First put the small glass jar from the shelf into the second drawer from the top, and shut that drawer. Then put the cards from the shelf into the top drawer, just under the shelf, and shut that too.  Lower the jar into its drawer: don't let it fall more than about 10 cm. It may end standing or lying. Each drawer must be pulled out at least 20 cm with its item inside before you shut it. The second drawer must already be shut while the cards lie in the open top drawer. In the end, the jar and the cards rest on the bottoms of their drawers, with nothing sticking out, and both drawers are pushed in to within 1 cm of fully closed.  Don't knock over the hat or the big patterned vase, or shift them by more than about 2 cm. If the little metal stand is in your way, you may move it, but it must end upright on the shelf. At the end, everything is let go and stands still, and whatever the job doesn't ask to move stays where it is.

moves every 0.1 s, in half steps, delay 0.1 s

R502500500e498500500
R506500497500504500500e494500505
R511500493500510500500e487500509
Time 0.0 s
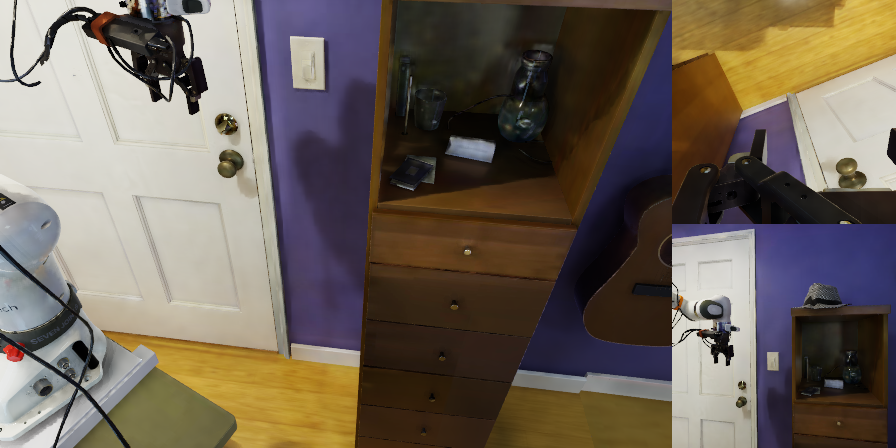C540 R426604458497600501413497549087e367521355

R519502488498518502500e476500518
R527502483498524502500e466500527
R530504481498532502500e457498538
R536506478498536504500e454500547
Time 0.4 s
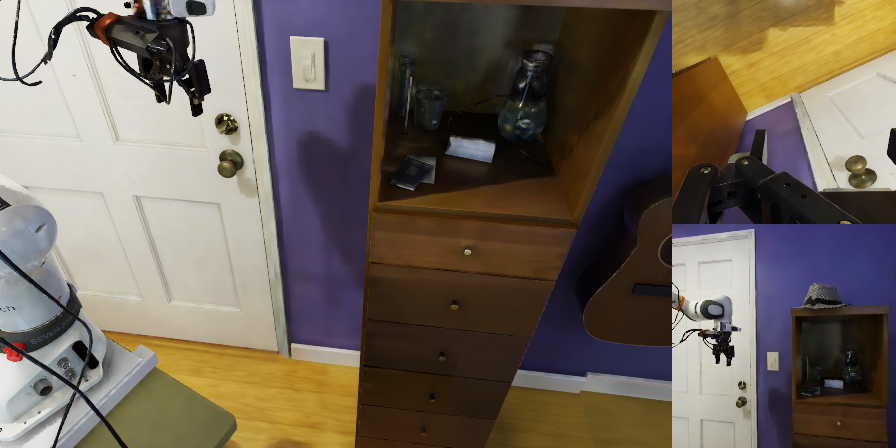C540 R428604456496600501416497554087e366521356

R540508474496542504500e451500557
R543512472497546506500e452500567
R547514467495550507500e455500577
R549518465495552509500e460502584
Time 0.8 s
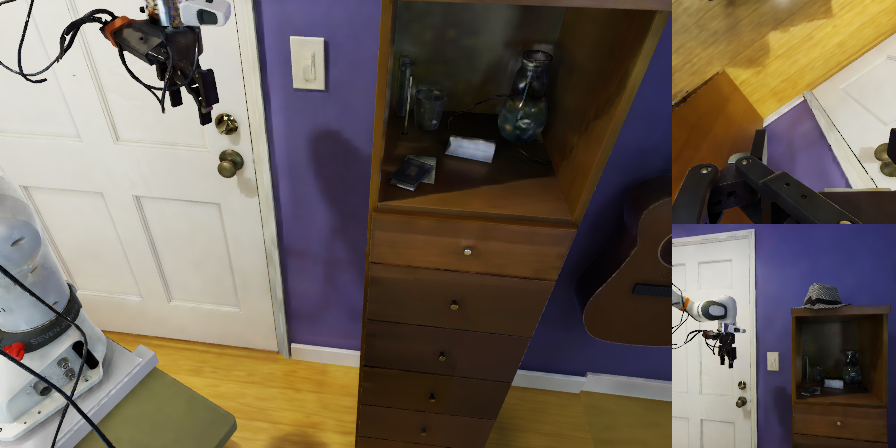C540 R435606452495600501429496570087e359521364

R551520463495556511500e467502592
R553524463495558513500e477504597
R554526461495560515500e488504602
R556530460495560515500e498504605
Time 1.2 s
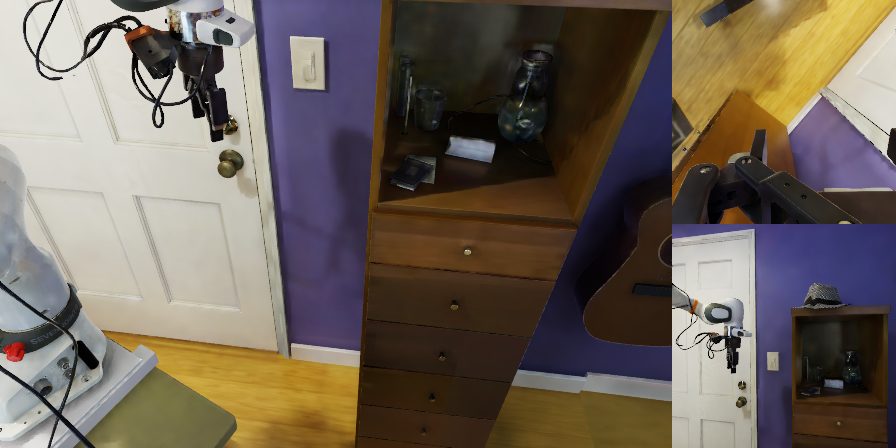C540 R443611446491600501451495587087e354521376

R556532460498562516500e510506606
R556534460498562516500e520506605
R556534458500562518500e532508601
R556536458500560518500e541508596
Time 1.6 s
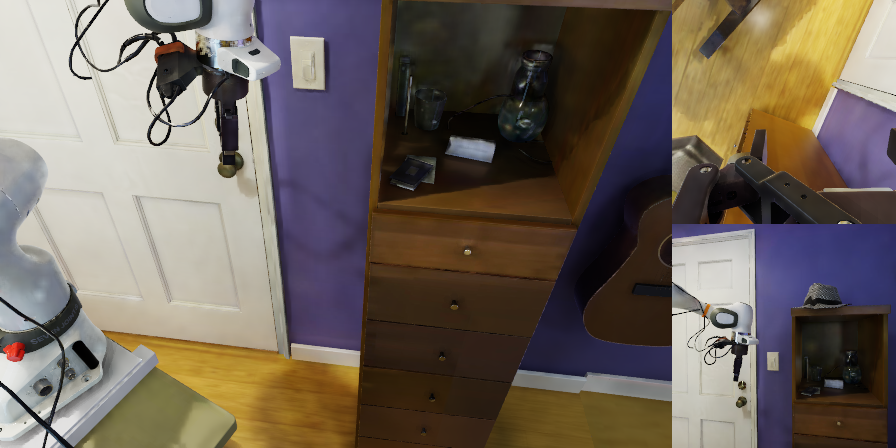C540 R451617439485599503480494598087e354522390

R554536459502560518500e551508590
R552536459502558518500e556510581
R548536461504554518500e561510572
R545534464504552518500e564510564
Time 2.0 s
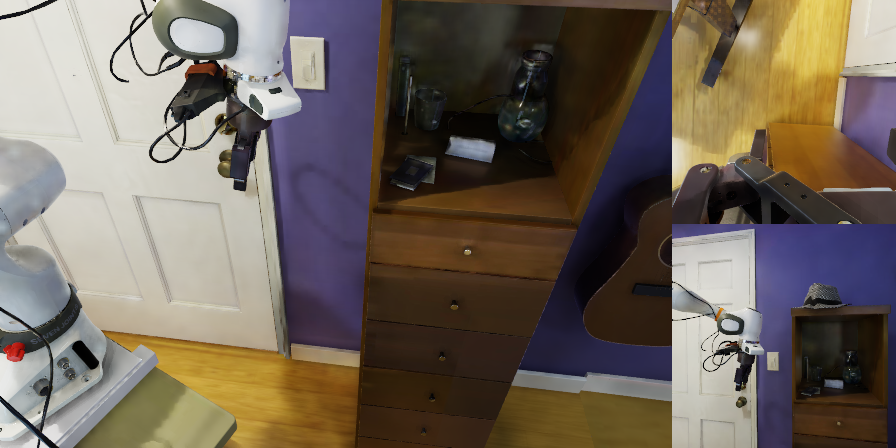C540 R459623432480598508506493600087e359523402

R541530466506548518500e564510556
R537526468506544518500e563508546
R534522473506540516500e560508538
R530518479505536514500e553508531
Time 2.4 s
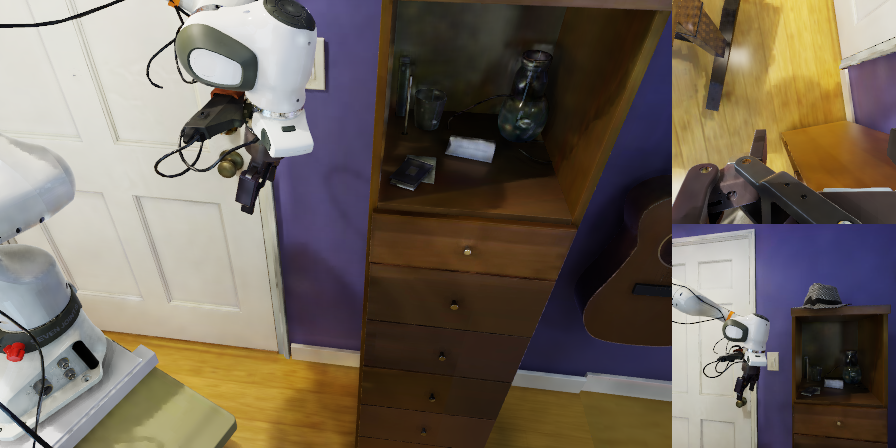C540 R465630425476596515530492595087e368524410

R525514486505530512500e545506524
R519508492505524510500e536506519
R514502499505516508500e525504514
R509496505503510506500e517504508
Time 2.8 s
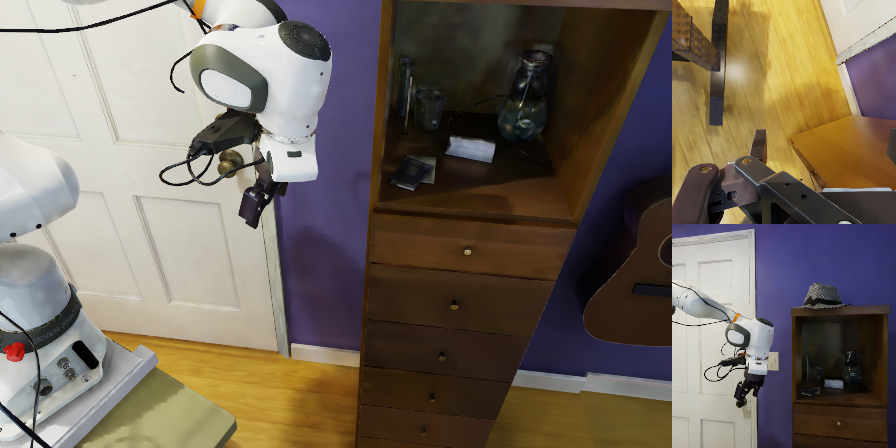C540 R468634420474594522545492589087e375525413

R507494509502508504500
R505492512502506504500
R505492512
R505492510
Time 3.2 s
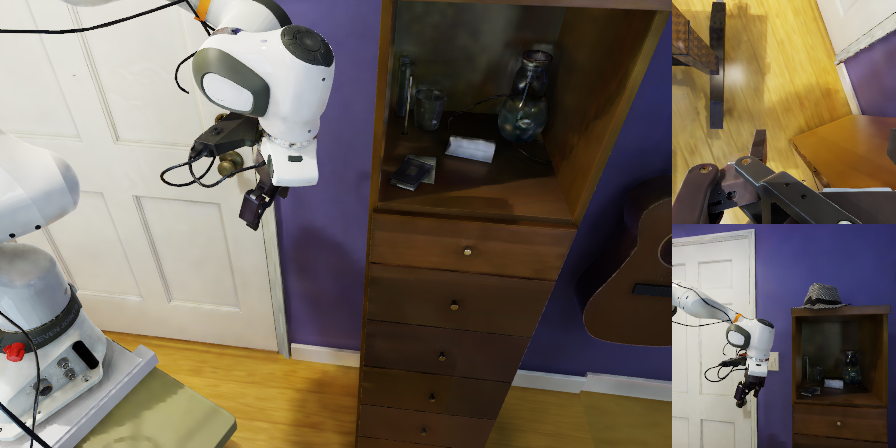C540 R469635420474594522547492588087e376525414

R505492510
R505492510
R505492508
R502494504
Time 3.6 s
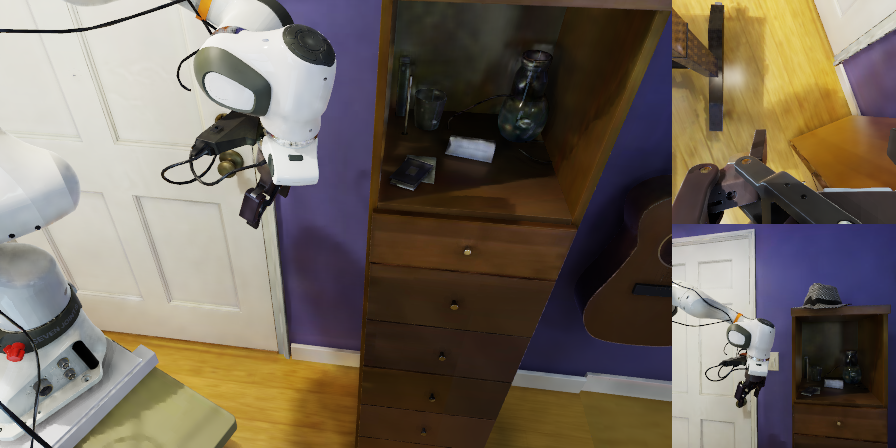C540 R469634421474594523548492587087e376525414

hold
hold
hold
R515514490504504502460
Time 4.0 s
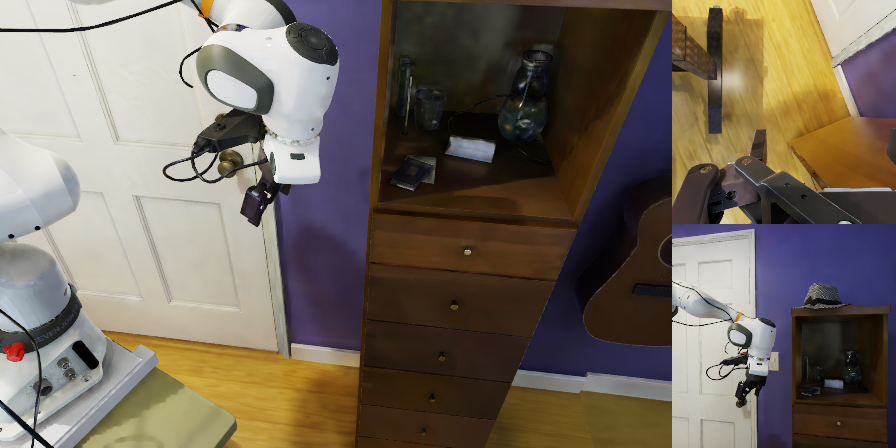C540 R469633421473593524549492587087e377525414

R532526481508510501460
R553540469512518503460
R573548463517522504465
R579552464520524504474
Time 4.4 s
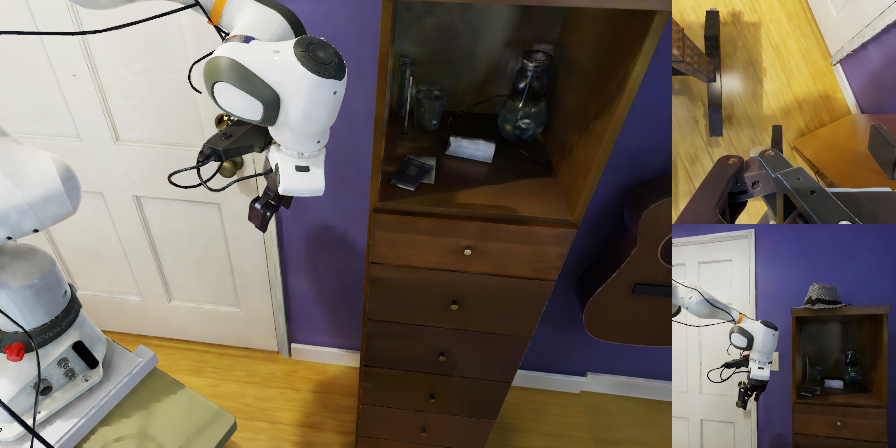C540 R473637418473593527554491584061e383524411

R583552468523524506484
R578540472522522504493
R567528491524516502500
R573522505532518501500
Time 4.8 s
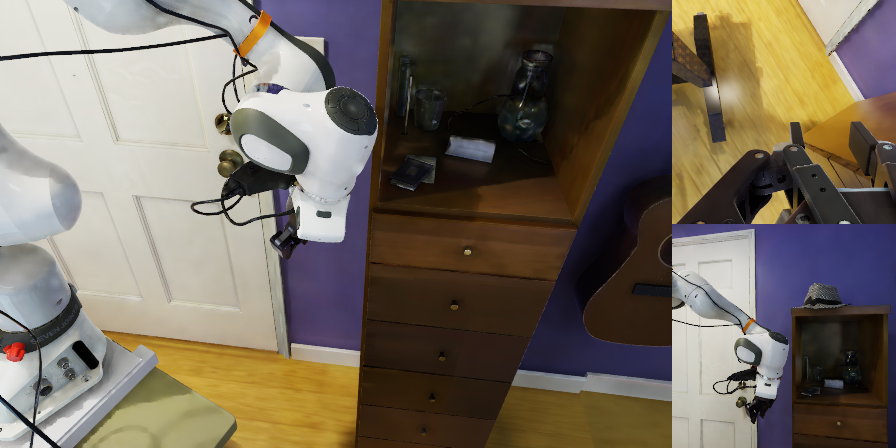C540 R482645408474591532564492576040e399521392

R554522521530516501500e574536286
R557542513529518505500
R561556506523520508500
R572564497519522508500
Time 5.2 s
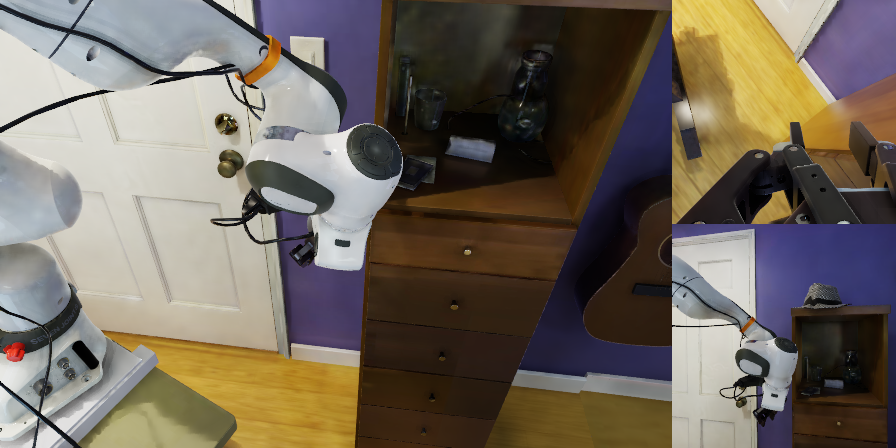C540 R492646406478586547572482567040e408523361

R556556501515516507500
R560558500513518507500
R566560498513520509500
R576564495513524509500
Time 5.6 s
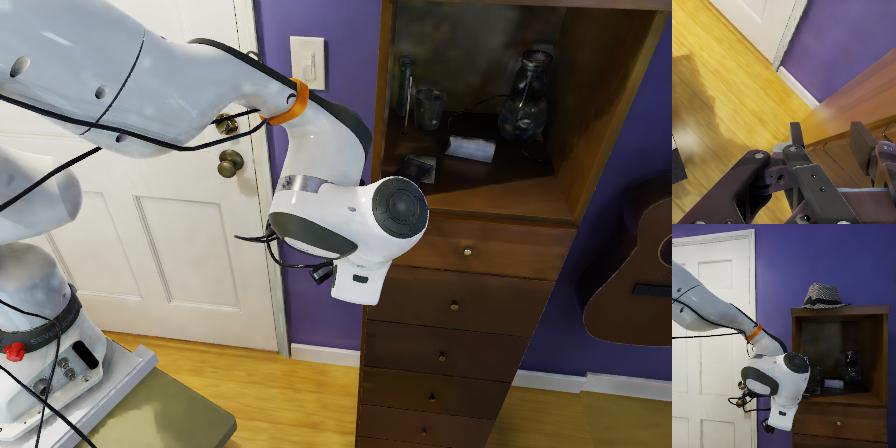C540 R501651404480580557580479556040e417532347

R584568494515526511500
R586572494515526513500
R584572498515526513500
R587572502513526515500
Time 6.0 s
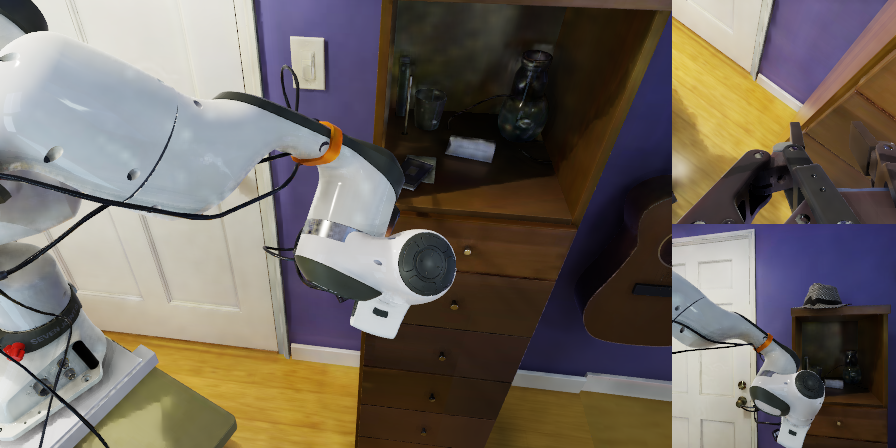C540 R513656400486573566588479542040e424541339

R589572505513528515500e574590479
R583568510513526515500
R586566514513526515500
R588564516516528517500
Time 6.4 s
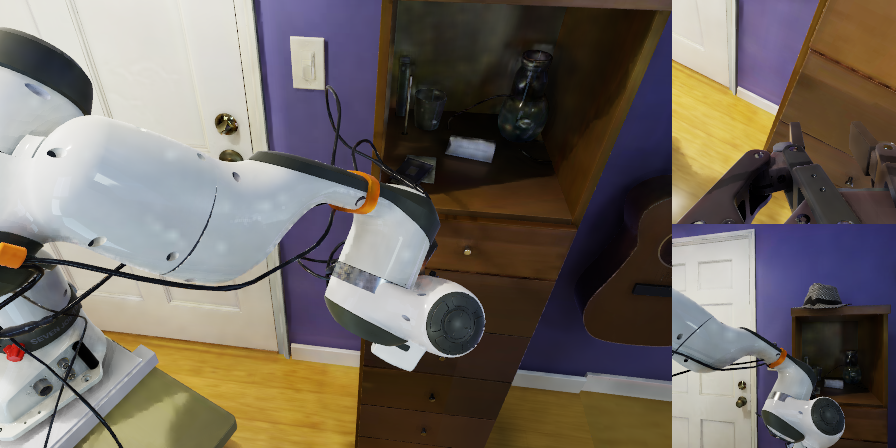C540 R526662398492567574595482527040e432553333

R580560516513526515500
R580562516514526517500
R582564516514528519500
R576562517512526517500
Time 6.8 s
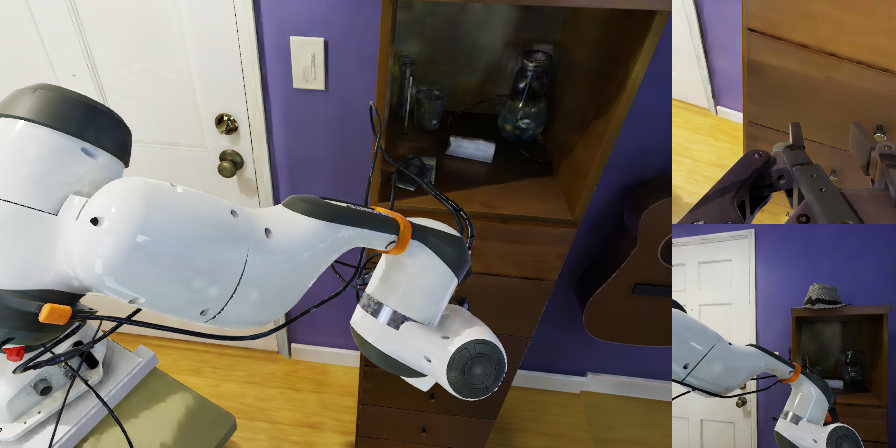C540 R538666396500559580599487510040e438563331

R570562519511522515500
R560560520510518515500
R550556523507516513500
R541552524505512512500
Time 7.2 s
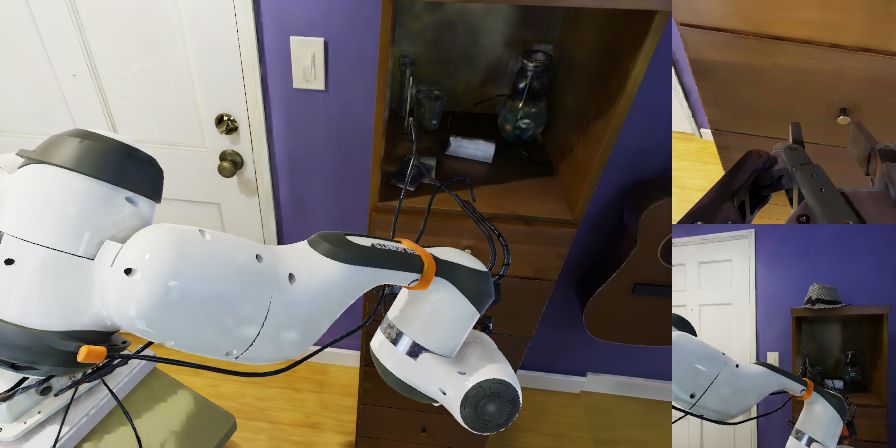C540 R549670395507553584600492496040e443573331

R531548525503508510500
R516544525499504508500
R510542525499502508500
R506540525497502508500
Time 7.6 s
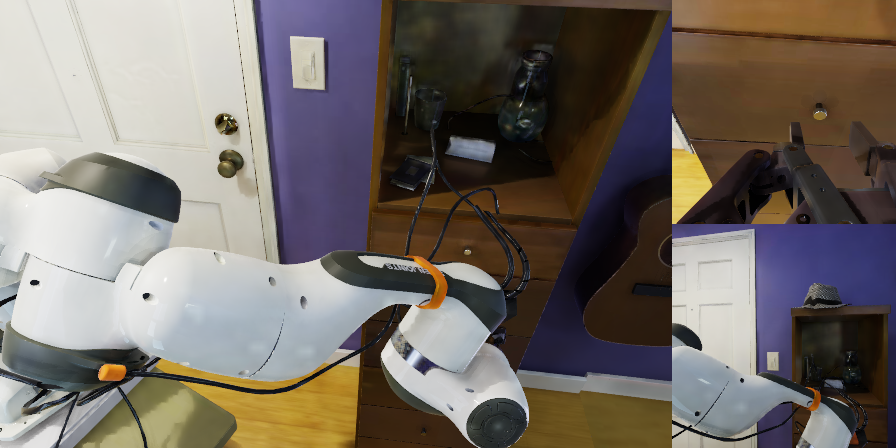C540 R555672395511550586599495489040e445579331

R506540525497502508500
R506542525497502508500
R507544527499502508500
R503544528497500508500
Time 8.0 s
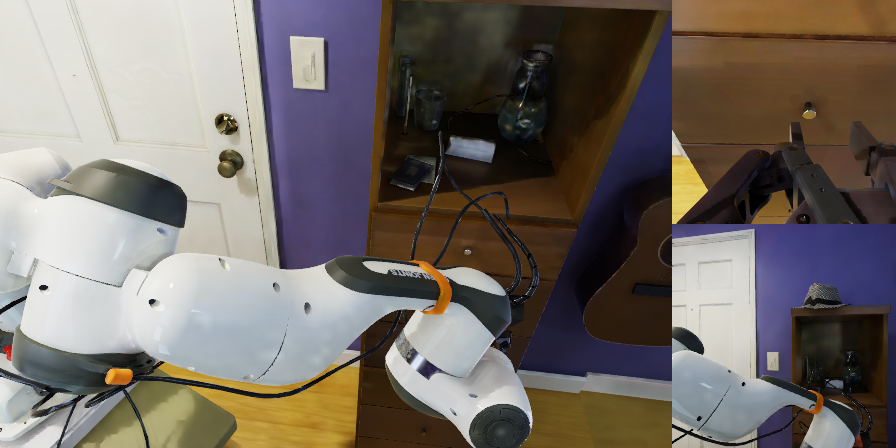C540 R558672394513548586599497486040e446581332

R499542528497498506500
R493540529495496507500
R489536529495496507500
R487536529495496507500
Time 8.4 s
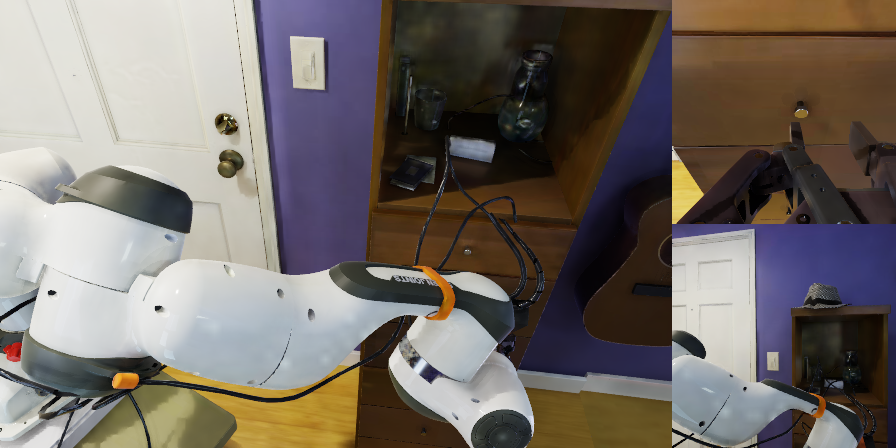C540 R560673394515548587599498484040e447583332

R485534530494496505500
R485536530494494505500
R485536530494494505500
R485536530494494505500
R485536530494494505500
R485536530494494505500
R486530525494496505500
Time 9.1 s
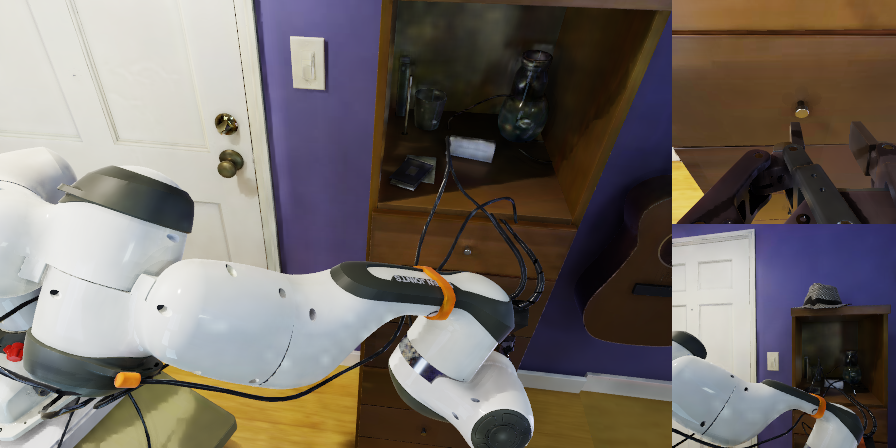C540 R560675395514548587599499484040e447583333

R492520517
R499510506
R502504496
R501502494
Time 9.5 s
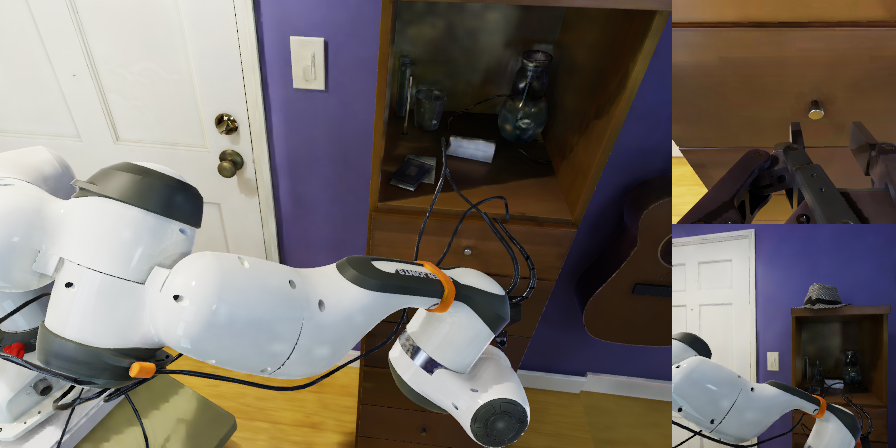C540 R558678399511549586599501487040e449584335

R501502494
R500500496
hold
hold
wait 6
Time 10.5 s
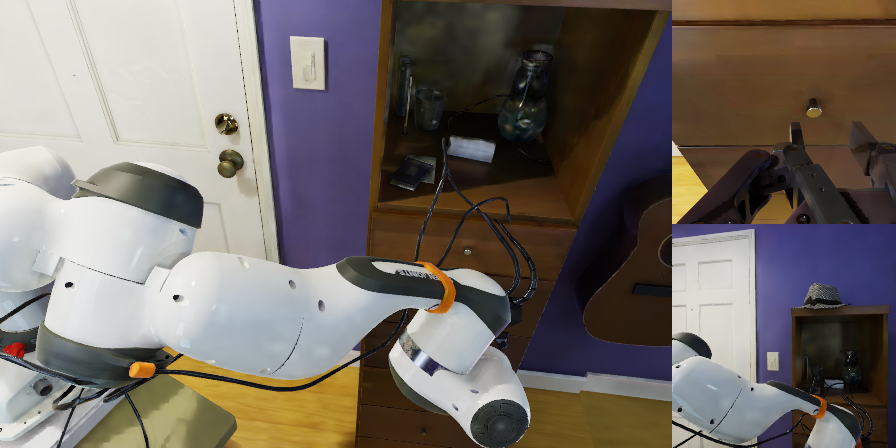C540 R558678398512549586599501486040e449584335

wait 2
R496500500
R496500500
R498510516
R501522532
R505532548
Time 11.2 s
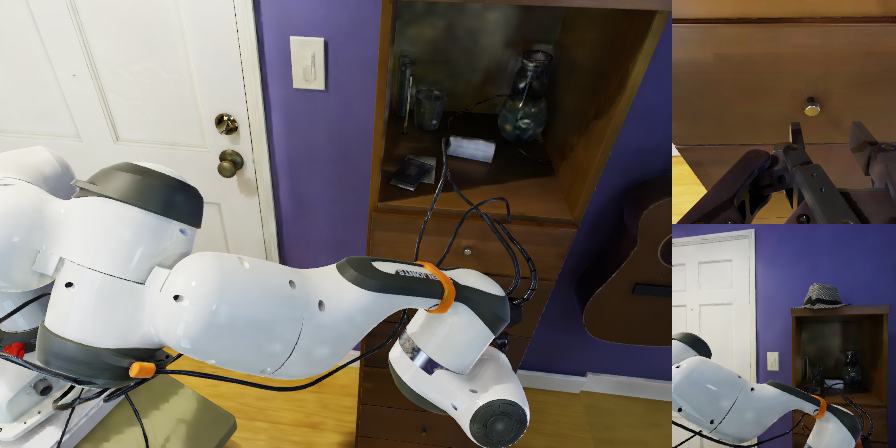C540 R559678398512550586599500486040e449584335

R507536556
R511538553
R510532539
R513526531
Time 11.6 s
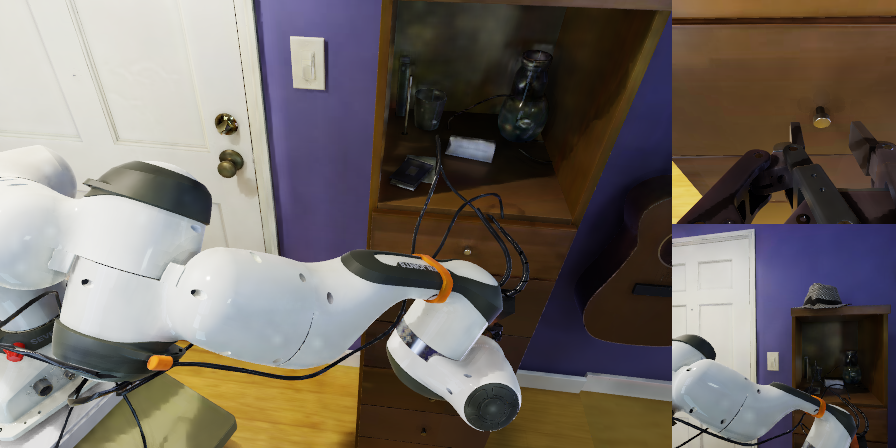C540 R558682405512551585599501486040e451585337

R514520523
R516516521
R516514517
R516514519
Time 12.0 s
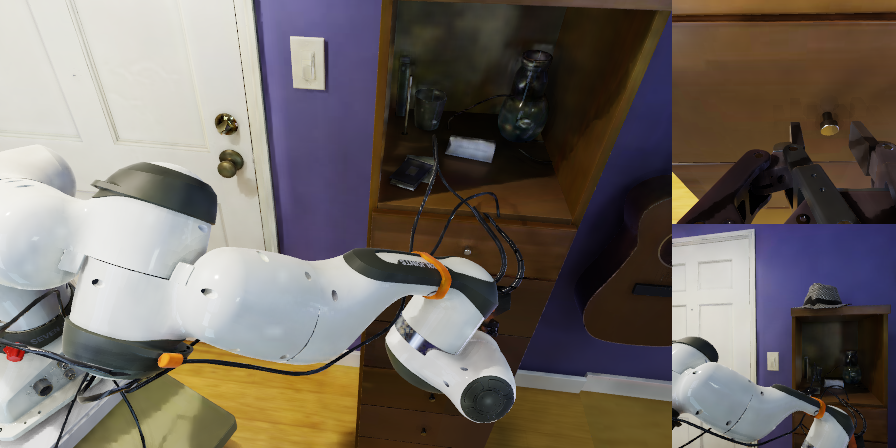C540 R558684408511551585599501486040e452586339

R516514521
R518514522
R518514522
R518512516
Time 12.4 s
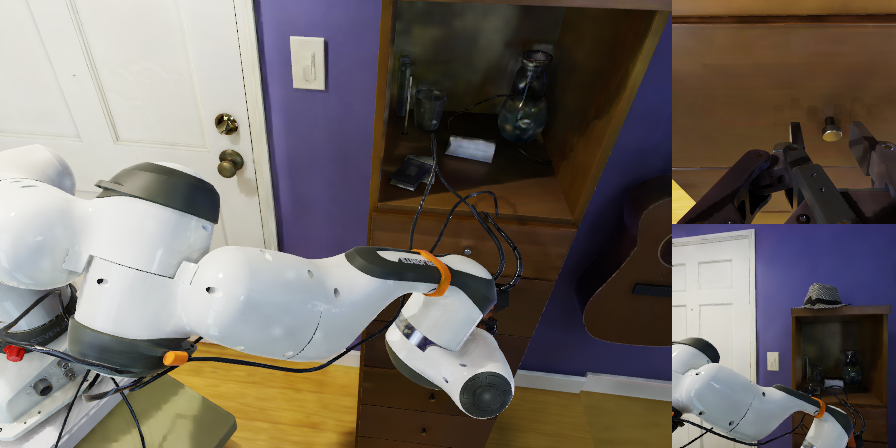C540 R558685410511551585599501486040e452587340

R515510513
R515508507502500498460
R515508505502500498460
R515508505502500498463
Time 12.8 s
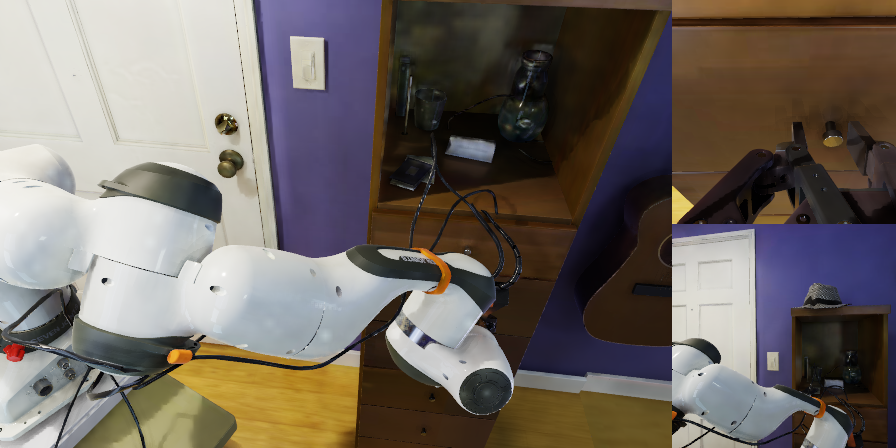C540 R559685411511551585599501486037e453587340

R513508507504500498472
R505508510504498500481
R503508510504498502485
R503508510504498502485
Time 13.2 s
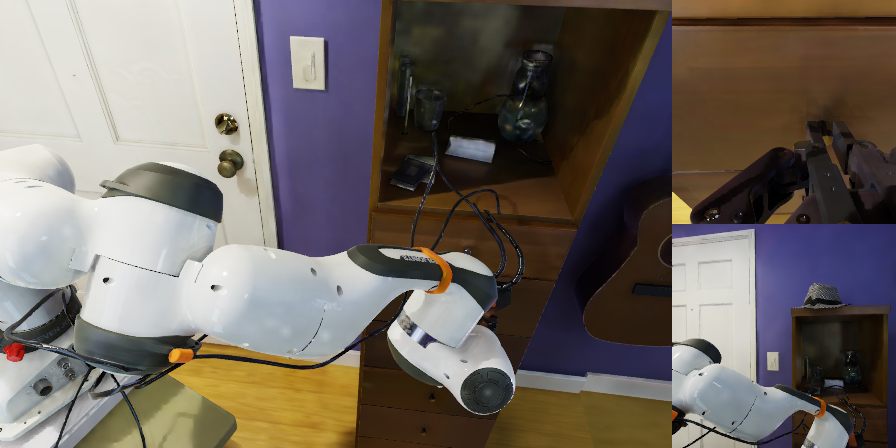C540 R560685411513552585599500485015e453588341

R503508510504498502485
R503508510
R503508510
R503508510
R503508510
R503508510
R503508510
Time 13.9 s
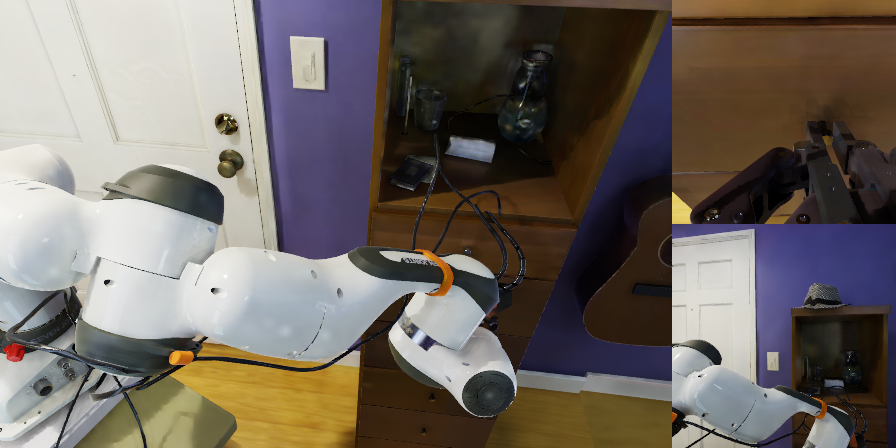C540 R560685411512551585599500486015e453588341

R503508510
R503508510
R503508510
R503508510
R503508510
R503508510
R499508488
R497508468
R492508438
R489508409
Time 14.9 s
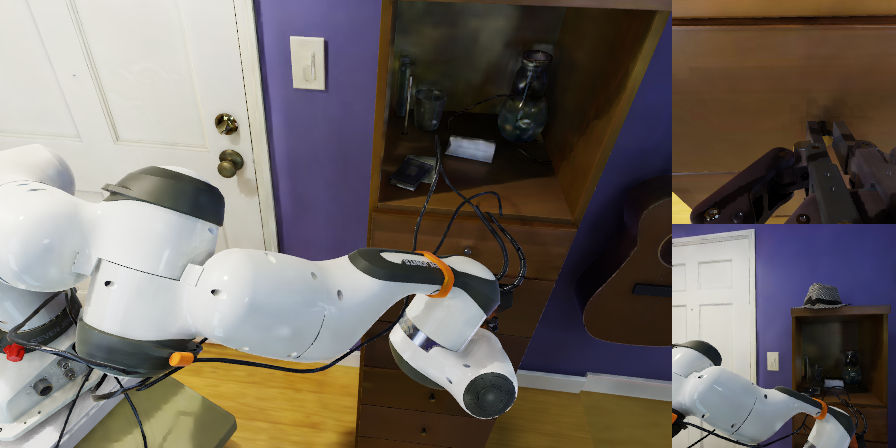C540 R560685411512550586599501486015e453589340

R486508397
R485508383
R484508377
R485508383495498494490
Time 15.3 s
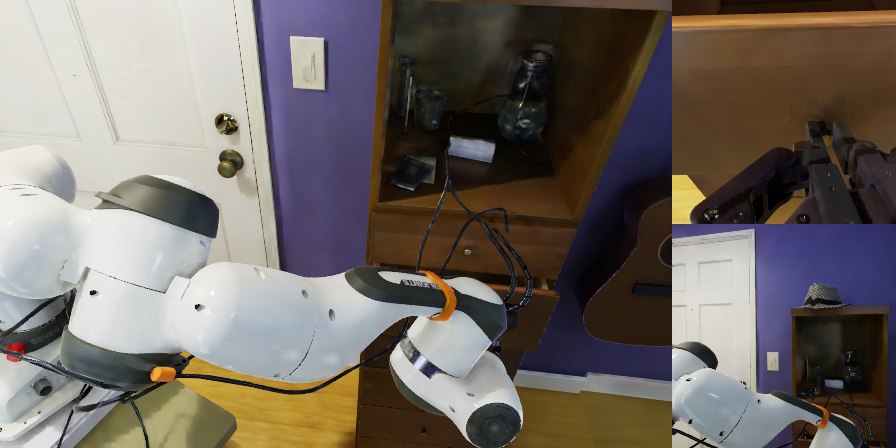C540 R559685400511549587599503485015e451589337

R485508383495498494490
R485508383495498494490
R485508389495496494490
R485508387495496494490
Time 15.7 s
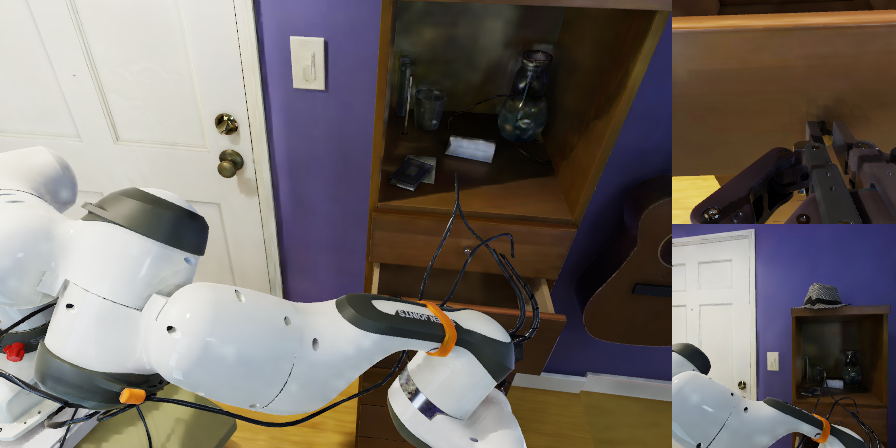C540 R557685386512548587599503485015e448590332

R485510383495496494490
R485510389495496494490
R485510387495496494490
R485510385495498494490
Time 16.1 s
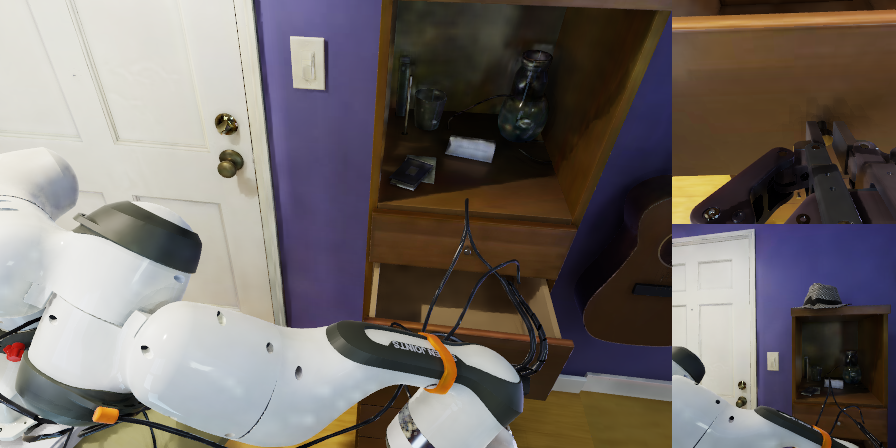C540 R555685373512548587599503485015e446591329

R485510391495498494490
R486510397495498494490
R487510407495496494490
R488510419495496494490
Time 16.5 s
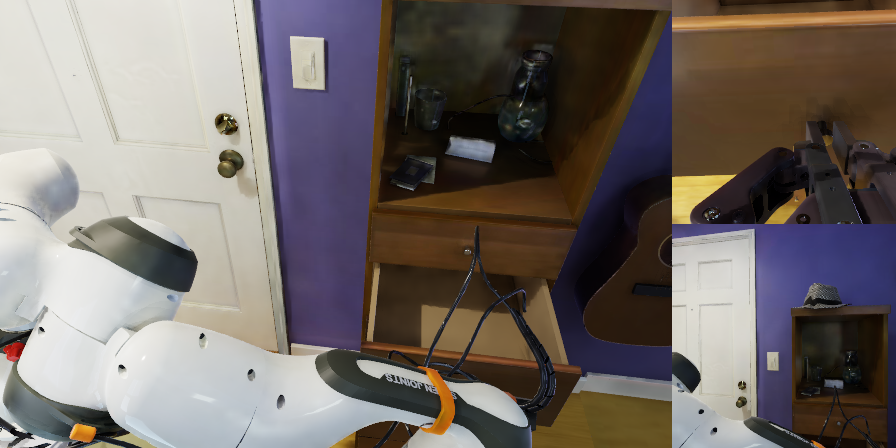C540 R553685361512548587599503485015e444594326

R489510429495496494490
R492510438495496494490
R493510444495496494490
R494510454495498494490e500510498
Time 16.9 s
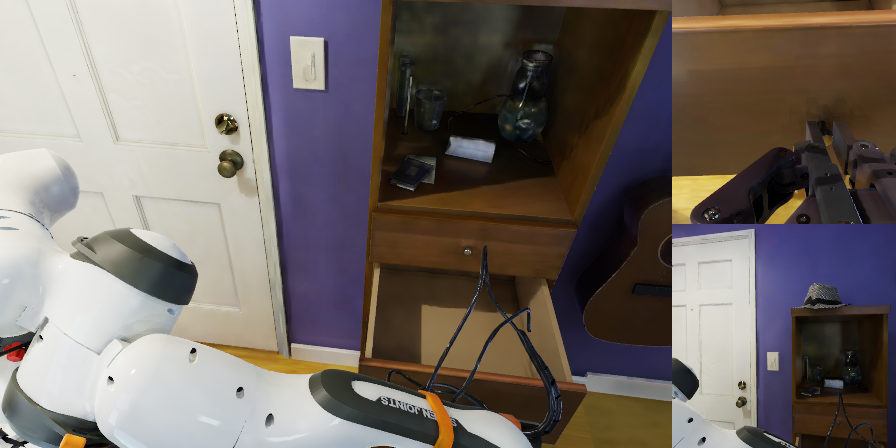C540 R552685353512548587599503485015e444596326

R494510456493498495490e500508498
R494510458493498495490
R494510458493498495490
R494510458495498494490
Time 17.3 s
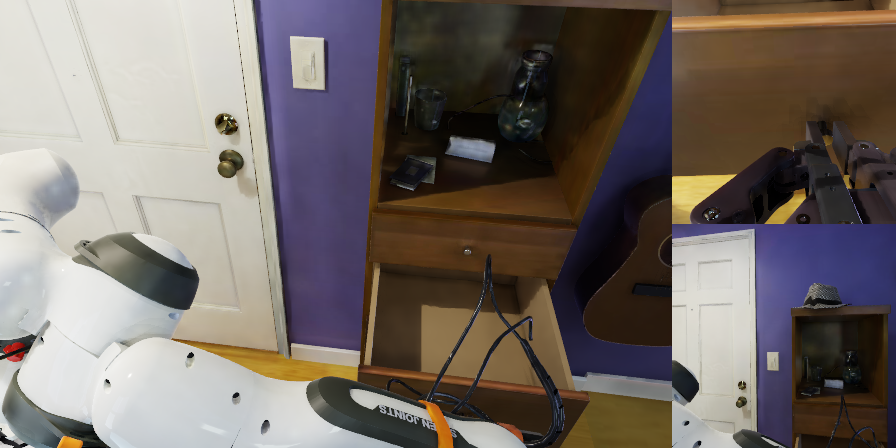C540 R552685350512548587599503485015e443597325

R494510460495498494490
R495510466495496494490
R495510472495496494490
R496510476495496494520
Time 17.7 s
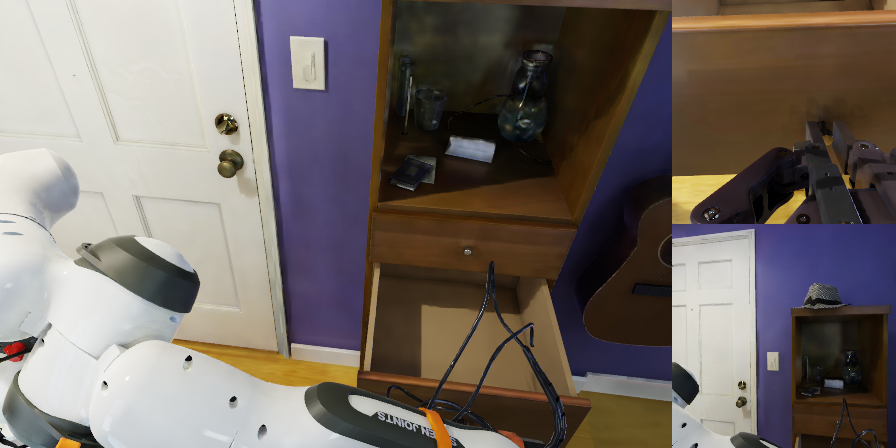C540 R552685348512548587599503485015e443598325

R496510478495498494520
R496510480495498494520
R496508484495496494512
R499504488495496494500
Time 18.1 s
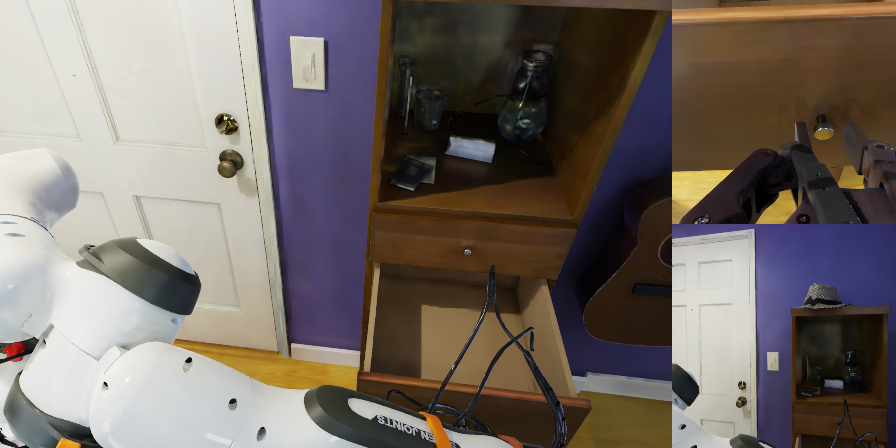C540 R552686346512549586599503485033e443599325

R499504488497496494500
R497504488497496494500
R497504490497496494500
R495504490497496494500
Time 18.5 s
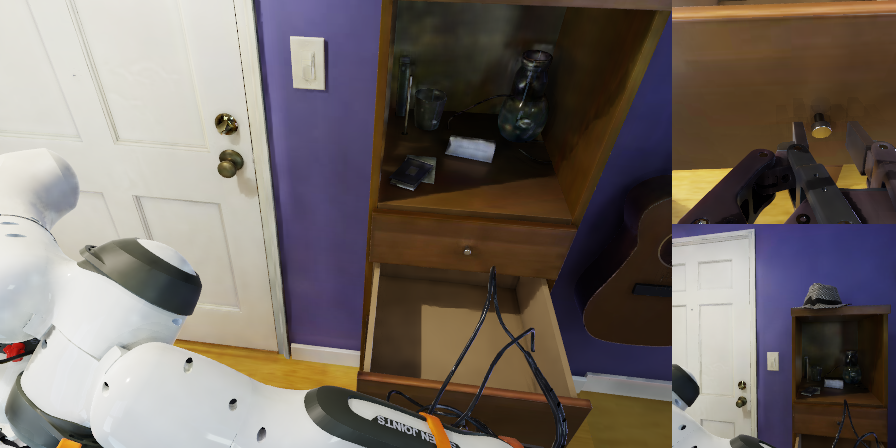C540 R552686346512549586599503485035e444599326

R495502490497496494500
R495502490497496494500
R495502490497496494500
R495502490497496494500
R495502490497496494500
R495502490
R495502492
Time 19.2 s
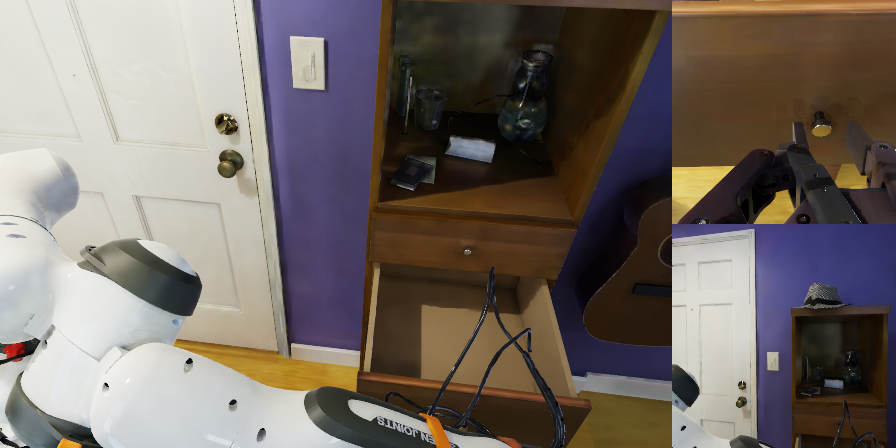C540 R552686346512549586599501485035e444599326

R495502494
R496500496
hold
hold
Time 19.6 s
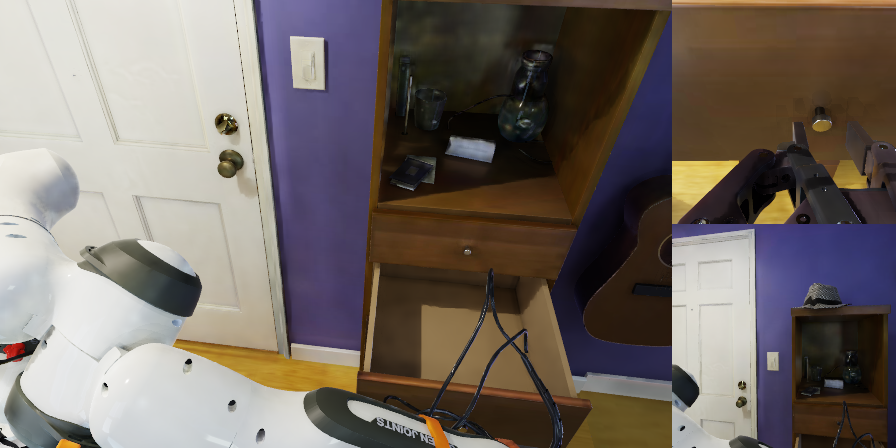C540 R552686345512550586599500486035e443599325

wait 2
R497478492
R497456486
R501414488502498502540
R503378494504496502540
R511350509506494503540
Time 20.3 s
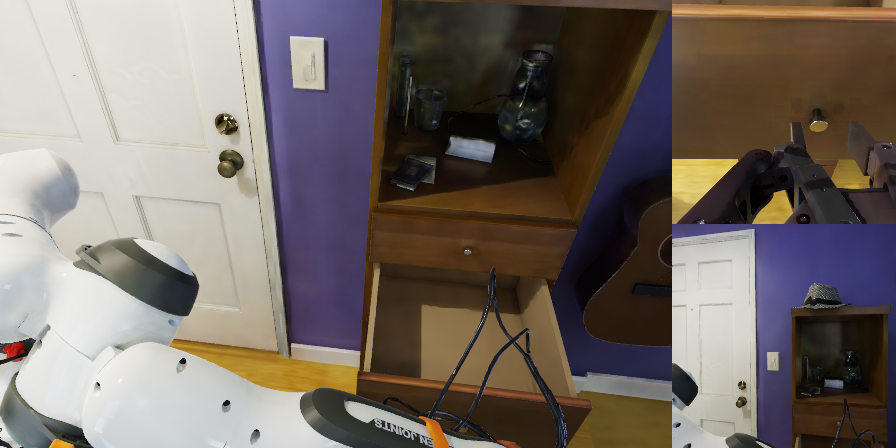C540 R552682343512549586599499487042e443597325

R514336523508494503540
R515342551511492505532
R515352575515490505523
R512374603519488506514
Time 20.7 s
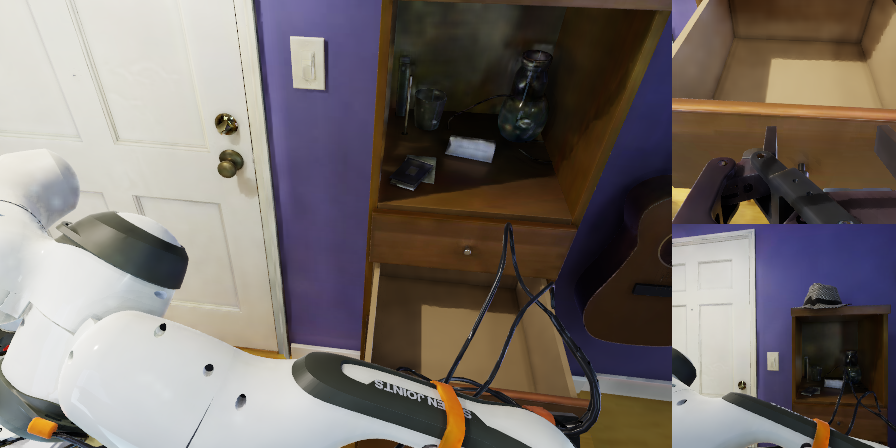C540 R554660345508546588600498492077e443590326

R510394626521486506505
R508418626519488506500
R505432618517490506500
R502438606515490509500
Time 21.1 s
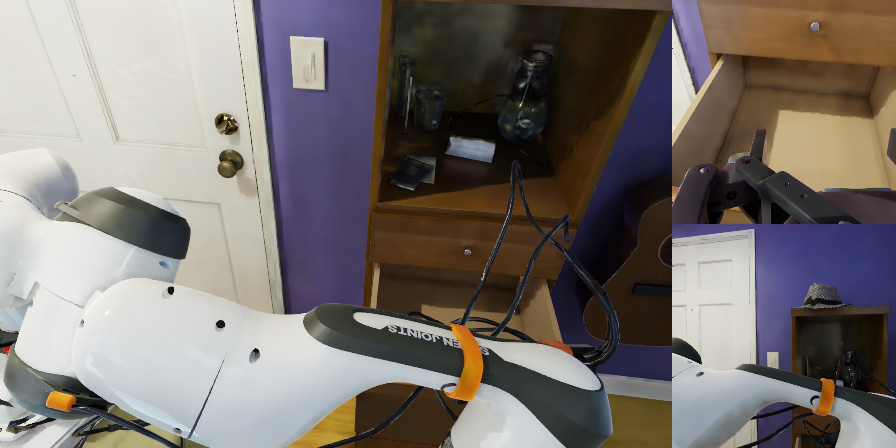C540 R556646359501539592600498499087e445586329

R497452575513494509500
R499450570513494507500
R499446574513494507500
R500440586515494507500
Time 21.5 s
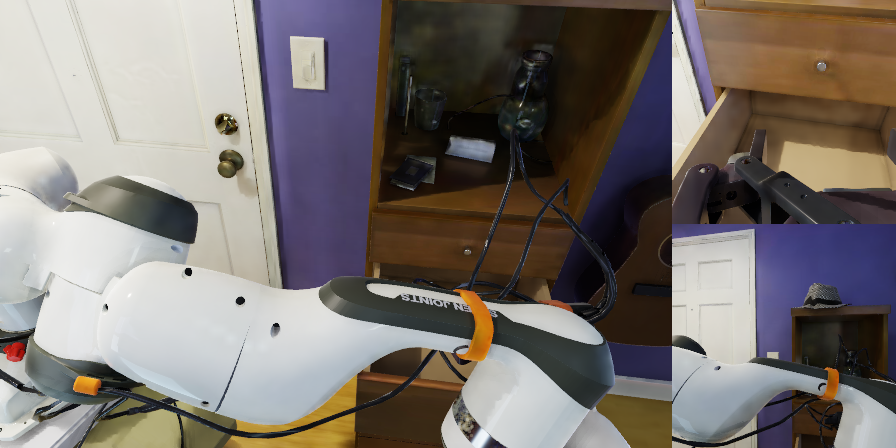C540 R556640373495533594600499506087e447585332

R501450572511496507500
R502452578511496507500
R500450582511494507500
R501444590511494507500
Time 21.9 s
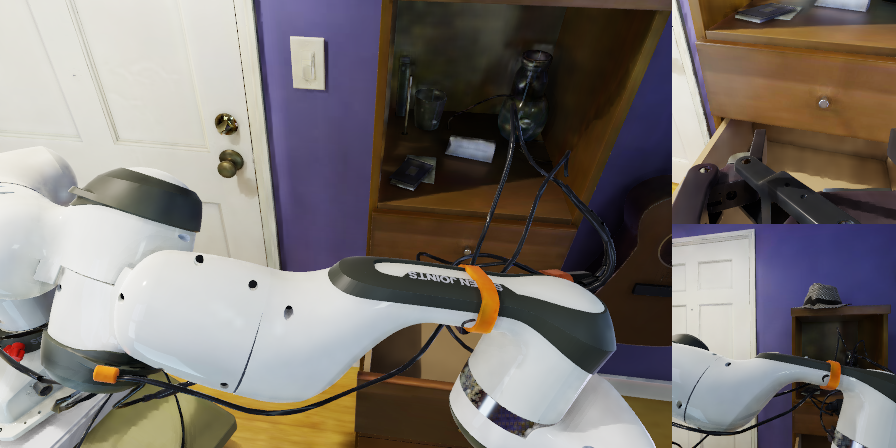C540 R557635381492529595600498509087e449585334

R499454574509496507500
R500456578507496507500
R500456582507496507500
R501452592507496507500
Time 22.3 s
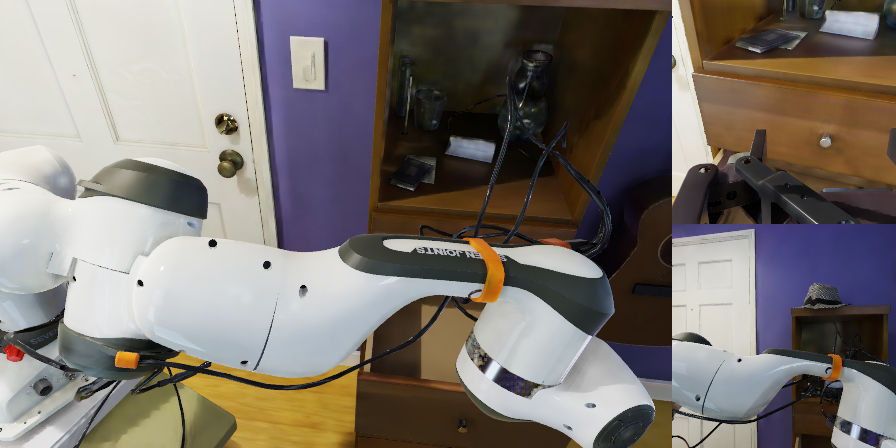C540 R557629393487524596599498514087e451584338

R501460574505498508500
R504460580505498508500
R506460584505500506500
R509458594505500506500
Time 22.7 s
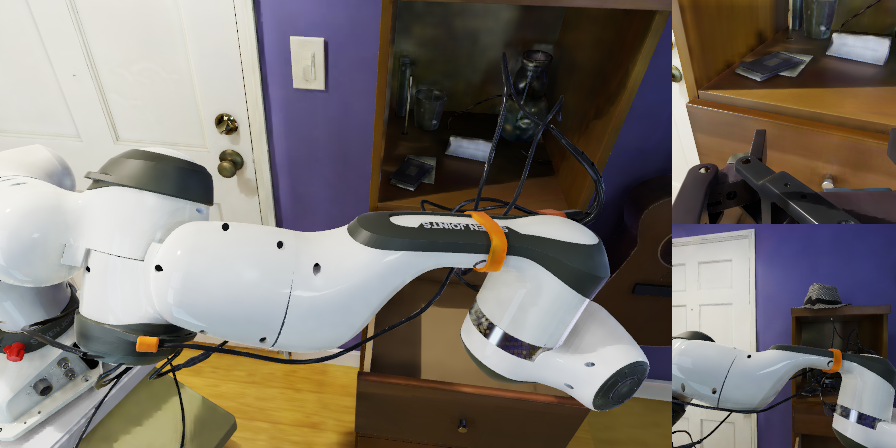C540 R556625404483520596598498518087e452584341

R510466577503502506500
R510470583501504506500
R510468587501504506500
R509466598501504506500
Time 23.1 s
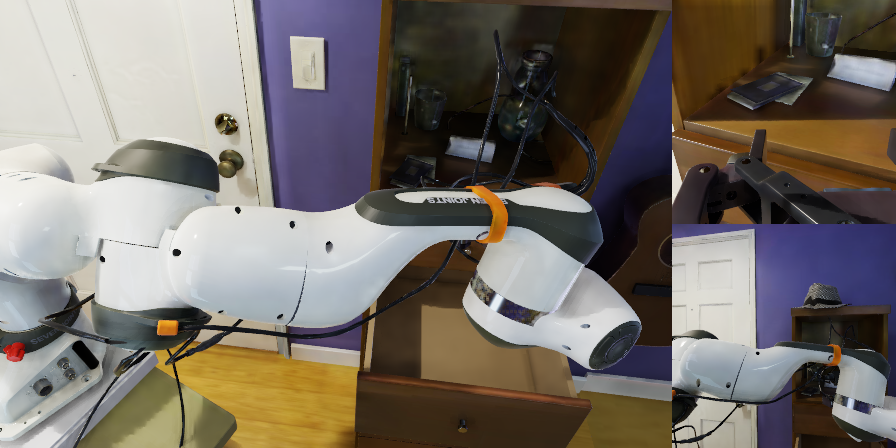C540 R557621415480518596598498521087e454583345

R508472580501504506500
R508474584499504506500
R508474588499506508500e505466534
R509470596499506508500e506466540
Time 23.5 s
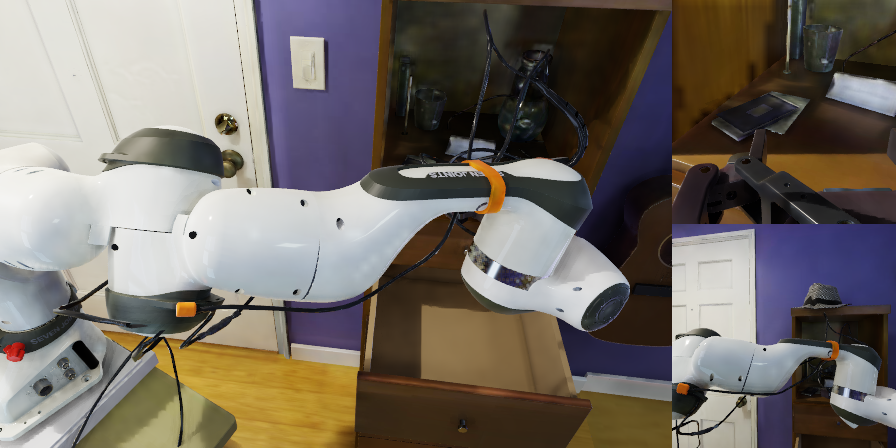C540 R557618427479517596597497522087e456582349

R508476578497506506500
R508482582495504507500
R508482584495506507500
R509480594495506507500
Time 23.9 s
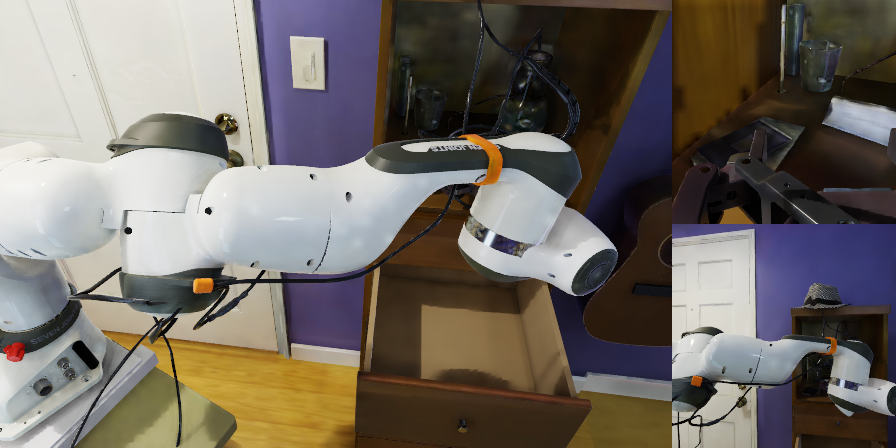C540 R557615438477516596597497523087e457581355

R509484575495506507500
R510480579495506507500
R512478583497506506500
R515474593496506504500
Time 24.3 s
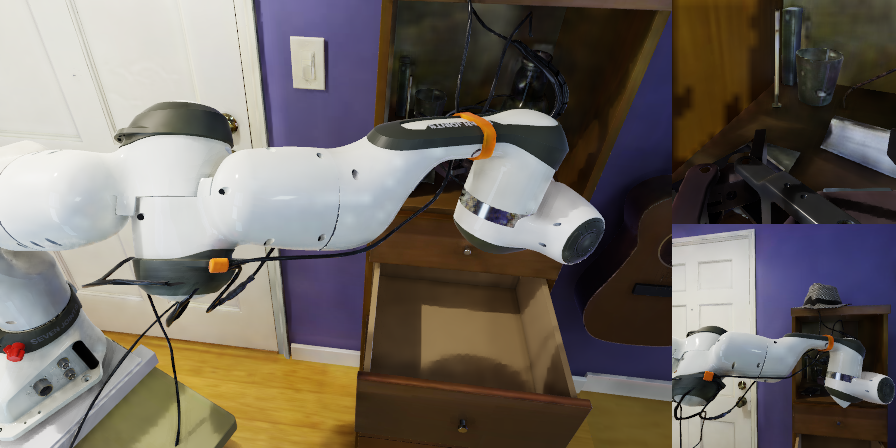C540 R557614450476516596597498524087e458580360

R515476577496506504500
R515474577498506504500
R517476569499506506500
R518478563499508506500
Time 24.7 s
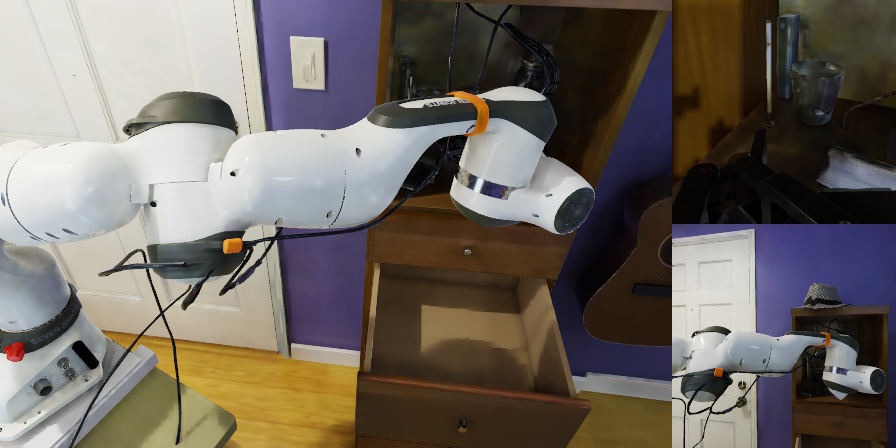C540 R557612460476517595597498525087e459580365

R520482558499508506500
R519484550501508506500
R518488538501508506500
R519492532501508506500
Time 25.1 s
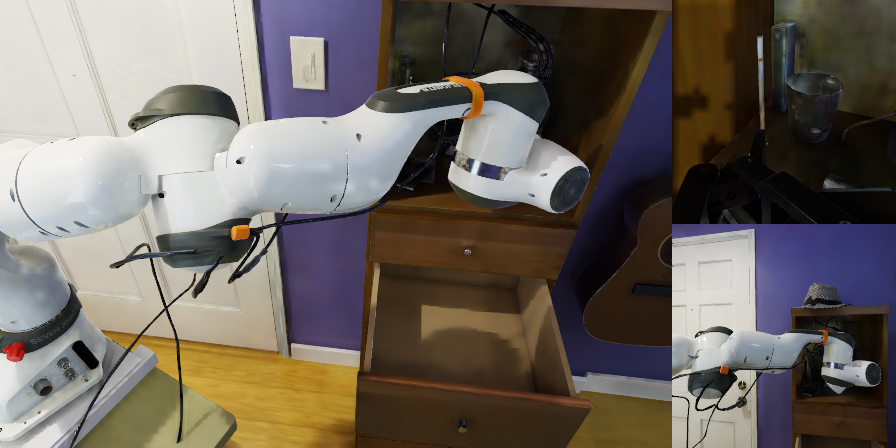C540 R557610468475518595597498526087e460580370

R519492528501508508500
R519494530501508508500
R517494532501508506500
R517492534501506506500
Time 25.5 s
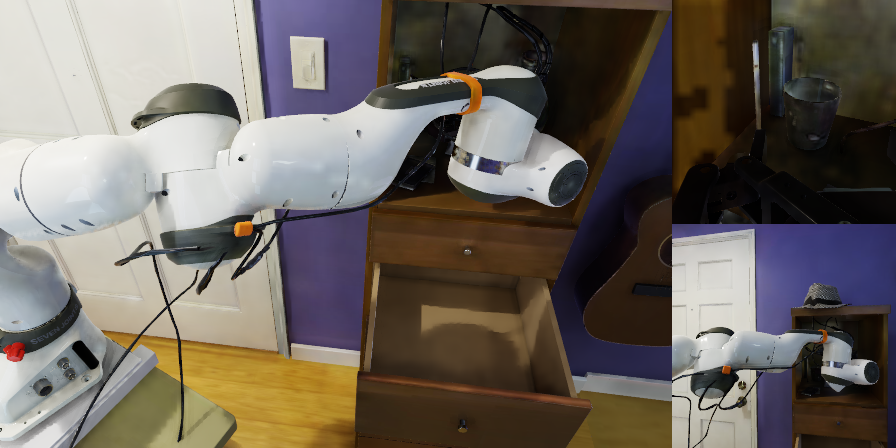C540 R557609470475518595597498526087e460581372

R517492534501506506500
R517494529501508506500
R516496521501506506500
R515498515501508506500
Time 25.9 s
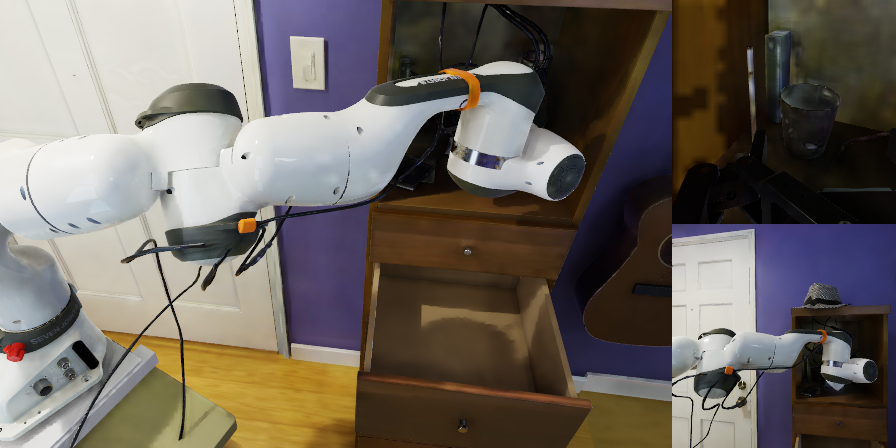C540 R557609473475518595597498526087e461582374

R515496511499508506500
R515496511499506506500
R513496511499506506500
R513498513499506506500
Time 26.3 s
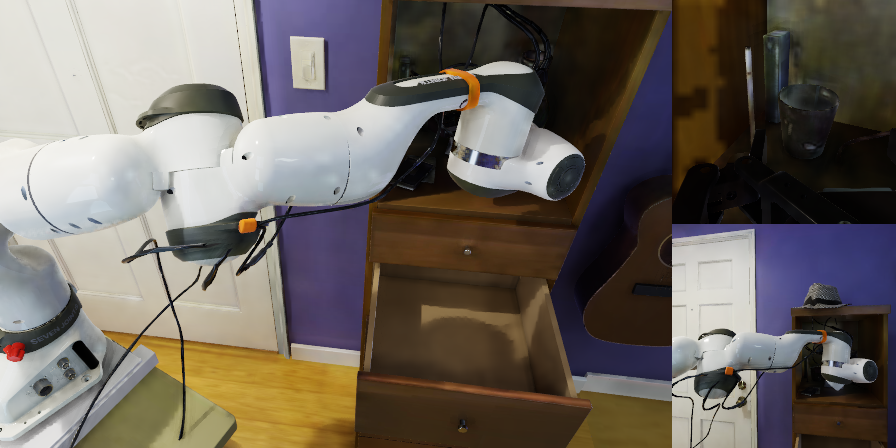C540 R558608473475518595597498525087e461582374

R511498513499506506500
R511500513499506506500
R511498513499506506500
R511498513499506506500
R511498513499506506500
R511498513499506506500
R511498513499506506500
R511500511501506506500
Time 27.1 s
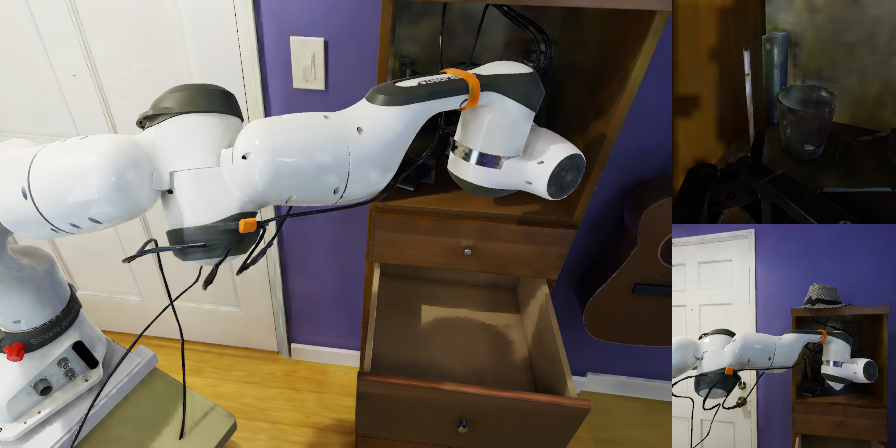C540 R558608473476518595597498525087e461582374

R509498509
R507498505
R504498502
R504498500
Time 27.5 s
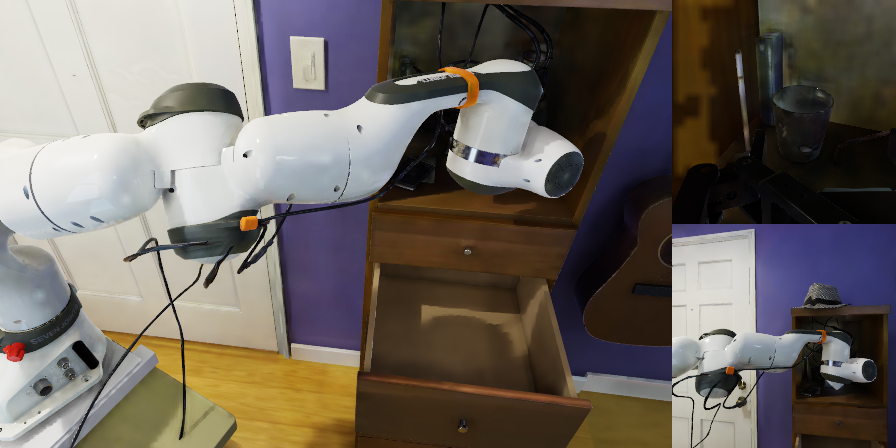C540 R559608475477518596597500523087e461582375

R504498500
R504498500
R504498502
R504498502
R504498502
R504496502
R498504518
R491510535
R484520558500498500500
R477526573
R477526571
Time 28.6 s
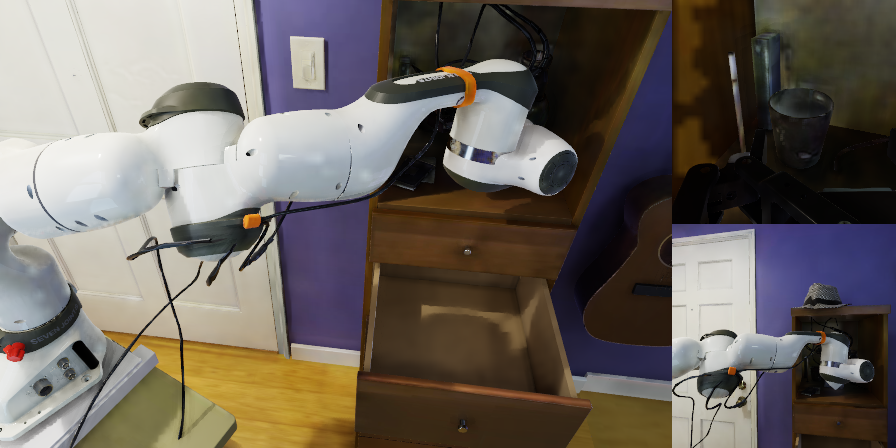C540 R558610479477517596597501523087e461583377

R480522560
R482518544500498498500
R485512532
R486510525
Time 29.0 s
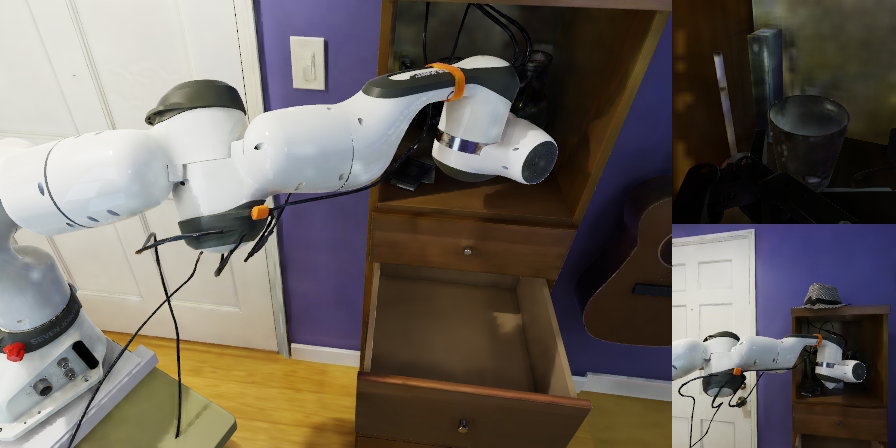C540 R555613490476518595597501524087e461584382

R488510525502498498500
R490508517
R492508517
R494506517
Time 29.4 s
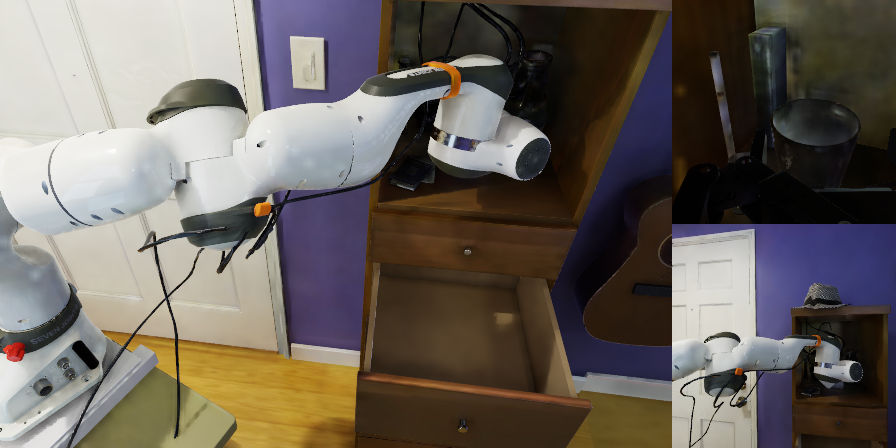C540 R553614493475518595597502525087e461585384

R494506517
R495504513
R493504515
R493504515
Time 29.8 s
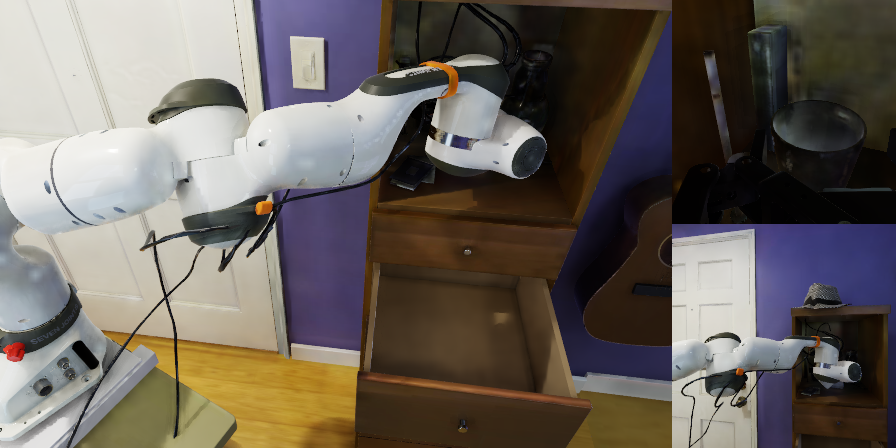C540 R553615495475518595597502525087e461585385

R494504517
R493504515502498498500
R495502511
R496502504
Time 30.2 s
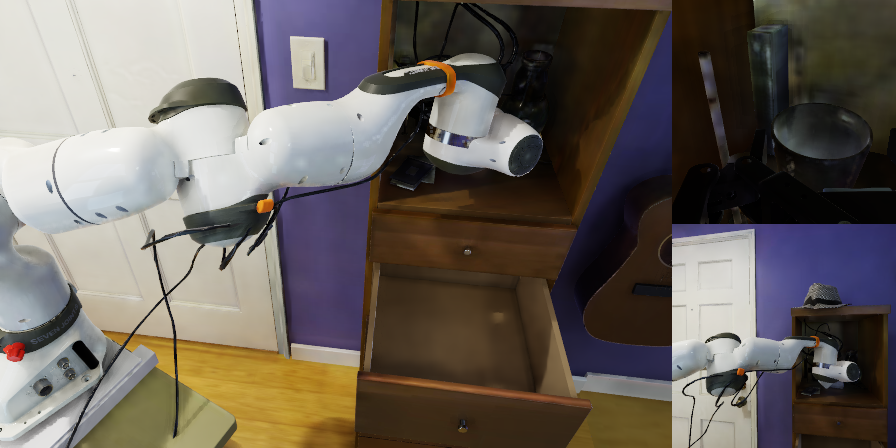C540 R552615498475518595597502525087e461585386

hold
hold
hold
R500500498502498498460
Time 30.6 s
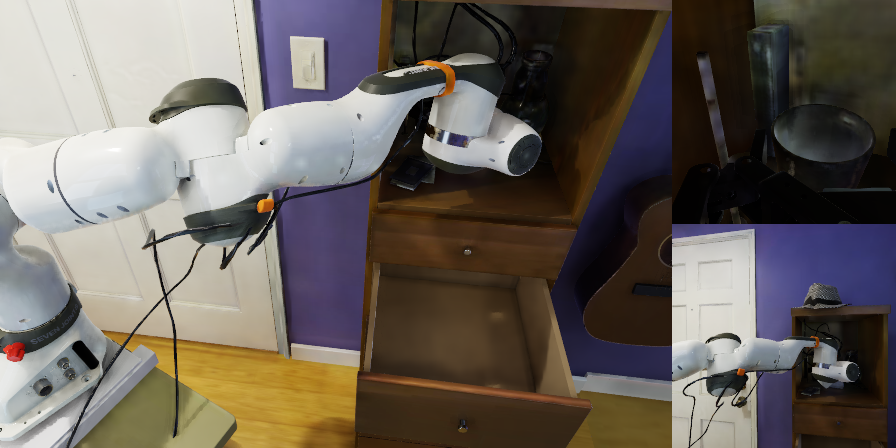C540 R552615498474518595597502526087e461585386

R500500498502498498460
R498500500502498498460
R496500500502498498460
R496500500502498498460
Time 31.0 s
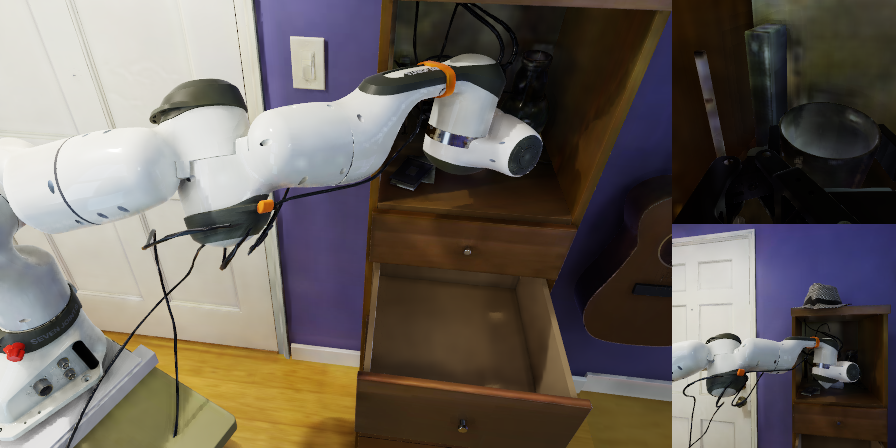C540 R552615498475518595597502525068e461586386

R496500500502498498460
R496500500502498498460
R496500500
R496500500
R496500500
R496500500
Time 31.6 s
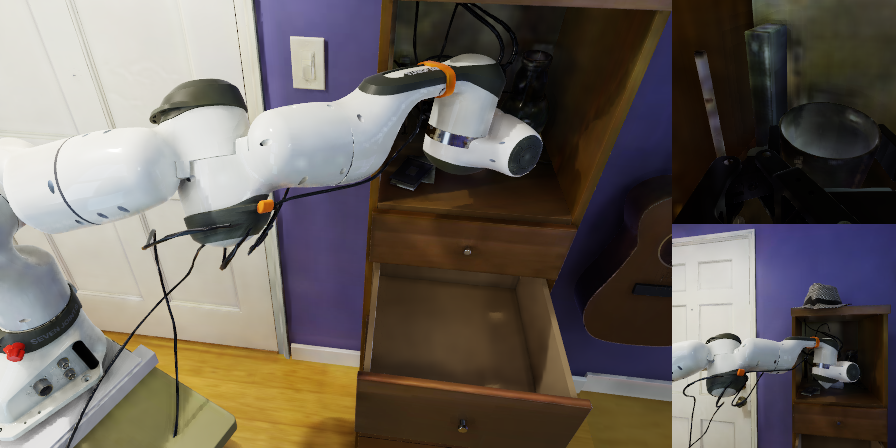C540 R552615498475518595597502525068e461586386

R496500500
R496500500
R496500500
R496500500
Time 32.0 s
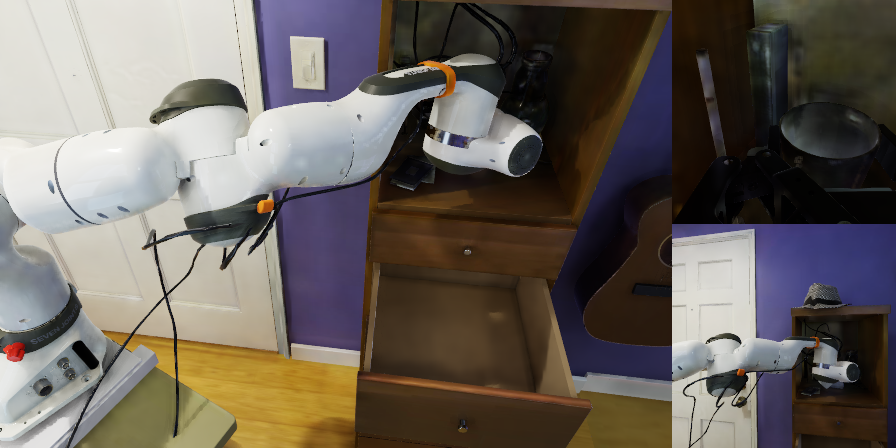C540 R552615498475518595597501526068e461586386

R496500500
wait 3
R499482490
R502464480
R506448463
R511432447
R517430424
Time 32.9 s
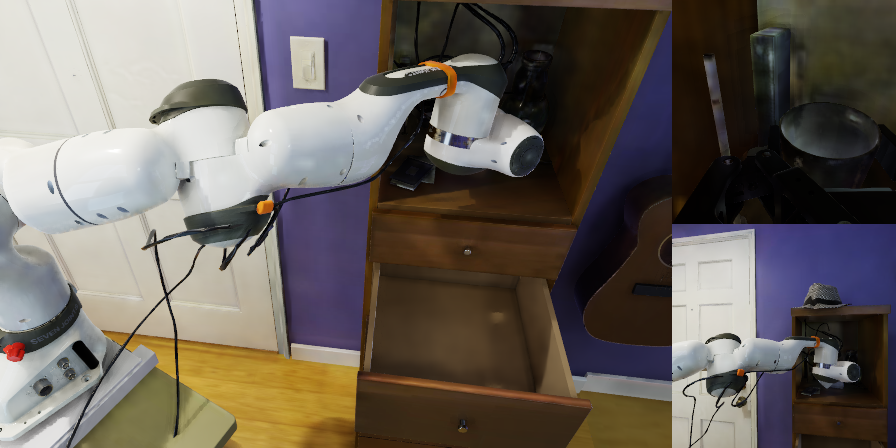C540 R552614497474517595596500526068e461585385

R517434408
R514446418
R512456416496502504490
R510464415494504505490
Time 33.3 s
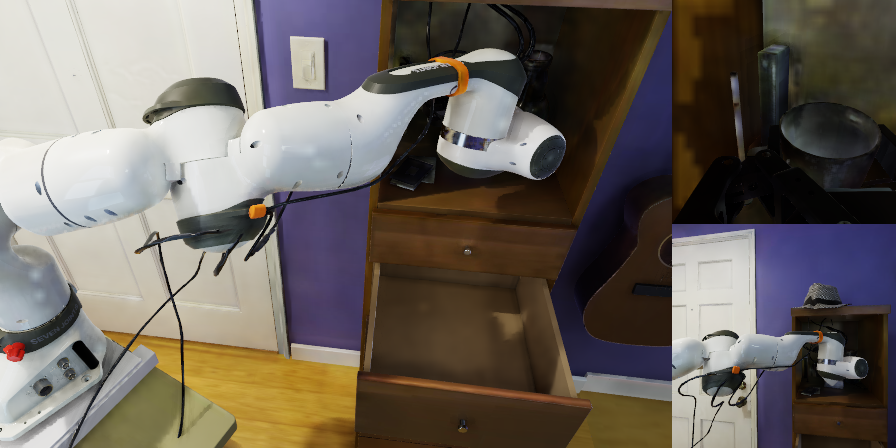C540 R555607485474516595596498526068e461583380

R507470427494504505490
R502474417490506505490
R497480412488510505490
R495482402486512503490
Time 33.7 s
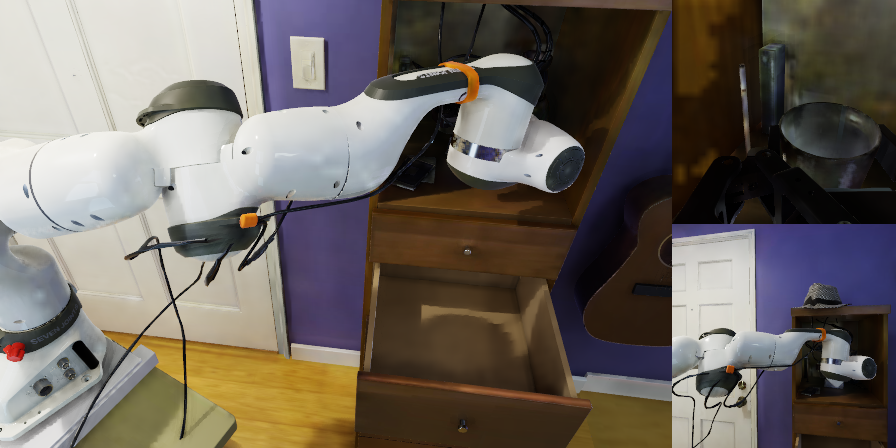C540 R558605474476517596597498524068e460581374

R492484422488510503490
R494488420486512503490
R494494420486514501490
R495498412486516501490
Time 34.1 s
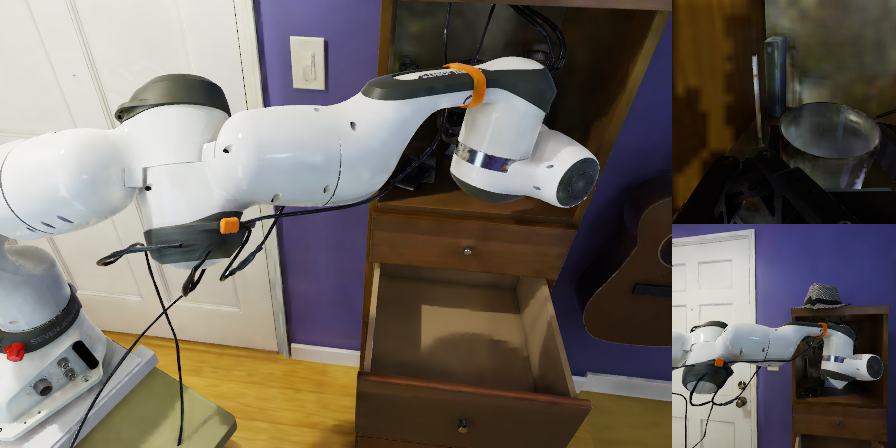C540 R559604461479519596598500521068e458575366

R497500426486516499490
R496500420486516499490
R498502416484518500490
R499502408484520498490
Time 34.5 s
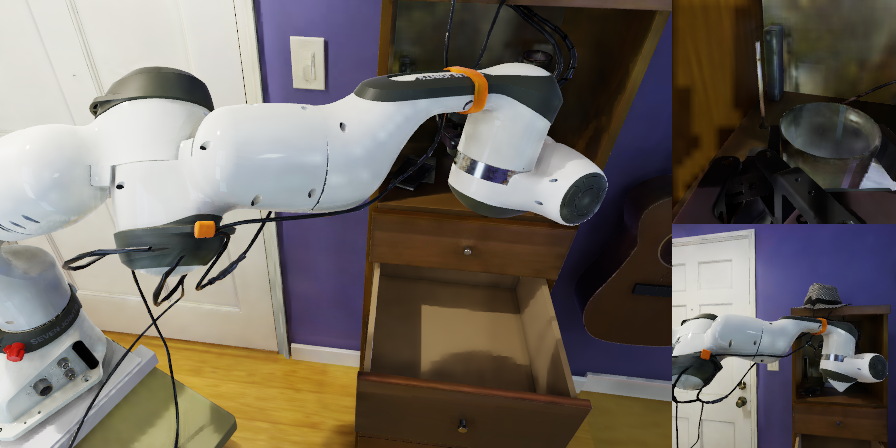C540 R559604451484522596599501517068e455571359

R498502422484518498490
R496502418484518500490
R498504414482518500490
R499504406482520500490
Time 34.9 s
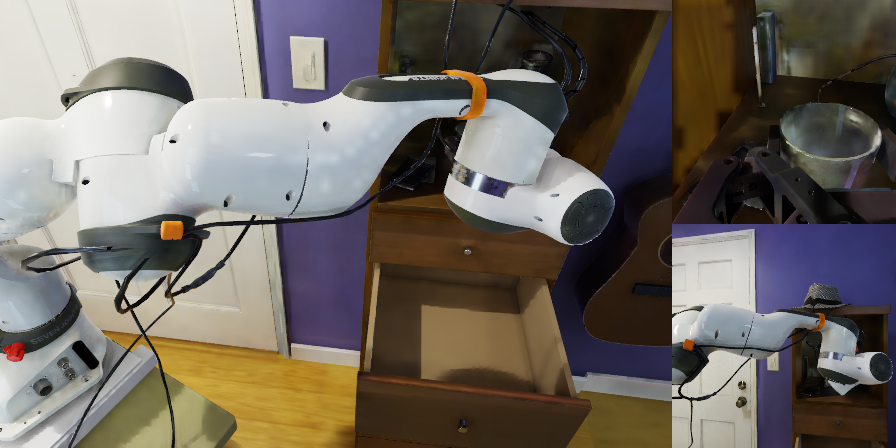C540 R560605438490526596600502510068e451565352

R498502422484516498490
R498506418484518498490
R500510416484520500490
R503514407482522500490
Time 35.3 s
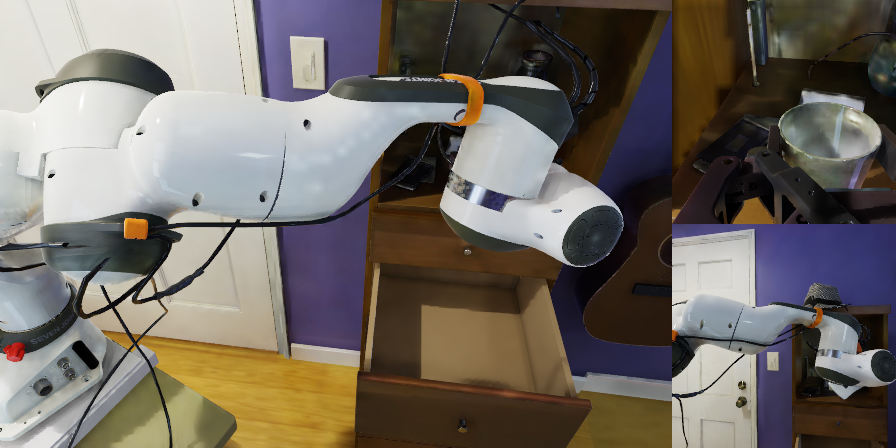C540 R561606426496530595600502504068e447561348

R501510424484518500490
R503522423484522500490
R507534425482524500490
R508546421480528500490e462448498
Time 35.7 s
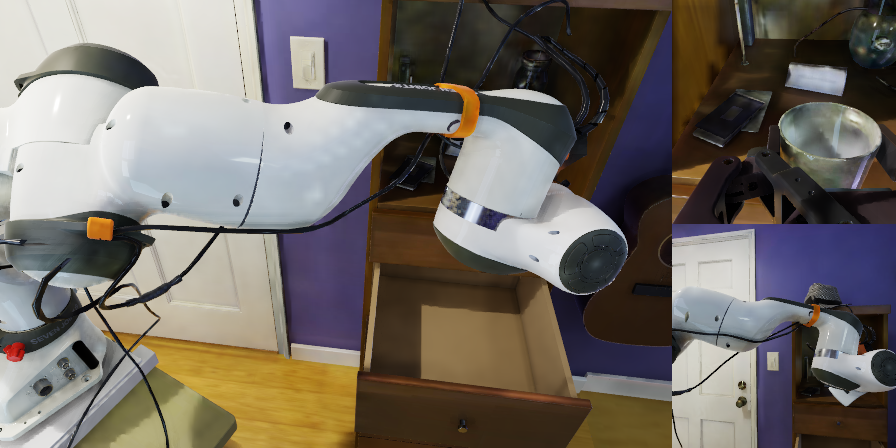C540 R562609415503535594600502496068e444559344

R504536435482524502490e466452501
R504546441482524502490
R507556447482528502490
R511570447480530502490
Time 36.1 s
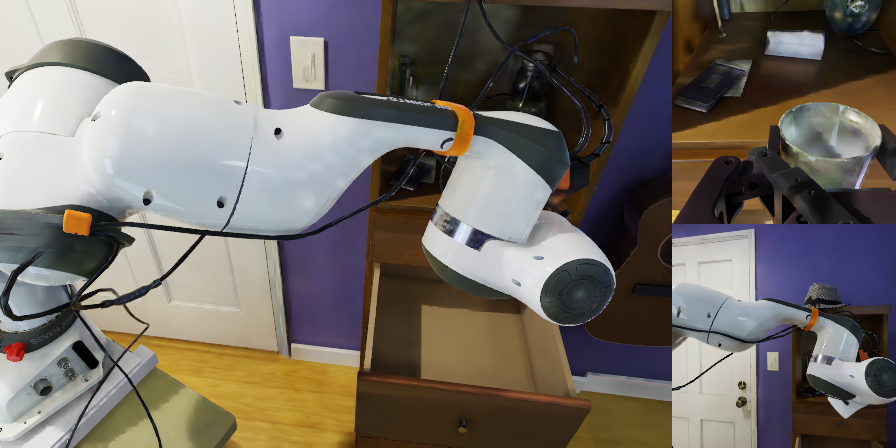C540 R565616406512540591599502486068e442557343

R504558457484526502490
R504562461484524504490
R507566465484526504490
R511576465482530504490
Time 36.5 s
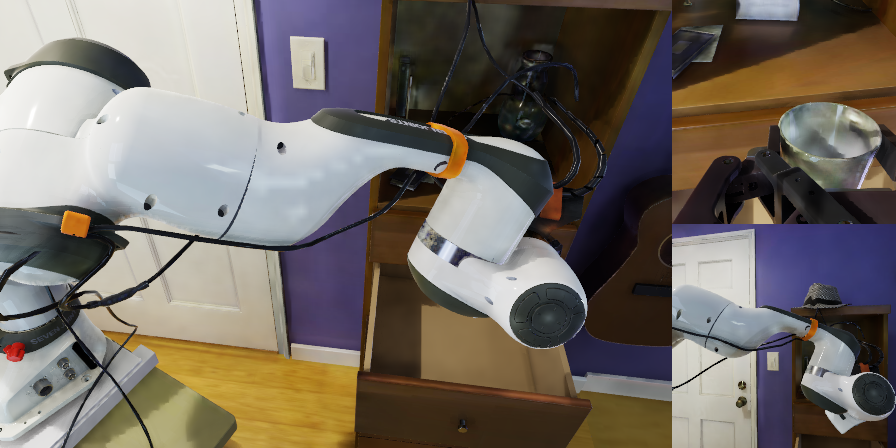C540 R567627401521545587597503475068e441556342

R507560473484524502490
R510564475484524502490
R516570476484526502490
R520580474484528504490
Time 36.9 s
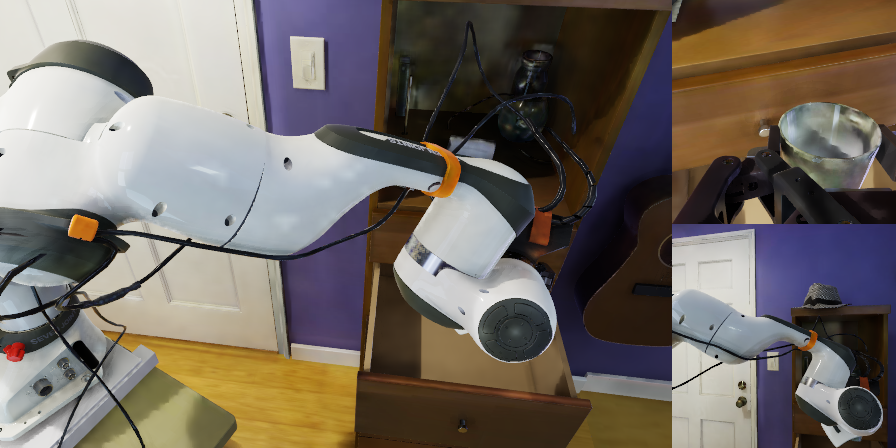C540 R569637398528549582594503466068e442557342

R516566478486524501490
R516570480488524501490
R520574480488524501490
R522584480486526501490
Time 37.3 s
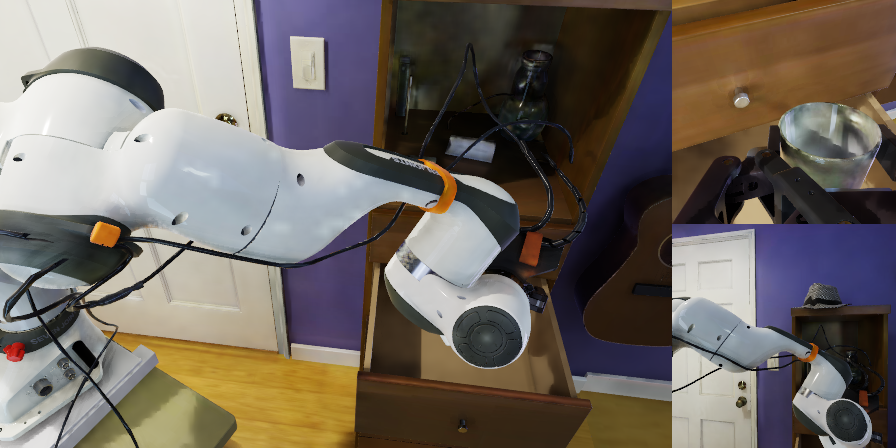C540 R571648396536554576590503456068e443558343

R519566484488520501490
R516568496490518501490
R515570507490516501490
R517568508490516499490
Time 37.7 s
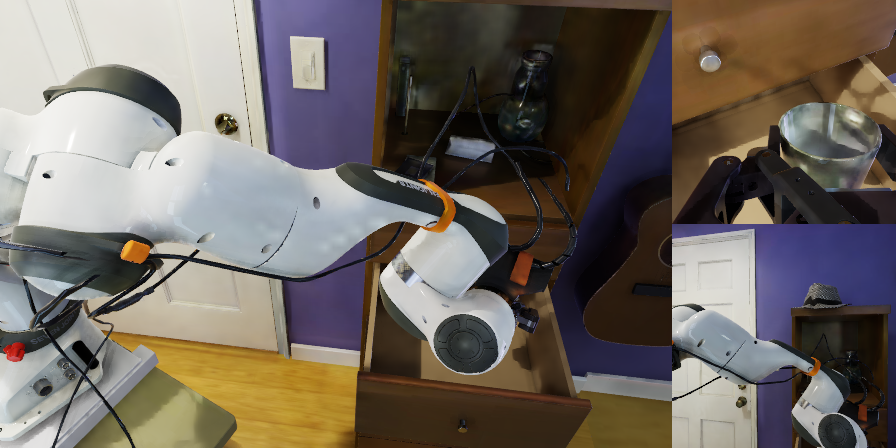C540 R573662396542558570585503447068e447564345

R514572523492512499490
R513572533494510499490
R515562533496508496490
R519554532496508496490
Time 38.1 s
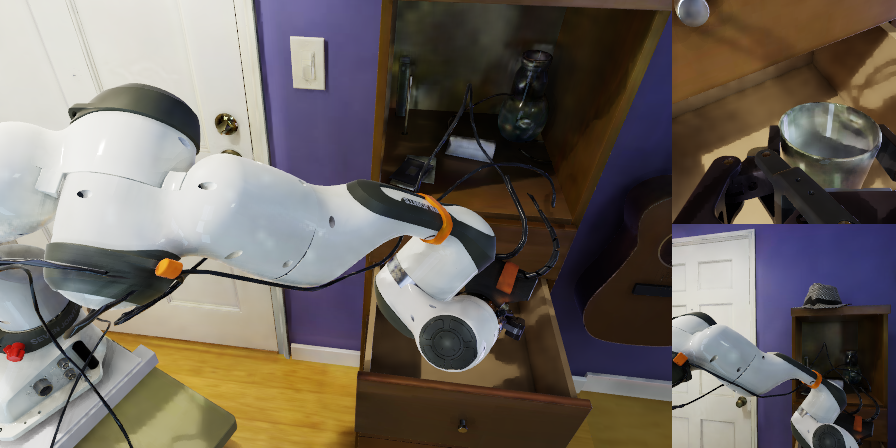C540 R572674401543560567583503444068e450569346

R521544526497508494490e522538522
R522534522497506494490
R521522514497506494490
R522518504496506496490
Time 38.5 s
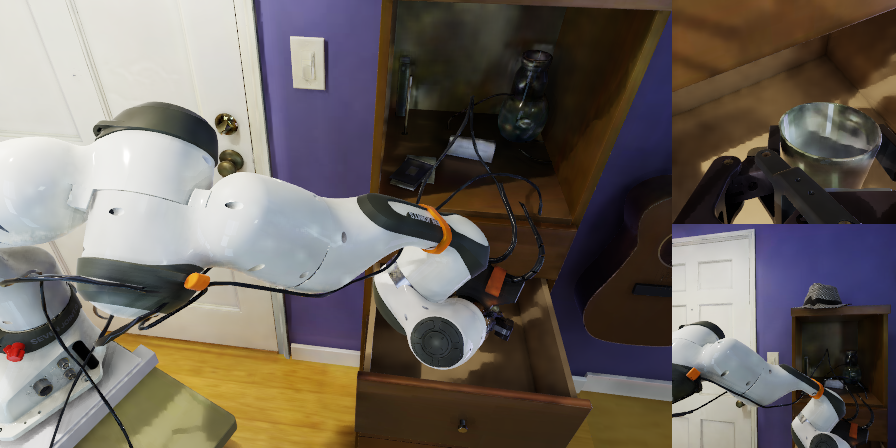C540 R572682407544560567582503443068e453575349

R520516498496506496490
R520514496496506496490
R517508492496506496490
R517508492496506496490
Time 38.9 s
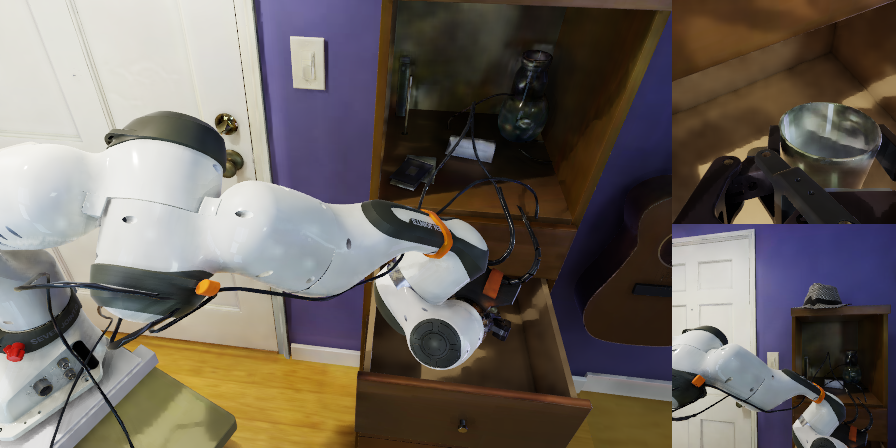C540 R572686410544559567582503443068e455578350

R517508492496506496490
R518508494496506496490
R518510494496506496490
R513510493494506497490
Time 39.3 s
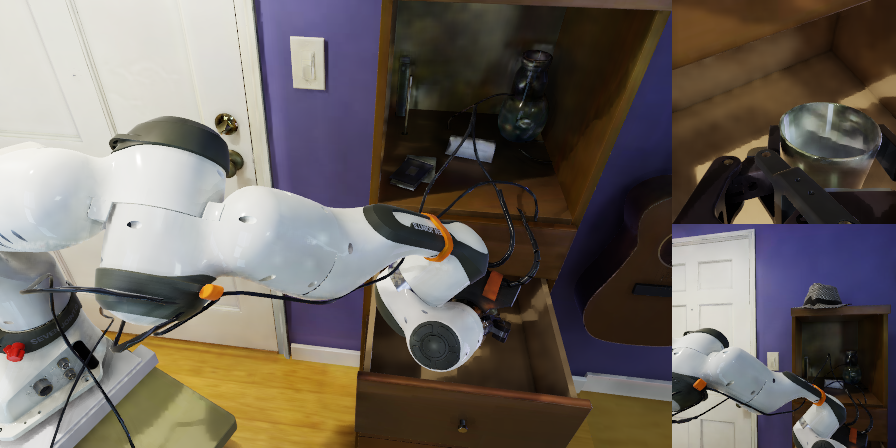C540 R573687410545559567582503443068e455580351

R511510493494504499490
R511510491494504499490
R509510491494504499490
R509510489494504499490
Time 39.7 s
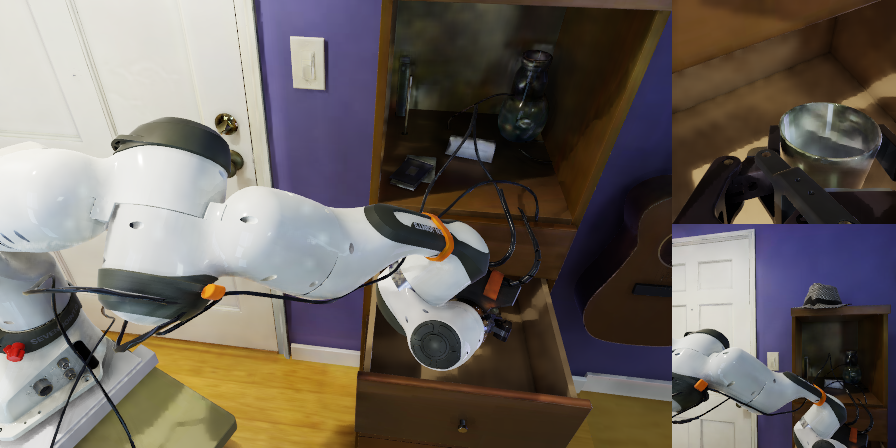C540 R574687410545559567582502443068e456580351

R507510489494504499490
R507510489494504499490
R507510489494504499490
R507510489494504499490
R507510489494504499490
R507510489496504498490
R503510492
R501510494
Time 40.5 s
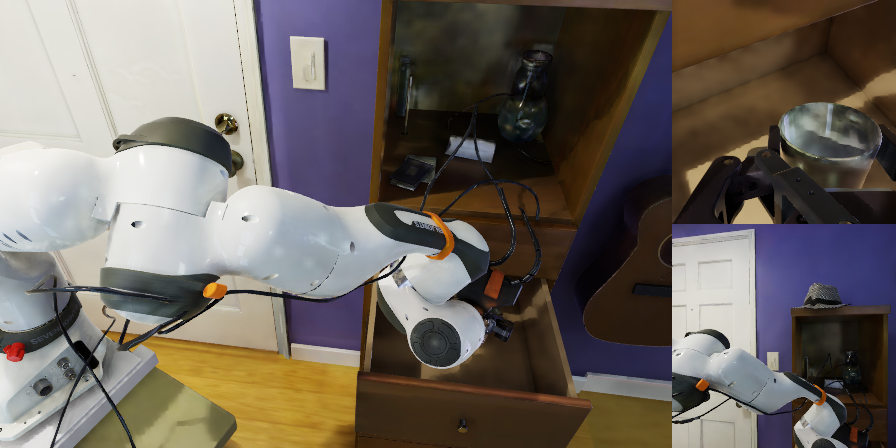C540 R575688410546560566582501442068e456580351

R499508494
R499508494
R499508494498502500519
R499508494498502500519
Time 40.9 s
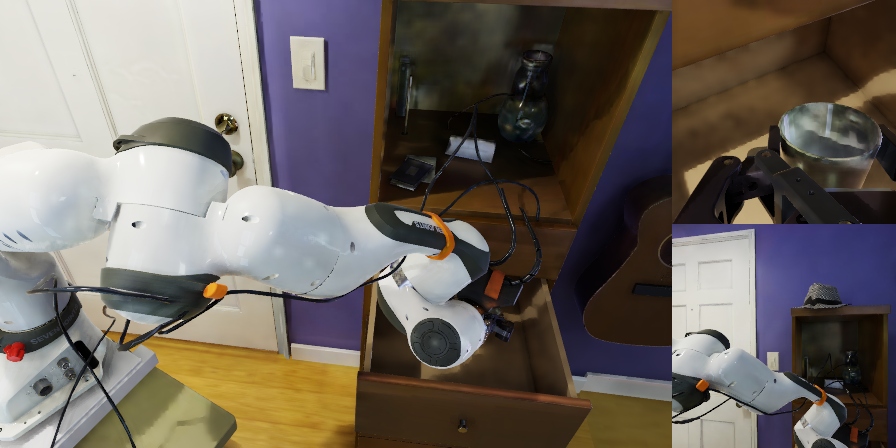C540 R575688410546560566582501442068e456581351

R499508494498502500519
R500504496500502500512
R502496498
R504490500
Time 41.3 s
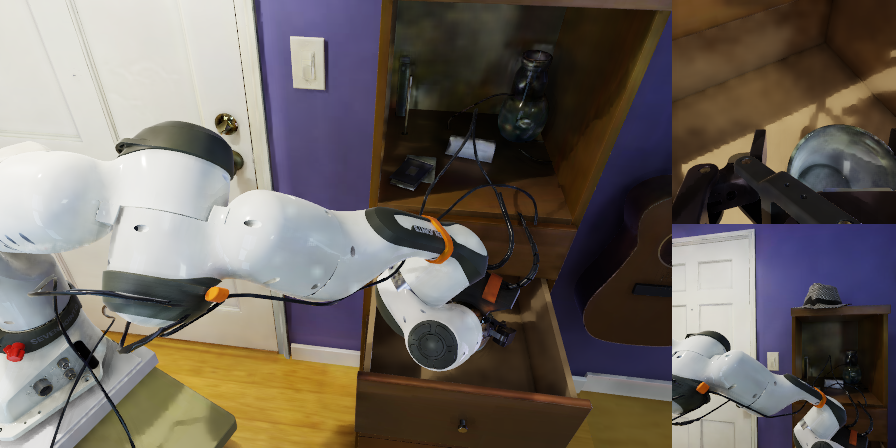C540 R574690409546561565581500441087e456582351

R504486500
R504486500
R504486500
R504486500
R504486500
R504488502
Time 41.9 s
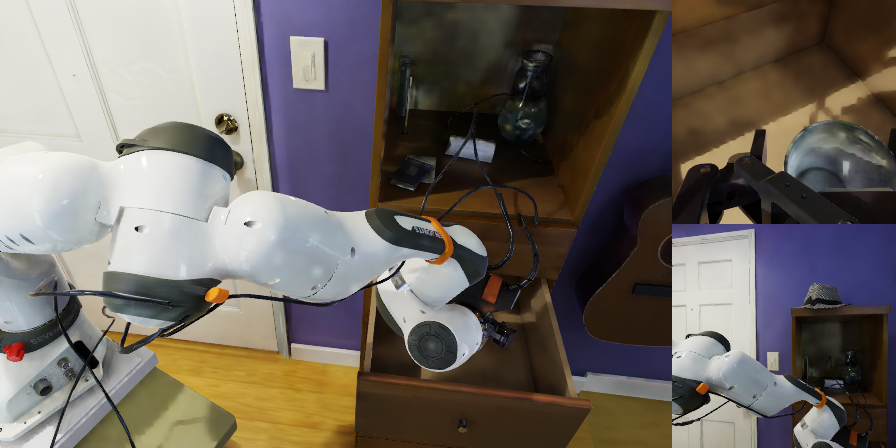C540 R574690409547561565581500441087e456582351

R498470496
R493452489
R486430479
R479412470
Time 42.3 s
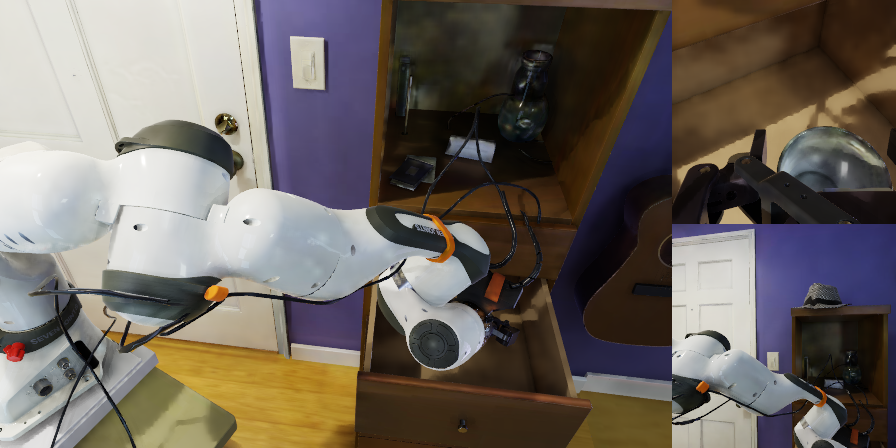C540 R576688408548560564580499441087e456580351

R468404461502492502500
R457402454502486504500
R451406434507474505500
R446414415509464505500
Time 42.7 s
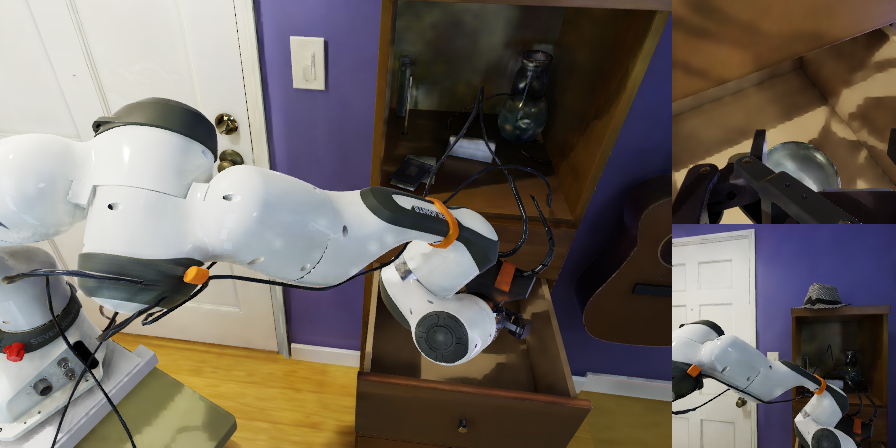C540 R577675403549558565582496442087e453573349

R442430403509458507500
R446442401509458507500
R455454410507462507500
R458464416507466507467
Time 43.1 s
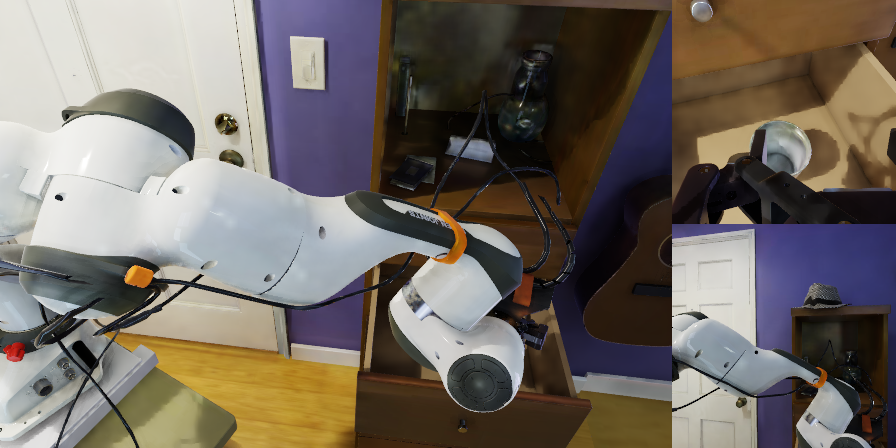C540 R573664389537554576591497458087e448568342

R458472420505470508467
R458476418507470507470
R455486412507474507480
R455492406509478505489
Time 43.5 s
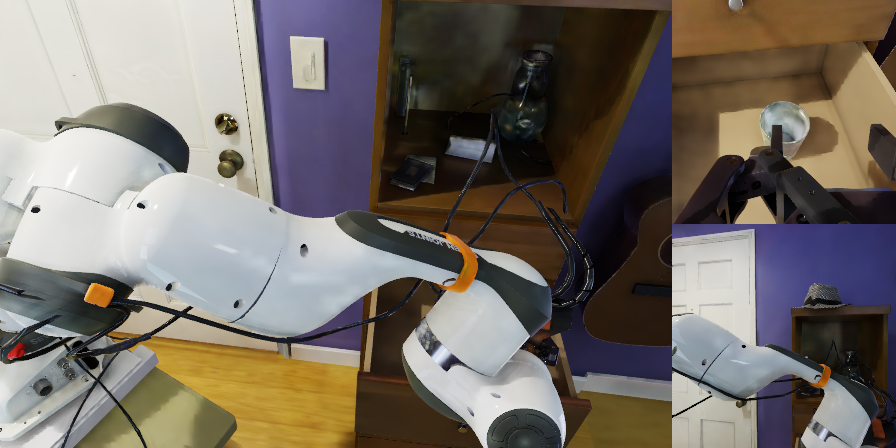C540 R568657377526552582596497471061e446569338

R453498404509480505500
R448502403509482505500
R448504403508482503500
R446504403506482503500
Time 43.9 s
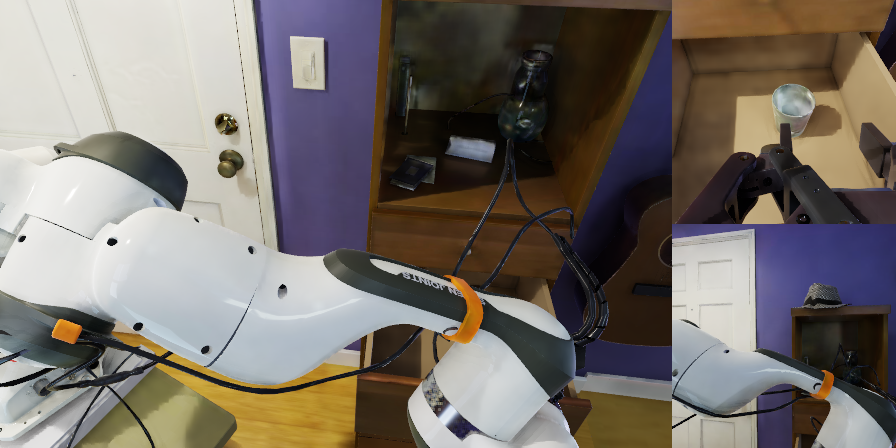C540 R564655363520548585598498478054e444574333

R445512405506482503500
R445522407506482503500
R445528413506482503500
R454548438506486503500
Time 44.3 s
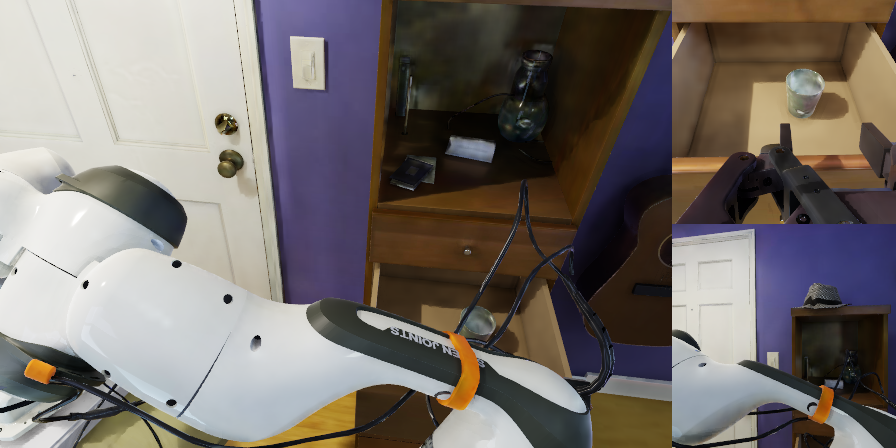C540 R558655350515545588599498484054e443581328

R462562463505488506500
R468566485503490506500
R471562495501490506500
R474550497499490506500
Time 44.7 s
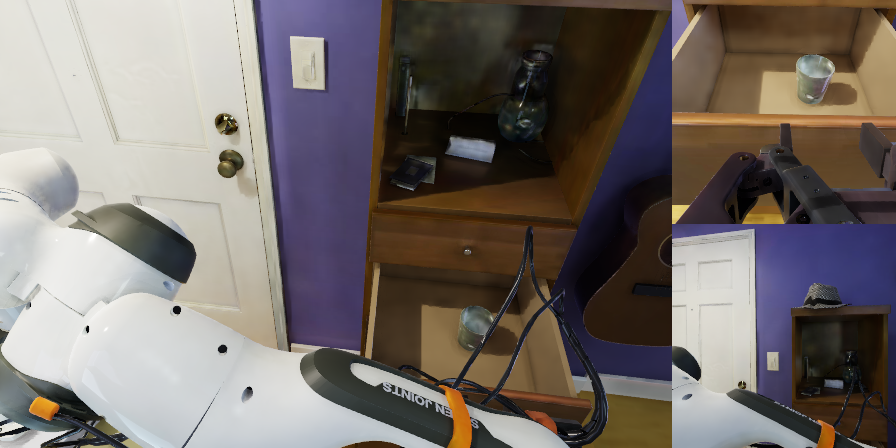C540 R555662345513542590599498487054e444589327

R475534494499492506500
R477528494497492506500
R475526492497492506500
R473526495497492506500
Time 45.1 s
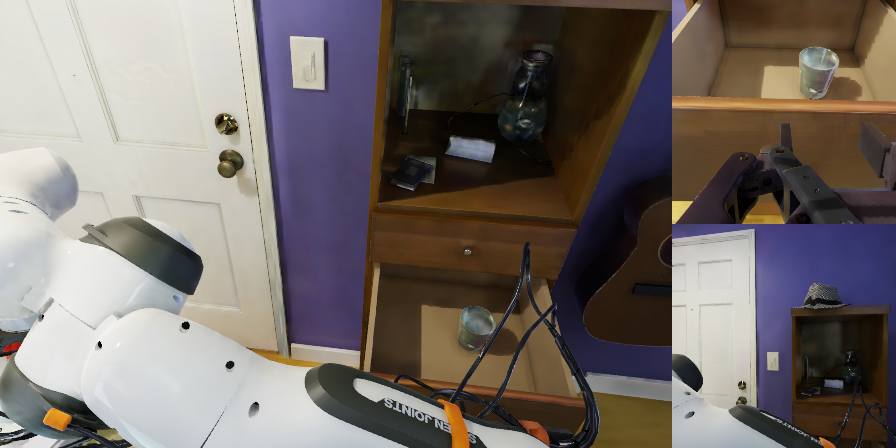C540 R554666345512541591599498488054e445593327

R473528495497492506500
R473530495497492506500
R473530495497492506500
R475526494497492506500
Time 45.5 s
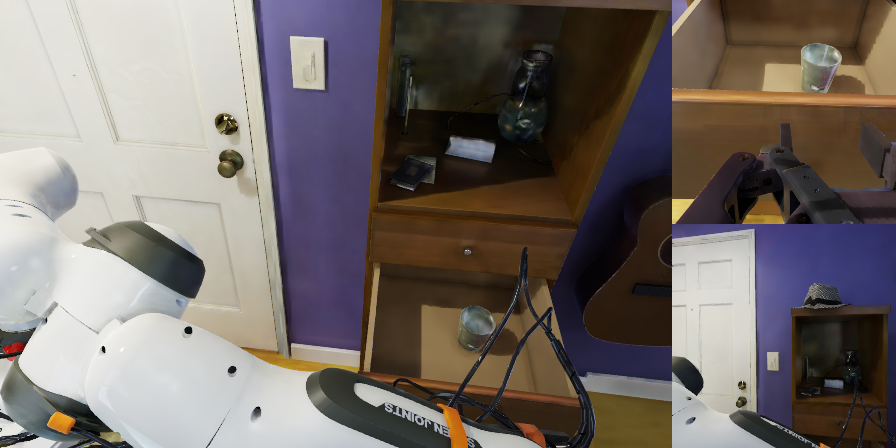C540 R554669346512540591599498488054e445595327

R475520492497492506500
R475516492497492506500
R475512492497492506500
R475512492497492508500
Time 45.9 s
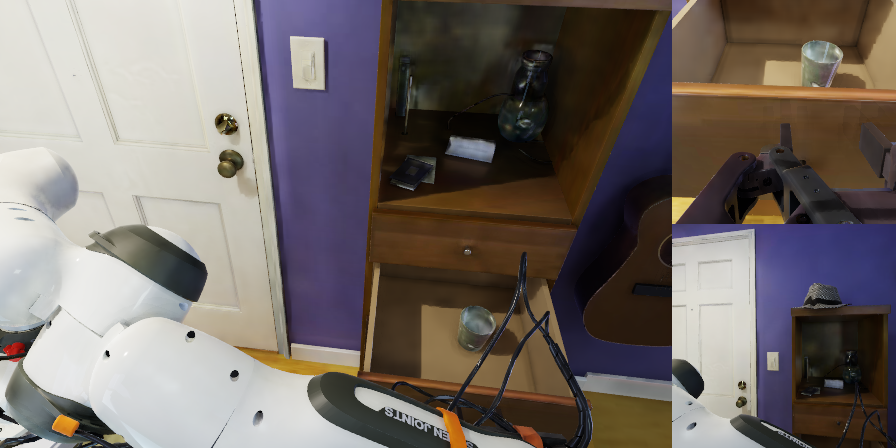C540 R554670346512540591599497488054e445596327

R475512492497494508500
R475512492495494509500
R475512492495494509500
R475512492495494509500
R475512492495494509500
R475512492495494509500
R475512492495494509500
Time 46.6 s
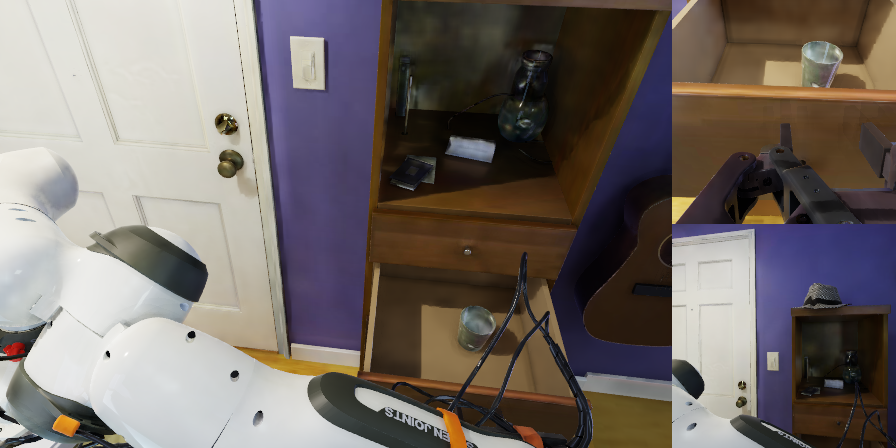C540 R554670346511540591599497489054e445596327

R477508494497494508500
R483504496499496506500
R492500497
R496498498
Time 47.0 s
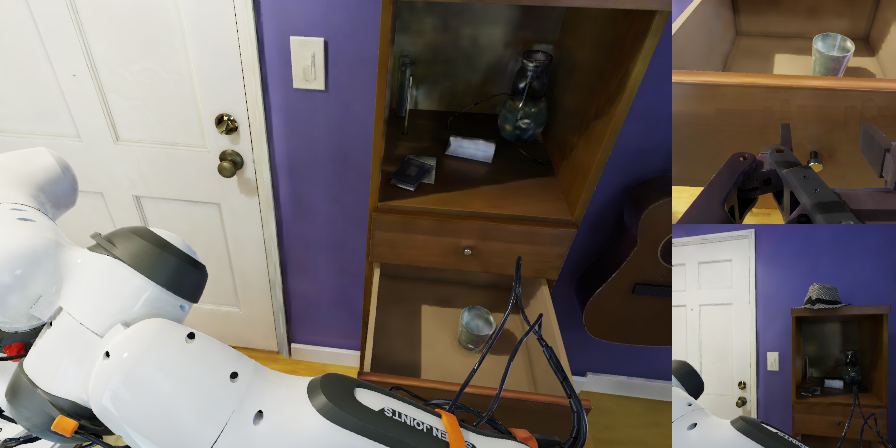C540 R551672345508542590600499491054e445596327

R496498498
hold
hold
hold
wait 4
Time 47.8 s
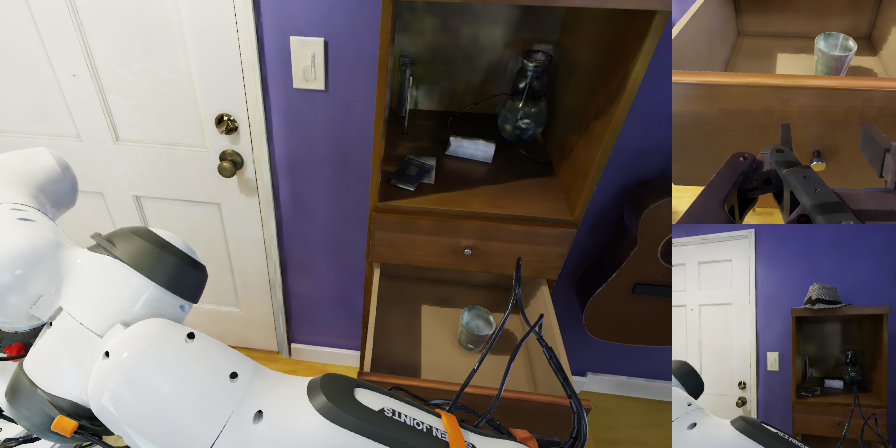C540 R551672345508542590600500492054e445596327

hold
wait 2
R504500520
R506500538
R508500558
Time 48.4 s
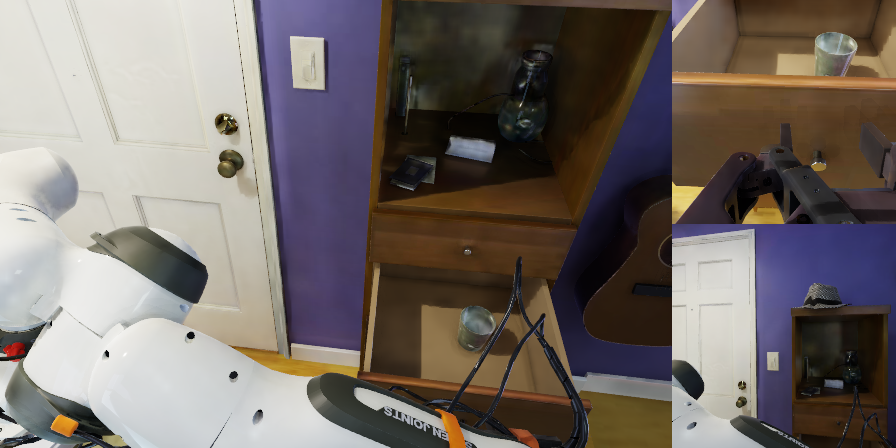C540 R551672345507542590600501492054e445596327

R511498573
R516496587
R518492599
R516490601
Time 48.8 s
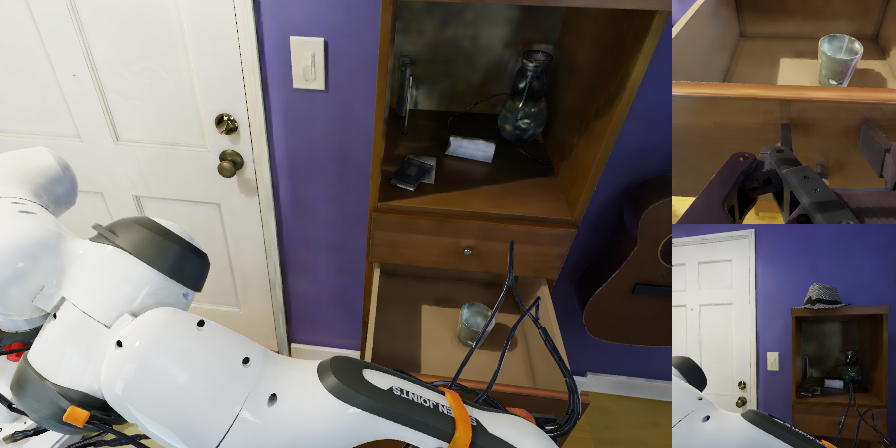C540 R552673353506543590600501493054e446594329

R515490609
R515490615
R513488613
R513488617
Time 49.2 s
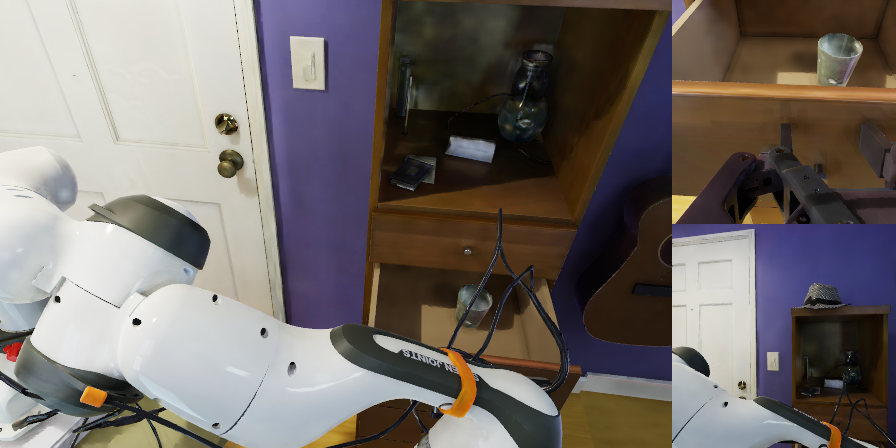C540 R554673366505543590600501494054e447589331

R513488617
R513488615
R513488615
R513488617
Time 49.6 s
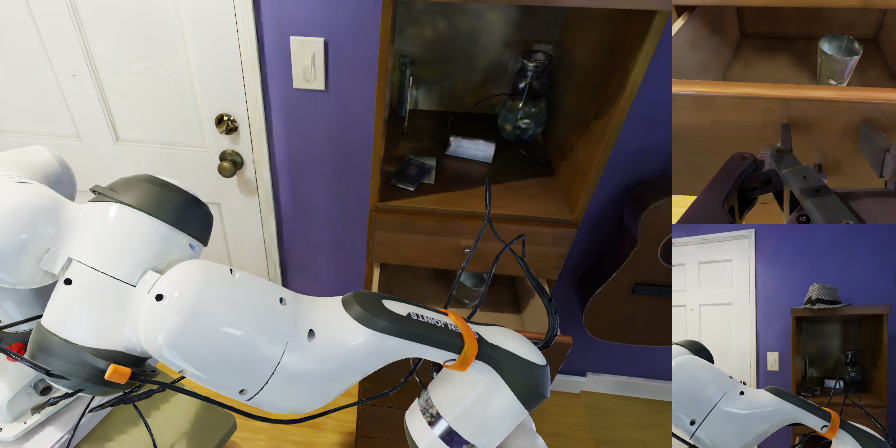C540 R556673380505543590600501494054e449586335

R513488613
R513488615
R513488615
R511488595500506500500
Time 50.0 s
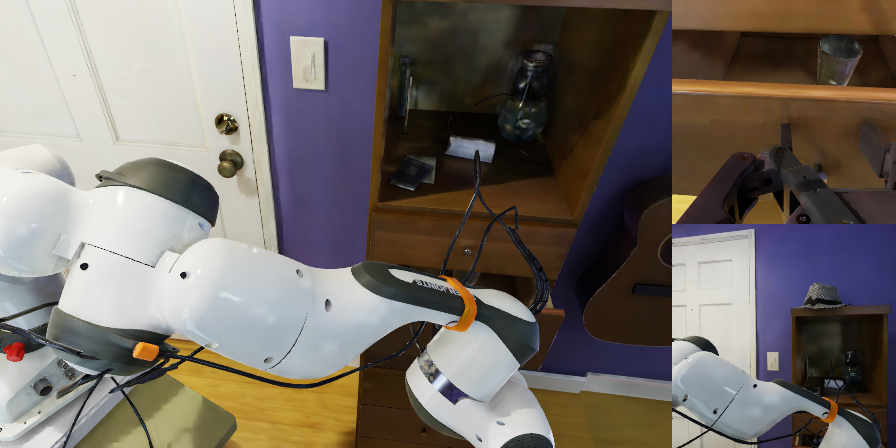C540 R558673393505543590600501494054e451584338

R510488583
R507488572500506500500
R506488564502506500500
R506488562502506500500
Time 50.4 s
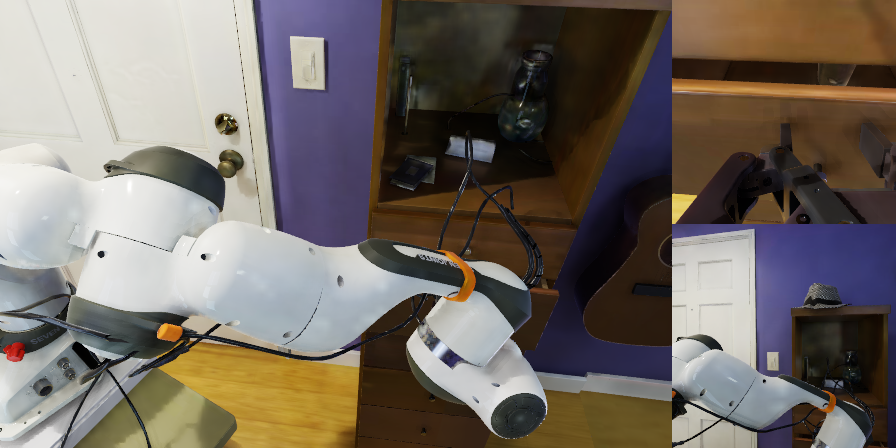C540 R559673406505543590600501494054e453584343

R505488548502506500500
R505488548502506500500
R504488546502506498500
R504488546502506498500
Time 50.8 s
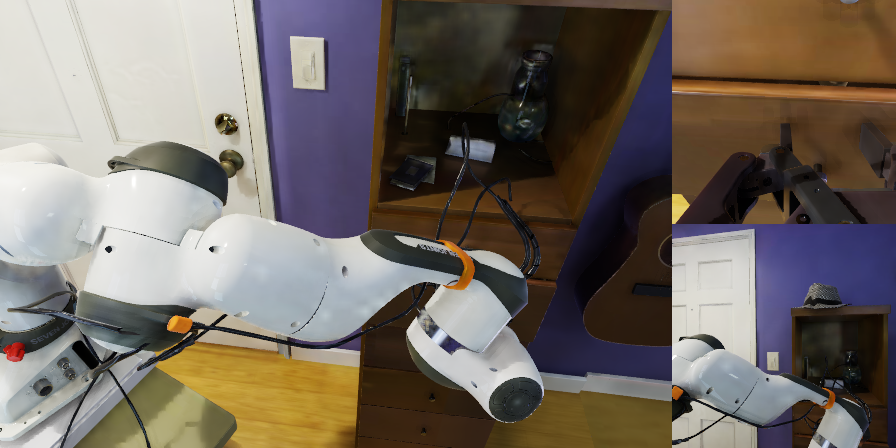C540 R560673410505543590600501494054e454583344

R504488540502506500500
R504488540502506500500
R504488538502506500500
R504488540502506500500
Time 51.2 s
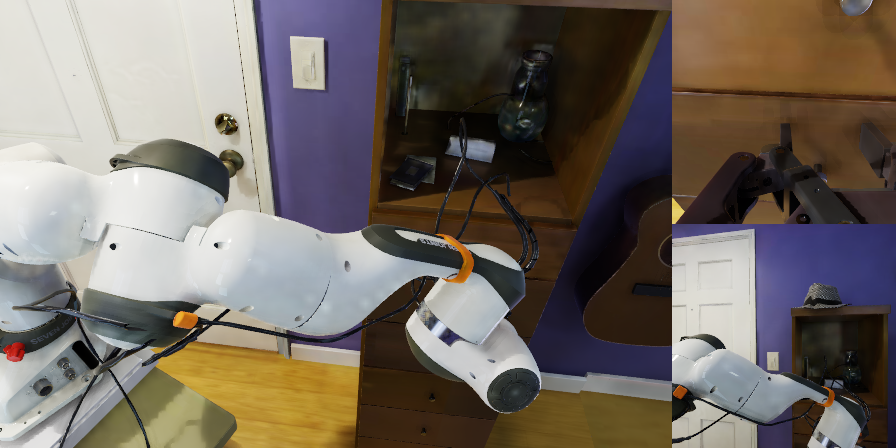C540 R560673413505543590600501494054e454583346

R504488546502506500500
R505488548502506500500
R505488548
R503488548
R503488548
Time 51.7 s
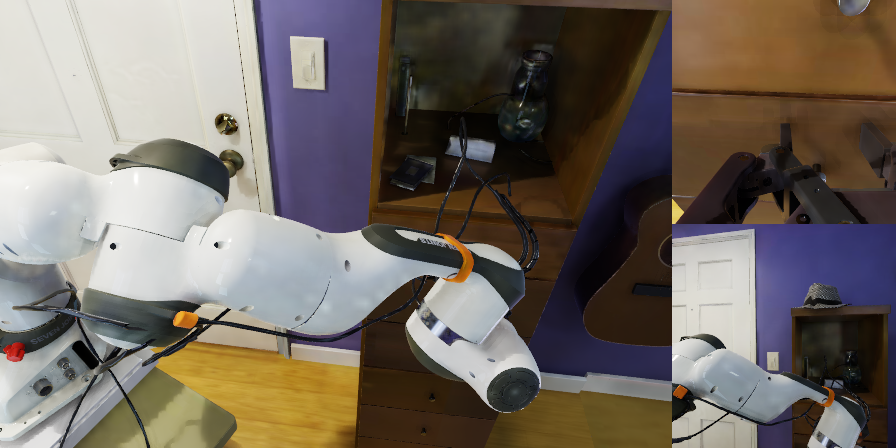C540 R561673413506543590600501493054e454583346

R503488548
R503488548
R503488548
R503488548
R503488548
R501482528502504498485
R499478510502504498485
R494456482506504499488
R488438457510502499500
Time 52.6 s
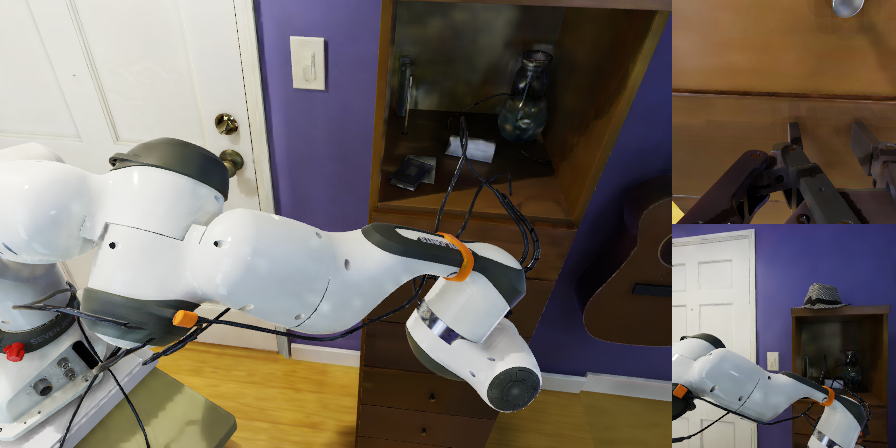C540 R561673413506544590600500493042e454583346

R486404457520502500500
R487374465530500499500
R489372485532500499500
R490384505530500497500
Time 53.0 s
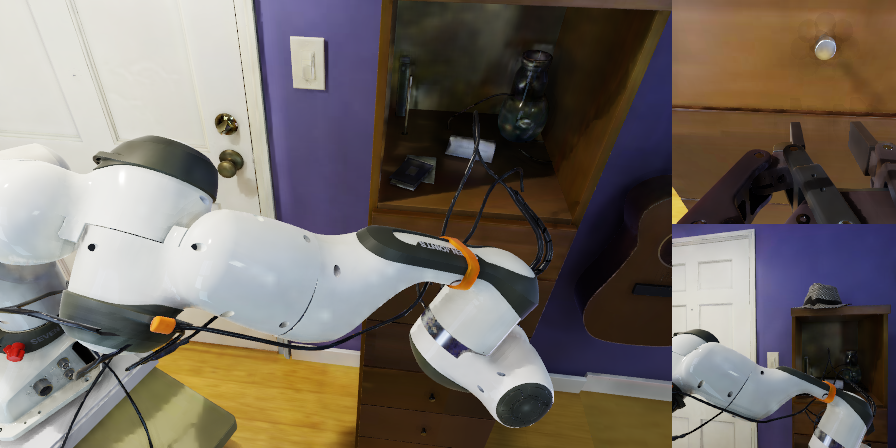C540 R561661407506536593600501493039e452580342

R494418523522502498500
R495442535516502498500
R494466537510502501500
R493476533508502501500
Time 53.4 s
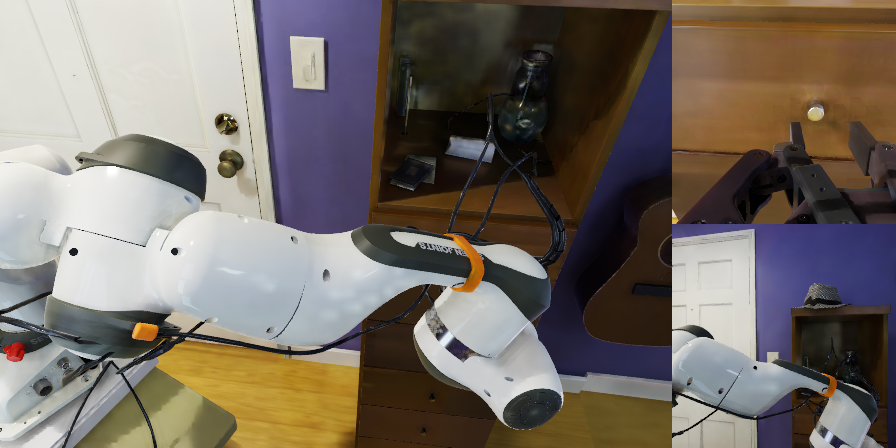C540 R561650408506527596600500494039e450579339

R495484529506502501500
R496486524
R498488518
R499488514
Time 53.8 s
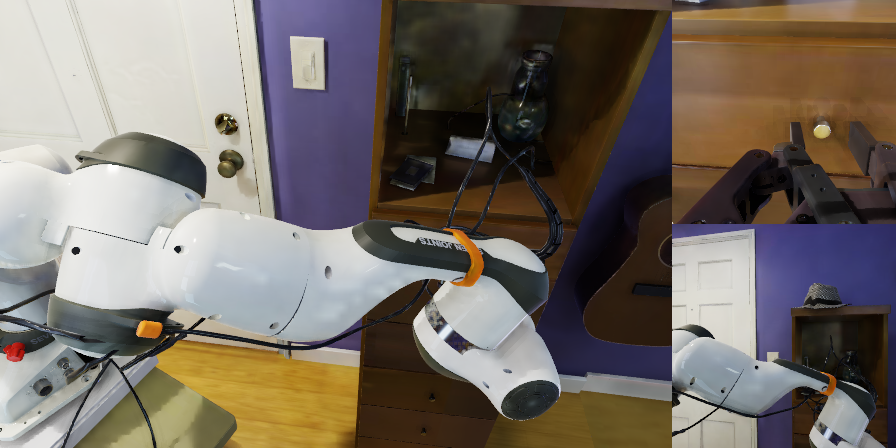C540 R560649411505525597600500495039e450578340

R499488510502504500460
R501488510502504500460
R501488510502504500464
R501488510502504500473
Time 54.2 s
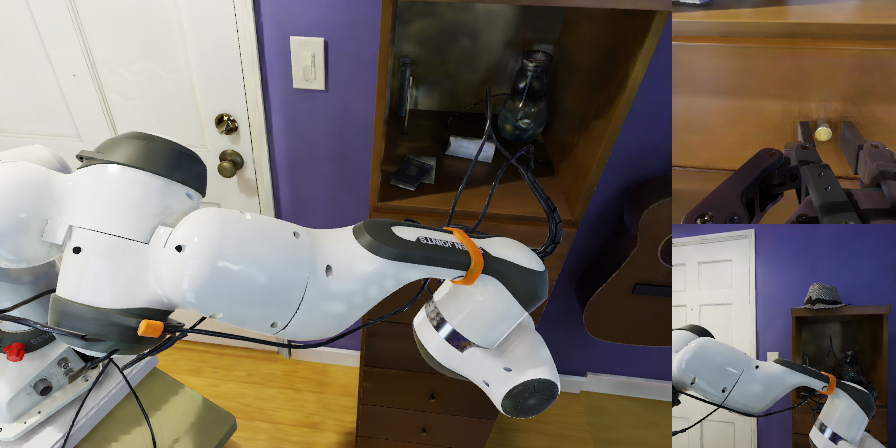C540 R560649411505525597600500495022e450578340

R501488508502504500482
R503488508502506500486
R503488508502506500486
R503488508502506500486
R503488508502506500490
R503488508502506500490
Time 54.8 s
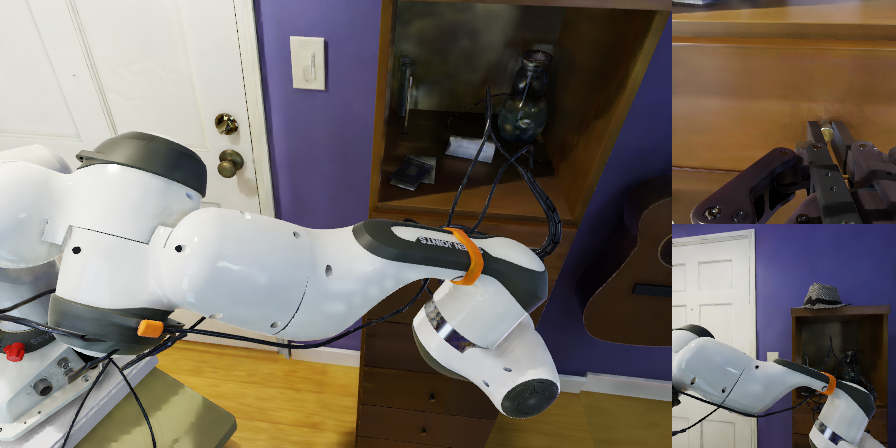C540 R560649411504525597600500496013e450578340

R503488508
R503488508
R503488508
R503488508
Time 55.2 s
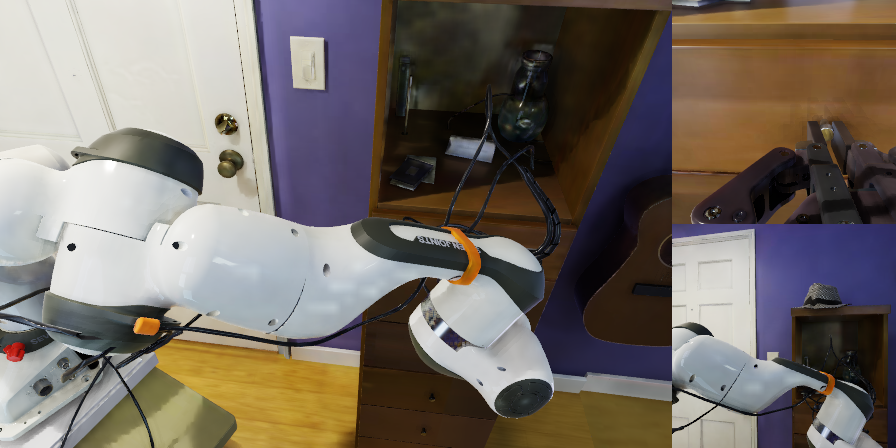C540 R560649411506525597600502493013e450577340

R503488508
R503488508
R503488508
R503488508
R503488508
R503488508
R500488484
R498488460
R493488432
R489488403
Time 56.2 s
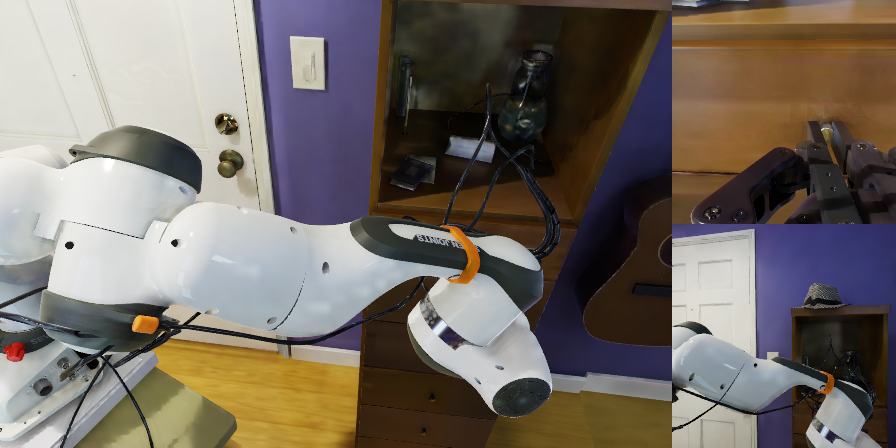C540 R560649411507525597600502492013e449576339

R487488383
R485488371
R485488367
R486488373500494496490
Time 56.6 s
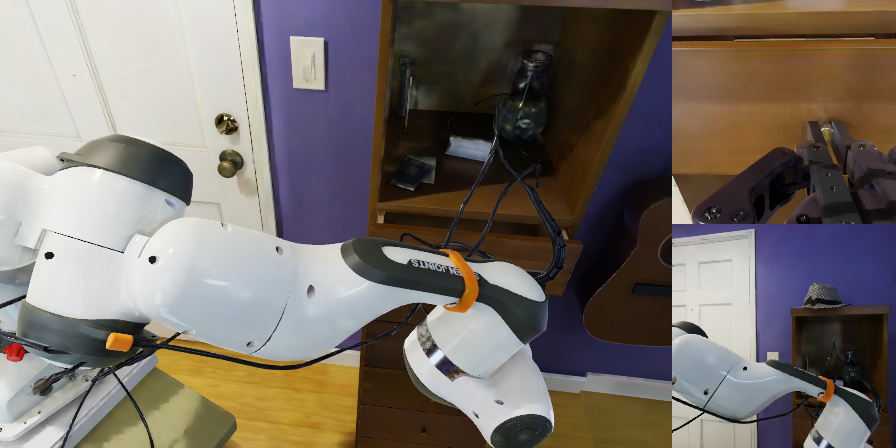C540 R558649399509524597600502491013e447577335

R486490375500494496490
R486490379500492496490
R486490381500492496490
R486490381502492496490
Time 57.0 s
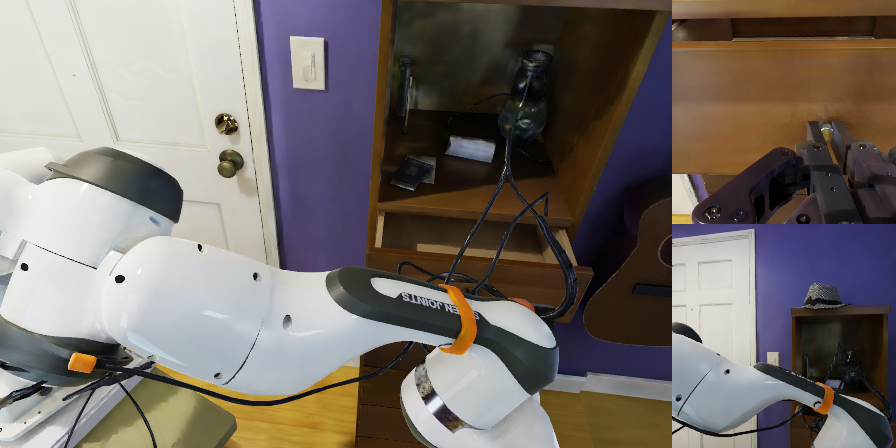C540 R556649384509525596599502490013e444577331

R486490379502492496490
R486490381504494498490
R487490385504494498490
R488490393504494498490
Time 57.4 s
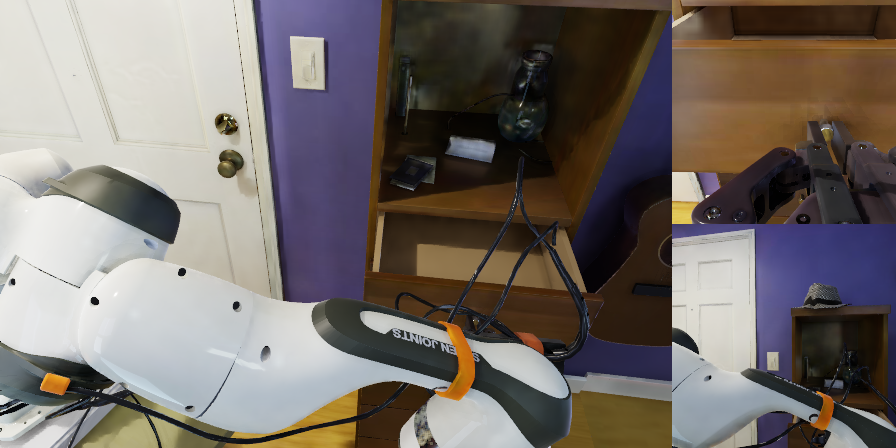C540 R554649370509526596600501491013e443580328

R489490405504494500490
R491490431504494500490
R494490440504494500490
R495490446502494500490
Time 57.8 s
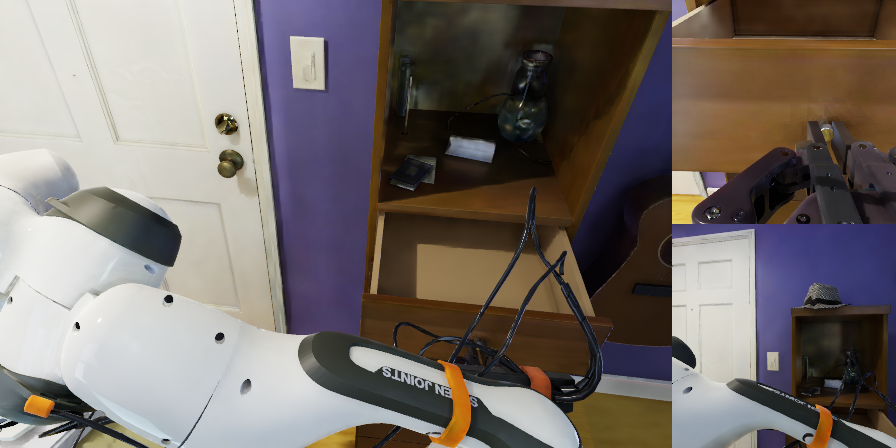C540 R553649360509525596600500491013e442584326

R495490448
R495490452
R496490454
R496490456
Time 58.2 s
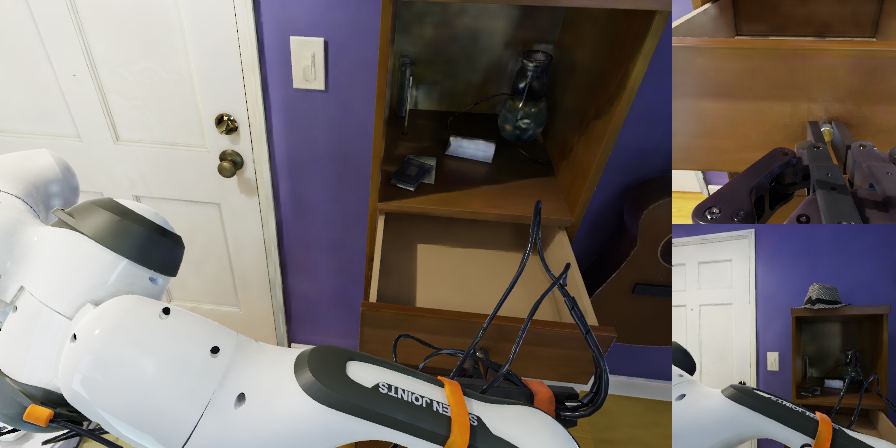C540 R553649356508525596600500492013e442586325

R496490456
R496490456
R496490456
R496490462
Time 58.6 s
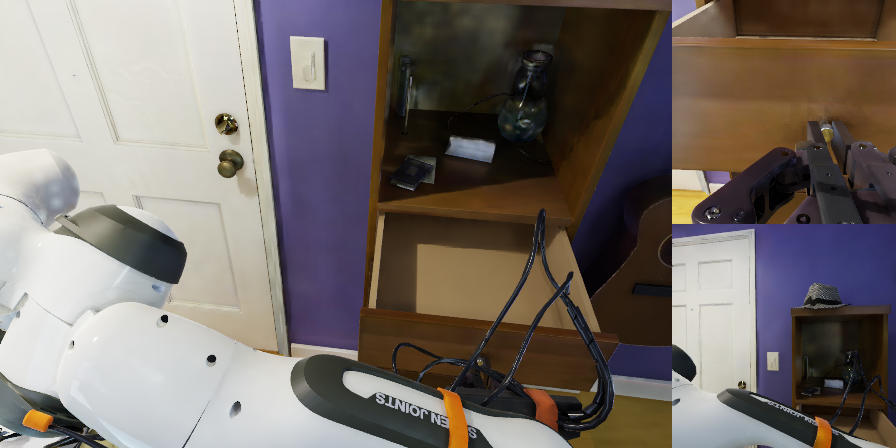C540 R552649353508525597600500492013e442589325

R497490468
R497490474502498502522
R498490478502498502522
R498490478502498502521
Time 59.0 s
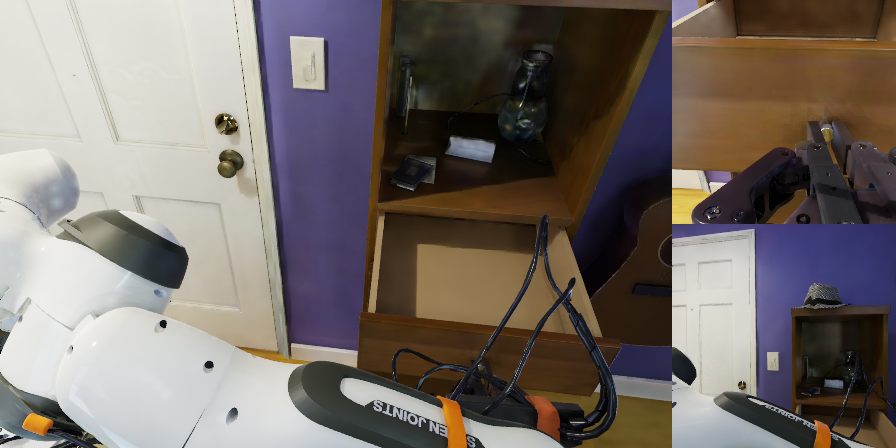C540 R552649352508525597600499492013e443590325

R490504483500496504513
R485516487501494506500
R483520490501494506500
R483522490501494506500
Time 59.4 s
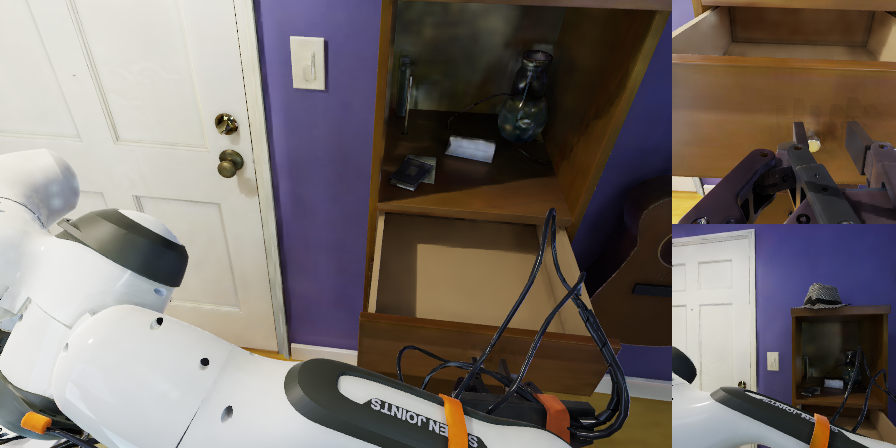C540 R554645350509524597600498491035e443590325

R485522489501496506500
R485524491501496506500
R485524491501496506500
R485524491501496506500
R485524491501496506500
R485524491501496506500
R485522489501496506500
R489520489498496504500
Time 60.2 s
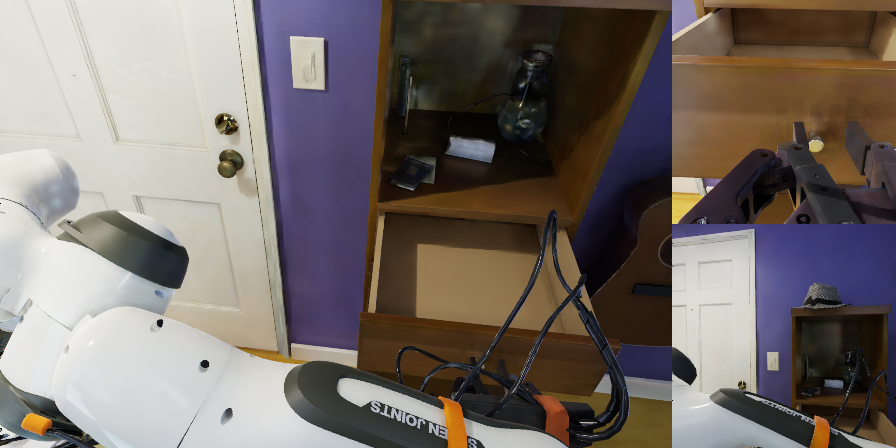C540 R553645350509523597600499491035e443590325

R493516491
R495512494
R496510496494496503500
R496510498494496503500
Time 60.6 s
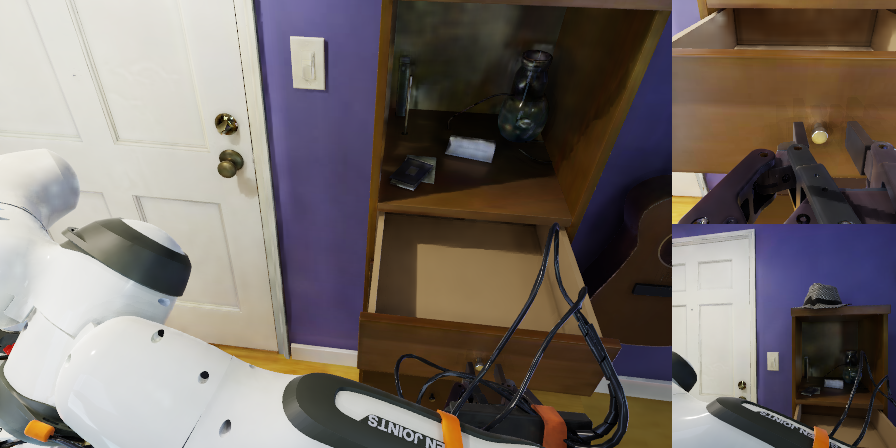C540 R552646349508522597600500492035e443592325

R496510498494496501500
R496512498494496501500
R496512496494496501500
R496512496494496501500
R496512496
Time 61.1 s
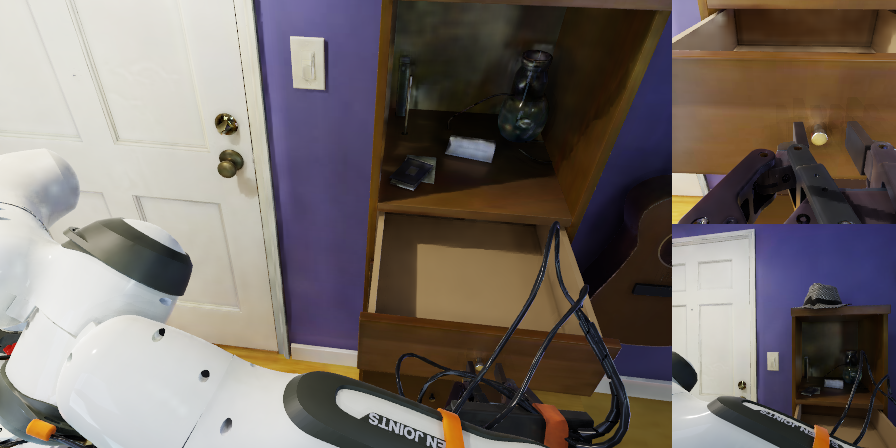C540 R552646349508522597600500492035e443592325

R496512498
R496512498
R496510498
R496510498
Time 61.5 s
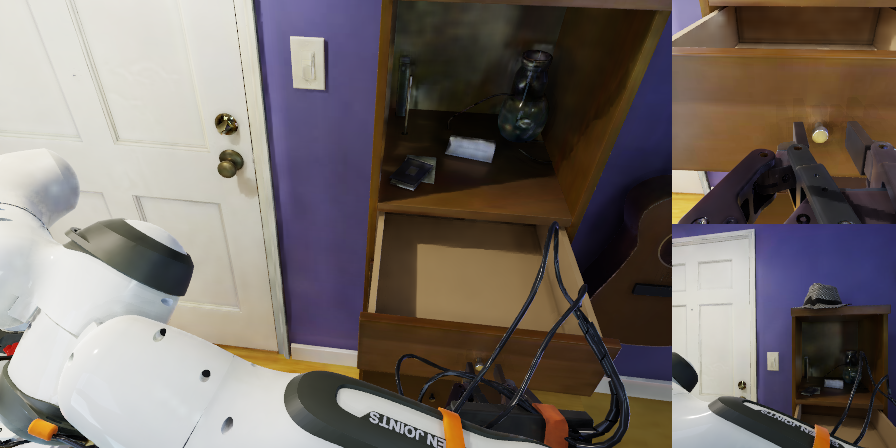C540 R552646349507523597600500493035e443593325

R496508498
R496508498
R496508498
R496508498
R496508498
R498506498
R498504498
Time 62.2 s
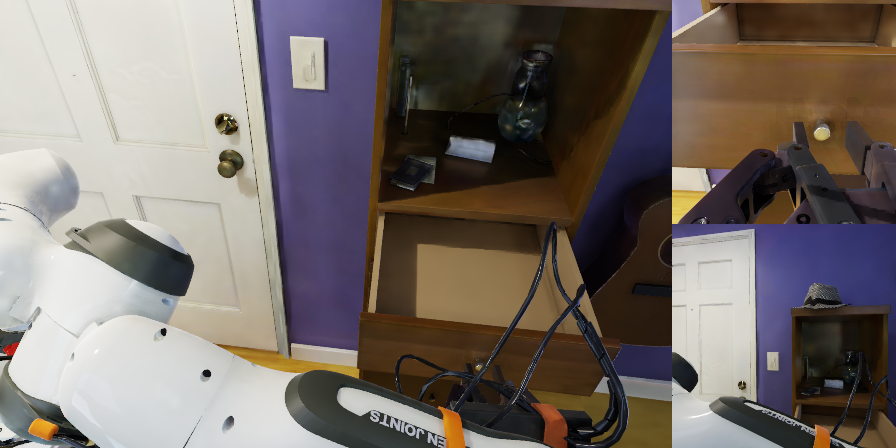C540 R552647349507524597600500493035e443593325

hold
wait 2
R500478496502500500500
R499454494506500499500
R499412494512500499500
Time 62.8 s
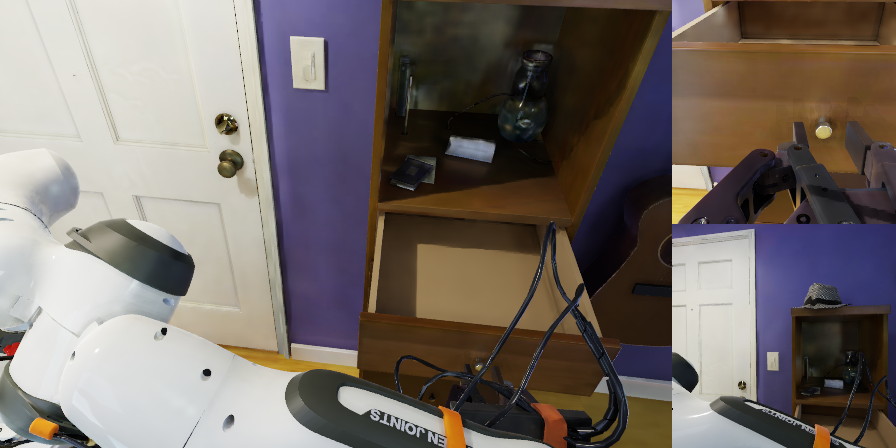C540 R551647349506524597600500494035e443593326

R500374496520500500500
R499364534520494500477
R498370566516486500477
R499406593508482499480
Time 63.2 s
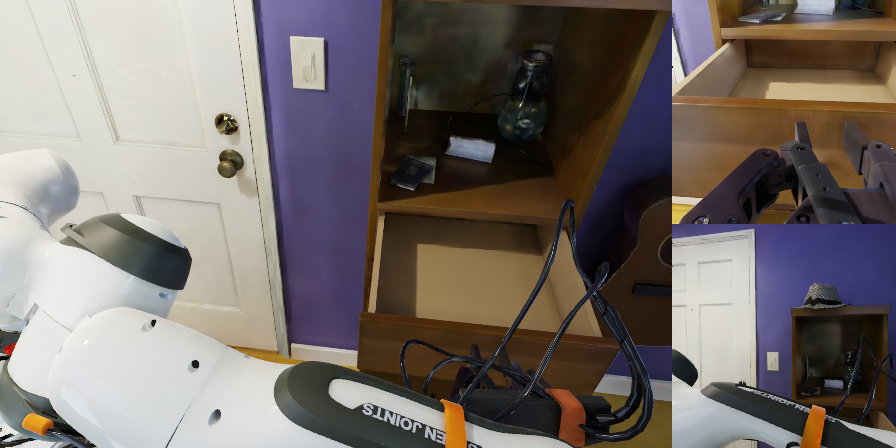C540 R551633350503518598600500496027e444591326

R502436608502482500490
R503460612498482500500
R498474585498486502500
R496478579498488502500
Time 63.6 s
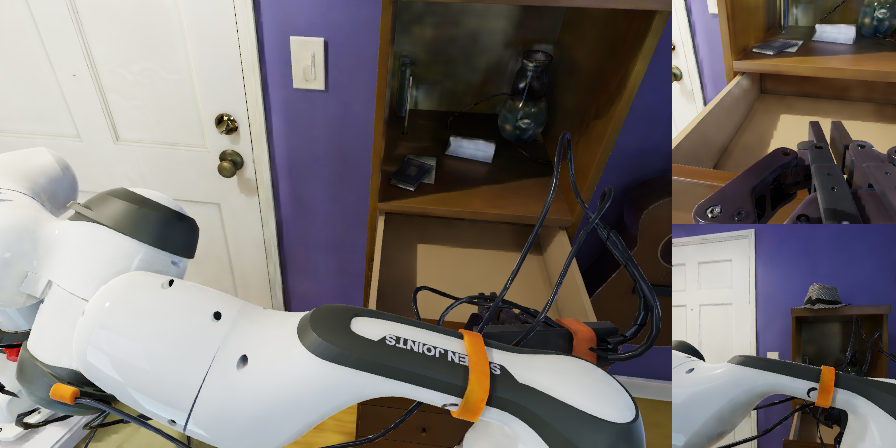C540 R552624364494517598600500507011e447587331

R493480577496490500500
R494480585494488501500
R495482571494492501500
R500484578492494501500
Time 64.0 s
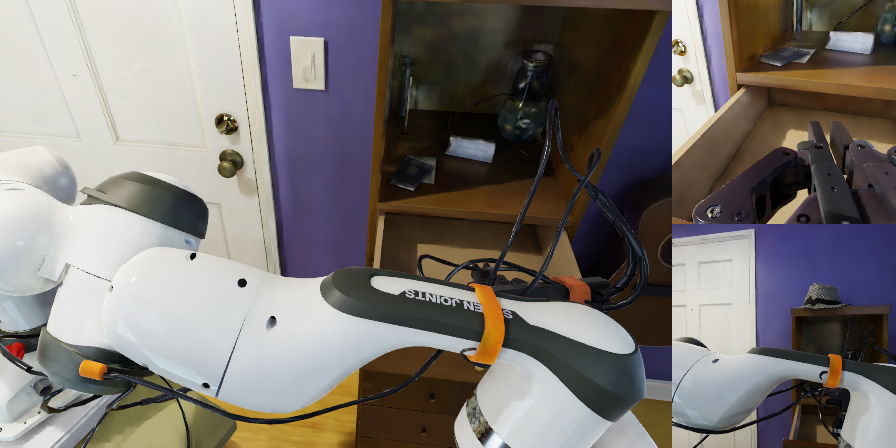C540 R552622376486517598599500514011e449586335

R502486584490496499500
R503488592490496499500
R501490576490498499500
R500490580486498499500
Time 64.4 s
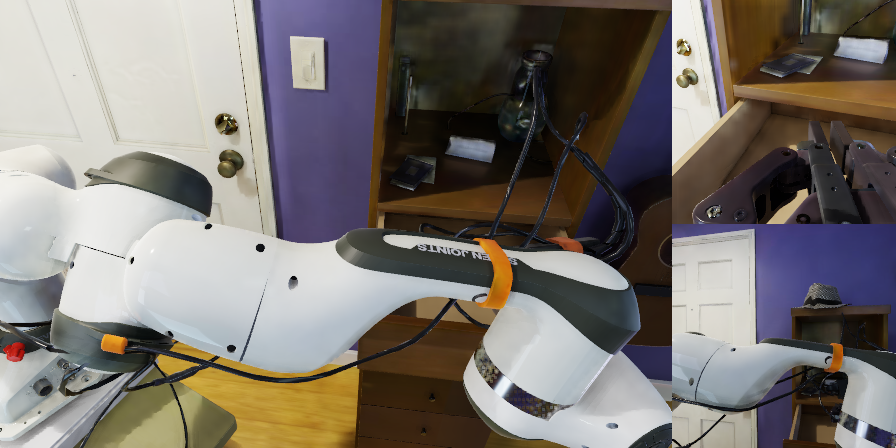C540 R553621388482519596598500518011e451582339

R500490582484496498500
R501490592482496496500
R501492576483496496500
R500492580480496496500
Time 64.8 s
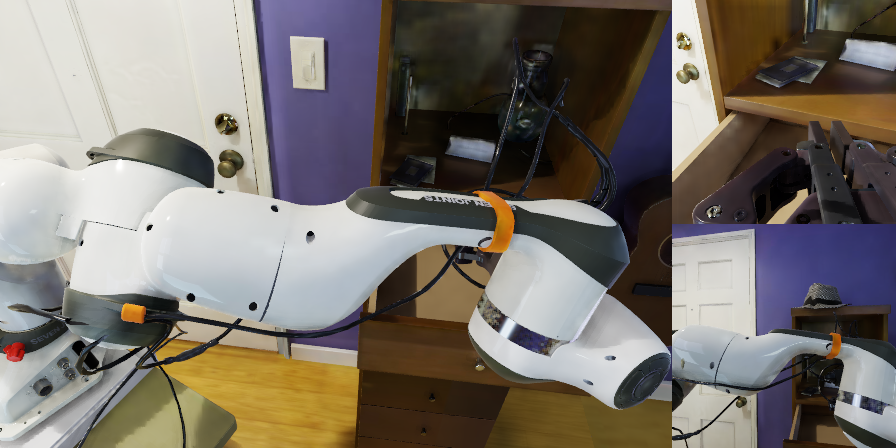C540 R553619400478525594597500522011e452579343

R500494582477494494500
R501494590473494495500
R501494574477496494500
R503494572477496494500
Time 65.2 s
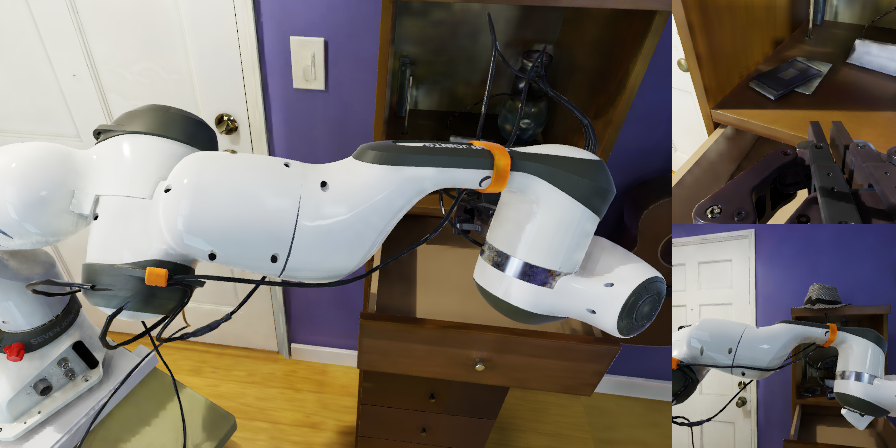C540 R553619412474533591596500527011e454575350

R502496562479496494500
R503498554479496494500
R507498548481498494500
R510496541483500494500
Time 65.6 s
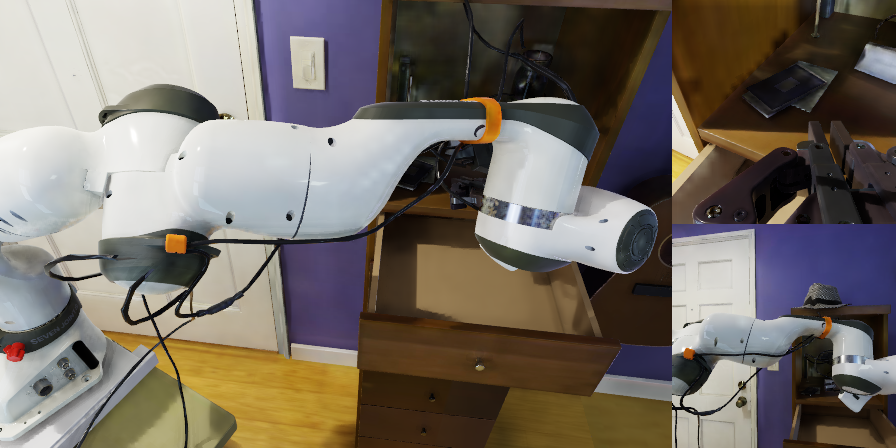C540 R552618421471540587595500532011e455573355

R510498525487502493500
R510498519489502495500
R510498515489502495500
R510498515489502495500
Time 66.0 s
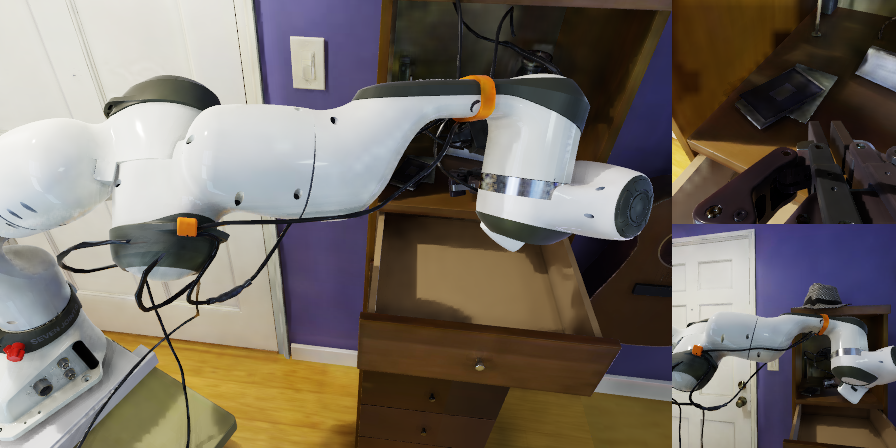C540 R553617427469546584594500534011e456572359

R510498519489502495500
R508498521489502495500
R508498521490500497500
R508498515492502497500
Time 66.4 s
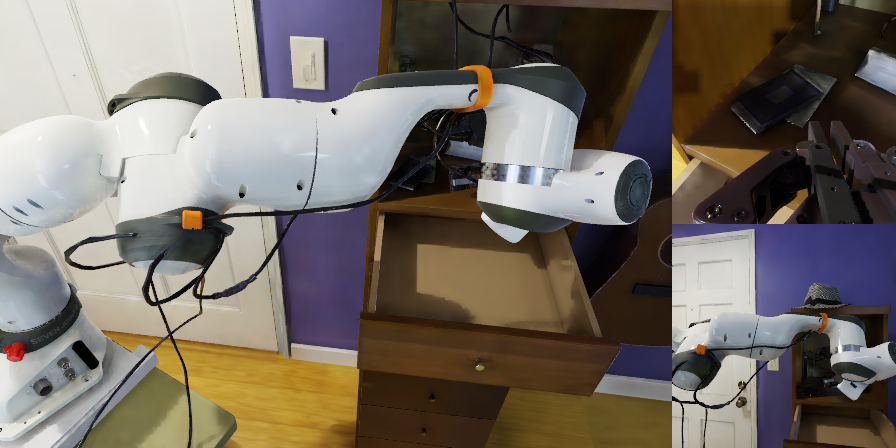C540 R553617430469548582594501535011e456573361

R507498509494502497500
R506500503
R506500497
R506500497
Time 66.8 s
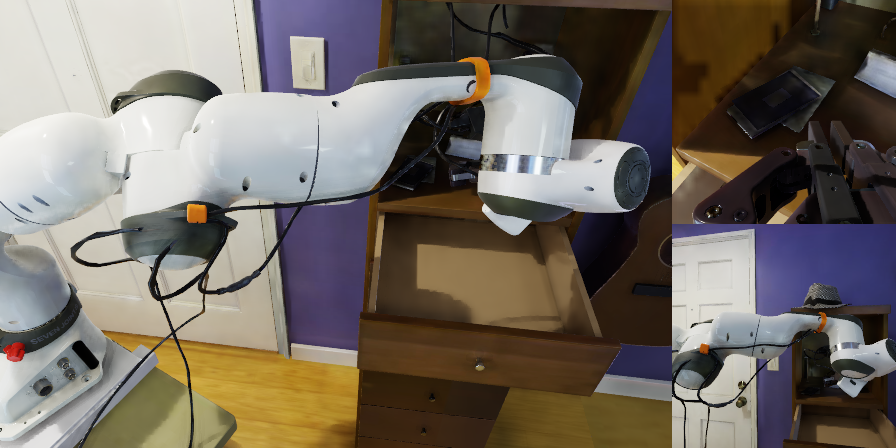C540 R553617431469550581593501536011e457573363

R504500500
R504498502
R504498502
R504498502
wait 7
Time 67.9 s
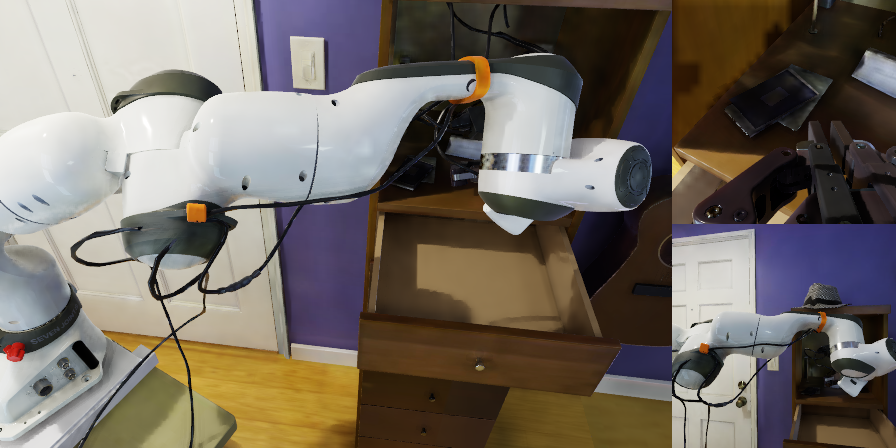C540 R554617431470551581594500535011e457572363

hold
R496504500
R496504500
R496504500
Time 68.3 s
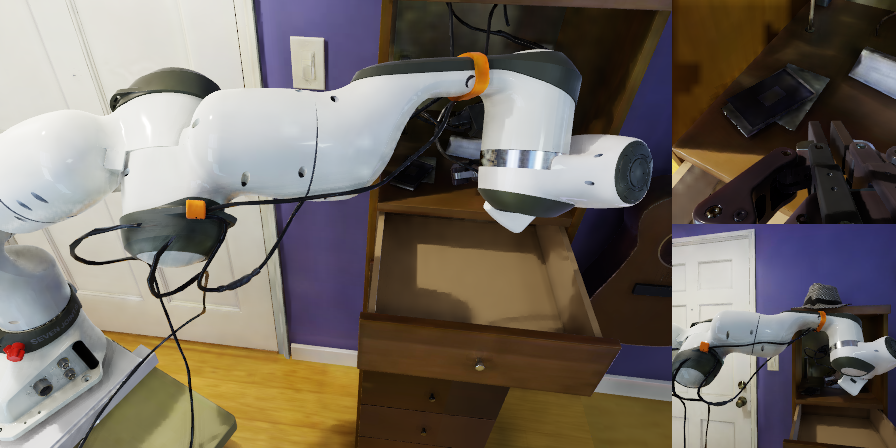C540 R554617431471552581594500534011e457572363

R496502498
hold
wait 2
R490504519500498500488
R482508538498496500488
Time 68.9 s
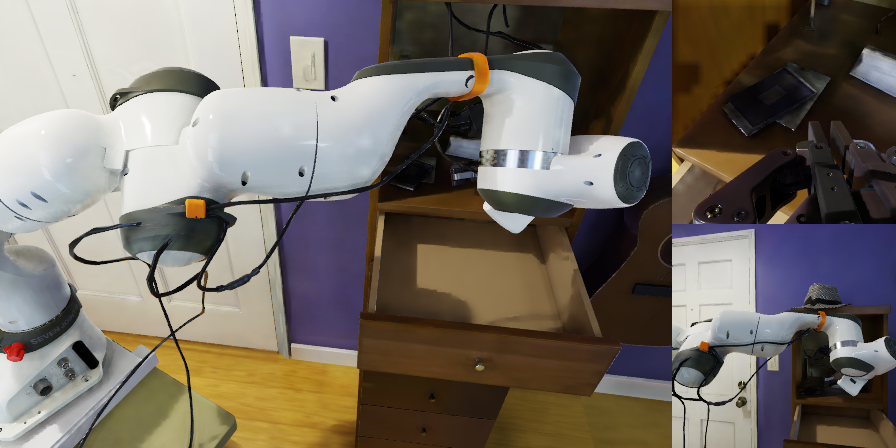C540 R554617431470552580594500534010e457571364

R472512563498494498491
R464512582496492498500
R462512584498492496500
R458512588498492496500
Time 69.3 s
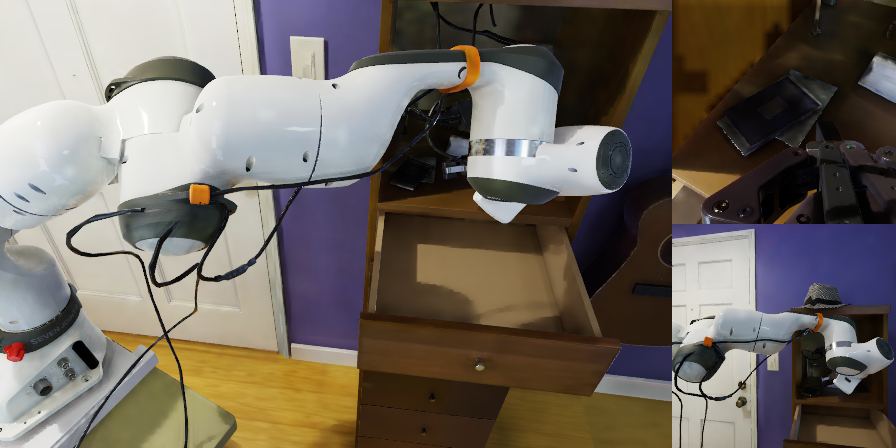C540 R551620440469554579593501536000e456569365

R460510582498492496500
R463510574500492498500
R473504551
R478504542
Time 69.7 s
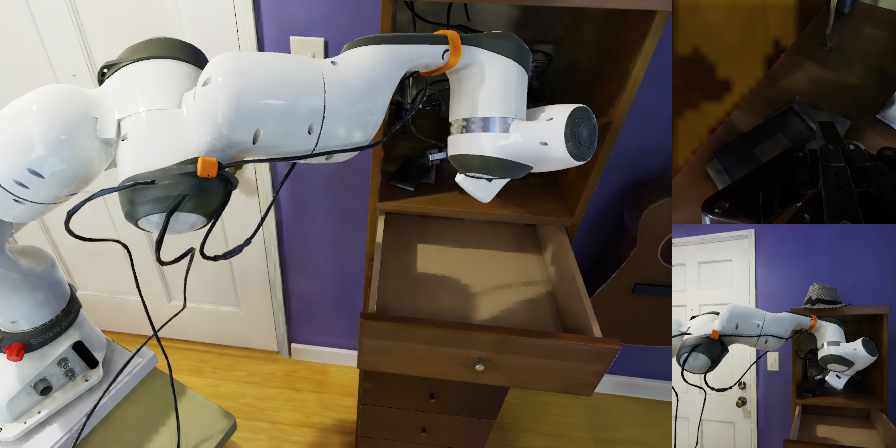C540 R546622452467556576592502539000e455565369

R481504536
R483504536504498498500
R483502536
R485500534
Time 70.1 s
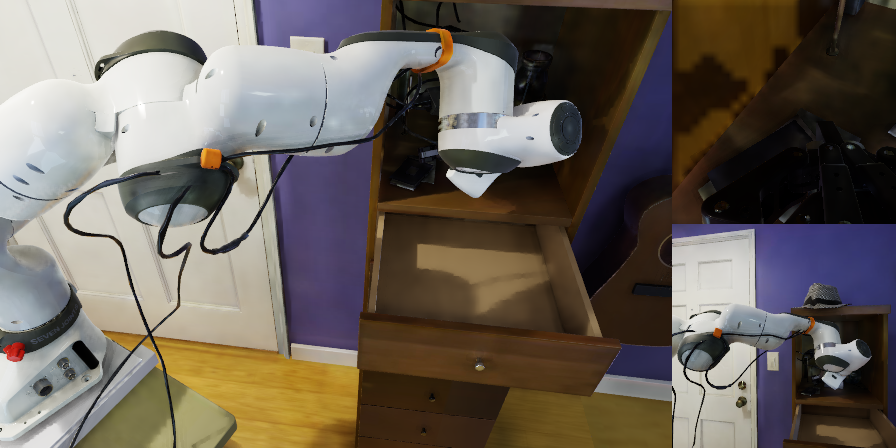C540 R544624456466557575592502540000e454564370

R487498531
R489496529
R489496527
R489494527506498497500
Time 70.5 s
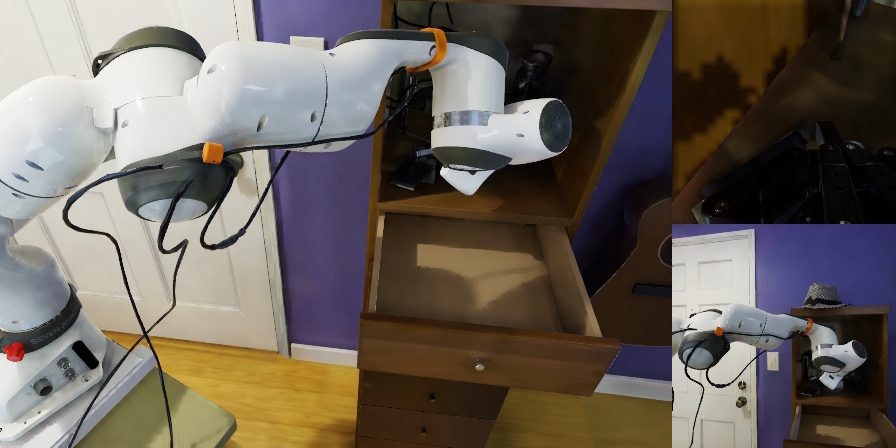C540 R542626459466557575592502540000e454563371

R490494525506498497500
R494490521506498497500
R496488518506498499500
R497488514506498499500
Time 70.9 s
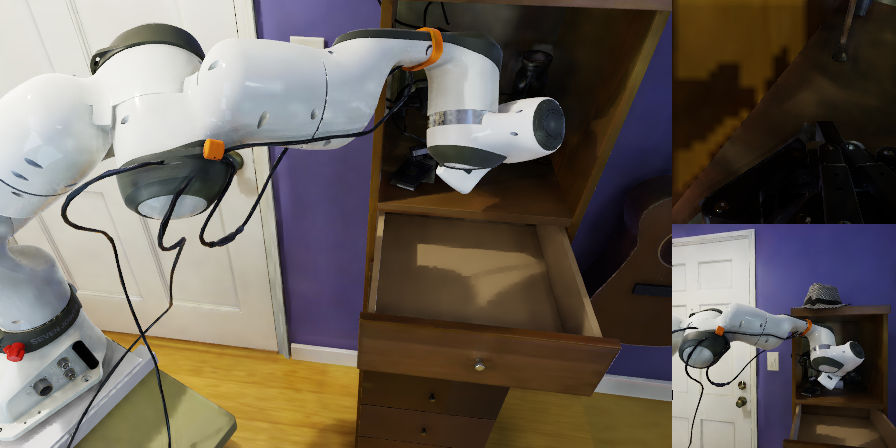C540 R541627461466558574592502540000e454562371

R497488514506498499500
R497488512506498499500
R497488512506498499500
R499488512506498499500
R499488510506498499500
R499488510506498499500
R499488510506498499500
R499490510506498499500
R499490508506498499500
R501490508506498499500
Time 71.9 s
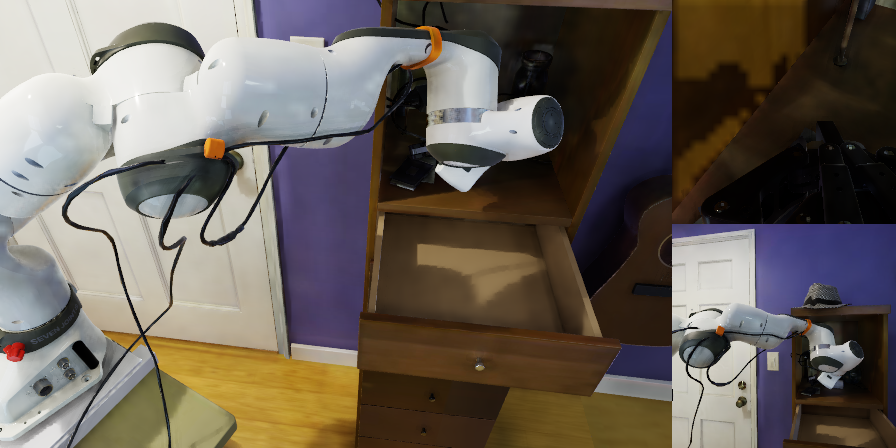C540 R541626462466558574591502540000e454562371

R501492506
R502494504
R502494504
R502494502
R502494502
R502494502
R502494502
R502494502
R502494502
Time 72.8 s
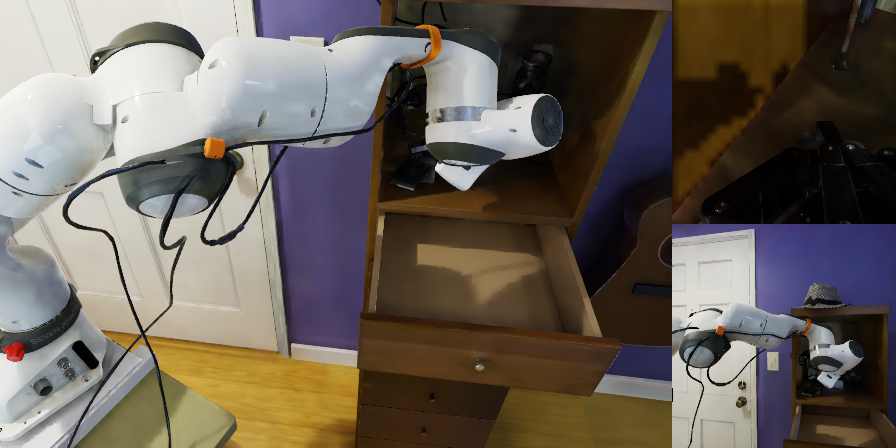C540 R541626462466557575591501541000e454562371

R502496502
hold
hold
hold
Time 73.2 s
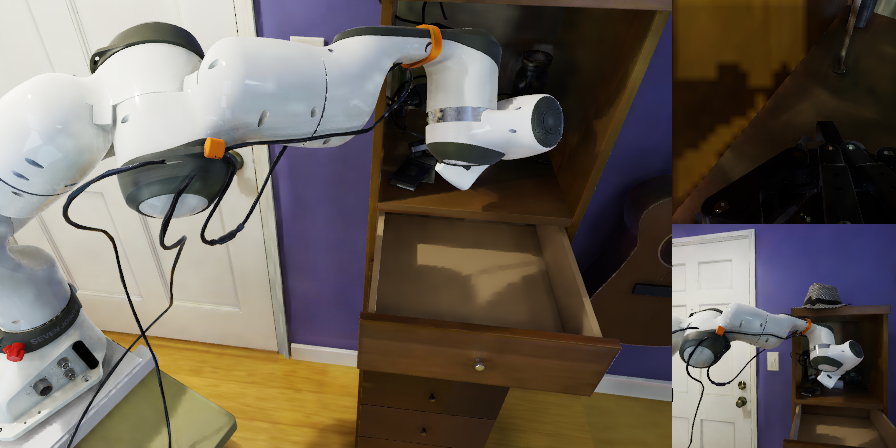C540 R541625463466556575591500541000e454562371

hold
hold
hold
hold
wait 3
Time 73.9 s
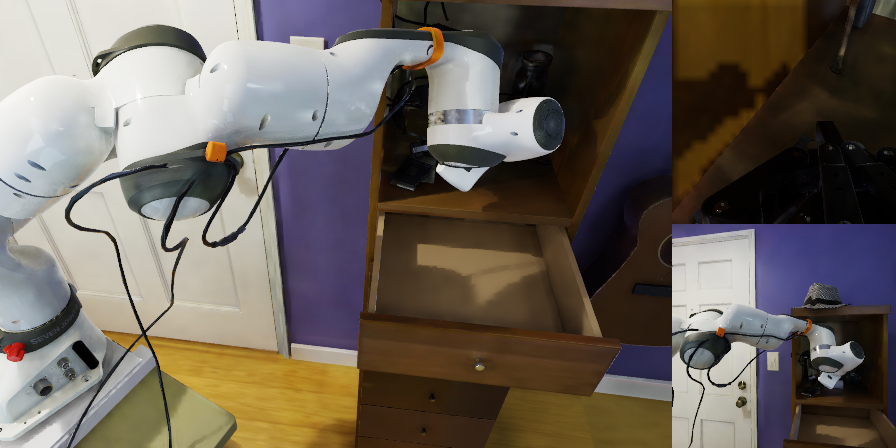C540 R541626463466556576591500541000e454563371

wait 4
R500506498
R500512498
R500516498
R500520498
R500524498
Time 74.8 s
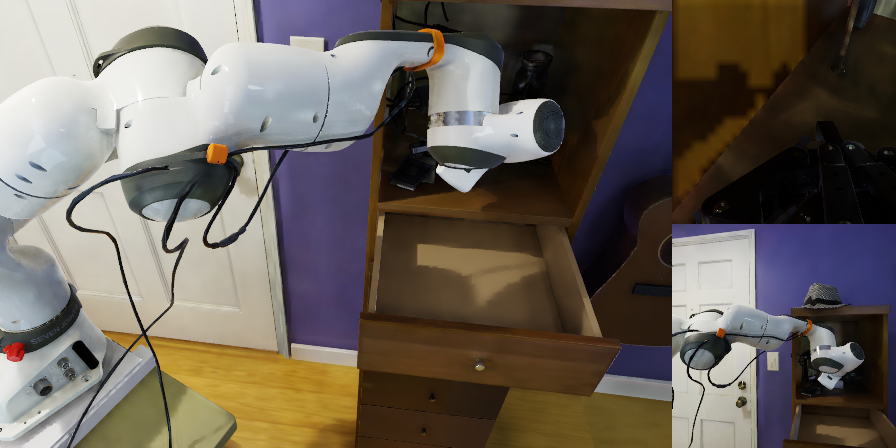C540 R541626463465555576591501541000e454563371

R502524498
R502518498
R504514498
R504510498
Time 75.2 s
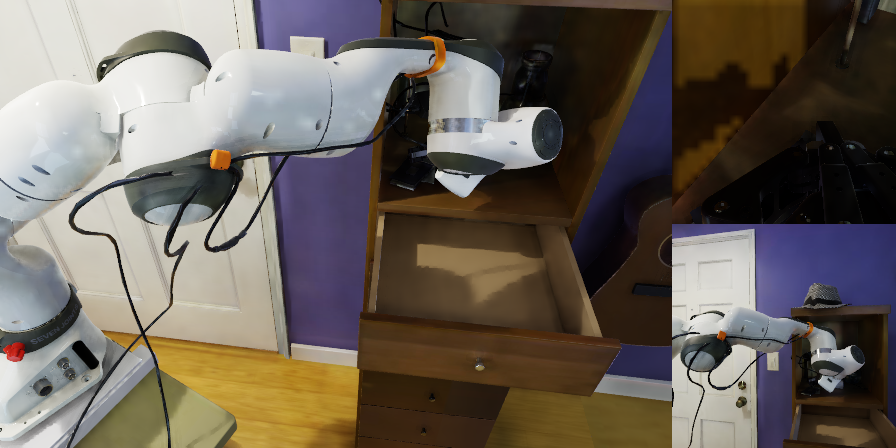C540 R540628463465554576591501542000e455564371

R504508498
R504508498
R504508498
R504510498
R504508498
R504508498
R504508498
R504508498
R504508498
R503514490496502496500
R500520484494502497500
R499520474491502495500
R499520466489502495500
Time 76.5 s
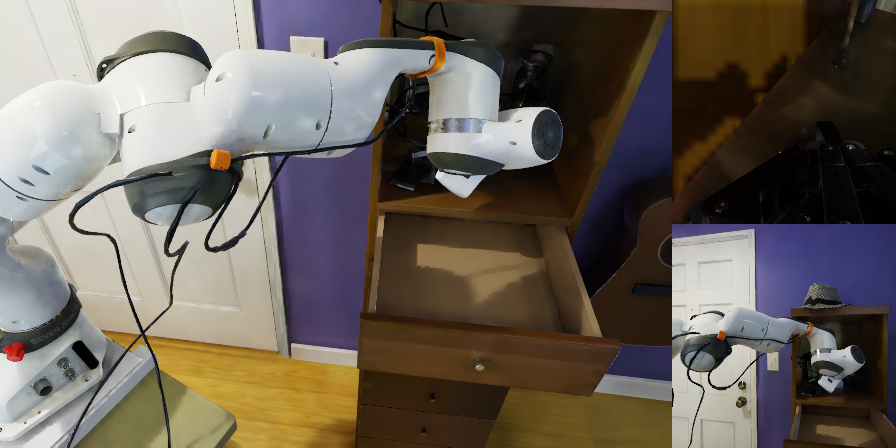C540 R541628463465555576591500541000e455564371

R498520458487502495500
R495522452487500495500
R491520449488500497500
R489522449490498497500
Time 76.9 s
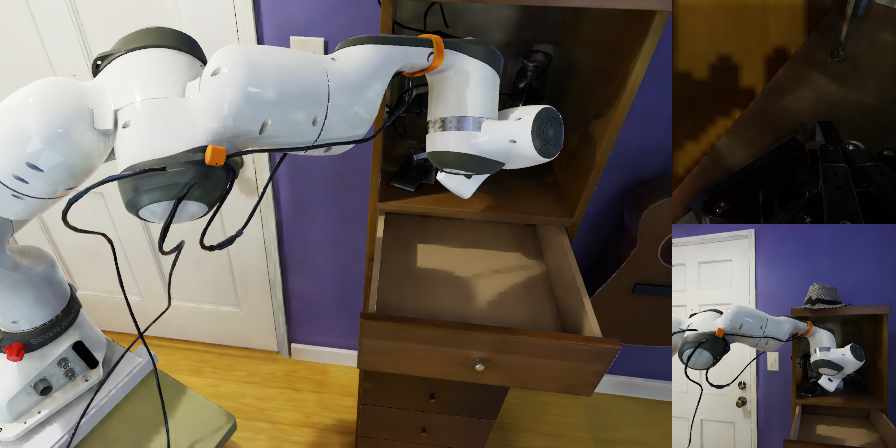C540 R542628460468557576592499540000e454563370

R487520449492498499500
R485520449492498501500
R483520449492498501500
R481520450492496501500
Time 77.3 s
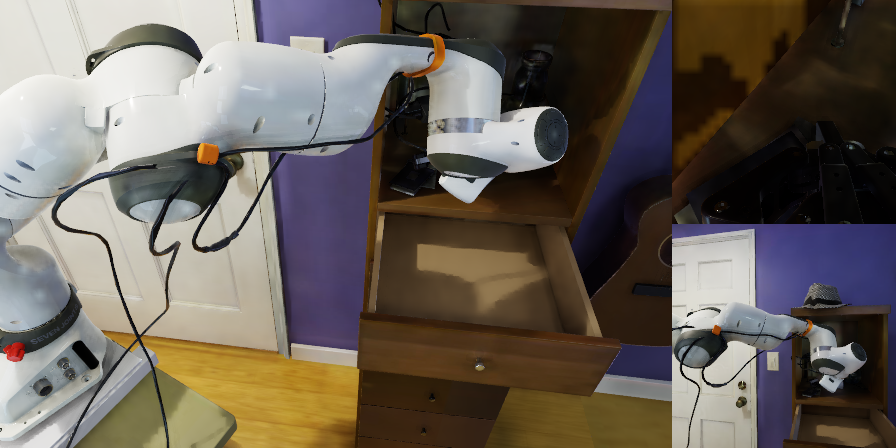C540 R543628457469558575592498539000e453562369

R479520448494496501500
R477520448494496503500
R477520446494496503500
R475520446494494505500
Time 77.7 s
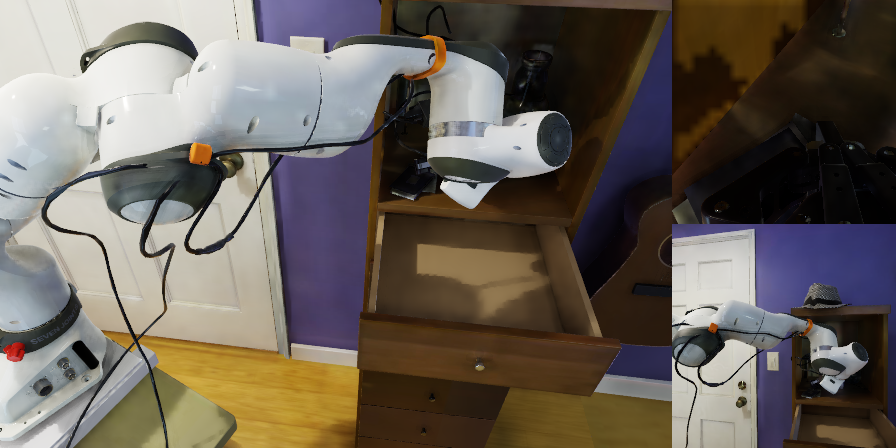C540 R543628452470559575592498539000e452561367

R473520446494494505500
R473520446494494505500
R471520445494494505500
R471520445494494505500
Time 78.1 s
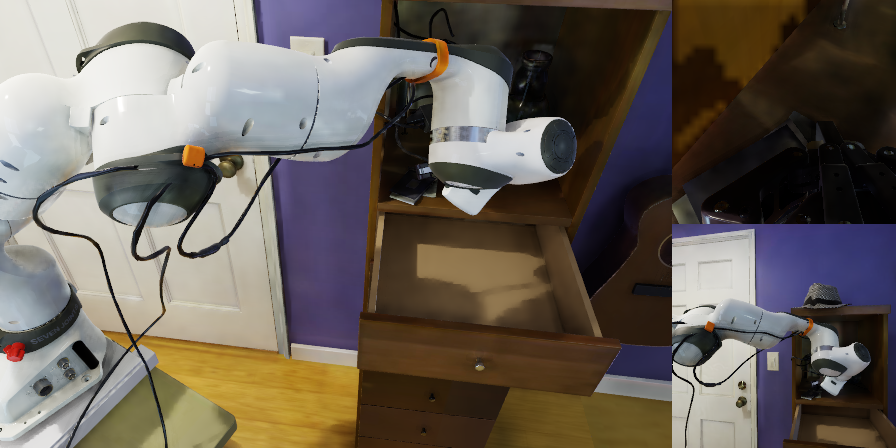C540 R544628449471559576592497538000e452560365

R469520453494492505500
R469520455492492505500
R470522457492492505500
R470522457492494505500
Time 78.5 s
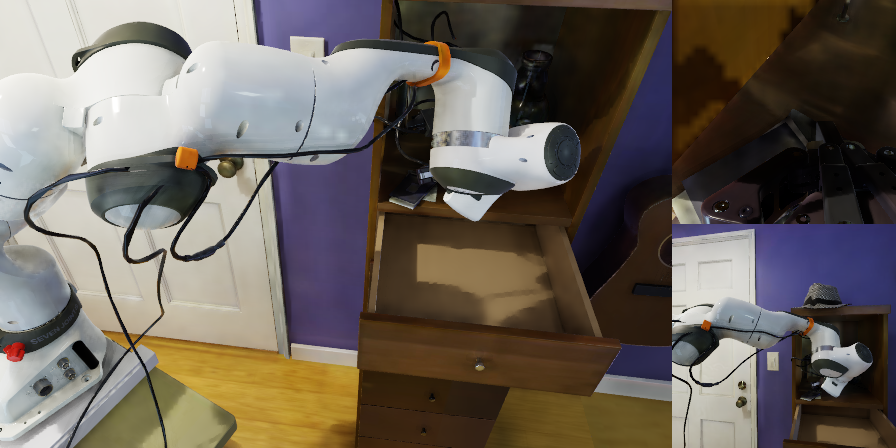C540 R544628445471558576592497538000e451559364

R469522455494494505500
R469522451494494505500
R469520453494492505500
R470520459494492505500
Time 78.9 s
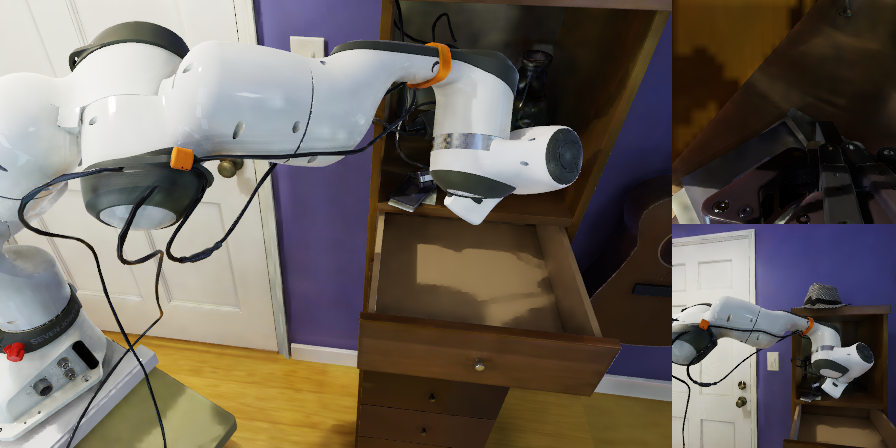C540 R543628443471559576593497538000e451559363

R470520465494492505500
R471520471494492505500
R471520473494494505500
R471520473494494505500
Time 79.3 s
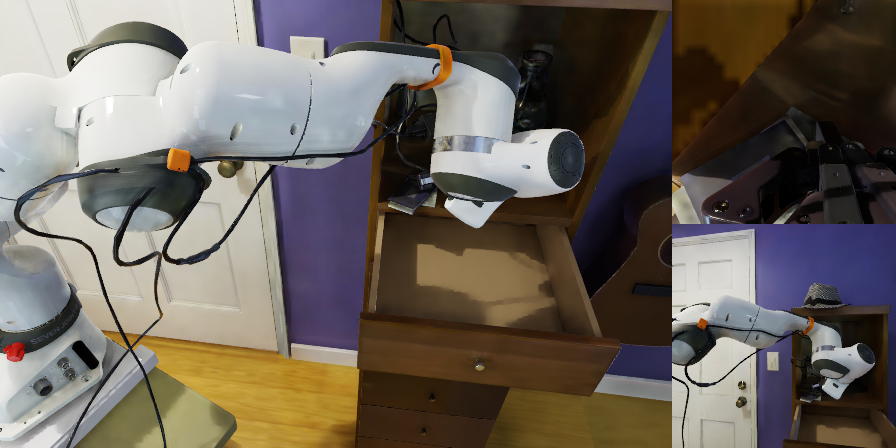C540 R543628441471559576592497538000e451559362

R471520473494494505500
R471520473494494505500
R471520475494494505500
R471520475494494505500
R471520471494494505500
R470520465494494505500
R470520461494494505500
R470520459494494505500
R470520461494492505500
R468520465494492505500
R469520471494492505500
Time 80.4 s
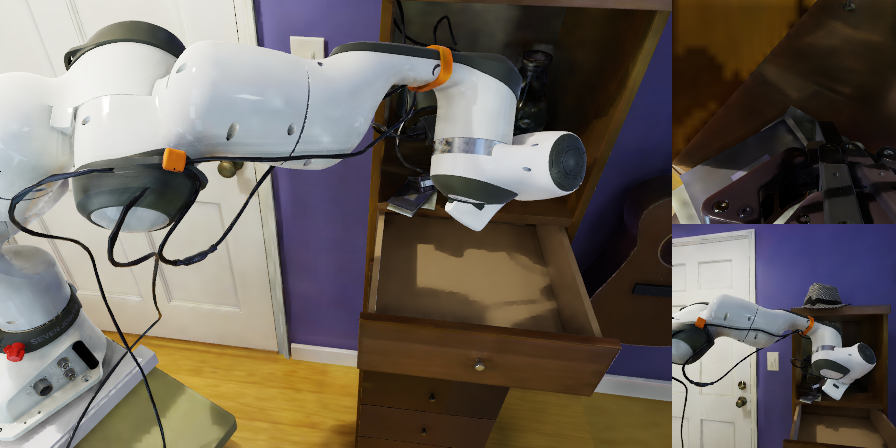C540 R543628439471559575592497538000e450558361

R469520473494494505500
R471520473494494505500
R471520475495494507500
R471520475495494507500
R471520475494494505500
R483510488495494507500
R496500500494494505500
R496476496495496507530
R495454490495500507530
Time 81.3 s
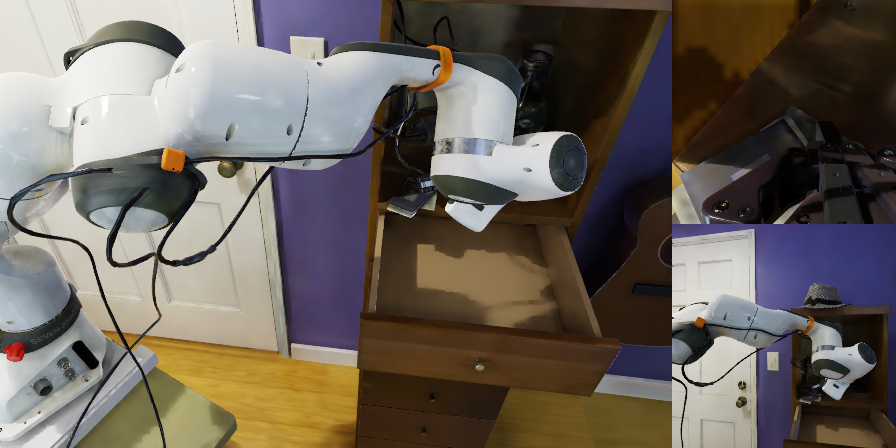C540 R543628439471559575592497538001e450558361

R484454463497516506527
R470462439499530508518
R456470420501544508509
R441480411501550508500
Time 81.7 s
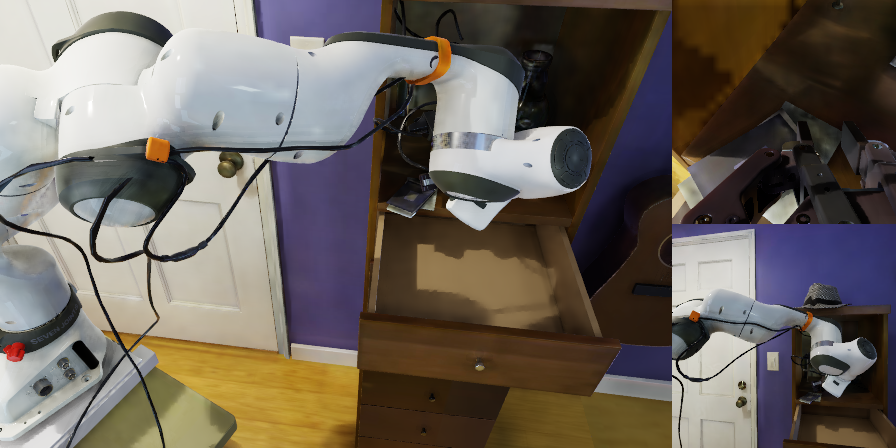C540 R545625434477560577595497531029e447554359

R440486438501536506500
R433490452498534504540
R437492468500534504540
R444492477500532502538
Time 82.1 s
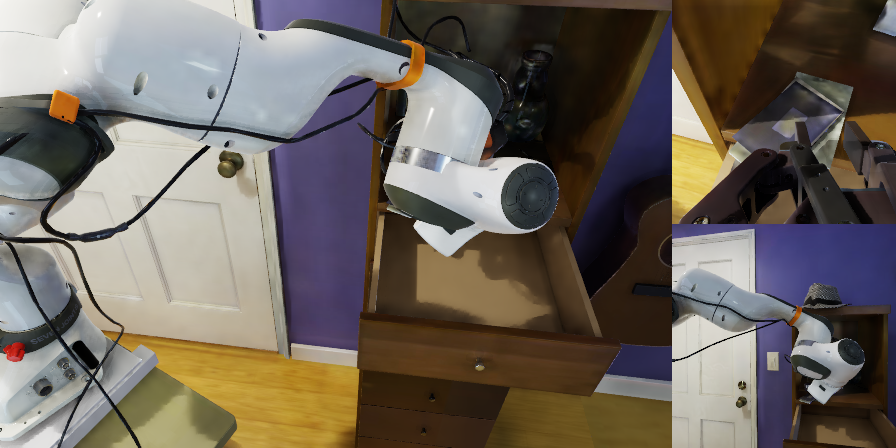C540 R541624422492558581599499511036e435542354

R444490477500530502529
R450488481500526502520
R454486484500524502511
R461486490500520502500
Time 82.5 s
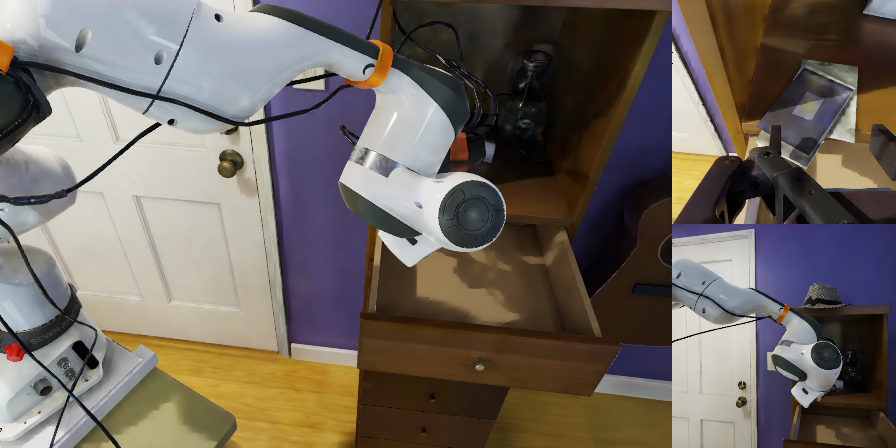C540 R535624417504558582600500496068e426534355

R467486495500516500500
R472484499500514500500
R474484501502514500500
R476482500502514500500
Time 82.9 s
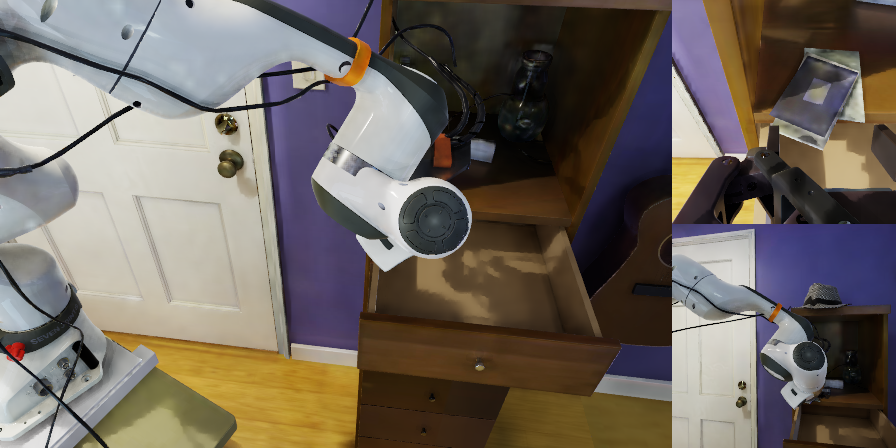C540 R532625414510558581599500488069e421530358

R480482504502510500500
R485482508502506500500
R489480513
R492480517
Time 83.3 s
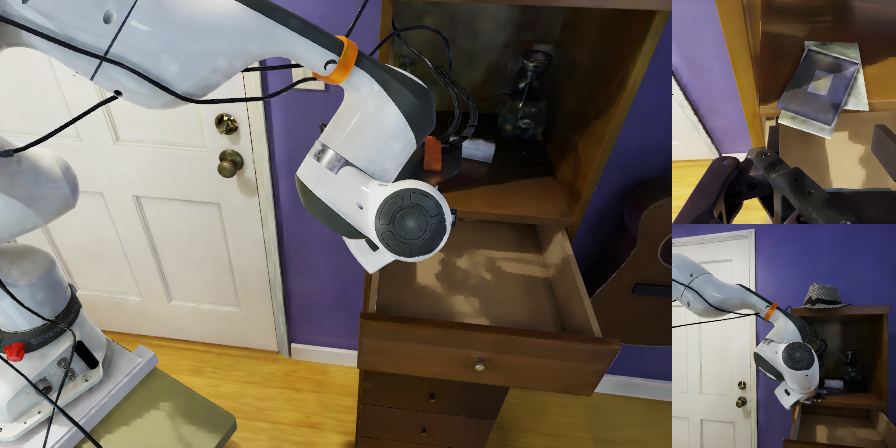C540 R530625412514559580598500482069e418527360

R494480519
R496480517
R496480517
R496480517
R496480517
R496480517
R496480518
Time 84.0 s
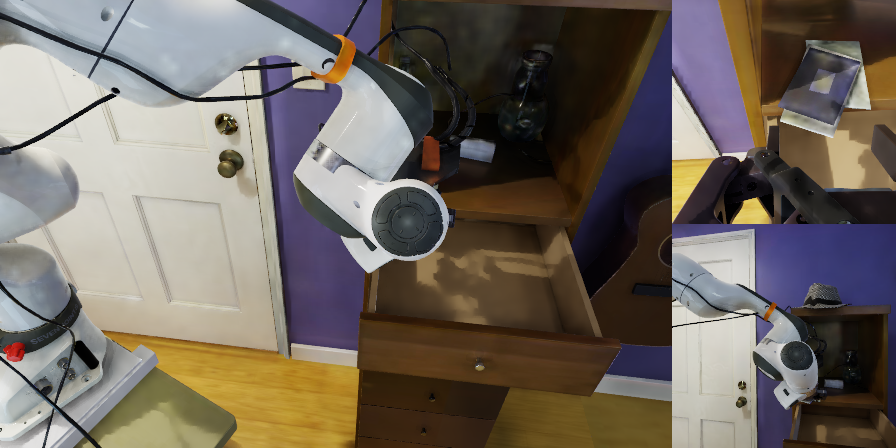C540 R530625412514559580598500482069e417527360

R495482515
R497488510
R497490506
R498492504
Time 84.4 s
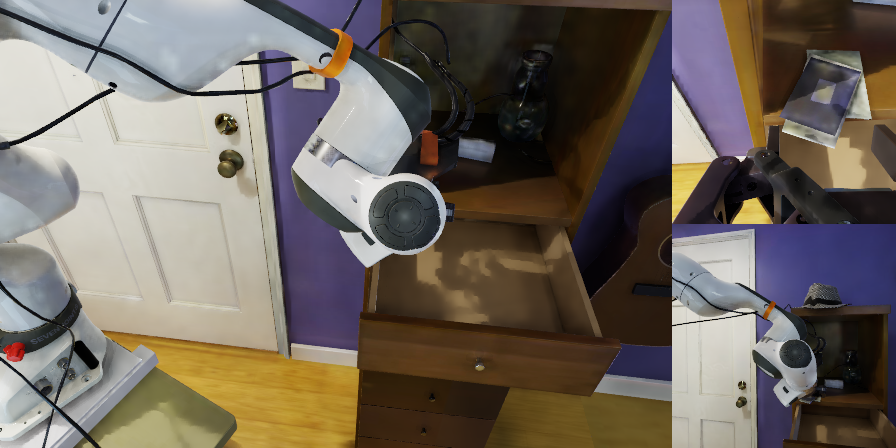C540 R530623413515558580598500482069e416526361

R498494504
R498494504
R498494504
R499492506
R499492506
R499494506
R498494504
R498494504
R498494504
R498494504
R498494504
R498494502
R498496502
R498496500
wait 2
R497508514502506500507
R496516524502512500507
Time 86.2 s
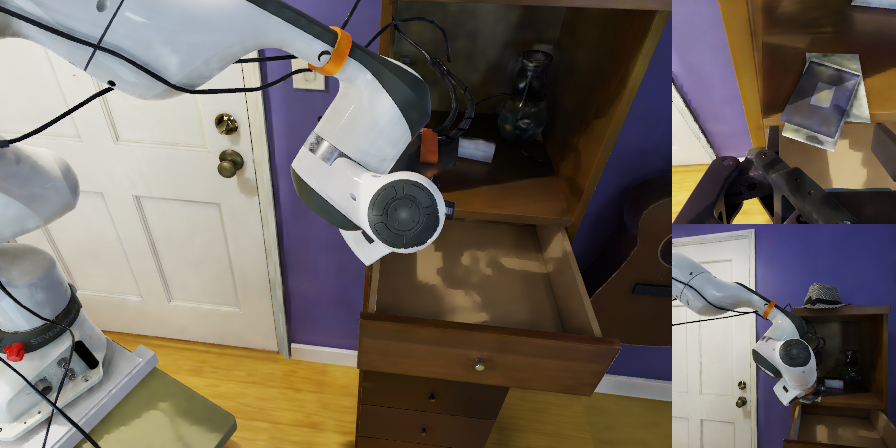C540 R530623414515558580598500481070e416526361

R496518522500512500505
R496524520498510500500
R500524516496510500500
R503522514496508500500
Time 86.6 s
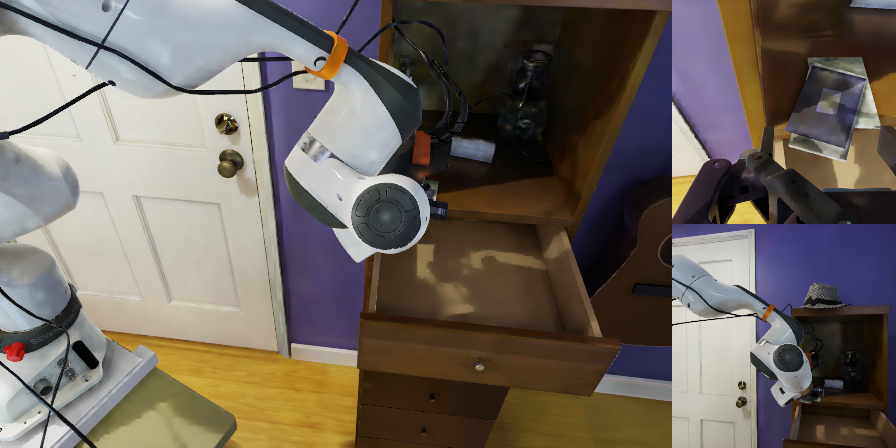C540 R529625417519556580597501476077e415526362

R505520512498506498500
R505520512
R507520511
R507524511
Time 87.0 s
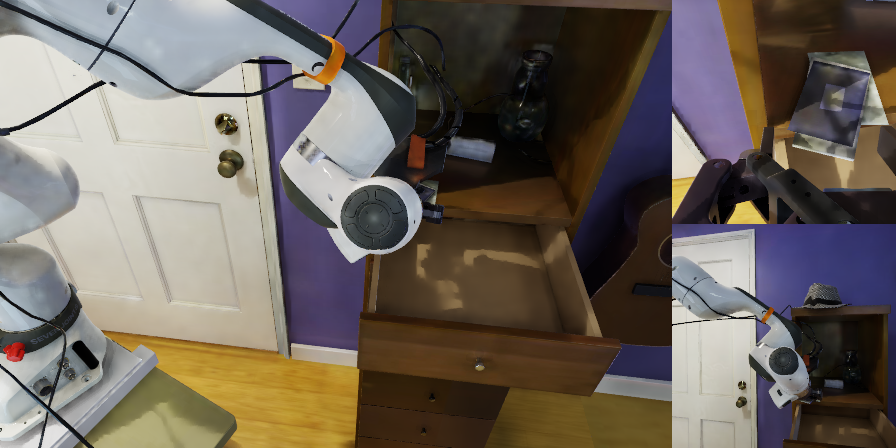C540 R529627418522557579596501473077e415526363

R509522513
R511518513
R511514511
R513512509
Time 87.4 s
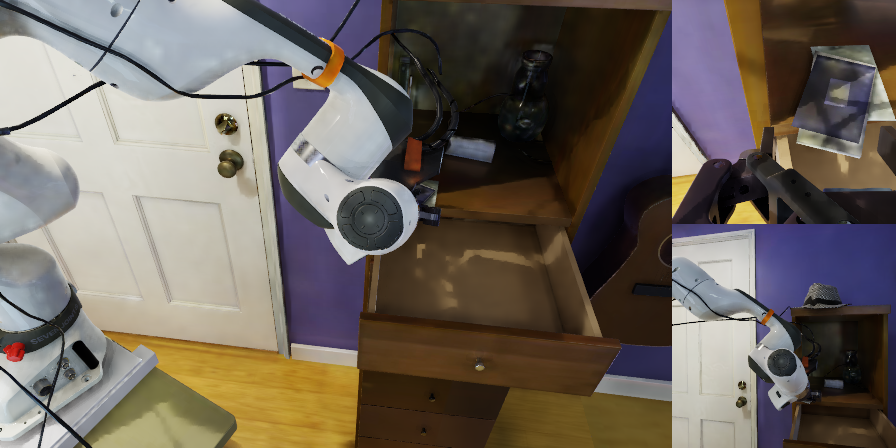C540 R528629419522558579596500473077e416526363

R513510509
R513510509
R513510509
R513510509
R513510509
R513508509
R511504505
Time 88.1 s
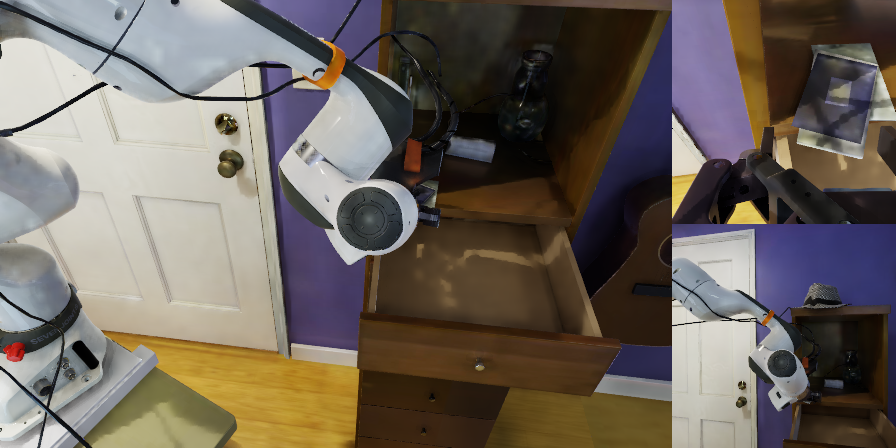C540 R528630419522558579596500473077e416526363

R510500501
R510496499
R510494497
R510494497
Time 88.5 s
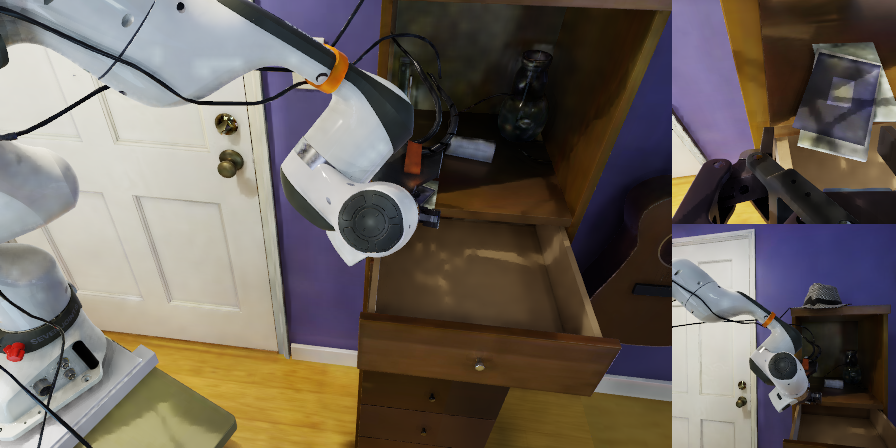C540 R529631420522557579596500473077e417527362

R510494497
R508496497
R508496497
R508496497
R508496497
R508496497
R508496497
R506496499
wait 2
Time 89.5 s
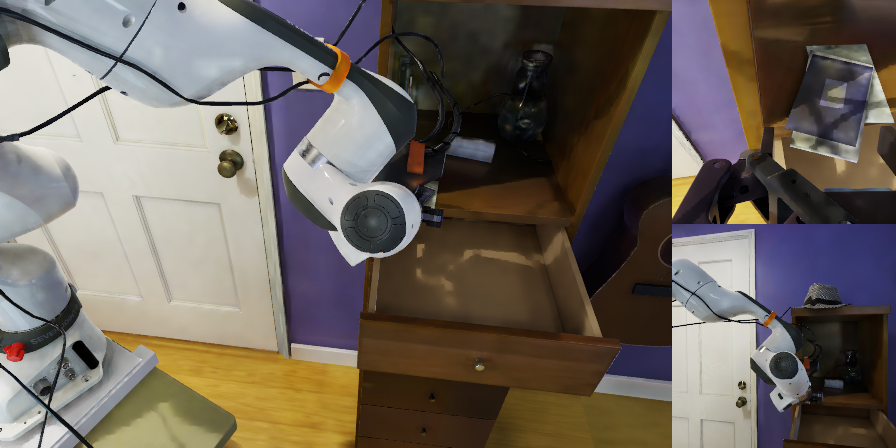C540 R530630420523557579596500473077e417527362

R498500500500500502460
R498500500500500502460
R498500500500500502460
R498500500500500502460
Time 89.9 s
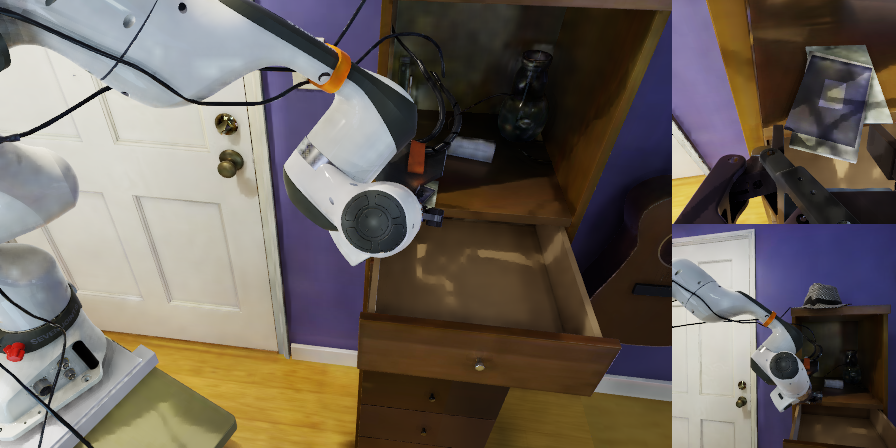C540 R530630420523557579596500473059e418527362

R498500500500500502460
R498500500500500502460
R498500500500500502460
R498500500500500502460
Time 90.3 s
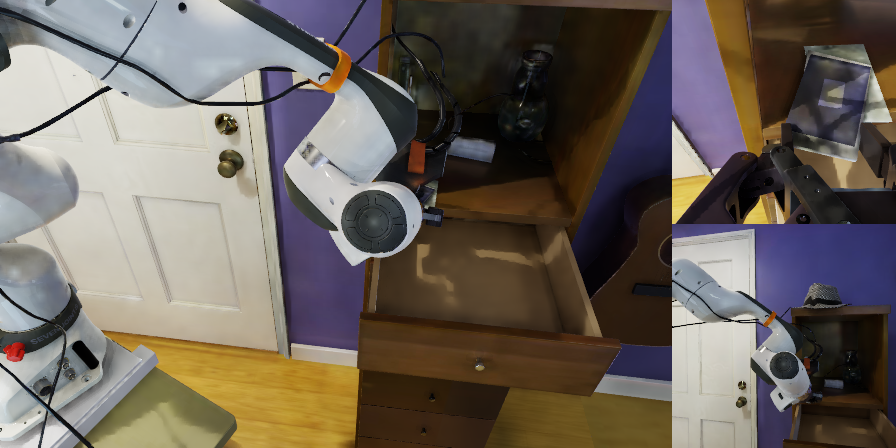C540 R530630420523557579596500473053e418527362

hold
hold
hold
hold
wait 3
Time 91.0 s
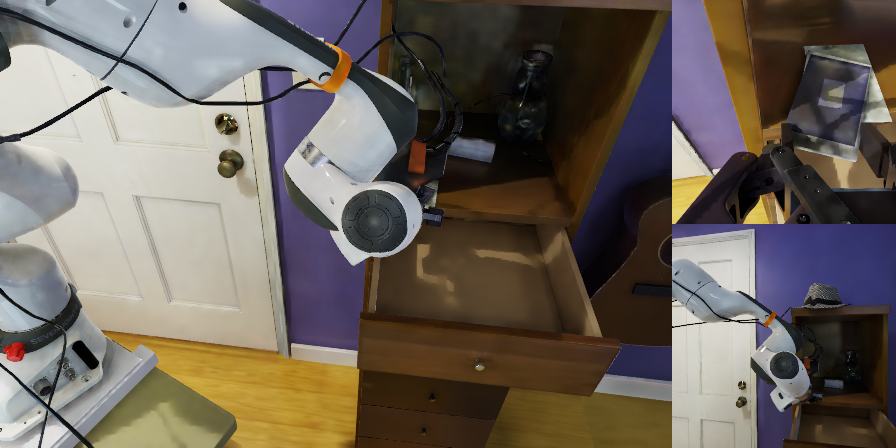C540 R530630420523557579596500472053e418527362

hold
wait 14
R501482492
R502462482
R518456456498502500490
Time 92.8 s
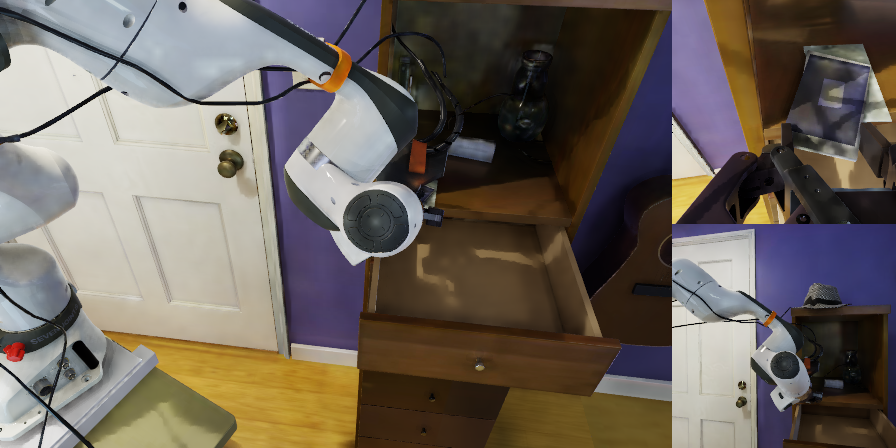C540 R530630420522557579596501473052e418527362

R535454430496504498490
R539458428496506498490
R547468423498506498490
R551478423498506498490
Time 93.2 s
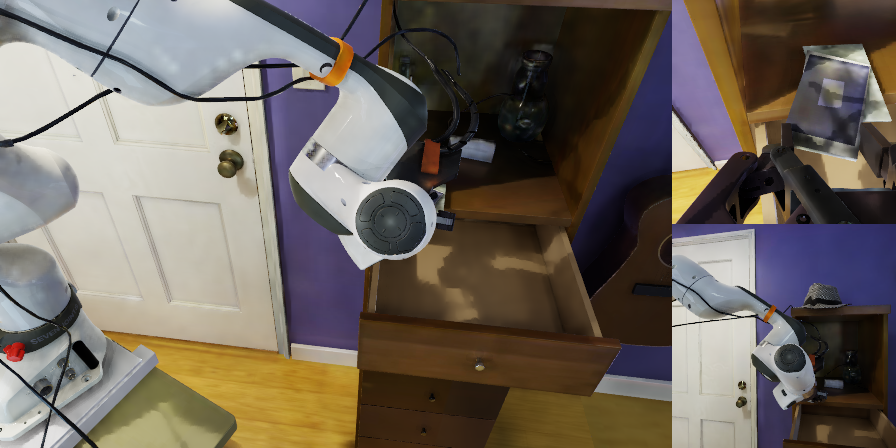C540 R533626411522559578596502472052e417527361

R559484420
R552486437
R558494438502506498490
R564500436502510498490
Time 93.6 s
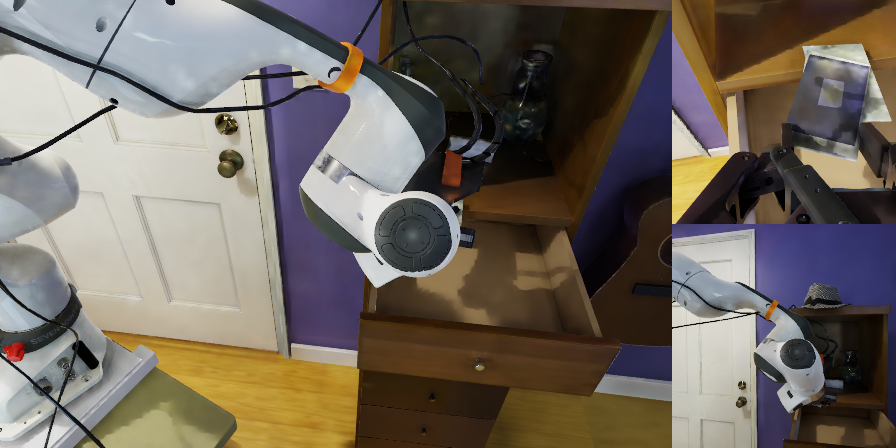C540 R538626400523562575595501470052e419529358

R571504429500512498490
R563500444500510496490
R567522463498520498490
R571542481494530499490
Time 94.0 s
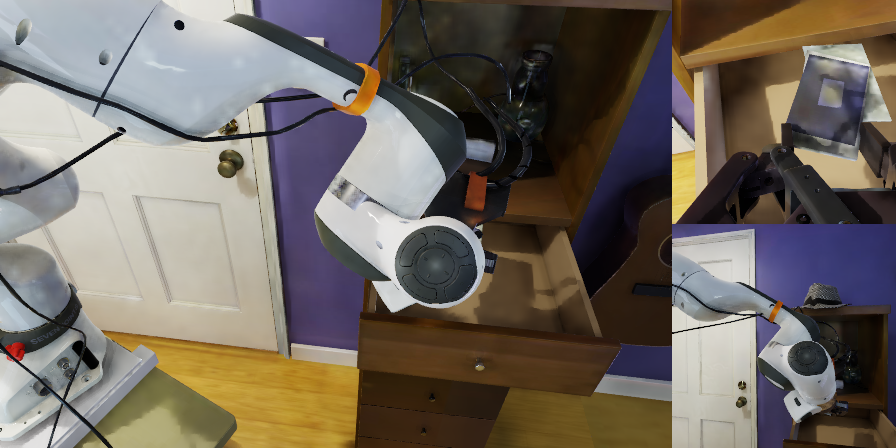C540 R543627391525563574594502467052e422532353

R567550491492532499490
R568558514492530499490
R565560528494530499490
R566564536494530497490
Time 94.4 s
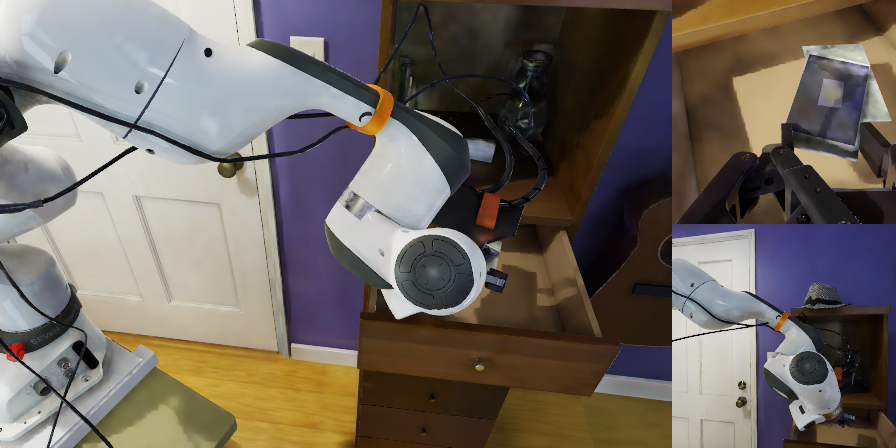C540 R551636389533566567589503454052e427536352

R555546529498526496490
R556540537499520494490
R558536543503516494490
R567536550505514491490
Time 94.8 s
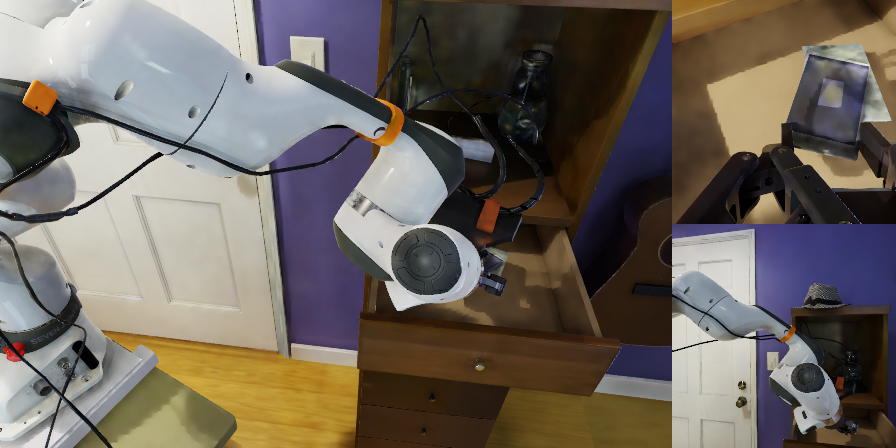C540 R556645396537568563585502447052e433540353

R562526542505512491490
R562526540505510491490
R560520536505510491490
R557516531505510491490
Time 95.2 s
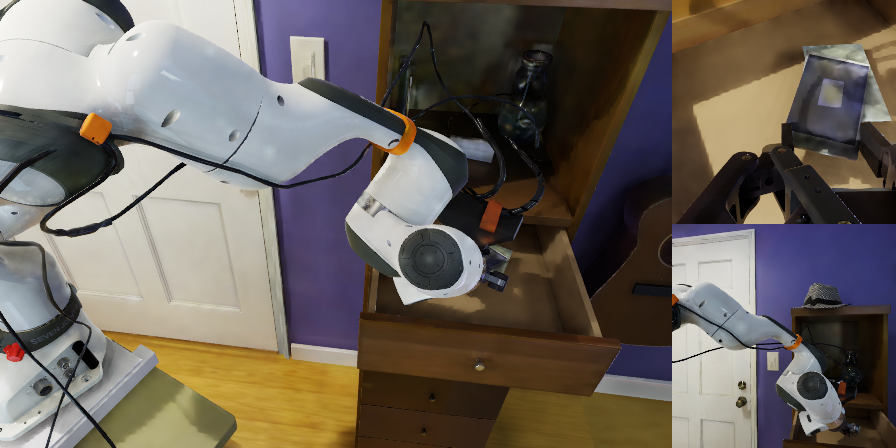C540 R561651404539567563584502446052e438545354

R553514527503508492490
R546506516503508494490
R541506510501508494490
R537508504501508494490
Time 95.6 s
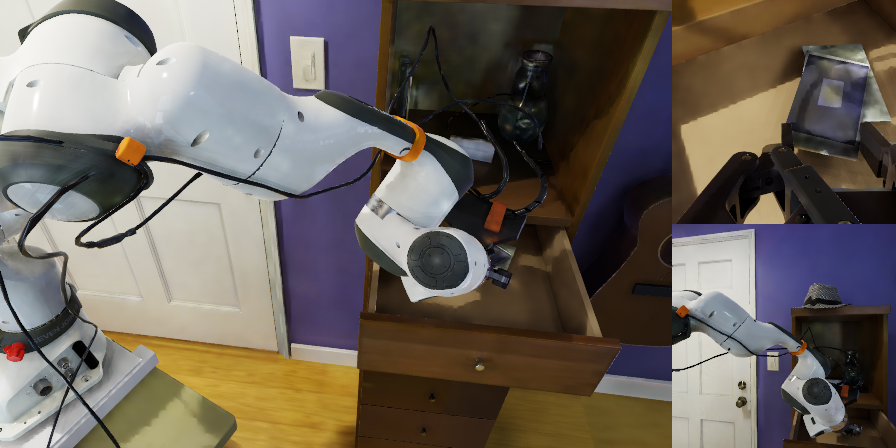C540 R564654408539566564584502446052e442550355

R534508503501508494490
R530508503499508494490
R530508501499508494490
R528508499499508492490
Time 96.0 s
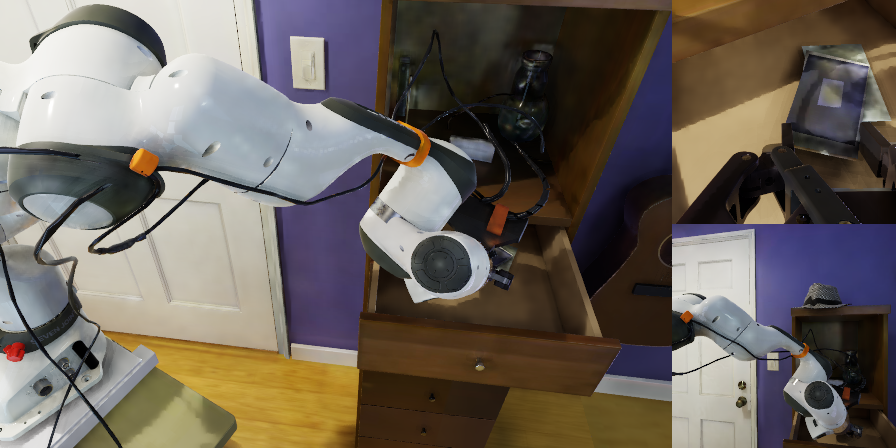C540 R566656410540565565584503446052e444552355

R528512499499508492490
R526510499499506494490
R524508500499506494490
R522504498497506492490
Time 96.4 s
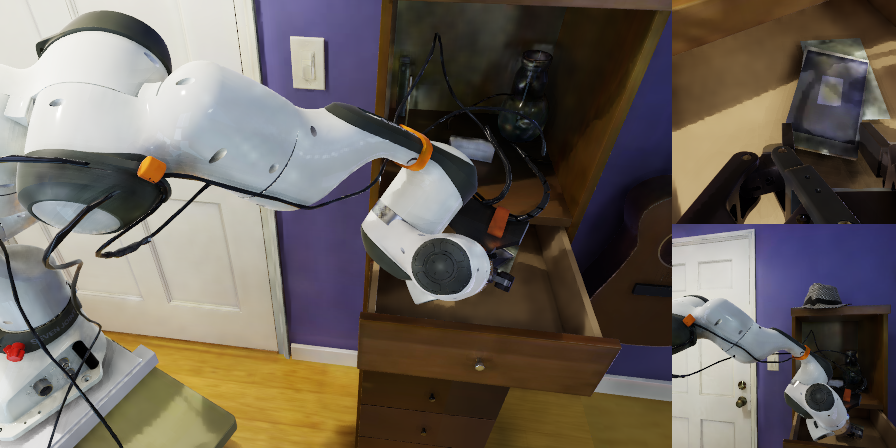C540 R567658411540565564583503445052e445553355

R520500496497506492490
R520500496497506492490
R518500494497506494490
R518498494497506494490
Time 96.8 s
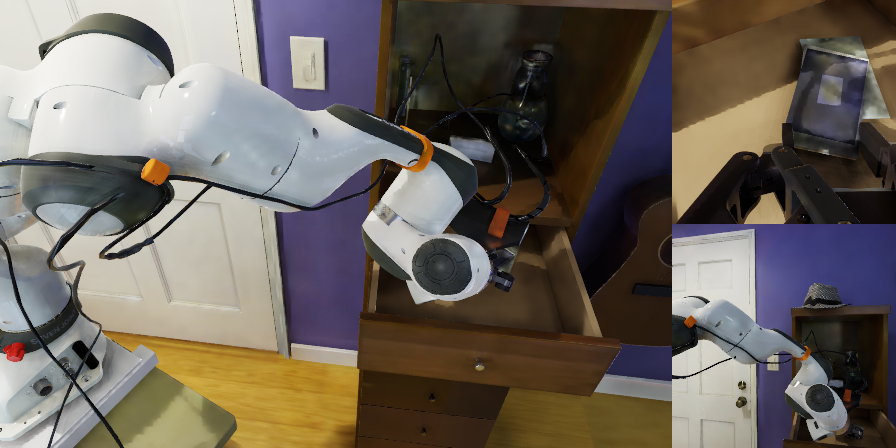C540 R567658411540565564583503445051e446554355

R518498494497506494490
R518498494497506494490
R518498494497506494490
R518498494497506494490
R516498496499504494490
R514498497
R510498497
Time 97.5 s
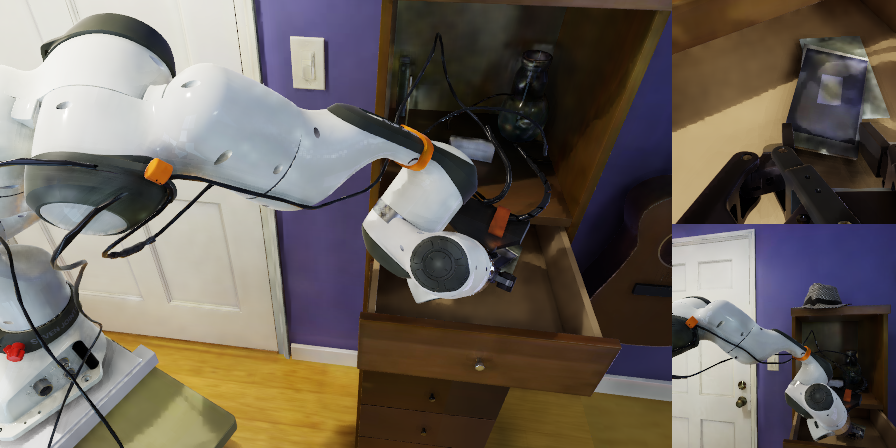C540 R568658411542565563582501443051e446554356

R506498497
R504498498
R504498498
R504498498
R504498498
R504498498
R504498498
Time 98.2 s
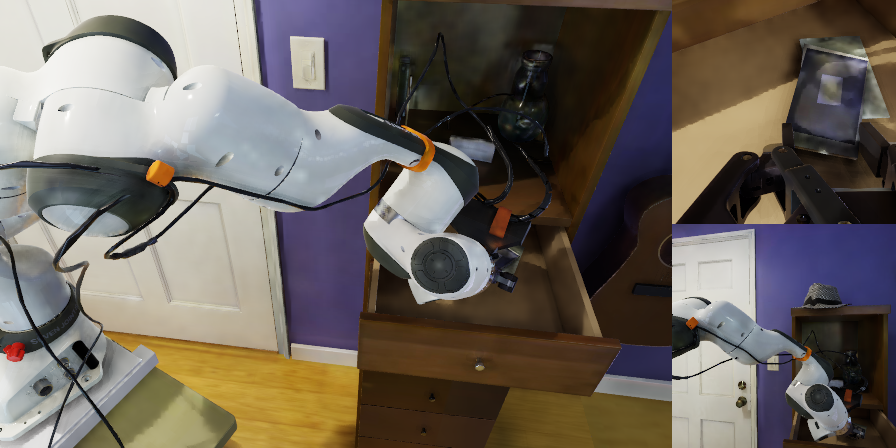C540 R569658411543565563582501443051e446555355

hold
hold
hold
hold
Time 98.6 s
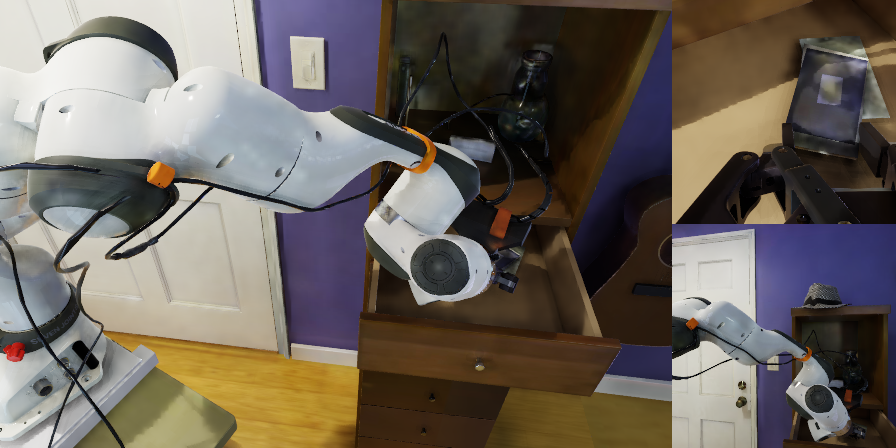C540 R569658410543564563582500443051e446555355

hold
hold
R498498500500500500518
R498498500500500500518
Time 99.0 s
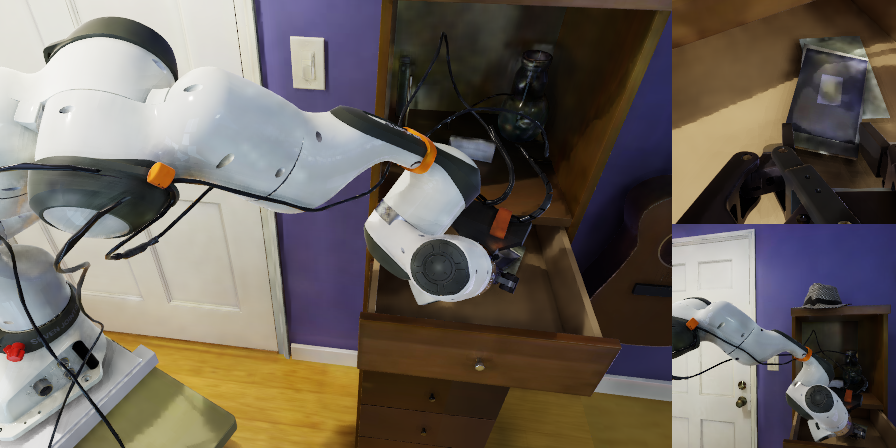C540 R570658410544564563582500443051e446555355

R498498500500500500518
R498498500500500500512
hold
hold
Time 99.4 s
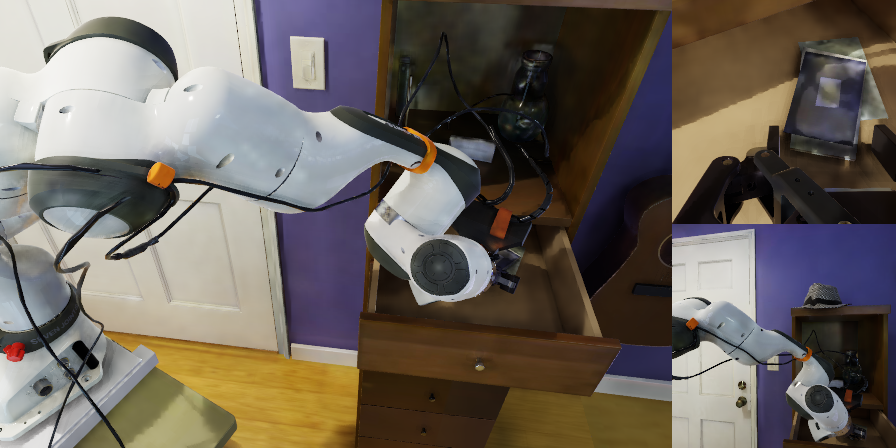C540 R570658410544564563582500443069e446555355

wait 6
R495478492
R492460483
R491434471502494500500
R489414465506486499500
R489406467512472499500
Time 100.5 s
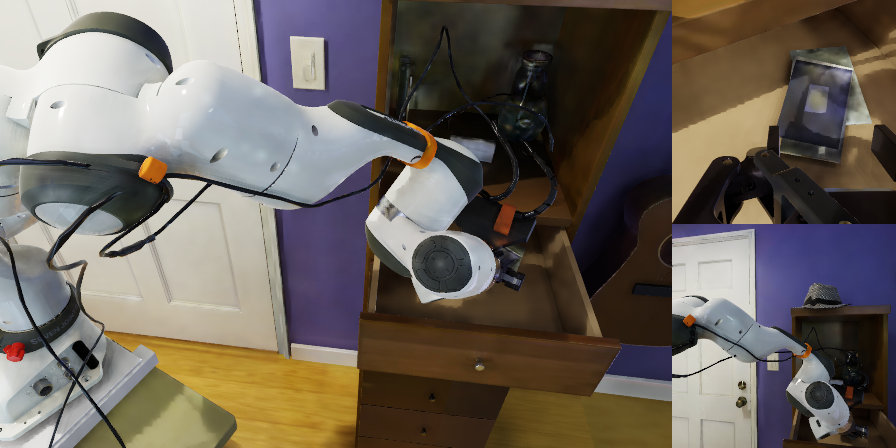C540 R571654408545563563582499443069e445553355

R493408467516462498500
R501416468516452496500
R507428467518448496500
R511438467520448496500
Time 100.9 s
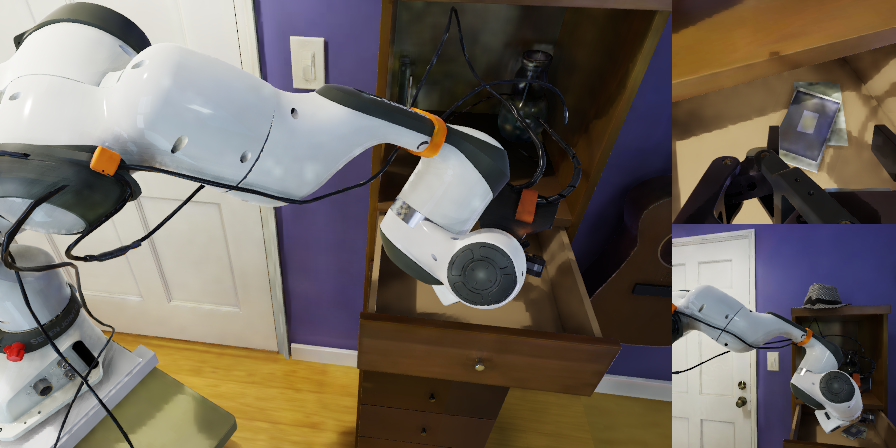C540 R570638404535557575590500457069e442551351

R513448465522448496500
R501464448526452496500
R487474431530454495500
R486494439524468498500
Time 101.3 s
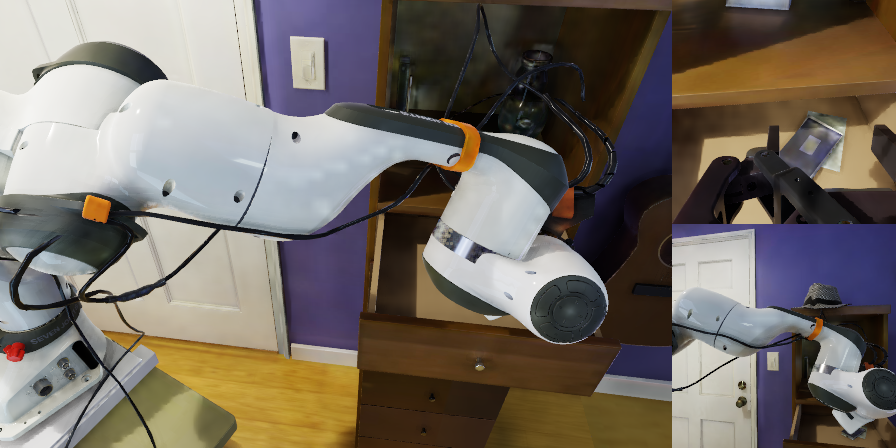C540 R570626399517546587598500480069e445559346

R473504432524474500500
R461508431524478502500
R449504429526476501500
R444504419526480501500
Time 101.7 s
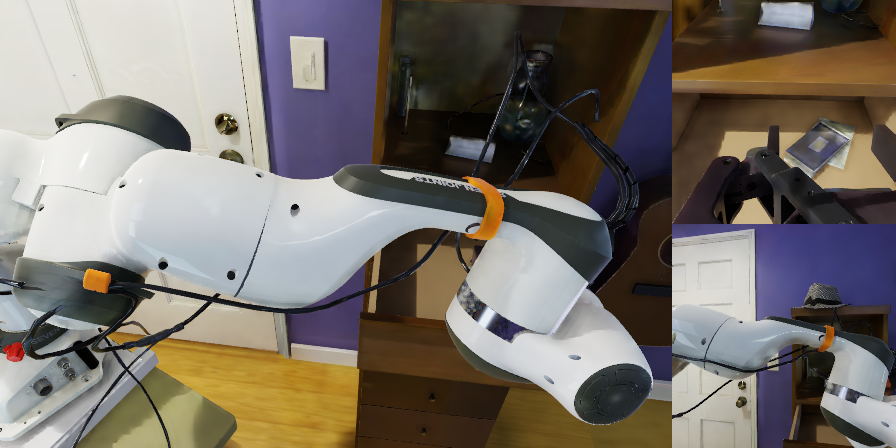C540 R567624389508533594600500492069e447570340

R443504413524482502500
R443506413524484502500
R456508438516486502500
R462512435512490503485
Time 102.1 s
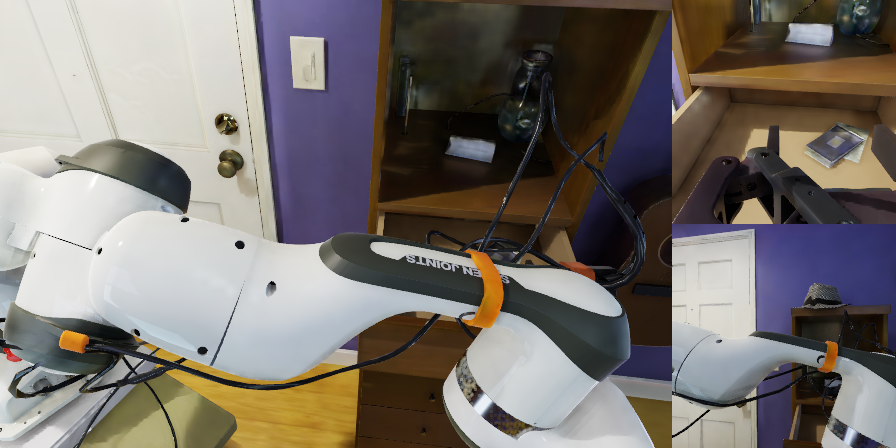C540 R560623376502520598600499498069e446577333

R465514433507494505485
R462514421505494506488
R466514435503494506500
R469520429499498506500
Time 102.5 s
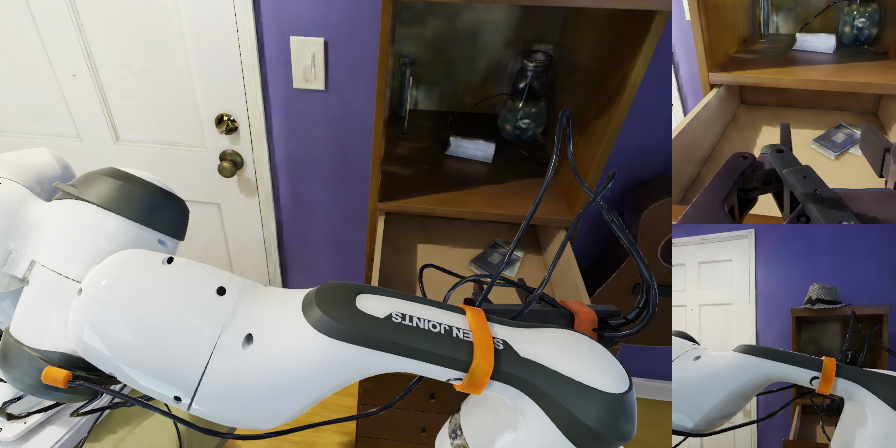C540 R556622366502514599600498499054e445582330

R470528422493500507500
R472532416491502507500
R471530432489500507500
R473550450489500507500
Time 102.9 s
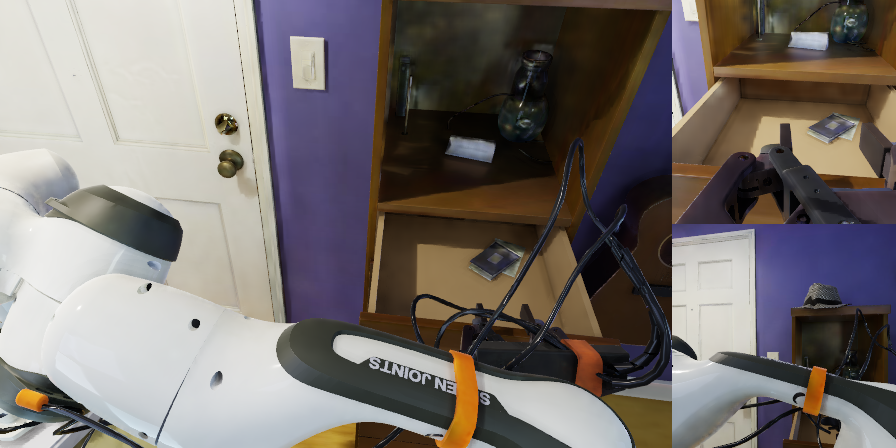C540 R555622355506514599600497494054e443584326

R475566472489498509500
R478576484489496509500
R481578492489496509500
R485570491491496507500
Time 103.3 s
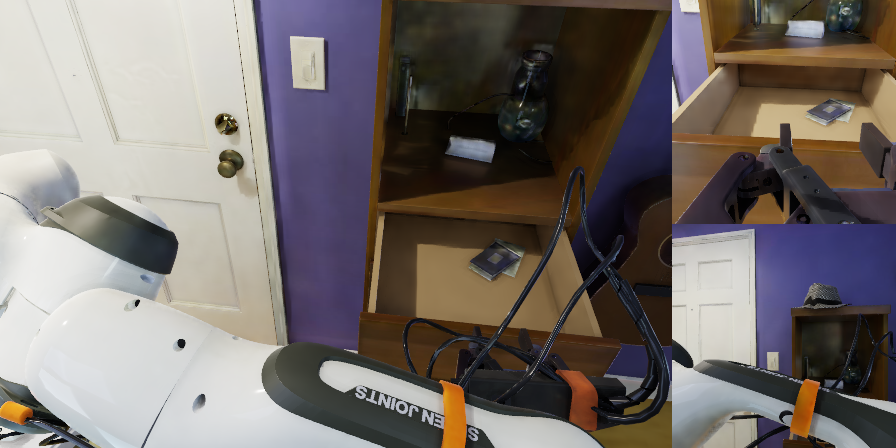C540 R553627350508515598600498492054e442586325

R487564495489498507500
R492556497489498507500
R492552499489498507500
R490552501489496507500
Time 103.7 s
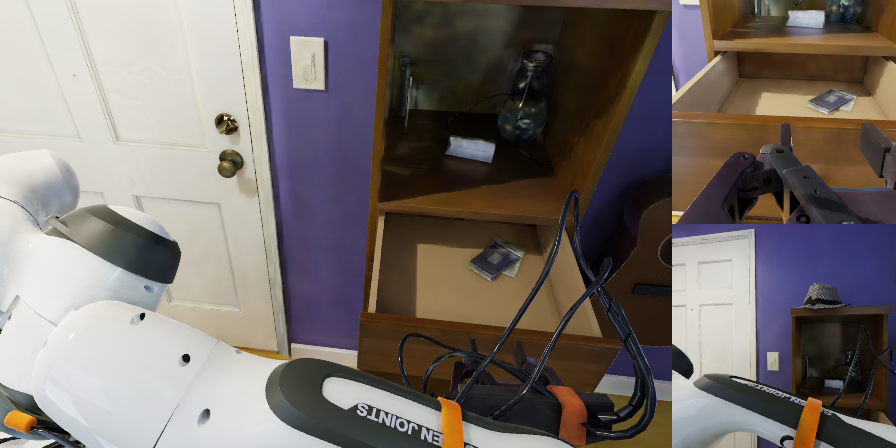C540 R553632349508516598600498492054e442588324

R490552503489496507500
R490554503489496507500
R490548503489496507500
R490544503489496507500
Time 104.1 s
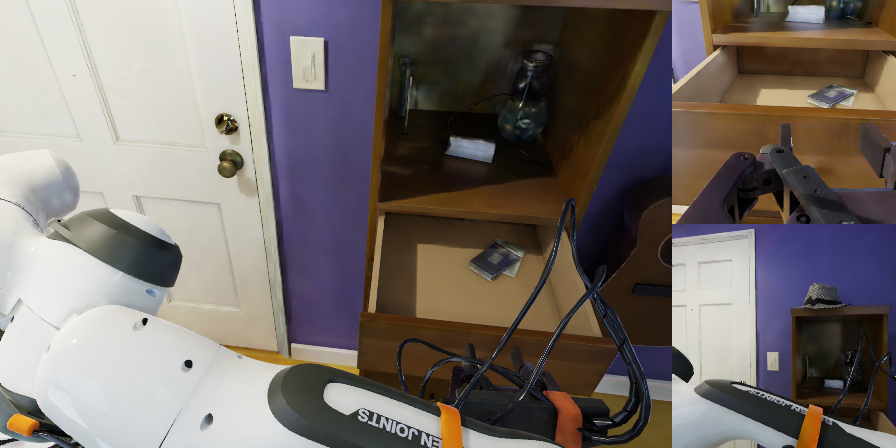C540 R553634349509516598600498492054e442589324

R490538503489496507500
R490536503489496507500
R490536503489496507500
R490534503489496509500
R490534503489496509500
R490534503489496509500
R490534503489496509500
R490534503489496509500
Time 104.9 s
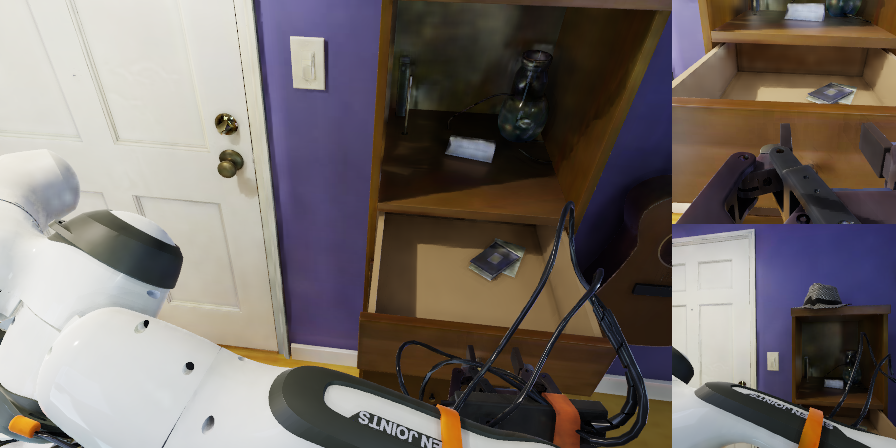C540 R553635349509516598600497492054e442589324

R492528503491496507500
R494518503495498507500
R498506500
hold
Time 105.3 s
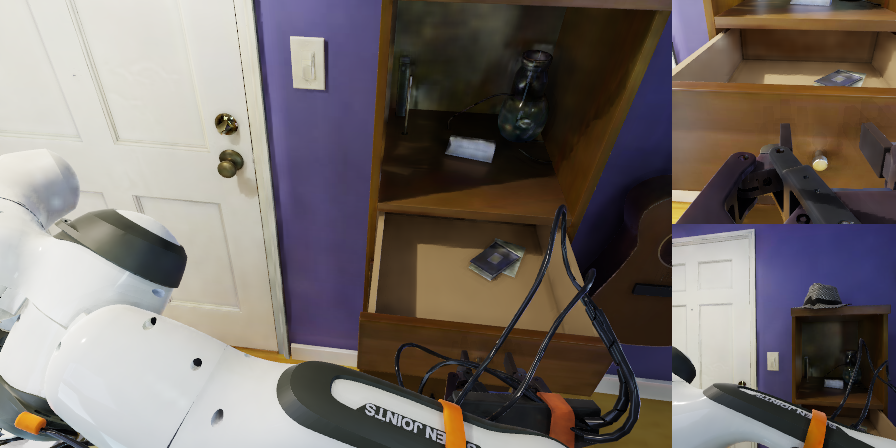C540 R552639350507520598600499493054e442589325

hold
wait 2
R501500514
R503498532
R505498552
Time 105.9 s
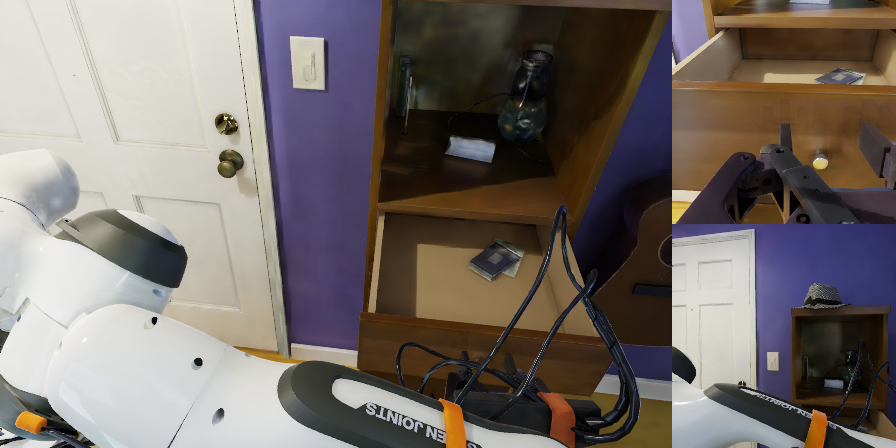C540 R552639350507520598600500493054e442589325

R505496568
R506490586
R505488598
R503486594
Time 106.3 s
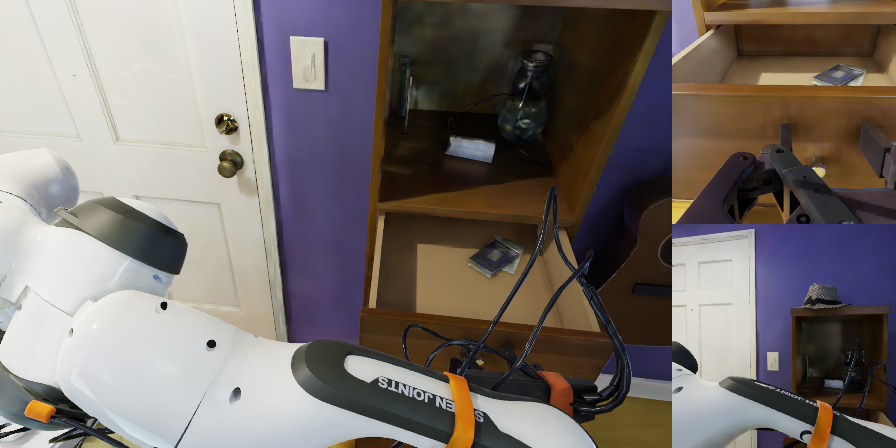C540 R554641357507522597600501493054e443586326

R502486604
R502486608
R502486608504500496500
R503486612504500496500
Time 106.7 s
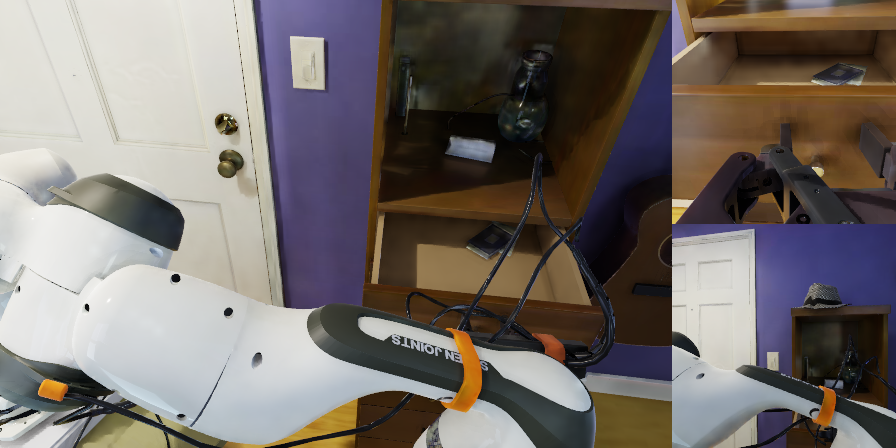C540 R556641369506523597600502493054e444581328

R503484616504500496500
R501484612506500495500
R501484612506500495500
R503484614506500495500
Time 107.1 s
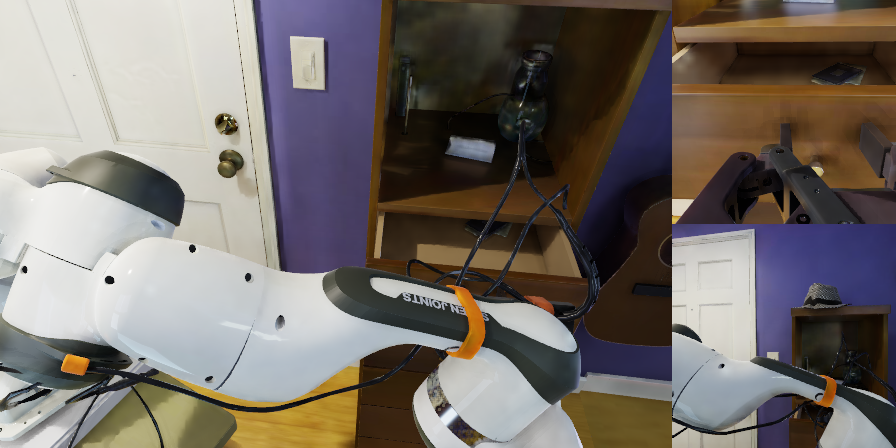C540 R558641383507523597600502493054e445578331

R500484608
R503484610
R503484610
R498484587
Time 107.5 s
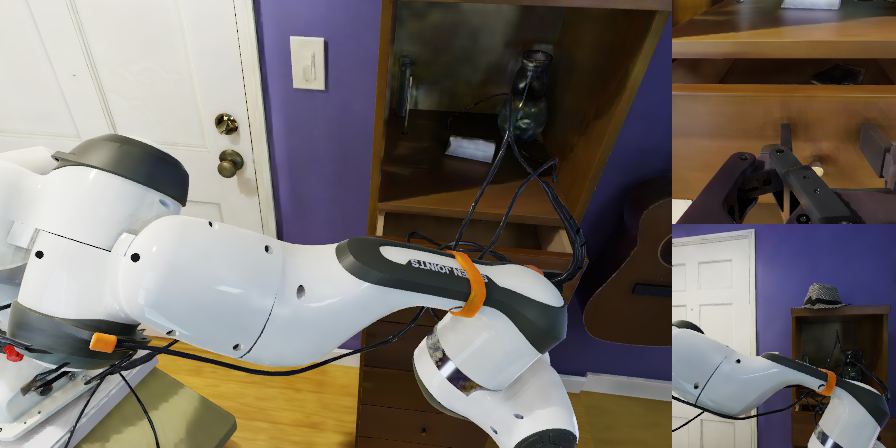C540 R559641395507522597600502493054e446576335

R497484575
R496484563
R496484559
R496484559
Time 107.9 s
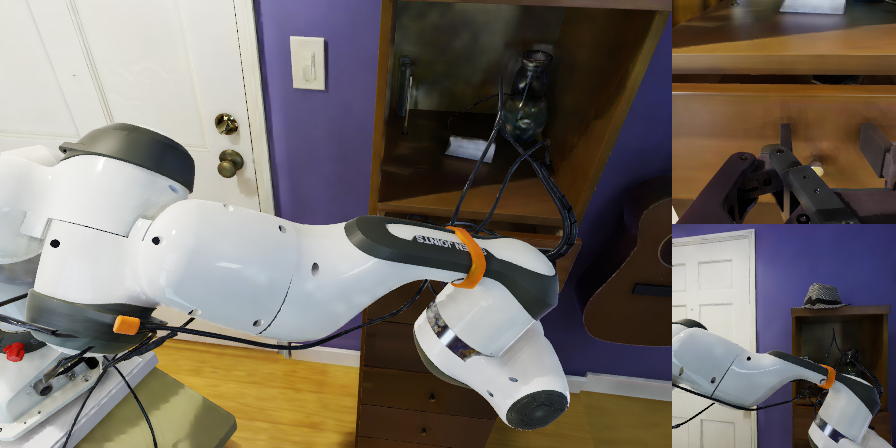C540 R561641406507523597600502493054e448575338

R495484551
R495484549
R494484547
R494484545
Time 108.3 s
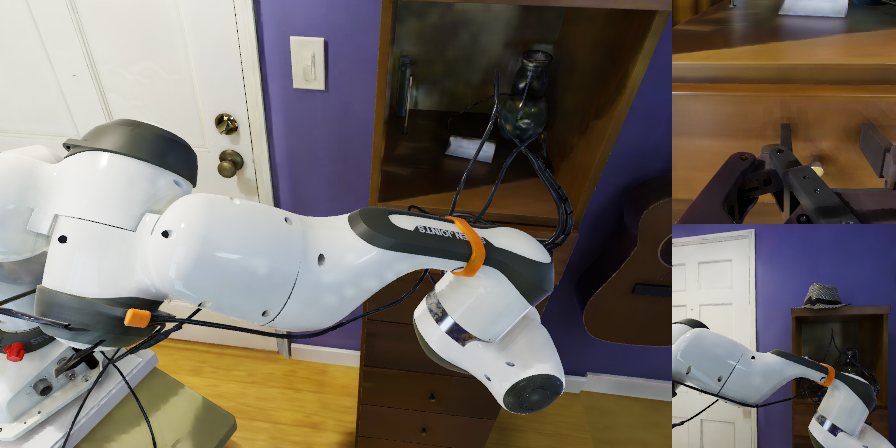C540 R561641411507523597600502493054e449575340

R494484541
R494484539
R494484539
R494484541
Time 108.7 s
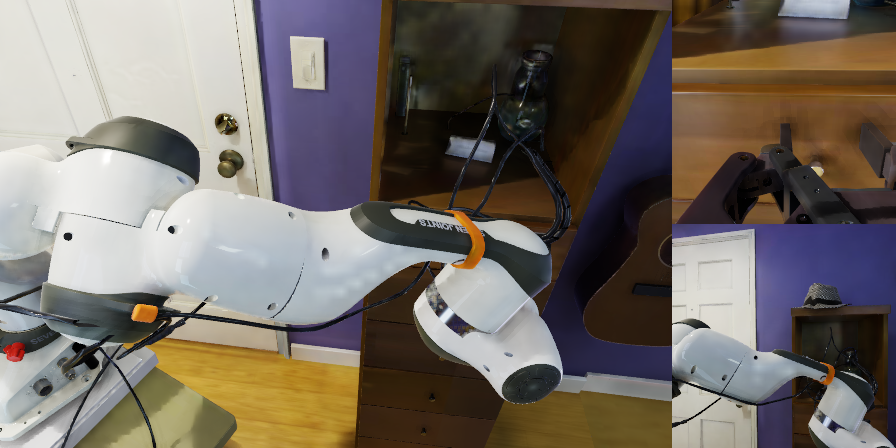C540 R562641413507523597600501493054e450575340

R494484545
R494484547
R492484547
R492482547
R492482547
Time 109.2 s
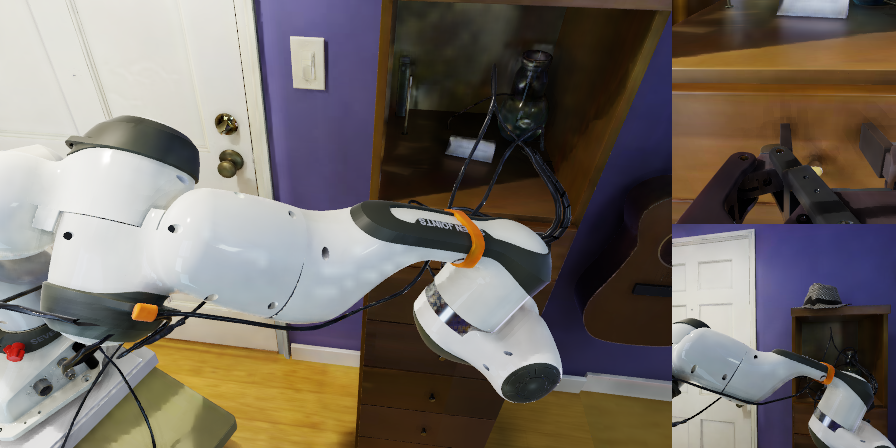C540 R562641413507523597600501492054e450574341

R492482547506498497500
R492482547506498497500
R492482547506498497500
R492482547506498497500
R492482547506498497500
R489480529506498497533
R487478513506498497533
R484476483506498497530
R482474458506498497521
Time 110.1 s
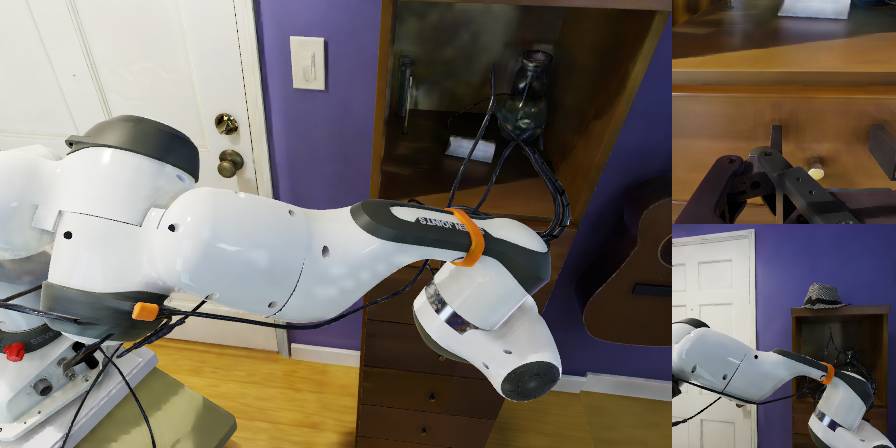C540 R562641414507523597600501493070e449574340

R481474448506498497512
R476472442506498497500
R475474446504496498500
R476476456504494498500
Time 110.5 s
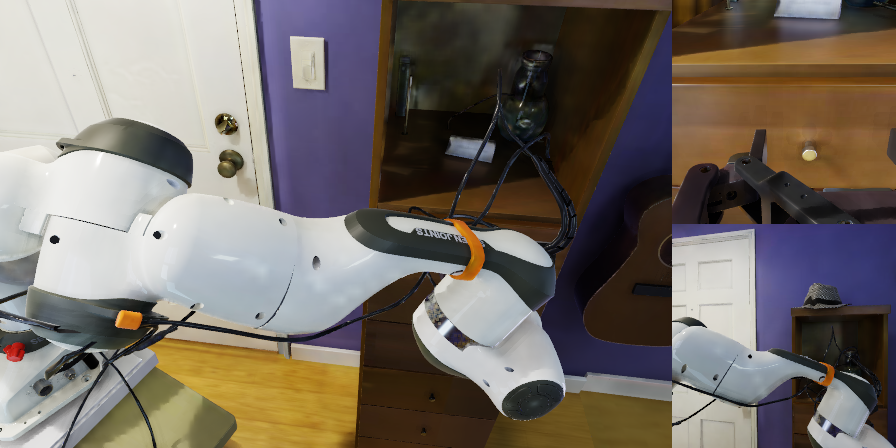C540 R562640406509522597600502491087e448574338

R475480466504494498500
R477482474504494498500
R480484484502494496500
R481484486502492496500
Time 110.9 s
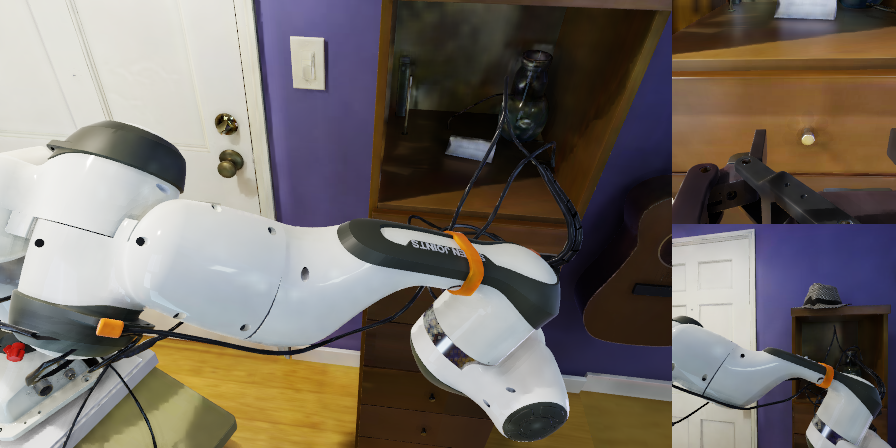C540 R561639401509522597599502490087e446573336

R481482486502492496500
R480482484502492498500
R480482480502494498500
R480484480504494498500
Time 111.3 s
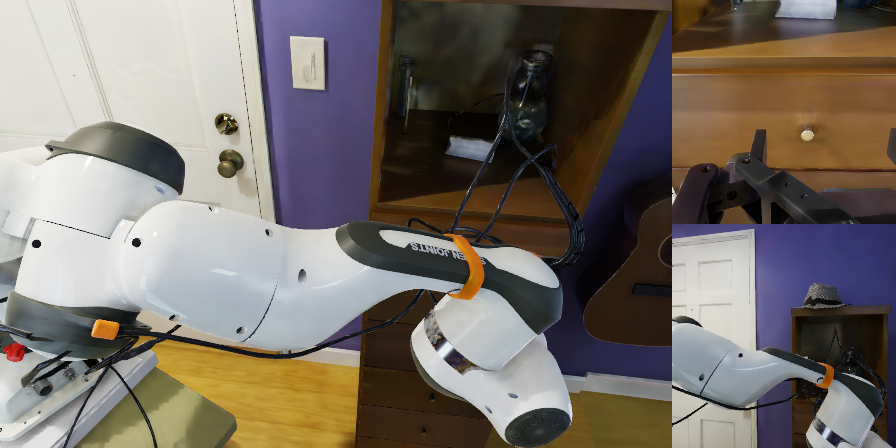C540 R560639399509522597600501490087e446573335

R481484486504494498500
R481486492504494498500
R482486498502494498500
R482486500502492498500
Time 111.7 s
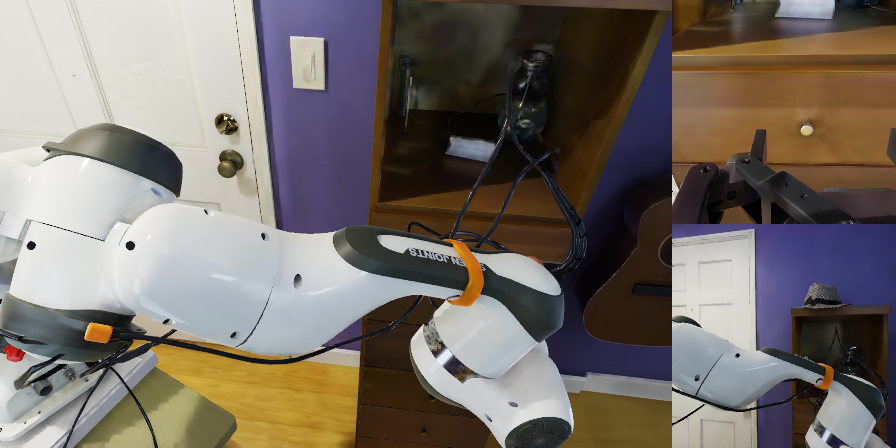C540 R560639397509522597599502490087e446573335

R482486500502492498500
R482486500502492498500
R484486500502494498500
R484486500502494498500
R486488499
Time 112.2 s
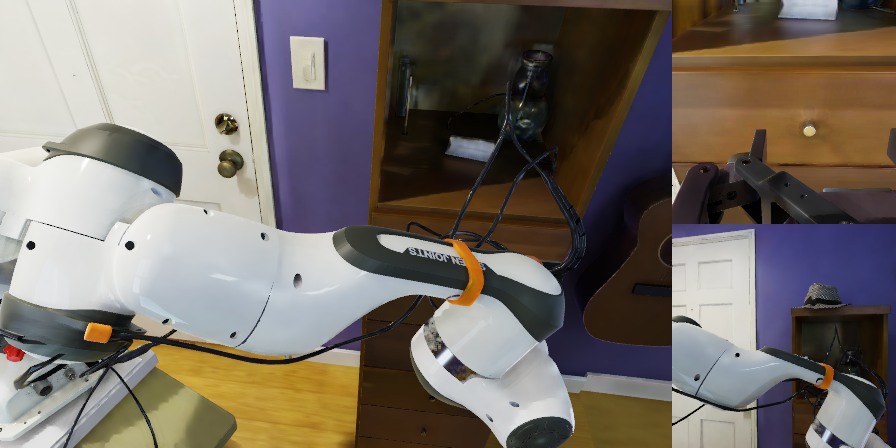C540 R559638397508522597600502491087e445573335

R488490499
R488490499
R488492499
R488492499
R488492499
R488492499
R490492499
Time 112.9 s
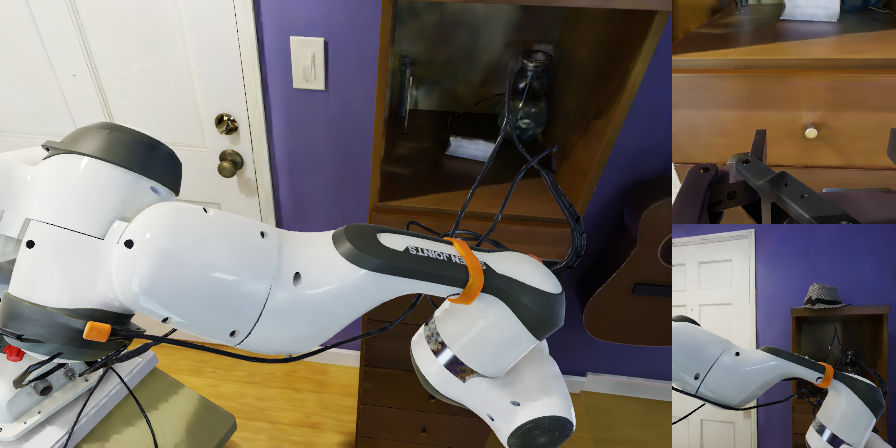C540 R559638397508521597600501492087e445573335

R492494499
R496496498
hold
hold
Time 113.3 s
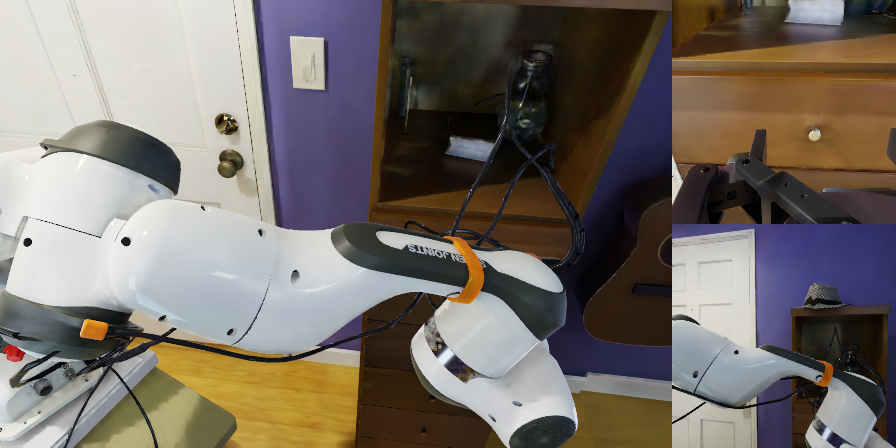C540 R558637397507521598600501493087e445572335

hold
hold
hold
hold
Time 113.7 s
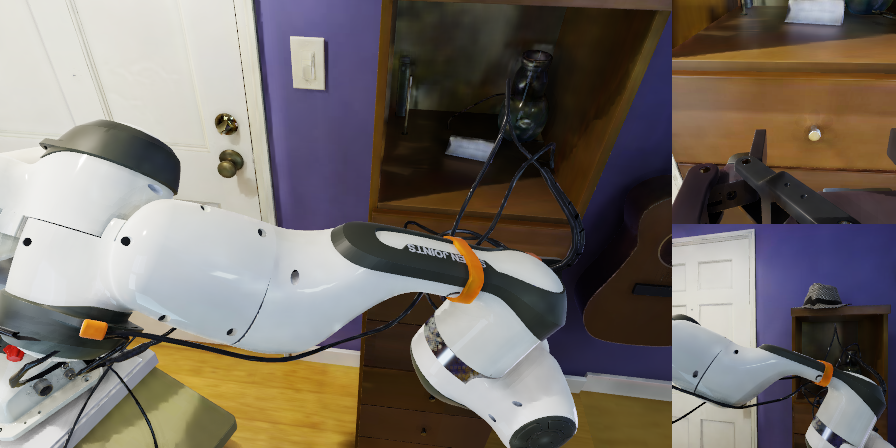C540 R558637397507521598600501493087e445572335

hold
hold
hold
hold
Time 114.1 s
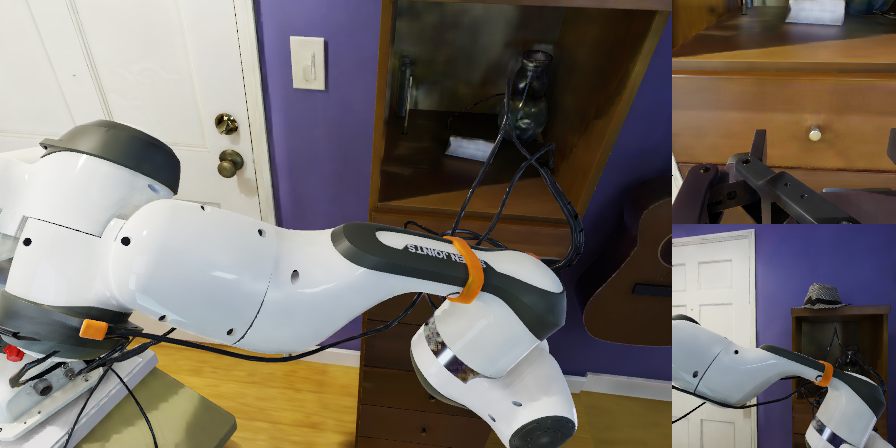C540 R558637397506521598600501493087e445572335

hold
hold
hold
hold
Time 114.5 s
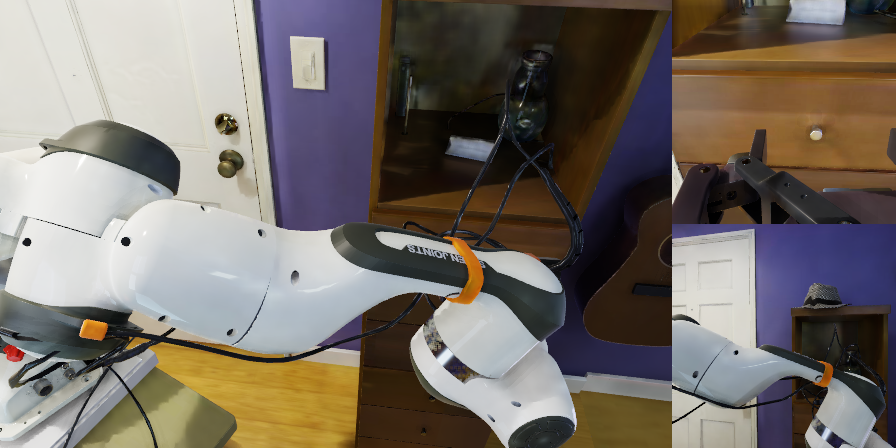C540 R558637397506521598600501493087e445572335

done
